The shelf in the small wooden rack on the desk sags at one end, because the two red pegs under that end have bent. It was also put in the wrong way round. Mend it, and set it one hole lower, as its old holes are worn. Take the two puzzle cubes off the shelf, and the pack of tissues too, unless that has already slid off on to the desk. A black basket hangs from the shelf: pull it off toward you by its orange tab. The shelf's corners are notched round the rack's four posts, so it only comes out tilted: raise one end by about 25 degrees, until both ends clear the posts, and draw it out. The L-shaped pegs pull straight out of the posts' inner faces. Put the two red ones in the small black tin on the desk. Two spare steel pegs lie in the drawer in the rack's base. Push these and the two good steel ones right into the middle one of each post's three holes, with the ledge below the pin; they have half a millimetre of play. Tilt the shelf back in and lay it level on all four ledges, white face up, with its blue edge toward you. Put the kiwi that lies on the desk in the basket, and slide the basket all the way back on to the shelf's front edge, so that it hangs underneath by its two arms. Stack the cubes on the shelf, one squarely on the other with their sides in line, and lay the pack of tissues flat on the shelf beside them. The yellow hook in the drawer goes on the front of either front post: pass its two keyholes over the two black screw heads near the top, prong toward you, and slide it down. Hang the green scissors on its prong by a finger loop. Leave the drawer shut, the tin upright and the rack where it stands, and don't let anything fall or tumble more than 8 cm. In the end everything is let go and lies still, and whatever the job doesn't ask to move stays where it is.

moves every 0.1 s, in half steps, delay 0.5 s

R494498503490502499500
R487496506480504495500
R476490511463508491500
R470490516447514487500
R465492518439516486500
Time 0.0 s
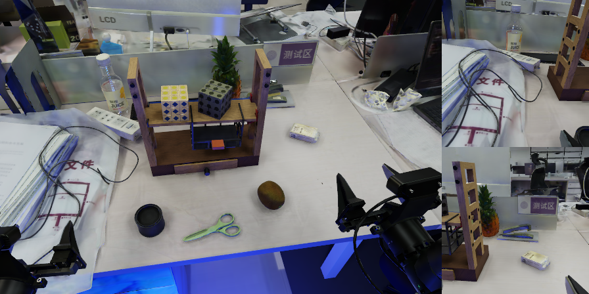C546 R562600332472493596596500528088 L425618308496511599600494505088

R470498516437518486500
R478502511449516489500
R487504504463512491500
R498504500480508495500
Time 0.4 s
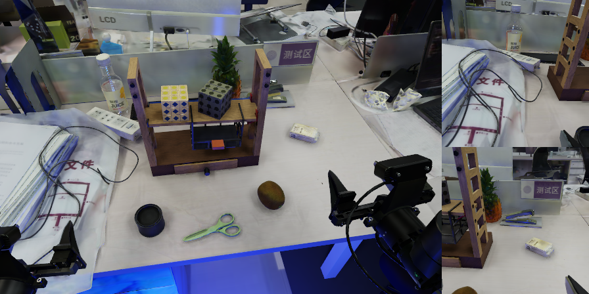C546 R557599334473511596596501528088 L425618308496511599600494505088

R504500499494504499500
R506498499
R502494500
hold
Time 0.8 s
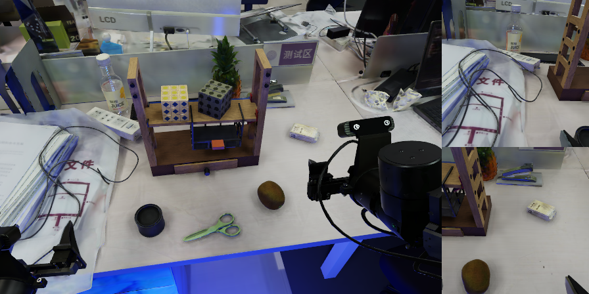C546 R550599338482546587598500520088 L425618308496511599600494505088

hold
R502496500
R502496500
hold
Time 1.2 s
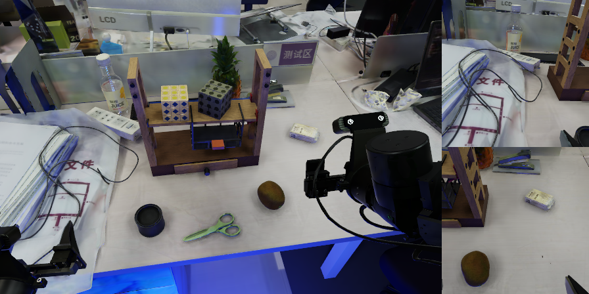C546 R550599338484551585598500519088 L425618308496511599600494505088

hold
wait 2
R487498506500502500488
R472496512500502500488
R436492528500500502493
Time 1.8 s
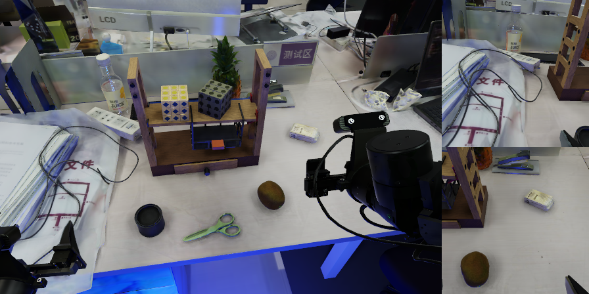C546 R550599338484551585598500518088 L425618308496511599600494505088

R408486542
R389482550503500506500
R388480552503502506500
R382480553503502506500
R378480555503502506500
R380482553501502506500
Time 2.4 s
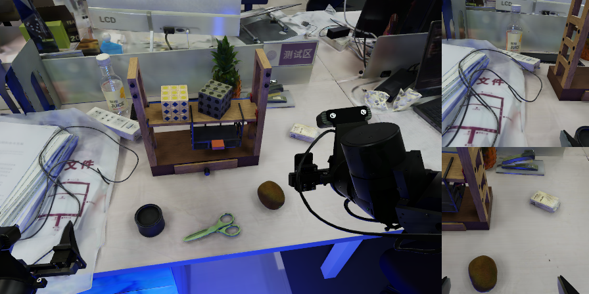C546 R542599341485552584598499518077 L425618308496511599600494505088

R386482552501504506500
R391484548
R393488546
R395488547500500500500
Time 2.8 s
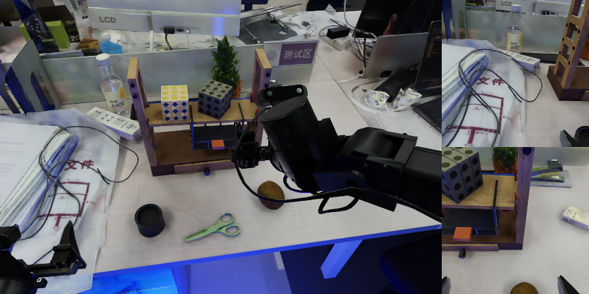C546 R519596351484552584598501519077 L425618308496511599600494505088

R397488545500500502500
R425492533
R453498518
R483500508
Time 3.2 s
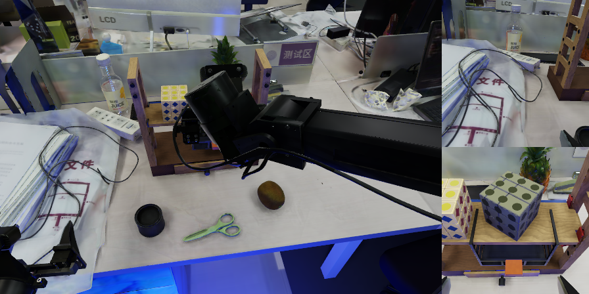C546 R496592361483550585598504518077 L425618308496511599600494505088

hold
hold
hold
hold
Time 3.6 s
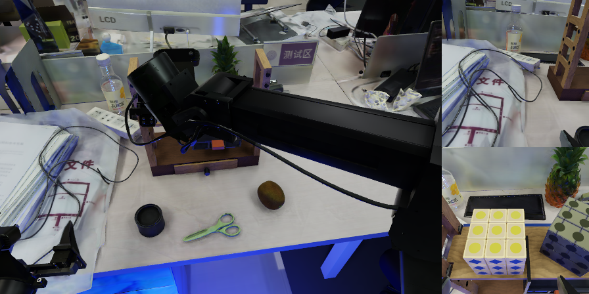C546 R478591369481550585598506518077 L425618308496511599600494505088

hold
hold
R499508506
R496514514
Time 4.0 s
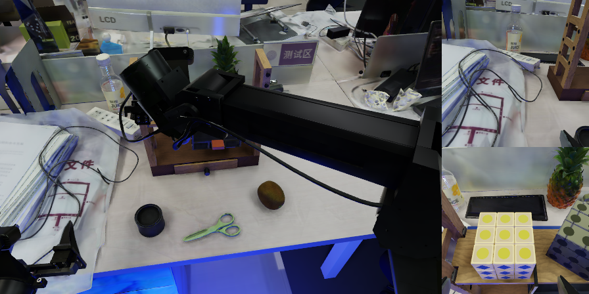C546 R477591370482550584598505518077 L425618308496511599600494505088

R492530527502502502500
R491542539
R493542541
R491540539
R491524525
R492512513
R494500503500496502468
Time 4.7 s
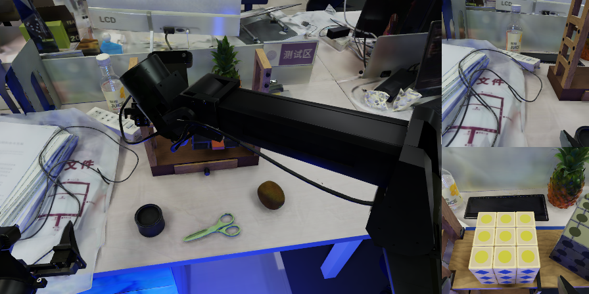C546 R476594372483550585598505517077 L425618308496511599600494505088

R496498501500496502468
R496498501500498502480
R498498502500498500490
R498498502500498500490
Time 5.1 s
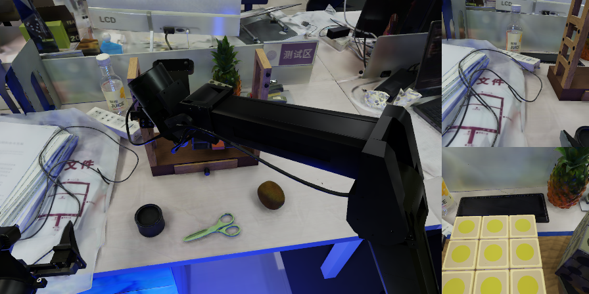C546 R476601379484550585599505515077 L425618308496511599600494505088

R498498502500498500490
hold
hold
hold
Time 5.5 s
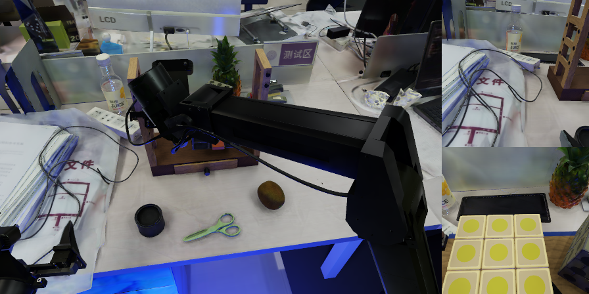C546 R475601379484550585599505516056 L425618308496511599600494505088

hold
R500492500
R500486498
R505478480
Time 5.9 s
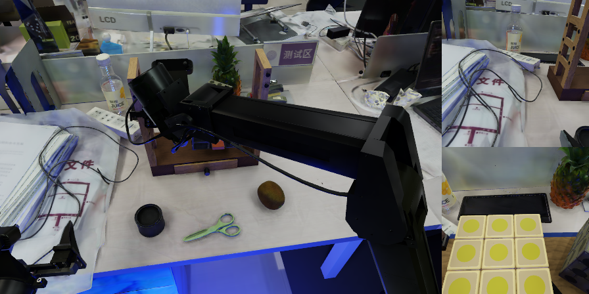C546 R475601379483550585598505517056 L425618308496511599600494505088

R507474463
R512472427 L515496512498502500495
R518470406 L531492522494504501495
R543482407 L560474546492508503500
R563492422502502500490 L582454565493510505500
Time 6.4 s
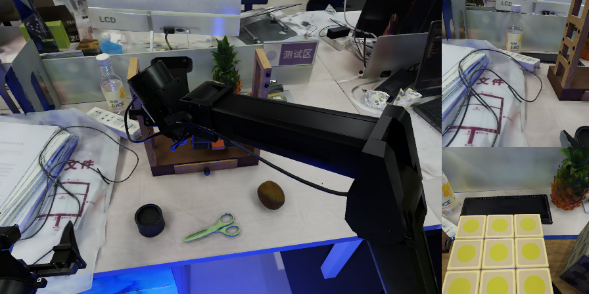C546 R475600379483550585598506517056 L425618308496511599600494505088

R595502452502502500490 L595446575496510503500
R612504474504500503490 L595446577494510501500
R627510484504498503490 L598450582490512503500
R631514487504494501490 L606454585485514504500
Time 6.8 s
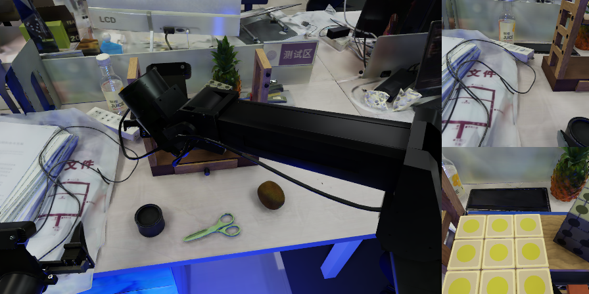C546 R476596365481551584598505519056 L431620311500519598600496501083

R631518489504492501490 L605458589481518506500
R628522493502490500490 L601462590477518505500
R616532509502490498490 L599464590475522507500
R602542523502488498490 L599464590473524509500
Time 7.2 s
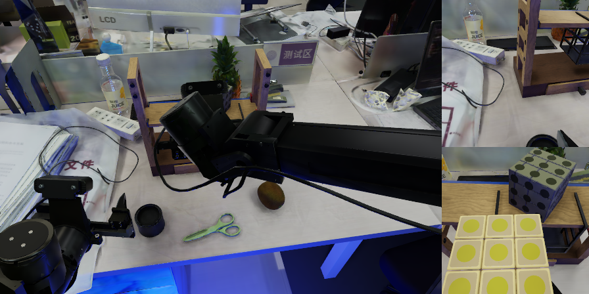C546 R494598355481552583598504520056 L449613324508528596600500491083

R595558541502486498490 L589464588473524509500
R594564553504486499490 L580466585472524510500
R576566566504484499490 L569466586470526512500
R555566574504482499490 L565464587468528512500
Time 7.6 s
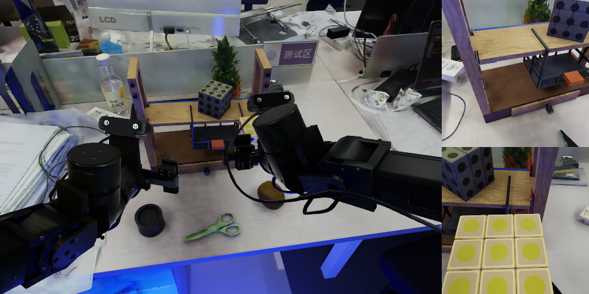C546 R521603354478551583597504523056 L468605341518540590598502480083

R517564585506482499490 L546474565474522511500
R490562591506484499490 L530488536481516508500
R471558601506486499490 L515496510487510504500
R468556607508488501490 L506494499496506501500
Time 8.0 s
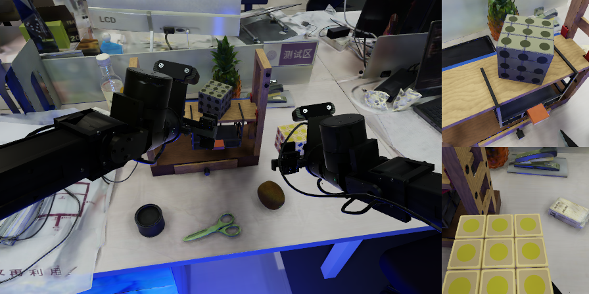C546 R541615362476553581596503527056 L485597360528555579594502466083

R475556585506490501490 L499494496
R480556560506492501490 L500490498
R488544531506494501490 L500490500
R492534513 L500486500
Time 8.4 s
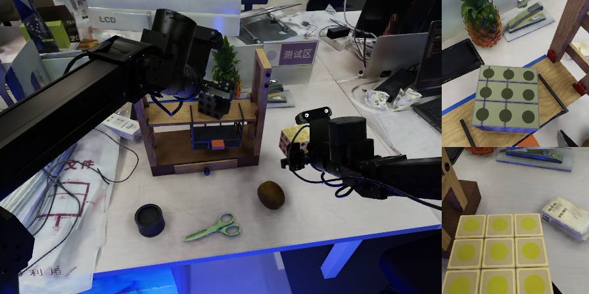C546 R545630378470554579594501535056 L492592373533567567590501455083

R495516505 L500488500
R496510501 L500490500
R498506498 L500492500
R499504496 L500492500
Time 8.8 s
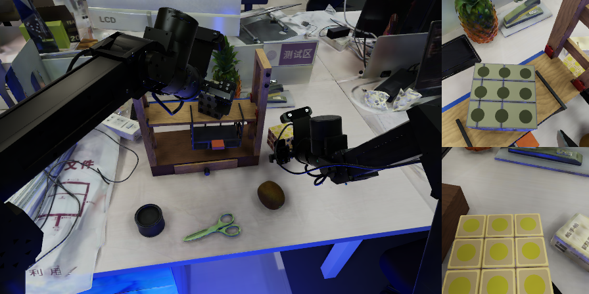C546 R542643392467553578592500539056 L492593372533569565589500454083

R499504496 L500496500
R499504496
R499504496
R499504496
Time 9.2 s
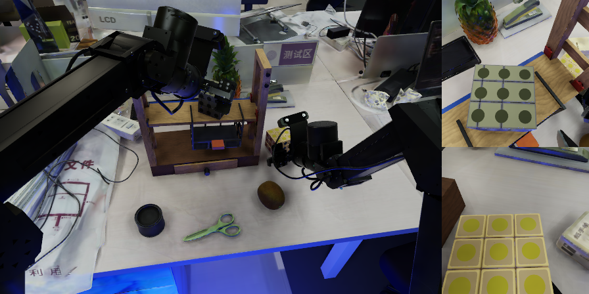C546 R541646393466551579592499540056 L492593372533568565589501454083

R499504496
R499504496
R498504498
R500504498
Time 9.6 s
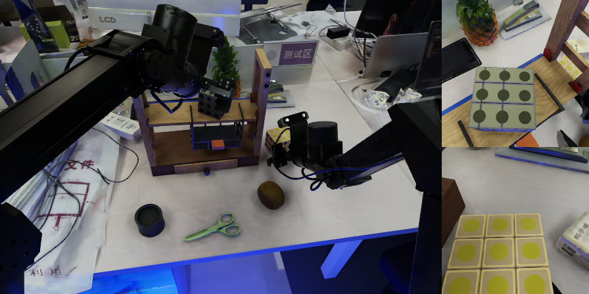C546 R541646394466551579592499540056 L492592372534568565589501454083

R500504498
R500504498
hold
hold
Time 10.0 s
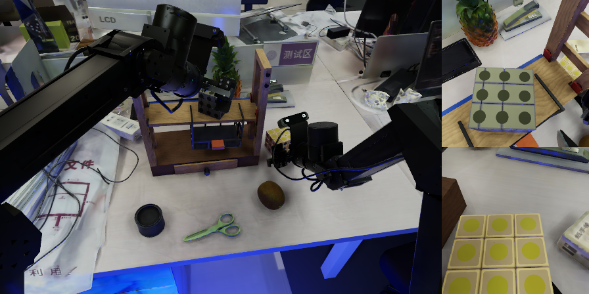C546 R541646393466551579592499540056 L492592372534568565589501454083

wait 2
R500502498498500500517 L503506506
R500502498498500500517 L509514511
R500502500498502500512 L515532524
R500496502 L522552535
R505484495 L521556537
R508470487 L518548533
R514446472 L511524522
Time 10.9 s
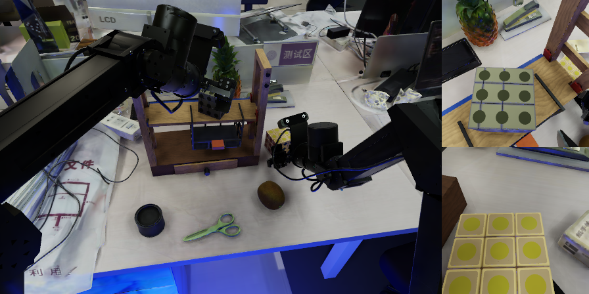C546 R541647393465552578591500540065 L492592373534568566589501454083

R517430460 L506510513
R520428458 L503502506502500500462
R520434458 L501504504500500500462
R512456467 L501506504500500500475
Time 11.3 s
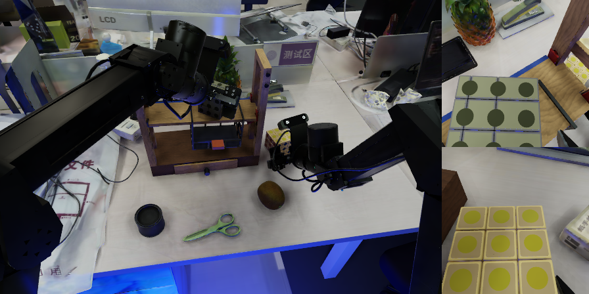C546 R541646392466553578591500540071 L495601378533568565589501454083

R509474479 L501506504500500500489
R503490490 L501506504500500500489
R503494496 L502506502500500500489
R500494500 L500506502
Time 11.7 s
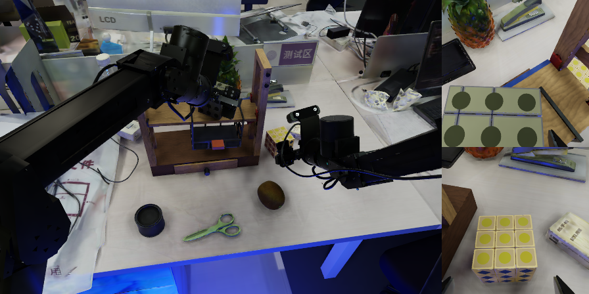C546 R544634385466551579592500540071 L496602380534568565589501454063

R500494500 L500504500
R500494500 L500506500
R500492500 L500504500
R500494500 L500504500
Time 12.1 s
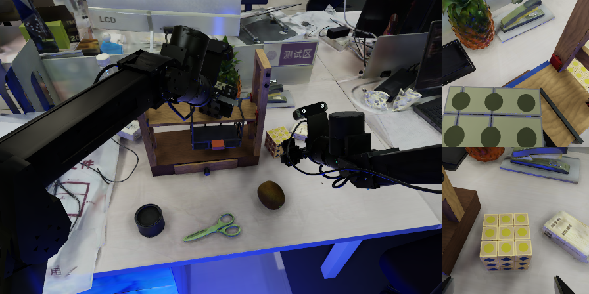C546 R545630381466552578592500539071 L496602380534567566589501454057

L500504500
L500504500
L500504498
hold
hold
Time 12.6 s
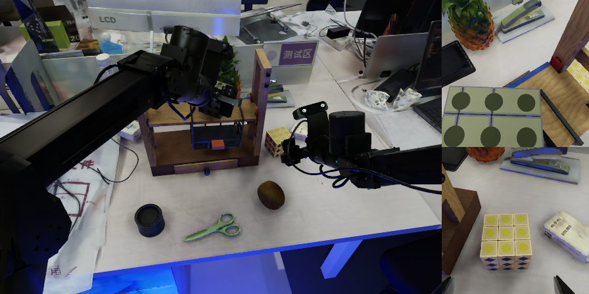C546 R545629381466552578592500539071 L496602380534567566589501454057

hold
L498504500
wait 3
L499496496
L499488494
L502480472
L504472452
L510470423
L516466409
L505466404504494497490
L492468406507486493490
R487498494502502502478 L452482423509468493490
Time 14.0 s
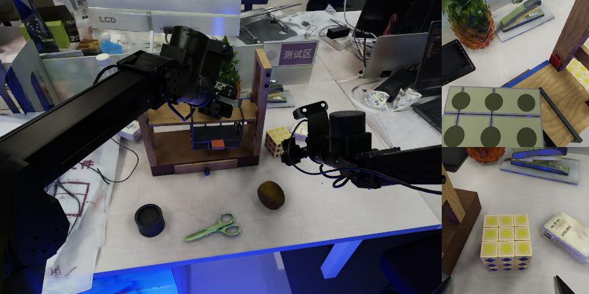C546 R545629381466552578592500540071 L496602378534568565589501454057

R474494486504504503478 L422494435511454491490
R441486472507508505487 L402510461513448492490
R420478461511514508500 L398522480515450490490
R404472451513518510500 L400538497515454490490
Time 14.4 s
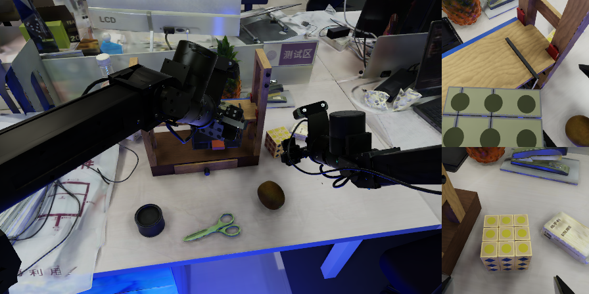C546 R545629381466552578592500540071 L498602360532571563589501454057

R402470449513522510500 L402546507513456492490
R400470448513524512500 L404556522515458492490
R402470449513526512500 L407564530515458492490
R407472454513526512500 L414568539515458494490
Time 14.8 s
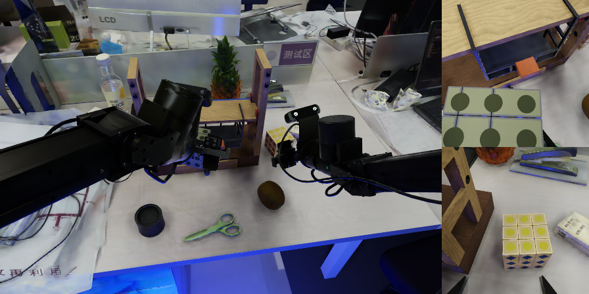C546 R538628377467550580592500539050 L484608346516571569597501476057

R415476455511524509500 L421570546515460494490
R442486466507520505500 L442556541515470496490
R465492477506516503500 L461542533515478496490
R489498492504512503500 L484524526515488496490
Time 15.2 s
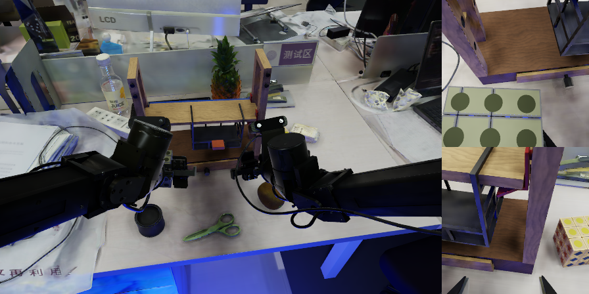C546 R517623366472542586595502530050 L466624346498569572600500502057

R500500500502508502500 L493518519512492498490
L500502516512496500490
L499502510506498499490
hold
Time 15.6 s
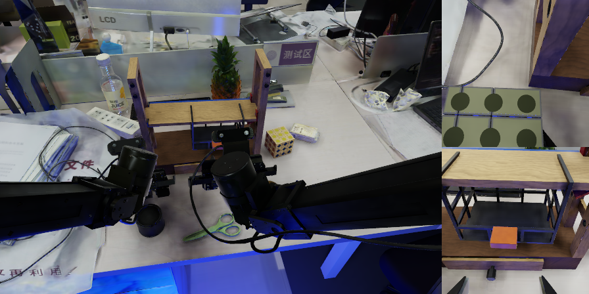C546 R501619358478536591598505521050 L453642351484568571597499523057

hold
hold
hold
hold
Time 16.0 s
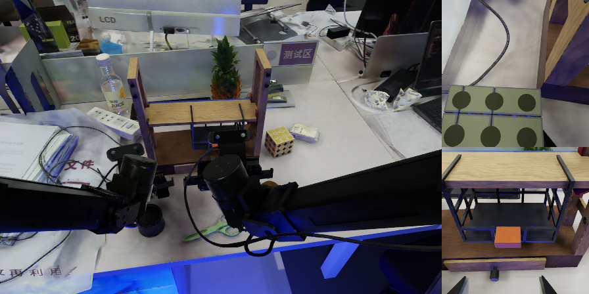C546 R500618357481535592598505519050 L452646354482564574596497526057

hold
R499502508
R498506518
R496512534
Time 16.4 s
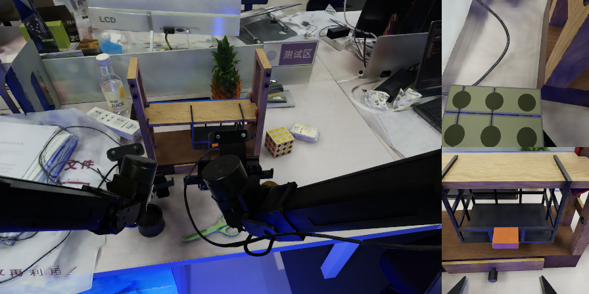C546 R501619357482534592598505517050 L452646354482564575596497527057

R492514547
R489514555
R486514557
R488512547
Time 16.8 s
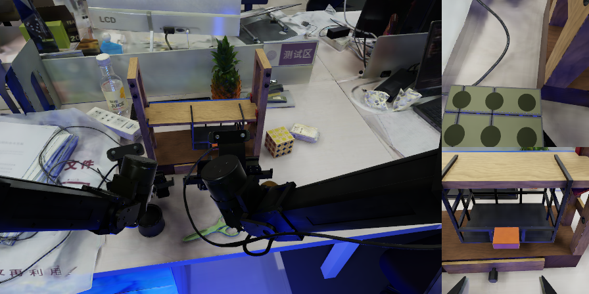C546 R500619358482535592598505517050 L452646354482564575596497527057

R489510539
R491504523
R492500513
R495496505502498500460
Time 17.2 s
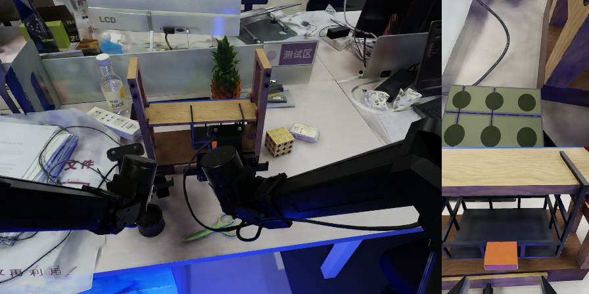C546 R500622367483535592599505516050 L452646354482564575596497527057

R496496503502498500460
R498496502502498500463
R500496502502498500473
R500496502502498500473
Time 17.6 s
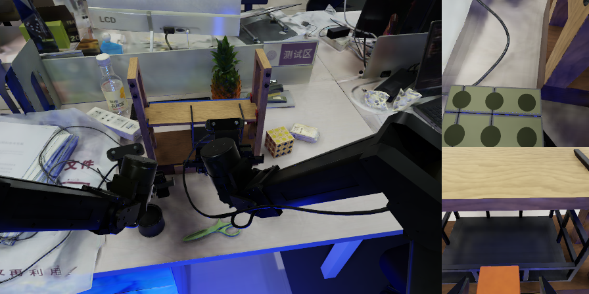C546 R499625373483535592599505516050 L452646354482564575596497527057

R498496502502498500473
hold
hold
hold
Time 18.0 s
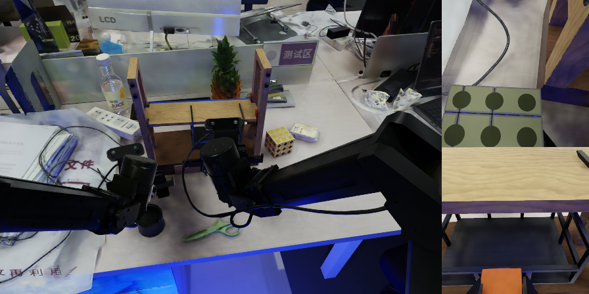C546 R498625373483535592599505516028 L452646354482564575596497527057

hold
hold
R503500496
R503500492
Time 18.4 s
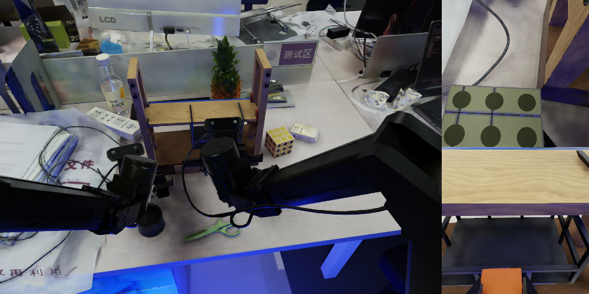C546 R498624373483534592598505517028 L452646354482564575596497527057

R505498478 L502500498500500500516
R509496463 L502500498500500500516
R509496449 L498498500500498500512
R510496443 L499488506
R510496437 L502478498
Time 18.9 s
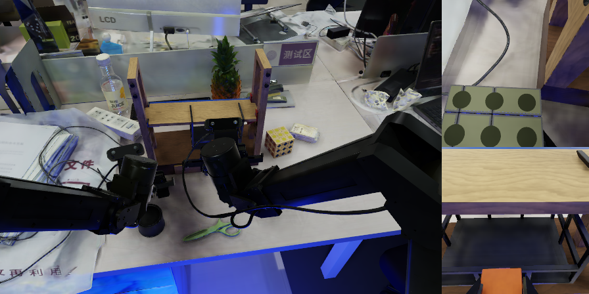C546 R498625373482534592598505517028 L452646354482564575596497527057

R513498433 L504468488
R520494428500500502490 L508448469
R526490423 L510434453
R551480434500494498490 L516432454501502510500
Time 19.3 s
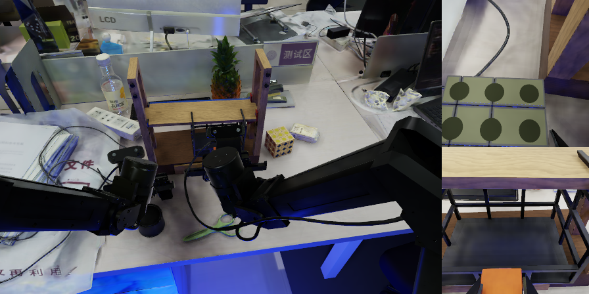C546 R499625366482534592598504518028 L452648353482566573596497526071

R574474445501486496490 L519438460502504518500
R598486479501486496490 L537450483504514547500
R602502503501486496490 L552450505509524570500
R616520525501488496490 L566452519512532590464
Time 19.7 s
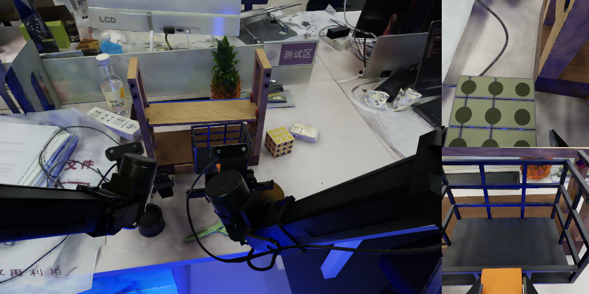C546 R501624353480534592598505520028 L454641350483565574596496526072

R619522534502488498490 L570448523513534599464
R620524536502488498490 L575442526515536603476
R618522536504486499490 L575440528514536605495
R614524537504484499490 L577440528516536605500
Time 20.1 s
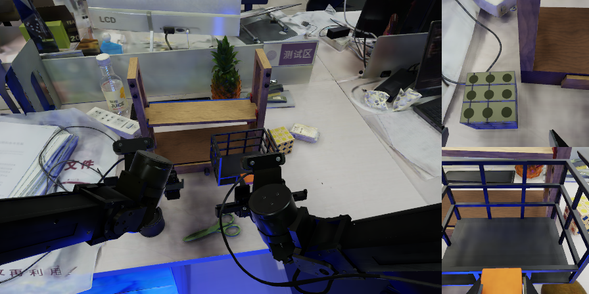C546 R516621345474534590596504526028 L460631344478560577597512519072

R610526541504482497490 L581438527517538603500
R588536550504476497490 L577438528515536597500
R571544558506472497490 L572442532514534591500
R539544554508474497490 L551454543512524564500
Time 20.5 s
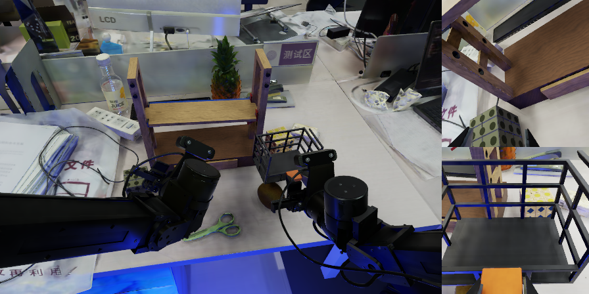C546 R542627351472536589596503529028 L472626348469537588576565500036

R519544541508478497490 L531468553509516541500
R501542522506484499490 L512480546505508521500
R499538510504492501490 L502490534503504508500
R496522501504494501490 L502492516
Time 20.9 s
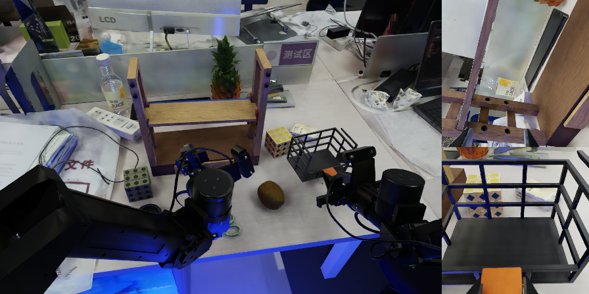C546 R564635360466537586594503535028 L484618353476512596523597494036

R496510501 L505494505
R496504499 L506496501
R494502497 L506496501
R494502497 L506496501
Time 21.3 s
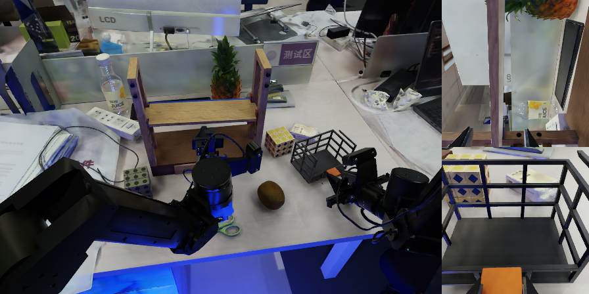C546 R569645367458536583590501544028 L487614362483503598498600496036

R494502497 L506494501
R496502497 L504496501
R496502497 L502496500
R496502497
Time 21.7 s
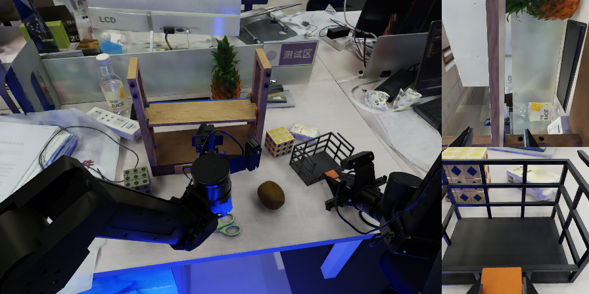C546 R569647368458535584589500545028 L487614363483503599498600496036

hold
hold
hold
hold
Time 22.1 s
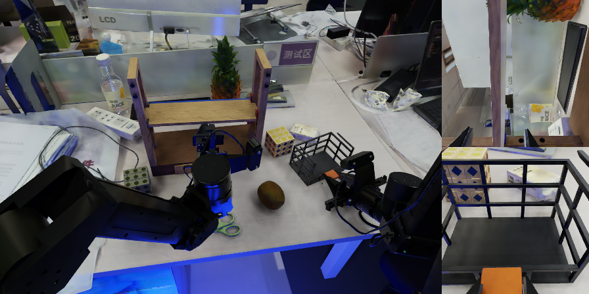C546 R569647368457535584589500546028 L488614364484503599497600497036

hold
R500502498498500500515 L499498506
R500502498498502500515 L498498514
R500502500498502500513 L496498532
L492504543
R510486487 L492506547
R516470472 L492508545
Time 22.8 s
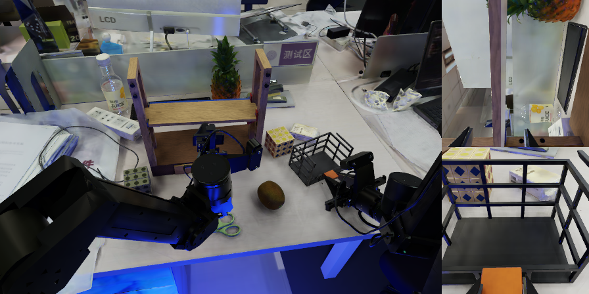C546 R568647367456534583589500546028 L488613364484503599498600497036

R525454451 L496506534
R526446439 L497508526
R519460448 L498508514
R511480465 L499508506
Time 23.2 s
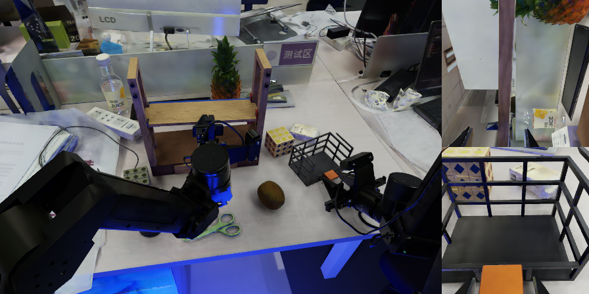C546 R568647367457535583589500546041 L487612370484502599498600498036

R503498480 L500506502
R499500492 L500506500
R498504498 L500506500
L498506500
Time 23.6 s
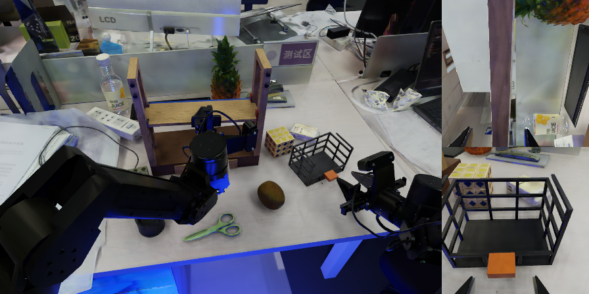C546 R573637359458534584589499545041 L486612376484502599498600498036

L498506500
L498506500
L498504500
hold
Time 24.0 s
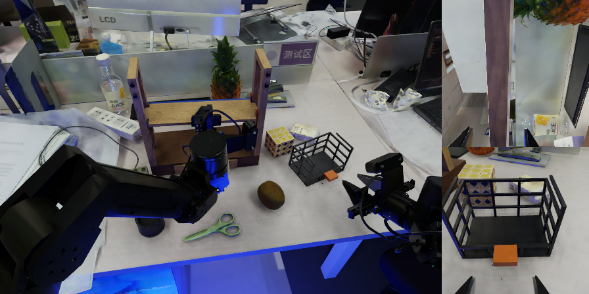C546 R574636355457535584589500545041 L486612376484502599498600497036

hold
L500502500500500500465
L500500500500500500465
L500500500500500498478
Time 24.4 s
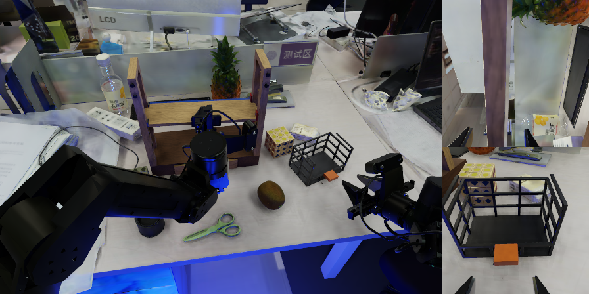C546 R574636355457535583589500546041 L487612376484503599498600497036

L500498500500500498493
L500498500500500500493
L500498500500500500493
hold
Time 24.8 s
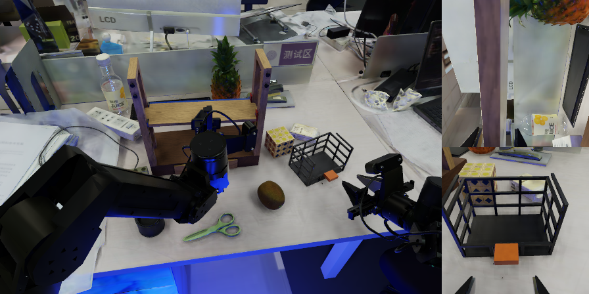C546 R574636355457535583589500546041 L486613376484503599498600497015

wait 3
L500494500
L500492500
L500484500499500506493
L500476500500500512493
L502466500499500522493
L502458500499500526493
L502452500498500530493
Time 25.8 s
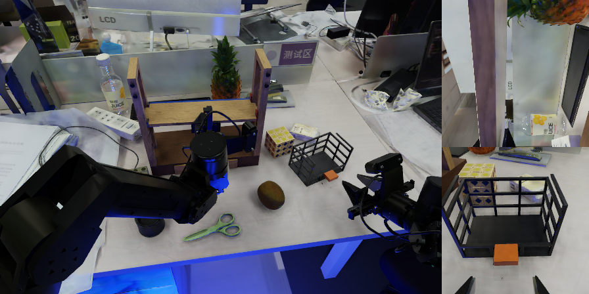C546 R574636355457535583589500546041 L486613376484503599498600496008

L502448500498500532493
L502444498498500534493
L502440498497500536493
L500440498498498534493
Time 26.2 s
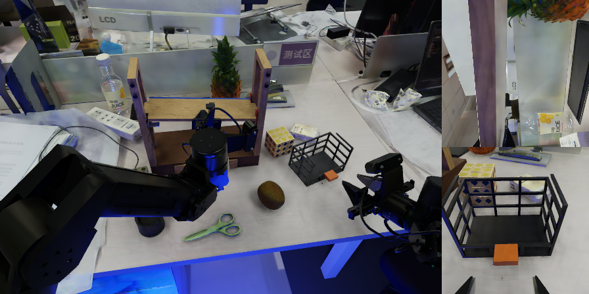C546 R574636355457535583589500546041 L486610376484504599490599494008

L498442498500498532493
L499454494501500524493
L499464492500500516493
L503476474501500508493
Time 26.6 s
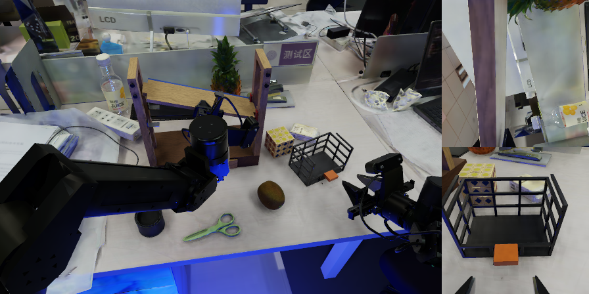C546 R574636355457535583589500546041 L486602376484504599470595491008

L506482456
L509486435
L510486423
L509484418504498497493
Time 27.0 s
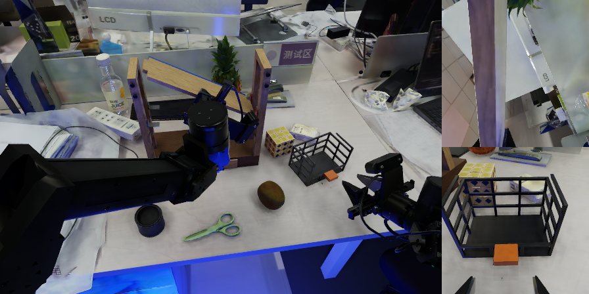C546 R574636355457535583589500546041 L486595376484503599454588490008

L507484418504498497493
L504486422504496497493
L506488424
L503488444
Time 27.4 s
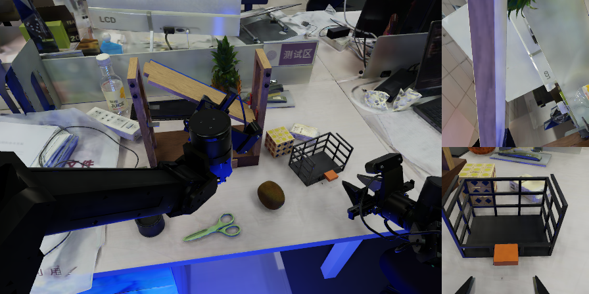C546 R574636355457535583589500546041 L488594367485504599450586489008

L501488462
L496490481
L497492492
L498492498
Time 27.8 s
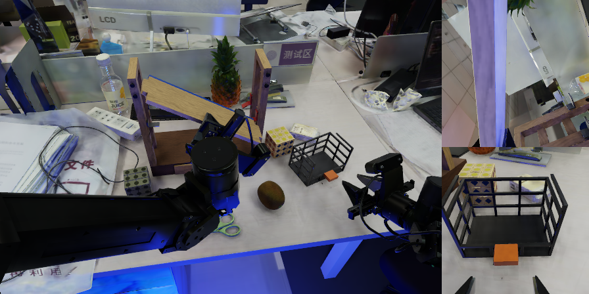C546 R574636355457535583589500546041 L490593352484503599451586489008

L498490498
L498490498
L498490498
L498492498
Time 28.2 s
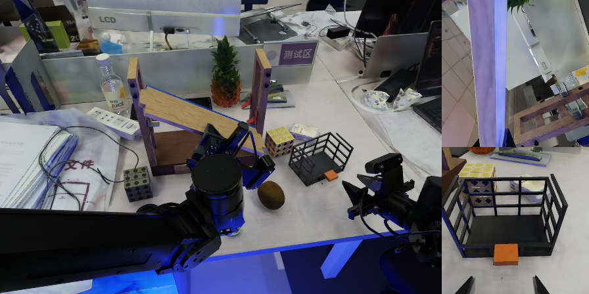C546 R574636355457535583589500546041 L490593345483503599451587489008

L500496500
hold
hold
hold
R492494499503500492480 L490500497499502492493
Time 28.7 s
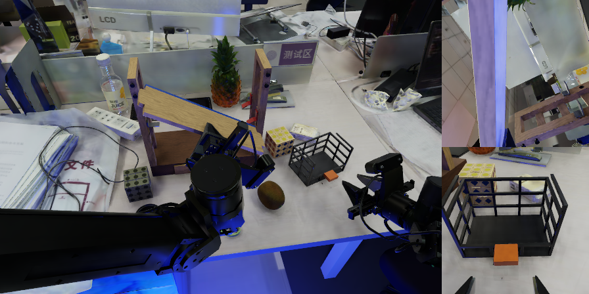C546 R574636355457535583589500546041 L490592345483502598452587490008

R486490498504500482480 L479500493496504483493
R468482498509500459487 L451500488493508459493
R456478496512502439500 L432504483490512440493
R450474497514504427500 L420506477488514426493
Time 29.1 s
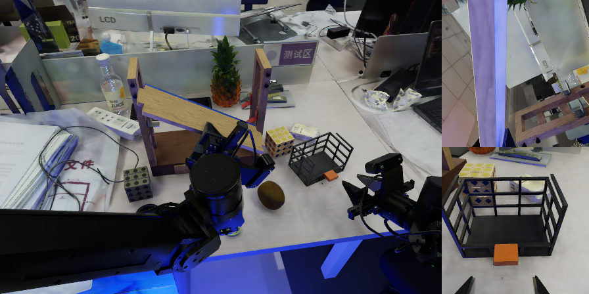C546 R574636355457535583589500546041 L490592345483502598452587490008

R454478498512506425500 L418508477486516422493
R449478501512508423500 L421510475486516422493
R445472505516508421500 L423510476486516422493
R434468509519508418500 L425510474484516423493
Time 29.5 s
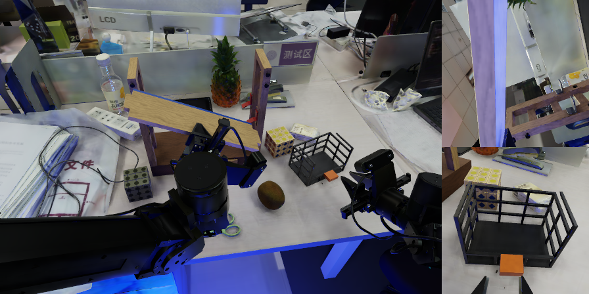C546 R569632355461536585587482547021 L484591343486506599466593489008

R425464514519508416500 L425510474484518423493
R425462516519508418500 L421508473484518419493
R429464515521508420500 L419508471483520415493
R429466519521508418500 L423506472483520417493
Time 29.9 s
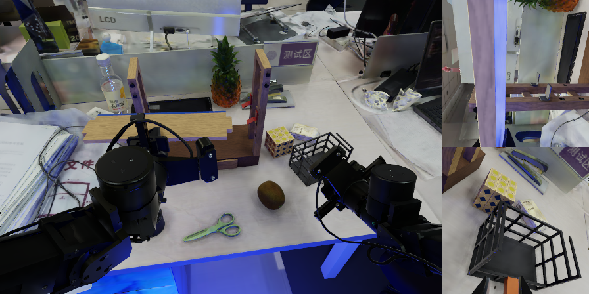C546 R555626355478541588568441544021 L467591339500516599511598484008

R424466522523506416500 L429506471484522419493
R428468523523506418500 L431506471484522421493
R433470521523504420500 L431504471484522421493
R444472525519504432500 L433496471486522422493
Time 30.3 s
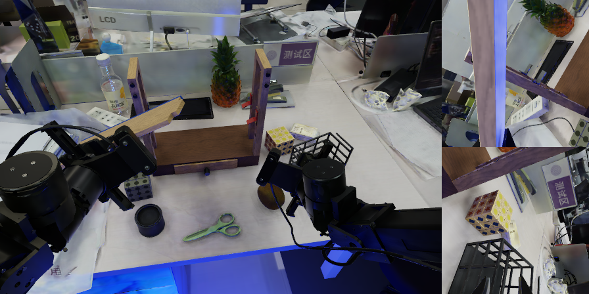C546 R538621358498536593529411536021 L451591334516519597554580475008

R452474528518504442500 L433494471488522422493
R475480537513504461500 L454494478492518440493
R491486541507504477500 L472494484493512461493
R503488535503504490500 L491496493497508479493
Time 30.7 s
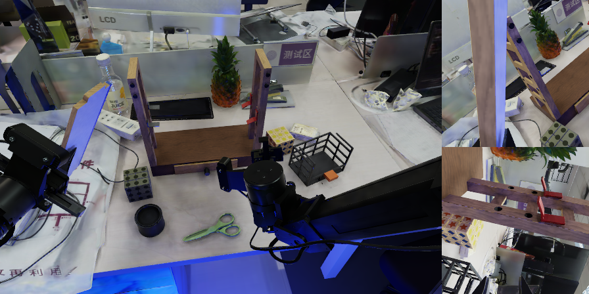C546 R521618362512521597479405523021 L435592329532514594583542465008

R503494523 L496502497497504490493
R503498508 L500504500
L500504500
L498506500
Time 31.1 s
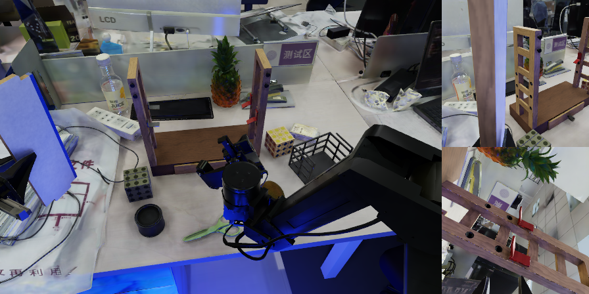C546 R513616368517507598450415515021 L423591324544503590590504456008

L498506500
L500506502
hold
hold
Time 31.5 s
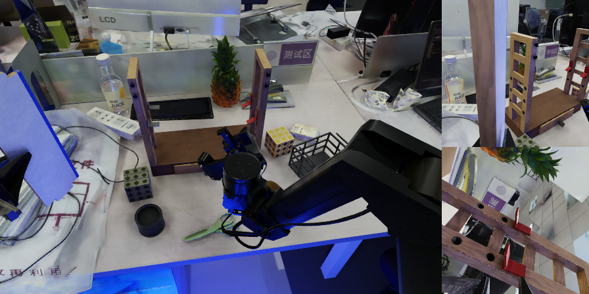C546 R514615372518506598448416515021 L423590323546501589589499454008

hold
hold
R501500504
R501500510
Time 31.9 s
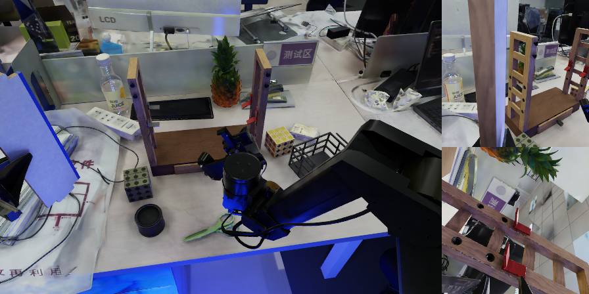C546 R514615372518506598448416515021 L423590323546501589589497454008

R501500520
R502500531
R503502535500498498500
R502502534
R501502526
R500498518
R499500508
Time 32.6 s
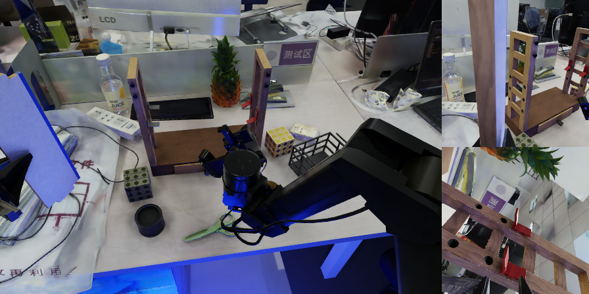C546 R514615375519505598448416515021 L423590324546501589589497454008

R497500504
hold
hold
R498502502500498500479
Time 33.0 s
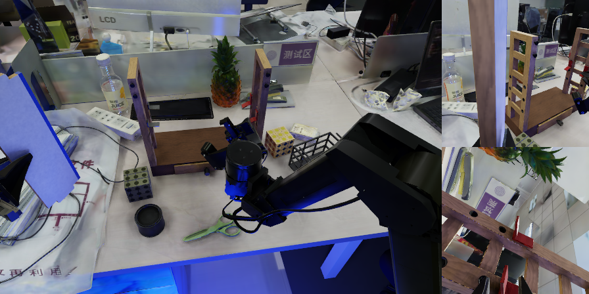C546 R515615380519505598448416514021 L423590324546501589589497454008

R498502502500498500479
R498500502500500500491
hold
hold
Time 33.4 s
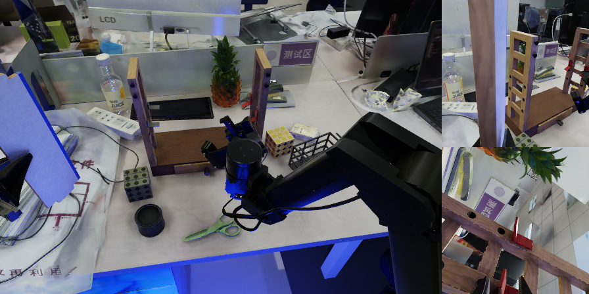C546 R515615381519505598447416514021 L423590324546501589589497454008

hold
hold
hold
hold
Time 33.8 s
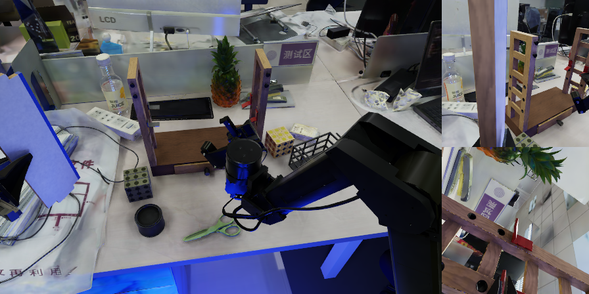C546 R515615381518505598448416514003 L423590324546501589589497454008

hold
R496502497
R492502497
R481500493
R469500492
R461502491
R451502491498492498498
R453502492498486498498
R453502492498482498498
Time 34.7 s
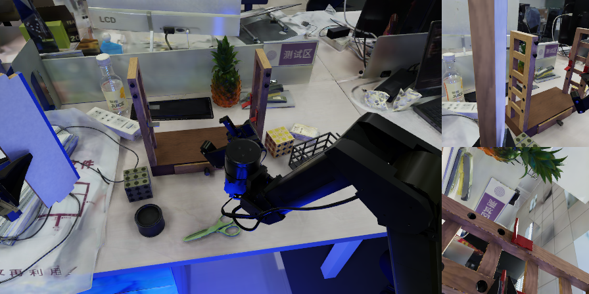C546 R515615381520505598448416515003 L423590324546501589589497454008

R455502492498478498498
R455502492498478498498
R452504494498478498498
R452504494498478498498
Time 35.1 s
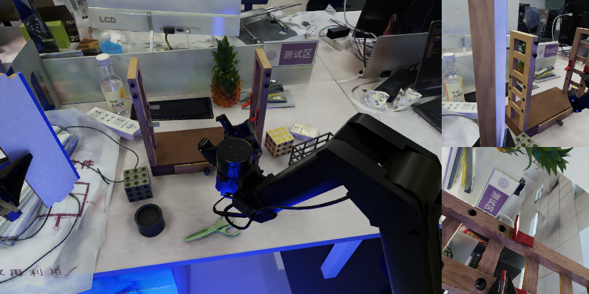C546 R515615381527505596450415518003 L423590324546501589589497454008

R455502492498478498498
R454504494498478498498
R456504494498478498498
R460502495498478498498
R470504498498478498498
R482504500498478498498
R490504503500480498498
R497502504500484498498
R497502504498488498499
R501502504498490498499
R501502504498492498499
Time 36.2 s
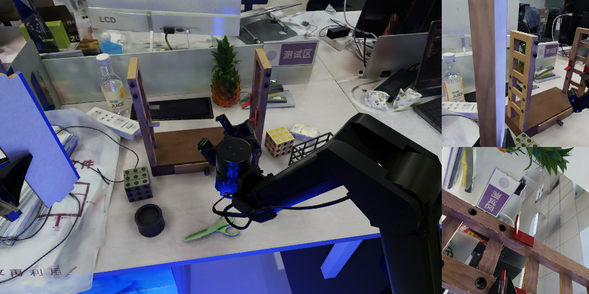C546 R514615381526505596450416518003 L423590324546501589589497454008

R499502504498494498499
R501502504
R501502504
R501502504
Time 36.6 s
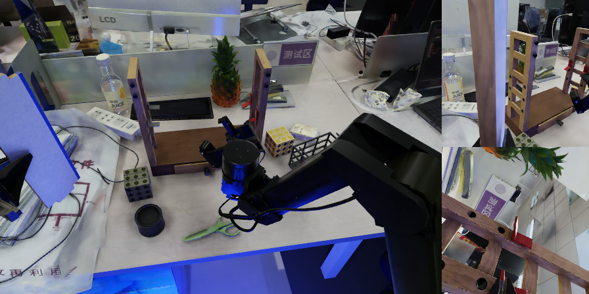C546 R515615380521505598449416515002 L423590324546501589589497454008

R499502504
R499502504
R501502504
R501502504
R501502504
R499502504498496498514
R499502504498496498507
hold
R503496496
R503496496
R503498496
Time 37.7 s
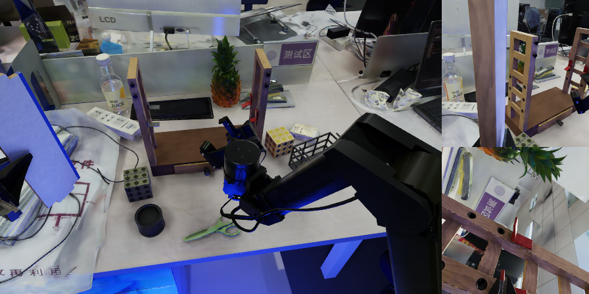C546 R514615380519505598448416514003 L423590324546501589589497454008

R502498498
R502496498
hold
hold
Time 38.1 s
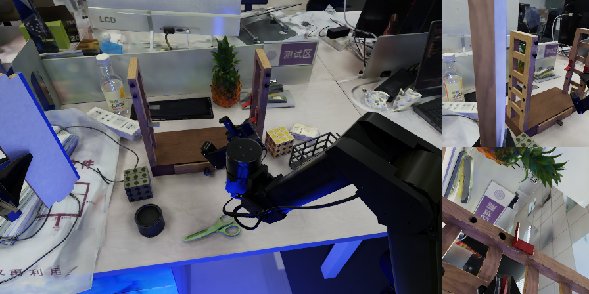C546 R514616381517506598446417514007 L423590324546501589589497454008

hold
hold
R500500500502500500493
R500500500502500500493
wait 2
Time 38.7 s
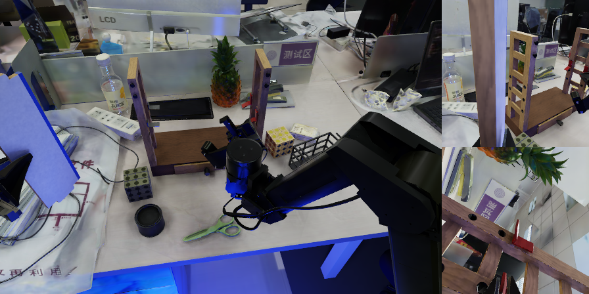C546 R515615381518506598447417515007 L423590324546501589589497454008

hold
hold
hold
hold
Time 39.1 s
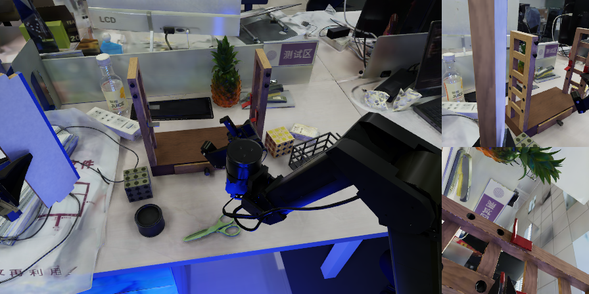C546 R515615381518505598448416514002 L423590324546501589589497454008

hold
hold
R496502501
R492502501
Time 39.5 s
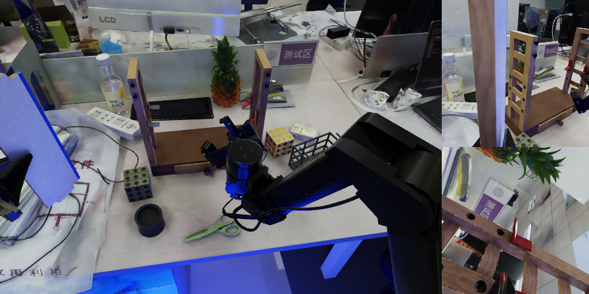C546 R515615381518505598448416514002 L423590324546501589589497454008

R478502499
R464502497
R458502497
R450502495496490497499
R450504495496484497499
R450504495498480498499
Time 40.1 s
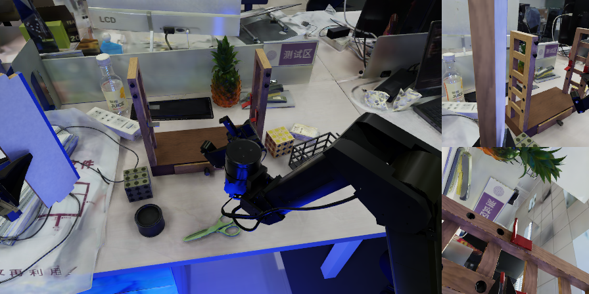C546 R515615381520504598448416514002 L423590324546501589589497454008

R450504497498478498499
R450504497498478498499
R450504497498476498499
R450504497498476498499
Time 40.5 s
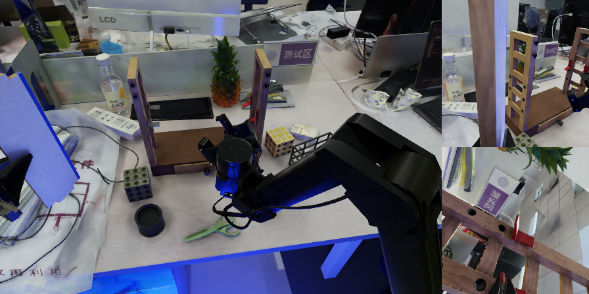C546 R515615381528504596450416519002 L423590324546501589589497454008

R450504497498476498499
R450504497498476498499
R454504498498476498499
R458504498498476498499
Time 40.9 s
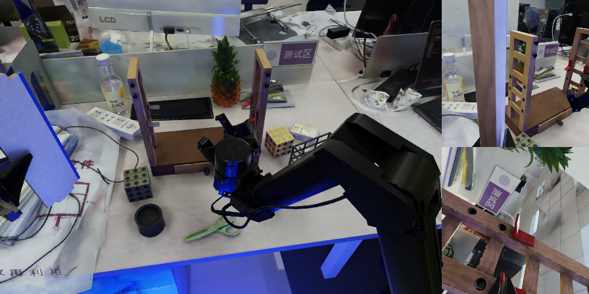C546 R515615381529504596450415519002 L423590324546501589589497454008

R468504500498476498499
R478504501498476498499
R488504502498478498499
R496502503498482500499
R497502504498486500499
R499502504498490500499
R499502504500492500499
R497502506500494500499
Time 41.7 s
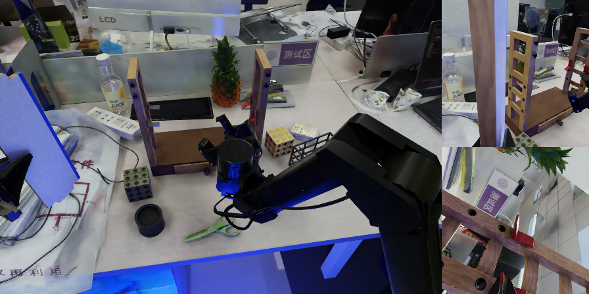C546 R515615381526504597449416517002 L423590324546501589589497454008

R497502506
R497502506
R499502506
R499502506
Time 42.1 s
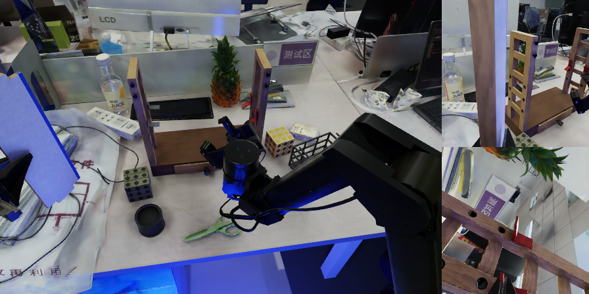C546 R515615380521505598447416515002 L423590324546501589589497454008

R497500504
R497500504
R497502506
R497502506
R499502504498496502514
R497502504498496502507
hold
R500496498
R500496498
hold
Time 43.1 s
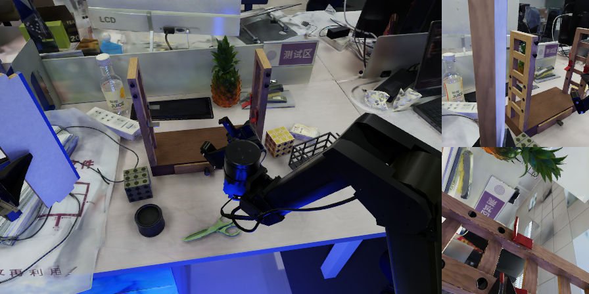C546 R515615381520504598447416515003 L423590324546501589589497454008

hold
hold
hold
hold
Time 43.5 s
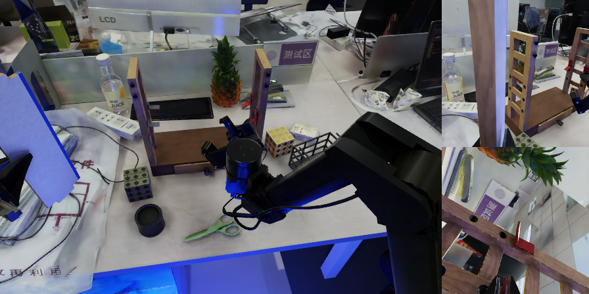C546 R515616382518506598447417515007 L423590324546501589589497454008

hold
hold
R500500500500500500493
R500500500502500500493
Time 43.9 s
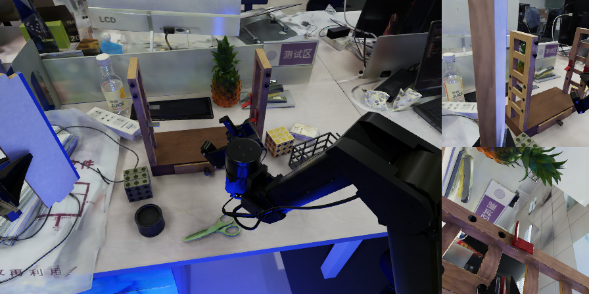C546 R515616381518506598447416515007 L423590324546501589589497454008

hold
hold
hold
hold
hold
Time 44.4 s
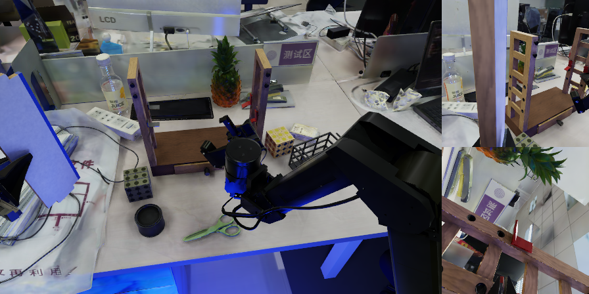C546 R514615381518506598448416514002 L423590324546501589589497454008

hold
hold
R498502502
R496502503
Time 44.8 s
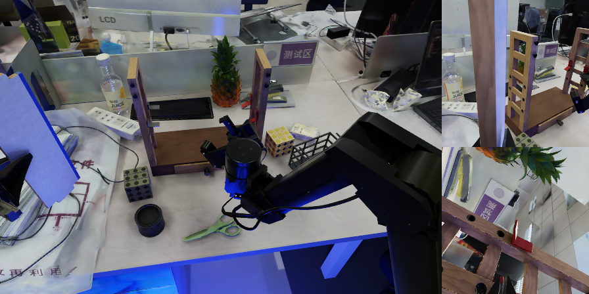C546 R514615381518505598448416514002 L423590324546501589589497454008

R480502501
R466502500
R458502498
R450502495496490497499
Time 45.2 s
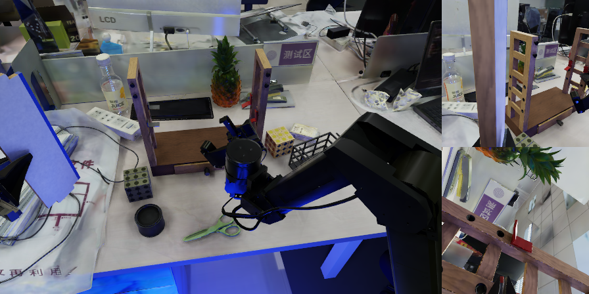C546 R515615381518505598448416514002 L423590324546501589589497454008

R450504495497486496499
R452504496497482496499
R452504496499478496499
R452504496499478496499
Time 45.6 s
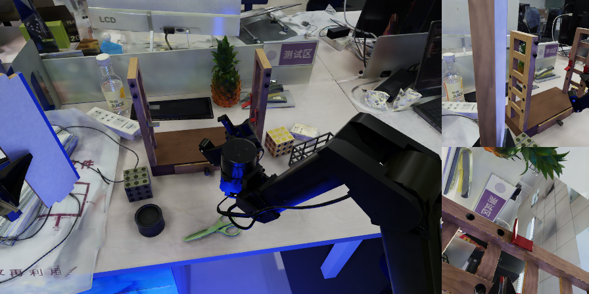C546 R514615382524504597450415516002 L423590324546501589589497454008

R452502496499478496499
R452502496498478498499
R452504496498478498499
R452504496497478496499
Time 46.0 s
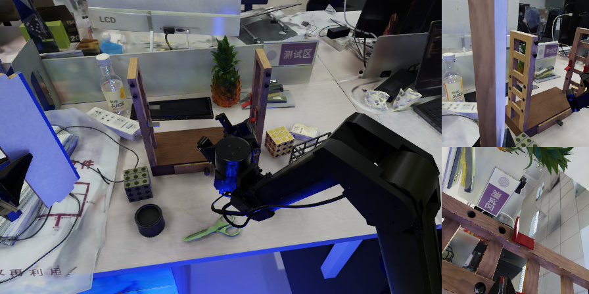C546 R514615382528504596450415519002 L423590324546501589589497454008

R456502496498478498499
R460504497498478498499
R470504498497478496499
R480502497497478496499
R488504498497480496499
R506502501498490500499
R512500502
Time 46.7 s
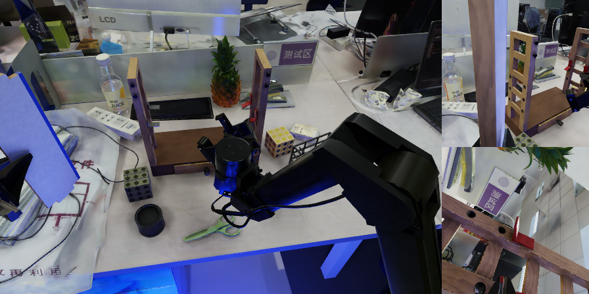C546 R514615382528504596450415518002 L423590324546501589589497454008

R514500504
R512500504
R510500503
R510500503
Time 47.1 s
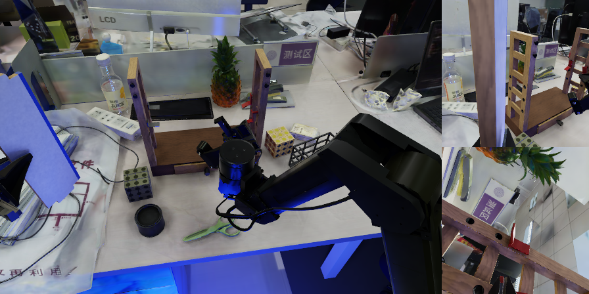C546 R513615381520505598447417515002 L423590324546501589589497454008

R510500503
R508500503
R508500503
R506500503
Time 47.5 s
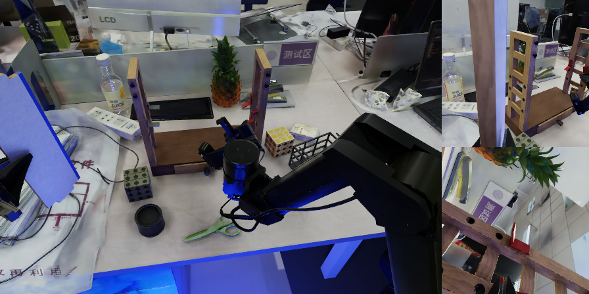C546 R513615381518505598446417514002 L423590324546501589589497454008

R504500503
R504500503
R504500503
R504500503500500498514
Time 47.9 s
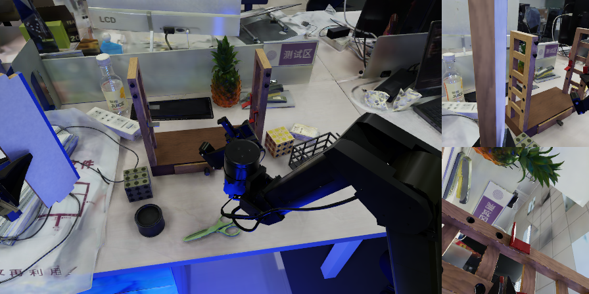C546 R513615381517505598447416514002 L423590324546501589589497454008

R504500503500500498507
hold
R489500494
R491502495
R494500497
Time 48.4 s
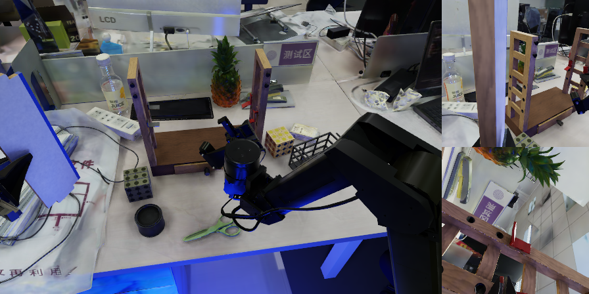C546 R514615381518505598447416514003 L423590324546501589589497454008

hold
hold
hold
hold
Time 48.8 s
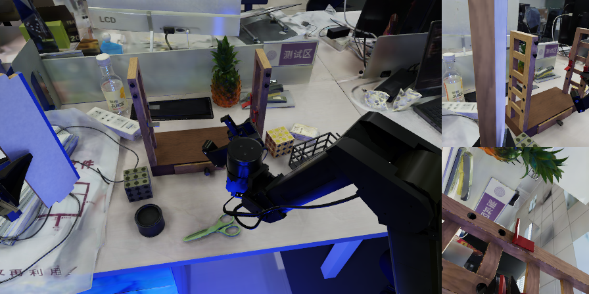C546 R515615382519505598447416514007 L423590324546501589589497454008

hold
R500502500500500500493
R500502500500500500493
hold
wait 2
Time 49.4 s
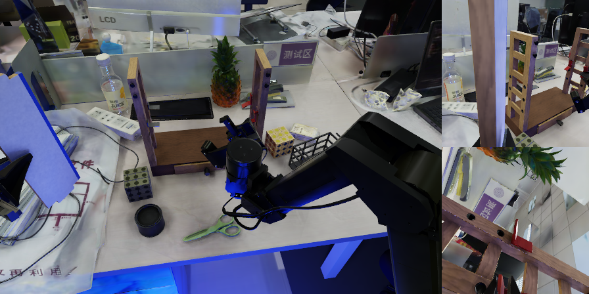C546 R515615381518505598447417514007 L423590324546501589589497454008

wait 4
R498502500
R496500497
R488500496501496496499
R480500495501494492499
R473500494501492492499
R465500493501492492499
R465498493501492496499
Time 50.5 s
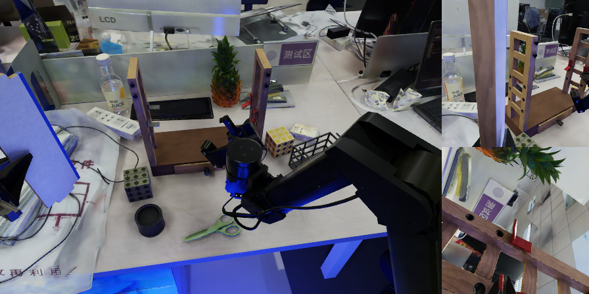C546 R515615381518505598447416514002 L423590324546501589589497454008

R474492497
R488490500
R496496501
hold
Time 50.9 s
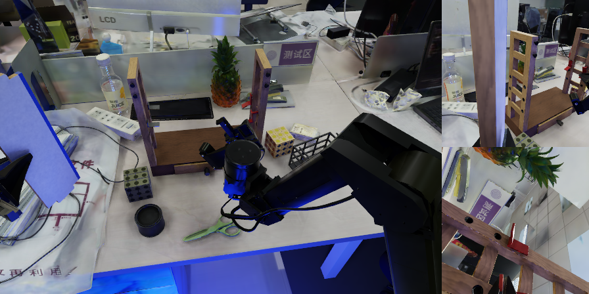C546 R512616381516504599443419513002 L423590324546501589589497454008

R500496502
R502496502
R502496502
hold
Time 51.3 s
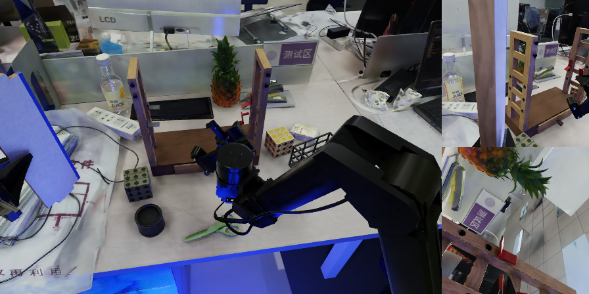C546 R508616380513503599442419510002 L423590324546501589589497454008

hold
R491500493497504510499
R482504485491506519499
R460512466482514542499
R446516453476520561499
R435522439472524575499
R440530436469528579499
R444534434467532578499
R446538432466532578499
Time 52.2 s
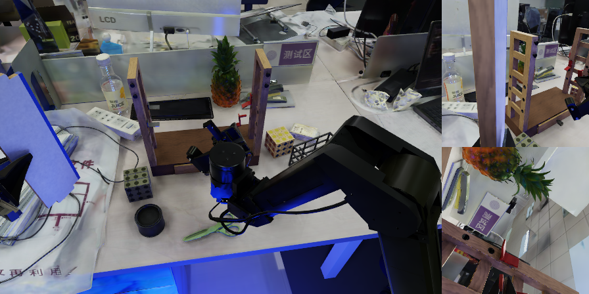C546 R505616378515508598448416515002 L423590324546501589589497454008

R445544430464530578499
R441538430466530578499
R436532431467530578499
R434530433467530578499
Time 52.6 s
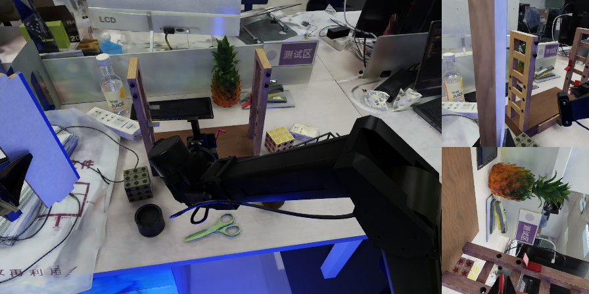C546 R490617369518533593493406534002 L423590324546501589589497454008

R430528434466530578499
R428526436466530578499
R430524436468528576499
R427522440470528575499
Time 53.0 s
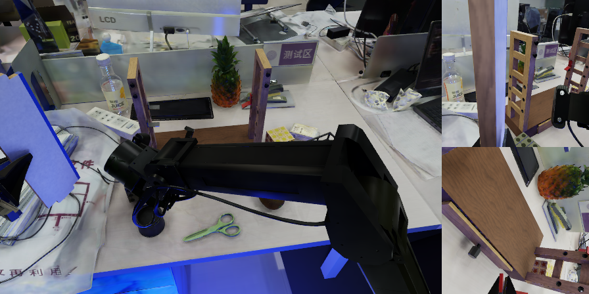C546 R478622358510559580542424550002 L423590324546501589589497454008

R443512454476522559499
R458498470484516544499
R479492487493510523499
R493490495498504512499
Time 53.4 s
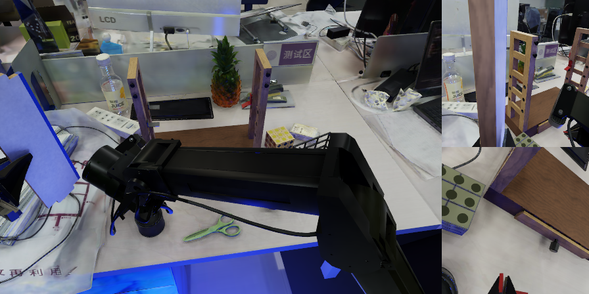C546 R466627346491575566579465551002 L423590324546501589589497454008

R500492498
R500492498
R498490500
R500490500
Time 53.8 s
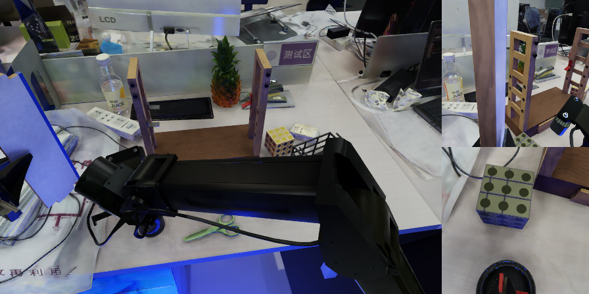C546 R457631339474577558590498543002 L423590324546501589589497454008

R500492500
R500496500
hold
hold
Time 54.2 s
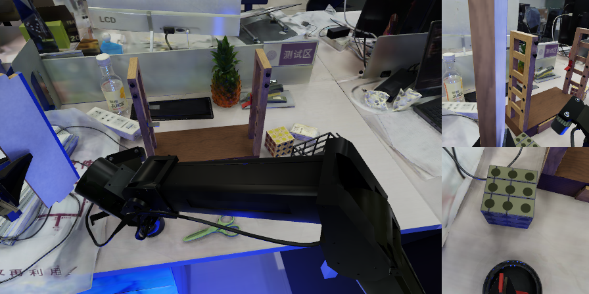C546 R456631338472577557591501542002 L423590324546501589589497454008

hold
R500506500
R500514500
R500526500
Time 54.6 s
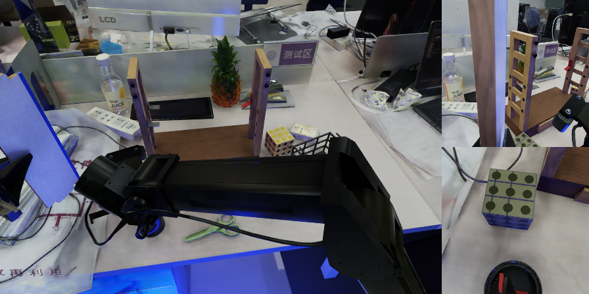C546 R456630338471577558591502542002 L423590324546501589589497454008

R498536500
R498540502
R498544502
R500538502
R500530502
R500518502
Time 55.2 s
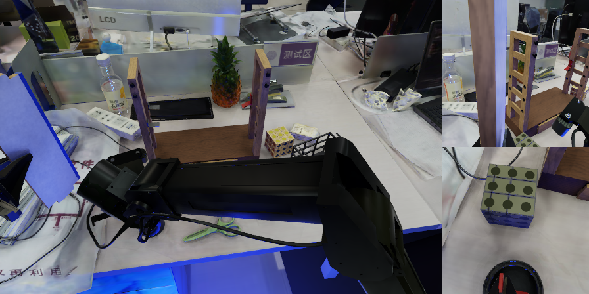C546 R457633338471576558591502542002 L423590324546501589589497454008

R502512502
R502510502
R502510502
R502510502
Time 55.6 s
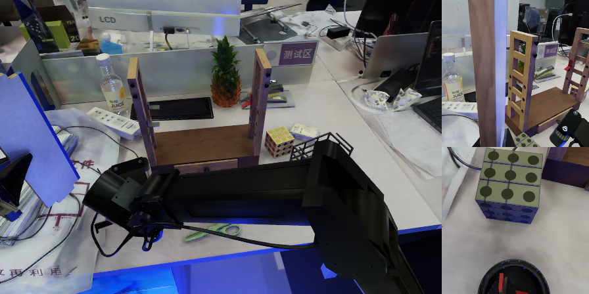C546 R456638338471576558591503542002 L423590324546501589589497454008

R502510502
R502508502
R502504502
hold
hold
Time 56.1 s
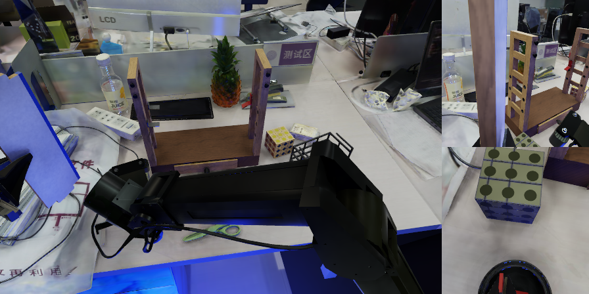C546 R456639338471576558591503542002 L423590324546501589589497454008

hold
R500500500500502500515
R500500500500502500515
R500500500500500500511
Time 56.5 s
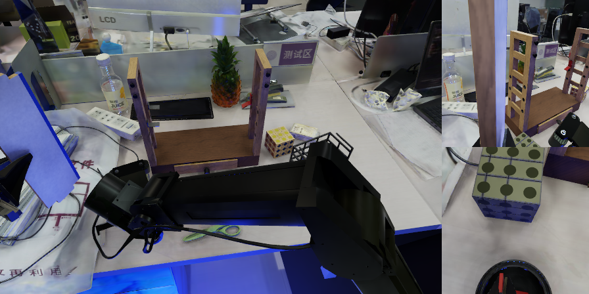C546 R456640338471576558591502542002 L423590324546501589589497454008

hold
hold
hold
hold
R503488496
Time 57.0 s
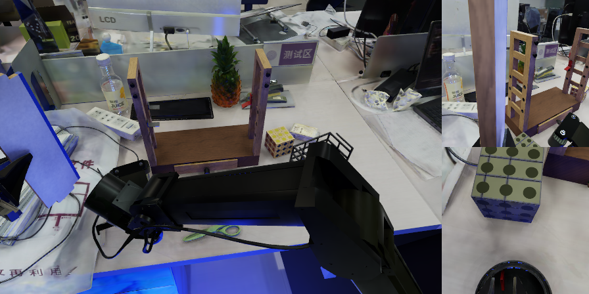C546 R456640338471576558591502542015 L423590324546501589589497454008

R503474492
R517454492503500492505
R525434493506498489505
R554440515512494469500
R578456536516490452500
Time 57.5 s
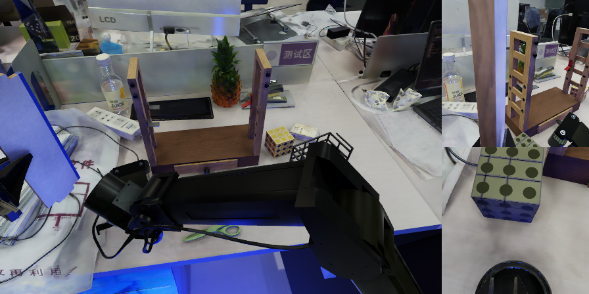C546 R456640338472576558591502542016 L423590324546501589589497454008

R604472556521488432500
R620476570524486423500
R616474572525484419500
R608472571525484417500
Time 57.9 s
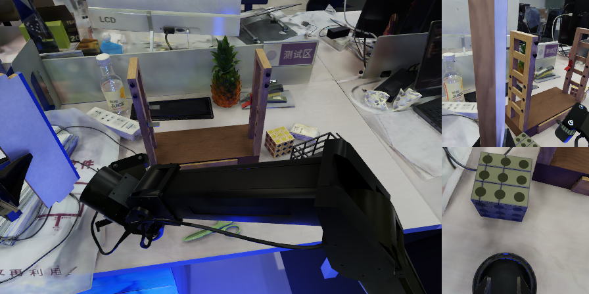C546 R460633337475577559590496543020 L423590324546501589589497454008

R594474567525484419500
R581476561523484420500
R571476560522486422500
R565474561524486424500
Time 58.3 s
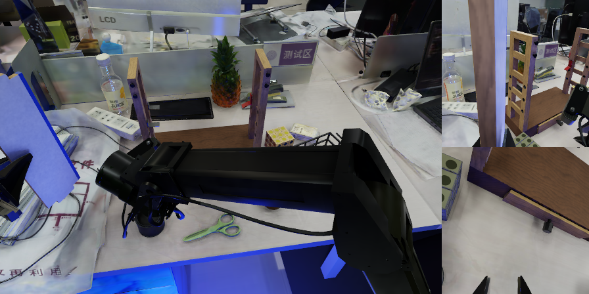C546 R477628348501574568578457546020 L423590324546501589589497454008

R556474562525486421500
R548466565527486421500
R536458565529486421500
R528454564529486421500
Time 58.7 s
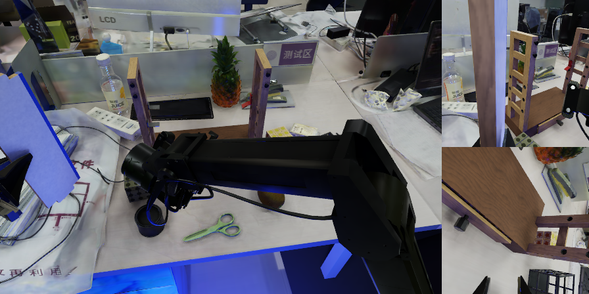C546 R493624360526556579542420543020 L423590324546501589589497454008

R520452559525488431500
R523458555521488436500
R520464551514490455500
R514470548510492473500
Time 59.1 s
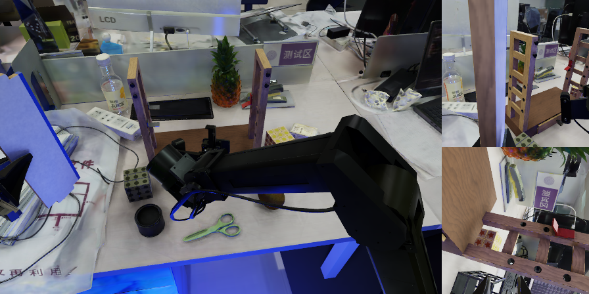C546 R503623371539527588494406532020 L423590324546501589589497454008

R505484537506494489500
R501492526503494494500
R496496516502494498500
R493498507500494498500
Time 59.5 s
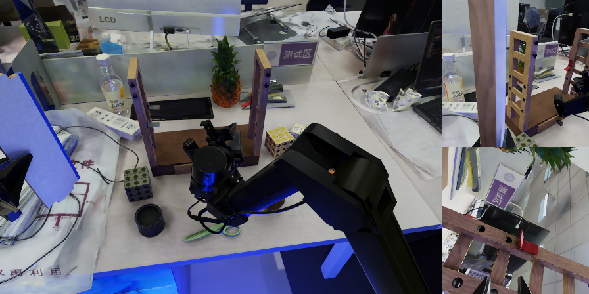C546 R509618382539500592456412519020 L423590324546501589589497454008

R492500503
R494500503
R494498503
R494498503
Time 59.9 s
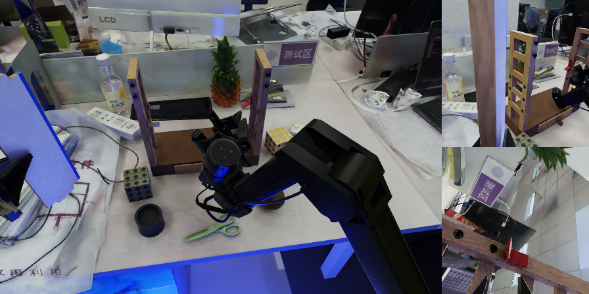C546 R511616388538495592449415516020 L423590324546501589589497454008

R496498501
hold
hold
hold
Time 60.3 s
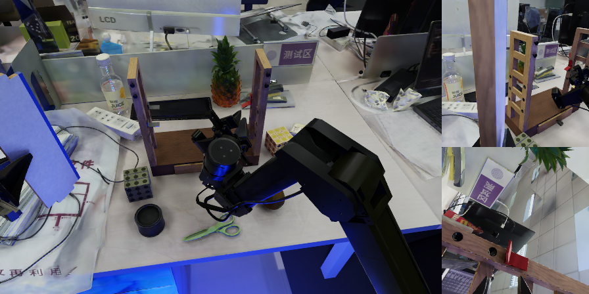C546 R511616388537495593448416516020 L423590324546501589589497454008

R501498504
R503498508
R507496521
R510494530
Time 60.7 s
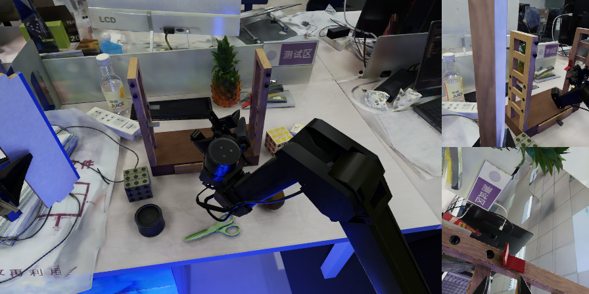C546 R510616388536495593448416515020 L423590324546501589589497454008

R512496534
R510498534
R505500525
R504502517
R501504508
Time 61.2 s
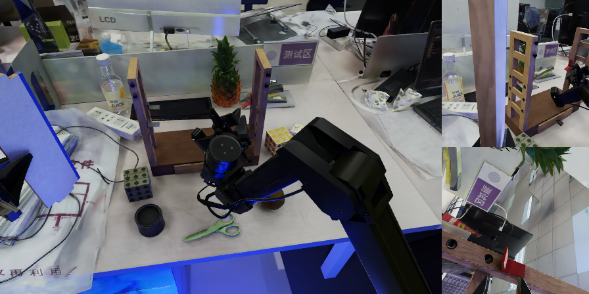C546 R511615391535495593448416515020 L423590324546501589589497454008

R499504504
hold
hold
hold
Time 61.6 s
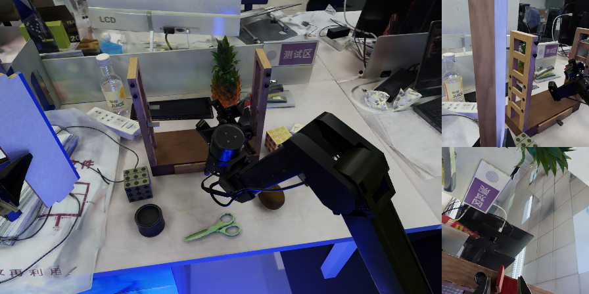C546 R514614396536495593448416515020 L423590324546501589589497454008

R498502502502500500480
R498502500502500500480
R500498500502500500491
hold
hold
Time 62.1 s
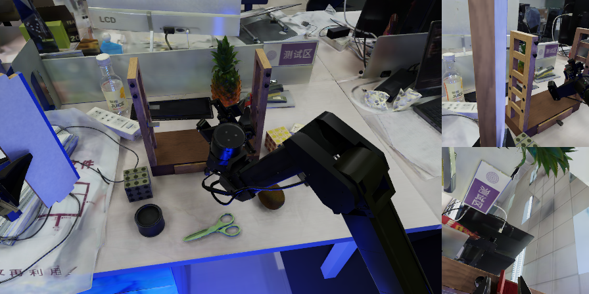C546 R514615397536495593448416515020 L423590324546501589589497454008

hold
R498502498
R497502496
R495504493
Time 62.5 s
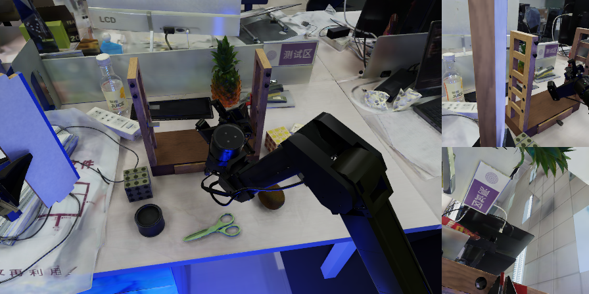C546 R513615397536494593449415514002 L423590324546501589589497454008

R495504491
R497504492
R497504492
R497504494
R497504494
R497504494
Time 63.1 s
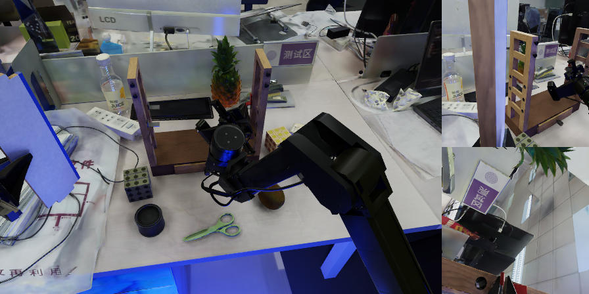C546 R513615397535494593449415514002 L423590324546501589589497454008

R497504494
R497504494
R497502496
R497504496
R497504496
R497502496
R496502497
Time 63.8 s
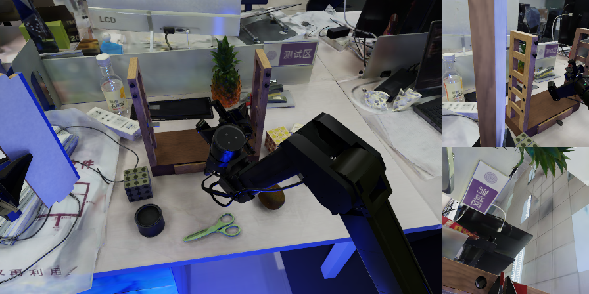C546 R513615396535493593449415513002 L423590324546501589589497454008

R496502497
R494502499
R492502499
R484502498499496496499
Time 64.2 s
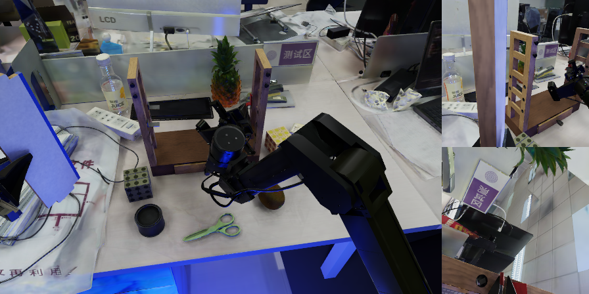C546 R513615396536493593449415514002 L423590324546501589589497454008

R478500497499492492499
R466500496501490490499
R454500494501488490499
R448500493499488492499
R444500493499484492499
R444500495499482492499
R444500495499480492499
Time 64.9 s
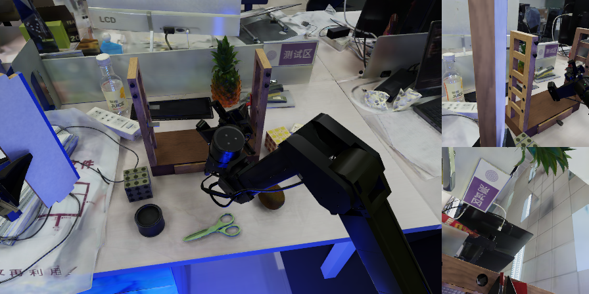C546 R513615396536493593448416514002 L423590324546501589589497454008

R444500495499478492499
R444500495499478492499
R444500495499478492499
R444500495499478492499
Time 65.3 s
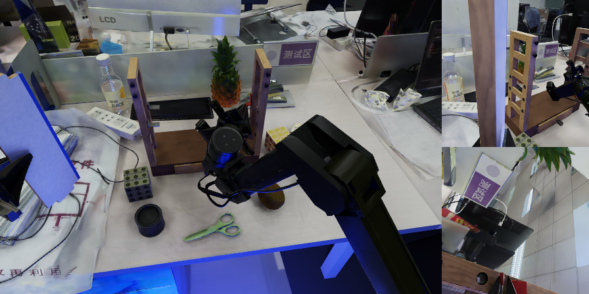C546 R514615396540492591448416516002 L423590324546501589589497454008

R444500495499478492499
R444500495499478492499
R444500495501478492499
R444500495501476492499
R444498497501476494499
R442498496501474494499
R442496498501472494499
R442496498501472496499
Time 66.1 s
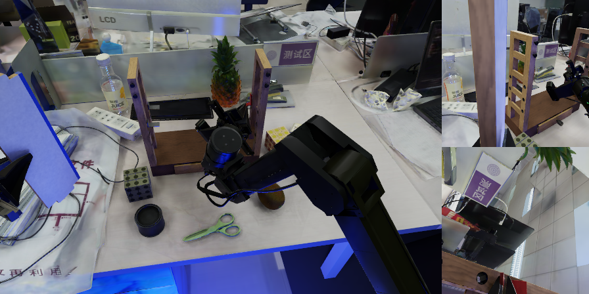C546 R514615396541492591448416516002 L423590324546501589589497454008

R443494501503472496499
R483488508503486504499
R512484514505496507499
R510484513505498507499
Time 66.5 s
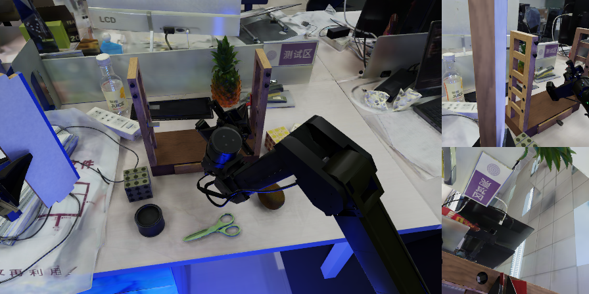C546 R513615396540492591447416516002 L423590324546501589589497454008

R507480511505498509499
R507478511505498509499
R507480509505498507499
R507480509505498507499
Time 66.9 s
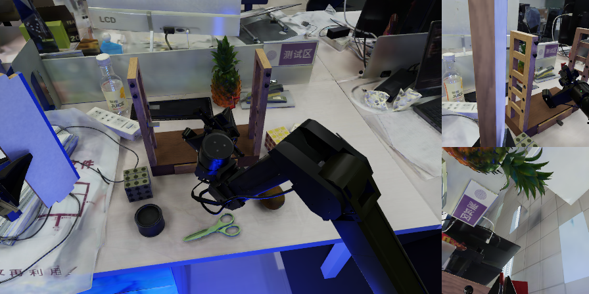C546 R504616394527492596442419509002 L423590324546501589589497454008

R507480509505498507499
R509482509505498507499
R505486507503500504499
R505492505
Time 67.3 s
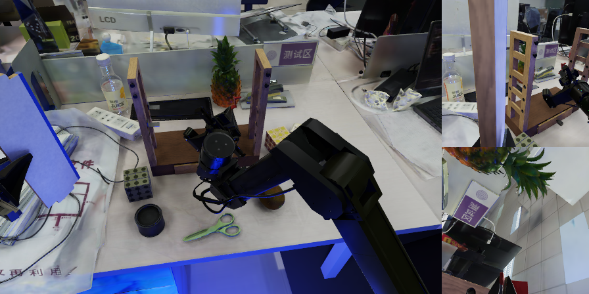C546 R504616395526492596443419509002 L423590324546501589589497454008

R502494502
hold
hold
hold
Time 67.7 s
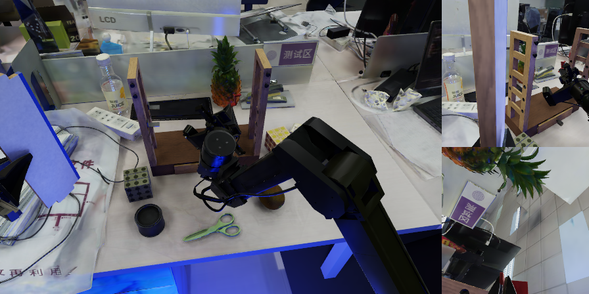C546 R504615395525492596444417508002 L423590324546501589589497454008

hold
hold
R498504482495502509499
R497508463491506519499
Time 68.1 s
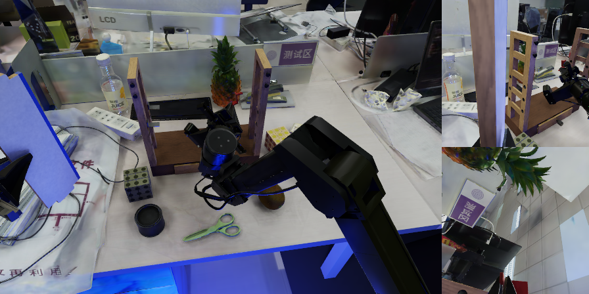C546 R505614396526491596445417507002 L423590324546501589589497454008

R490520420480514542499
R486532389472520557499
R484536373469524567499
R497534415478518546499
R506542408476522545499
R493542400472526559499
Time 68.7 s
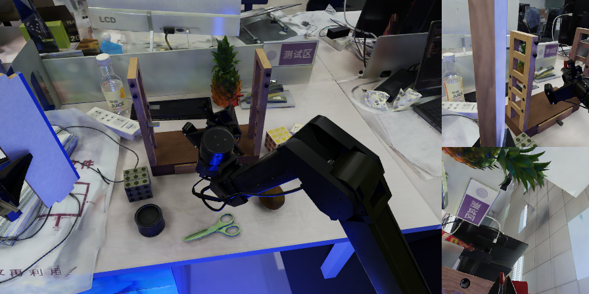C546 R504613391529497596453413511002 L423590324546501589589497454008

R471542381465528570499
R460552388460528571499
R457548399461532569499
R441540416465532570499
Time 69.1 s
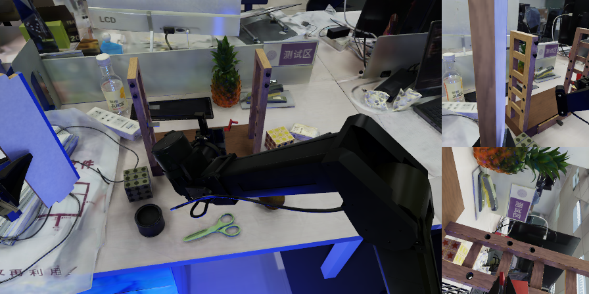C546 R500616373534523591488405529002 L423590324546501589589497454008

R427538424465530570499
R409538440463528570499
R395536454463526570499
R392536464465526566499
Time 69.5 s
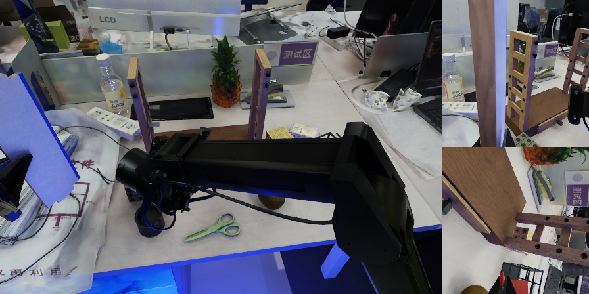C546 R492620355528556578535419547002 L423590324546501589589497454008

R389534467467524564499
R415526475475518549499
R440520482481512534499
R471514492492508515499
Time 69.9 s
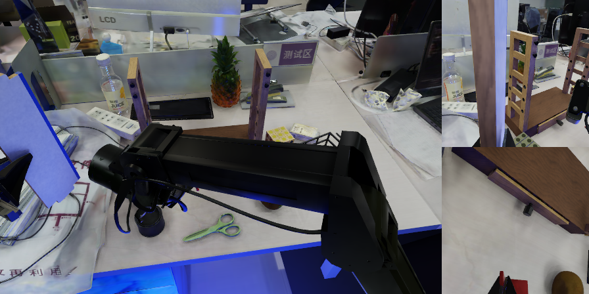C546 R477625343507581558575457551002 L423590324546501589589497454008

R490514497497504506499
R500512498
R502510498
R502506498
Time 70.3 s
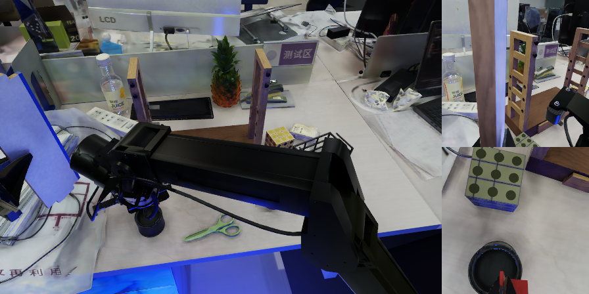C546 R459629338481588543590497544002 L423590324546501589589497454008

R502504498
R502504498
R502504500
R502504500
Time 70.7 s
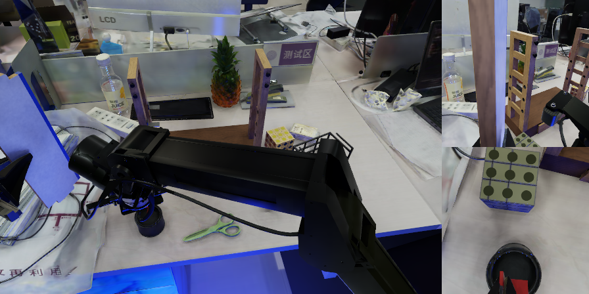C546 R457630337478588542591504541002 L423590324546501589589497454008

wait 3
R502510500
R502518500499500496499
R498528502
R498536502
R497540504
R496538503
R493528505
R495522505
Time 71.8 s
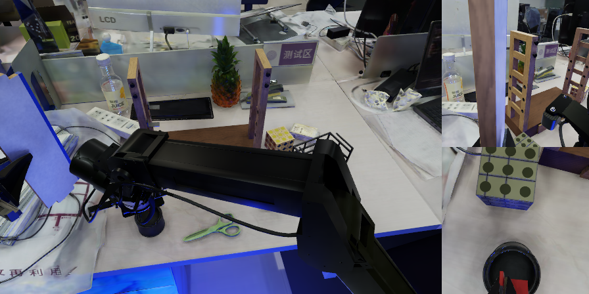C546 R457632337479589541591502541002 L423590324546501589589497454008

R497512504
R497504504
R497502504
R497500504
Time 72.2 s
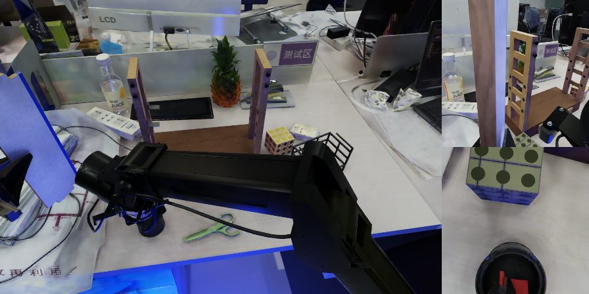C546 R457639337480589541591501541002 L423590324546501589589497454008

R497500504
R497500504
hold
hold
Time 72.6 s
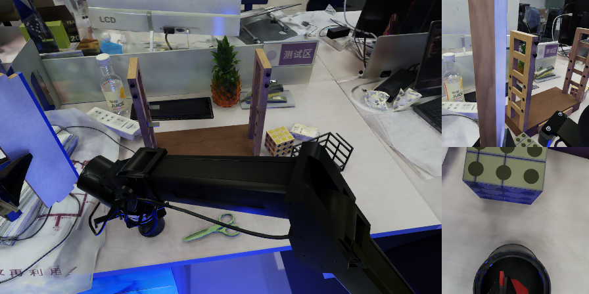C546 R457641337480589541591502541002 L423590324546501589589497454008

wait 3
R500500500500498500515
R500500500500498500515
R500500500500500500511
hold
hold
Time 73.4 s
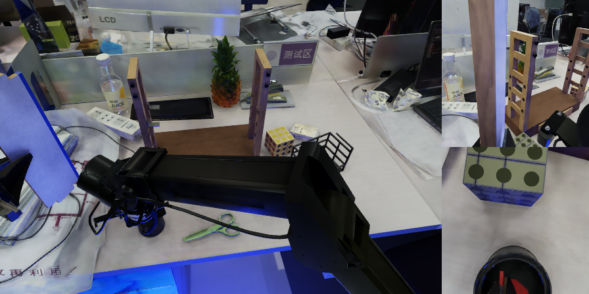C546 R457641337479589541591502541002 L423590324546501589589497454008

hold
hold
R504488497
R505476493
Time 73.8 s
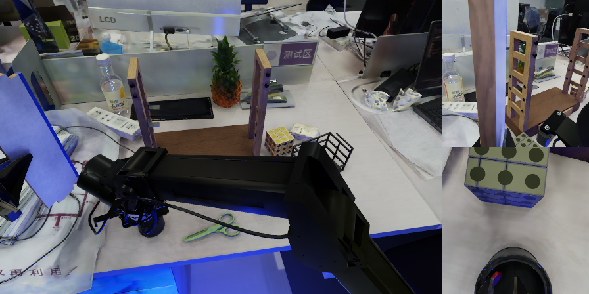C546 R457641337479589542591502542015 L423590324546501589589497454008

R510452497499500508509
R514428502498502518509
R525436523494508544506
R534458547490514561500
R535468571488518579500
R526462578490518588500
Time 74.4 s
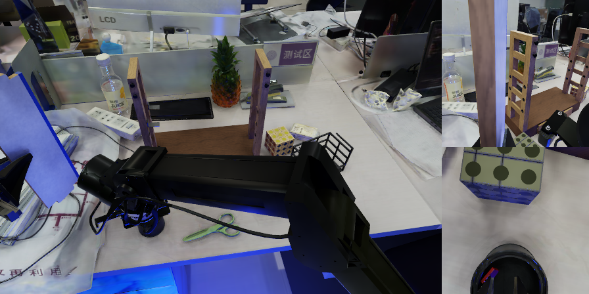C546 R458640337480589541591501542017 L423590324546501589589497454008

R517448585492516592500
R512438590492516592500
R507434586490514588500
R505432581491512584500
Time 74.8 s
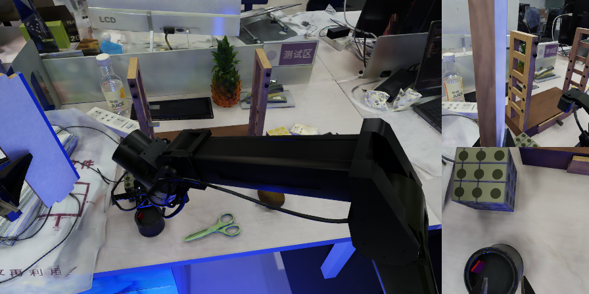C546 R466632342462584539590525535024 L423590324546501589589497454008

R498428578491512586500
R494432574490514588500
R487434567491512582500
R482432560492510576500
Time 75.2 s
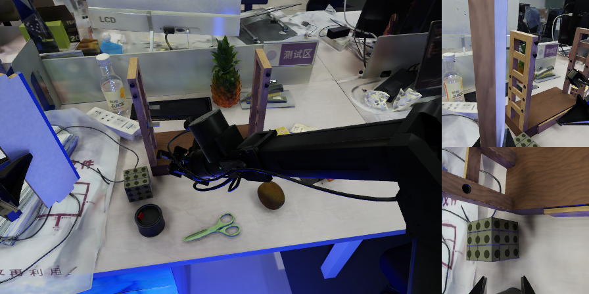C546 R473628359430558542569570519024 L423590324546501589589497454008

R471444549495506554500
R465456538500502534500
R469472524502500516500
R474486513501500508500
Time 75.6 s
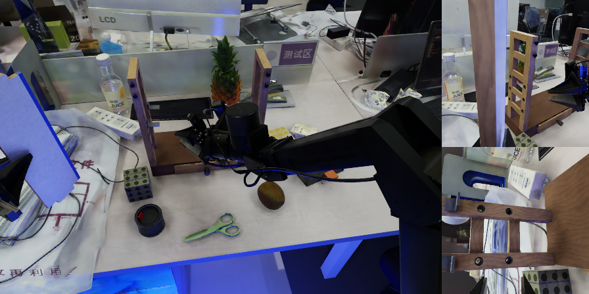C546 R475619374416521549528596507024 L423590324546501589589497454008

R485490504
R492494499
R496496497
R496494497
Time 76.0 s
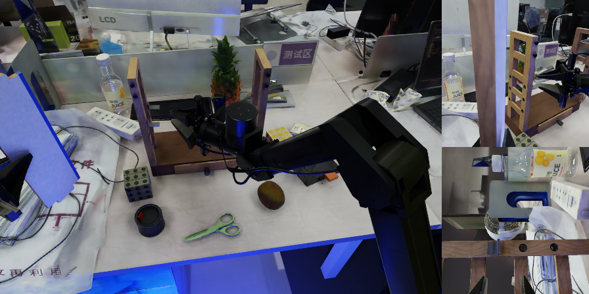C546 R470612384415499553500600503024 L423590324546501589589497454008

R496494497
R496496497
R498496500
R498496500
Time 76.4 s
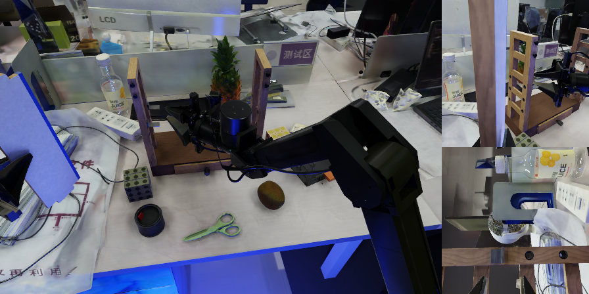C546 R467611385416497554498600502024 L423590324546501589589497454008

R500496500
hold
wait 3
R496500501
R491500505
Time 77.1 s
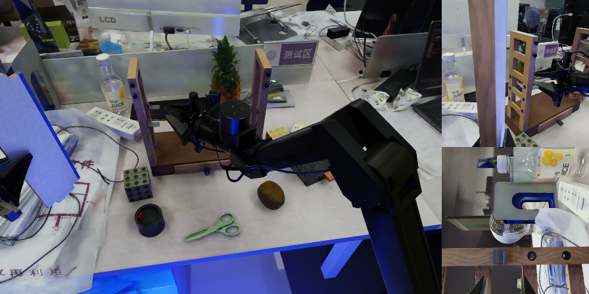C546 R467611385416496553497600503024 L423590324546501589589497454008

R483500510500498498500
R476502513
R472506514
R470508514
R476508511
R485506508
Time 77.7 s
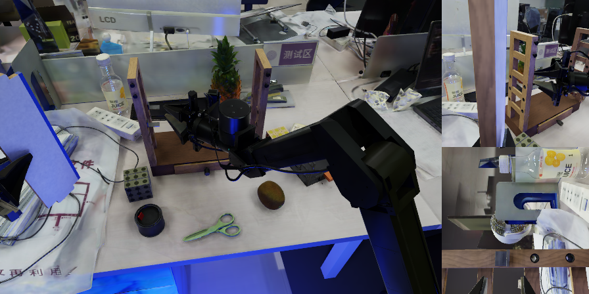C546 R466610386415495553497600504024 L423590324546501589589497454008

R493504505
R497504504
hold
hold
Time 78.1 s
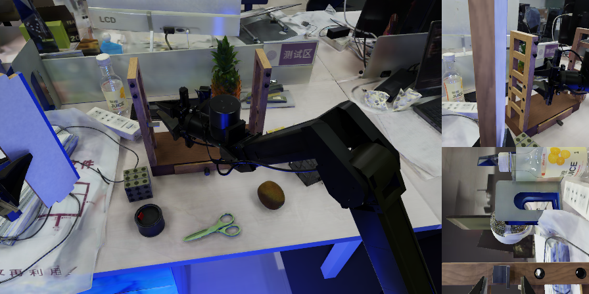C546 R461610388415496552497600503024 L423590324546501589589497454008

hold
hold
hold
hold
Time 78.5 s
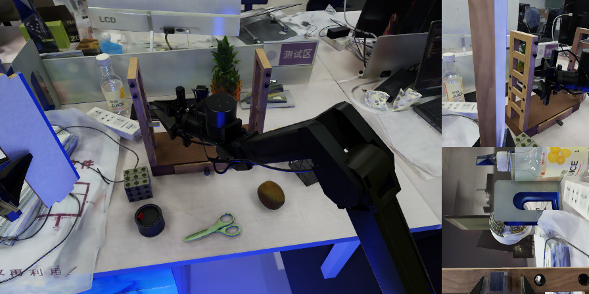C546 R460610389415496552497600503024 L423590324546501589589497454008

hold
hold
R500500500502498500475
R500500500502498500475
R500500500500500500488
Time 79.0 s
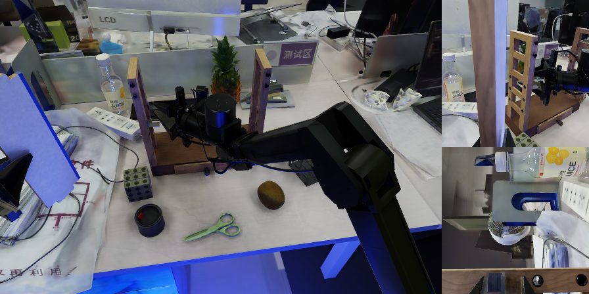C546 R460611389415497552498600503024 L423590324546501589589497454008

R502500500
hold
hold
hold
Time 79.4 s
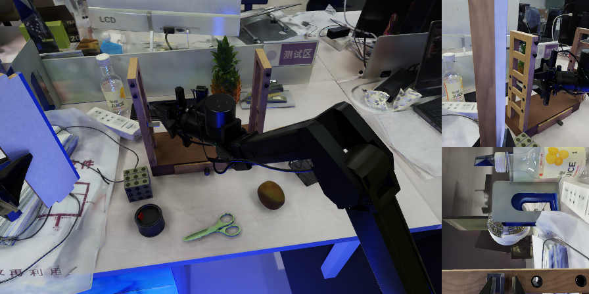C546 R460611389415496552498600504007 L423590324546501589589497454008

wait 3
R504500501
R508500503
R518500504500504500499
R527500506500506502499
R531500506
R531500508
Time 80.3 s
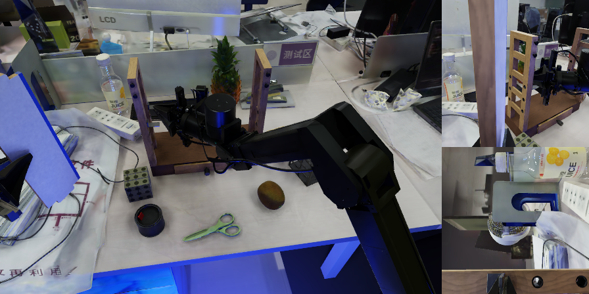C546 R460611389415497552498600504002 L423590324546501589589497454008

R520496505
R506482501
R498480498506500503499
R496482497506500503499
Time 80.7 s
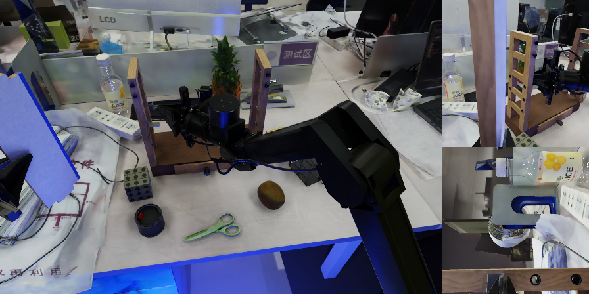C546 R463611390416497554498600503002 L423590324546501589589497454008

R496482497506500503499
R498484498506498503499
R498486498
R500490500
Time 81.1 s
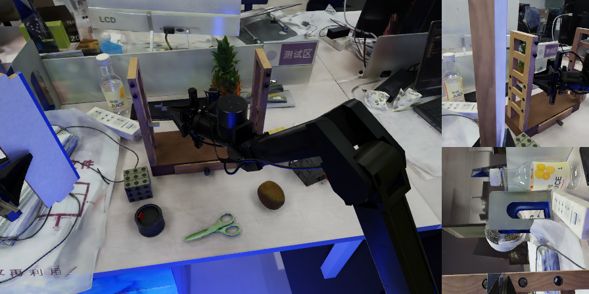C546 R467613391417499556499600501002 L423590324546501589589497454008

R500494500
R500496500
hold
hold
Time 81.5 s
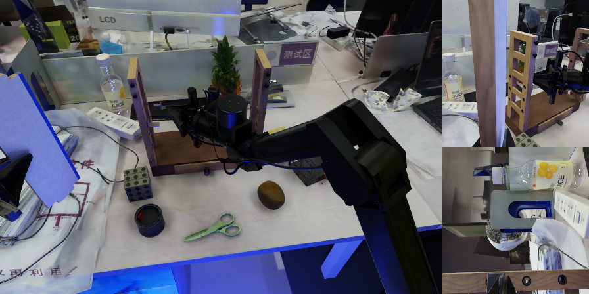C546 R466612391417498555499600502002 L423590324546501589589497454008

hold
R502514500
R504530501
R504552499498496500499
R502576498496494497499
R494560499496496497499
R484534496
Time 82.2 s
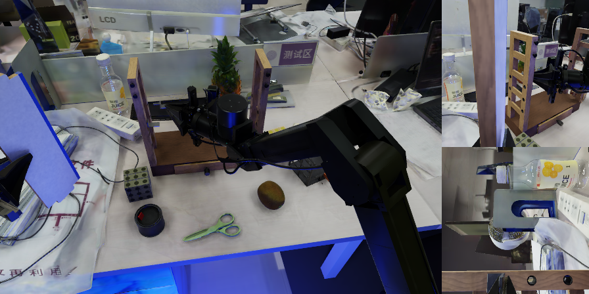C546 R466611391416496555498600504002 L423590324546501589589497454008

R484514496
R486510496
R496516501
R499518504
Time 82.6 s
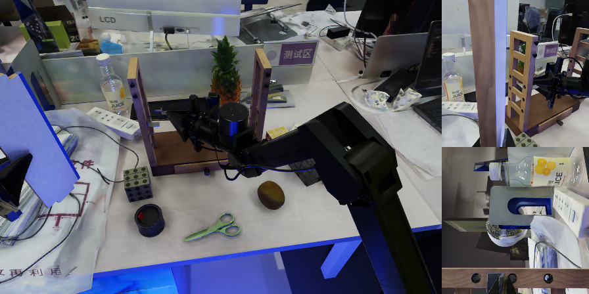C546 R467617391415495553497600504002 L423590324546501589589497454008

R500518502
R500518502
R500518502
R500514500
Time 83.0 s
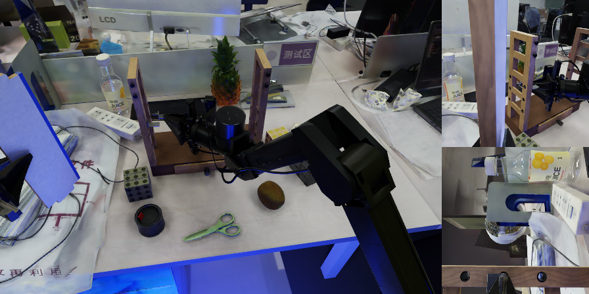C546 R464618390414495552497600505002 L423590324546501589589497454008

R500508500
R500506500
R500506500
R500504500
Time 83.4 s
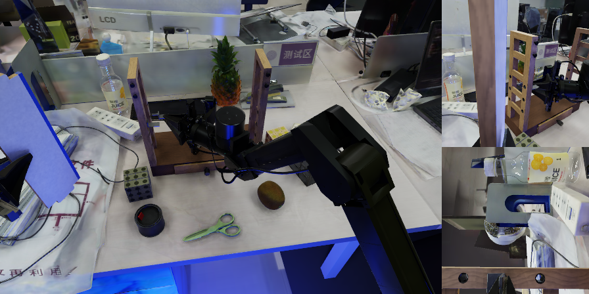C546 R464619390415495552497600505002 L423590324546501589589497454008

hold
hold
hold
R496500497
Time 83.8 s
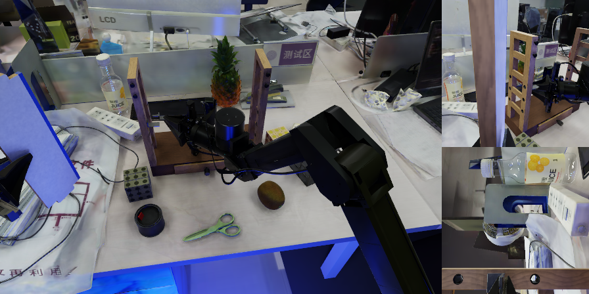C546 R464620390415496552497600504002 L423590324546501589589497454008

R494500497
R491500495
R487500494
R488500496
R487500492
R489502492
R491502493
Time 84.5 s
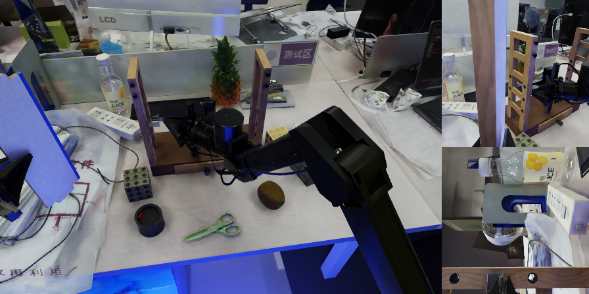C546 R464620390415496552498600504002 L423590324546501589589497454008

R491502493
R491502493
R491502493
R493504493
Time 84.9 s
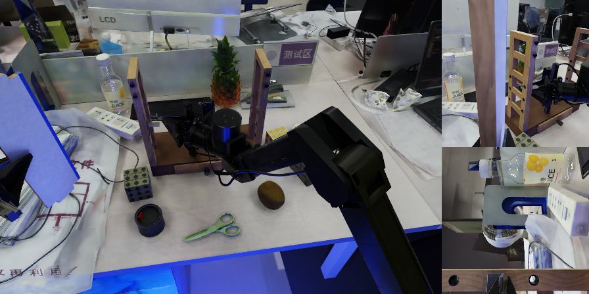C546 R463620390416496554498600504002 L423590324546501589589497454008

R497504496
R497504496
R497502496
R497502496
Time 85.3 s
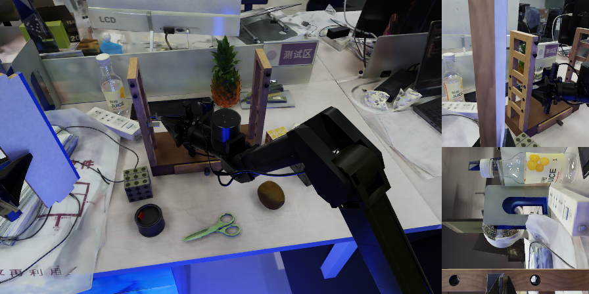C546 R463620390416496554497600504002 L423590324546501589589497454008

R497504496
R497502496
R497502496
R499502496
R499502496
R499502496
R499502496
R499502496
R499502496
R499502496
R498502498
R499502496
R499502496
R498502498
R492500497
R488498498
R484498498
R482498498
R486498498
R490498499
R494498499
R494498499
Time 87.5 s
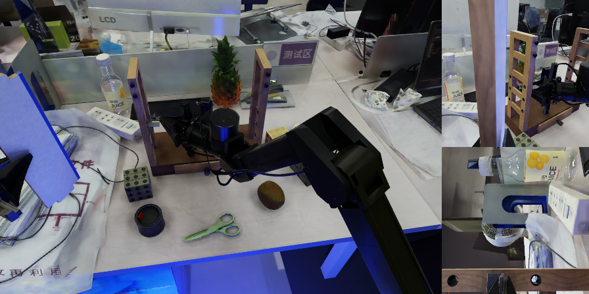C546 R461620390415496553498600504002 L423590324546501589589497454008

R496498499
hold
hold
hold
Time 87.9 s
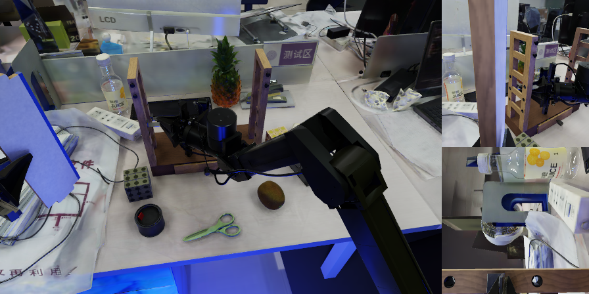C546 R460620389415496552498600504002 L423590324546501589589497454008

hold
R500498500498500500524
R500498502498500500524
R505496509500502502517
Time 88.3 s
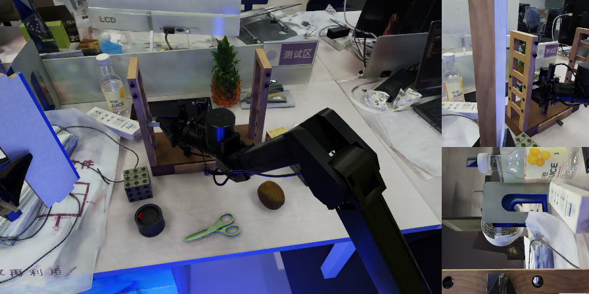C546 R460620389415496553498600504002 L423590324546501589589497454008

R515488520501508504500
R515486520503508504500
R512488518502508502500
R509492511
R508496503
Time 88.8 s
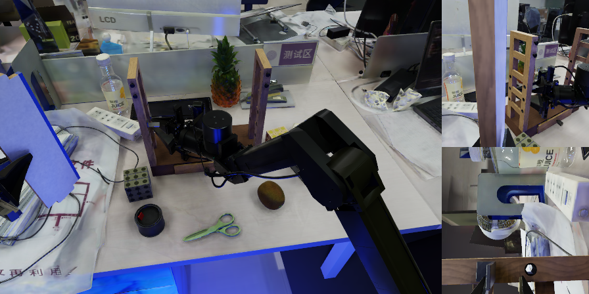C546 R457621387413498550499600502023 L423590324546501589589497454008

R507496495
R521496477
R537492467
R564480456504510503500
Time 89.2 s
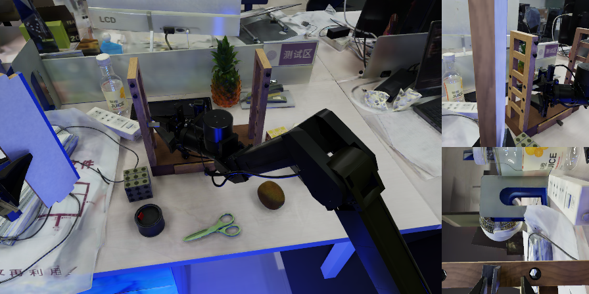C546 R458620388414497551498600503025 L423590324546501589589497454008

R585472449504516503500
R567456436504530503500
R538448422504538503500
R489456430504532503500
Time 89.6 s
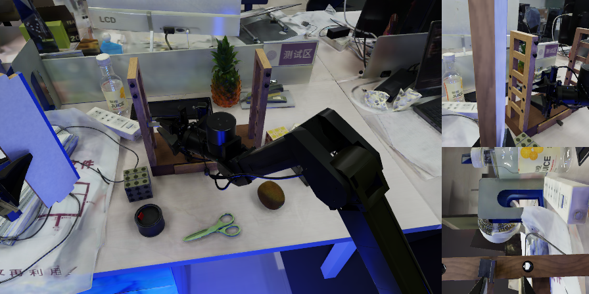C546 R461622386415498552499600502025 L423590324546501589589497454008

R462470453502522500500
R469490488500516498500
R483498506498510498500
R495508509
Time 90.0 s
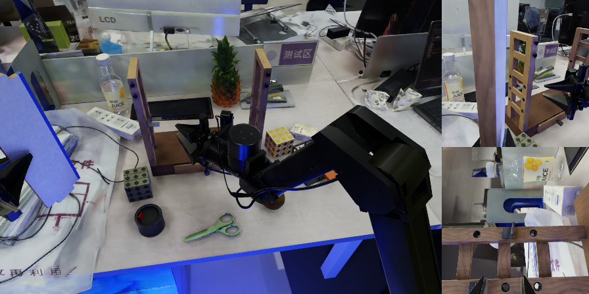C546 R474616375423497563499600502025 L423590324546501589589497454008

R497514504
R500514500
R500510500
R500510500
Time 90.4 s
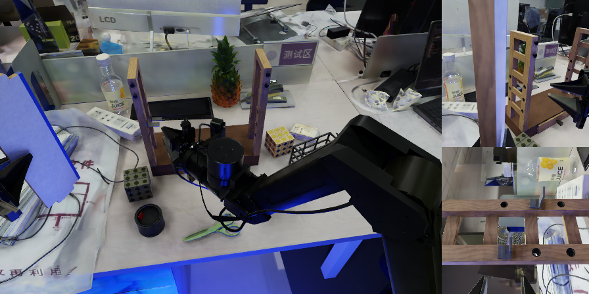C546 R469609367431494572497600505025 L423590324546501589589497454008

R500510500
R500508500
R500506500
hold
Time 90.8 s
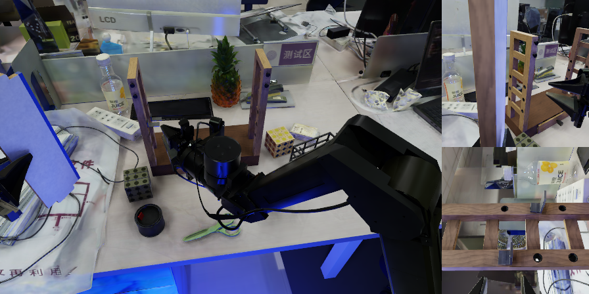C546 R468610368432495573497600504025 L423590324546501589589497454008

hold
hold
hold
R497500504
R495500507
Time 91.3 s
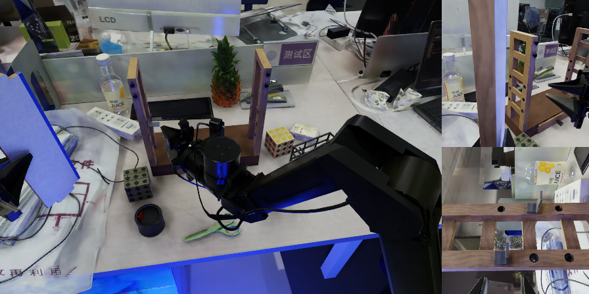C546 R468611368432496573498600504025 L423590324546501589589497454008

R486500514
R481496520
R479498523502498498500
R477498525
R481500520
R485498510
R492496503
R496496499
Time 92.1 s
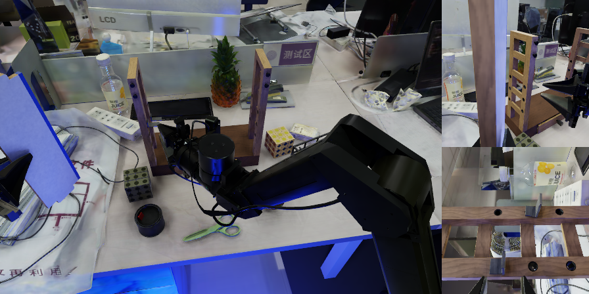C546 R466611371432496573498600504025 L423590324546501589589497454008

R496498499
R496496499
R496496499
R498496498
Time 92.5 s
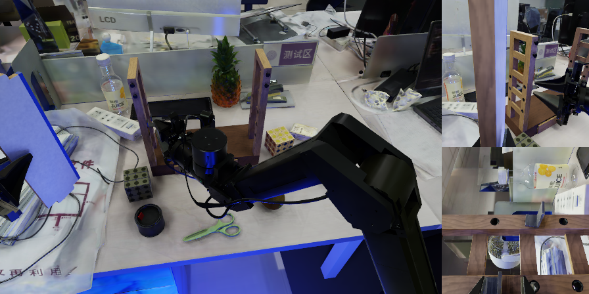C546 R463611374432496574499600504025 L423590324546501589589497454008

R498496498
hold
hold
R500498500500500500475
R500498500500500500475
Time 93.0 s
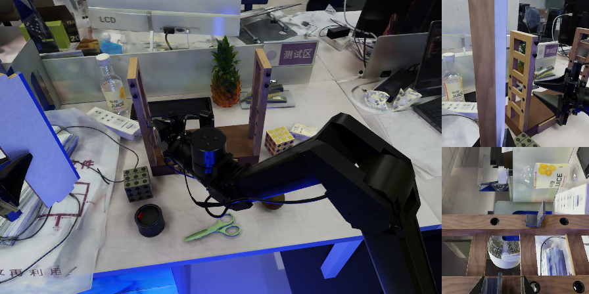C546 R463611374432497573499600504025 L423590324546501589589497454008

R500498500500500500488
hold
hold
hold
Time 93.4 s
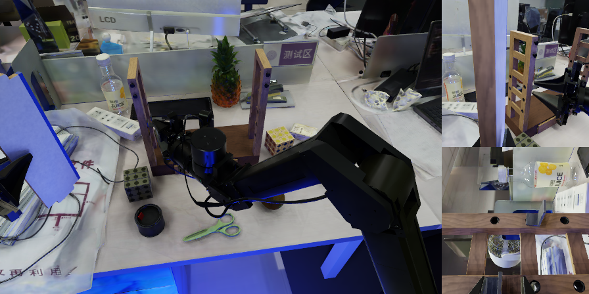C546 R463611374432496573499600504019 L423590324546501589589497454008

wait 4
R504502503
R508500503500502500499
R519500507500506500499
R531500508500508502499
R535500509500508502499
R533500508500506502499
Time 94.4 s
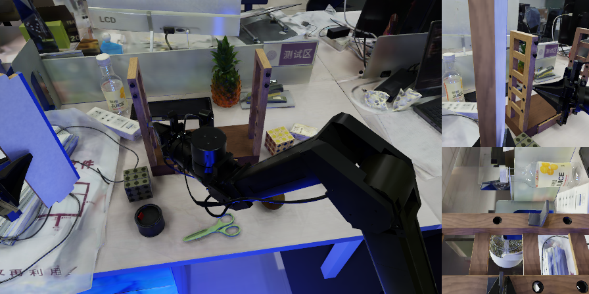C546 R462611374432496573499600505002 L423590324546501589589497454008

R523498507
R510488503
R502484500
R500486500
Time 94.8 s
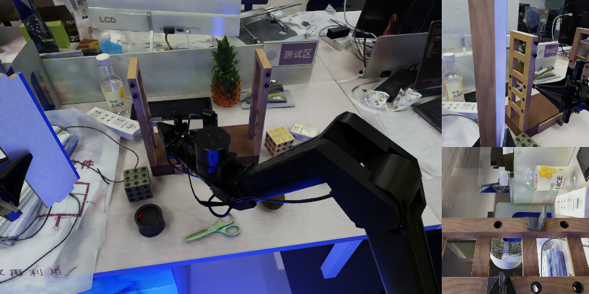C546 R465611374433496574499600504002 L423590324546501589589497454008

R500486500
R500486500
R500488498
R500490498
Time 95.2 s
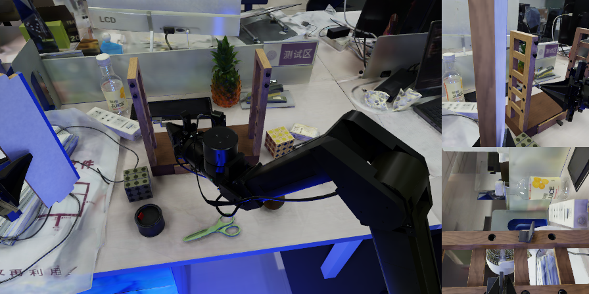C546 R469613376435498576501600503002 L423590324546501589589497454008

R500494500
hold
hold
hold
R502516498500498500499
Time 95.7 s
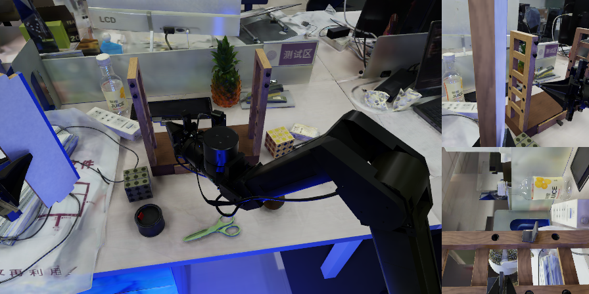C546 R469611376435497576499600504002 L423590324546501589589497454008

R504532499
R502550498500494500499
R500564498498492498499
R492546499498494498499
R484522498
R484506498
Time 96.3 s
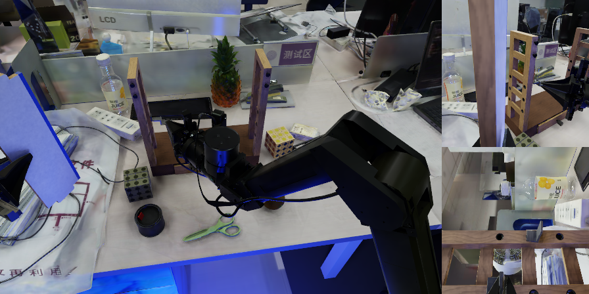C546 R470611376435495575498600505002 L423590324546501589589497454008

R488506498
R494510501
R498510502
R500510502
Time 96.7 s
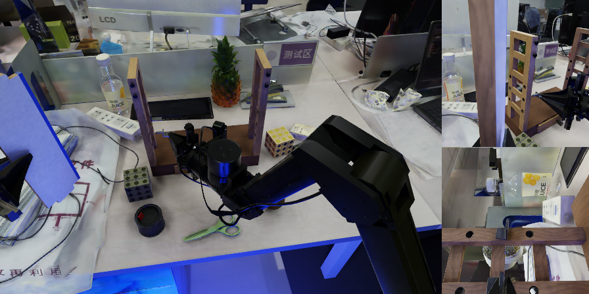C546 R469620375432496574499600504002 L423590324546501589589497454008

R500510502
R500510502
R500508502
R500504500
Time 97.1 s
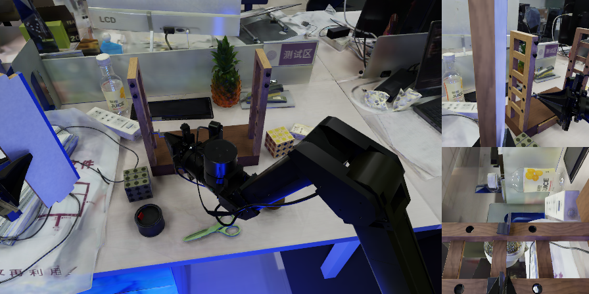C546 R467619375432496573498600504002 L423590324546501589589497454008

hold
hold
hold
R496502499
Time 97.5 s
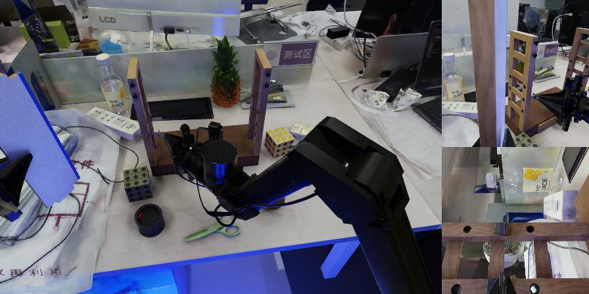C546 R467620375432496573498600504002 L423590324546501589589497454008

R494500497
R488500496
R487502494
R487502494
R489502494
R491504495
R493504495
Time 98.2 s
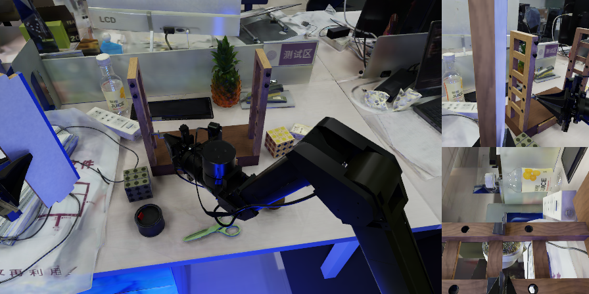C546 R467620375432496573499600504002 L423590324546501589589497454008

R493504495
R493504495
R493504495
R493504495
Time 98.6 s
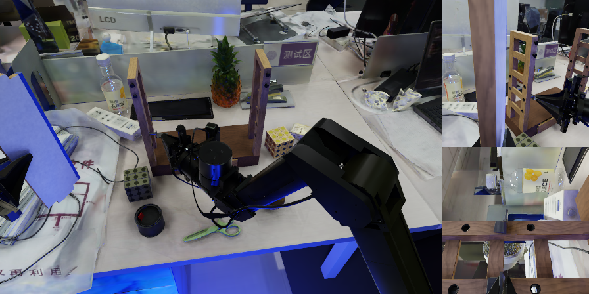C546 R466620375433496574498600504002 L423590324546501589589497454008

R493504495
R493504495
R493504495
R493502495
R493502493
R495500491
R495500491
R493500491
R493500493
R493500493
R495500495
R497500496
R497500496
R497502496
R497502496
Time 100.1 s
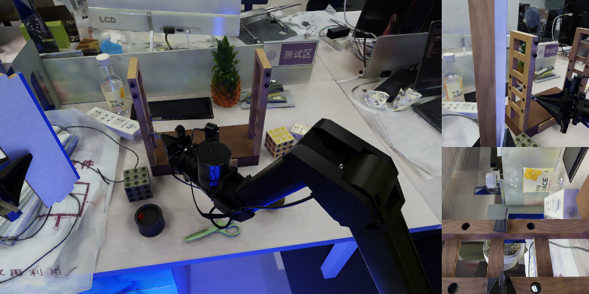C546 R465620374433496574498600504002 L423590324546501589589497454008

R497502496
R497500496
R497500496
R497502496
R497500496
R497500496
R497502496
R497500496
R497500496
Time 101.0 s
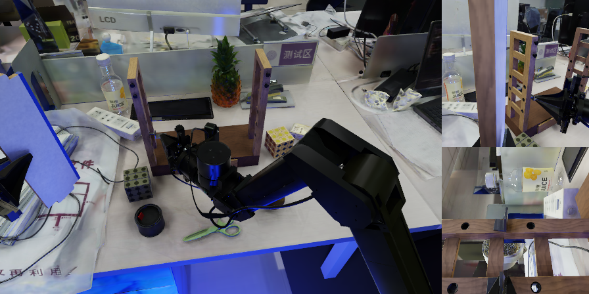C546 R465620374433496574499600504002 L423590324546501589589497454008

R497500496
R496500497
R496500497
R496500497
R498500498
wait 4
R490500497
R486500498
R482500500
R482500500
R488500500
R494500501
hold
hold
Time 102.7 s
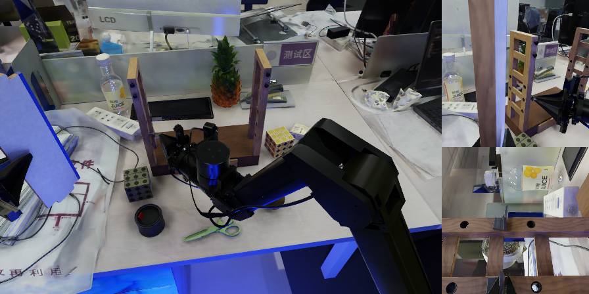C546 R464620374432497573499600504002 L423590324546501589589497454008

hold
hold
hold
hold
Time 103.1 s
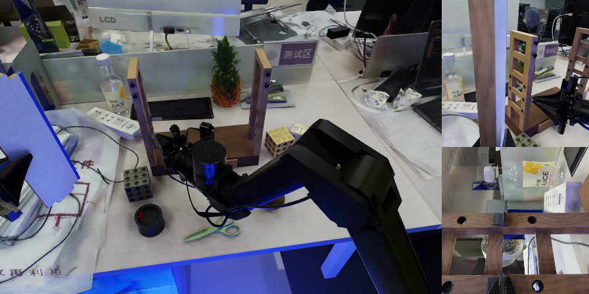C546 R462620374431497573499600504002 L423590324546501589589497454008

R498500502500500502524
R498500502500500502524
R507500509500506502517
R509490511501506504500
R509488511501506504500
R509490511501506504500
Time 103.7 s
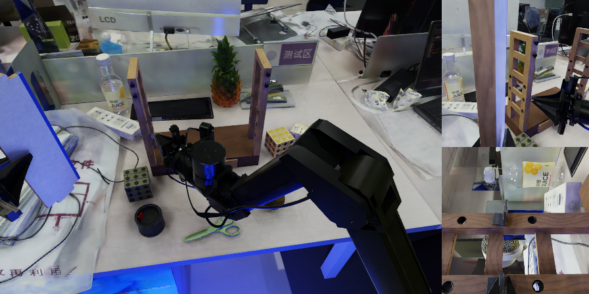C546 R462620373431497572499600504005 L423590324546501589589497454008

R509494509
R510498503
R510502499
R520504485498504498500
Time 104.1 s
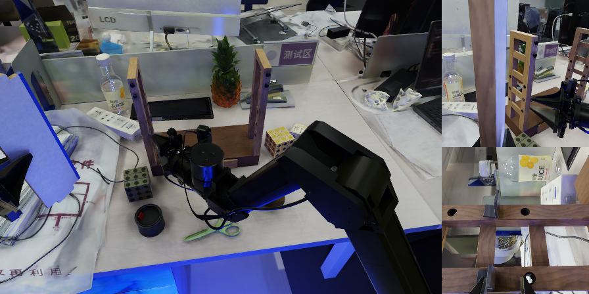C546 R461621373430498572500600503024 L423590324546501589589497454008

R529504476499504496500
R544506475502504482505
R555508479506504471505
R568520489507504444500
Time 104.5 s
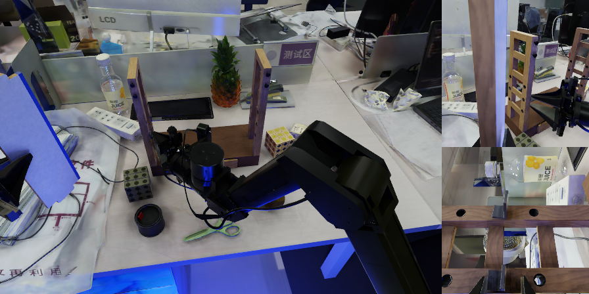C546 R461620373430495572498600504025 L423590324546501589589497454008

R575532498508504426500
R578546504510502412500
R574560502508502408500
R570570501506502408500
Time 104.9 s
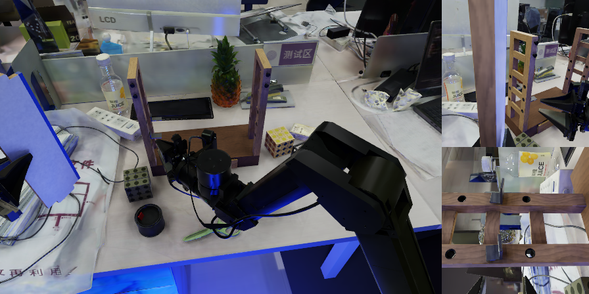C546 R465620367429499571503600504028 L423590324546501589589497454008

R570570503508504410500
R562566504508502412500
R556562503509502414500
R546562502508502412500
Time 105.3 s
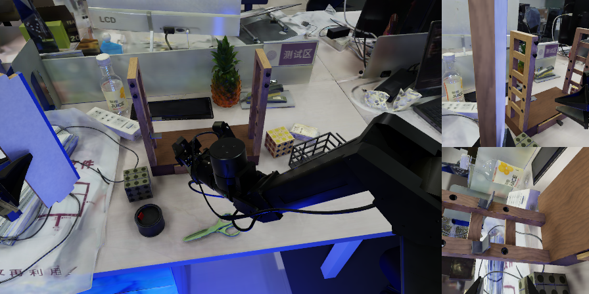C546 R476622365433523571543590511029 L423590324546501589589497454008

R542570502508502408500
R537564507506502422500
R535556513504502438500
R529542524503504462500
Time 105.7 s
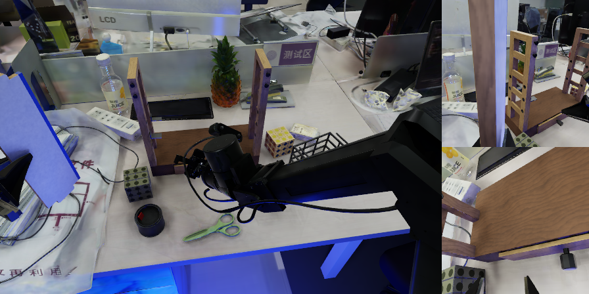C546 R485632365452549572581557515029 L423590324546501589589497454008

R522536531503504478500
R518530533502504488500
R516524532503506492500
R513514522503506494500
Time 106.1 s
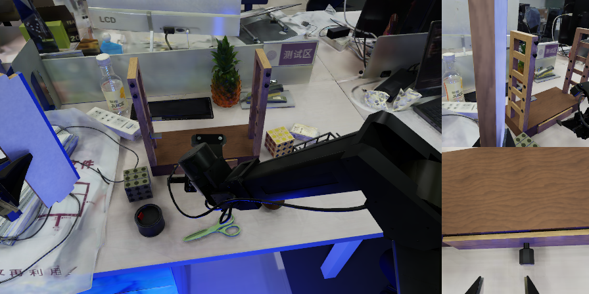C546 R488641365476563574597514519029 L423590324546501589589497454008

R514514520
R514512520
R514512520
R514512520
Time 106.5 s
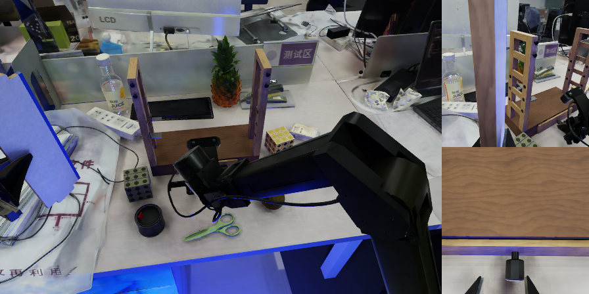C546 R489647368483564574598503520029 L423590324546501589589497454008

R514512520
R514512520
R514512520
R514512520
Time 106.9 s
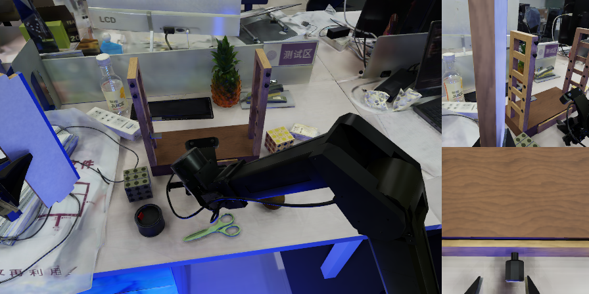C546 R489647368485564575598501519030 L423590324546501589589497454008

R514512520
R514508516
R514506514
R516498504
R517492496
R517490490
R520488488
R517494492
R519500496499504496500
R518502500499504496500
R518502500499504496500
R518502502499504496500
R518502502499506494500
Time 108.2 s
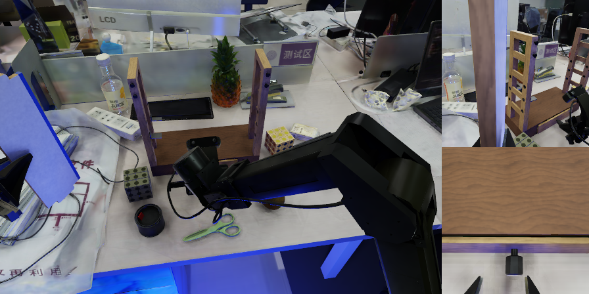C546 R489645367483564575598503520030 L423590324546501589589497454008

R514502502501504496500
R510500503
R506498503
R502498502
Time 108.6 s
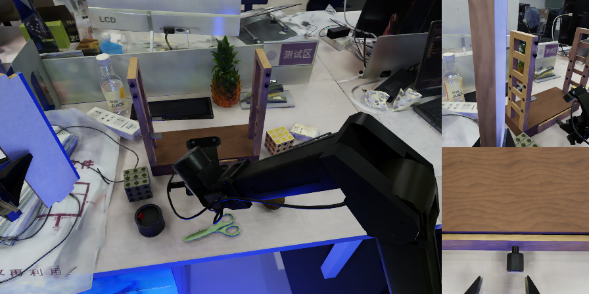C546 R489645366483564575598503520030 L423590324546501589589497454008

hold
hold
hold
hold
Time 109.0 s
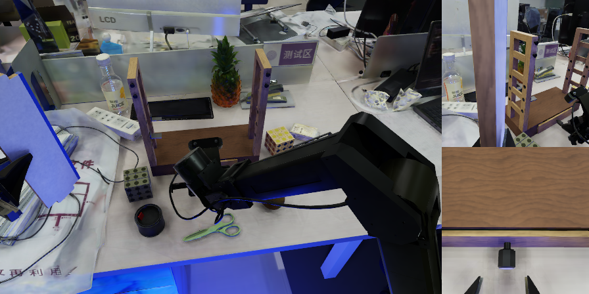C546 R491646366485565575598501518030 L423590324546501589589497454008

R499504504
R501506508
R498512516
R495520522
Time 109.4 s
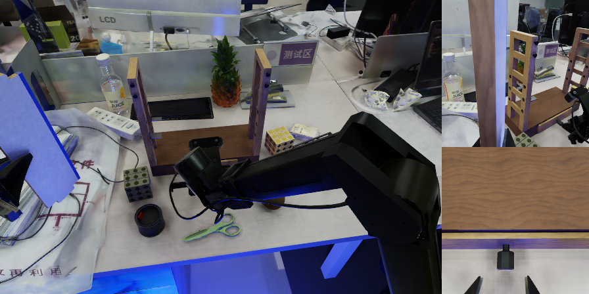C546 R491645367485564575598501518030 L423590324546501589589497454008

R495522520
R494518515
R493512509
R492510503
R494508501498498500470
R494506499498498500470
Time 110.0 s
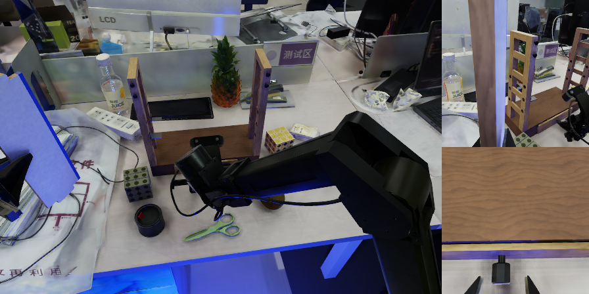C546 R492647370486564576599501517030 L423590324546501589589497454008

R496506499498498500483
R500508500498500498487
R498508500498500498487
R498506500498500498487
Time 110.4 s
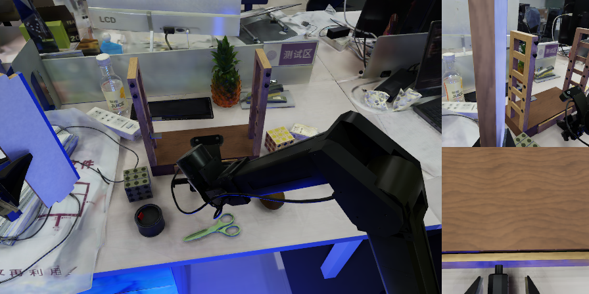C546 R491648371486564576599501517024 L423590324546501589589497454008

R498506500
R500506500
R500506500
R498506500
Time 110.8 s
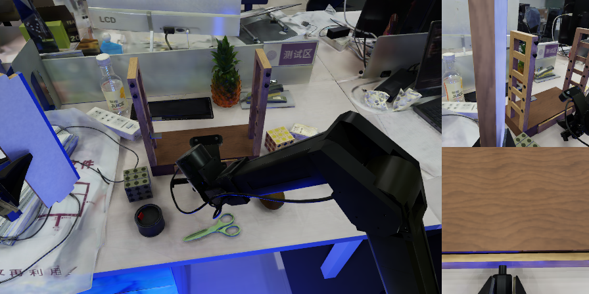C546 R491648371486564576598502517014 L423590324546501589589497454008

R498506500
R500506500
R498506500
R498506500
R499506492
R500506482
R505506460
R510508439
R512508423
R513510415
R513510417
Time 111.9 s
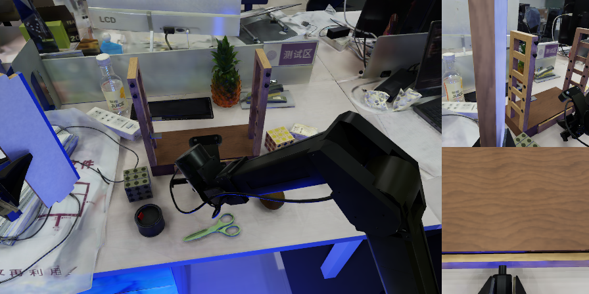C546 R491648371486564576599501517014 L423590324546501589589497454008

R512510423
R510510443
R507510459
R505508474
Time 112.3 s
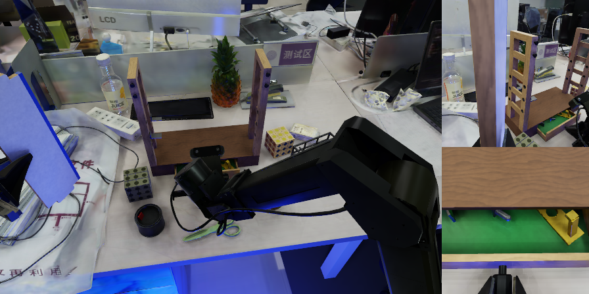C546 R492648361486563576598501517014 L423590324546501589589497454008

R502508482
R502508488
R504508488
R504508488
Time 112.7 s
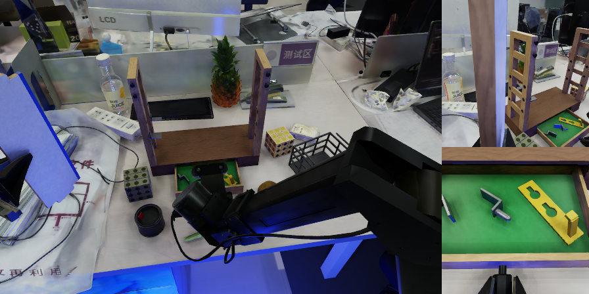C546 R494648350486563577599500517014 L423590324546501589589497454008

R502508488
R503508490
R501508492
R501508494
R501508496
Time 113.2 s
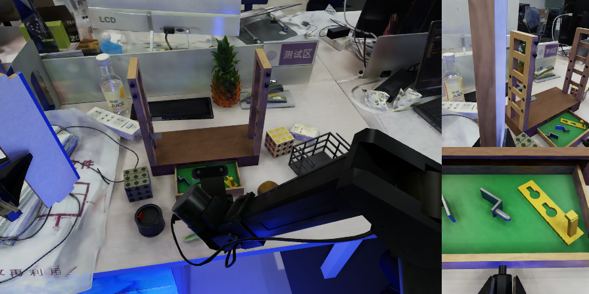C546 R494648349486563577599500517014 L423590324546501589589497454008

R501508496
R503506496496498499517
R503506496496498499517
R502504498498498500514
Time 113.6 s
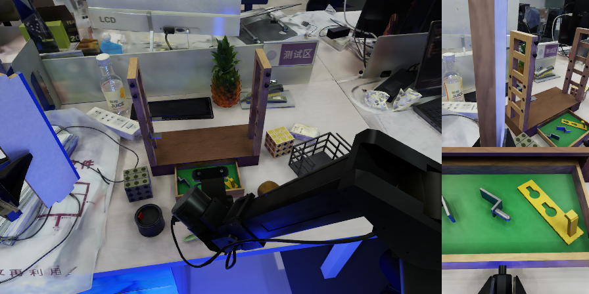C546 R494648348487563577599501517014 L423590324546501589589497454008

R496488512506502501500
R496486512508502501500
R499488510506502501500
R499492506
R500482500
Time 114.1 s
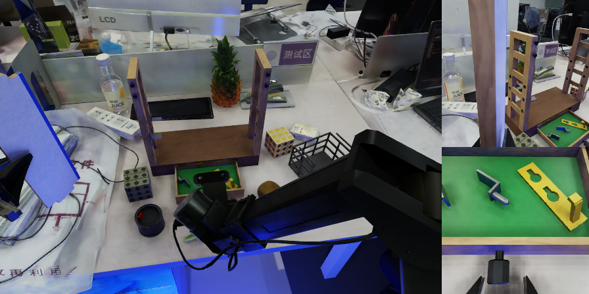C546 R495651346486567573598501518028 L423590324546501589589497454008

R501470496
R501444506492500499494
R498424516482500498494
R496430528474498497500
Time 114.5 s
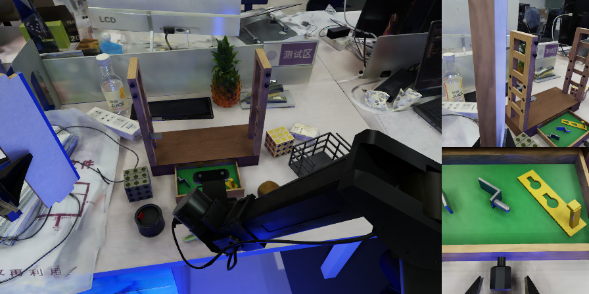C546 R494650347486565575598501517029 L423590324546501589589497454008

R502450533469498494500
R504482515477498493500
R504502497487498494500
R502514486493496495500
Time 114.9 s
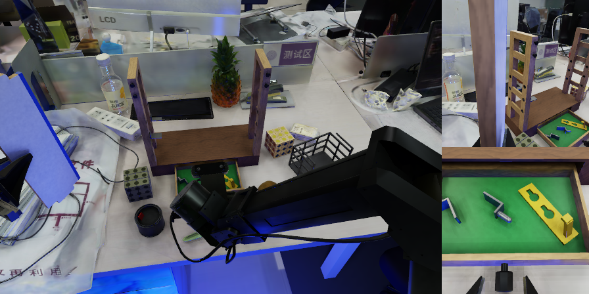C546 R494642348486566574598501517026 L423590324546501589589497454008

R499508492494496499500
R499504494
R499504494
R501502496
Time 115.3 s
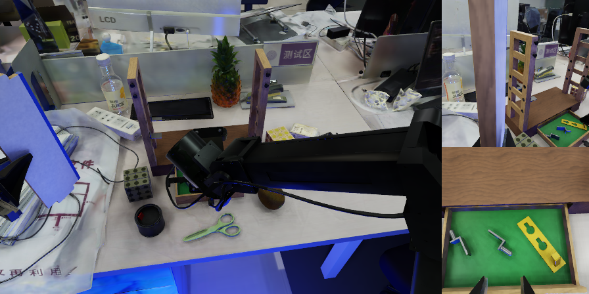C546 R493632355488575566599503515024 L423590324546501589589497454008

hold
hold
hold
hold
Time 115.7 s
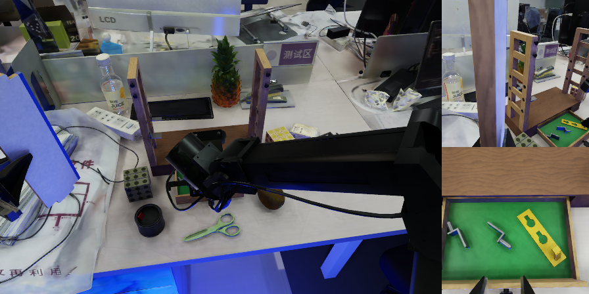C546 R493634354488576564599502517024 L423590324546501589589497454008

R498500502501492494492
R498502502502484488492
R494502503503466474495
R491504505503452464500
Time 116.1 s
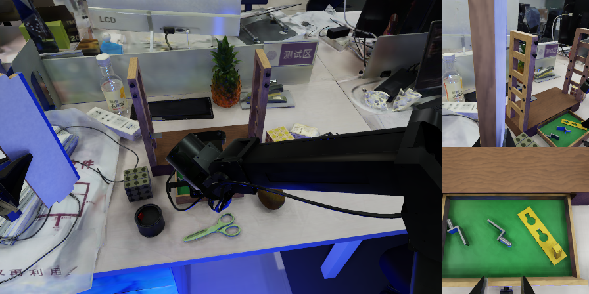C546 R493634354487577563598502517024 L423590324546501589589497454008

R487504506504438456500
R487506506505430450500
R487506506505430448500
R487508506505432450500
R489508505505430450500
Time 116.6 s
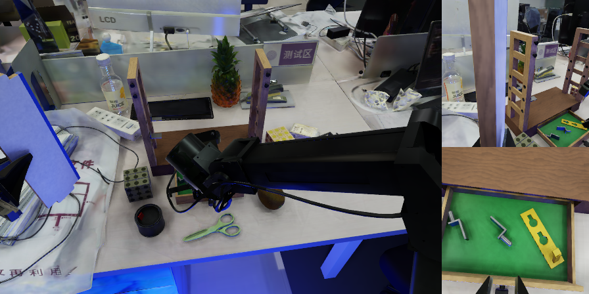C546 R492634353487578562595492531016 L423590324546501589589497454008

R489508505505428448500
R487508504505426448500
R487508504507424450500
R487508504506426454500
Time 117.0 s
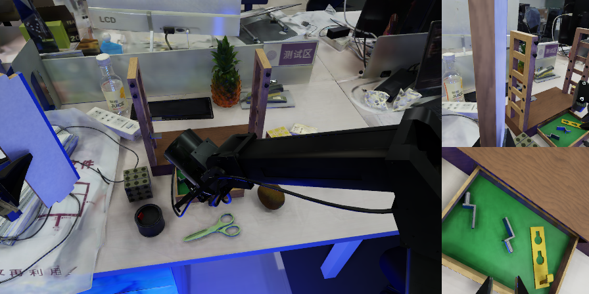C546 R489635354485581557568466565016 L423590324546501589589497454008

R487506506505426458500
R487506506505426458500
R487508504508424457500
R488508502508424457500
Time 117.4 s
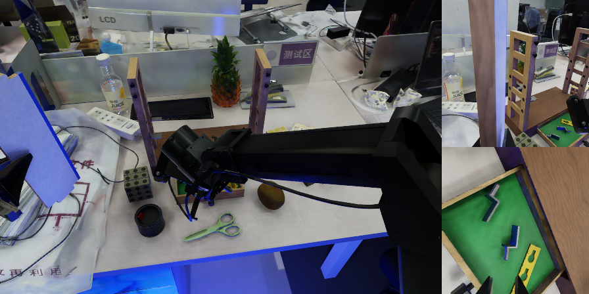C546 R487637354486583553522450584016 L423590324546501589589497454008

R488508502505426458500
R487508504507424461500
R489510505507422459500
R487510504509420461500
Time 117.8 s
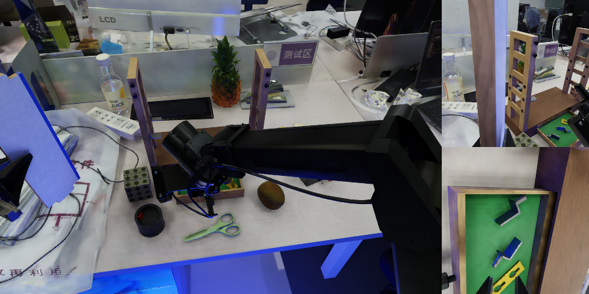C546 R485638355485585550470448580016 L423590324546501589589497454008

R487508504511418463500
R488508502510420467500
R487506504512424469500
R485508504512422469500
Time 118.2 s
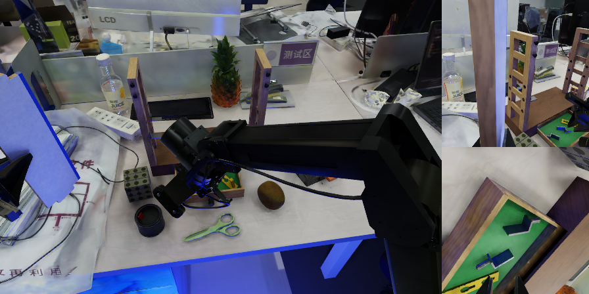C546 R483639354484587546426459553016 L423590324546501589589497454008

R485508504512418467500
R487508504510422469500
R490508503510428469500
R492508499507446477500
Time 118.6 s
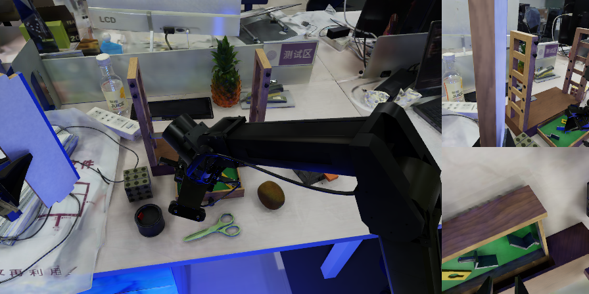C546 R482641355482588544403476509016 L423590324546501589589497454008

R496508497504460482500
R496506497501478490500
R498504500501490496500
hold
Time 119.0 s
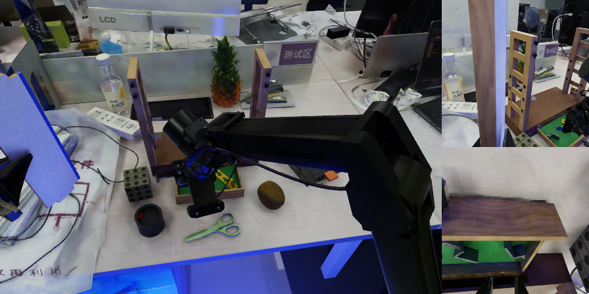C546 R481642356478589540408495462016 L423590324546501589589497454008

hold
hold
hold
hold
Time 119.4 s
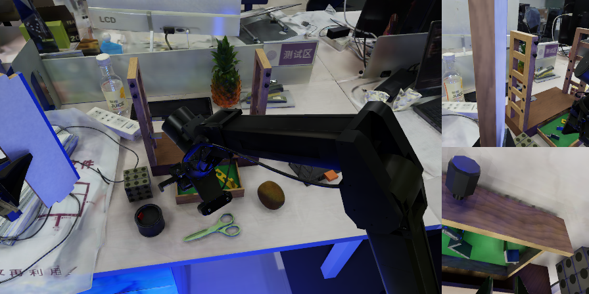C546 R481643356478590538418504443016 L423590324546501589589497454008

hold
hold
hold
hold
R497506504
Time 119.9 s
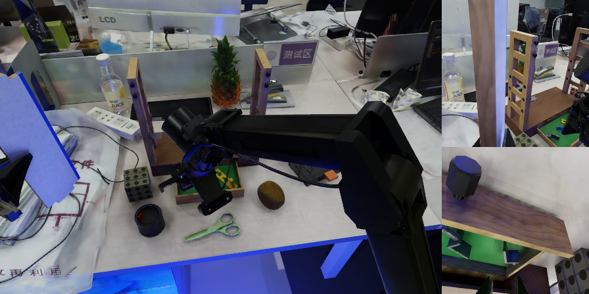C546 R481643356478590538419504442016 L423590324546501589589497454008

R493514505
R491526511
R488532515
R490530517
R490526515
R492516511
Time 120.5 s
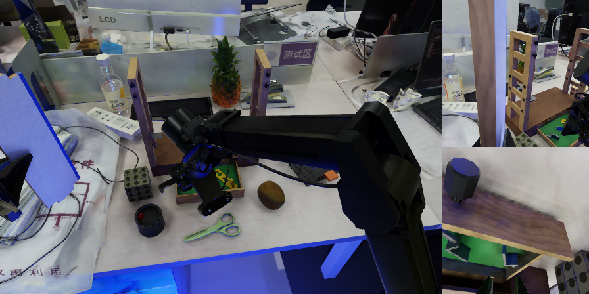C546 R481644356478590537419504442016 L423590324546501589589497454008

R493508507
R496502503
hold
hold
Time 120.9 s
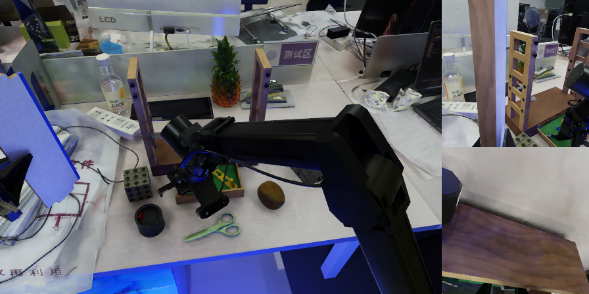C546 R479650358478590537419504442016 L423590324546501589589497454008

hold
R500500502500498500484
R500500502500498500484
R500500500500500500494
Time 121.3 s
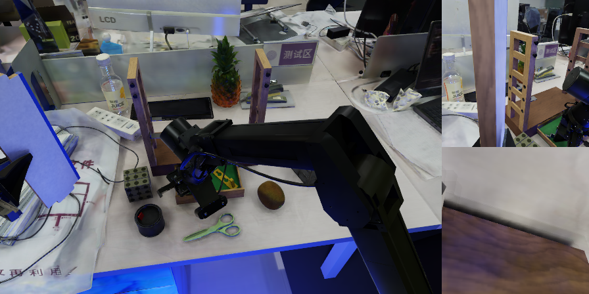C546 R478652359478590537419504442016 L423590324546501589589497454008

hold
hold
hold
hold
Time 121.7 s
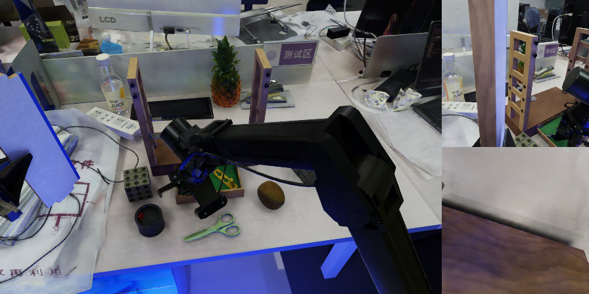C546 R478652359478590537419504441004 L423590324546501589589497454008

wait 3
R500488500
R500480500
R505456505501504506499
R509436507503508510499
R519422521510524528499
R530426530517538541499
R536424545523552557499
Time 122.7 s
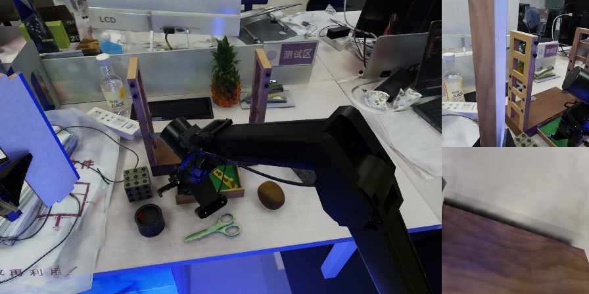C546 R478652359478590537419504441002 L423590324546501589589497454008

R537418555528558566499
R537418559529560568499
R535422559530560566499
R537432557530558566499
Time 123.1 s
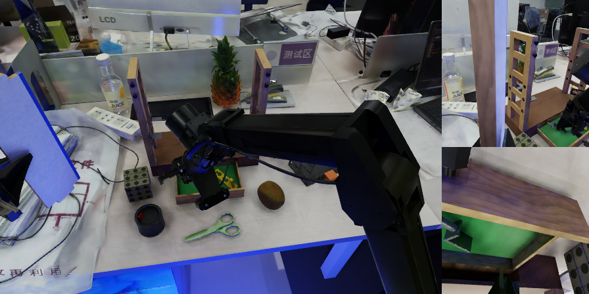C546 R480642361473586542414498449002 L423590324546501589589497454008

R539438558530558566499
R539442558529558568499
R543444558529560568499
R542458552529558568499
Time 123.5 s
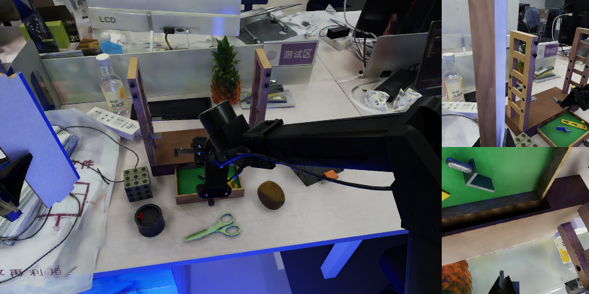C546 R487631370463566565407470478002 L423590324546501589589497454008

R540468546528558566499
R535482539529558568499
R532490534529560568499
R527496528531560571499
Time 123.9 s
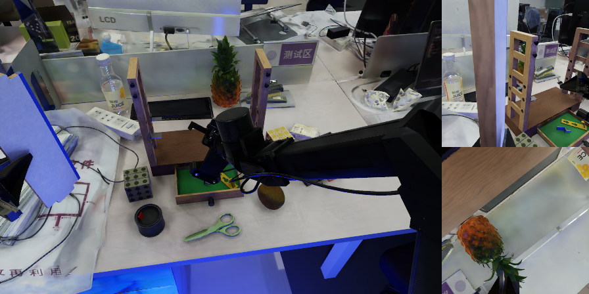C546 R493621380471540587421438502002 L423590324546501589589497454008

R527496526531560573499
R530496520526548560499
R530496514520536545499
R527494508513520526499
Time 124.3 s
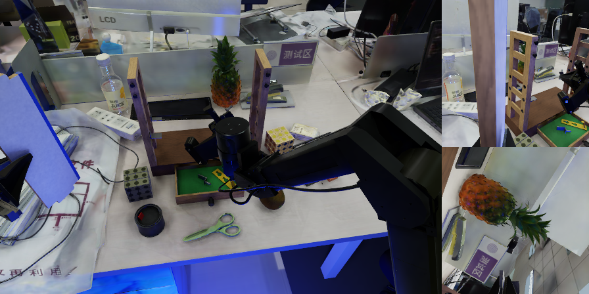C546 R500619390494518598453413513002 L423590324546501589589497454008

R524494503506510513499
R518494502505504507499
R512494502503502504499
R506490499503502504499
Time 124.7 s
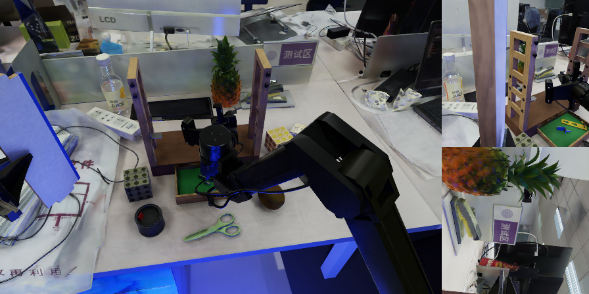C546 R505619396523505597490401508002 L423590324546501589589497454008

R502492498
R502492498
R502492498
R502492498
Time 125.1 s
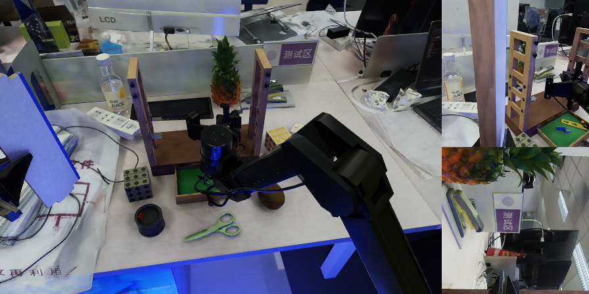C546 R508619397529504596498400505002 L423590324546501589589497454008

R502492500
R502492500
R500494500
R500496500
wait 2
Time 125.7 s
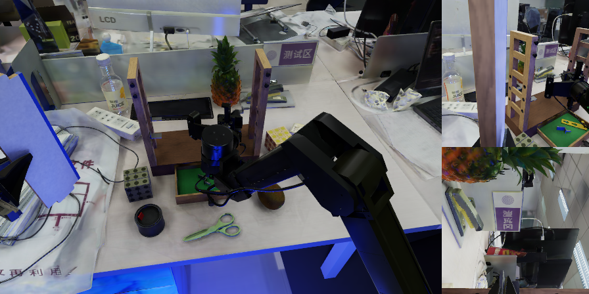C546 R509619397529504596498400504002 L423590324546501589589497454008

R502498500
R506498501
R510498499
R512500500
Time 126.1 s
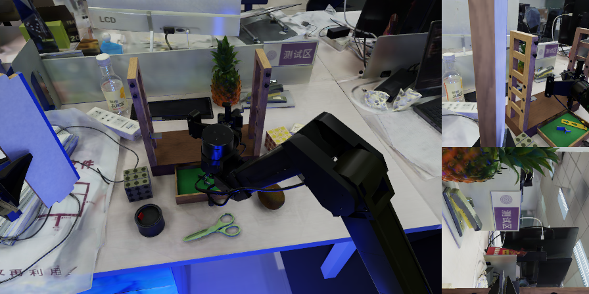C546 R509619397530503595499400504002 L423590324546501589589497454008

R512500502
R512500502
R510500501
R510498501
R508498501
R506498501
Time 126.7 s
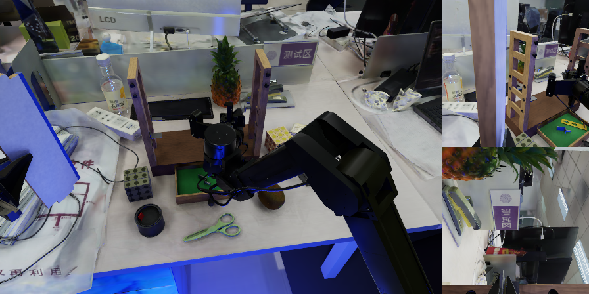C546 R510618396529503596499400504002 L423590324546501589589497454008

R504498501
R504498501
R504498501
R504498501
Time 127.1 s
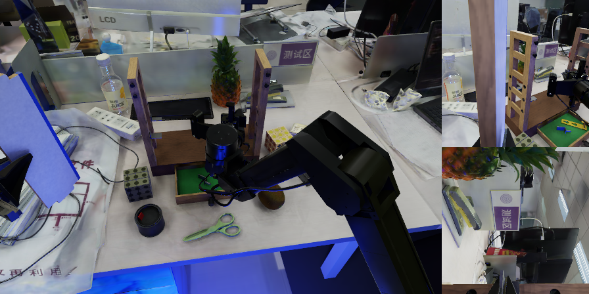C546 R511618396529503596499400504002 L423590324546501589589497454008

hold
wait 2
R506498501
R512500502
R516500502
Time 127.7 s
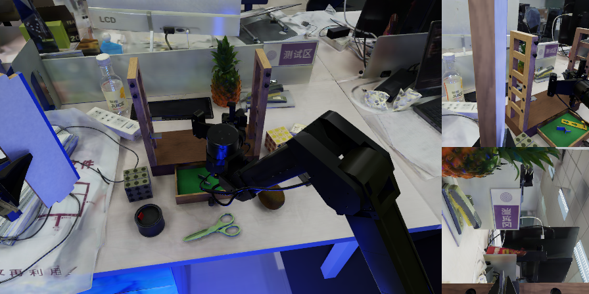C546 R511618396529503596499400504002 L423590324546501589589497454008

R518500502
R510500501
R506500501
R506500501
R506500501
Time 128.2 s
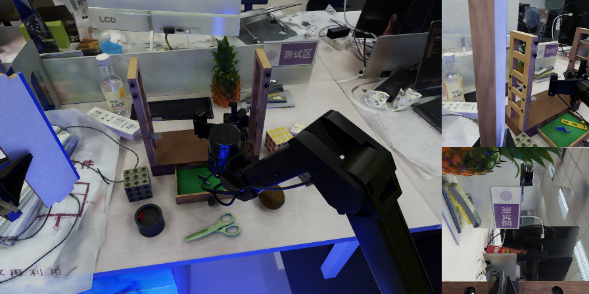C546 R513618397529503596499400504002 L423590324546501589589497454008

R506500501
R506500501
R506500501
R506500501
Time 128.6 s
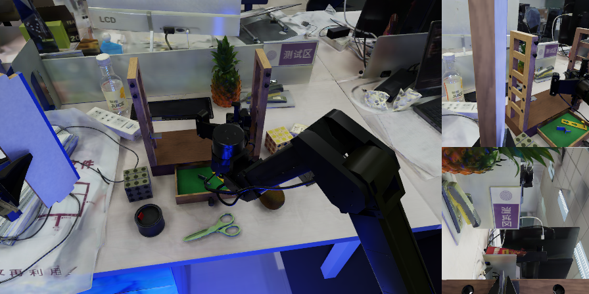C546 R513618397528503596499400504002 L423590324546501589589497454008

R506500501
R506500501
R504500501
R504500501
R504500501
R504500501
R504500501
R504500501
R504500499
R504500501500500500524
R504500501500500500524
R494500499500496500517
R486504498
R486504498
R488504498
R488504498
R487504492
R487504488
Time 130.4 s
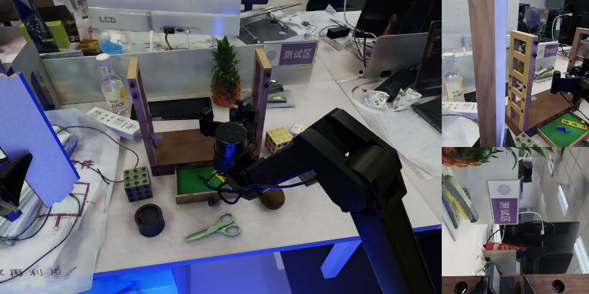C546 R516618397531503595500400503024 L423590324546501589589497454008

R486504472498496500500
R479504457496496501500
R466510449483496510500
R458520448470496516500
R452538453448494525500
R449554457431494531500
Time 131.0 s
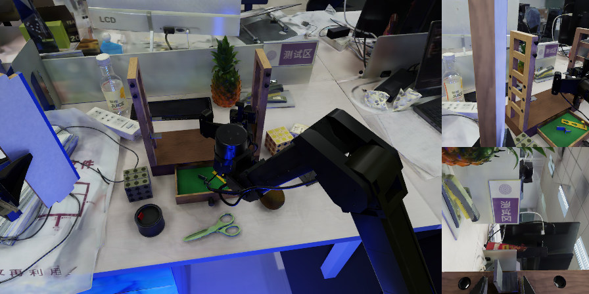C546 R516618396531503595500400503024 L423590324546501589589497454008

R450566453421494536491
R453574445414496537491
R453574441414496539495
R454576439412496537500
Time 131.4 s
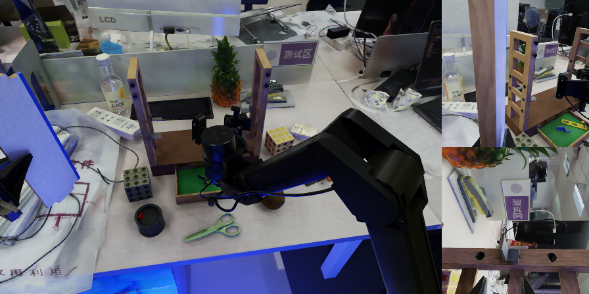C546 R511618387530516594508401515024 L423590324546501589589497454008

R455570440415496535500
R457564440419496534500
R456558438421496534500
R454554437421494534500
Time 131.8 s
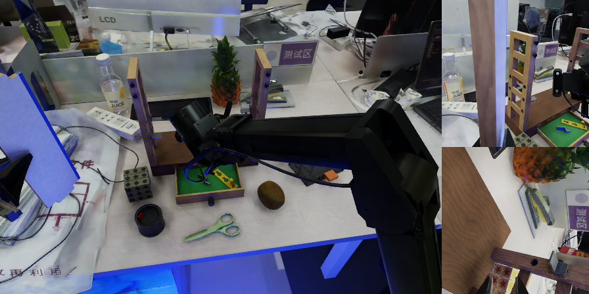C546 R501625381517560578529421554016 L423590324546501589589497454008

R465544445436494526500
R476534452451496518500
R486520468471496508500
R489512474483496504500
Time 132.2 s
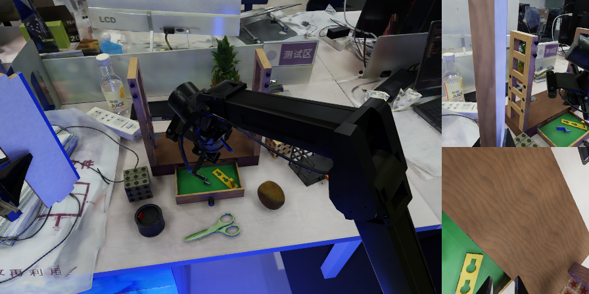C546 R492634374498591542543463582016 L423590324546501589589497454008

R497510479490496501500
R496508481492498499500
R496508483492496501500
R496506483492496501500
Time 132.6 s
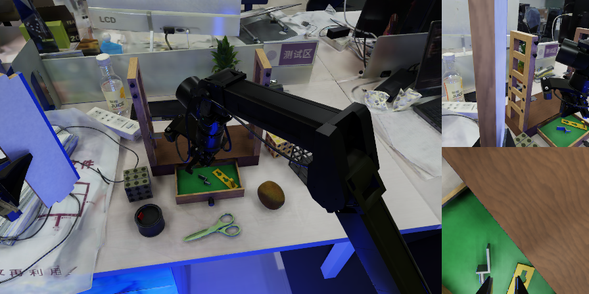C546 R487640369483598512546497589016 L423590324546501589589497454008

R496506485494496499500
R497506492
R499504496
hold
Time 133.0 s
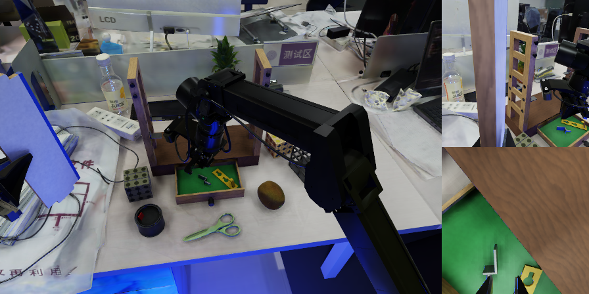C546 R487641368482598510546500589016 L423590324546501589589497454008

hold
hold
R500508502
R498516502
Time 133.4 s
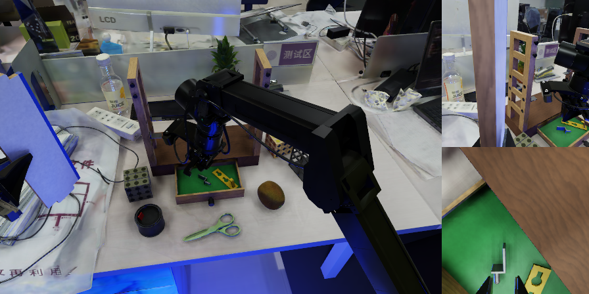C546 R486641366482598507545502589016 L423590324546501589589497454008

R493532505
R493544507
R491542507
R491534505
R493522505
R496516503
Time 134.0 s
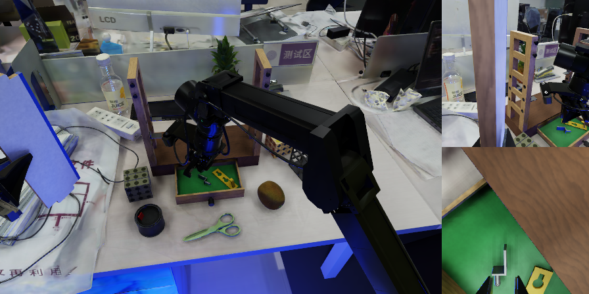C546 R486643366482598506545502589016 L423590324546501589589497454008

R496508501
R498504502
hold
hold
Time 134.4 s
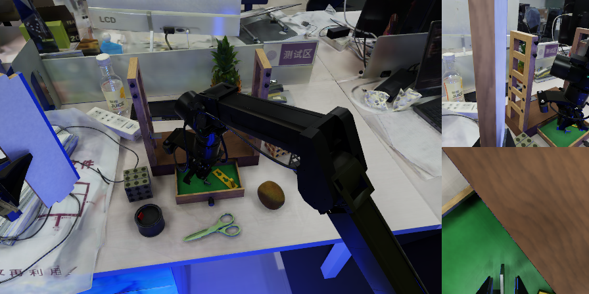C546 R485650367483598506545502589016 L423590324546501589589497454008

hold
R498502500500500502484
R498502500500500502484
R500500500500500502494
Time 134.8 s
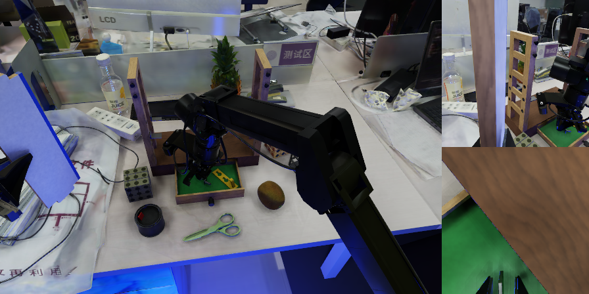C546 R485651367482598506545502589016 L423590324546501589589497454008

hold
hold
hold
hold
hold
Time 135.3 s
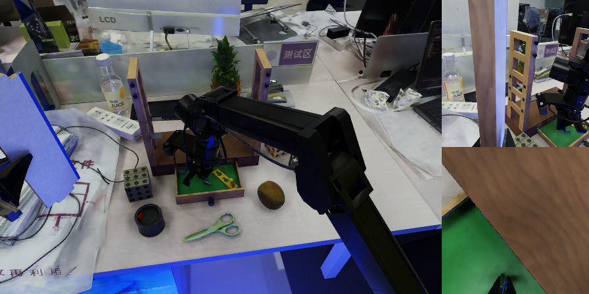C546 R485651367482598506545502589002 L423590324546501589589497454008

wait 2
R501490496
R503482490
R510460485504498499499
R514438484510496497499
R524430499531488494499
R533436512550482490499
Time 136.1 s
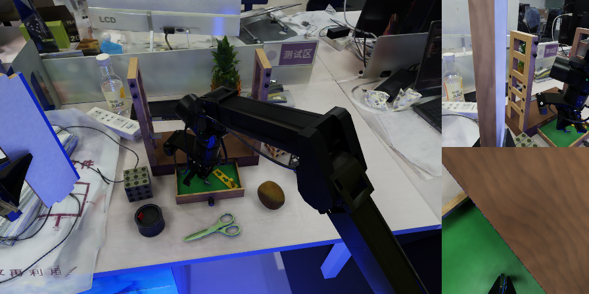C546 R485651367481598506545503589002 L423590324546501589589497454008

R536440533566476487499
R534438547576472486499
R533434553582470487499
R533432553584470487499
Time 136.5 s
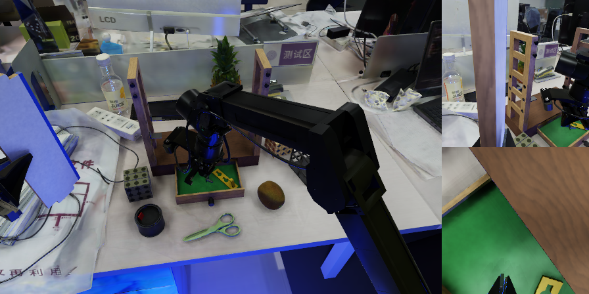C546 R487645365481598509543499590002 L423590324546501589589497454008

R531428553584470487499
R529424552584470487499
R530422550584472489499
R534420551584474489499
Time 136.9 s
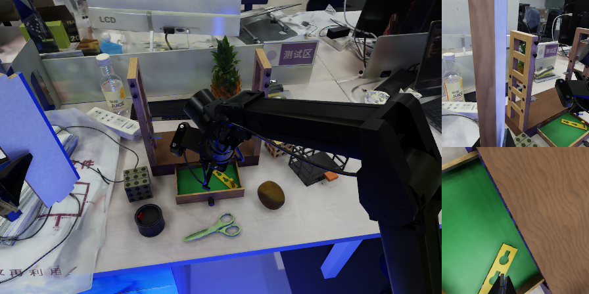C546 R494636367484589542527463589002 L423590324546501589589497454008

R531426542570478491499
R526436532555482493499
R519452521533490496499
R517470512518496500499
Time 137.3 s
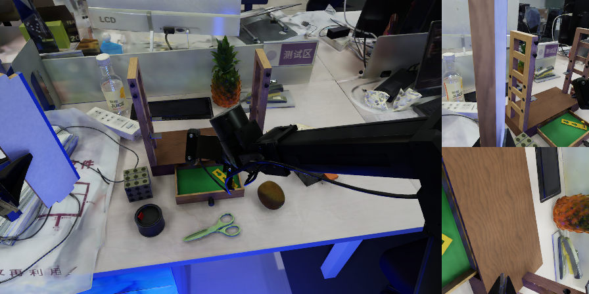C546 R500627373477562575506424565002 L423590324546501589589497454008

R513480508508500501499
R509486505
R505486505
R502490502
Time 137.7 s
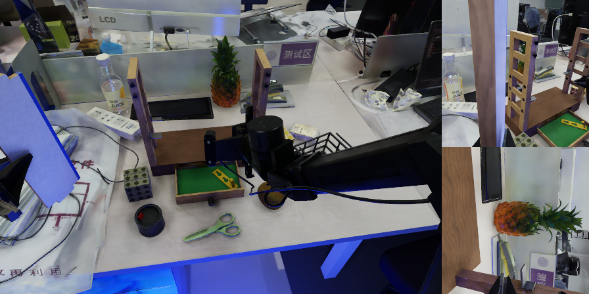C546 R506618379469534589494406533002 L423590324546501589589497454008

R501490504
R501490504
R501488504
R501490504
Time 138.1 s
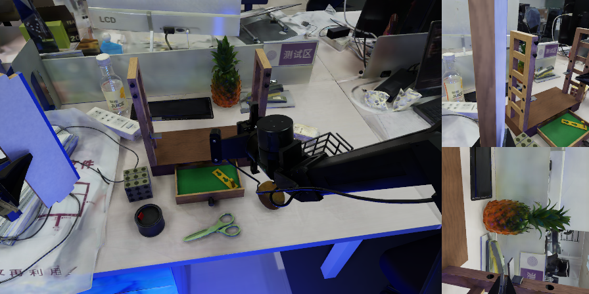C546 R508616380468530590493405529002 L423590324546501589589497454008

R500490502
R500492502
R500496502
hold
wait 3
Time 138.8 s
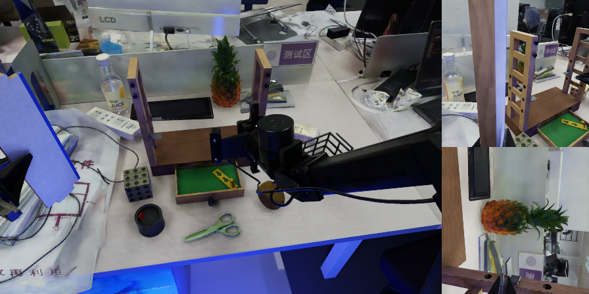C546 R508615380468529590493404528002 L423590324546501589589497454008

R504500501
R506500501
R512500504
R514502504
R512502502
R512502502
R512502502
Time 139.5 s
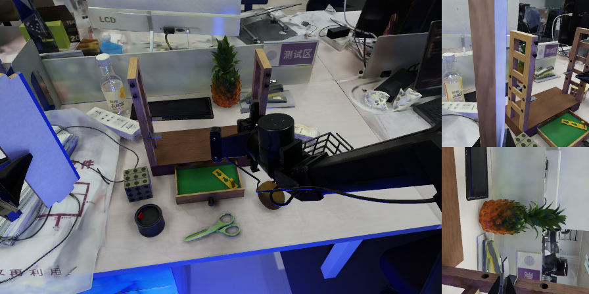C546 R509615380468528590494404528002 L423590324546501589589497454008

R510502501
R510502501
R510502501
R510502501
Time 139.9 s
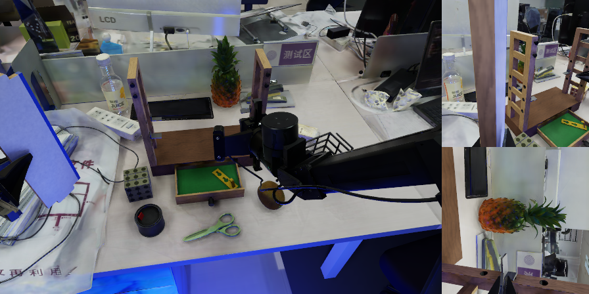C546 R510615381467528590494404528002 L423590324546501589589497454008

R510500503
R508500503
R508500503
R508500503
R508500503
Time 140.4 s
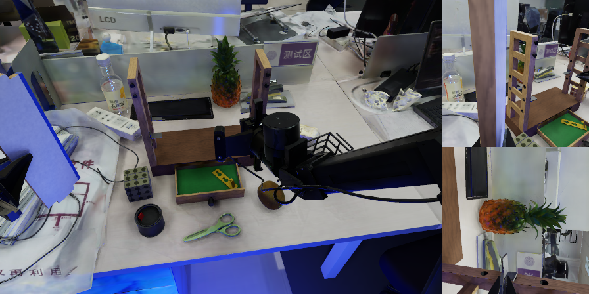C546 R510615381466529590494404528002 L423590324546501589589497454008

R506500503
R506500503
R504500503
R504500503
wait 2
R510500503
R516500504
R520500503
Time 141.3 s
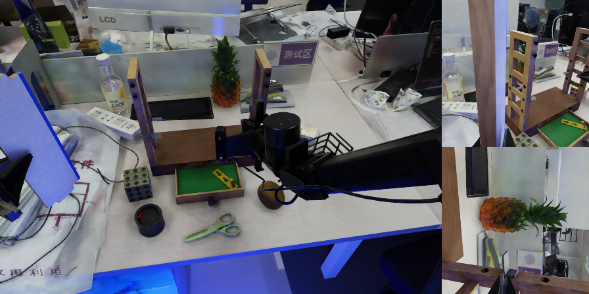C546 R511615381467529590493404528002 L423590324546501589589497454008

R518500502
R508500501
R508500501
R508500503
R508500503
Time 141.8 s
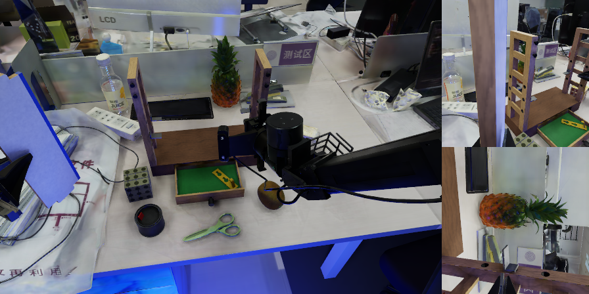C546 R513615381468529590494404528002 L423590324546501589589497454008

R508500503
R508500503
R508500503
R508500503
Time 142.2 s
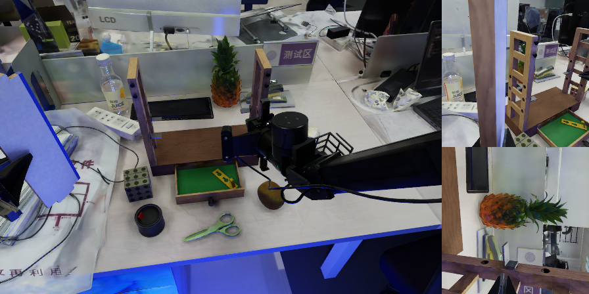C546 R513615381466529590493404528002 L423590324546501589589497454008

R504500501
R498500500
R500500500502504500515
R500500500502504500515
R494500499500500500511
R494496501
R494496501
R494496501
R494496501
R495494493502500502509
R498494486502500502509
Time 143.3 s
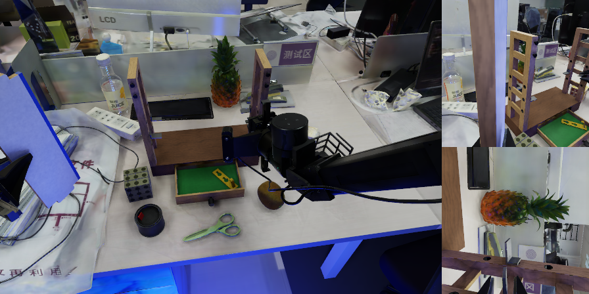C546 R514616381468529590493404528015 L423590324546501589589497454008

R497498475500498502506
R497502465
R489516464498494502500
R480526467498492502500
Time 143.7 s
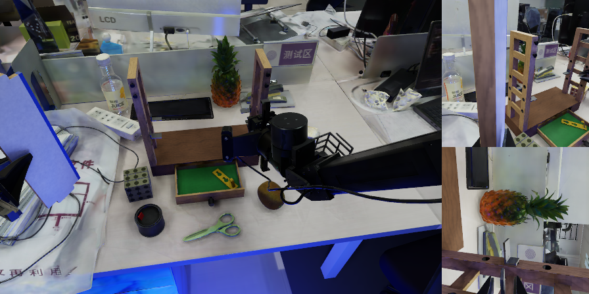C546 R514615381469529590493404528017 L423590324546501589589497454008

R476526481496490501500
R473522490496488501500
R474518499496488501500
R473512505496488501500
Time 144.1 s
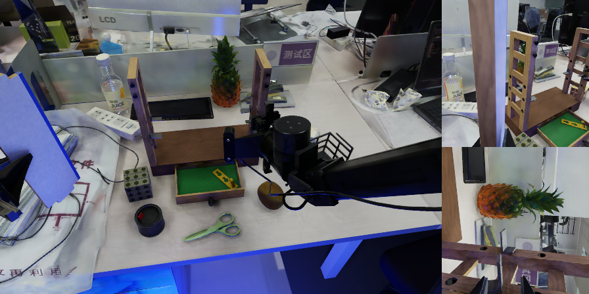C546 R516614379472527592495404527024 L423590324546501589589497454008

R475508509496488501500
R475510509496486501500
R477516491494486499500
R485516478494488499500
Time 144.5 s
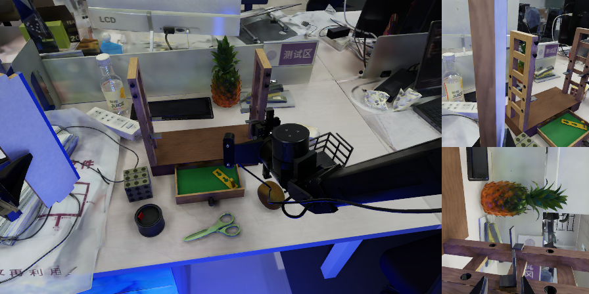C546 R516616378473527593495404526024 L423590324546501589589497454008

R487516458494490499500
R487514444494490499500
R485510448496488499500
R481508459496488501500
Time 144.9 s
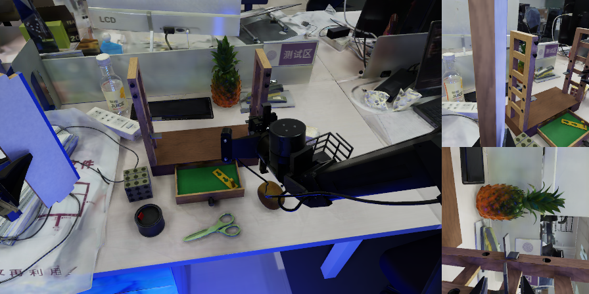C546 R515616381472525593496403525024 L423590324546501589589497454008

R479510473496488501500
R478510481496488501500
R480510483496488501500
R480510485496488501500
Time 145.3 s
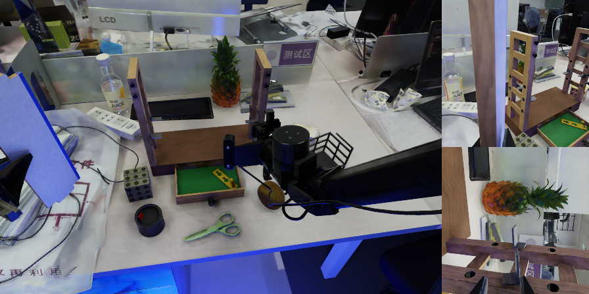C546 R517617376473527593495404526024 L423590324546501589589497454008

R478510485496488501500
R481508487496490501500
R489506492498492500500
R495506495
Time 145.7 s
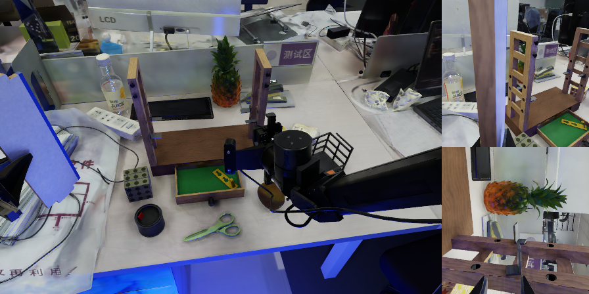C546 R517617373474527593495404526024 L423590324546501589589497454008

R498504498
hold
hold
hold
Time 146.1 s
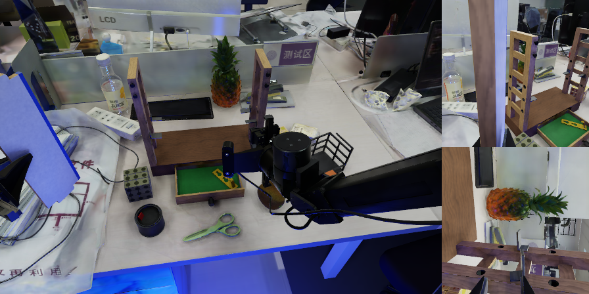C546 R515617372470527591495404527024 L423590324546501589589497454008

R497502504
R497502510
R493502519
R494502527
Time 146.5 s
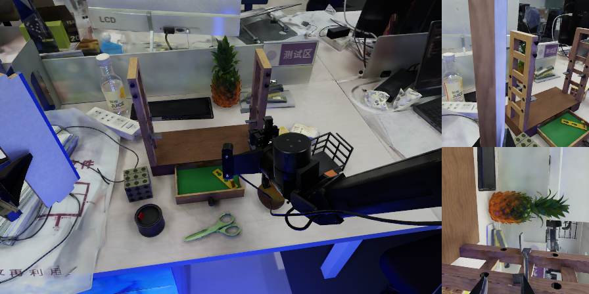C546 R514618371469528591494404528024 L423590324546501589589497454008

R494500529
R496500528
R495498526
R497502526
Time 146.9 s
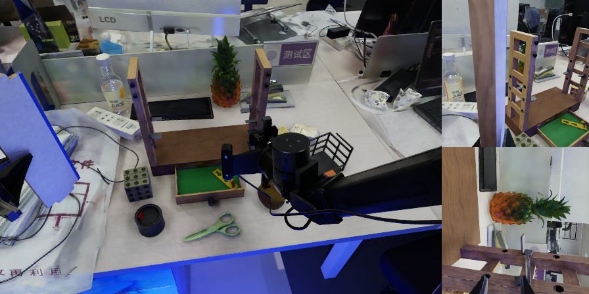C546 R514618372468528591494404528024 L423590324546501589589497454008

R497502520
R500504514
R499504508
R499504504
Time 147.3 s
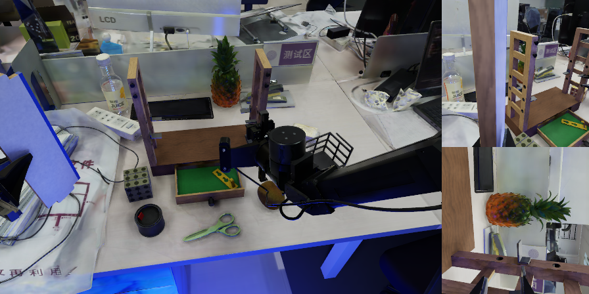C546 R513618377468528591494404527024 L423590324546501589589497454008

hold
hold
R500502502500504498500
R502502502504508499500
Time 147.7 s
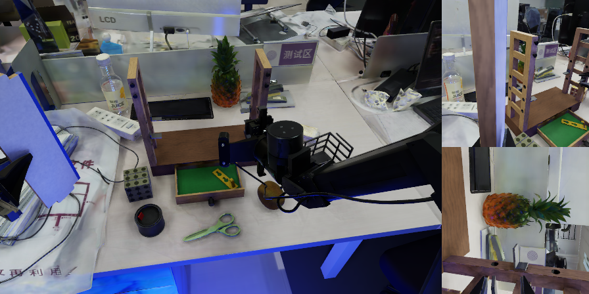C546 R512618380468527591494404527024 L423590324546501589589497454008

R506502503510520499500
R504498503516528500500
R508498501518534500500
R512494502522538501500
R512490502524540501500
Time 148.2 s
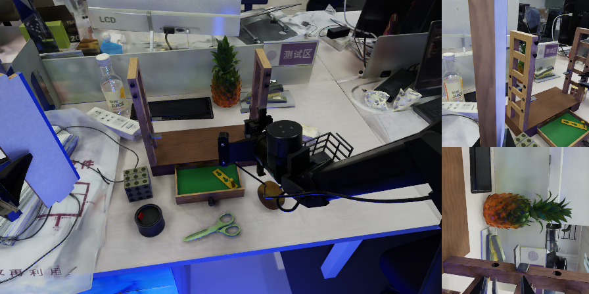C546 R512618380469528591494404527024 L423590324546501589589497454008

R510490499524540501500
R510490499520534501500
R510490499516528500500
R508492499510518501500
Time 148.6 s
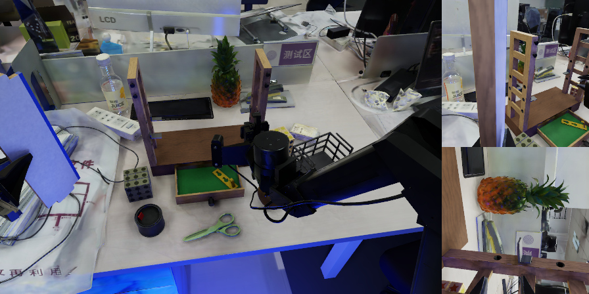C546 R513620381484520597496402520024 L423590324546501589589497454008

R506494497506510501500
R504496499504506501476
R502496498502504500476
R500498498502502502488
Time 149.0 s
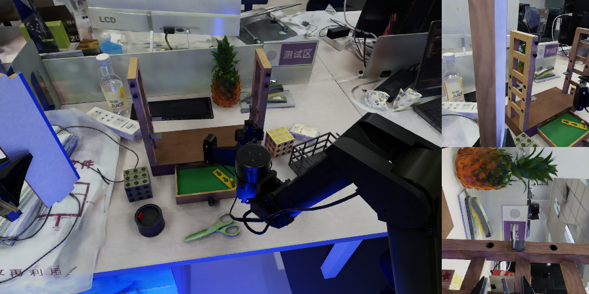C546 R514620382506508600498400508024 L423590324546501589589497454008

hold
hold
hold
hold
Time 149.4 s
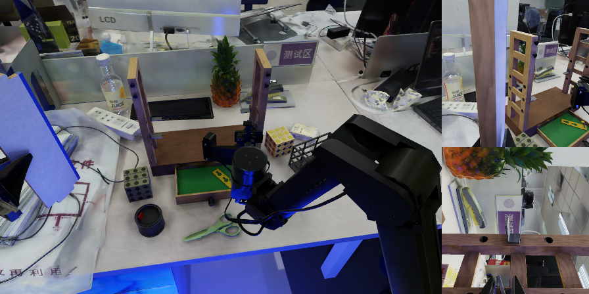C546 R515619382512504599498400505007 L423590324546501589589497454008

hold
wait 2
R500500498500500500520
R500500498500500500520
R500500500500500500514
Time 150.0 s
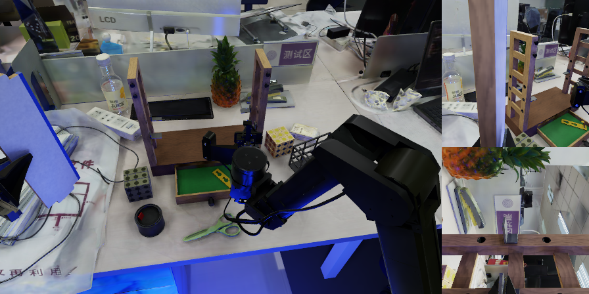C546 R515619382512504599499400504002 L423590324546501589589497454008

R499498504
R499496504
R500496502
R498498502
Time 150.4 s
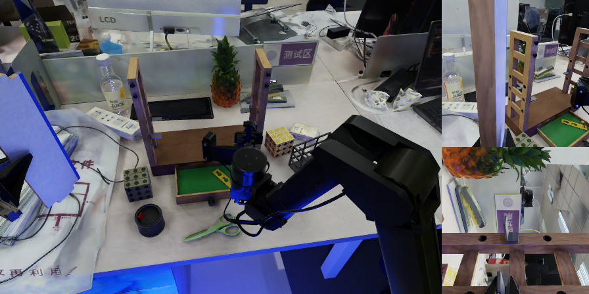C546 R515619381513504599499400504012 L423590324546501589589497454008

R499498496
R501498492
R503500478
R502496466
R498496453493504505500
R497498449485508510500
R494514457465516520500
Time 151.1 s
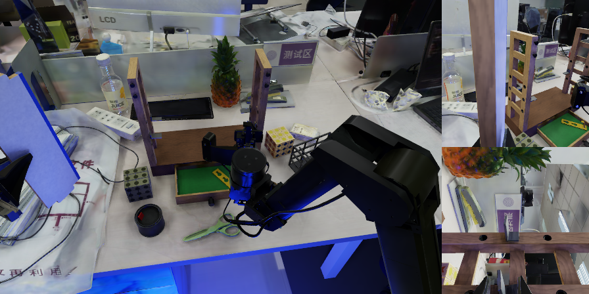C546 R515619381513504599499400504020 L423590324546501589589497454008

R492532467446522527500
R495544473436526530500
R500554472432526529500
R500558468427526531500
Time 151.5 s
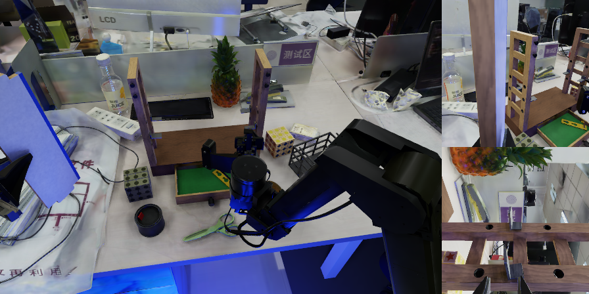C546 R515619375513507599500400507020 L423590324546501589589497454008

R498556467425528533500
R500556466423528532500
R499552464423528532500
R495548461423528532500
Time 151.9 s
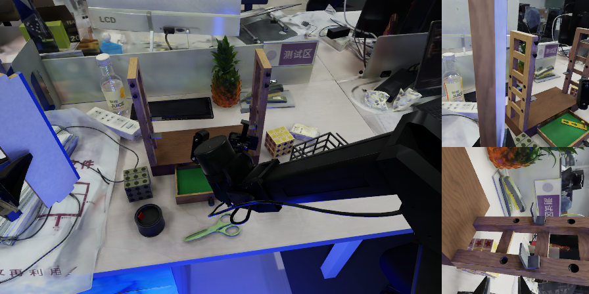C546 R511622371520539590520408535020 L423590324546501589589497454008

R493544461423528532500
R495540461427524531500
R495534461434522528500
R494524467449516521500
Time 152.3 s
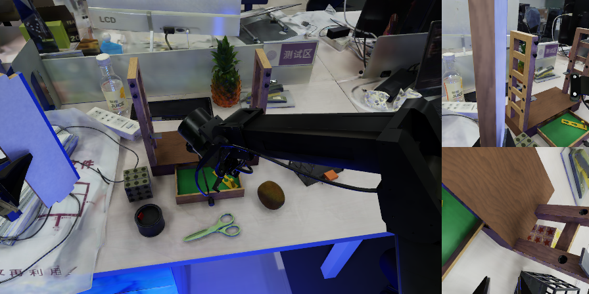C546 R509630368519577560546439564020 L423590324546501589589497454008

R496518471462510515500
R499508480477504507500
R502502484488502500500
R506500489
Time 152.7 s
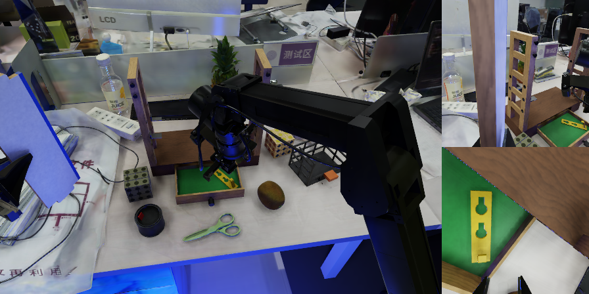C546 R507638364506598519567482572020 L423590324546501589589497454008

R505500491
R503500490
R503500490
R503500492
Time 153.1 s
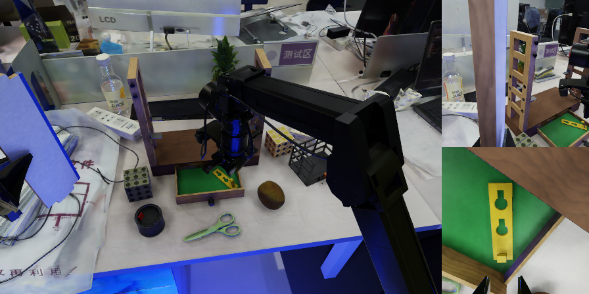C546 R506641362497600500573502568020 L423590324546501589589497454008

R501500496
hold
hold
hold
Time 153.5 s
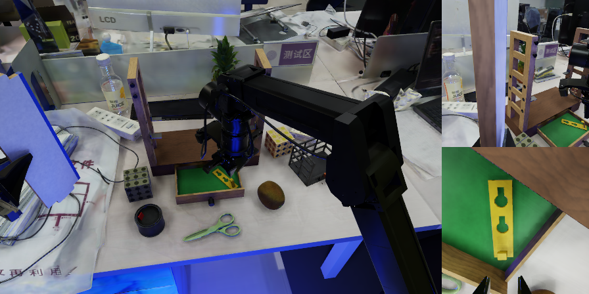C546 R506641361498600499573502568020 L423590324546501589589497454008

hold
hold
R500510500
R500518500
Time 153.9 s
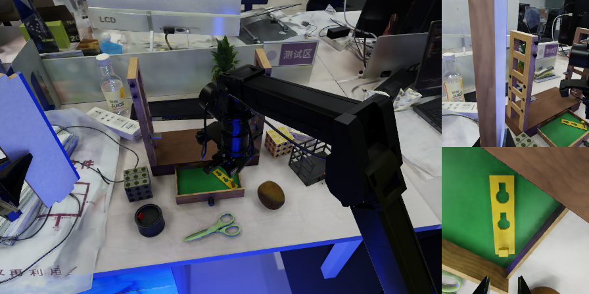C546 R506641361498600498573503568020 L423590324546501589589497454008

R500532502500498502500
R497538504
R497538504
R499534504
R499524504
R499518504
R499510504
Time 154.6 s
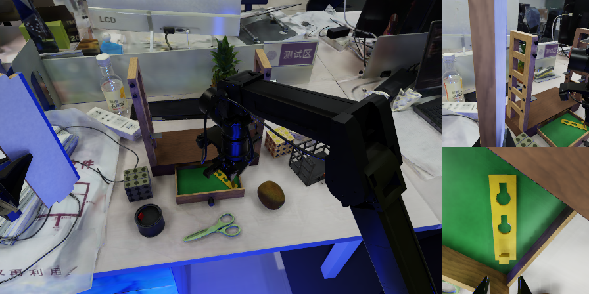C546 R506645360498600497573503568020 L423590324546501589589497454008

R502506502
hold
hold
hold
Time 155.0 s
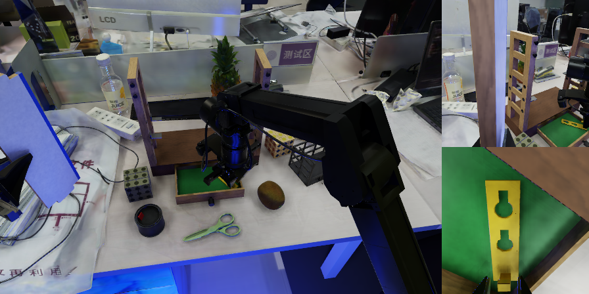C546 R506650360498600497573503568020 L423590324546501589589497454008

hold
R500500502502500500480
R500498502502500500480
R500498502502500500491
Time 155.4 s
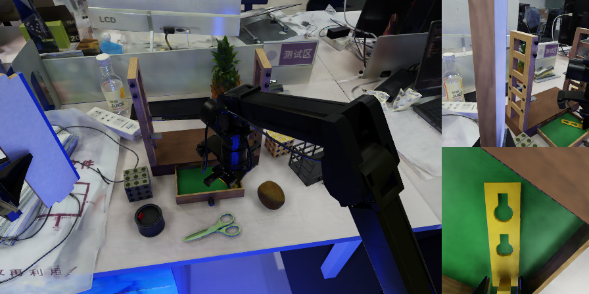C546 R506651360498600497573503568020 L423590324546501589589497454008

R500498502502500500494
R500498502502500500494
R500498502500500500494
hold
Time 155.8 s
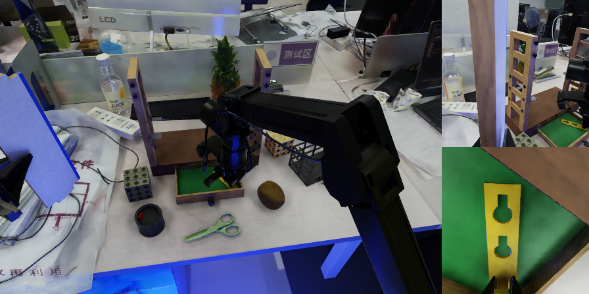C546 R506651360498600497573503569008 L423590324546501589589497454008

hold
hold
hold
R503492496
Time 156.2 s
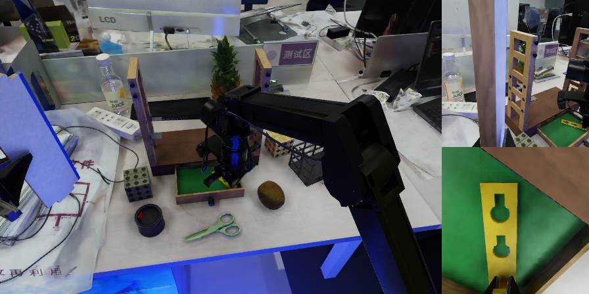C546 R506651360497600498573503569007 L423590324546501589589497454008

R503482492
R500460488504502503494
R494438485511504506494
R470428486530510514494
R447432487546516520494
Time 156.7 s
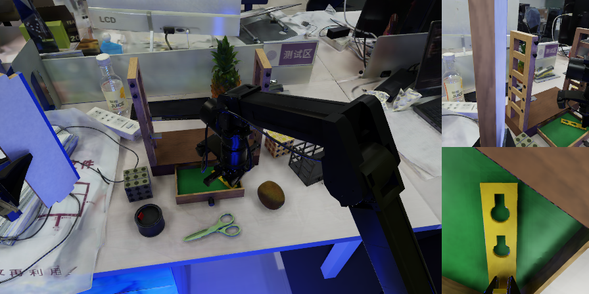C546 R506651360497600498573503569007 L423590324546501589589497454008

R424430498563522530494
R412424507572528536494
R403414514575530540494
R397404515577530540494
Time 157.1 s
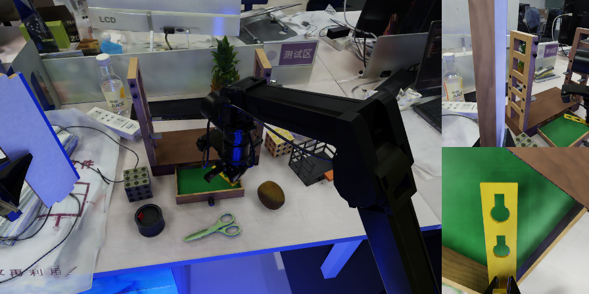C546 R506643358495600502573502568007 L423590324546501589589497454008

R395392514579532543494
R395384512583534545494
R405384514581534545494
R417396515577532542494
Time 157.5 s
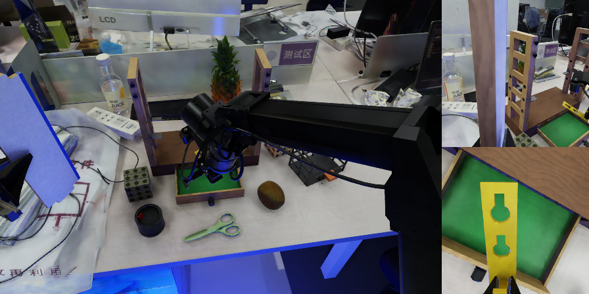C546 R493630356482590539581491559007 L423590324546501589589497454008

R435410516570530537494
R444410515566526537494
R463430519545520528494
R479450525528512518494
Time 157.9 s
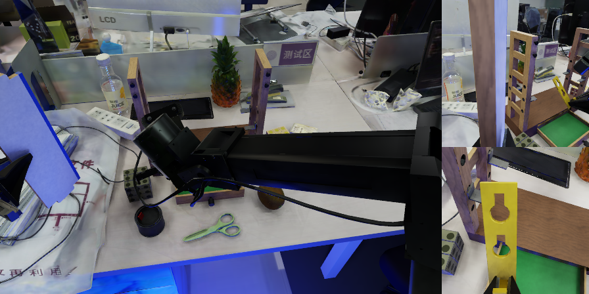C546 R473611356474555579591487539007 L423590324546501589589497454008

R493470525513506510494
R499486522507504507494
R500494512
R497494504
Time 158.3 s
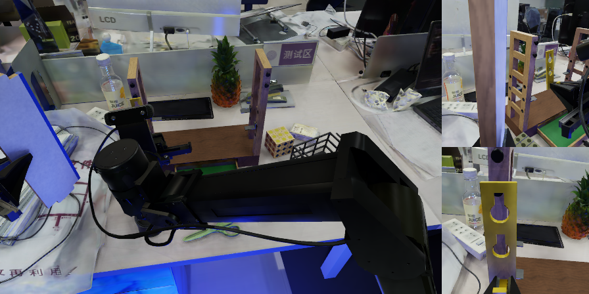C546 R461598358480514597598493521007 L423590324546501589589497454008

R496492499
R498492500
R498494498
R498494498
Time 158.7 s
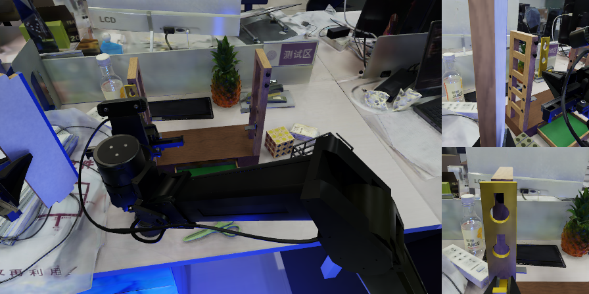C546 R459594362483505599599496517007 L423590324546501589589497454008

R498496498
hold
hold
hold
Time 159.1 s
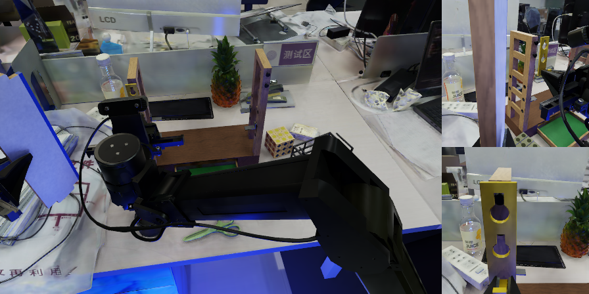C546 R459593362484504599599497516007 L423590324546501589589497454008

hold
R497502506
R496502512
R495502520502498500494
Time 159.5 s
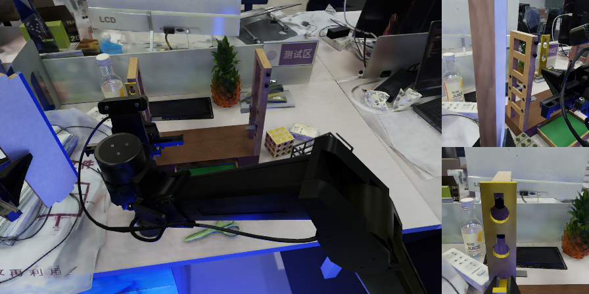C546 R459593362484503599599498517007 L423590324546501589589497454008

R497500524
R497498522
R498496514
R497498506
hold
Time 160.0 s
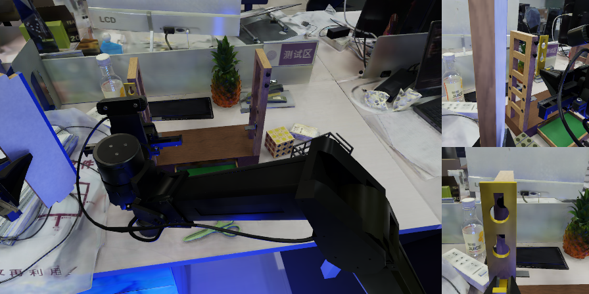C546 R458593363483503599599498517007 L423590324546501589589497454008

hold
hold
hold
hold
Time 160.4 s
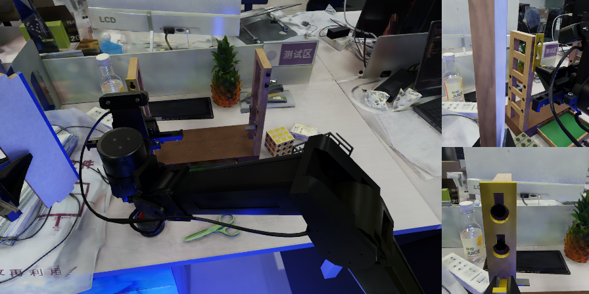C546 R458593366483502599599499517007 L423590324546501589589497454008

hold
hold
hold
hold
hold
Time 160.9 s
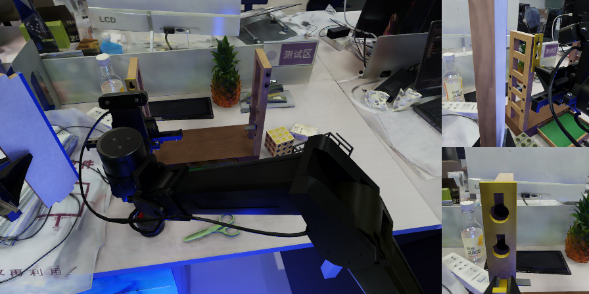C546 R458593366483502599599499517007 L423590324546501589589497454008

R499500504
R501500508
R500500512
R500500512
R501500510
R501500508
R501502508
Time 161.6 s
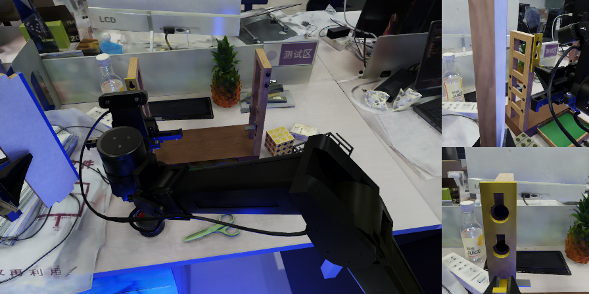C546 R458593367483502598598498517007 L423590324546501589589497454008

R499502506
R499500506
R499500504
hold
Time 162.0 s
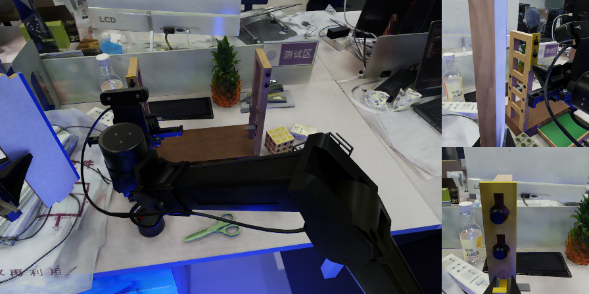C546 R458593368483502599599498517007 L423590324546501589589497454008

hold
R500500502
hold
hold
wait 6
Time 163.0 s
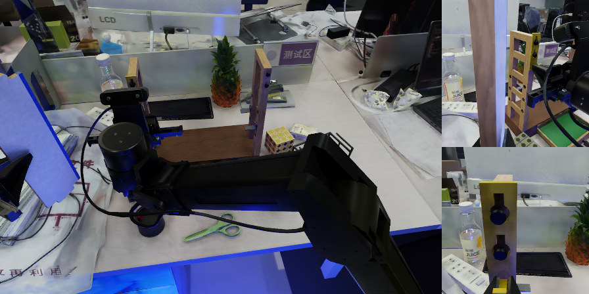C546 R458593369483502599599498517007 L423590324546501589589497454008

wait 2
R498502500
R498504498
R497508496
R497512496498500500494
R497516494
R497520492
R499524492
R503524492
R503524496
R503518496
R503516496
R503516496
R503516494
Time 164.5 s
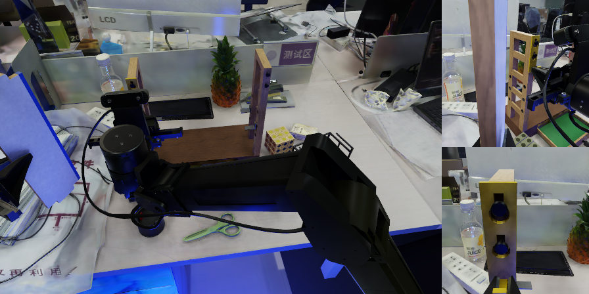C546 R458595369482503598598498518007 L423590324546501589589497454008

R503516494
R503516494
R502514498
R500500500500500500493
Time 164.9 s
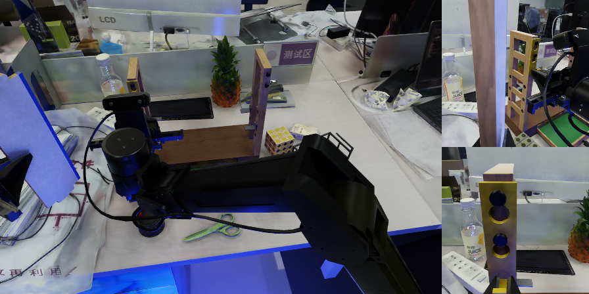C546 R458595369482502598598499518007 L423590324546501589589497454008

hold
hold
hold
hold
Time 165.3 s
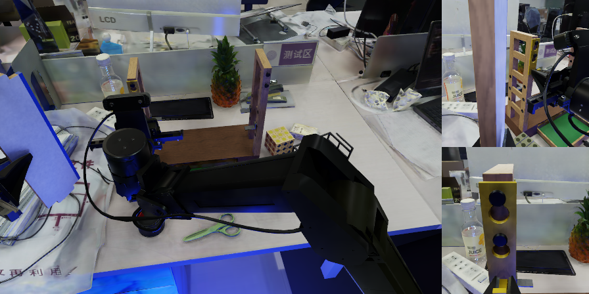C546 R458595369481502598598500519007 L423590324546501589589497454008

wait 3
R500502500500500500517
R500502500500500500517
R500500498500500500514
R500486498
R500482500503500506500
R500484500
R500486500
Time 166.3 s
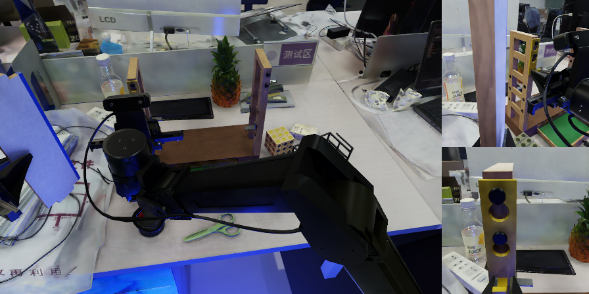C546 R458597369482503598598499518015 L423590324546501589589497454008

R501488490
R503490480500500500500
R515506460494502497517
R529524445488502496517
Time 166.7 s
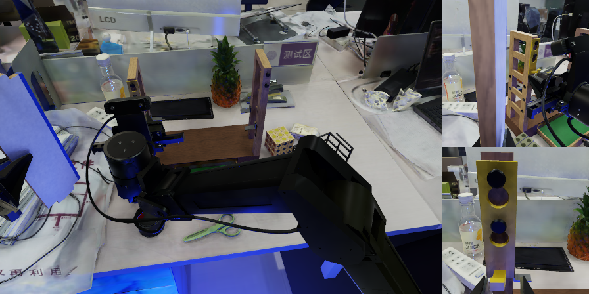C546 R458598369482503598598498518023 L423590324546501589589497454008

R551560446480502495510
R569586453474502497500
R580606458468502496500
R582612458466502496500
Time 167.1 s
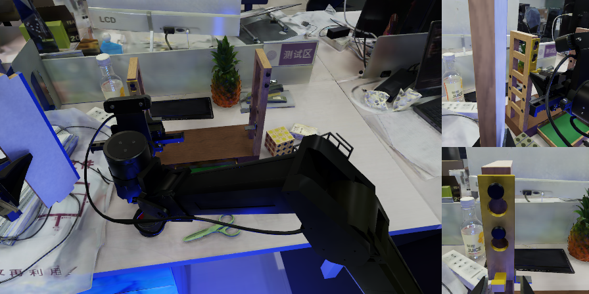C546 R458596367482503598598499518027 L423590324546501589589497454008

R582612460464500495500
R582616460464500495500
R582612462466500496500
R578608462468500496500
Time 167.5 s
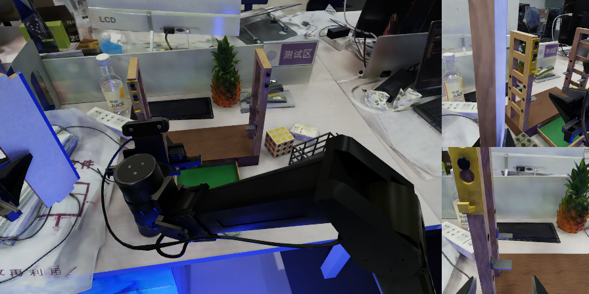C546 R468607357482515597598499518040 L423590324546501589589497454008

R558584475476500497500
R540566487482500498500
R517548510490500499500
R505542527
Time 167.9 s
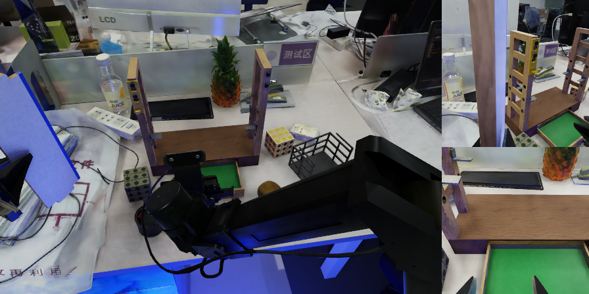C546 R484627350483536592598499518040 L423590324546501589589497454008

R496532548
R492520561
R491510571
R490508575
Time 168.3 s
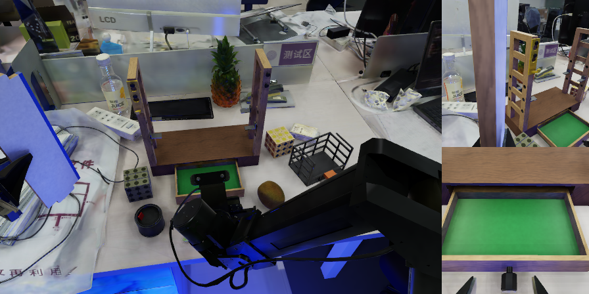C546 R494641346484549586598501519040 L423590324546501589589497454008

R491508571
R491508565
R493508550
R495508538
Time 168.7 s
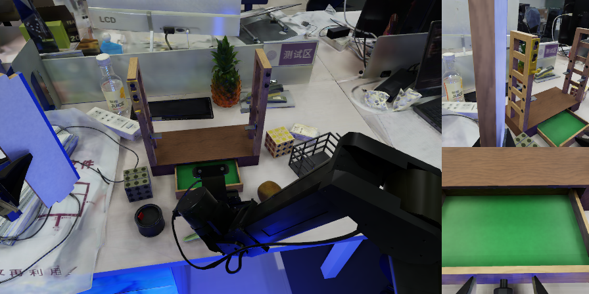C546 R493646356484550585598502518040 L423590324546501589589497454008

R497508522
R498508512
R499510504
R500510502
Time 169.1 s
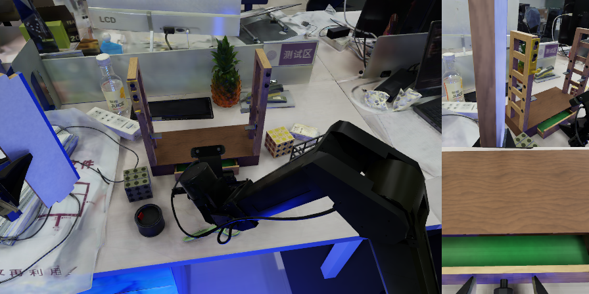C546 R491646369484550585598502518040 L423590324546501589589497454008

R500508502
R500508502
R500508500
R502508500
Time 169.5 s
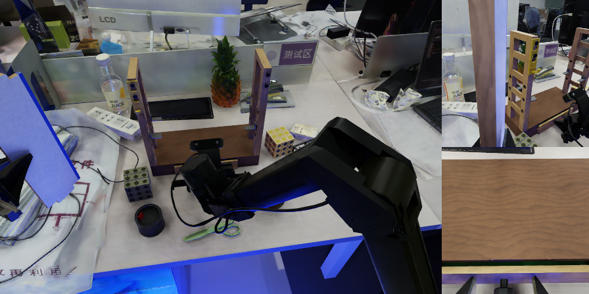C546 R490646373484550585598501518040 L423590324546501589589497454008

R502504500
hold
hold
hold
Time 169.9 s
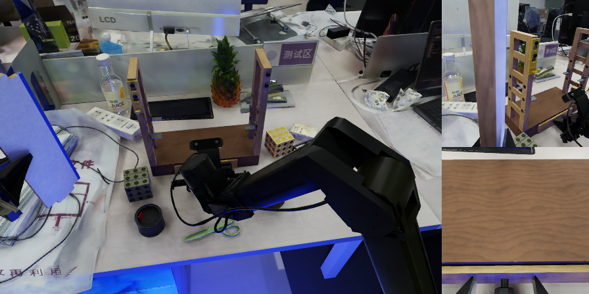C546 R490646373484550585598501518040 L423590324546501589589497454008

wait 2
R504494488
R505488478
R513464459504492503500 L516502500500506500493
R517442446507482507500 L530504502500514500493
R523422447514456516500 L571510509500530500493
R525414449517436522500 L607512514500544500493
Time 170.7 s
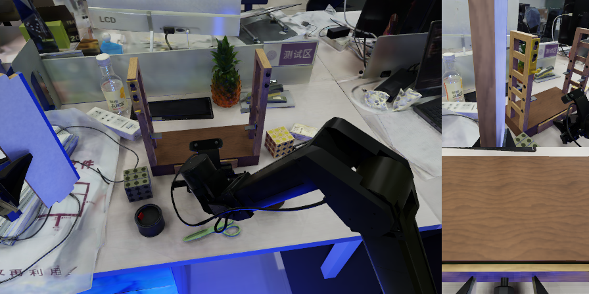C546 R490647373484551585598501519040 L423590324546501589589497454008

R528404455521424525495 L627512515502552502493
R526400453525418525495 L627510513506554503493
R525406449525418523500 L631510513506556503493
R523412447523418523500 L638508512506560503493
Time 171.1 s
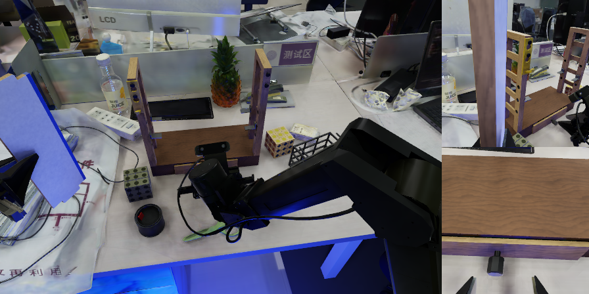C546 R494641365476549584596502527040 L427591324551501586586496449008

R524412441523416523500 L636508512506558501493
R531412435523414523500 L630510511506556501493
R533412430523412523500 L626510510506554501493
R535412430521412523500 L624508508504554501493
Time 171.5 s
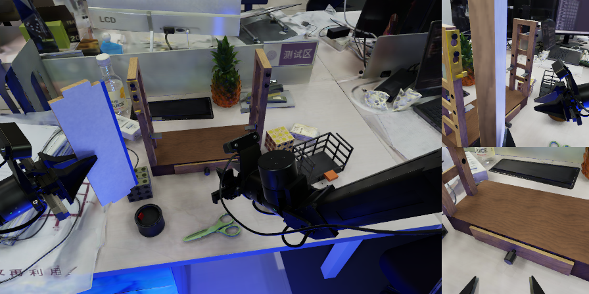C546 R501625357436534569575510565036 L449595327577502564564495423008

R520426438518426518500 L590506504504540501493
R505444448514442516500 L557504499502526500493
R488470466507466509500 L524502499502512500493
R483484480501482504500 L508502501
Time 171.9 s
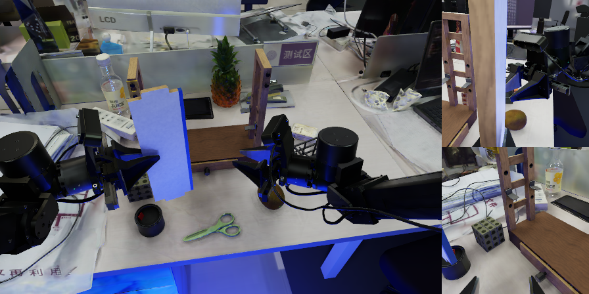C546 R507609349407515532534508594036 L473598331595502531531496405008

R487494490498494502500
R495500495
hold
R499502496
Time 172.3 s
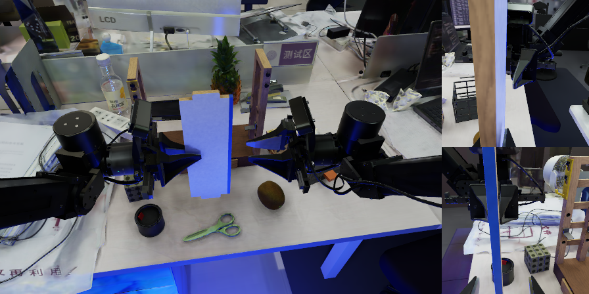C546 R510596339400502493493498600036 L488599333600501508508497400008

R499502496
R499502496
R500502498
hold
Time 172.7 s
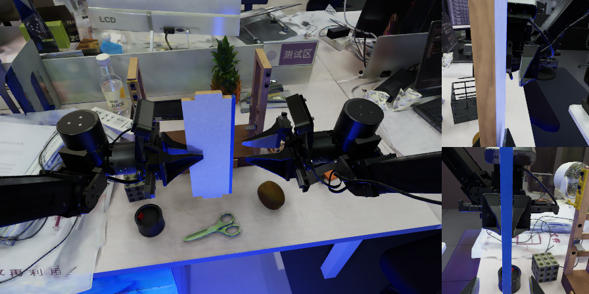C546 R509594338401500489489496599036 L488599333600501507507497400008

hold
R492500499
R486500498
R472500500500498498500
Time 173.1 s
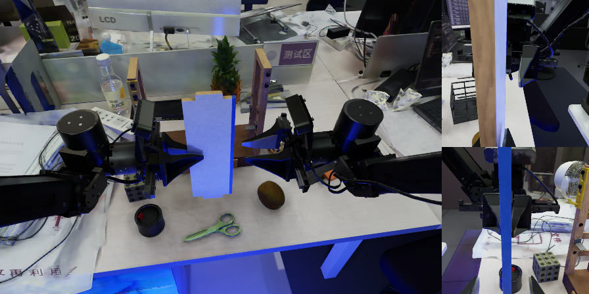C546 R509594338401500488488497599036 L488599333600501507507497400008

R461498503
R457500502
R459502503
R469500504
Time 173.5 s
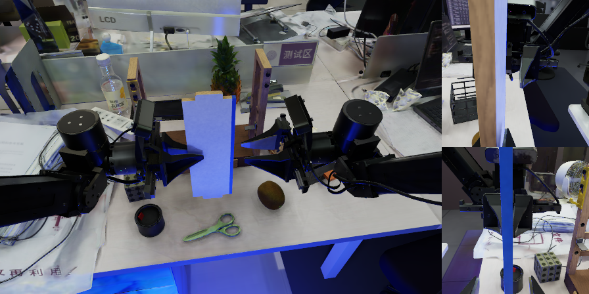C546 R508595337401500488488498599036 L488599333600501507507497400008

R477500505
R487500504
R496500503
R499498504
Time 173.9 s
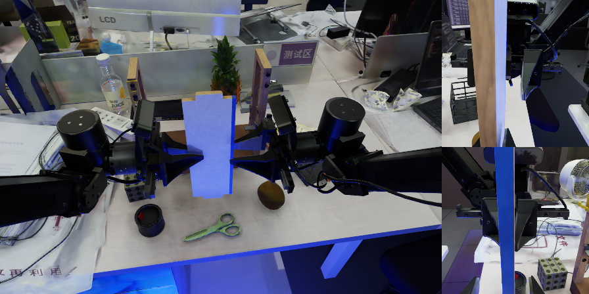C546 R501594336401501486486499599036 L488599333600501507507497400008

R499498504
R499498504
hold
hold
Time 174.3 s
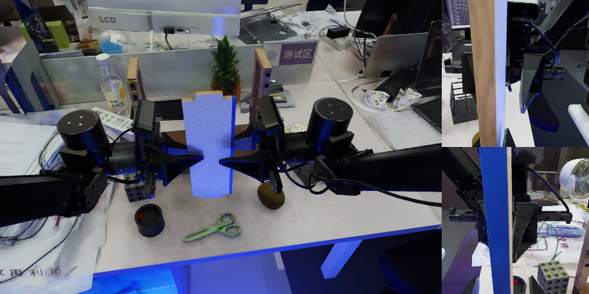C546 R497595336401501487487499599036 L488599333600501507507497400008

hold
R500500500500500500465
R500500500500500500465
R500500500500500500478
R500500500500498500493
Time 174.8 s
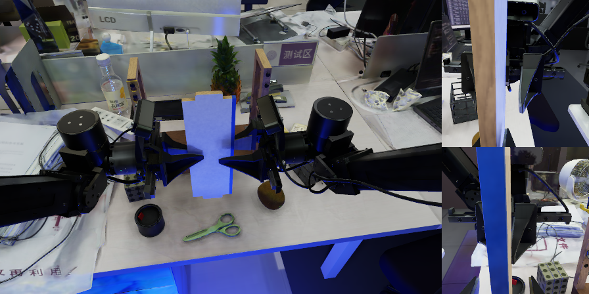C546 R497594337401501487487498599036 L488599333600501507507497400008

R500500500500498500493
R500500500500498500493
hold
hold
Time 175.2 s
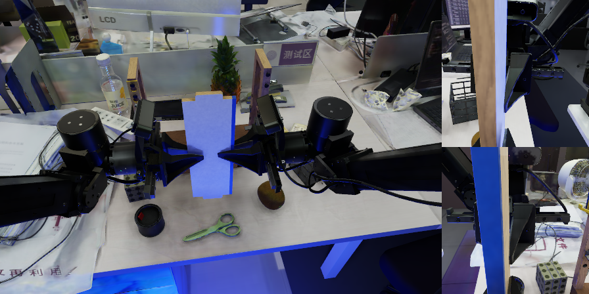C546 R497594337401501487487498599008 L488599333600501507507497400008

hold
hold
L500500498500500500528
L500500498500500500528
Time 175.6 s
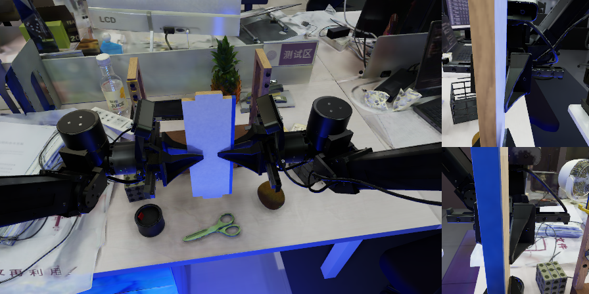C546 R497594337401501487487498599008 L488599333600501507507497400008

L500500500500500500521
hold
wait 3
L474500497
L448502495
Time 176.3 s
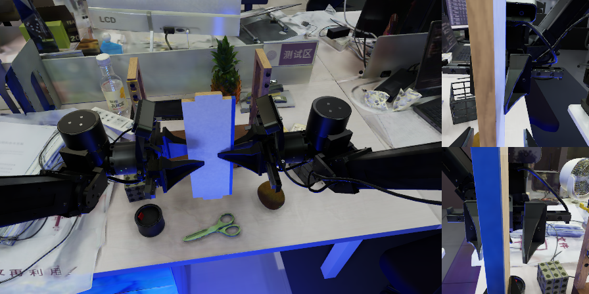C546 R497595337401501486486499599008 L488599333600501507507497400034

L428502493
L427502488
L455502490
L485500492
L501502494
L501502496
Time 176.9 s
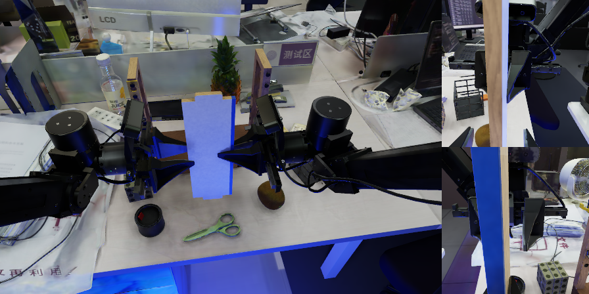C546 R497595337401501486486499599008 L482599333600501508508498400034

L501502496
L501502496
hold
hold
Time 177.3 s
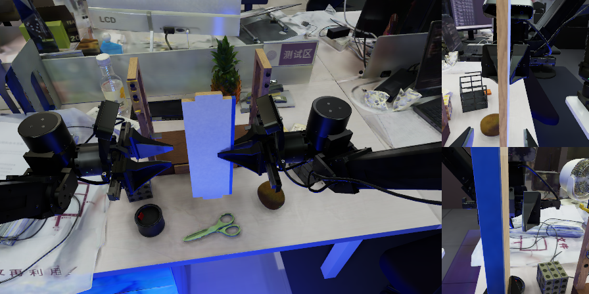C546 R497595337401501486486498599008 L474599332600501507507499400034

hold
hold
R498500502496510503493 L490498497498492502500
R497500506491518509493 L482496496497484504500
R494498515477536519493 L458490495495462507500
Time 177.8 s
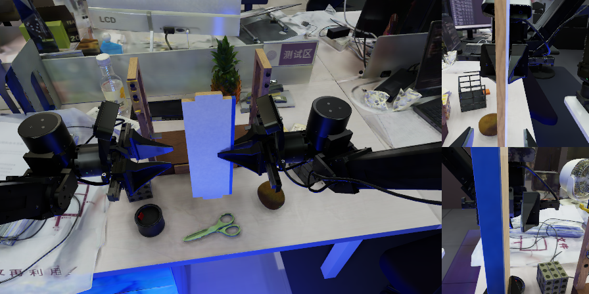C546 R497595337401501486486498599008 L474599332600501507507498400034

R491496523466550528493 L440488494493446509500
R492496529457560533493 L427482490492434511500
R494494533457566537493 L421484490492430513500
R497494536457568537493 L417486489490426513500
R499496536457570539493 L415490489486426512500
R503498537455570536493 L417492489487430510500
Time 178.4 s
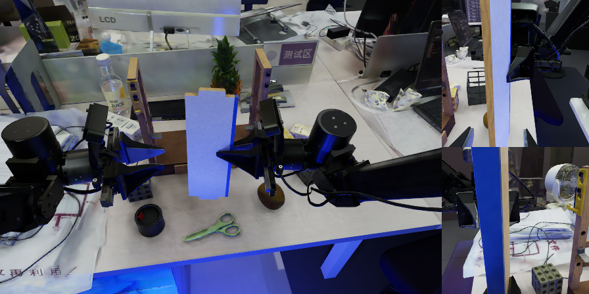C546 R496595338400494501500506600008 L470597329598504521521496402034

R503500535455570536493 L419494487485432510500
R505504535455568536493 L439502492487450508500
R506508533455568536493 L454502496489464505500
R506514531455566532493 L478502501494482503500
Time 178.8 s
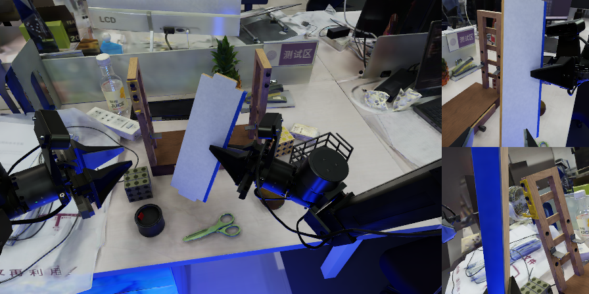C546 R495595343411480542534534588008 L458591324579512560561497421034

R505514527456564530493 L490498503498492502500
R505516527465552524493 L496498503
R502520529472538516493 L497498504
R499520540485520506493 L497498504
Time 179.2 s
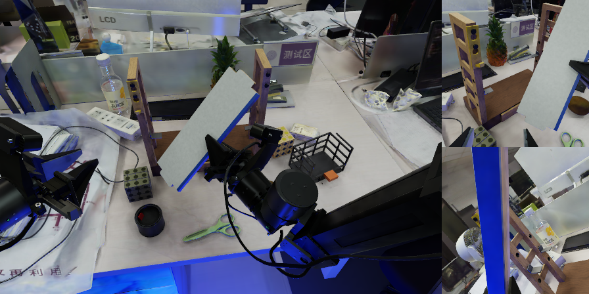C546 R494594348443479579553564555008 L447589321551520583585497448034

R495514550492508501493 L496498503
R494510562 L497498504
R489506565
R487506567
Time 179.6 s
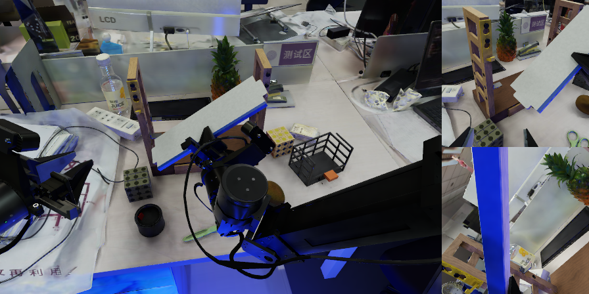C546 R495595353478492597552583519008 L445589320547522585588497452034

R487506569
R485506567
R484508562
R484512544
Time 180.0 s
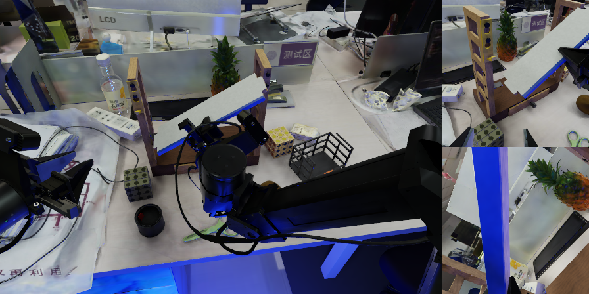C546 R494596363485496599551585511008 L445589321547522585588497453034

R484516528
R488514513
R490512503
R494506499
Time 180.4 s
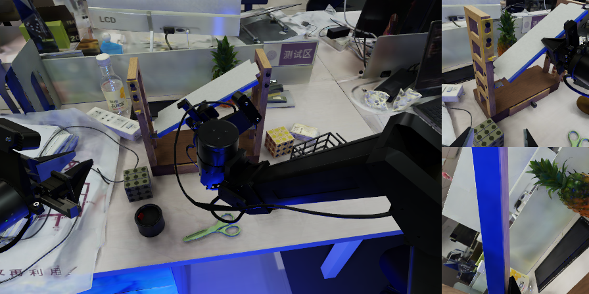C546 R492596376485497599551585511008 L445589321547522586588497453034

R496504499
R496502499
hold
hold
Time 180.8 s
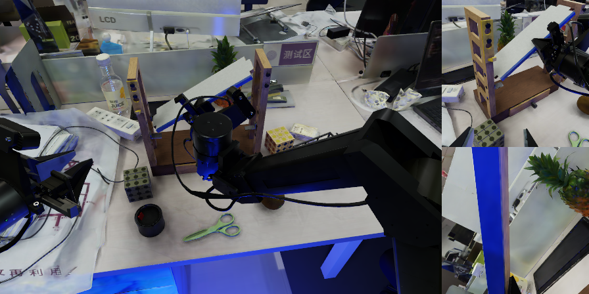C546 R490598381484497599552585510008 L445589321547522586588497453034

hold
hold
hold
hold
R498500500
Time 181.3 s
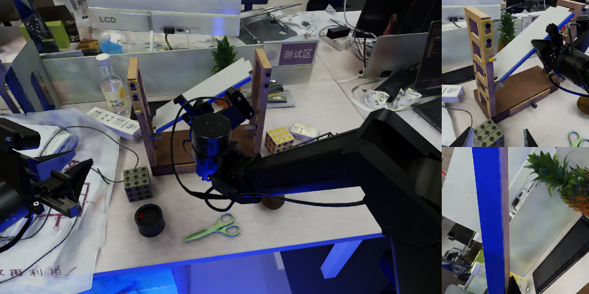C546 R490599381484498599552585510008 L445589321547522586588497453034

R496504499
R492508501
R492510503500498502493
R494512501499498504493
R496512501499498508493
R502518502496498516493
R508524503495498524493
R514530502496500528493
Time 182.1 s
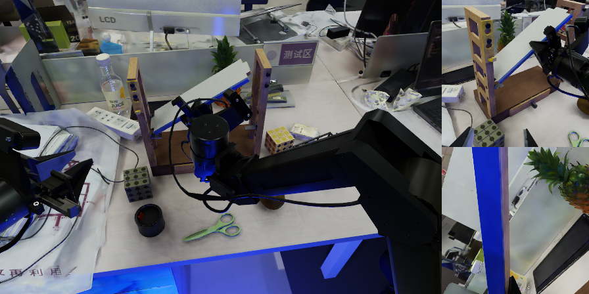C546 R489600381484498599552585511008 L445589321547522586588497453034

R514534502496500530493
R512524502497500522493
R508516501498500516493
R506508503499500508493
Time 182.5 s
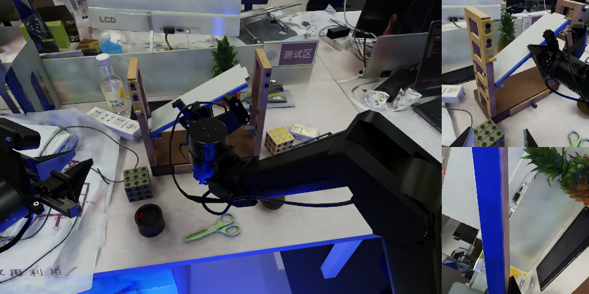C546 R488602381482497598545589510008 L445589321547522586588497453034

R504506501
R504504501
R504504501
R504504501
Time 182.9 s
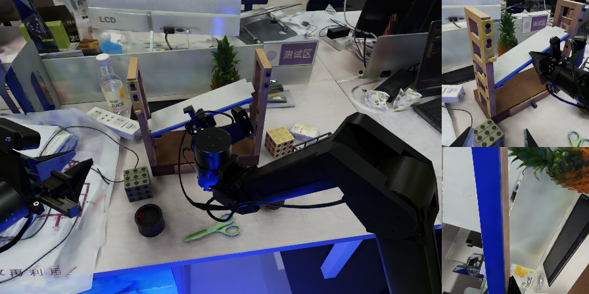C546 R490607381483497599531595509008 L445589321547522586588497453034

R504504501
R502504500
hold
hold
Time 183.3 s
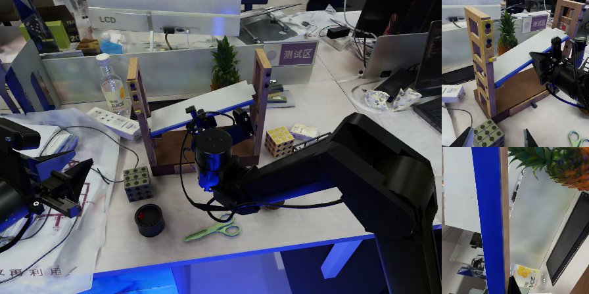C546 R490608381483496599529595508008 L445589321547522586588497453034

hold
R500504500500500502493
R500506500499500506493
R500516502498500512493
R502524502498500518493
R502528500495500520493
R502526500497500522493
R500522500497500522493
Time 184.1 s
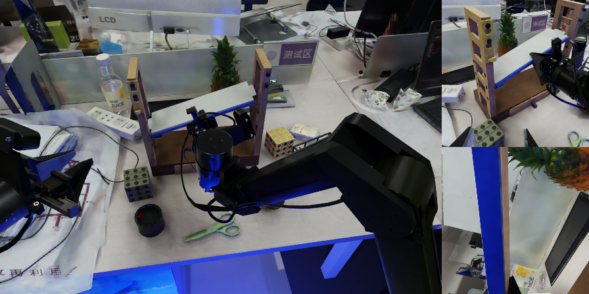C546 R490608381483497599528596508008 L445589321547522586588497453034

R500524500497500522493
R500522500497500520493
R500522500498500518493
R500516500498500514493
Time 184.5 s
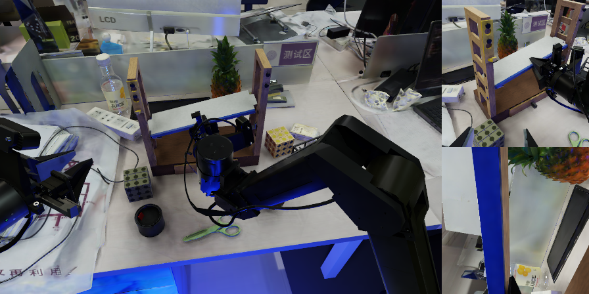C546 R490613381484497599518598506008 L445589321547522586588497453034

R500514500499500510493
R500508500
R500504500
R500504500
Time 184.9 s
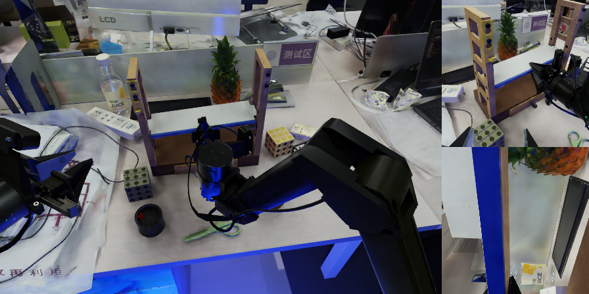C546 R491617382484496599506600505008 L445589321547522586588497453034

R500504500
R500504500
R500504500
hold
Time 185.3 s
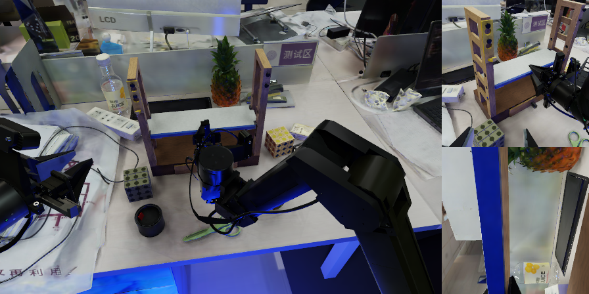C546 R490619382485496599500600504008 L445589321547522586588497453034

hold
hold
R500504500
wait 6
R500502500498500500523
R500504500498500498523
R500500500500500498518
hold
R500496500
R500496500
R500496500
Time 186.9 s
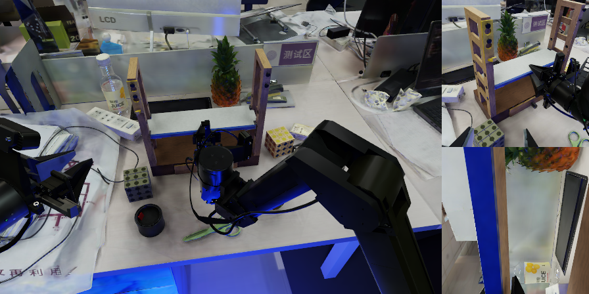C546 R490619382485496599499600504019 L445589321547522586588497453034

hold
hold
hold
hold
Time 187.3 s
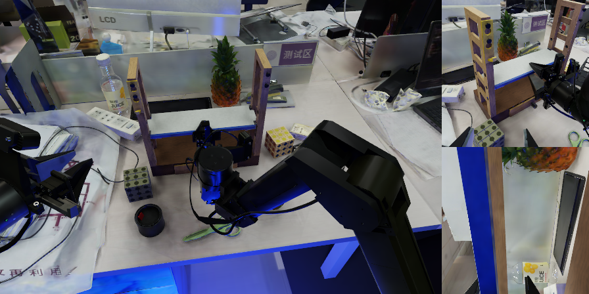C546 R490619382485496599500600504030 L445589321547522586588497453034

R502498488 L501512506496494499540
R503500474 L504526513494488499540
R510500453499496494500 L506562529486472500535
R514494437497494490500 L508590543478460499515
R532500438490482468540 L505610553472448498506
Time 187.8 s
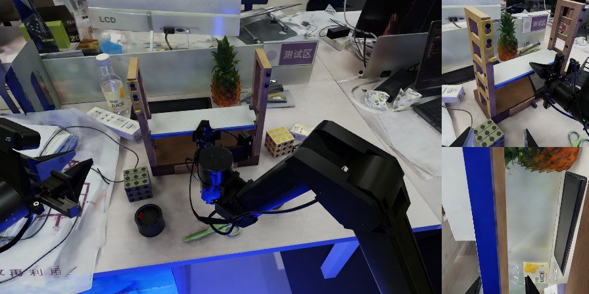C546 R490619382485496599500600504030 L445589321547522586588497453034

R546510442484470450540 L503614557472444498500
R557522453479458431540 L503612557474440499500
R560532457474450420521 L505612555474440499500
R560538457473448418509 L505600553478444499500
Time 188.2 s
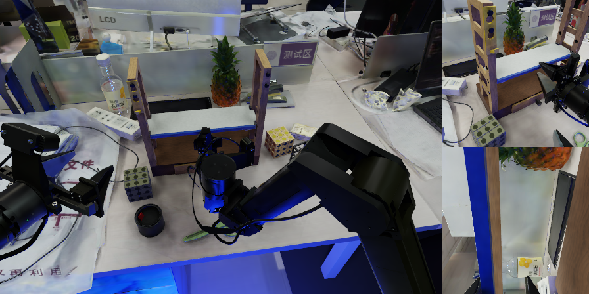C546 R492621376482498598504600503030 L448596324539528588592496461080

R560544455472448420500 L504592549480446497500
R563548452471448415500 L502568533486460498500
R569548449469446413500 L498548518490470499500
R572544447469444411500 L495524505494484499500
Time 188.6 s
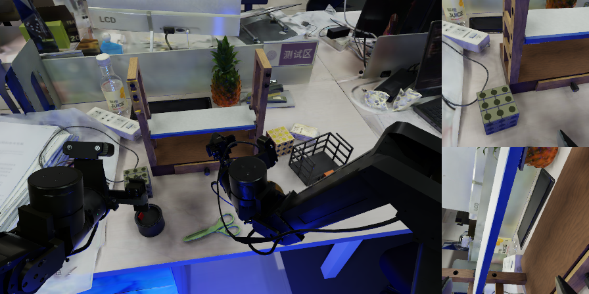C546 R501621366466516593534594497078 L452618335508547588600494493083

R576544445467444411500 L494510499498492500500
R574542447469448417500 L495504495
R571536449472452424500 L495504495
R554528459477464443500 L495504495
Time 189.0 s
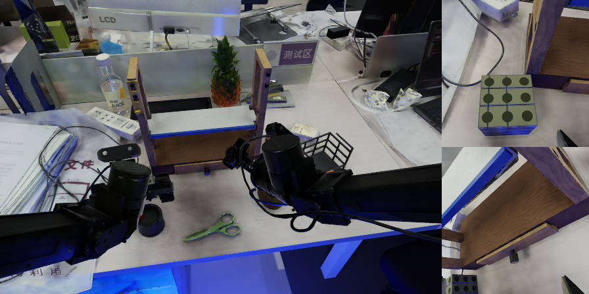C546 R512625359456550575575566501083 L455633344485557581598496521083

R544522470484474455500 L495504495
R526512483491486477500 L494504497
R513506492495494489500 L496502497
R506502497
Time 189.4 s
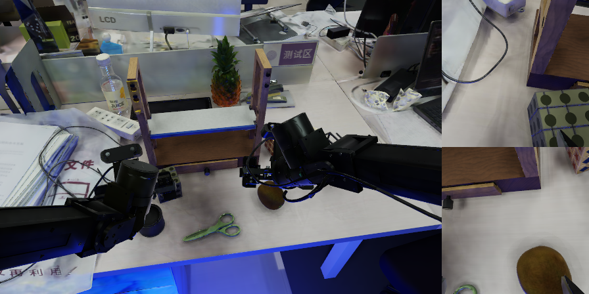C546 R524631352469581550595523521083 L455635345482558579597495525083

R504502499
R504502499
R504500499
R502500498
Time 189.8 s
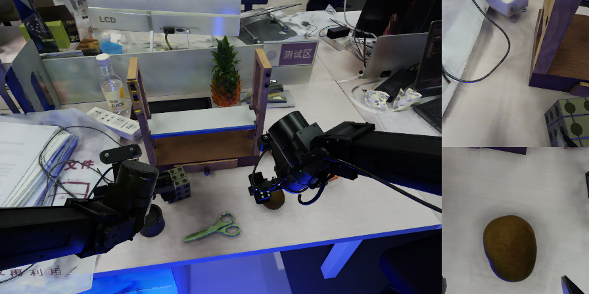C546 R530634347482590539594503535083 L455635345481558579596496526083

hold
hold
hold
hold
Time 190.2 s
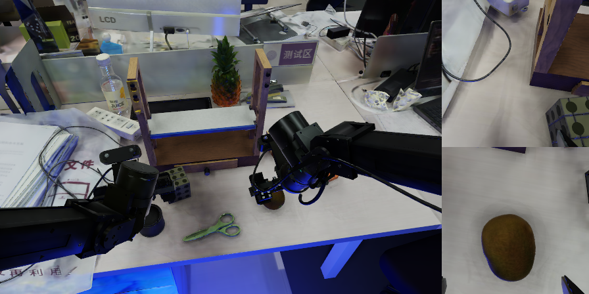C546 R530634347482590539593503536083 L454635344481558579596496526083

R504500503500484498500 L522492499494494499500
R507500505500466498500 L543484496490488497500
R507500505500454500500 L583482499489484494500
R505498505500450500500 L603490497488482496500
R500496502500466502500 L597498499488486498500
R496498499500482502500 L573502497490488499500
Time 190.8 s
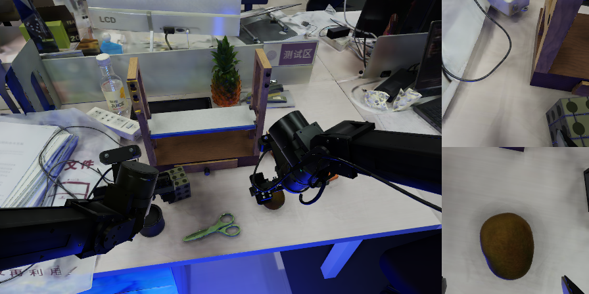C546 R531634347483591538593502536083 L455635344480559579596496527083

R494498497500492502500 L533504498494492501500
R496500497 L506504497498494502500
hold
R496500497
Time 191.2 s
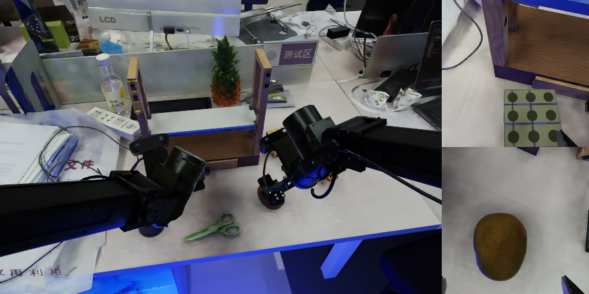C546 R533635349476591533583501556083 L472631346477563574594495534083

hold
hold
hold
hold
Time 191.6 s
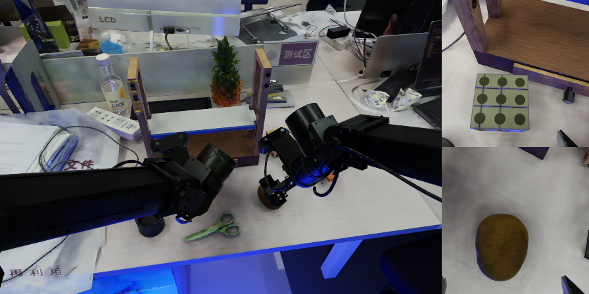C546 R532634349474591532580501560083 L479631346474566571592496538083

hold
R497510504 L497506506
R495520505 L496512512
R490544513502498500500 L493526521
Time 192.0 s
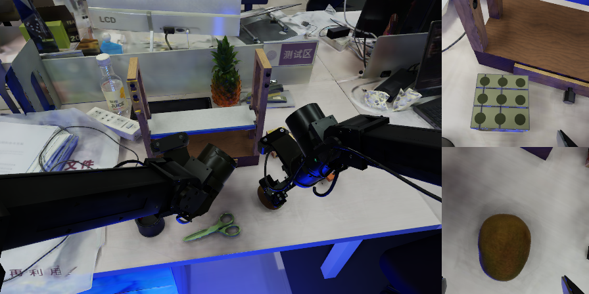C546 R532634348473591532579502561083 L479631346473566571592496539083

R485558518 L490538529
R483558520 L490548533
R485548520 L490550533
R490530515 L494540527
R495514509 L497530522
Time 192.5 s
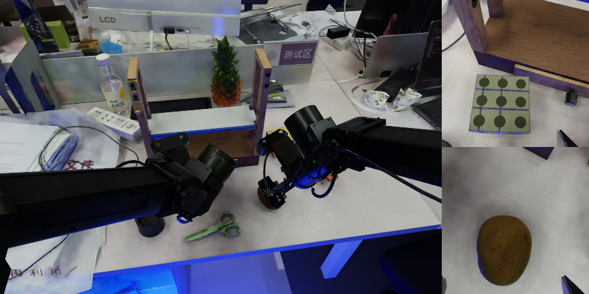C546 R531637349473591532579502561083 L478633347472565571592496540083

R496504503502500502461 L500518512
R498502502500500500461 L501510506
R498502500500500500474 L504506503500504498462
R500502500500500500490 L504506501500504498462
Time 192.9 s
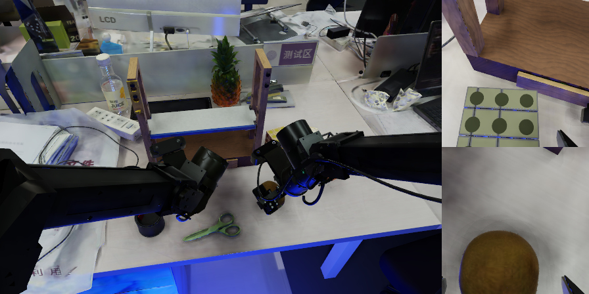C546 R529647352473591532579502561083 L475641353471565570591497540083

R500500500500500500491 L502506500498504500475
R500500500500500500492 L502504500498502500489
L502504500498502498489
L502504498498502500489
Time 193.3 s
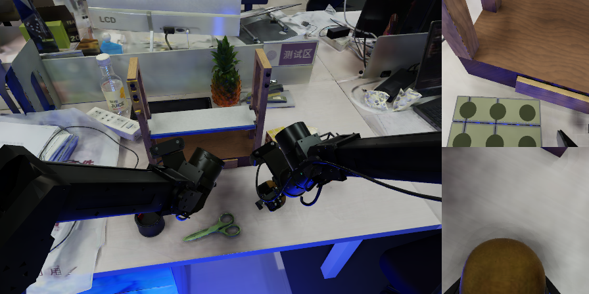C546 R529648353473591532579502562054 L475643355472565571592496540077

L502504498
L502504498
L502504498
L502504498
L502504498
L502504498
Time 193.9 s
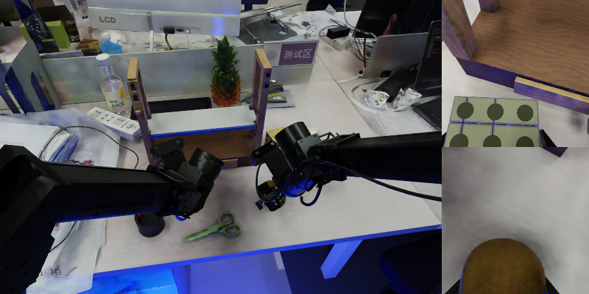C546 R529648353473591532579502562053 L475644355472564571592496539057

L502504498
L502504498
hold
R500490500 L500494498
R500480500 L500486498
R517462492 L495460493500504500490
R532450484500502500490 L492434487504508499490
R571456469500506500490 L475396477516516500490
R601468455498508498490 L461368471526524501490
R619478455498508498490 L454358466532532500490
R618480465498506498490 L452360463534536500490
R613482497498508500490 L451368457536540501490
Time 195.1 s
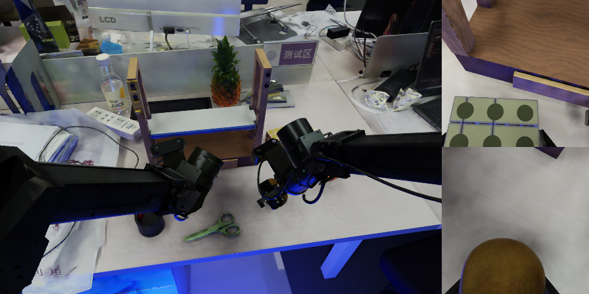C546 R530644352473591532579502561053 L475642353475567570593496536057

R610480521498508500490 L449370455536542501490
R581482557500508500490 L445374446540548499490
R554484582500508500490 L442376436542554500490
R524490576 L444394434542554502490
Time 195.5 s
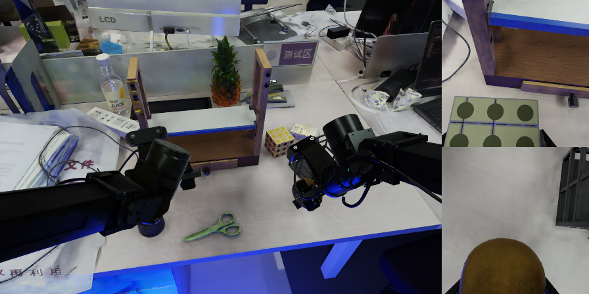C546 R549637346475590535583502556053 L468623344491560580598492517057

R513492558500506502490 L450412435540554503490
R501496526 L468442449530542504490
R499498508 L483456463524530503490
L494470483514516502490
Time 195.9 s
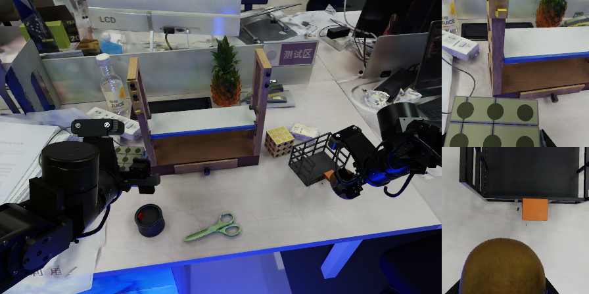C546 R569634352479591536587501549053 L457603333517543588598489486057

L497476494510506501490
L498480500508500501490
L496478503510498501490
L496478503510496501490
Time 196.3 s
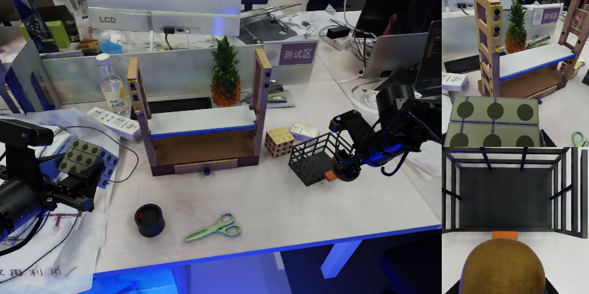C546 R571634362479591536588501547053 L446592322543526587590494457057

L496478503508496501490
L494482503508496501490
L496488503
L498490502
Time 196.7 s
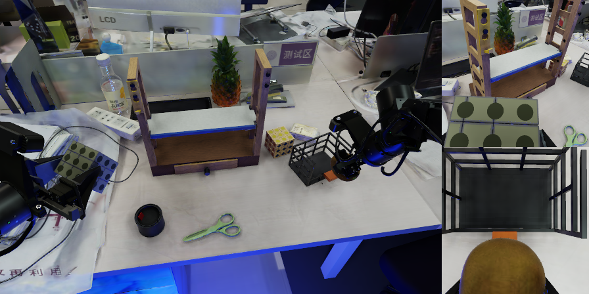C546 R571633362479591536588501547053 L445591321548525584587494452057

L498496502
hold
hold
R497502508
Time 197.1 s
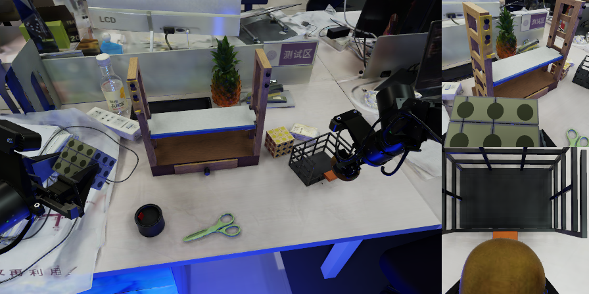C546 R571633362479591536589502547053 L445590321547523585588496452057

R492504517
R481510538
R472512557
R472516563
R476518561
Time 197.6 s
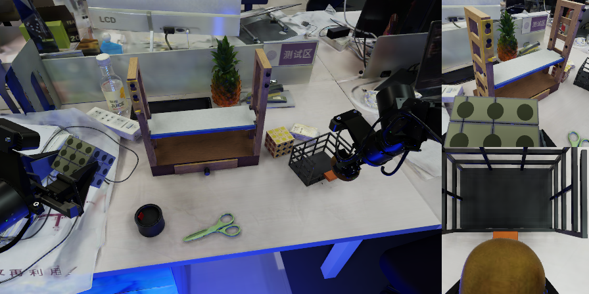C546 R571633362479591536589502546053 L445589321547522586588497453057

R481524550
R487530541
R493532525
R498532516
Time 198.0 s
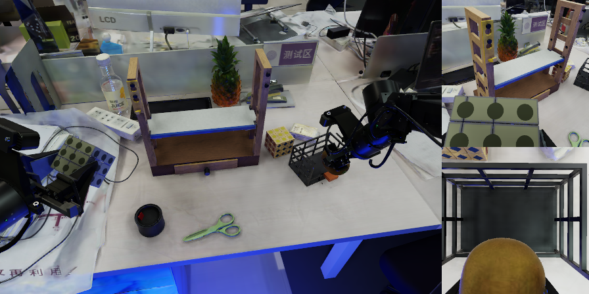C546 R567636369478591535588503547053 L445589321547522586588497453057

R503524508
R503518504
R504508503
R504504503
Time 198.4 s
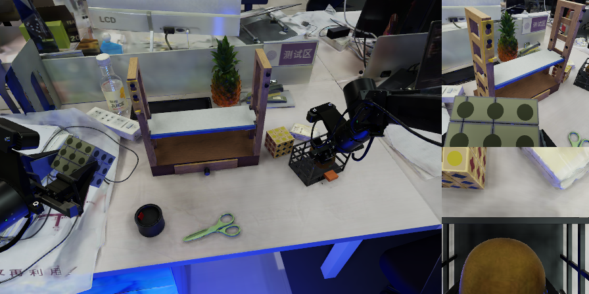C546 R563641377478591535588503547053 L445589321547522586588497453057

R504504501
R504502501
R504504501
R502504500
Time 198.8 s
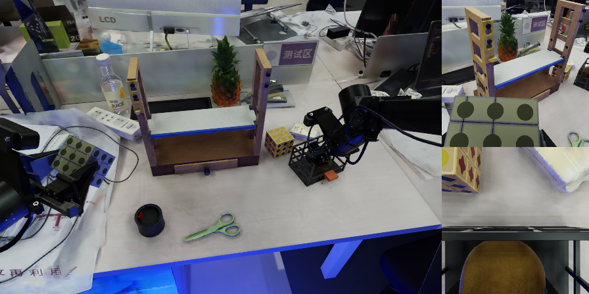C546 R562645379478591536588503547053 L445589321547522586588497453057

R504502501
R504502501
hold
R500502500500500498514
R502502500500500498509
R500502498500500500506
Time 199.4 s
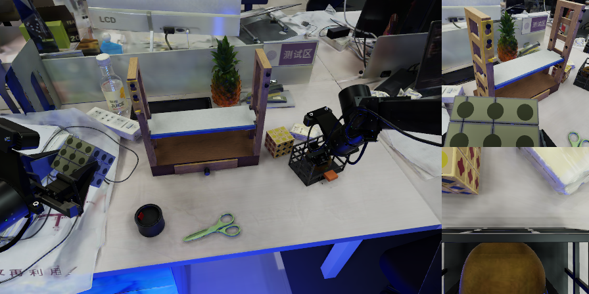C546 R562645379478591536588503547052 L445589321547522586588497453057

R499504494
R499504496
R497504496
R499496490
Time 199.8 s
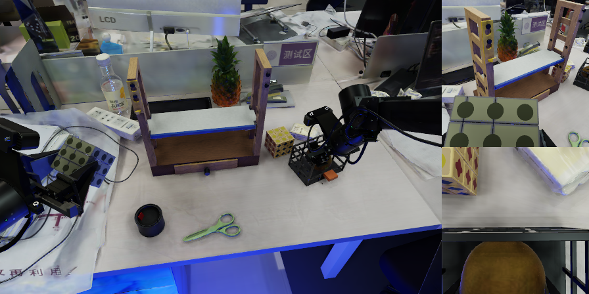C546 R563645379479591537589501546058 L445589321547522586588497453057

R502486486
R510462473
R514434468
R522426454506498501500
R528436443506498503500
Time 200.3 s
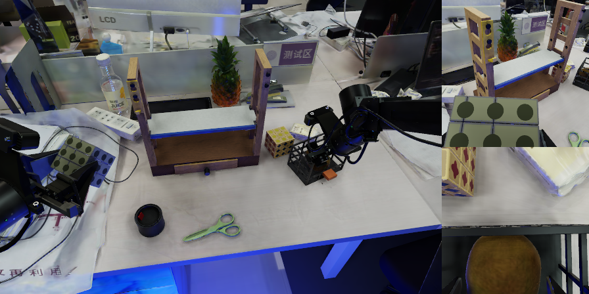C546 R563645380479590538589501546061 L445589321547522586588497453057

R528462443519498511500
R522480453534498517500
R516498470555496525489
R510502487572496532489
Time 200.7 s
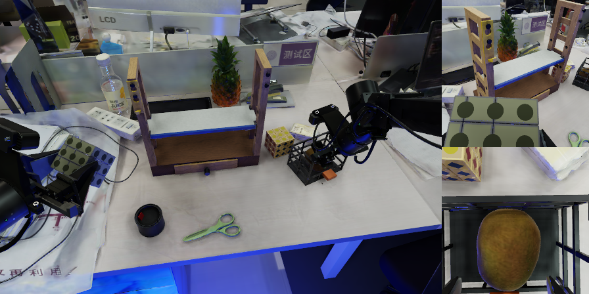C546 R565638374480591536589501546061 L445589321547522586588497453057

R509502495582496535493
R508496499586496536500
R505482507571496526500
R503470508554496517500
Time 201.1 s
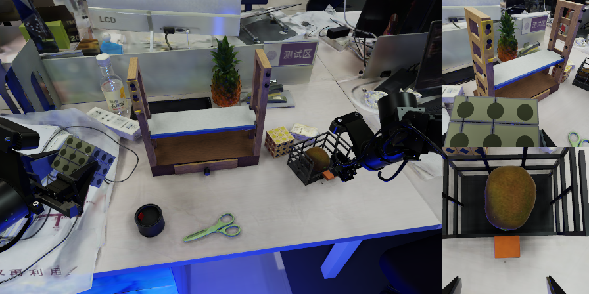C546 R570635362474585546589502545059 L445589321547522586588497453057

R502464514535496507500
R503474510518498502500
R501480508510498501500
R501488504
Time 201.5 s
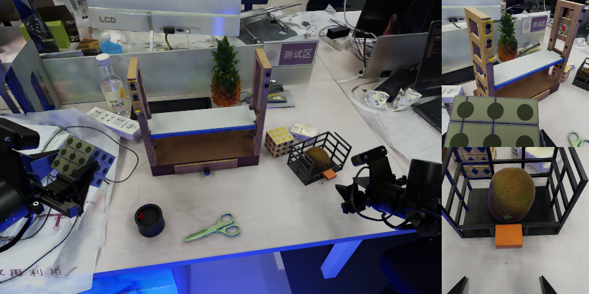C546 R572641356460552575589503546050 L445589321547522586588497453057

R499488504
R499490504
R501492504
R501494504
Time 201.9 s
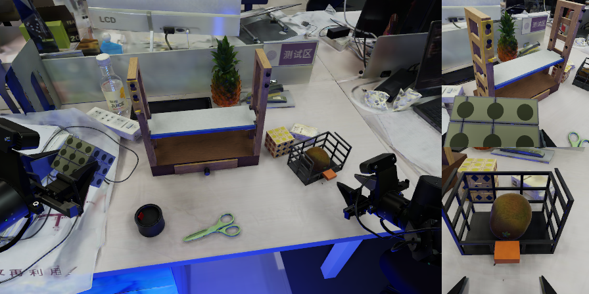C546 R573638357457536583589499547050 L445589321547522586588497453057

hold
hold
hold
hold
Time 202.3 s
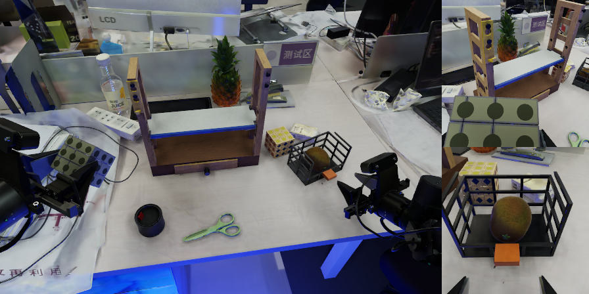C546 R573637357456535583588499547050 L445589321547522586588497453057

R497504506
R494510511
R489520525
R485526536
R482532542
R482534544
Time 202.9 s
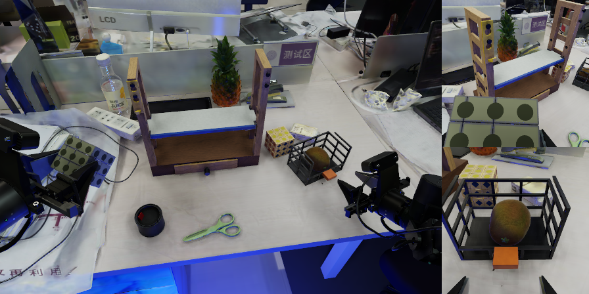C546 R573637357456534583588499547050 L445589321547522586588497453057

R487528535
R492520527
R498510516
R499504508
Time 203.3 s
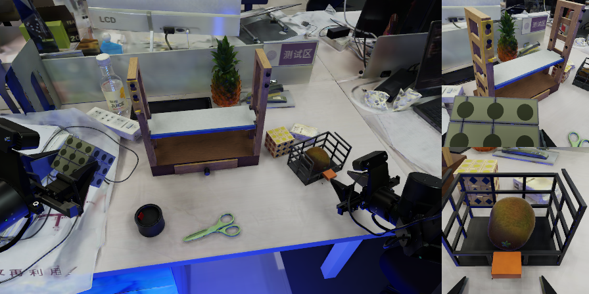C546 R570641362455535582588500548050 L445589321547522586588497453057

R499502504500502498460
R502502502500502498460
R502502500498502500463
R502502498498502500473
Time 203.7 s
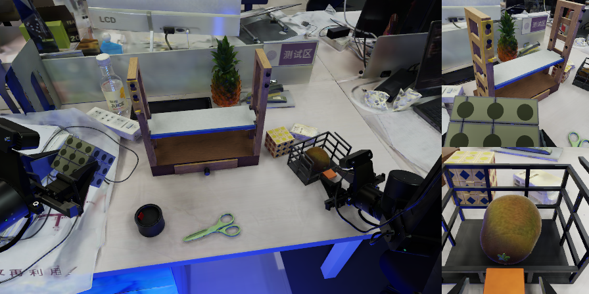C546 R567646368455534583588499548050 L445589321547522586588497453057

R502502498498502500473
R502502500498502500473
hold
hold
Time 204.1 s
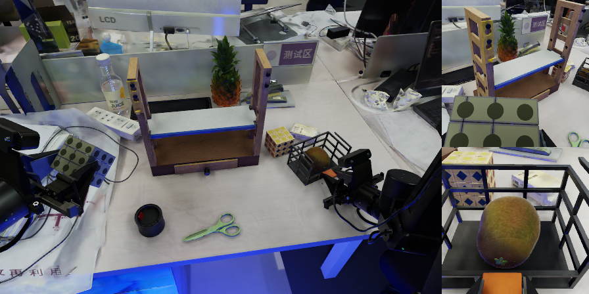C546 R567647369456534583588499548028 L445589321547522586588497453057

hold
hold
R500492498
R500482498
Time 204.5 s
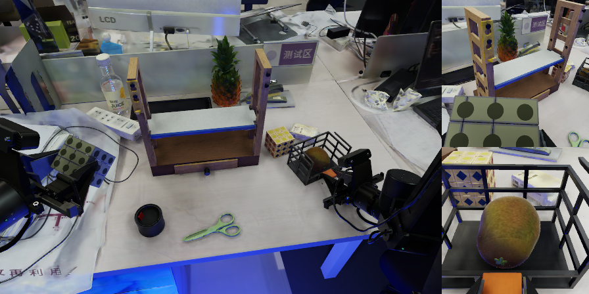C546 R567646369456534583588499547028 L445589321547522586588497453057

R485468490500502500490
R468454482504504501490
R427462456506510501490
R399474438504516501490
R381480436506518501490
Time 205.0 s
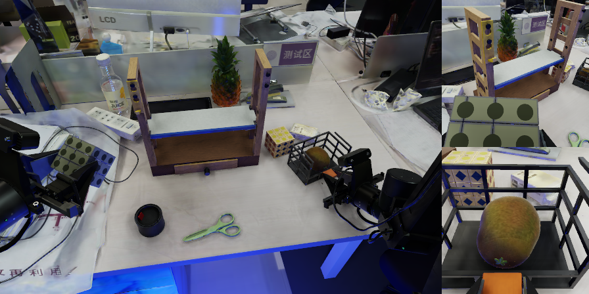C546 R567646368456535583588500547028 L445589321547522586588497453057

R383472450510522503490
R382474458507522505490
R380474462507522505490
R377480466503522504490
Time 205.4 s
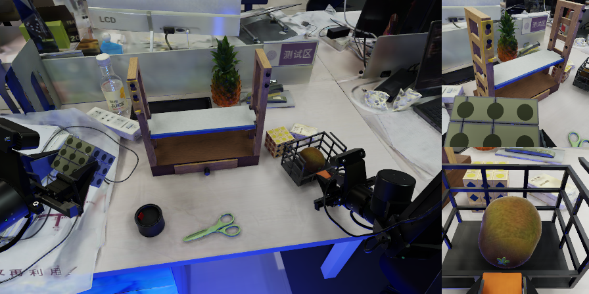C546 R558642361460537584590500543028 L445589321547522586588497453057

R375484465503522504490
R375486469502522502490
R372486473502520502490
R381486482502520502490
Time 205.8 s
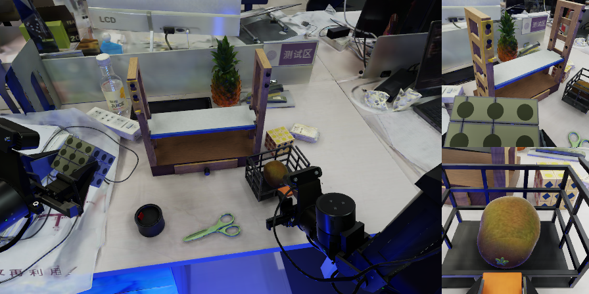C546 R533640350467537587593498536028 L445589321547522586588497453057

R391488488500518502490
R432484511502516500490
R466482532502510500490
R493482539502508500490
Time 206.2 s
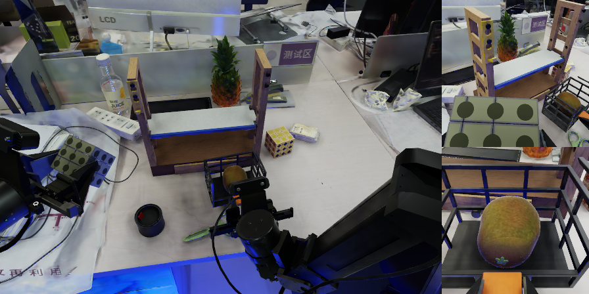C546 R506637343475535590596498527028 L445589321547522586588497453057

R495482536
R495488520
R495494507
R496494503
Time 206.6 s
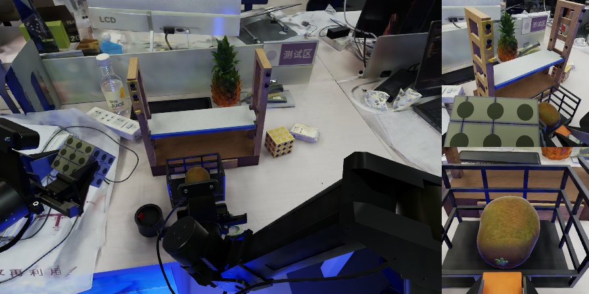C546 R487635342481536591598499521028 L445589321547522586588497453057

R496494503
R496494503
R496494503
R496494503
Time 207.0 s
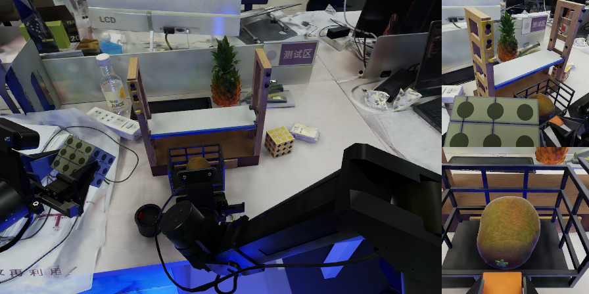C546 R487633347484536592598499517028 L445589321547522586588497453057

R498496502
R498496502
hold
hold
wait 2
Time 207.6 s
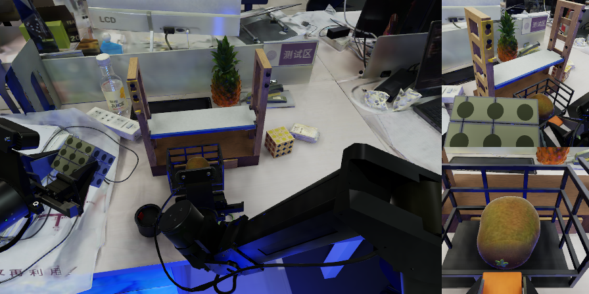C546 R487633347484535592598499518028 L445589321547522586588497453057

R501498504
R499498510
R497498520502500500490
R496498528
R494496527
R492494527
R493492523
R493492521
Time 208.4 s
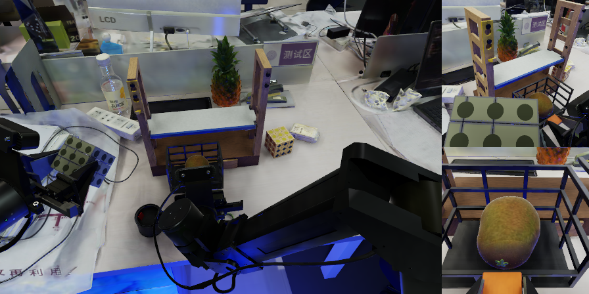C546 R487632348484534592598499517028 L445589321547522586588497453057

R496494516
R497498510
R497500504
hold
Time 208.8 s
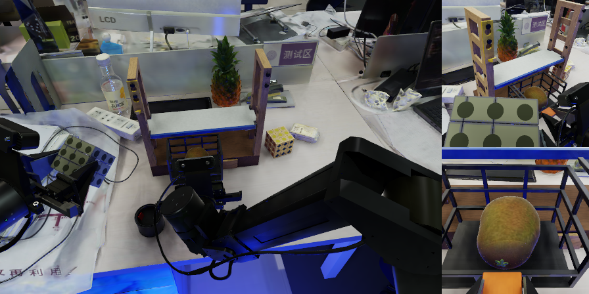C546 R486631354484534593599499517028 L445589321547522586588497453057

hold
hold
R497500504
R497500508
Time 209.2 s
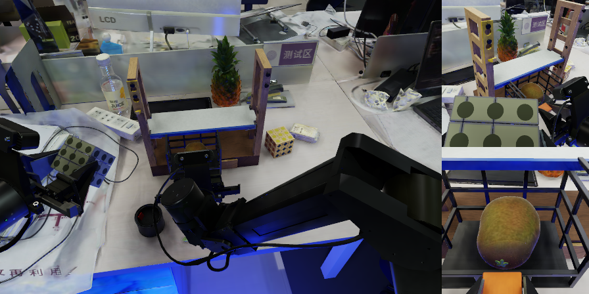C546 R486630356484534593598499517028 L445589321547522586588497453057

R498500512
R498500516500498498490
R498502514
R496500512
R497498506
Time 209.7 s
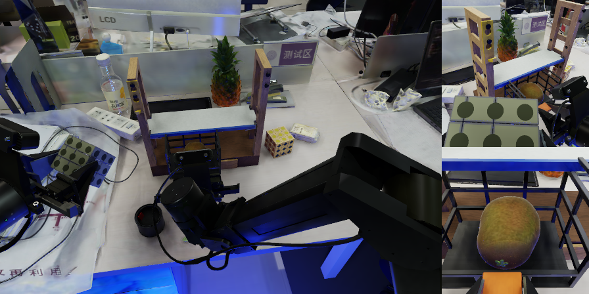C546 R485630357484534593598499518028 L445589321547522586588497453057

R498498502
hold
hold
R497500506
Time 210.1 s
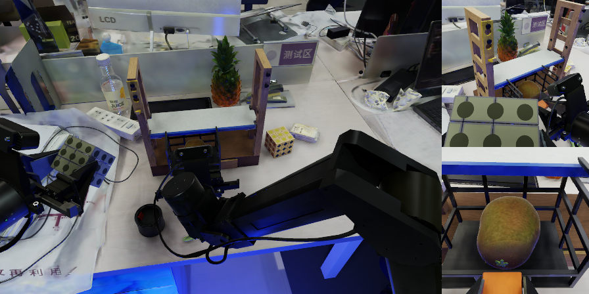C546 R485631360484534593598498518028 L445589321547522586588497453057

R494500511
R493500523
R494498533
R495498540
R493500539
R494502533
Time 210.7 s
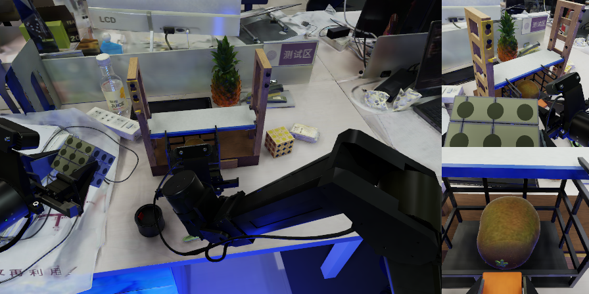C546 R485631360483534592598498518028 L445589321547522586588497453057

R494502527
R496502518
R497500510
R497500504
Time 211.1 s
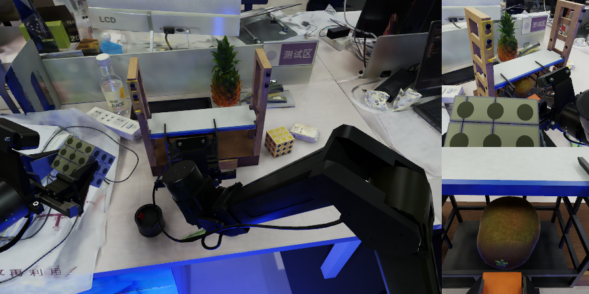C546 R484630367484534593598499518028 L445589321547522586588497453057

hold
hold
hold
hold
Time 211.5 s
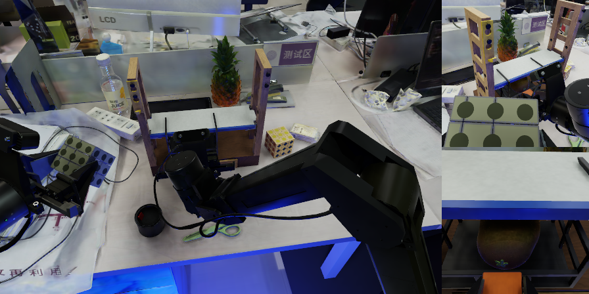C546 R483631372484534593598499518028 L445589321547522586588497453057

hold
R498502500498500500515
R498502500498500500515
R500502500500500502513
R502504498
R502504498
hold
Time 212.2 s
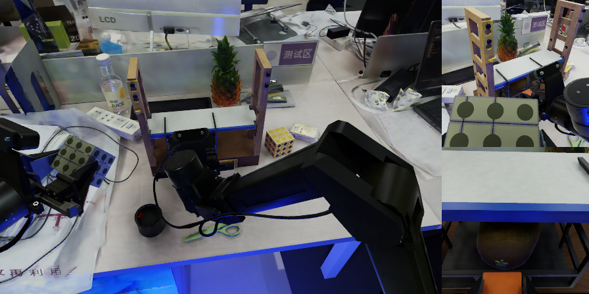C546 R483631372483534592598498518028 L445589321547522586588497453057

hold
hold
hold
R502496488 L515504512494494501490
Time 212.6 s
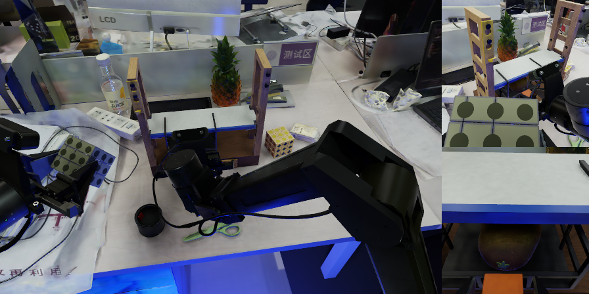C546 R483631372483534592598499518041 L445589321547522586588497453057

R503492474 L527506524490488501490
R524484457500500500540 L550516551480474501490
R544476445500500500540 L565524573471462502490
R584486457498498500528 L574528582469454502490
R613496472496496499509 L570528582469450504490
R629504489496492499500 L574528584467450504490
R632504495496488499500 L578530585465450503490
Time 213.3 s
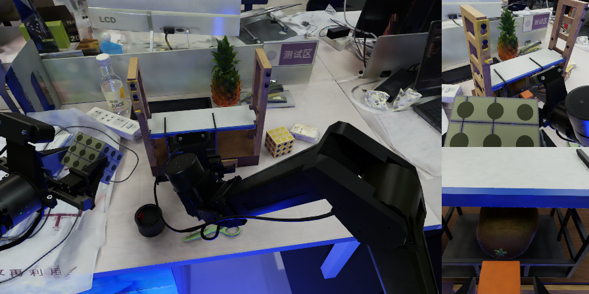C546 R484631369483535592598498519048 L450589324544526586590496456057

R631506513494486497500 L572532582465452503490
R633506530494484497500 L564534579467454506490
R620508550494482497500 L531528583477464507490
R605508560492478497500 L505526583485476506490
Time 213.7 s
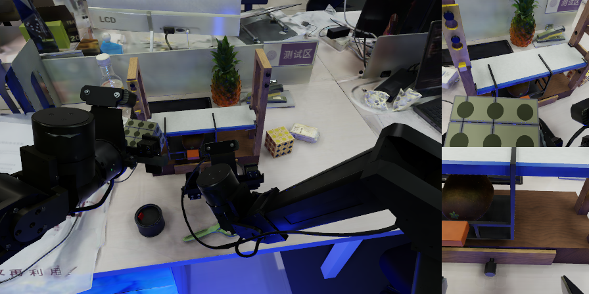C546 R501631361481538590598499521082 L468593340522544587597493479057

R572504582493476495500 L483516581493486505490
R546502597491476495500 L476510577497492506490
R520506579491480495500 L480516560
R509510552490484497500 L488524547
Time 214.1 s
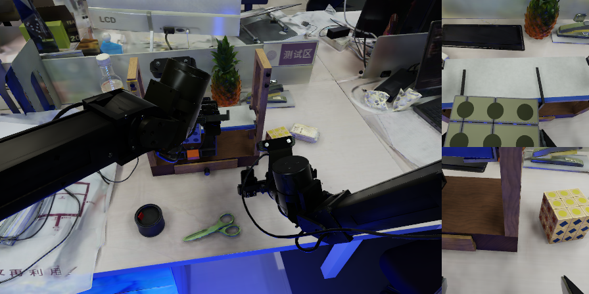C546 R528633365477543587597500526082 L486597358500560580600493505057

R501510522494490497500 L492524527
R497506506498494498500 L494518513
R496502499 L496504503
L496500499
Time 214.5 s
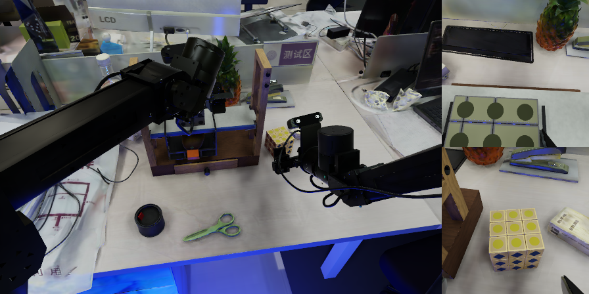C546 R543633382469547583594500535082 L485600375493563577599494514057

L494502497
L494502497
L494504497
L494502497
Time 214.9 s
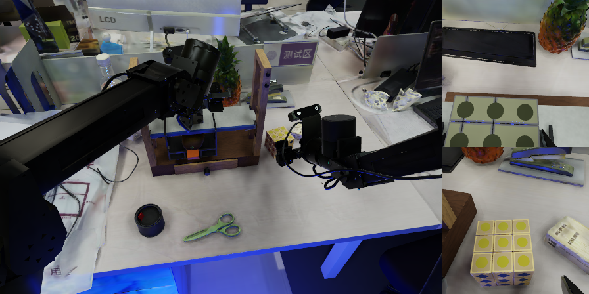C546 R544634386465550580592500540082 L484604380493564576599495514057

L494502497
L494500499
L496500499
L496500499
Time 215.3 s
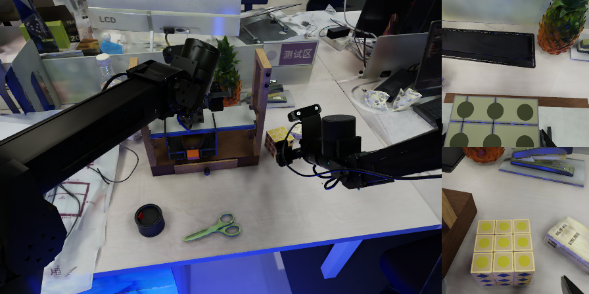C546 R544634386465550579592500540082 L484604380493564577599495513057

hold
hold
hold
R497506506 L500504498
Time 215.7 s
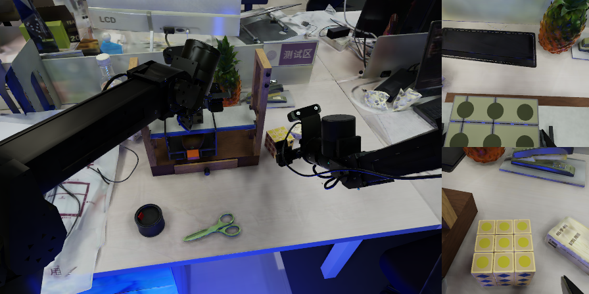C546 R544634386465550579591500540082 L484604380492564576599496514057

R494512511 L500510498500500498490
R491524521500498502500 L502514498499498496490
R488528533 L502508500
R485532536 L502502500
R483534538 L504502501
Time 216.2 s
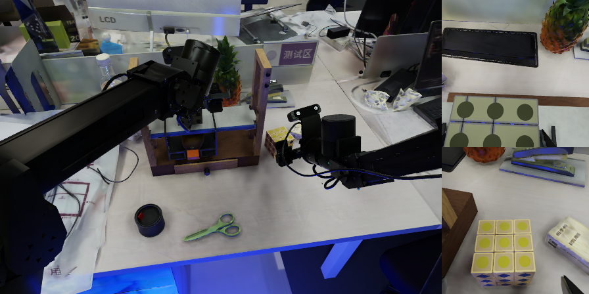C546 R544635387465550579591500540082 L483604380492564576599496514057

R486526532
R490520527
R496506518
R499500510
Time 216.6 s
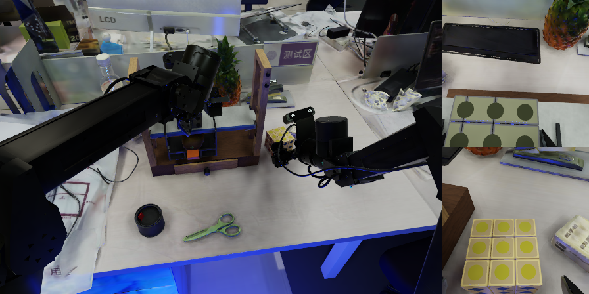C546 R542641391464551578591501541082 L483607380491565575599496515057

R499496504502502500463
R501496504502502500463
R502496502502502500475
R502496502502502500490
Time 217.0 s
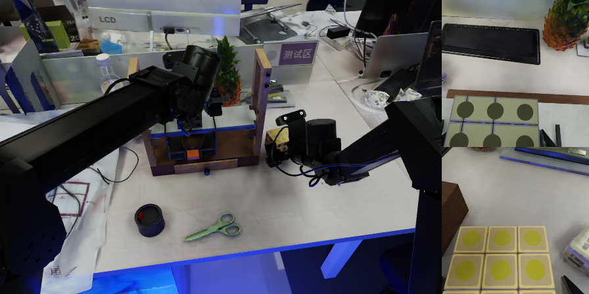C546 R539647396463551578591501542082 L483607380491565576599496515057

R502496502502502500490
R500496502502502500490
hold
hold
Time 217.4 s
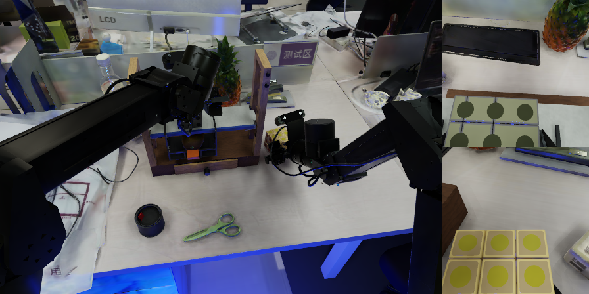C546 R539647396463551578591500542056 L483607380491564576599495516057

hold
hold
hold
hold
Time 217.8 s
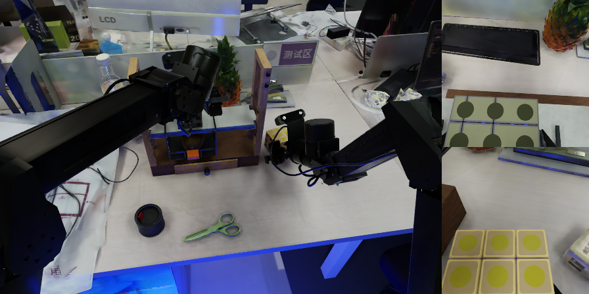C546 R539646397464551578591500542056 L483607380491564576599495516057

R500490500 L500502500500502500516
R500482500 L500502500500502500516
R504462488 L498498500500500502512
R507446477 L494492503
R518438442500504500490 L493482495
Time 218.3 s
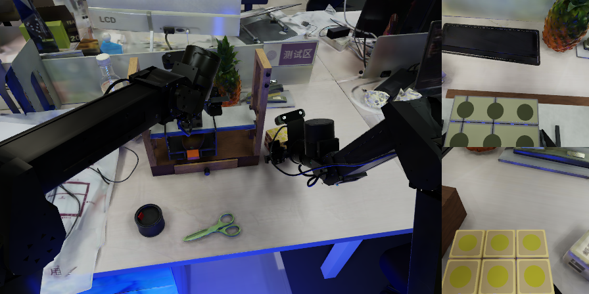C546 R539646397464550579591500542056 L483607380491564576599495516057

R528442411498508500490 L496478485
R528444391496512499490 L500454466
R525440386498512500490 L502430452
R491434398498512500490 L495428443504500499500
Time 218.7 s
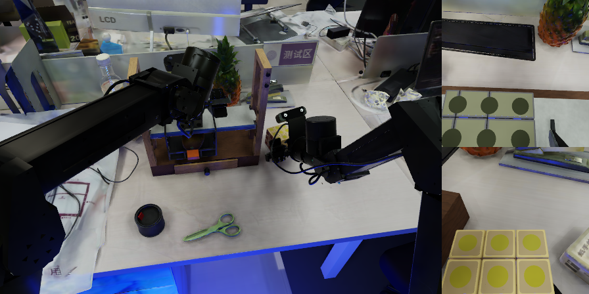C546 R539642395464550579591500542056 L484608379494566575599494513071

R463430412496512499490 L486438438504502499500
R435428429496512499490 L462466422510512501500
R431430441494514499490 L443484410514520502500
R419428457496516499490 L432484402522528499500
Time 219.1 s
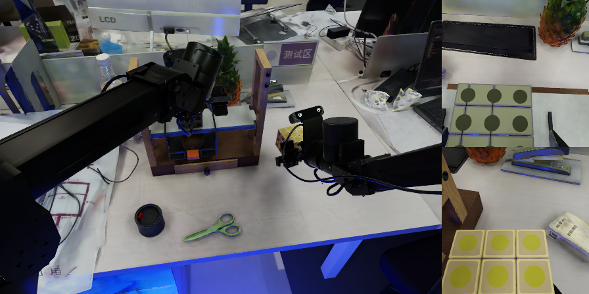C546 R544630379468549581593500537056 L485602376493566575599495513071

R410428466496516499490 L428480402527532495500
R399434487496516499490 L420480403529536496500
R393444504496516497490 L416480404531540498500
R393450514496514497490 L411482412531544498500
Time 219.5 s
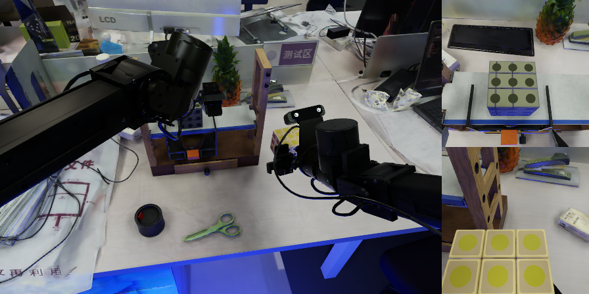C546 R534615363472549582595500533056 L480593361497563578599494508071

R397450515498512498490 L408484415532546500500
R404452522499512496490 L409486427530548502500
R405454530499512496490 L410488434530550502500
R433474552499510496490 L438492453524542501500
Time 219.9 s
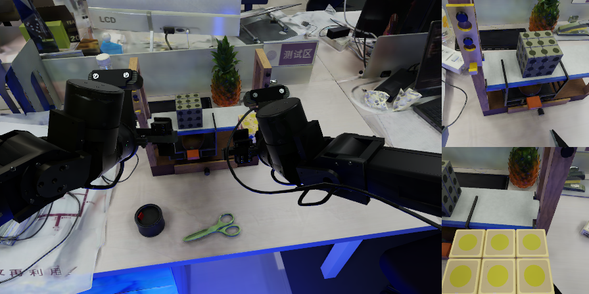C546 R513600358476549584596501527056 L463591340515551585599491488071

R461490569499508494490 L466494465518536502500
R485502583499506494490 L490494483510522501500
R494508588 L501498492504512501500
R497516568 L506500497502506500500
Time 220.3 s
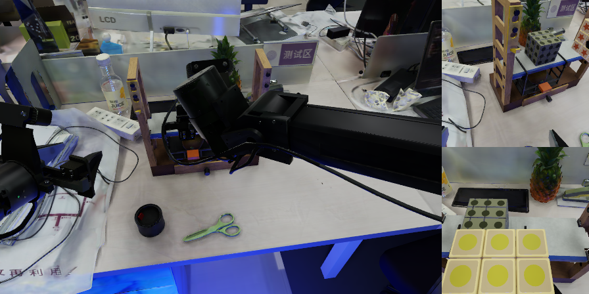C546 R491590363480549585598502522056 L440589325535534587593493465071

R498520548
R497516526
R496510516
R501500508
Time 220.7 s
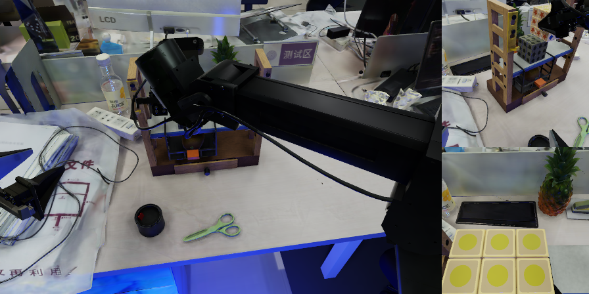C546 R482588374483550585598502518056 L431589320548526584587496451071

R501498504
hold
hold
R504498503
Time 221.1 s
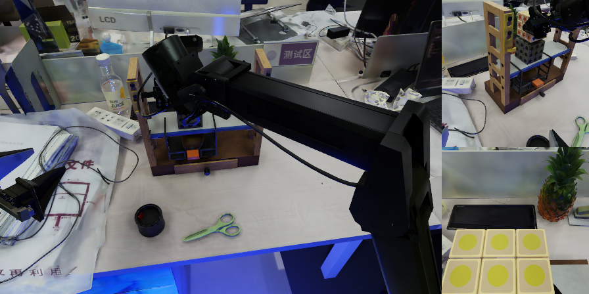C546 R481593384484551585598501518056 L432588319550525583586497449071

R504498503
hold
hold
hold
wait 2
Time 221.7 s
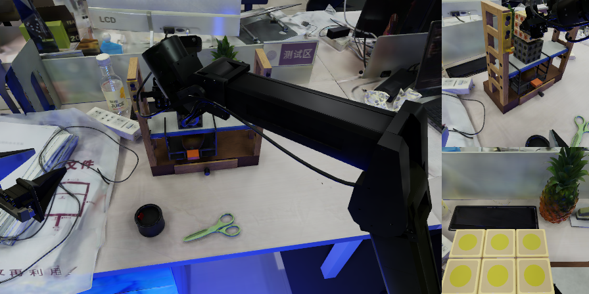C546 R481593385484551585598501518056 L432589319550525583586497449071

hold
R502506500
R502512500502502498490
R504516501
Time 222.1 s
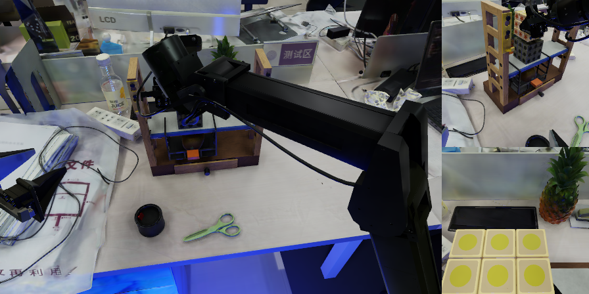C546 R481593385484551585598501518056 L432589319550525583586497449071

R506514503
R504504503
R502502498
R502504498
R502504498
R502502498
R502502498
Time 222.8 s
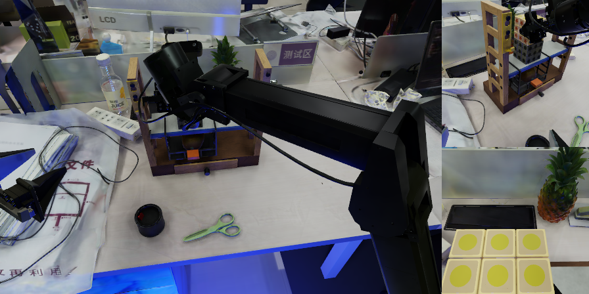C546 R481595385485550585598500517056 L432589319550525583586497449071

R502504498
R502504498
hold
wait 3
R500502498500500500517
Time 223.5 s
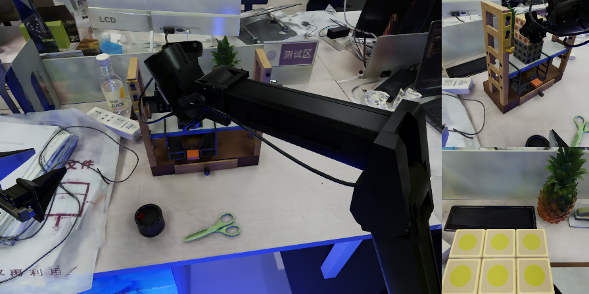C546 R481595385485549586598500517056 L432589319550525583586497449071

R500502498500500500517
R500500500500500500512
R498492502
R498492502
R496494499
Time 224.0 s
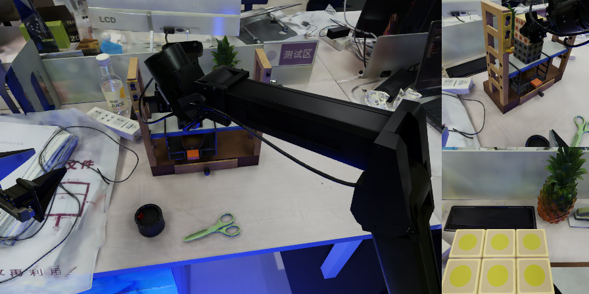C546 R481596385485549586598500517058 L432589319550525583586497449071

R498496500
hold
hold
R499488492 L512510502495504505462
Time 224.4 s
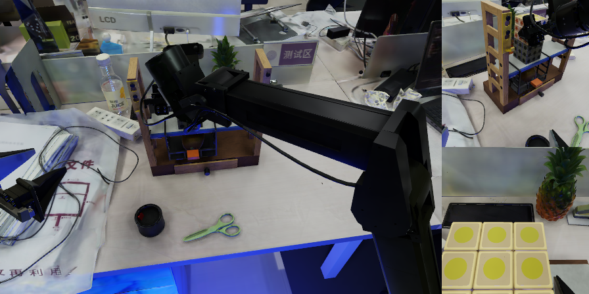C546 R482597385486550585598499517071 L432589319550525583586497449071

R500478482 L524520503491506511462
R507456461 L552546507477512525476
R510440443 L575566510467516538495
R520446440500498500500 L588584510461520547500
R529464445500496500500 L586588509459520551500
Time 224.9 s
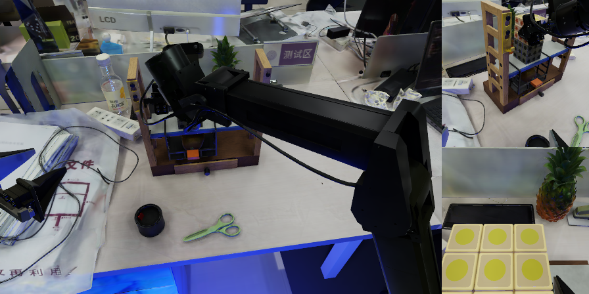C546 R482596385485550585598499517071 L433589319551526582585497448065

R562510458500488498500 L589590510459520553500
R585542467502480498500 L593592510456522555500
R602556473504472501500 L590590508458522555500
R608552476507466505500 L586584507461522553500
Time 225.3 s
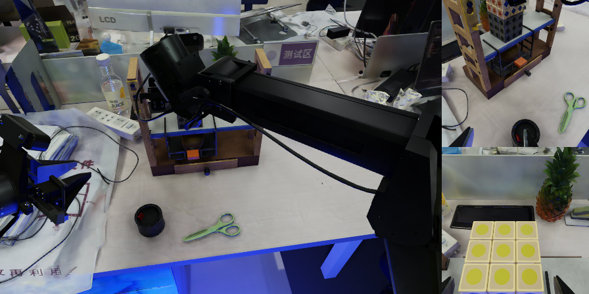C546 R482587378484549586598500519071 L444597320554546570579502438035

R608554474507464505500 L584580505461522551500
R606556476508464503500 L582580503459522549500
R604560490508462503500 L581580501459522549500
R605562502508460501500 L577578498461520551500
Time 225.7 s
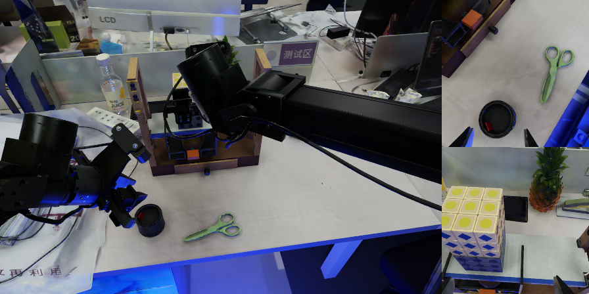C546 R496590369477550584596500526071 L463612323544578544565507424035

R604564520508460501500 L551554495470514540500
R599566527508458501500 L526534489478510529500
R601570533508458503500 L503508492490502515500
R601572531508456503500 L493500495495500507500
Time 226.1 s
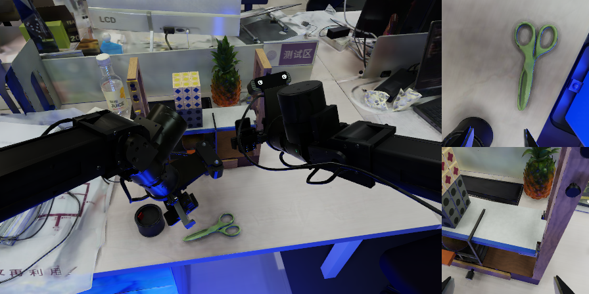C546 R519601365460547579590502544071 L481626326522596516548504412035

R593568543508454503500 L489496494
R584560553510454503500 L491496495
R567556573510452503500 L493496495
R558558584505450505500 L493496495
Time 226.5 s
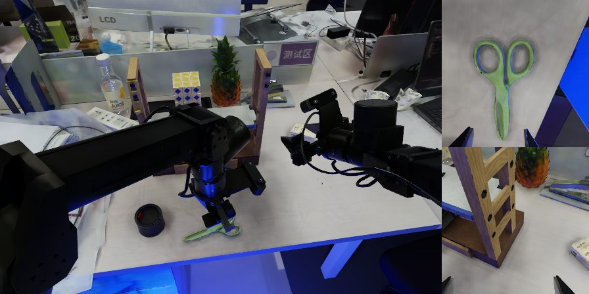C546 R542613370445544571579502561071 L493635327503600498538497408035

R547554589503452506500 L494496497
R546552583501454508500 L496496499
R529542554499464508500
R515532524497474508500
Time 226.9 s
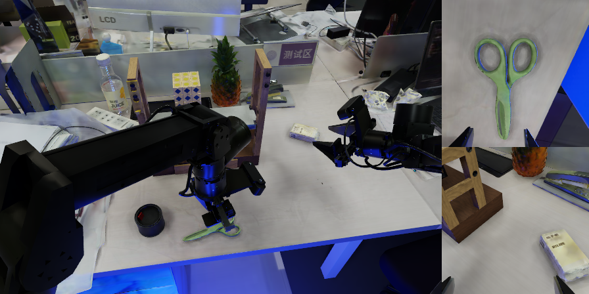C546 R561625381429540558563500578071 L493635327501600497539497408035

R500512502497486510500
R495504491497492510500
R493500489497496508500
R495500491497498508500
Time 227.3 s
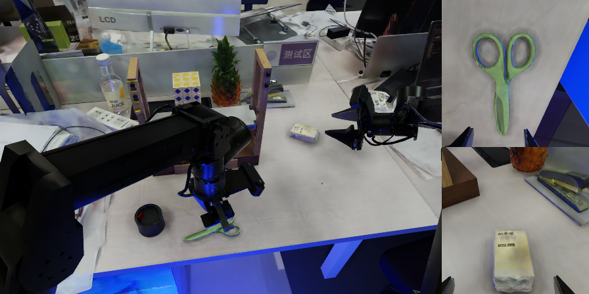C546 R572635401416538539540496591071 L492635326500600497539497408035

R495502491495498507500
R495502491495498507500
R497502494497500506500
hold
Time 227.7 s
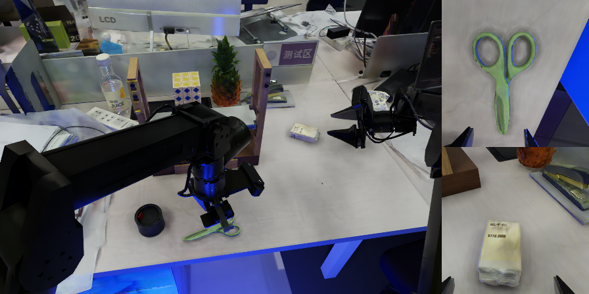C546 R574637404413538532533496594071 L492635326500600497539497408035

hold
R500492502
R500494502
R500494500
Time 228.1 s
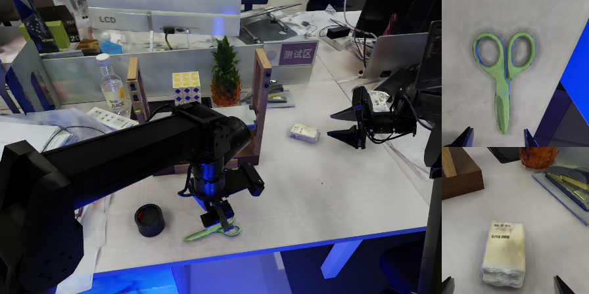C546 R573638403412536530532498595071 L492635326500600497539497408035

R500496500
hold
hold
hold
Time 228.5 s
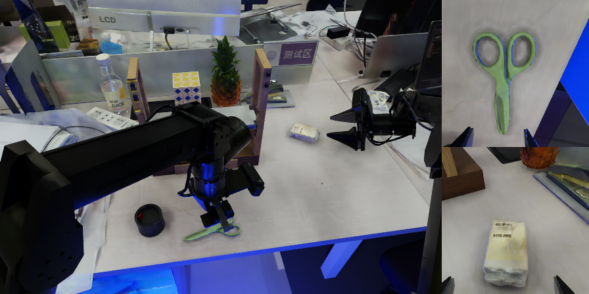C546 R573638403411535530532499595071 L492635326500600497539497408035

hold
hold
hold
R494506503 L502510500
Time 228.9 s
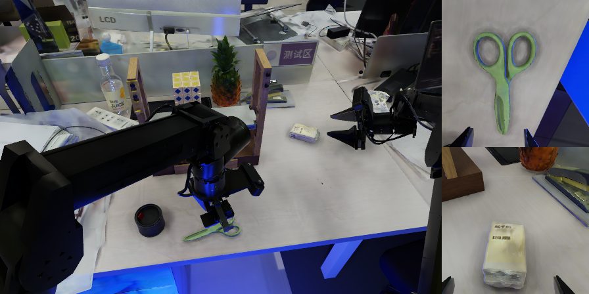C546 R573637403412535531532498595071 L492635326500600497539497408035

R485512506498504502500 L504520501
R470524512498506502500 L508538501502500502500
R457530519500508500500 L510552503
R450534526 L508558501
R454536528503504496500 L506556501498502500500
R462534525 L504546501
R471538520 L504544503
R484532514 L502532500
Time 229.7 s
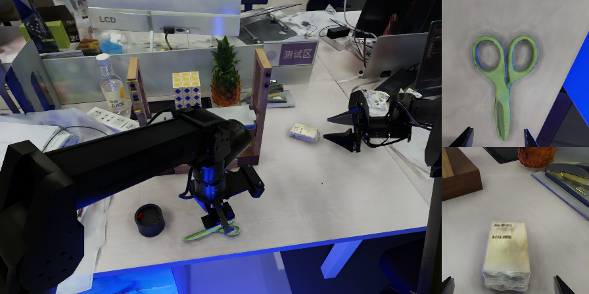C546 R570641403412534532535501594071 L493638327500600498539498408035

R491522509 L502524498
R499516506500504498464 L502514498
R499516504500502498464 L502512498
R500514502499502496476 L501510496
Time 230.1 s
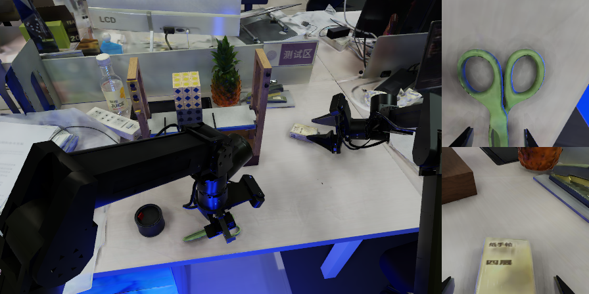C546 R561645407412533534535499594071 L493646327499600498539498408035

R500512502499502496490 L501510496
R500512502499502496491 L501510496
R502512502499502496491 L500508498
R502512502 L500506498500502500465
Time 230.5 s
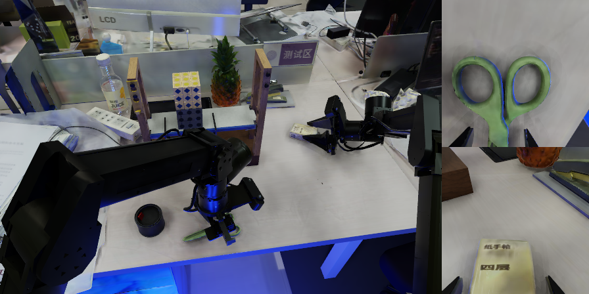C546 R560647408412533534536499593052 L493649327500600498539498408035

R502510502 L500502498500500500465
R502510502 L500500500500500500479
R502510502 L500500500500500500482
R502508500 L500500500500500500482
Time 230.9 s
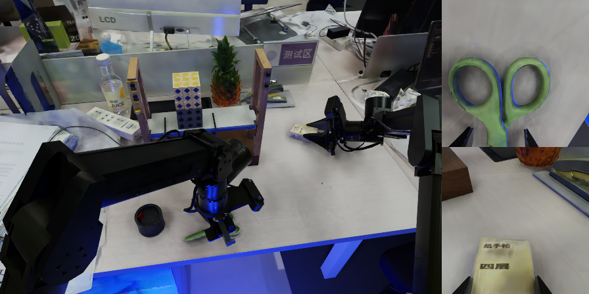C546 R560647408412533534536499593044 L493649327500600498539498408035

R502508500 L500500500500500500482
R502508500
R502508500
R502506500
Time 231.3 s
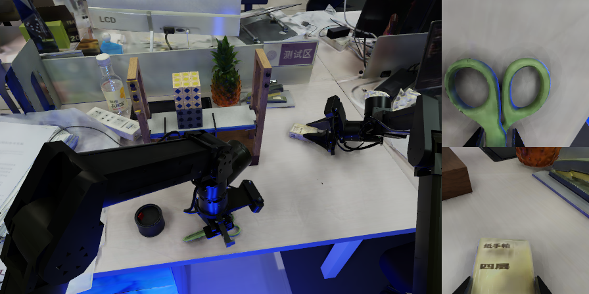C546 R560647408412533534536499593044 L493650327500600497538498408019

R502506500
R502506500
R502506500
R502506500
R502506500
R502506500
R502506500
R502496500 L500488500
R500486498 L500476500
R494466483497504496490 L496454501504498499490
R488446466495506493490 L493436505511496495490
R470428434494510487490 L477424519532484488490
R454412407494512485490 L460428529548474484490
R443400400498514482490 L448430546565464478490
R444406402498514482490 L448430560574460471490
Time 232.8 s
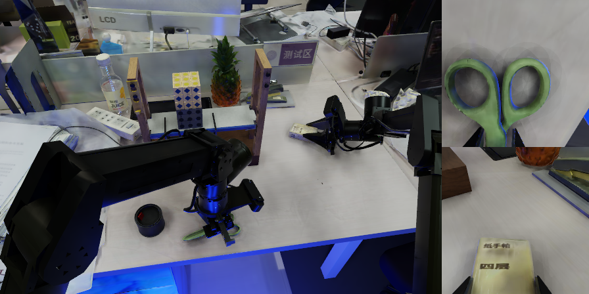C546 R560647408413535535537498593044 L493648327499600497538497408019

R443412400496518483490 L448430562577460470490
R439414397496522483490 L452430560577460470490
R428414406501528490490 L448426560579460470490
R418416419506532499490 L444420561581458468490
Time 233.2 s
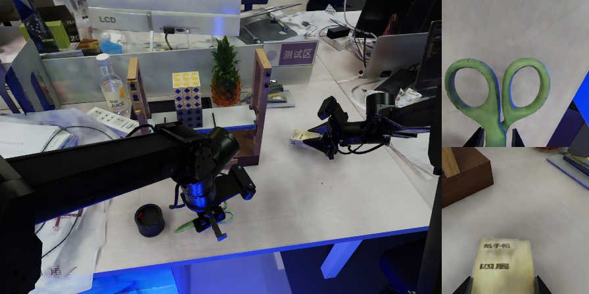C546 R555640394424552539546500589044 L488637327506598516547512412019

R409418427513540506490 L444416559581460468490
R402412433519546509490 L444416555579460468490
R397414456524554519490 L441414551579460466490
R398422480529558528490 L435410548583460467490
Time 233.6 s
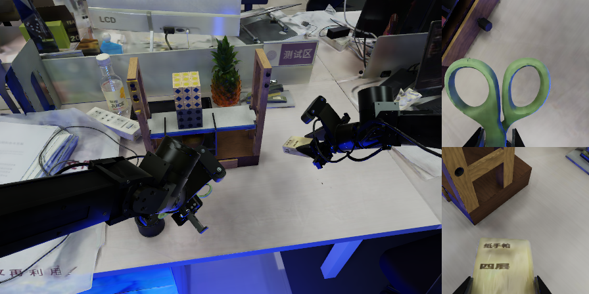C546 R547629377439565546556494583044 L479631333512583554565534432019

R401436517533560541490 L444420543570466471490
R405442544536560551490 L453428538560472476490
R418448570534548551490 L469448536538482485490
R431454582528534544490 L481468534521492493490
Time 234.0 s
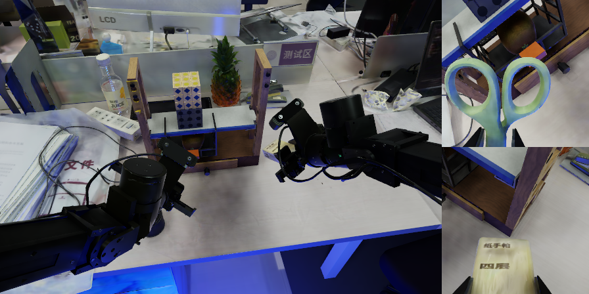C546 R529616360459564565575483564044 L469622343505544590585545473019

R450466588518516531490 L490476529511496495490
R464474590511502522490 L495486522506498497490
R475484583508496517490 L500488512
R470492573506492515490 L499490506
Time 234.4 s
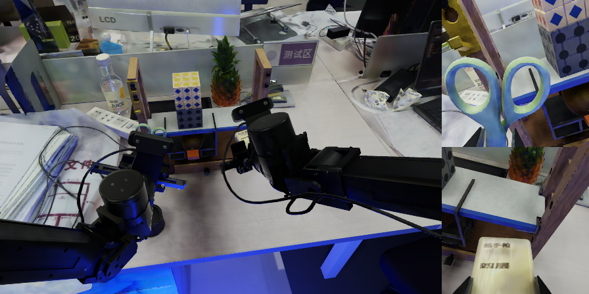C546 R514609363480546587595486529044 L461614352491508599593536506018

R472498547504490513490 L500490502
R472498527504488513490 L500490502
R476500511503488510490 L500490502
R479502505501488508490 L500490502
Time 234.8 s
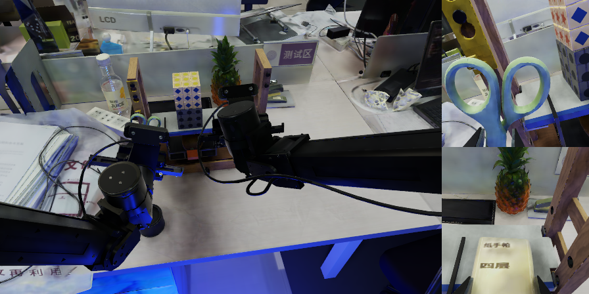C546 R508608379489536593599494513044 L459612357488504599593534510018

R480502501499488506490 L500492502
R482500500499488506490 L500494502
R482500498497488506490
R482500498497488506490
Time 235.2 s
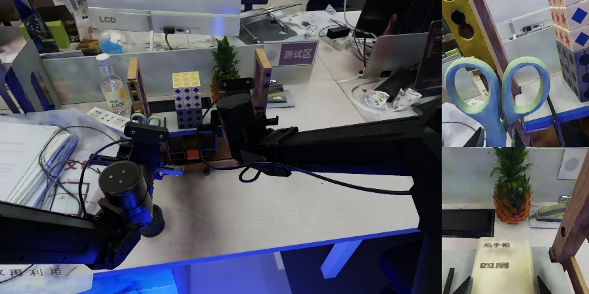C546 R507610387489534594599497512044 L459612357488503599593534510018

R482500498497488506490
R482500498497488506490
R482502498497490504490
R486502496497492504490
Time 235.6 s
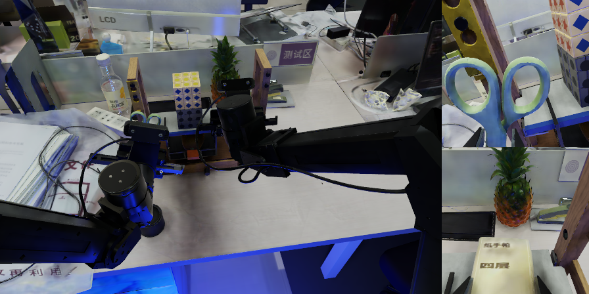C546 R507610387489532594599497512044 L459611357488502599594533511018

R488500496498494502490
R490502497
R492502497
R496502497
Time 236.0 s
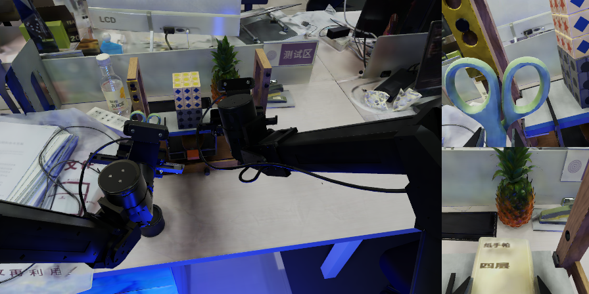C546 R507610388487533594599498514044 L459610357488502599594533511018

R496500497
hold
hold
R498500498500500500517 L499500504
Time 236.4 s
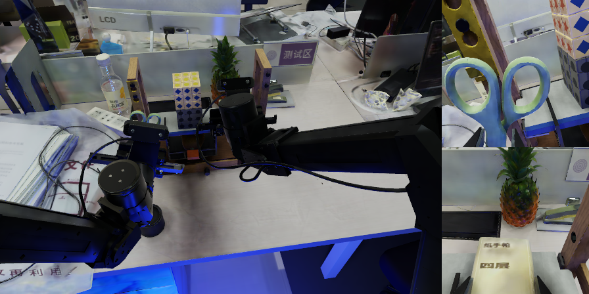C546 R506610388485533593599499516044 L459610357488502599594533511018

R498500498500500500517 L497500508
R502498500502502500512 L496500516
R513484512508508503500 L499500522500502502490
R514476504508508503500 L501502524
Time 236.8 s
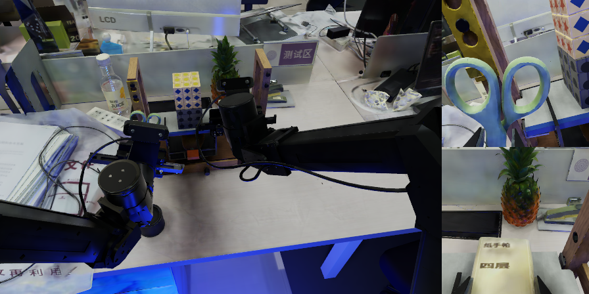C546 R505610388485533593599499517044 L459610357488502599594533511018

R513474492506506503500 L499504522499502504490
R512460467 L500508514
R513444449 L501510508
R514442439502500502500 L503510504
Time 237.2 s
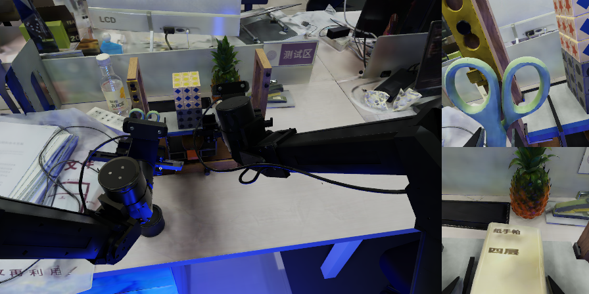C546 R503613386481536591598499521059 L458610359487501599594533512018

R522448440 L504512503
R541460435500494498500 L504510501
R556464431500488498500 L502508500
R566466428500482500500 L502506498
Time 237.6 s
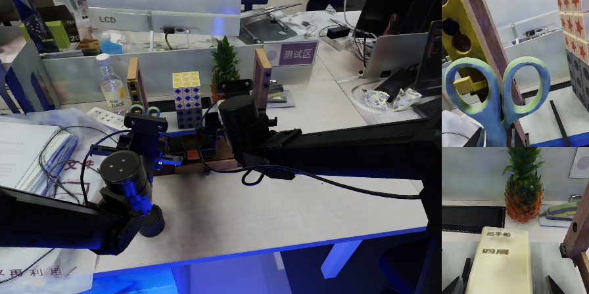C546 R505608383483534592598499519059 L458611363487501599593534512018

R570468427500478498500 L502504498
R554478445498482498500
R535486462498488498500
R516498482498494498500 L502504498
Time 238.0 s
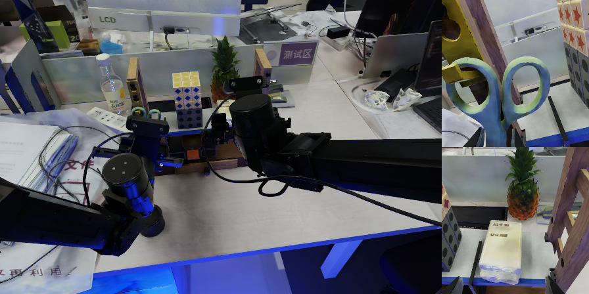C546 R510599370479534592598500522059 L458613364487501599593534512018

R507500493
hold
hold
hold
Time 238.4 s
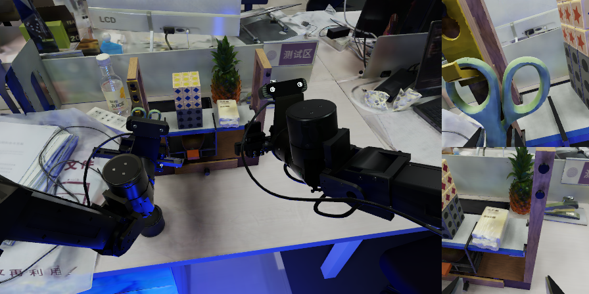C546 R521594358469534589595501533059 L458613364487501599593534512018

hold
L500502500500500502523
L500502500500500502523
L500502500500500500518
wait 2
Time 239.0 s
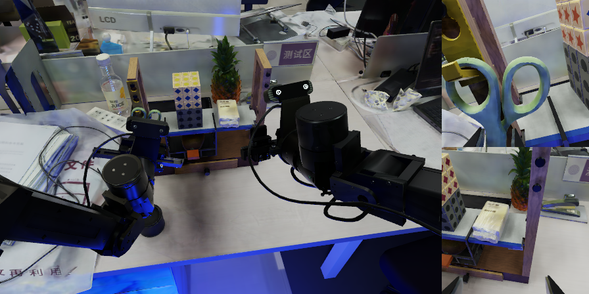C546 R522594356468535588594500534059 L458613364487500599593534512018

hold
hold
L502498484
L504500468
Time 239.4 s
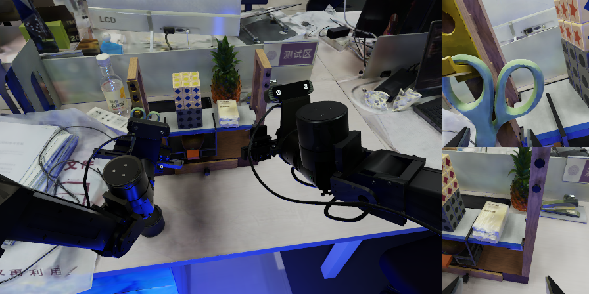C546 R522594356468535588594500534059 L458614363488501599593535511040

L508498439
L507494418
L507494416
L504496426
L500496458
L496496483
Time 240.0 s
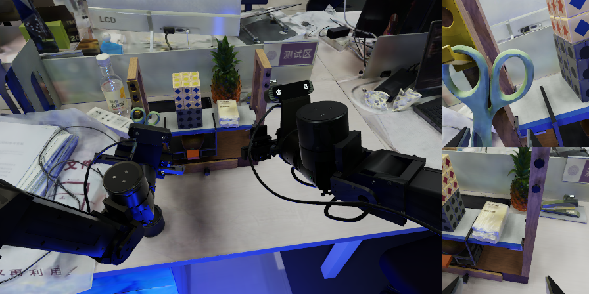C546 R522594356468535588594500534059 L459615359489502599593535510040

L496496497
L496498499
L496498499
L496498499
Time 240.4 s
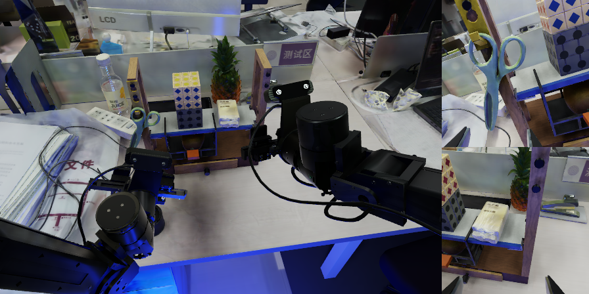C546 R522594356468535588594500534059 L461614345489501599593534510040

L496498499
hold
hold
hold
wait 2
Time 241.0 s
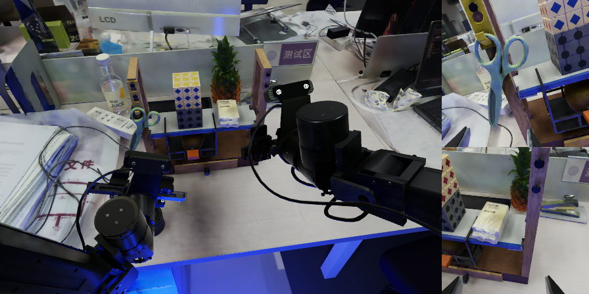C546 R522593356468535588594500534059 L461614344488500599593534511040

hold
hold
hold
hold
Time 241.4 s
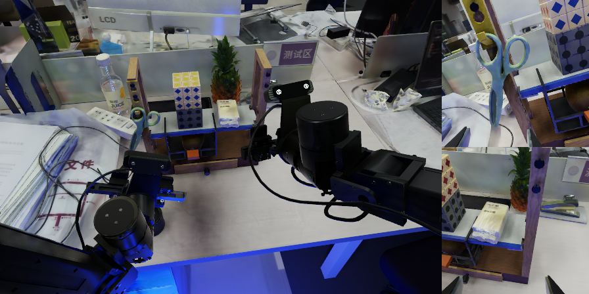C546 R522593356468535588594500534059 L461614344488500599593534511040

hold
hold
hold
hold
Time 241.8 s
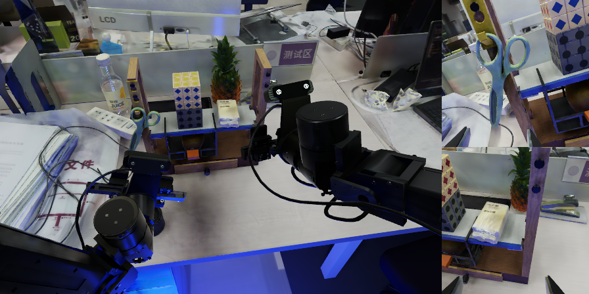C546 R522593356468535588594500534059 L461614344488500599593534511040

hold
hold
hold
hold
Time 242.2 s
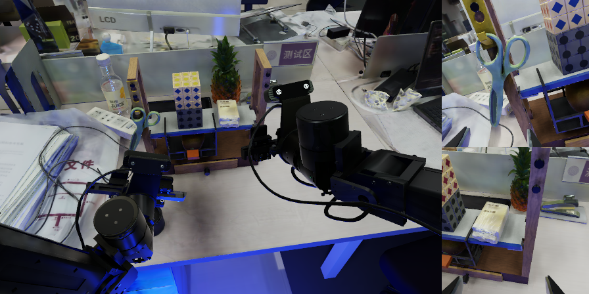C546 R522593356468535588594500534059 L461614344488500599593534511040

done
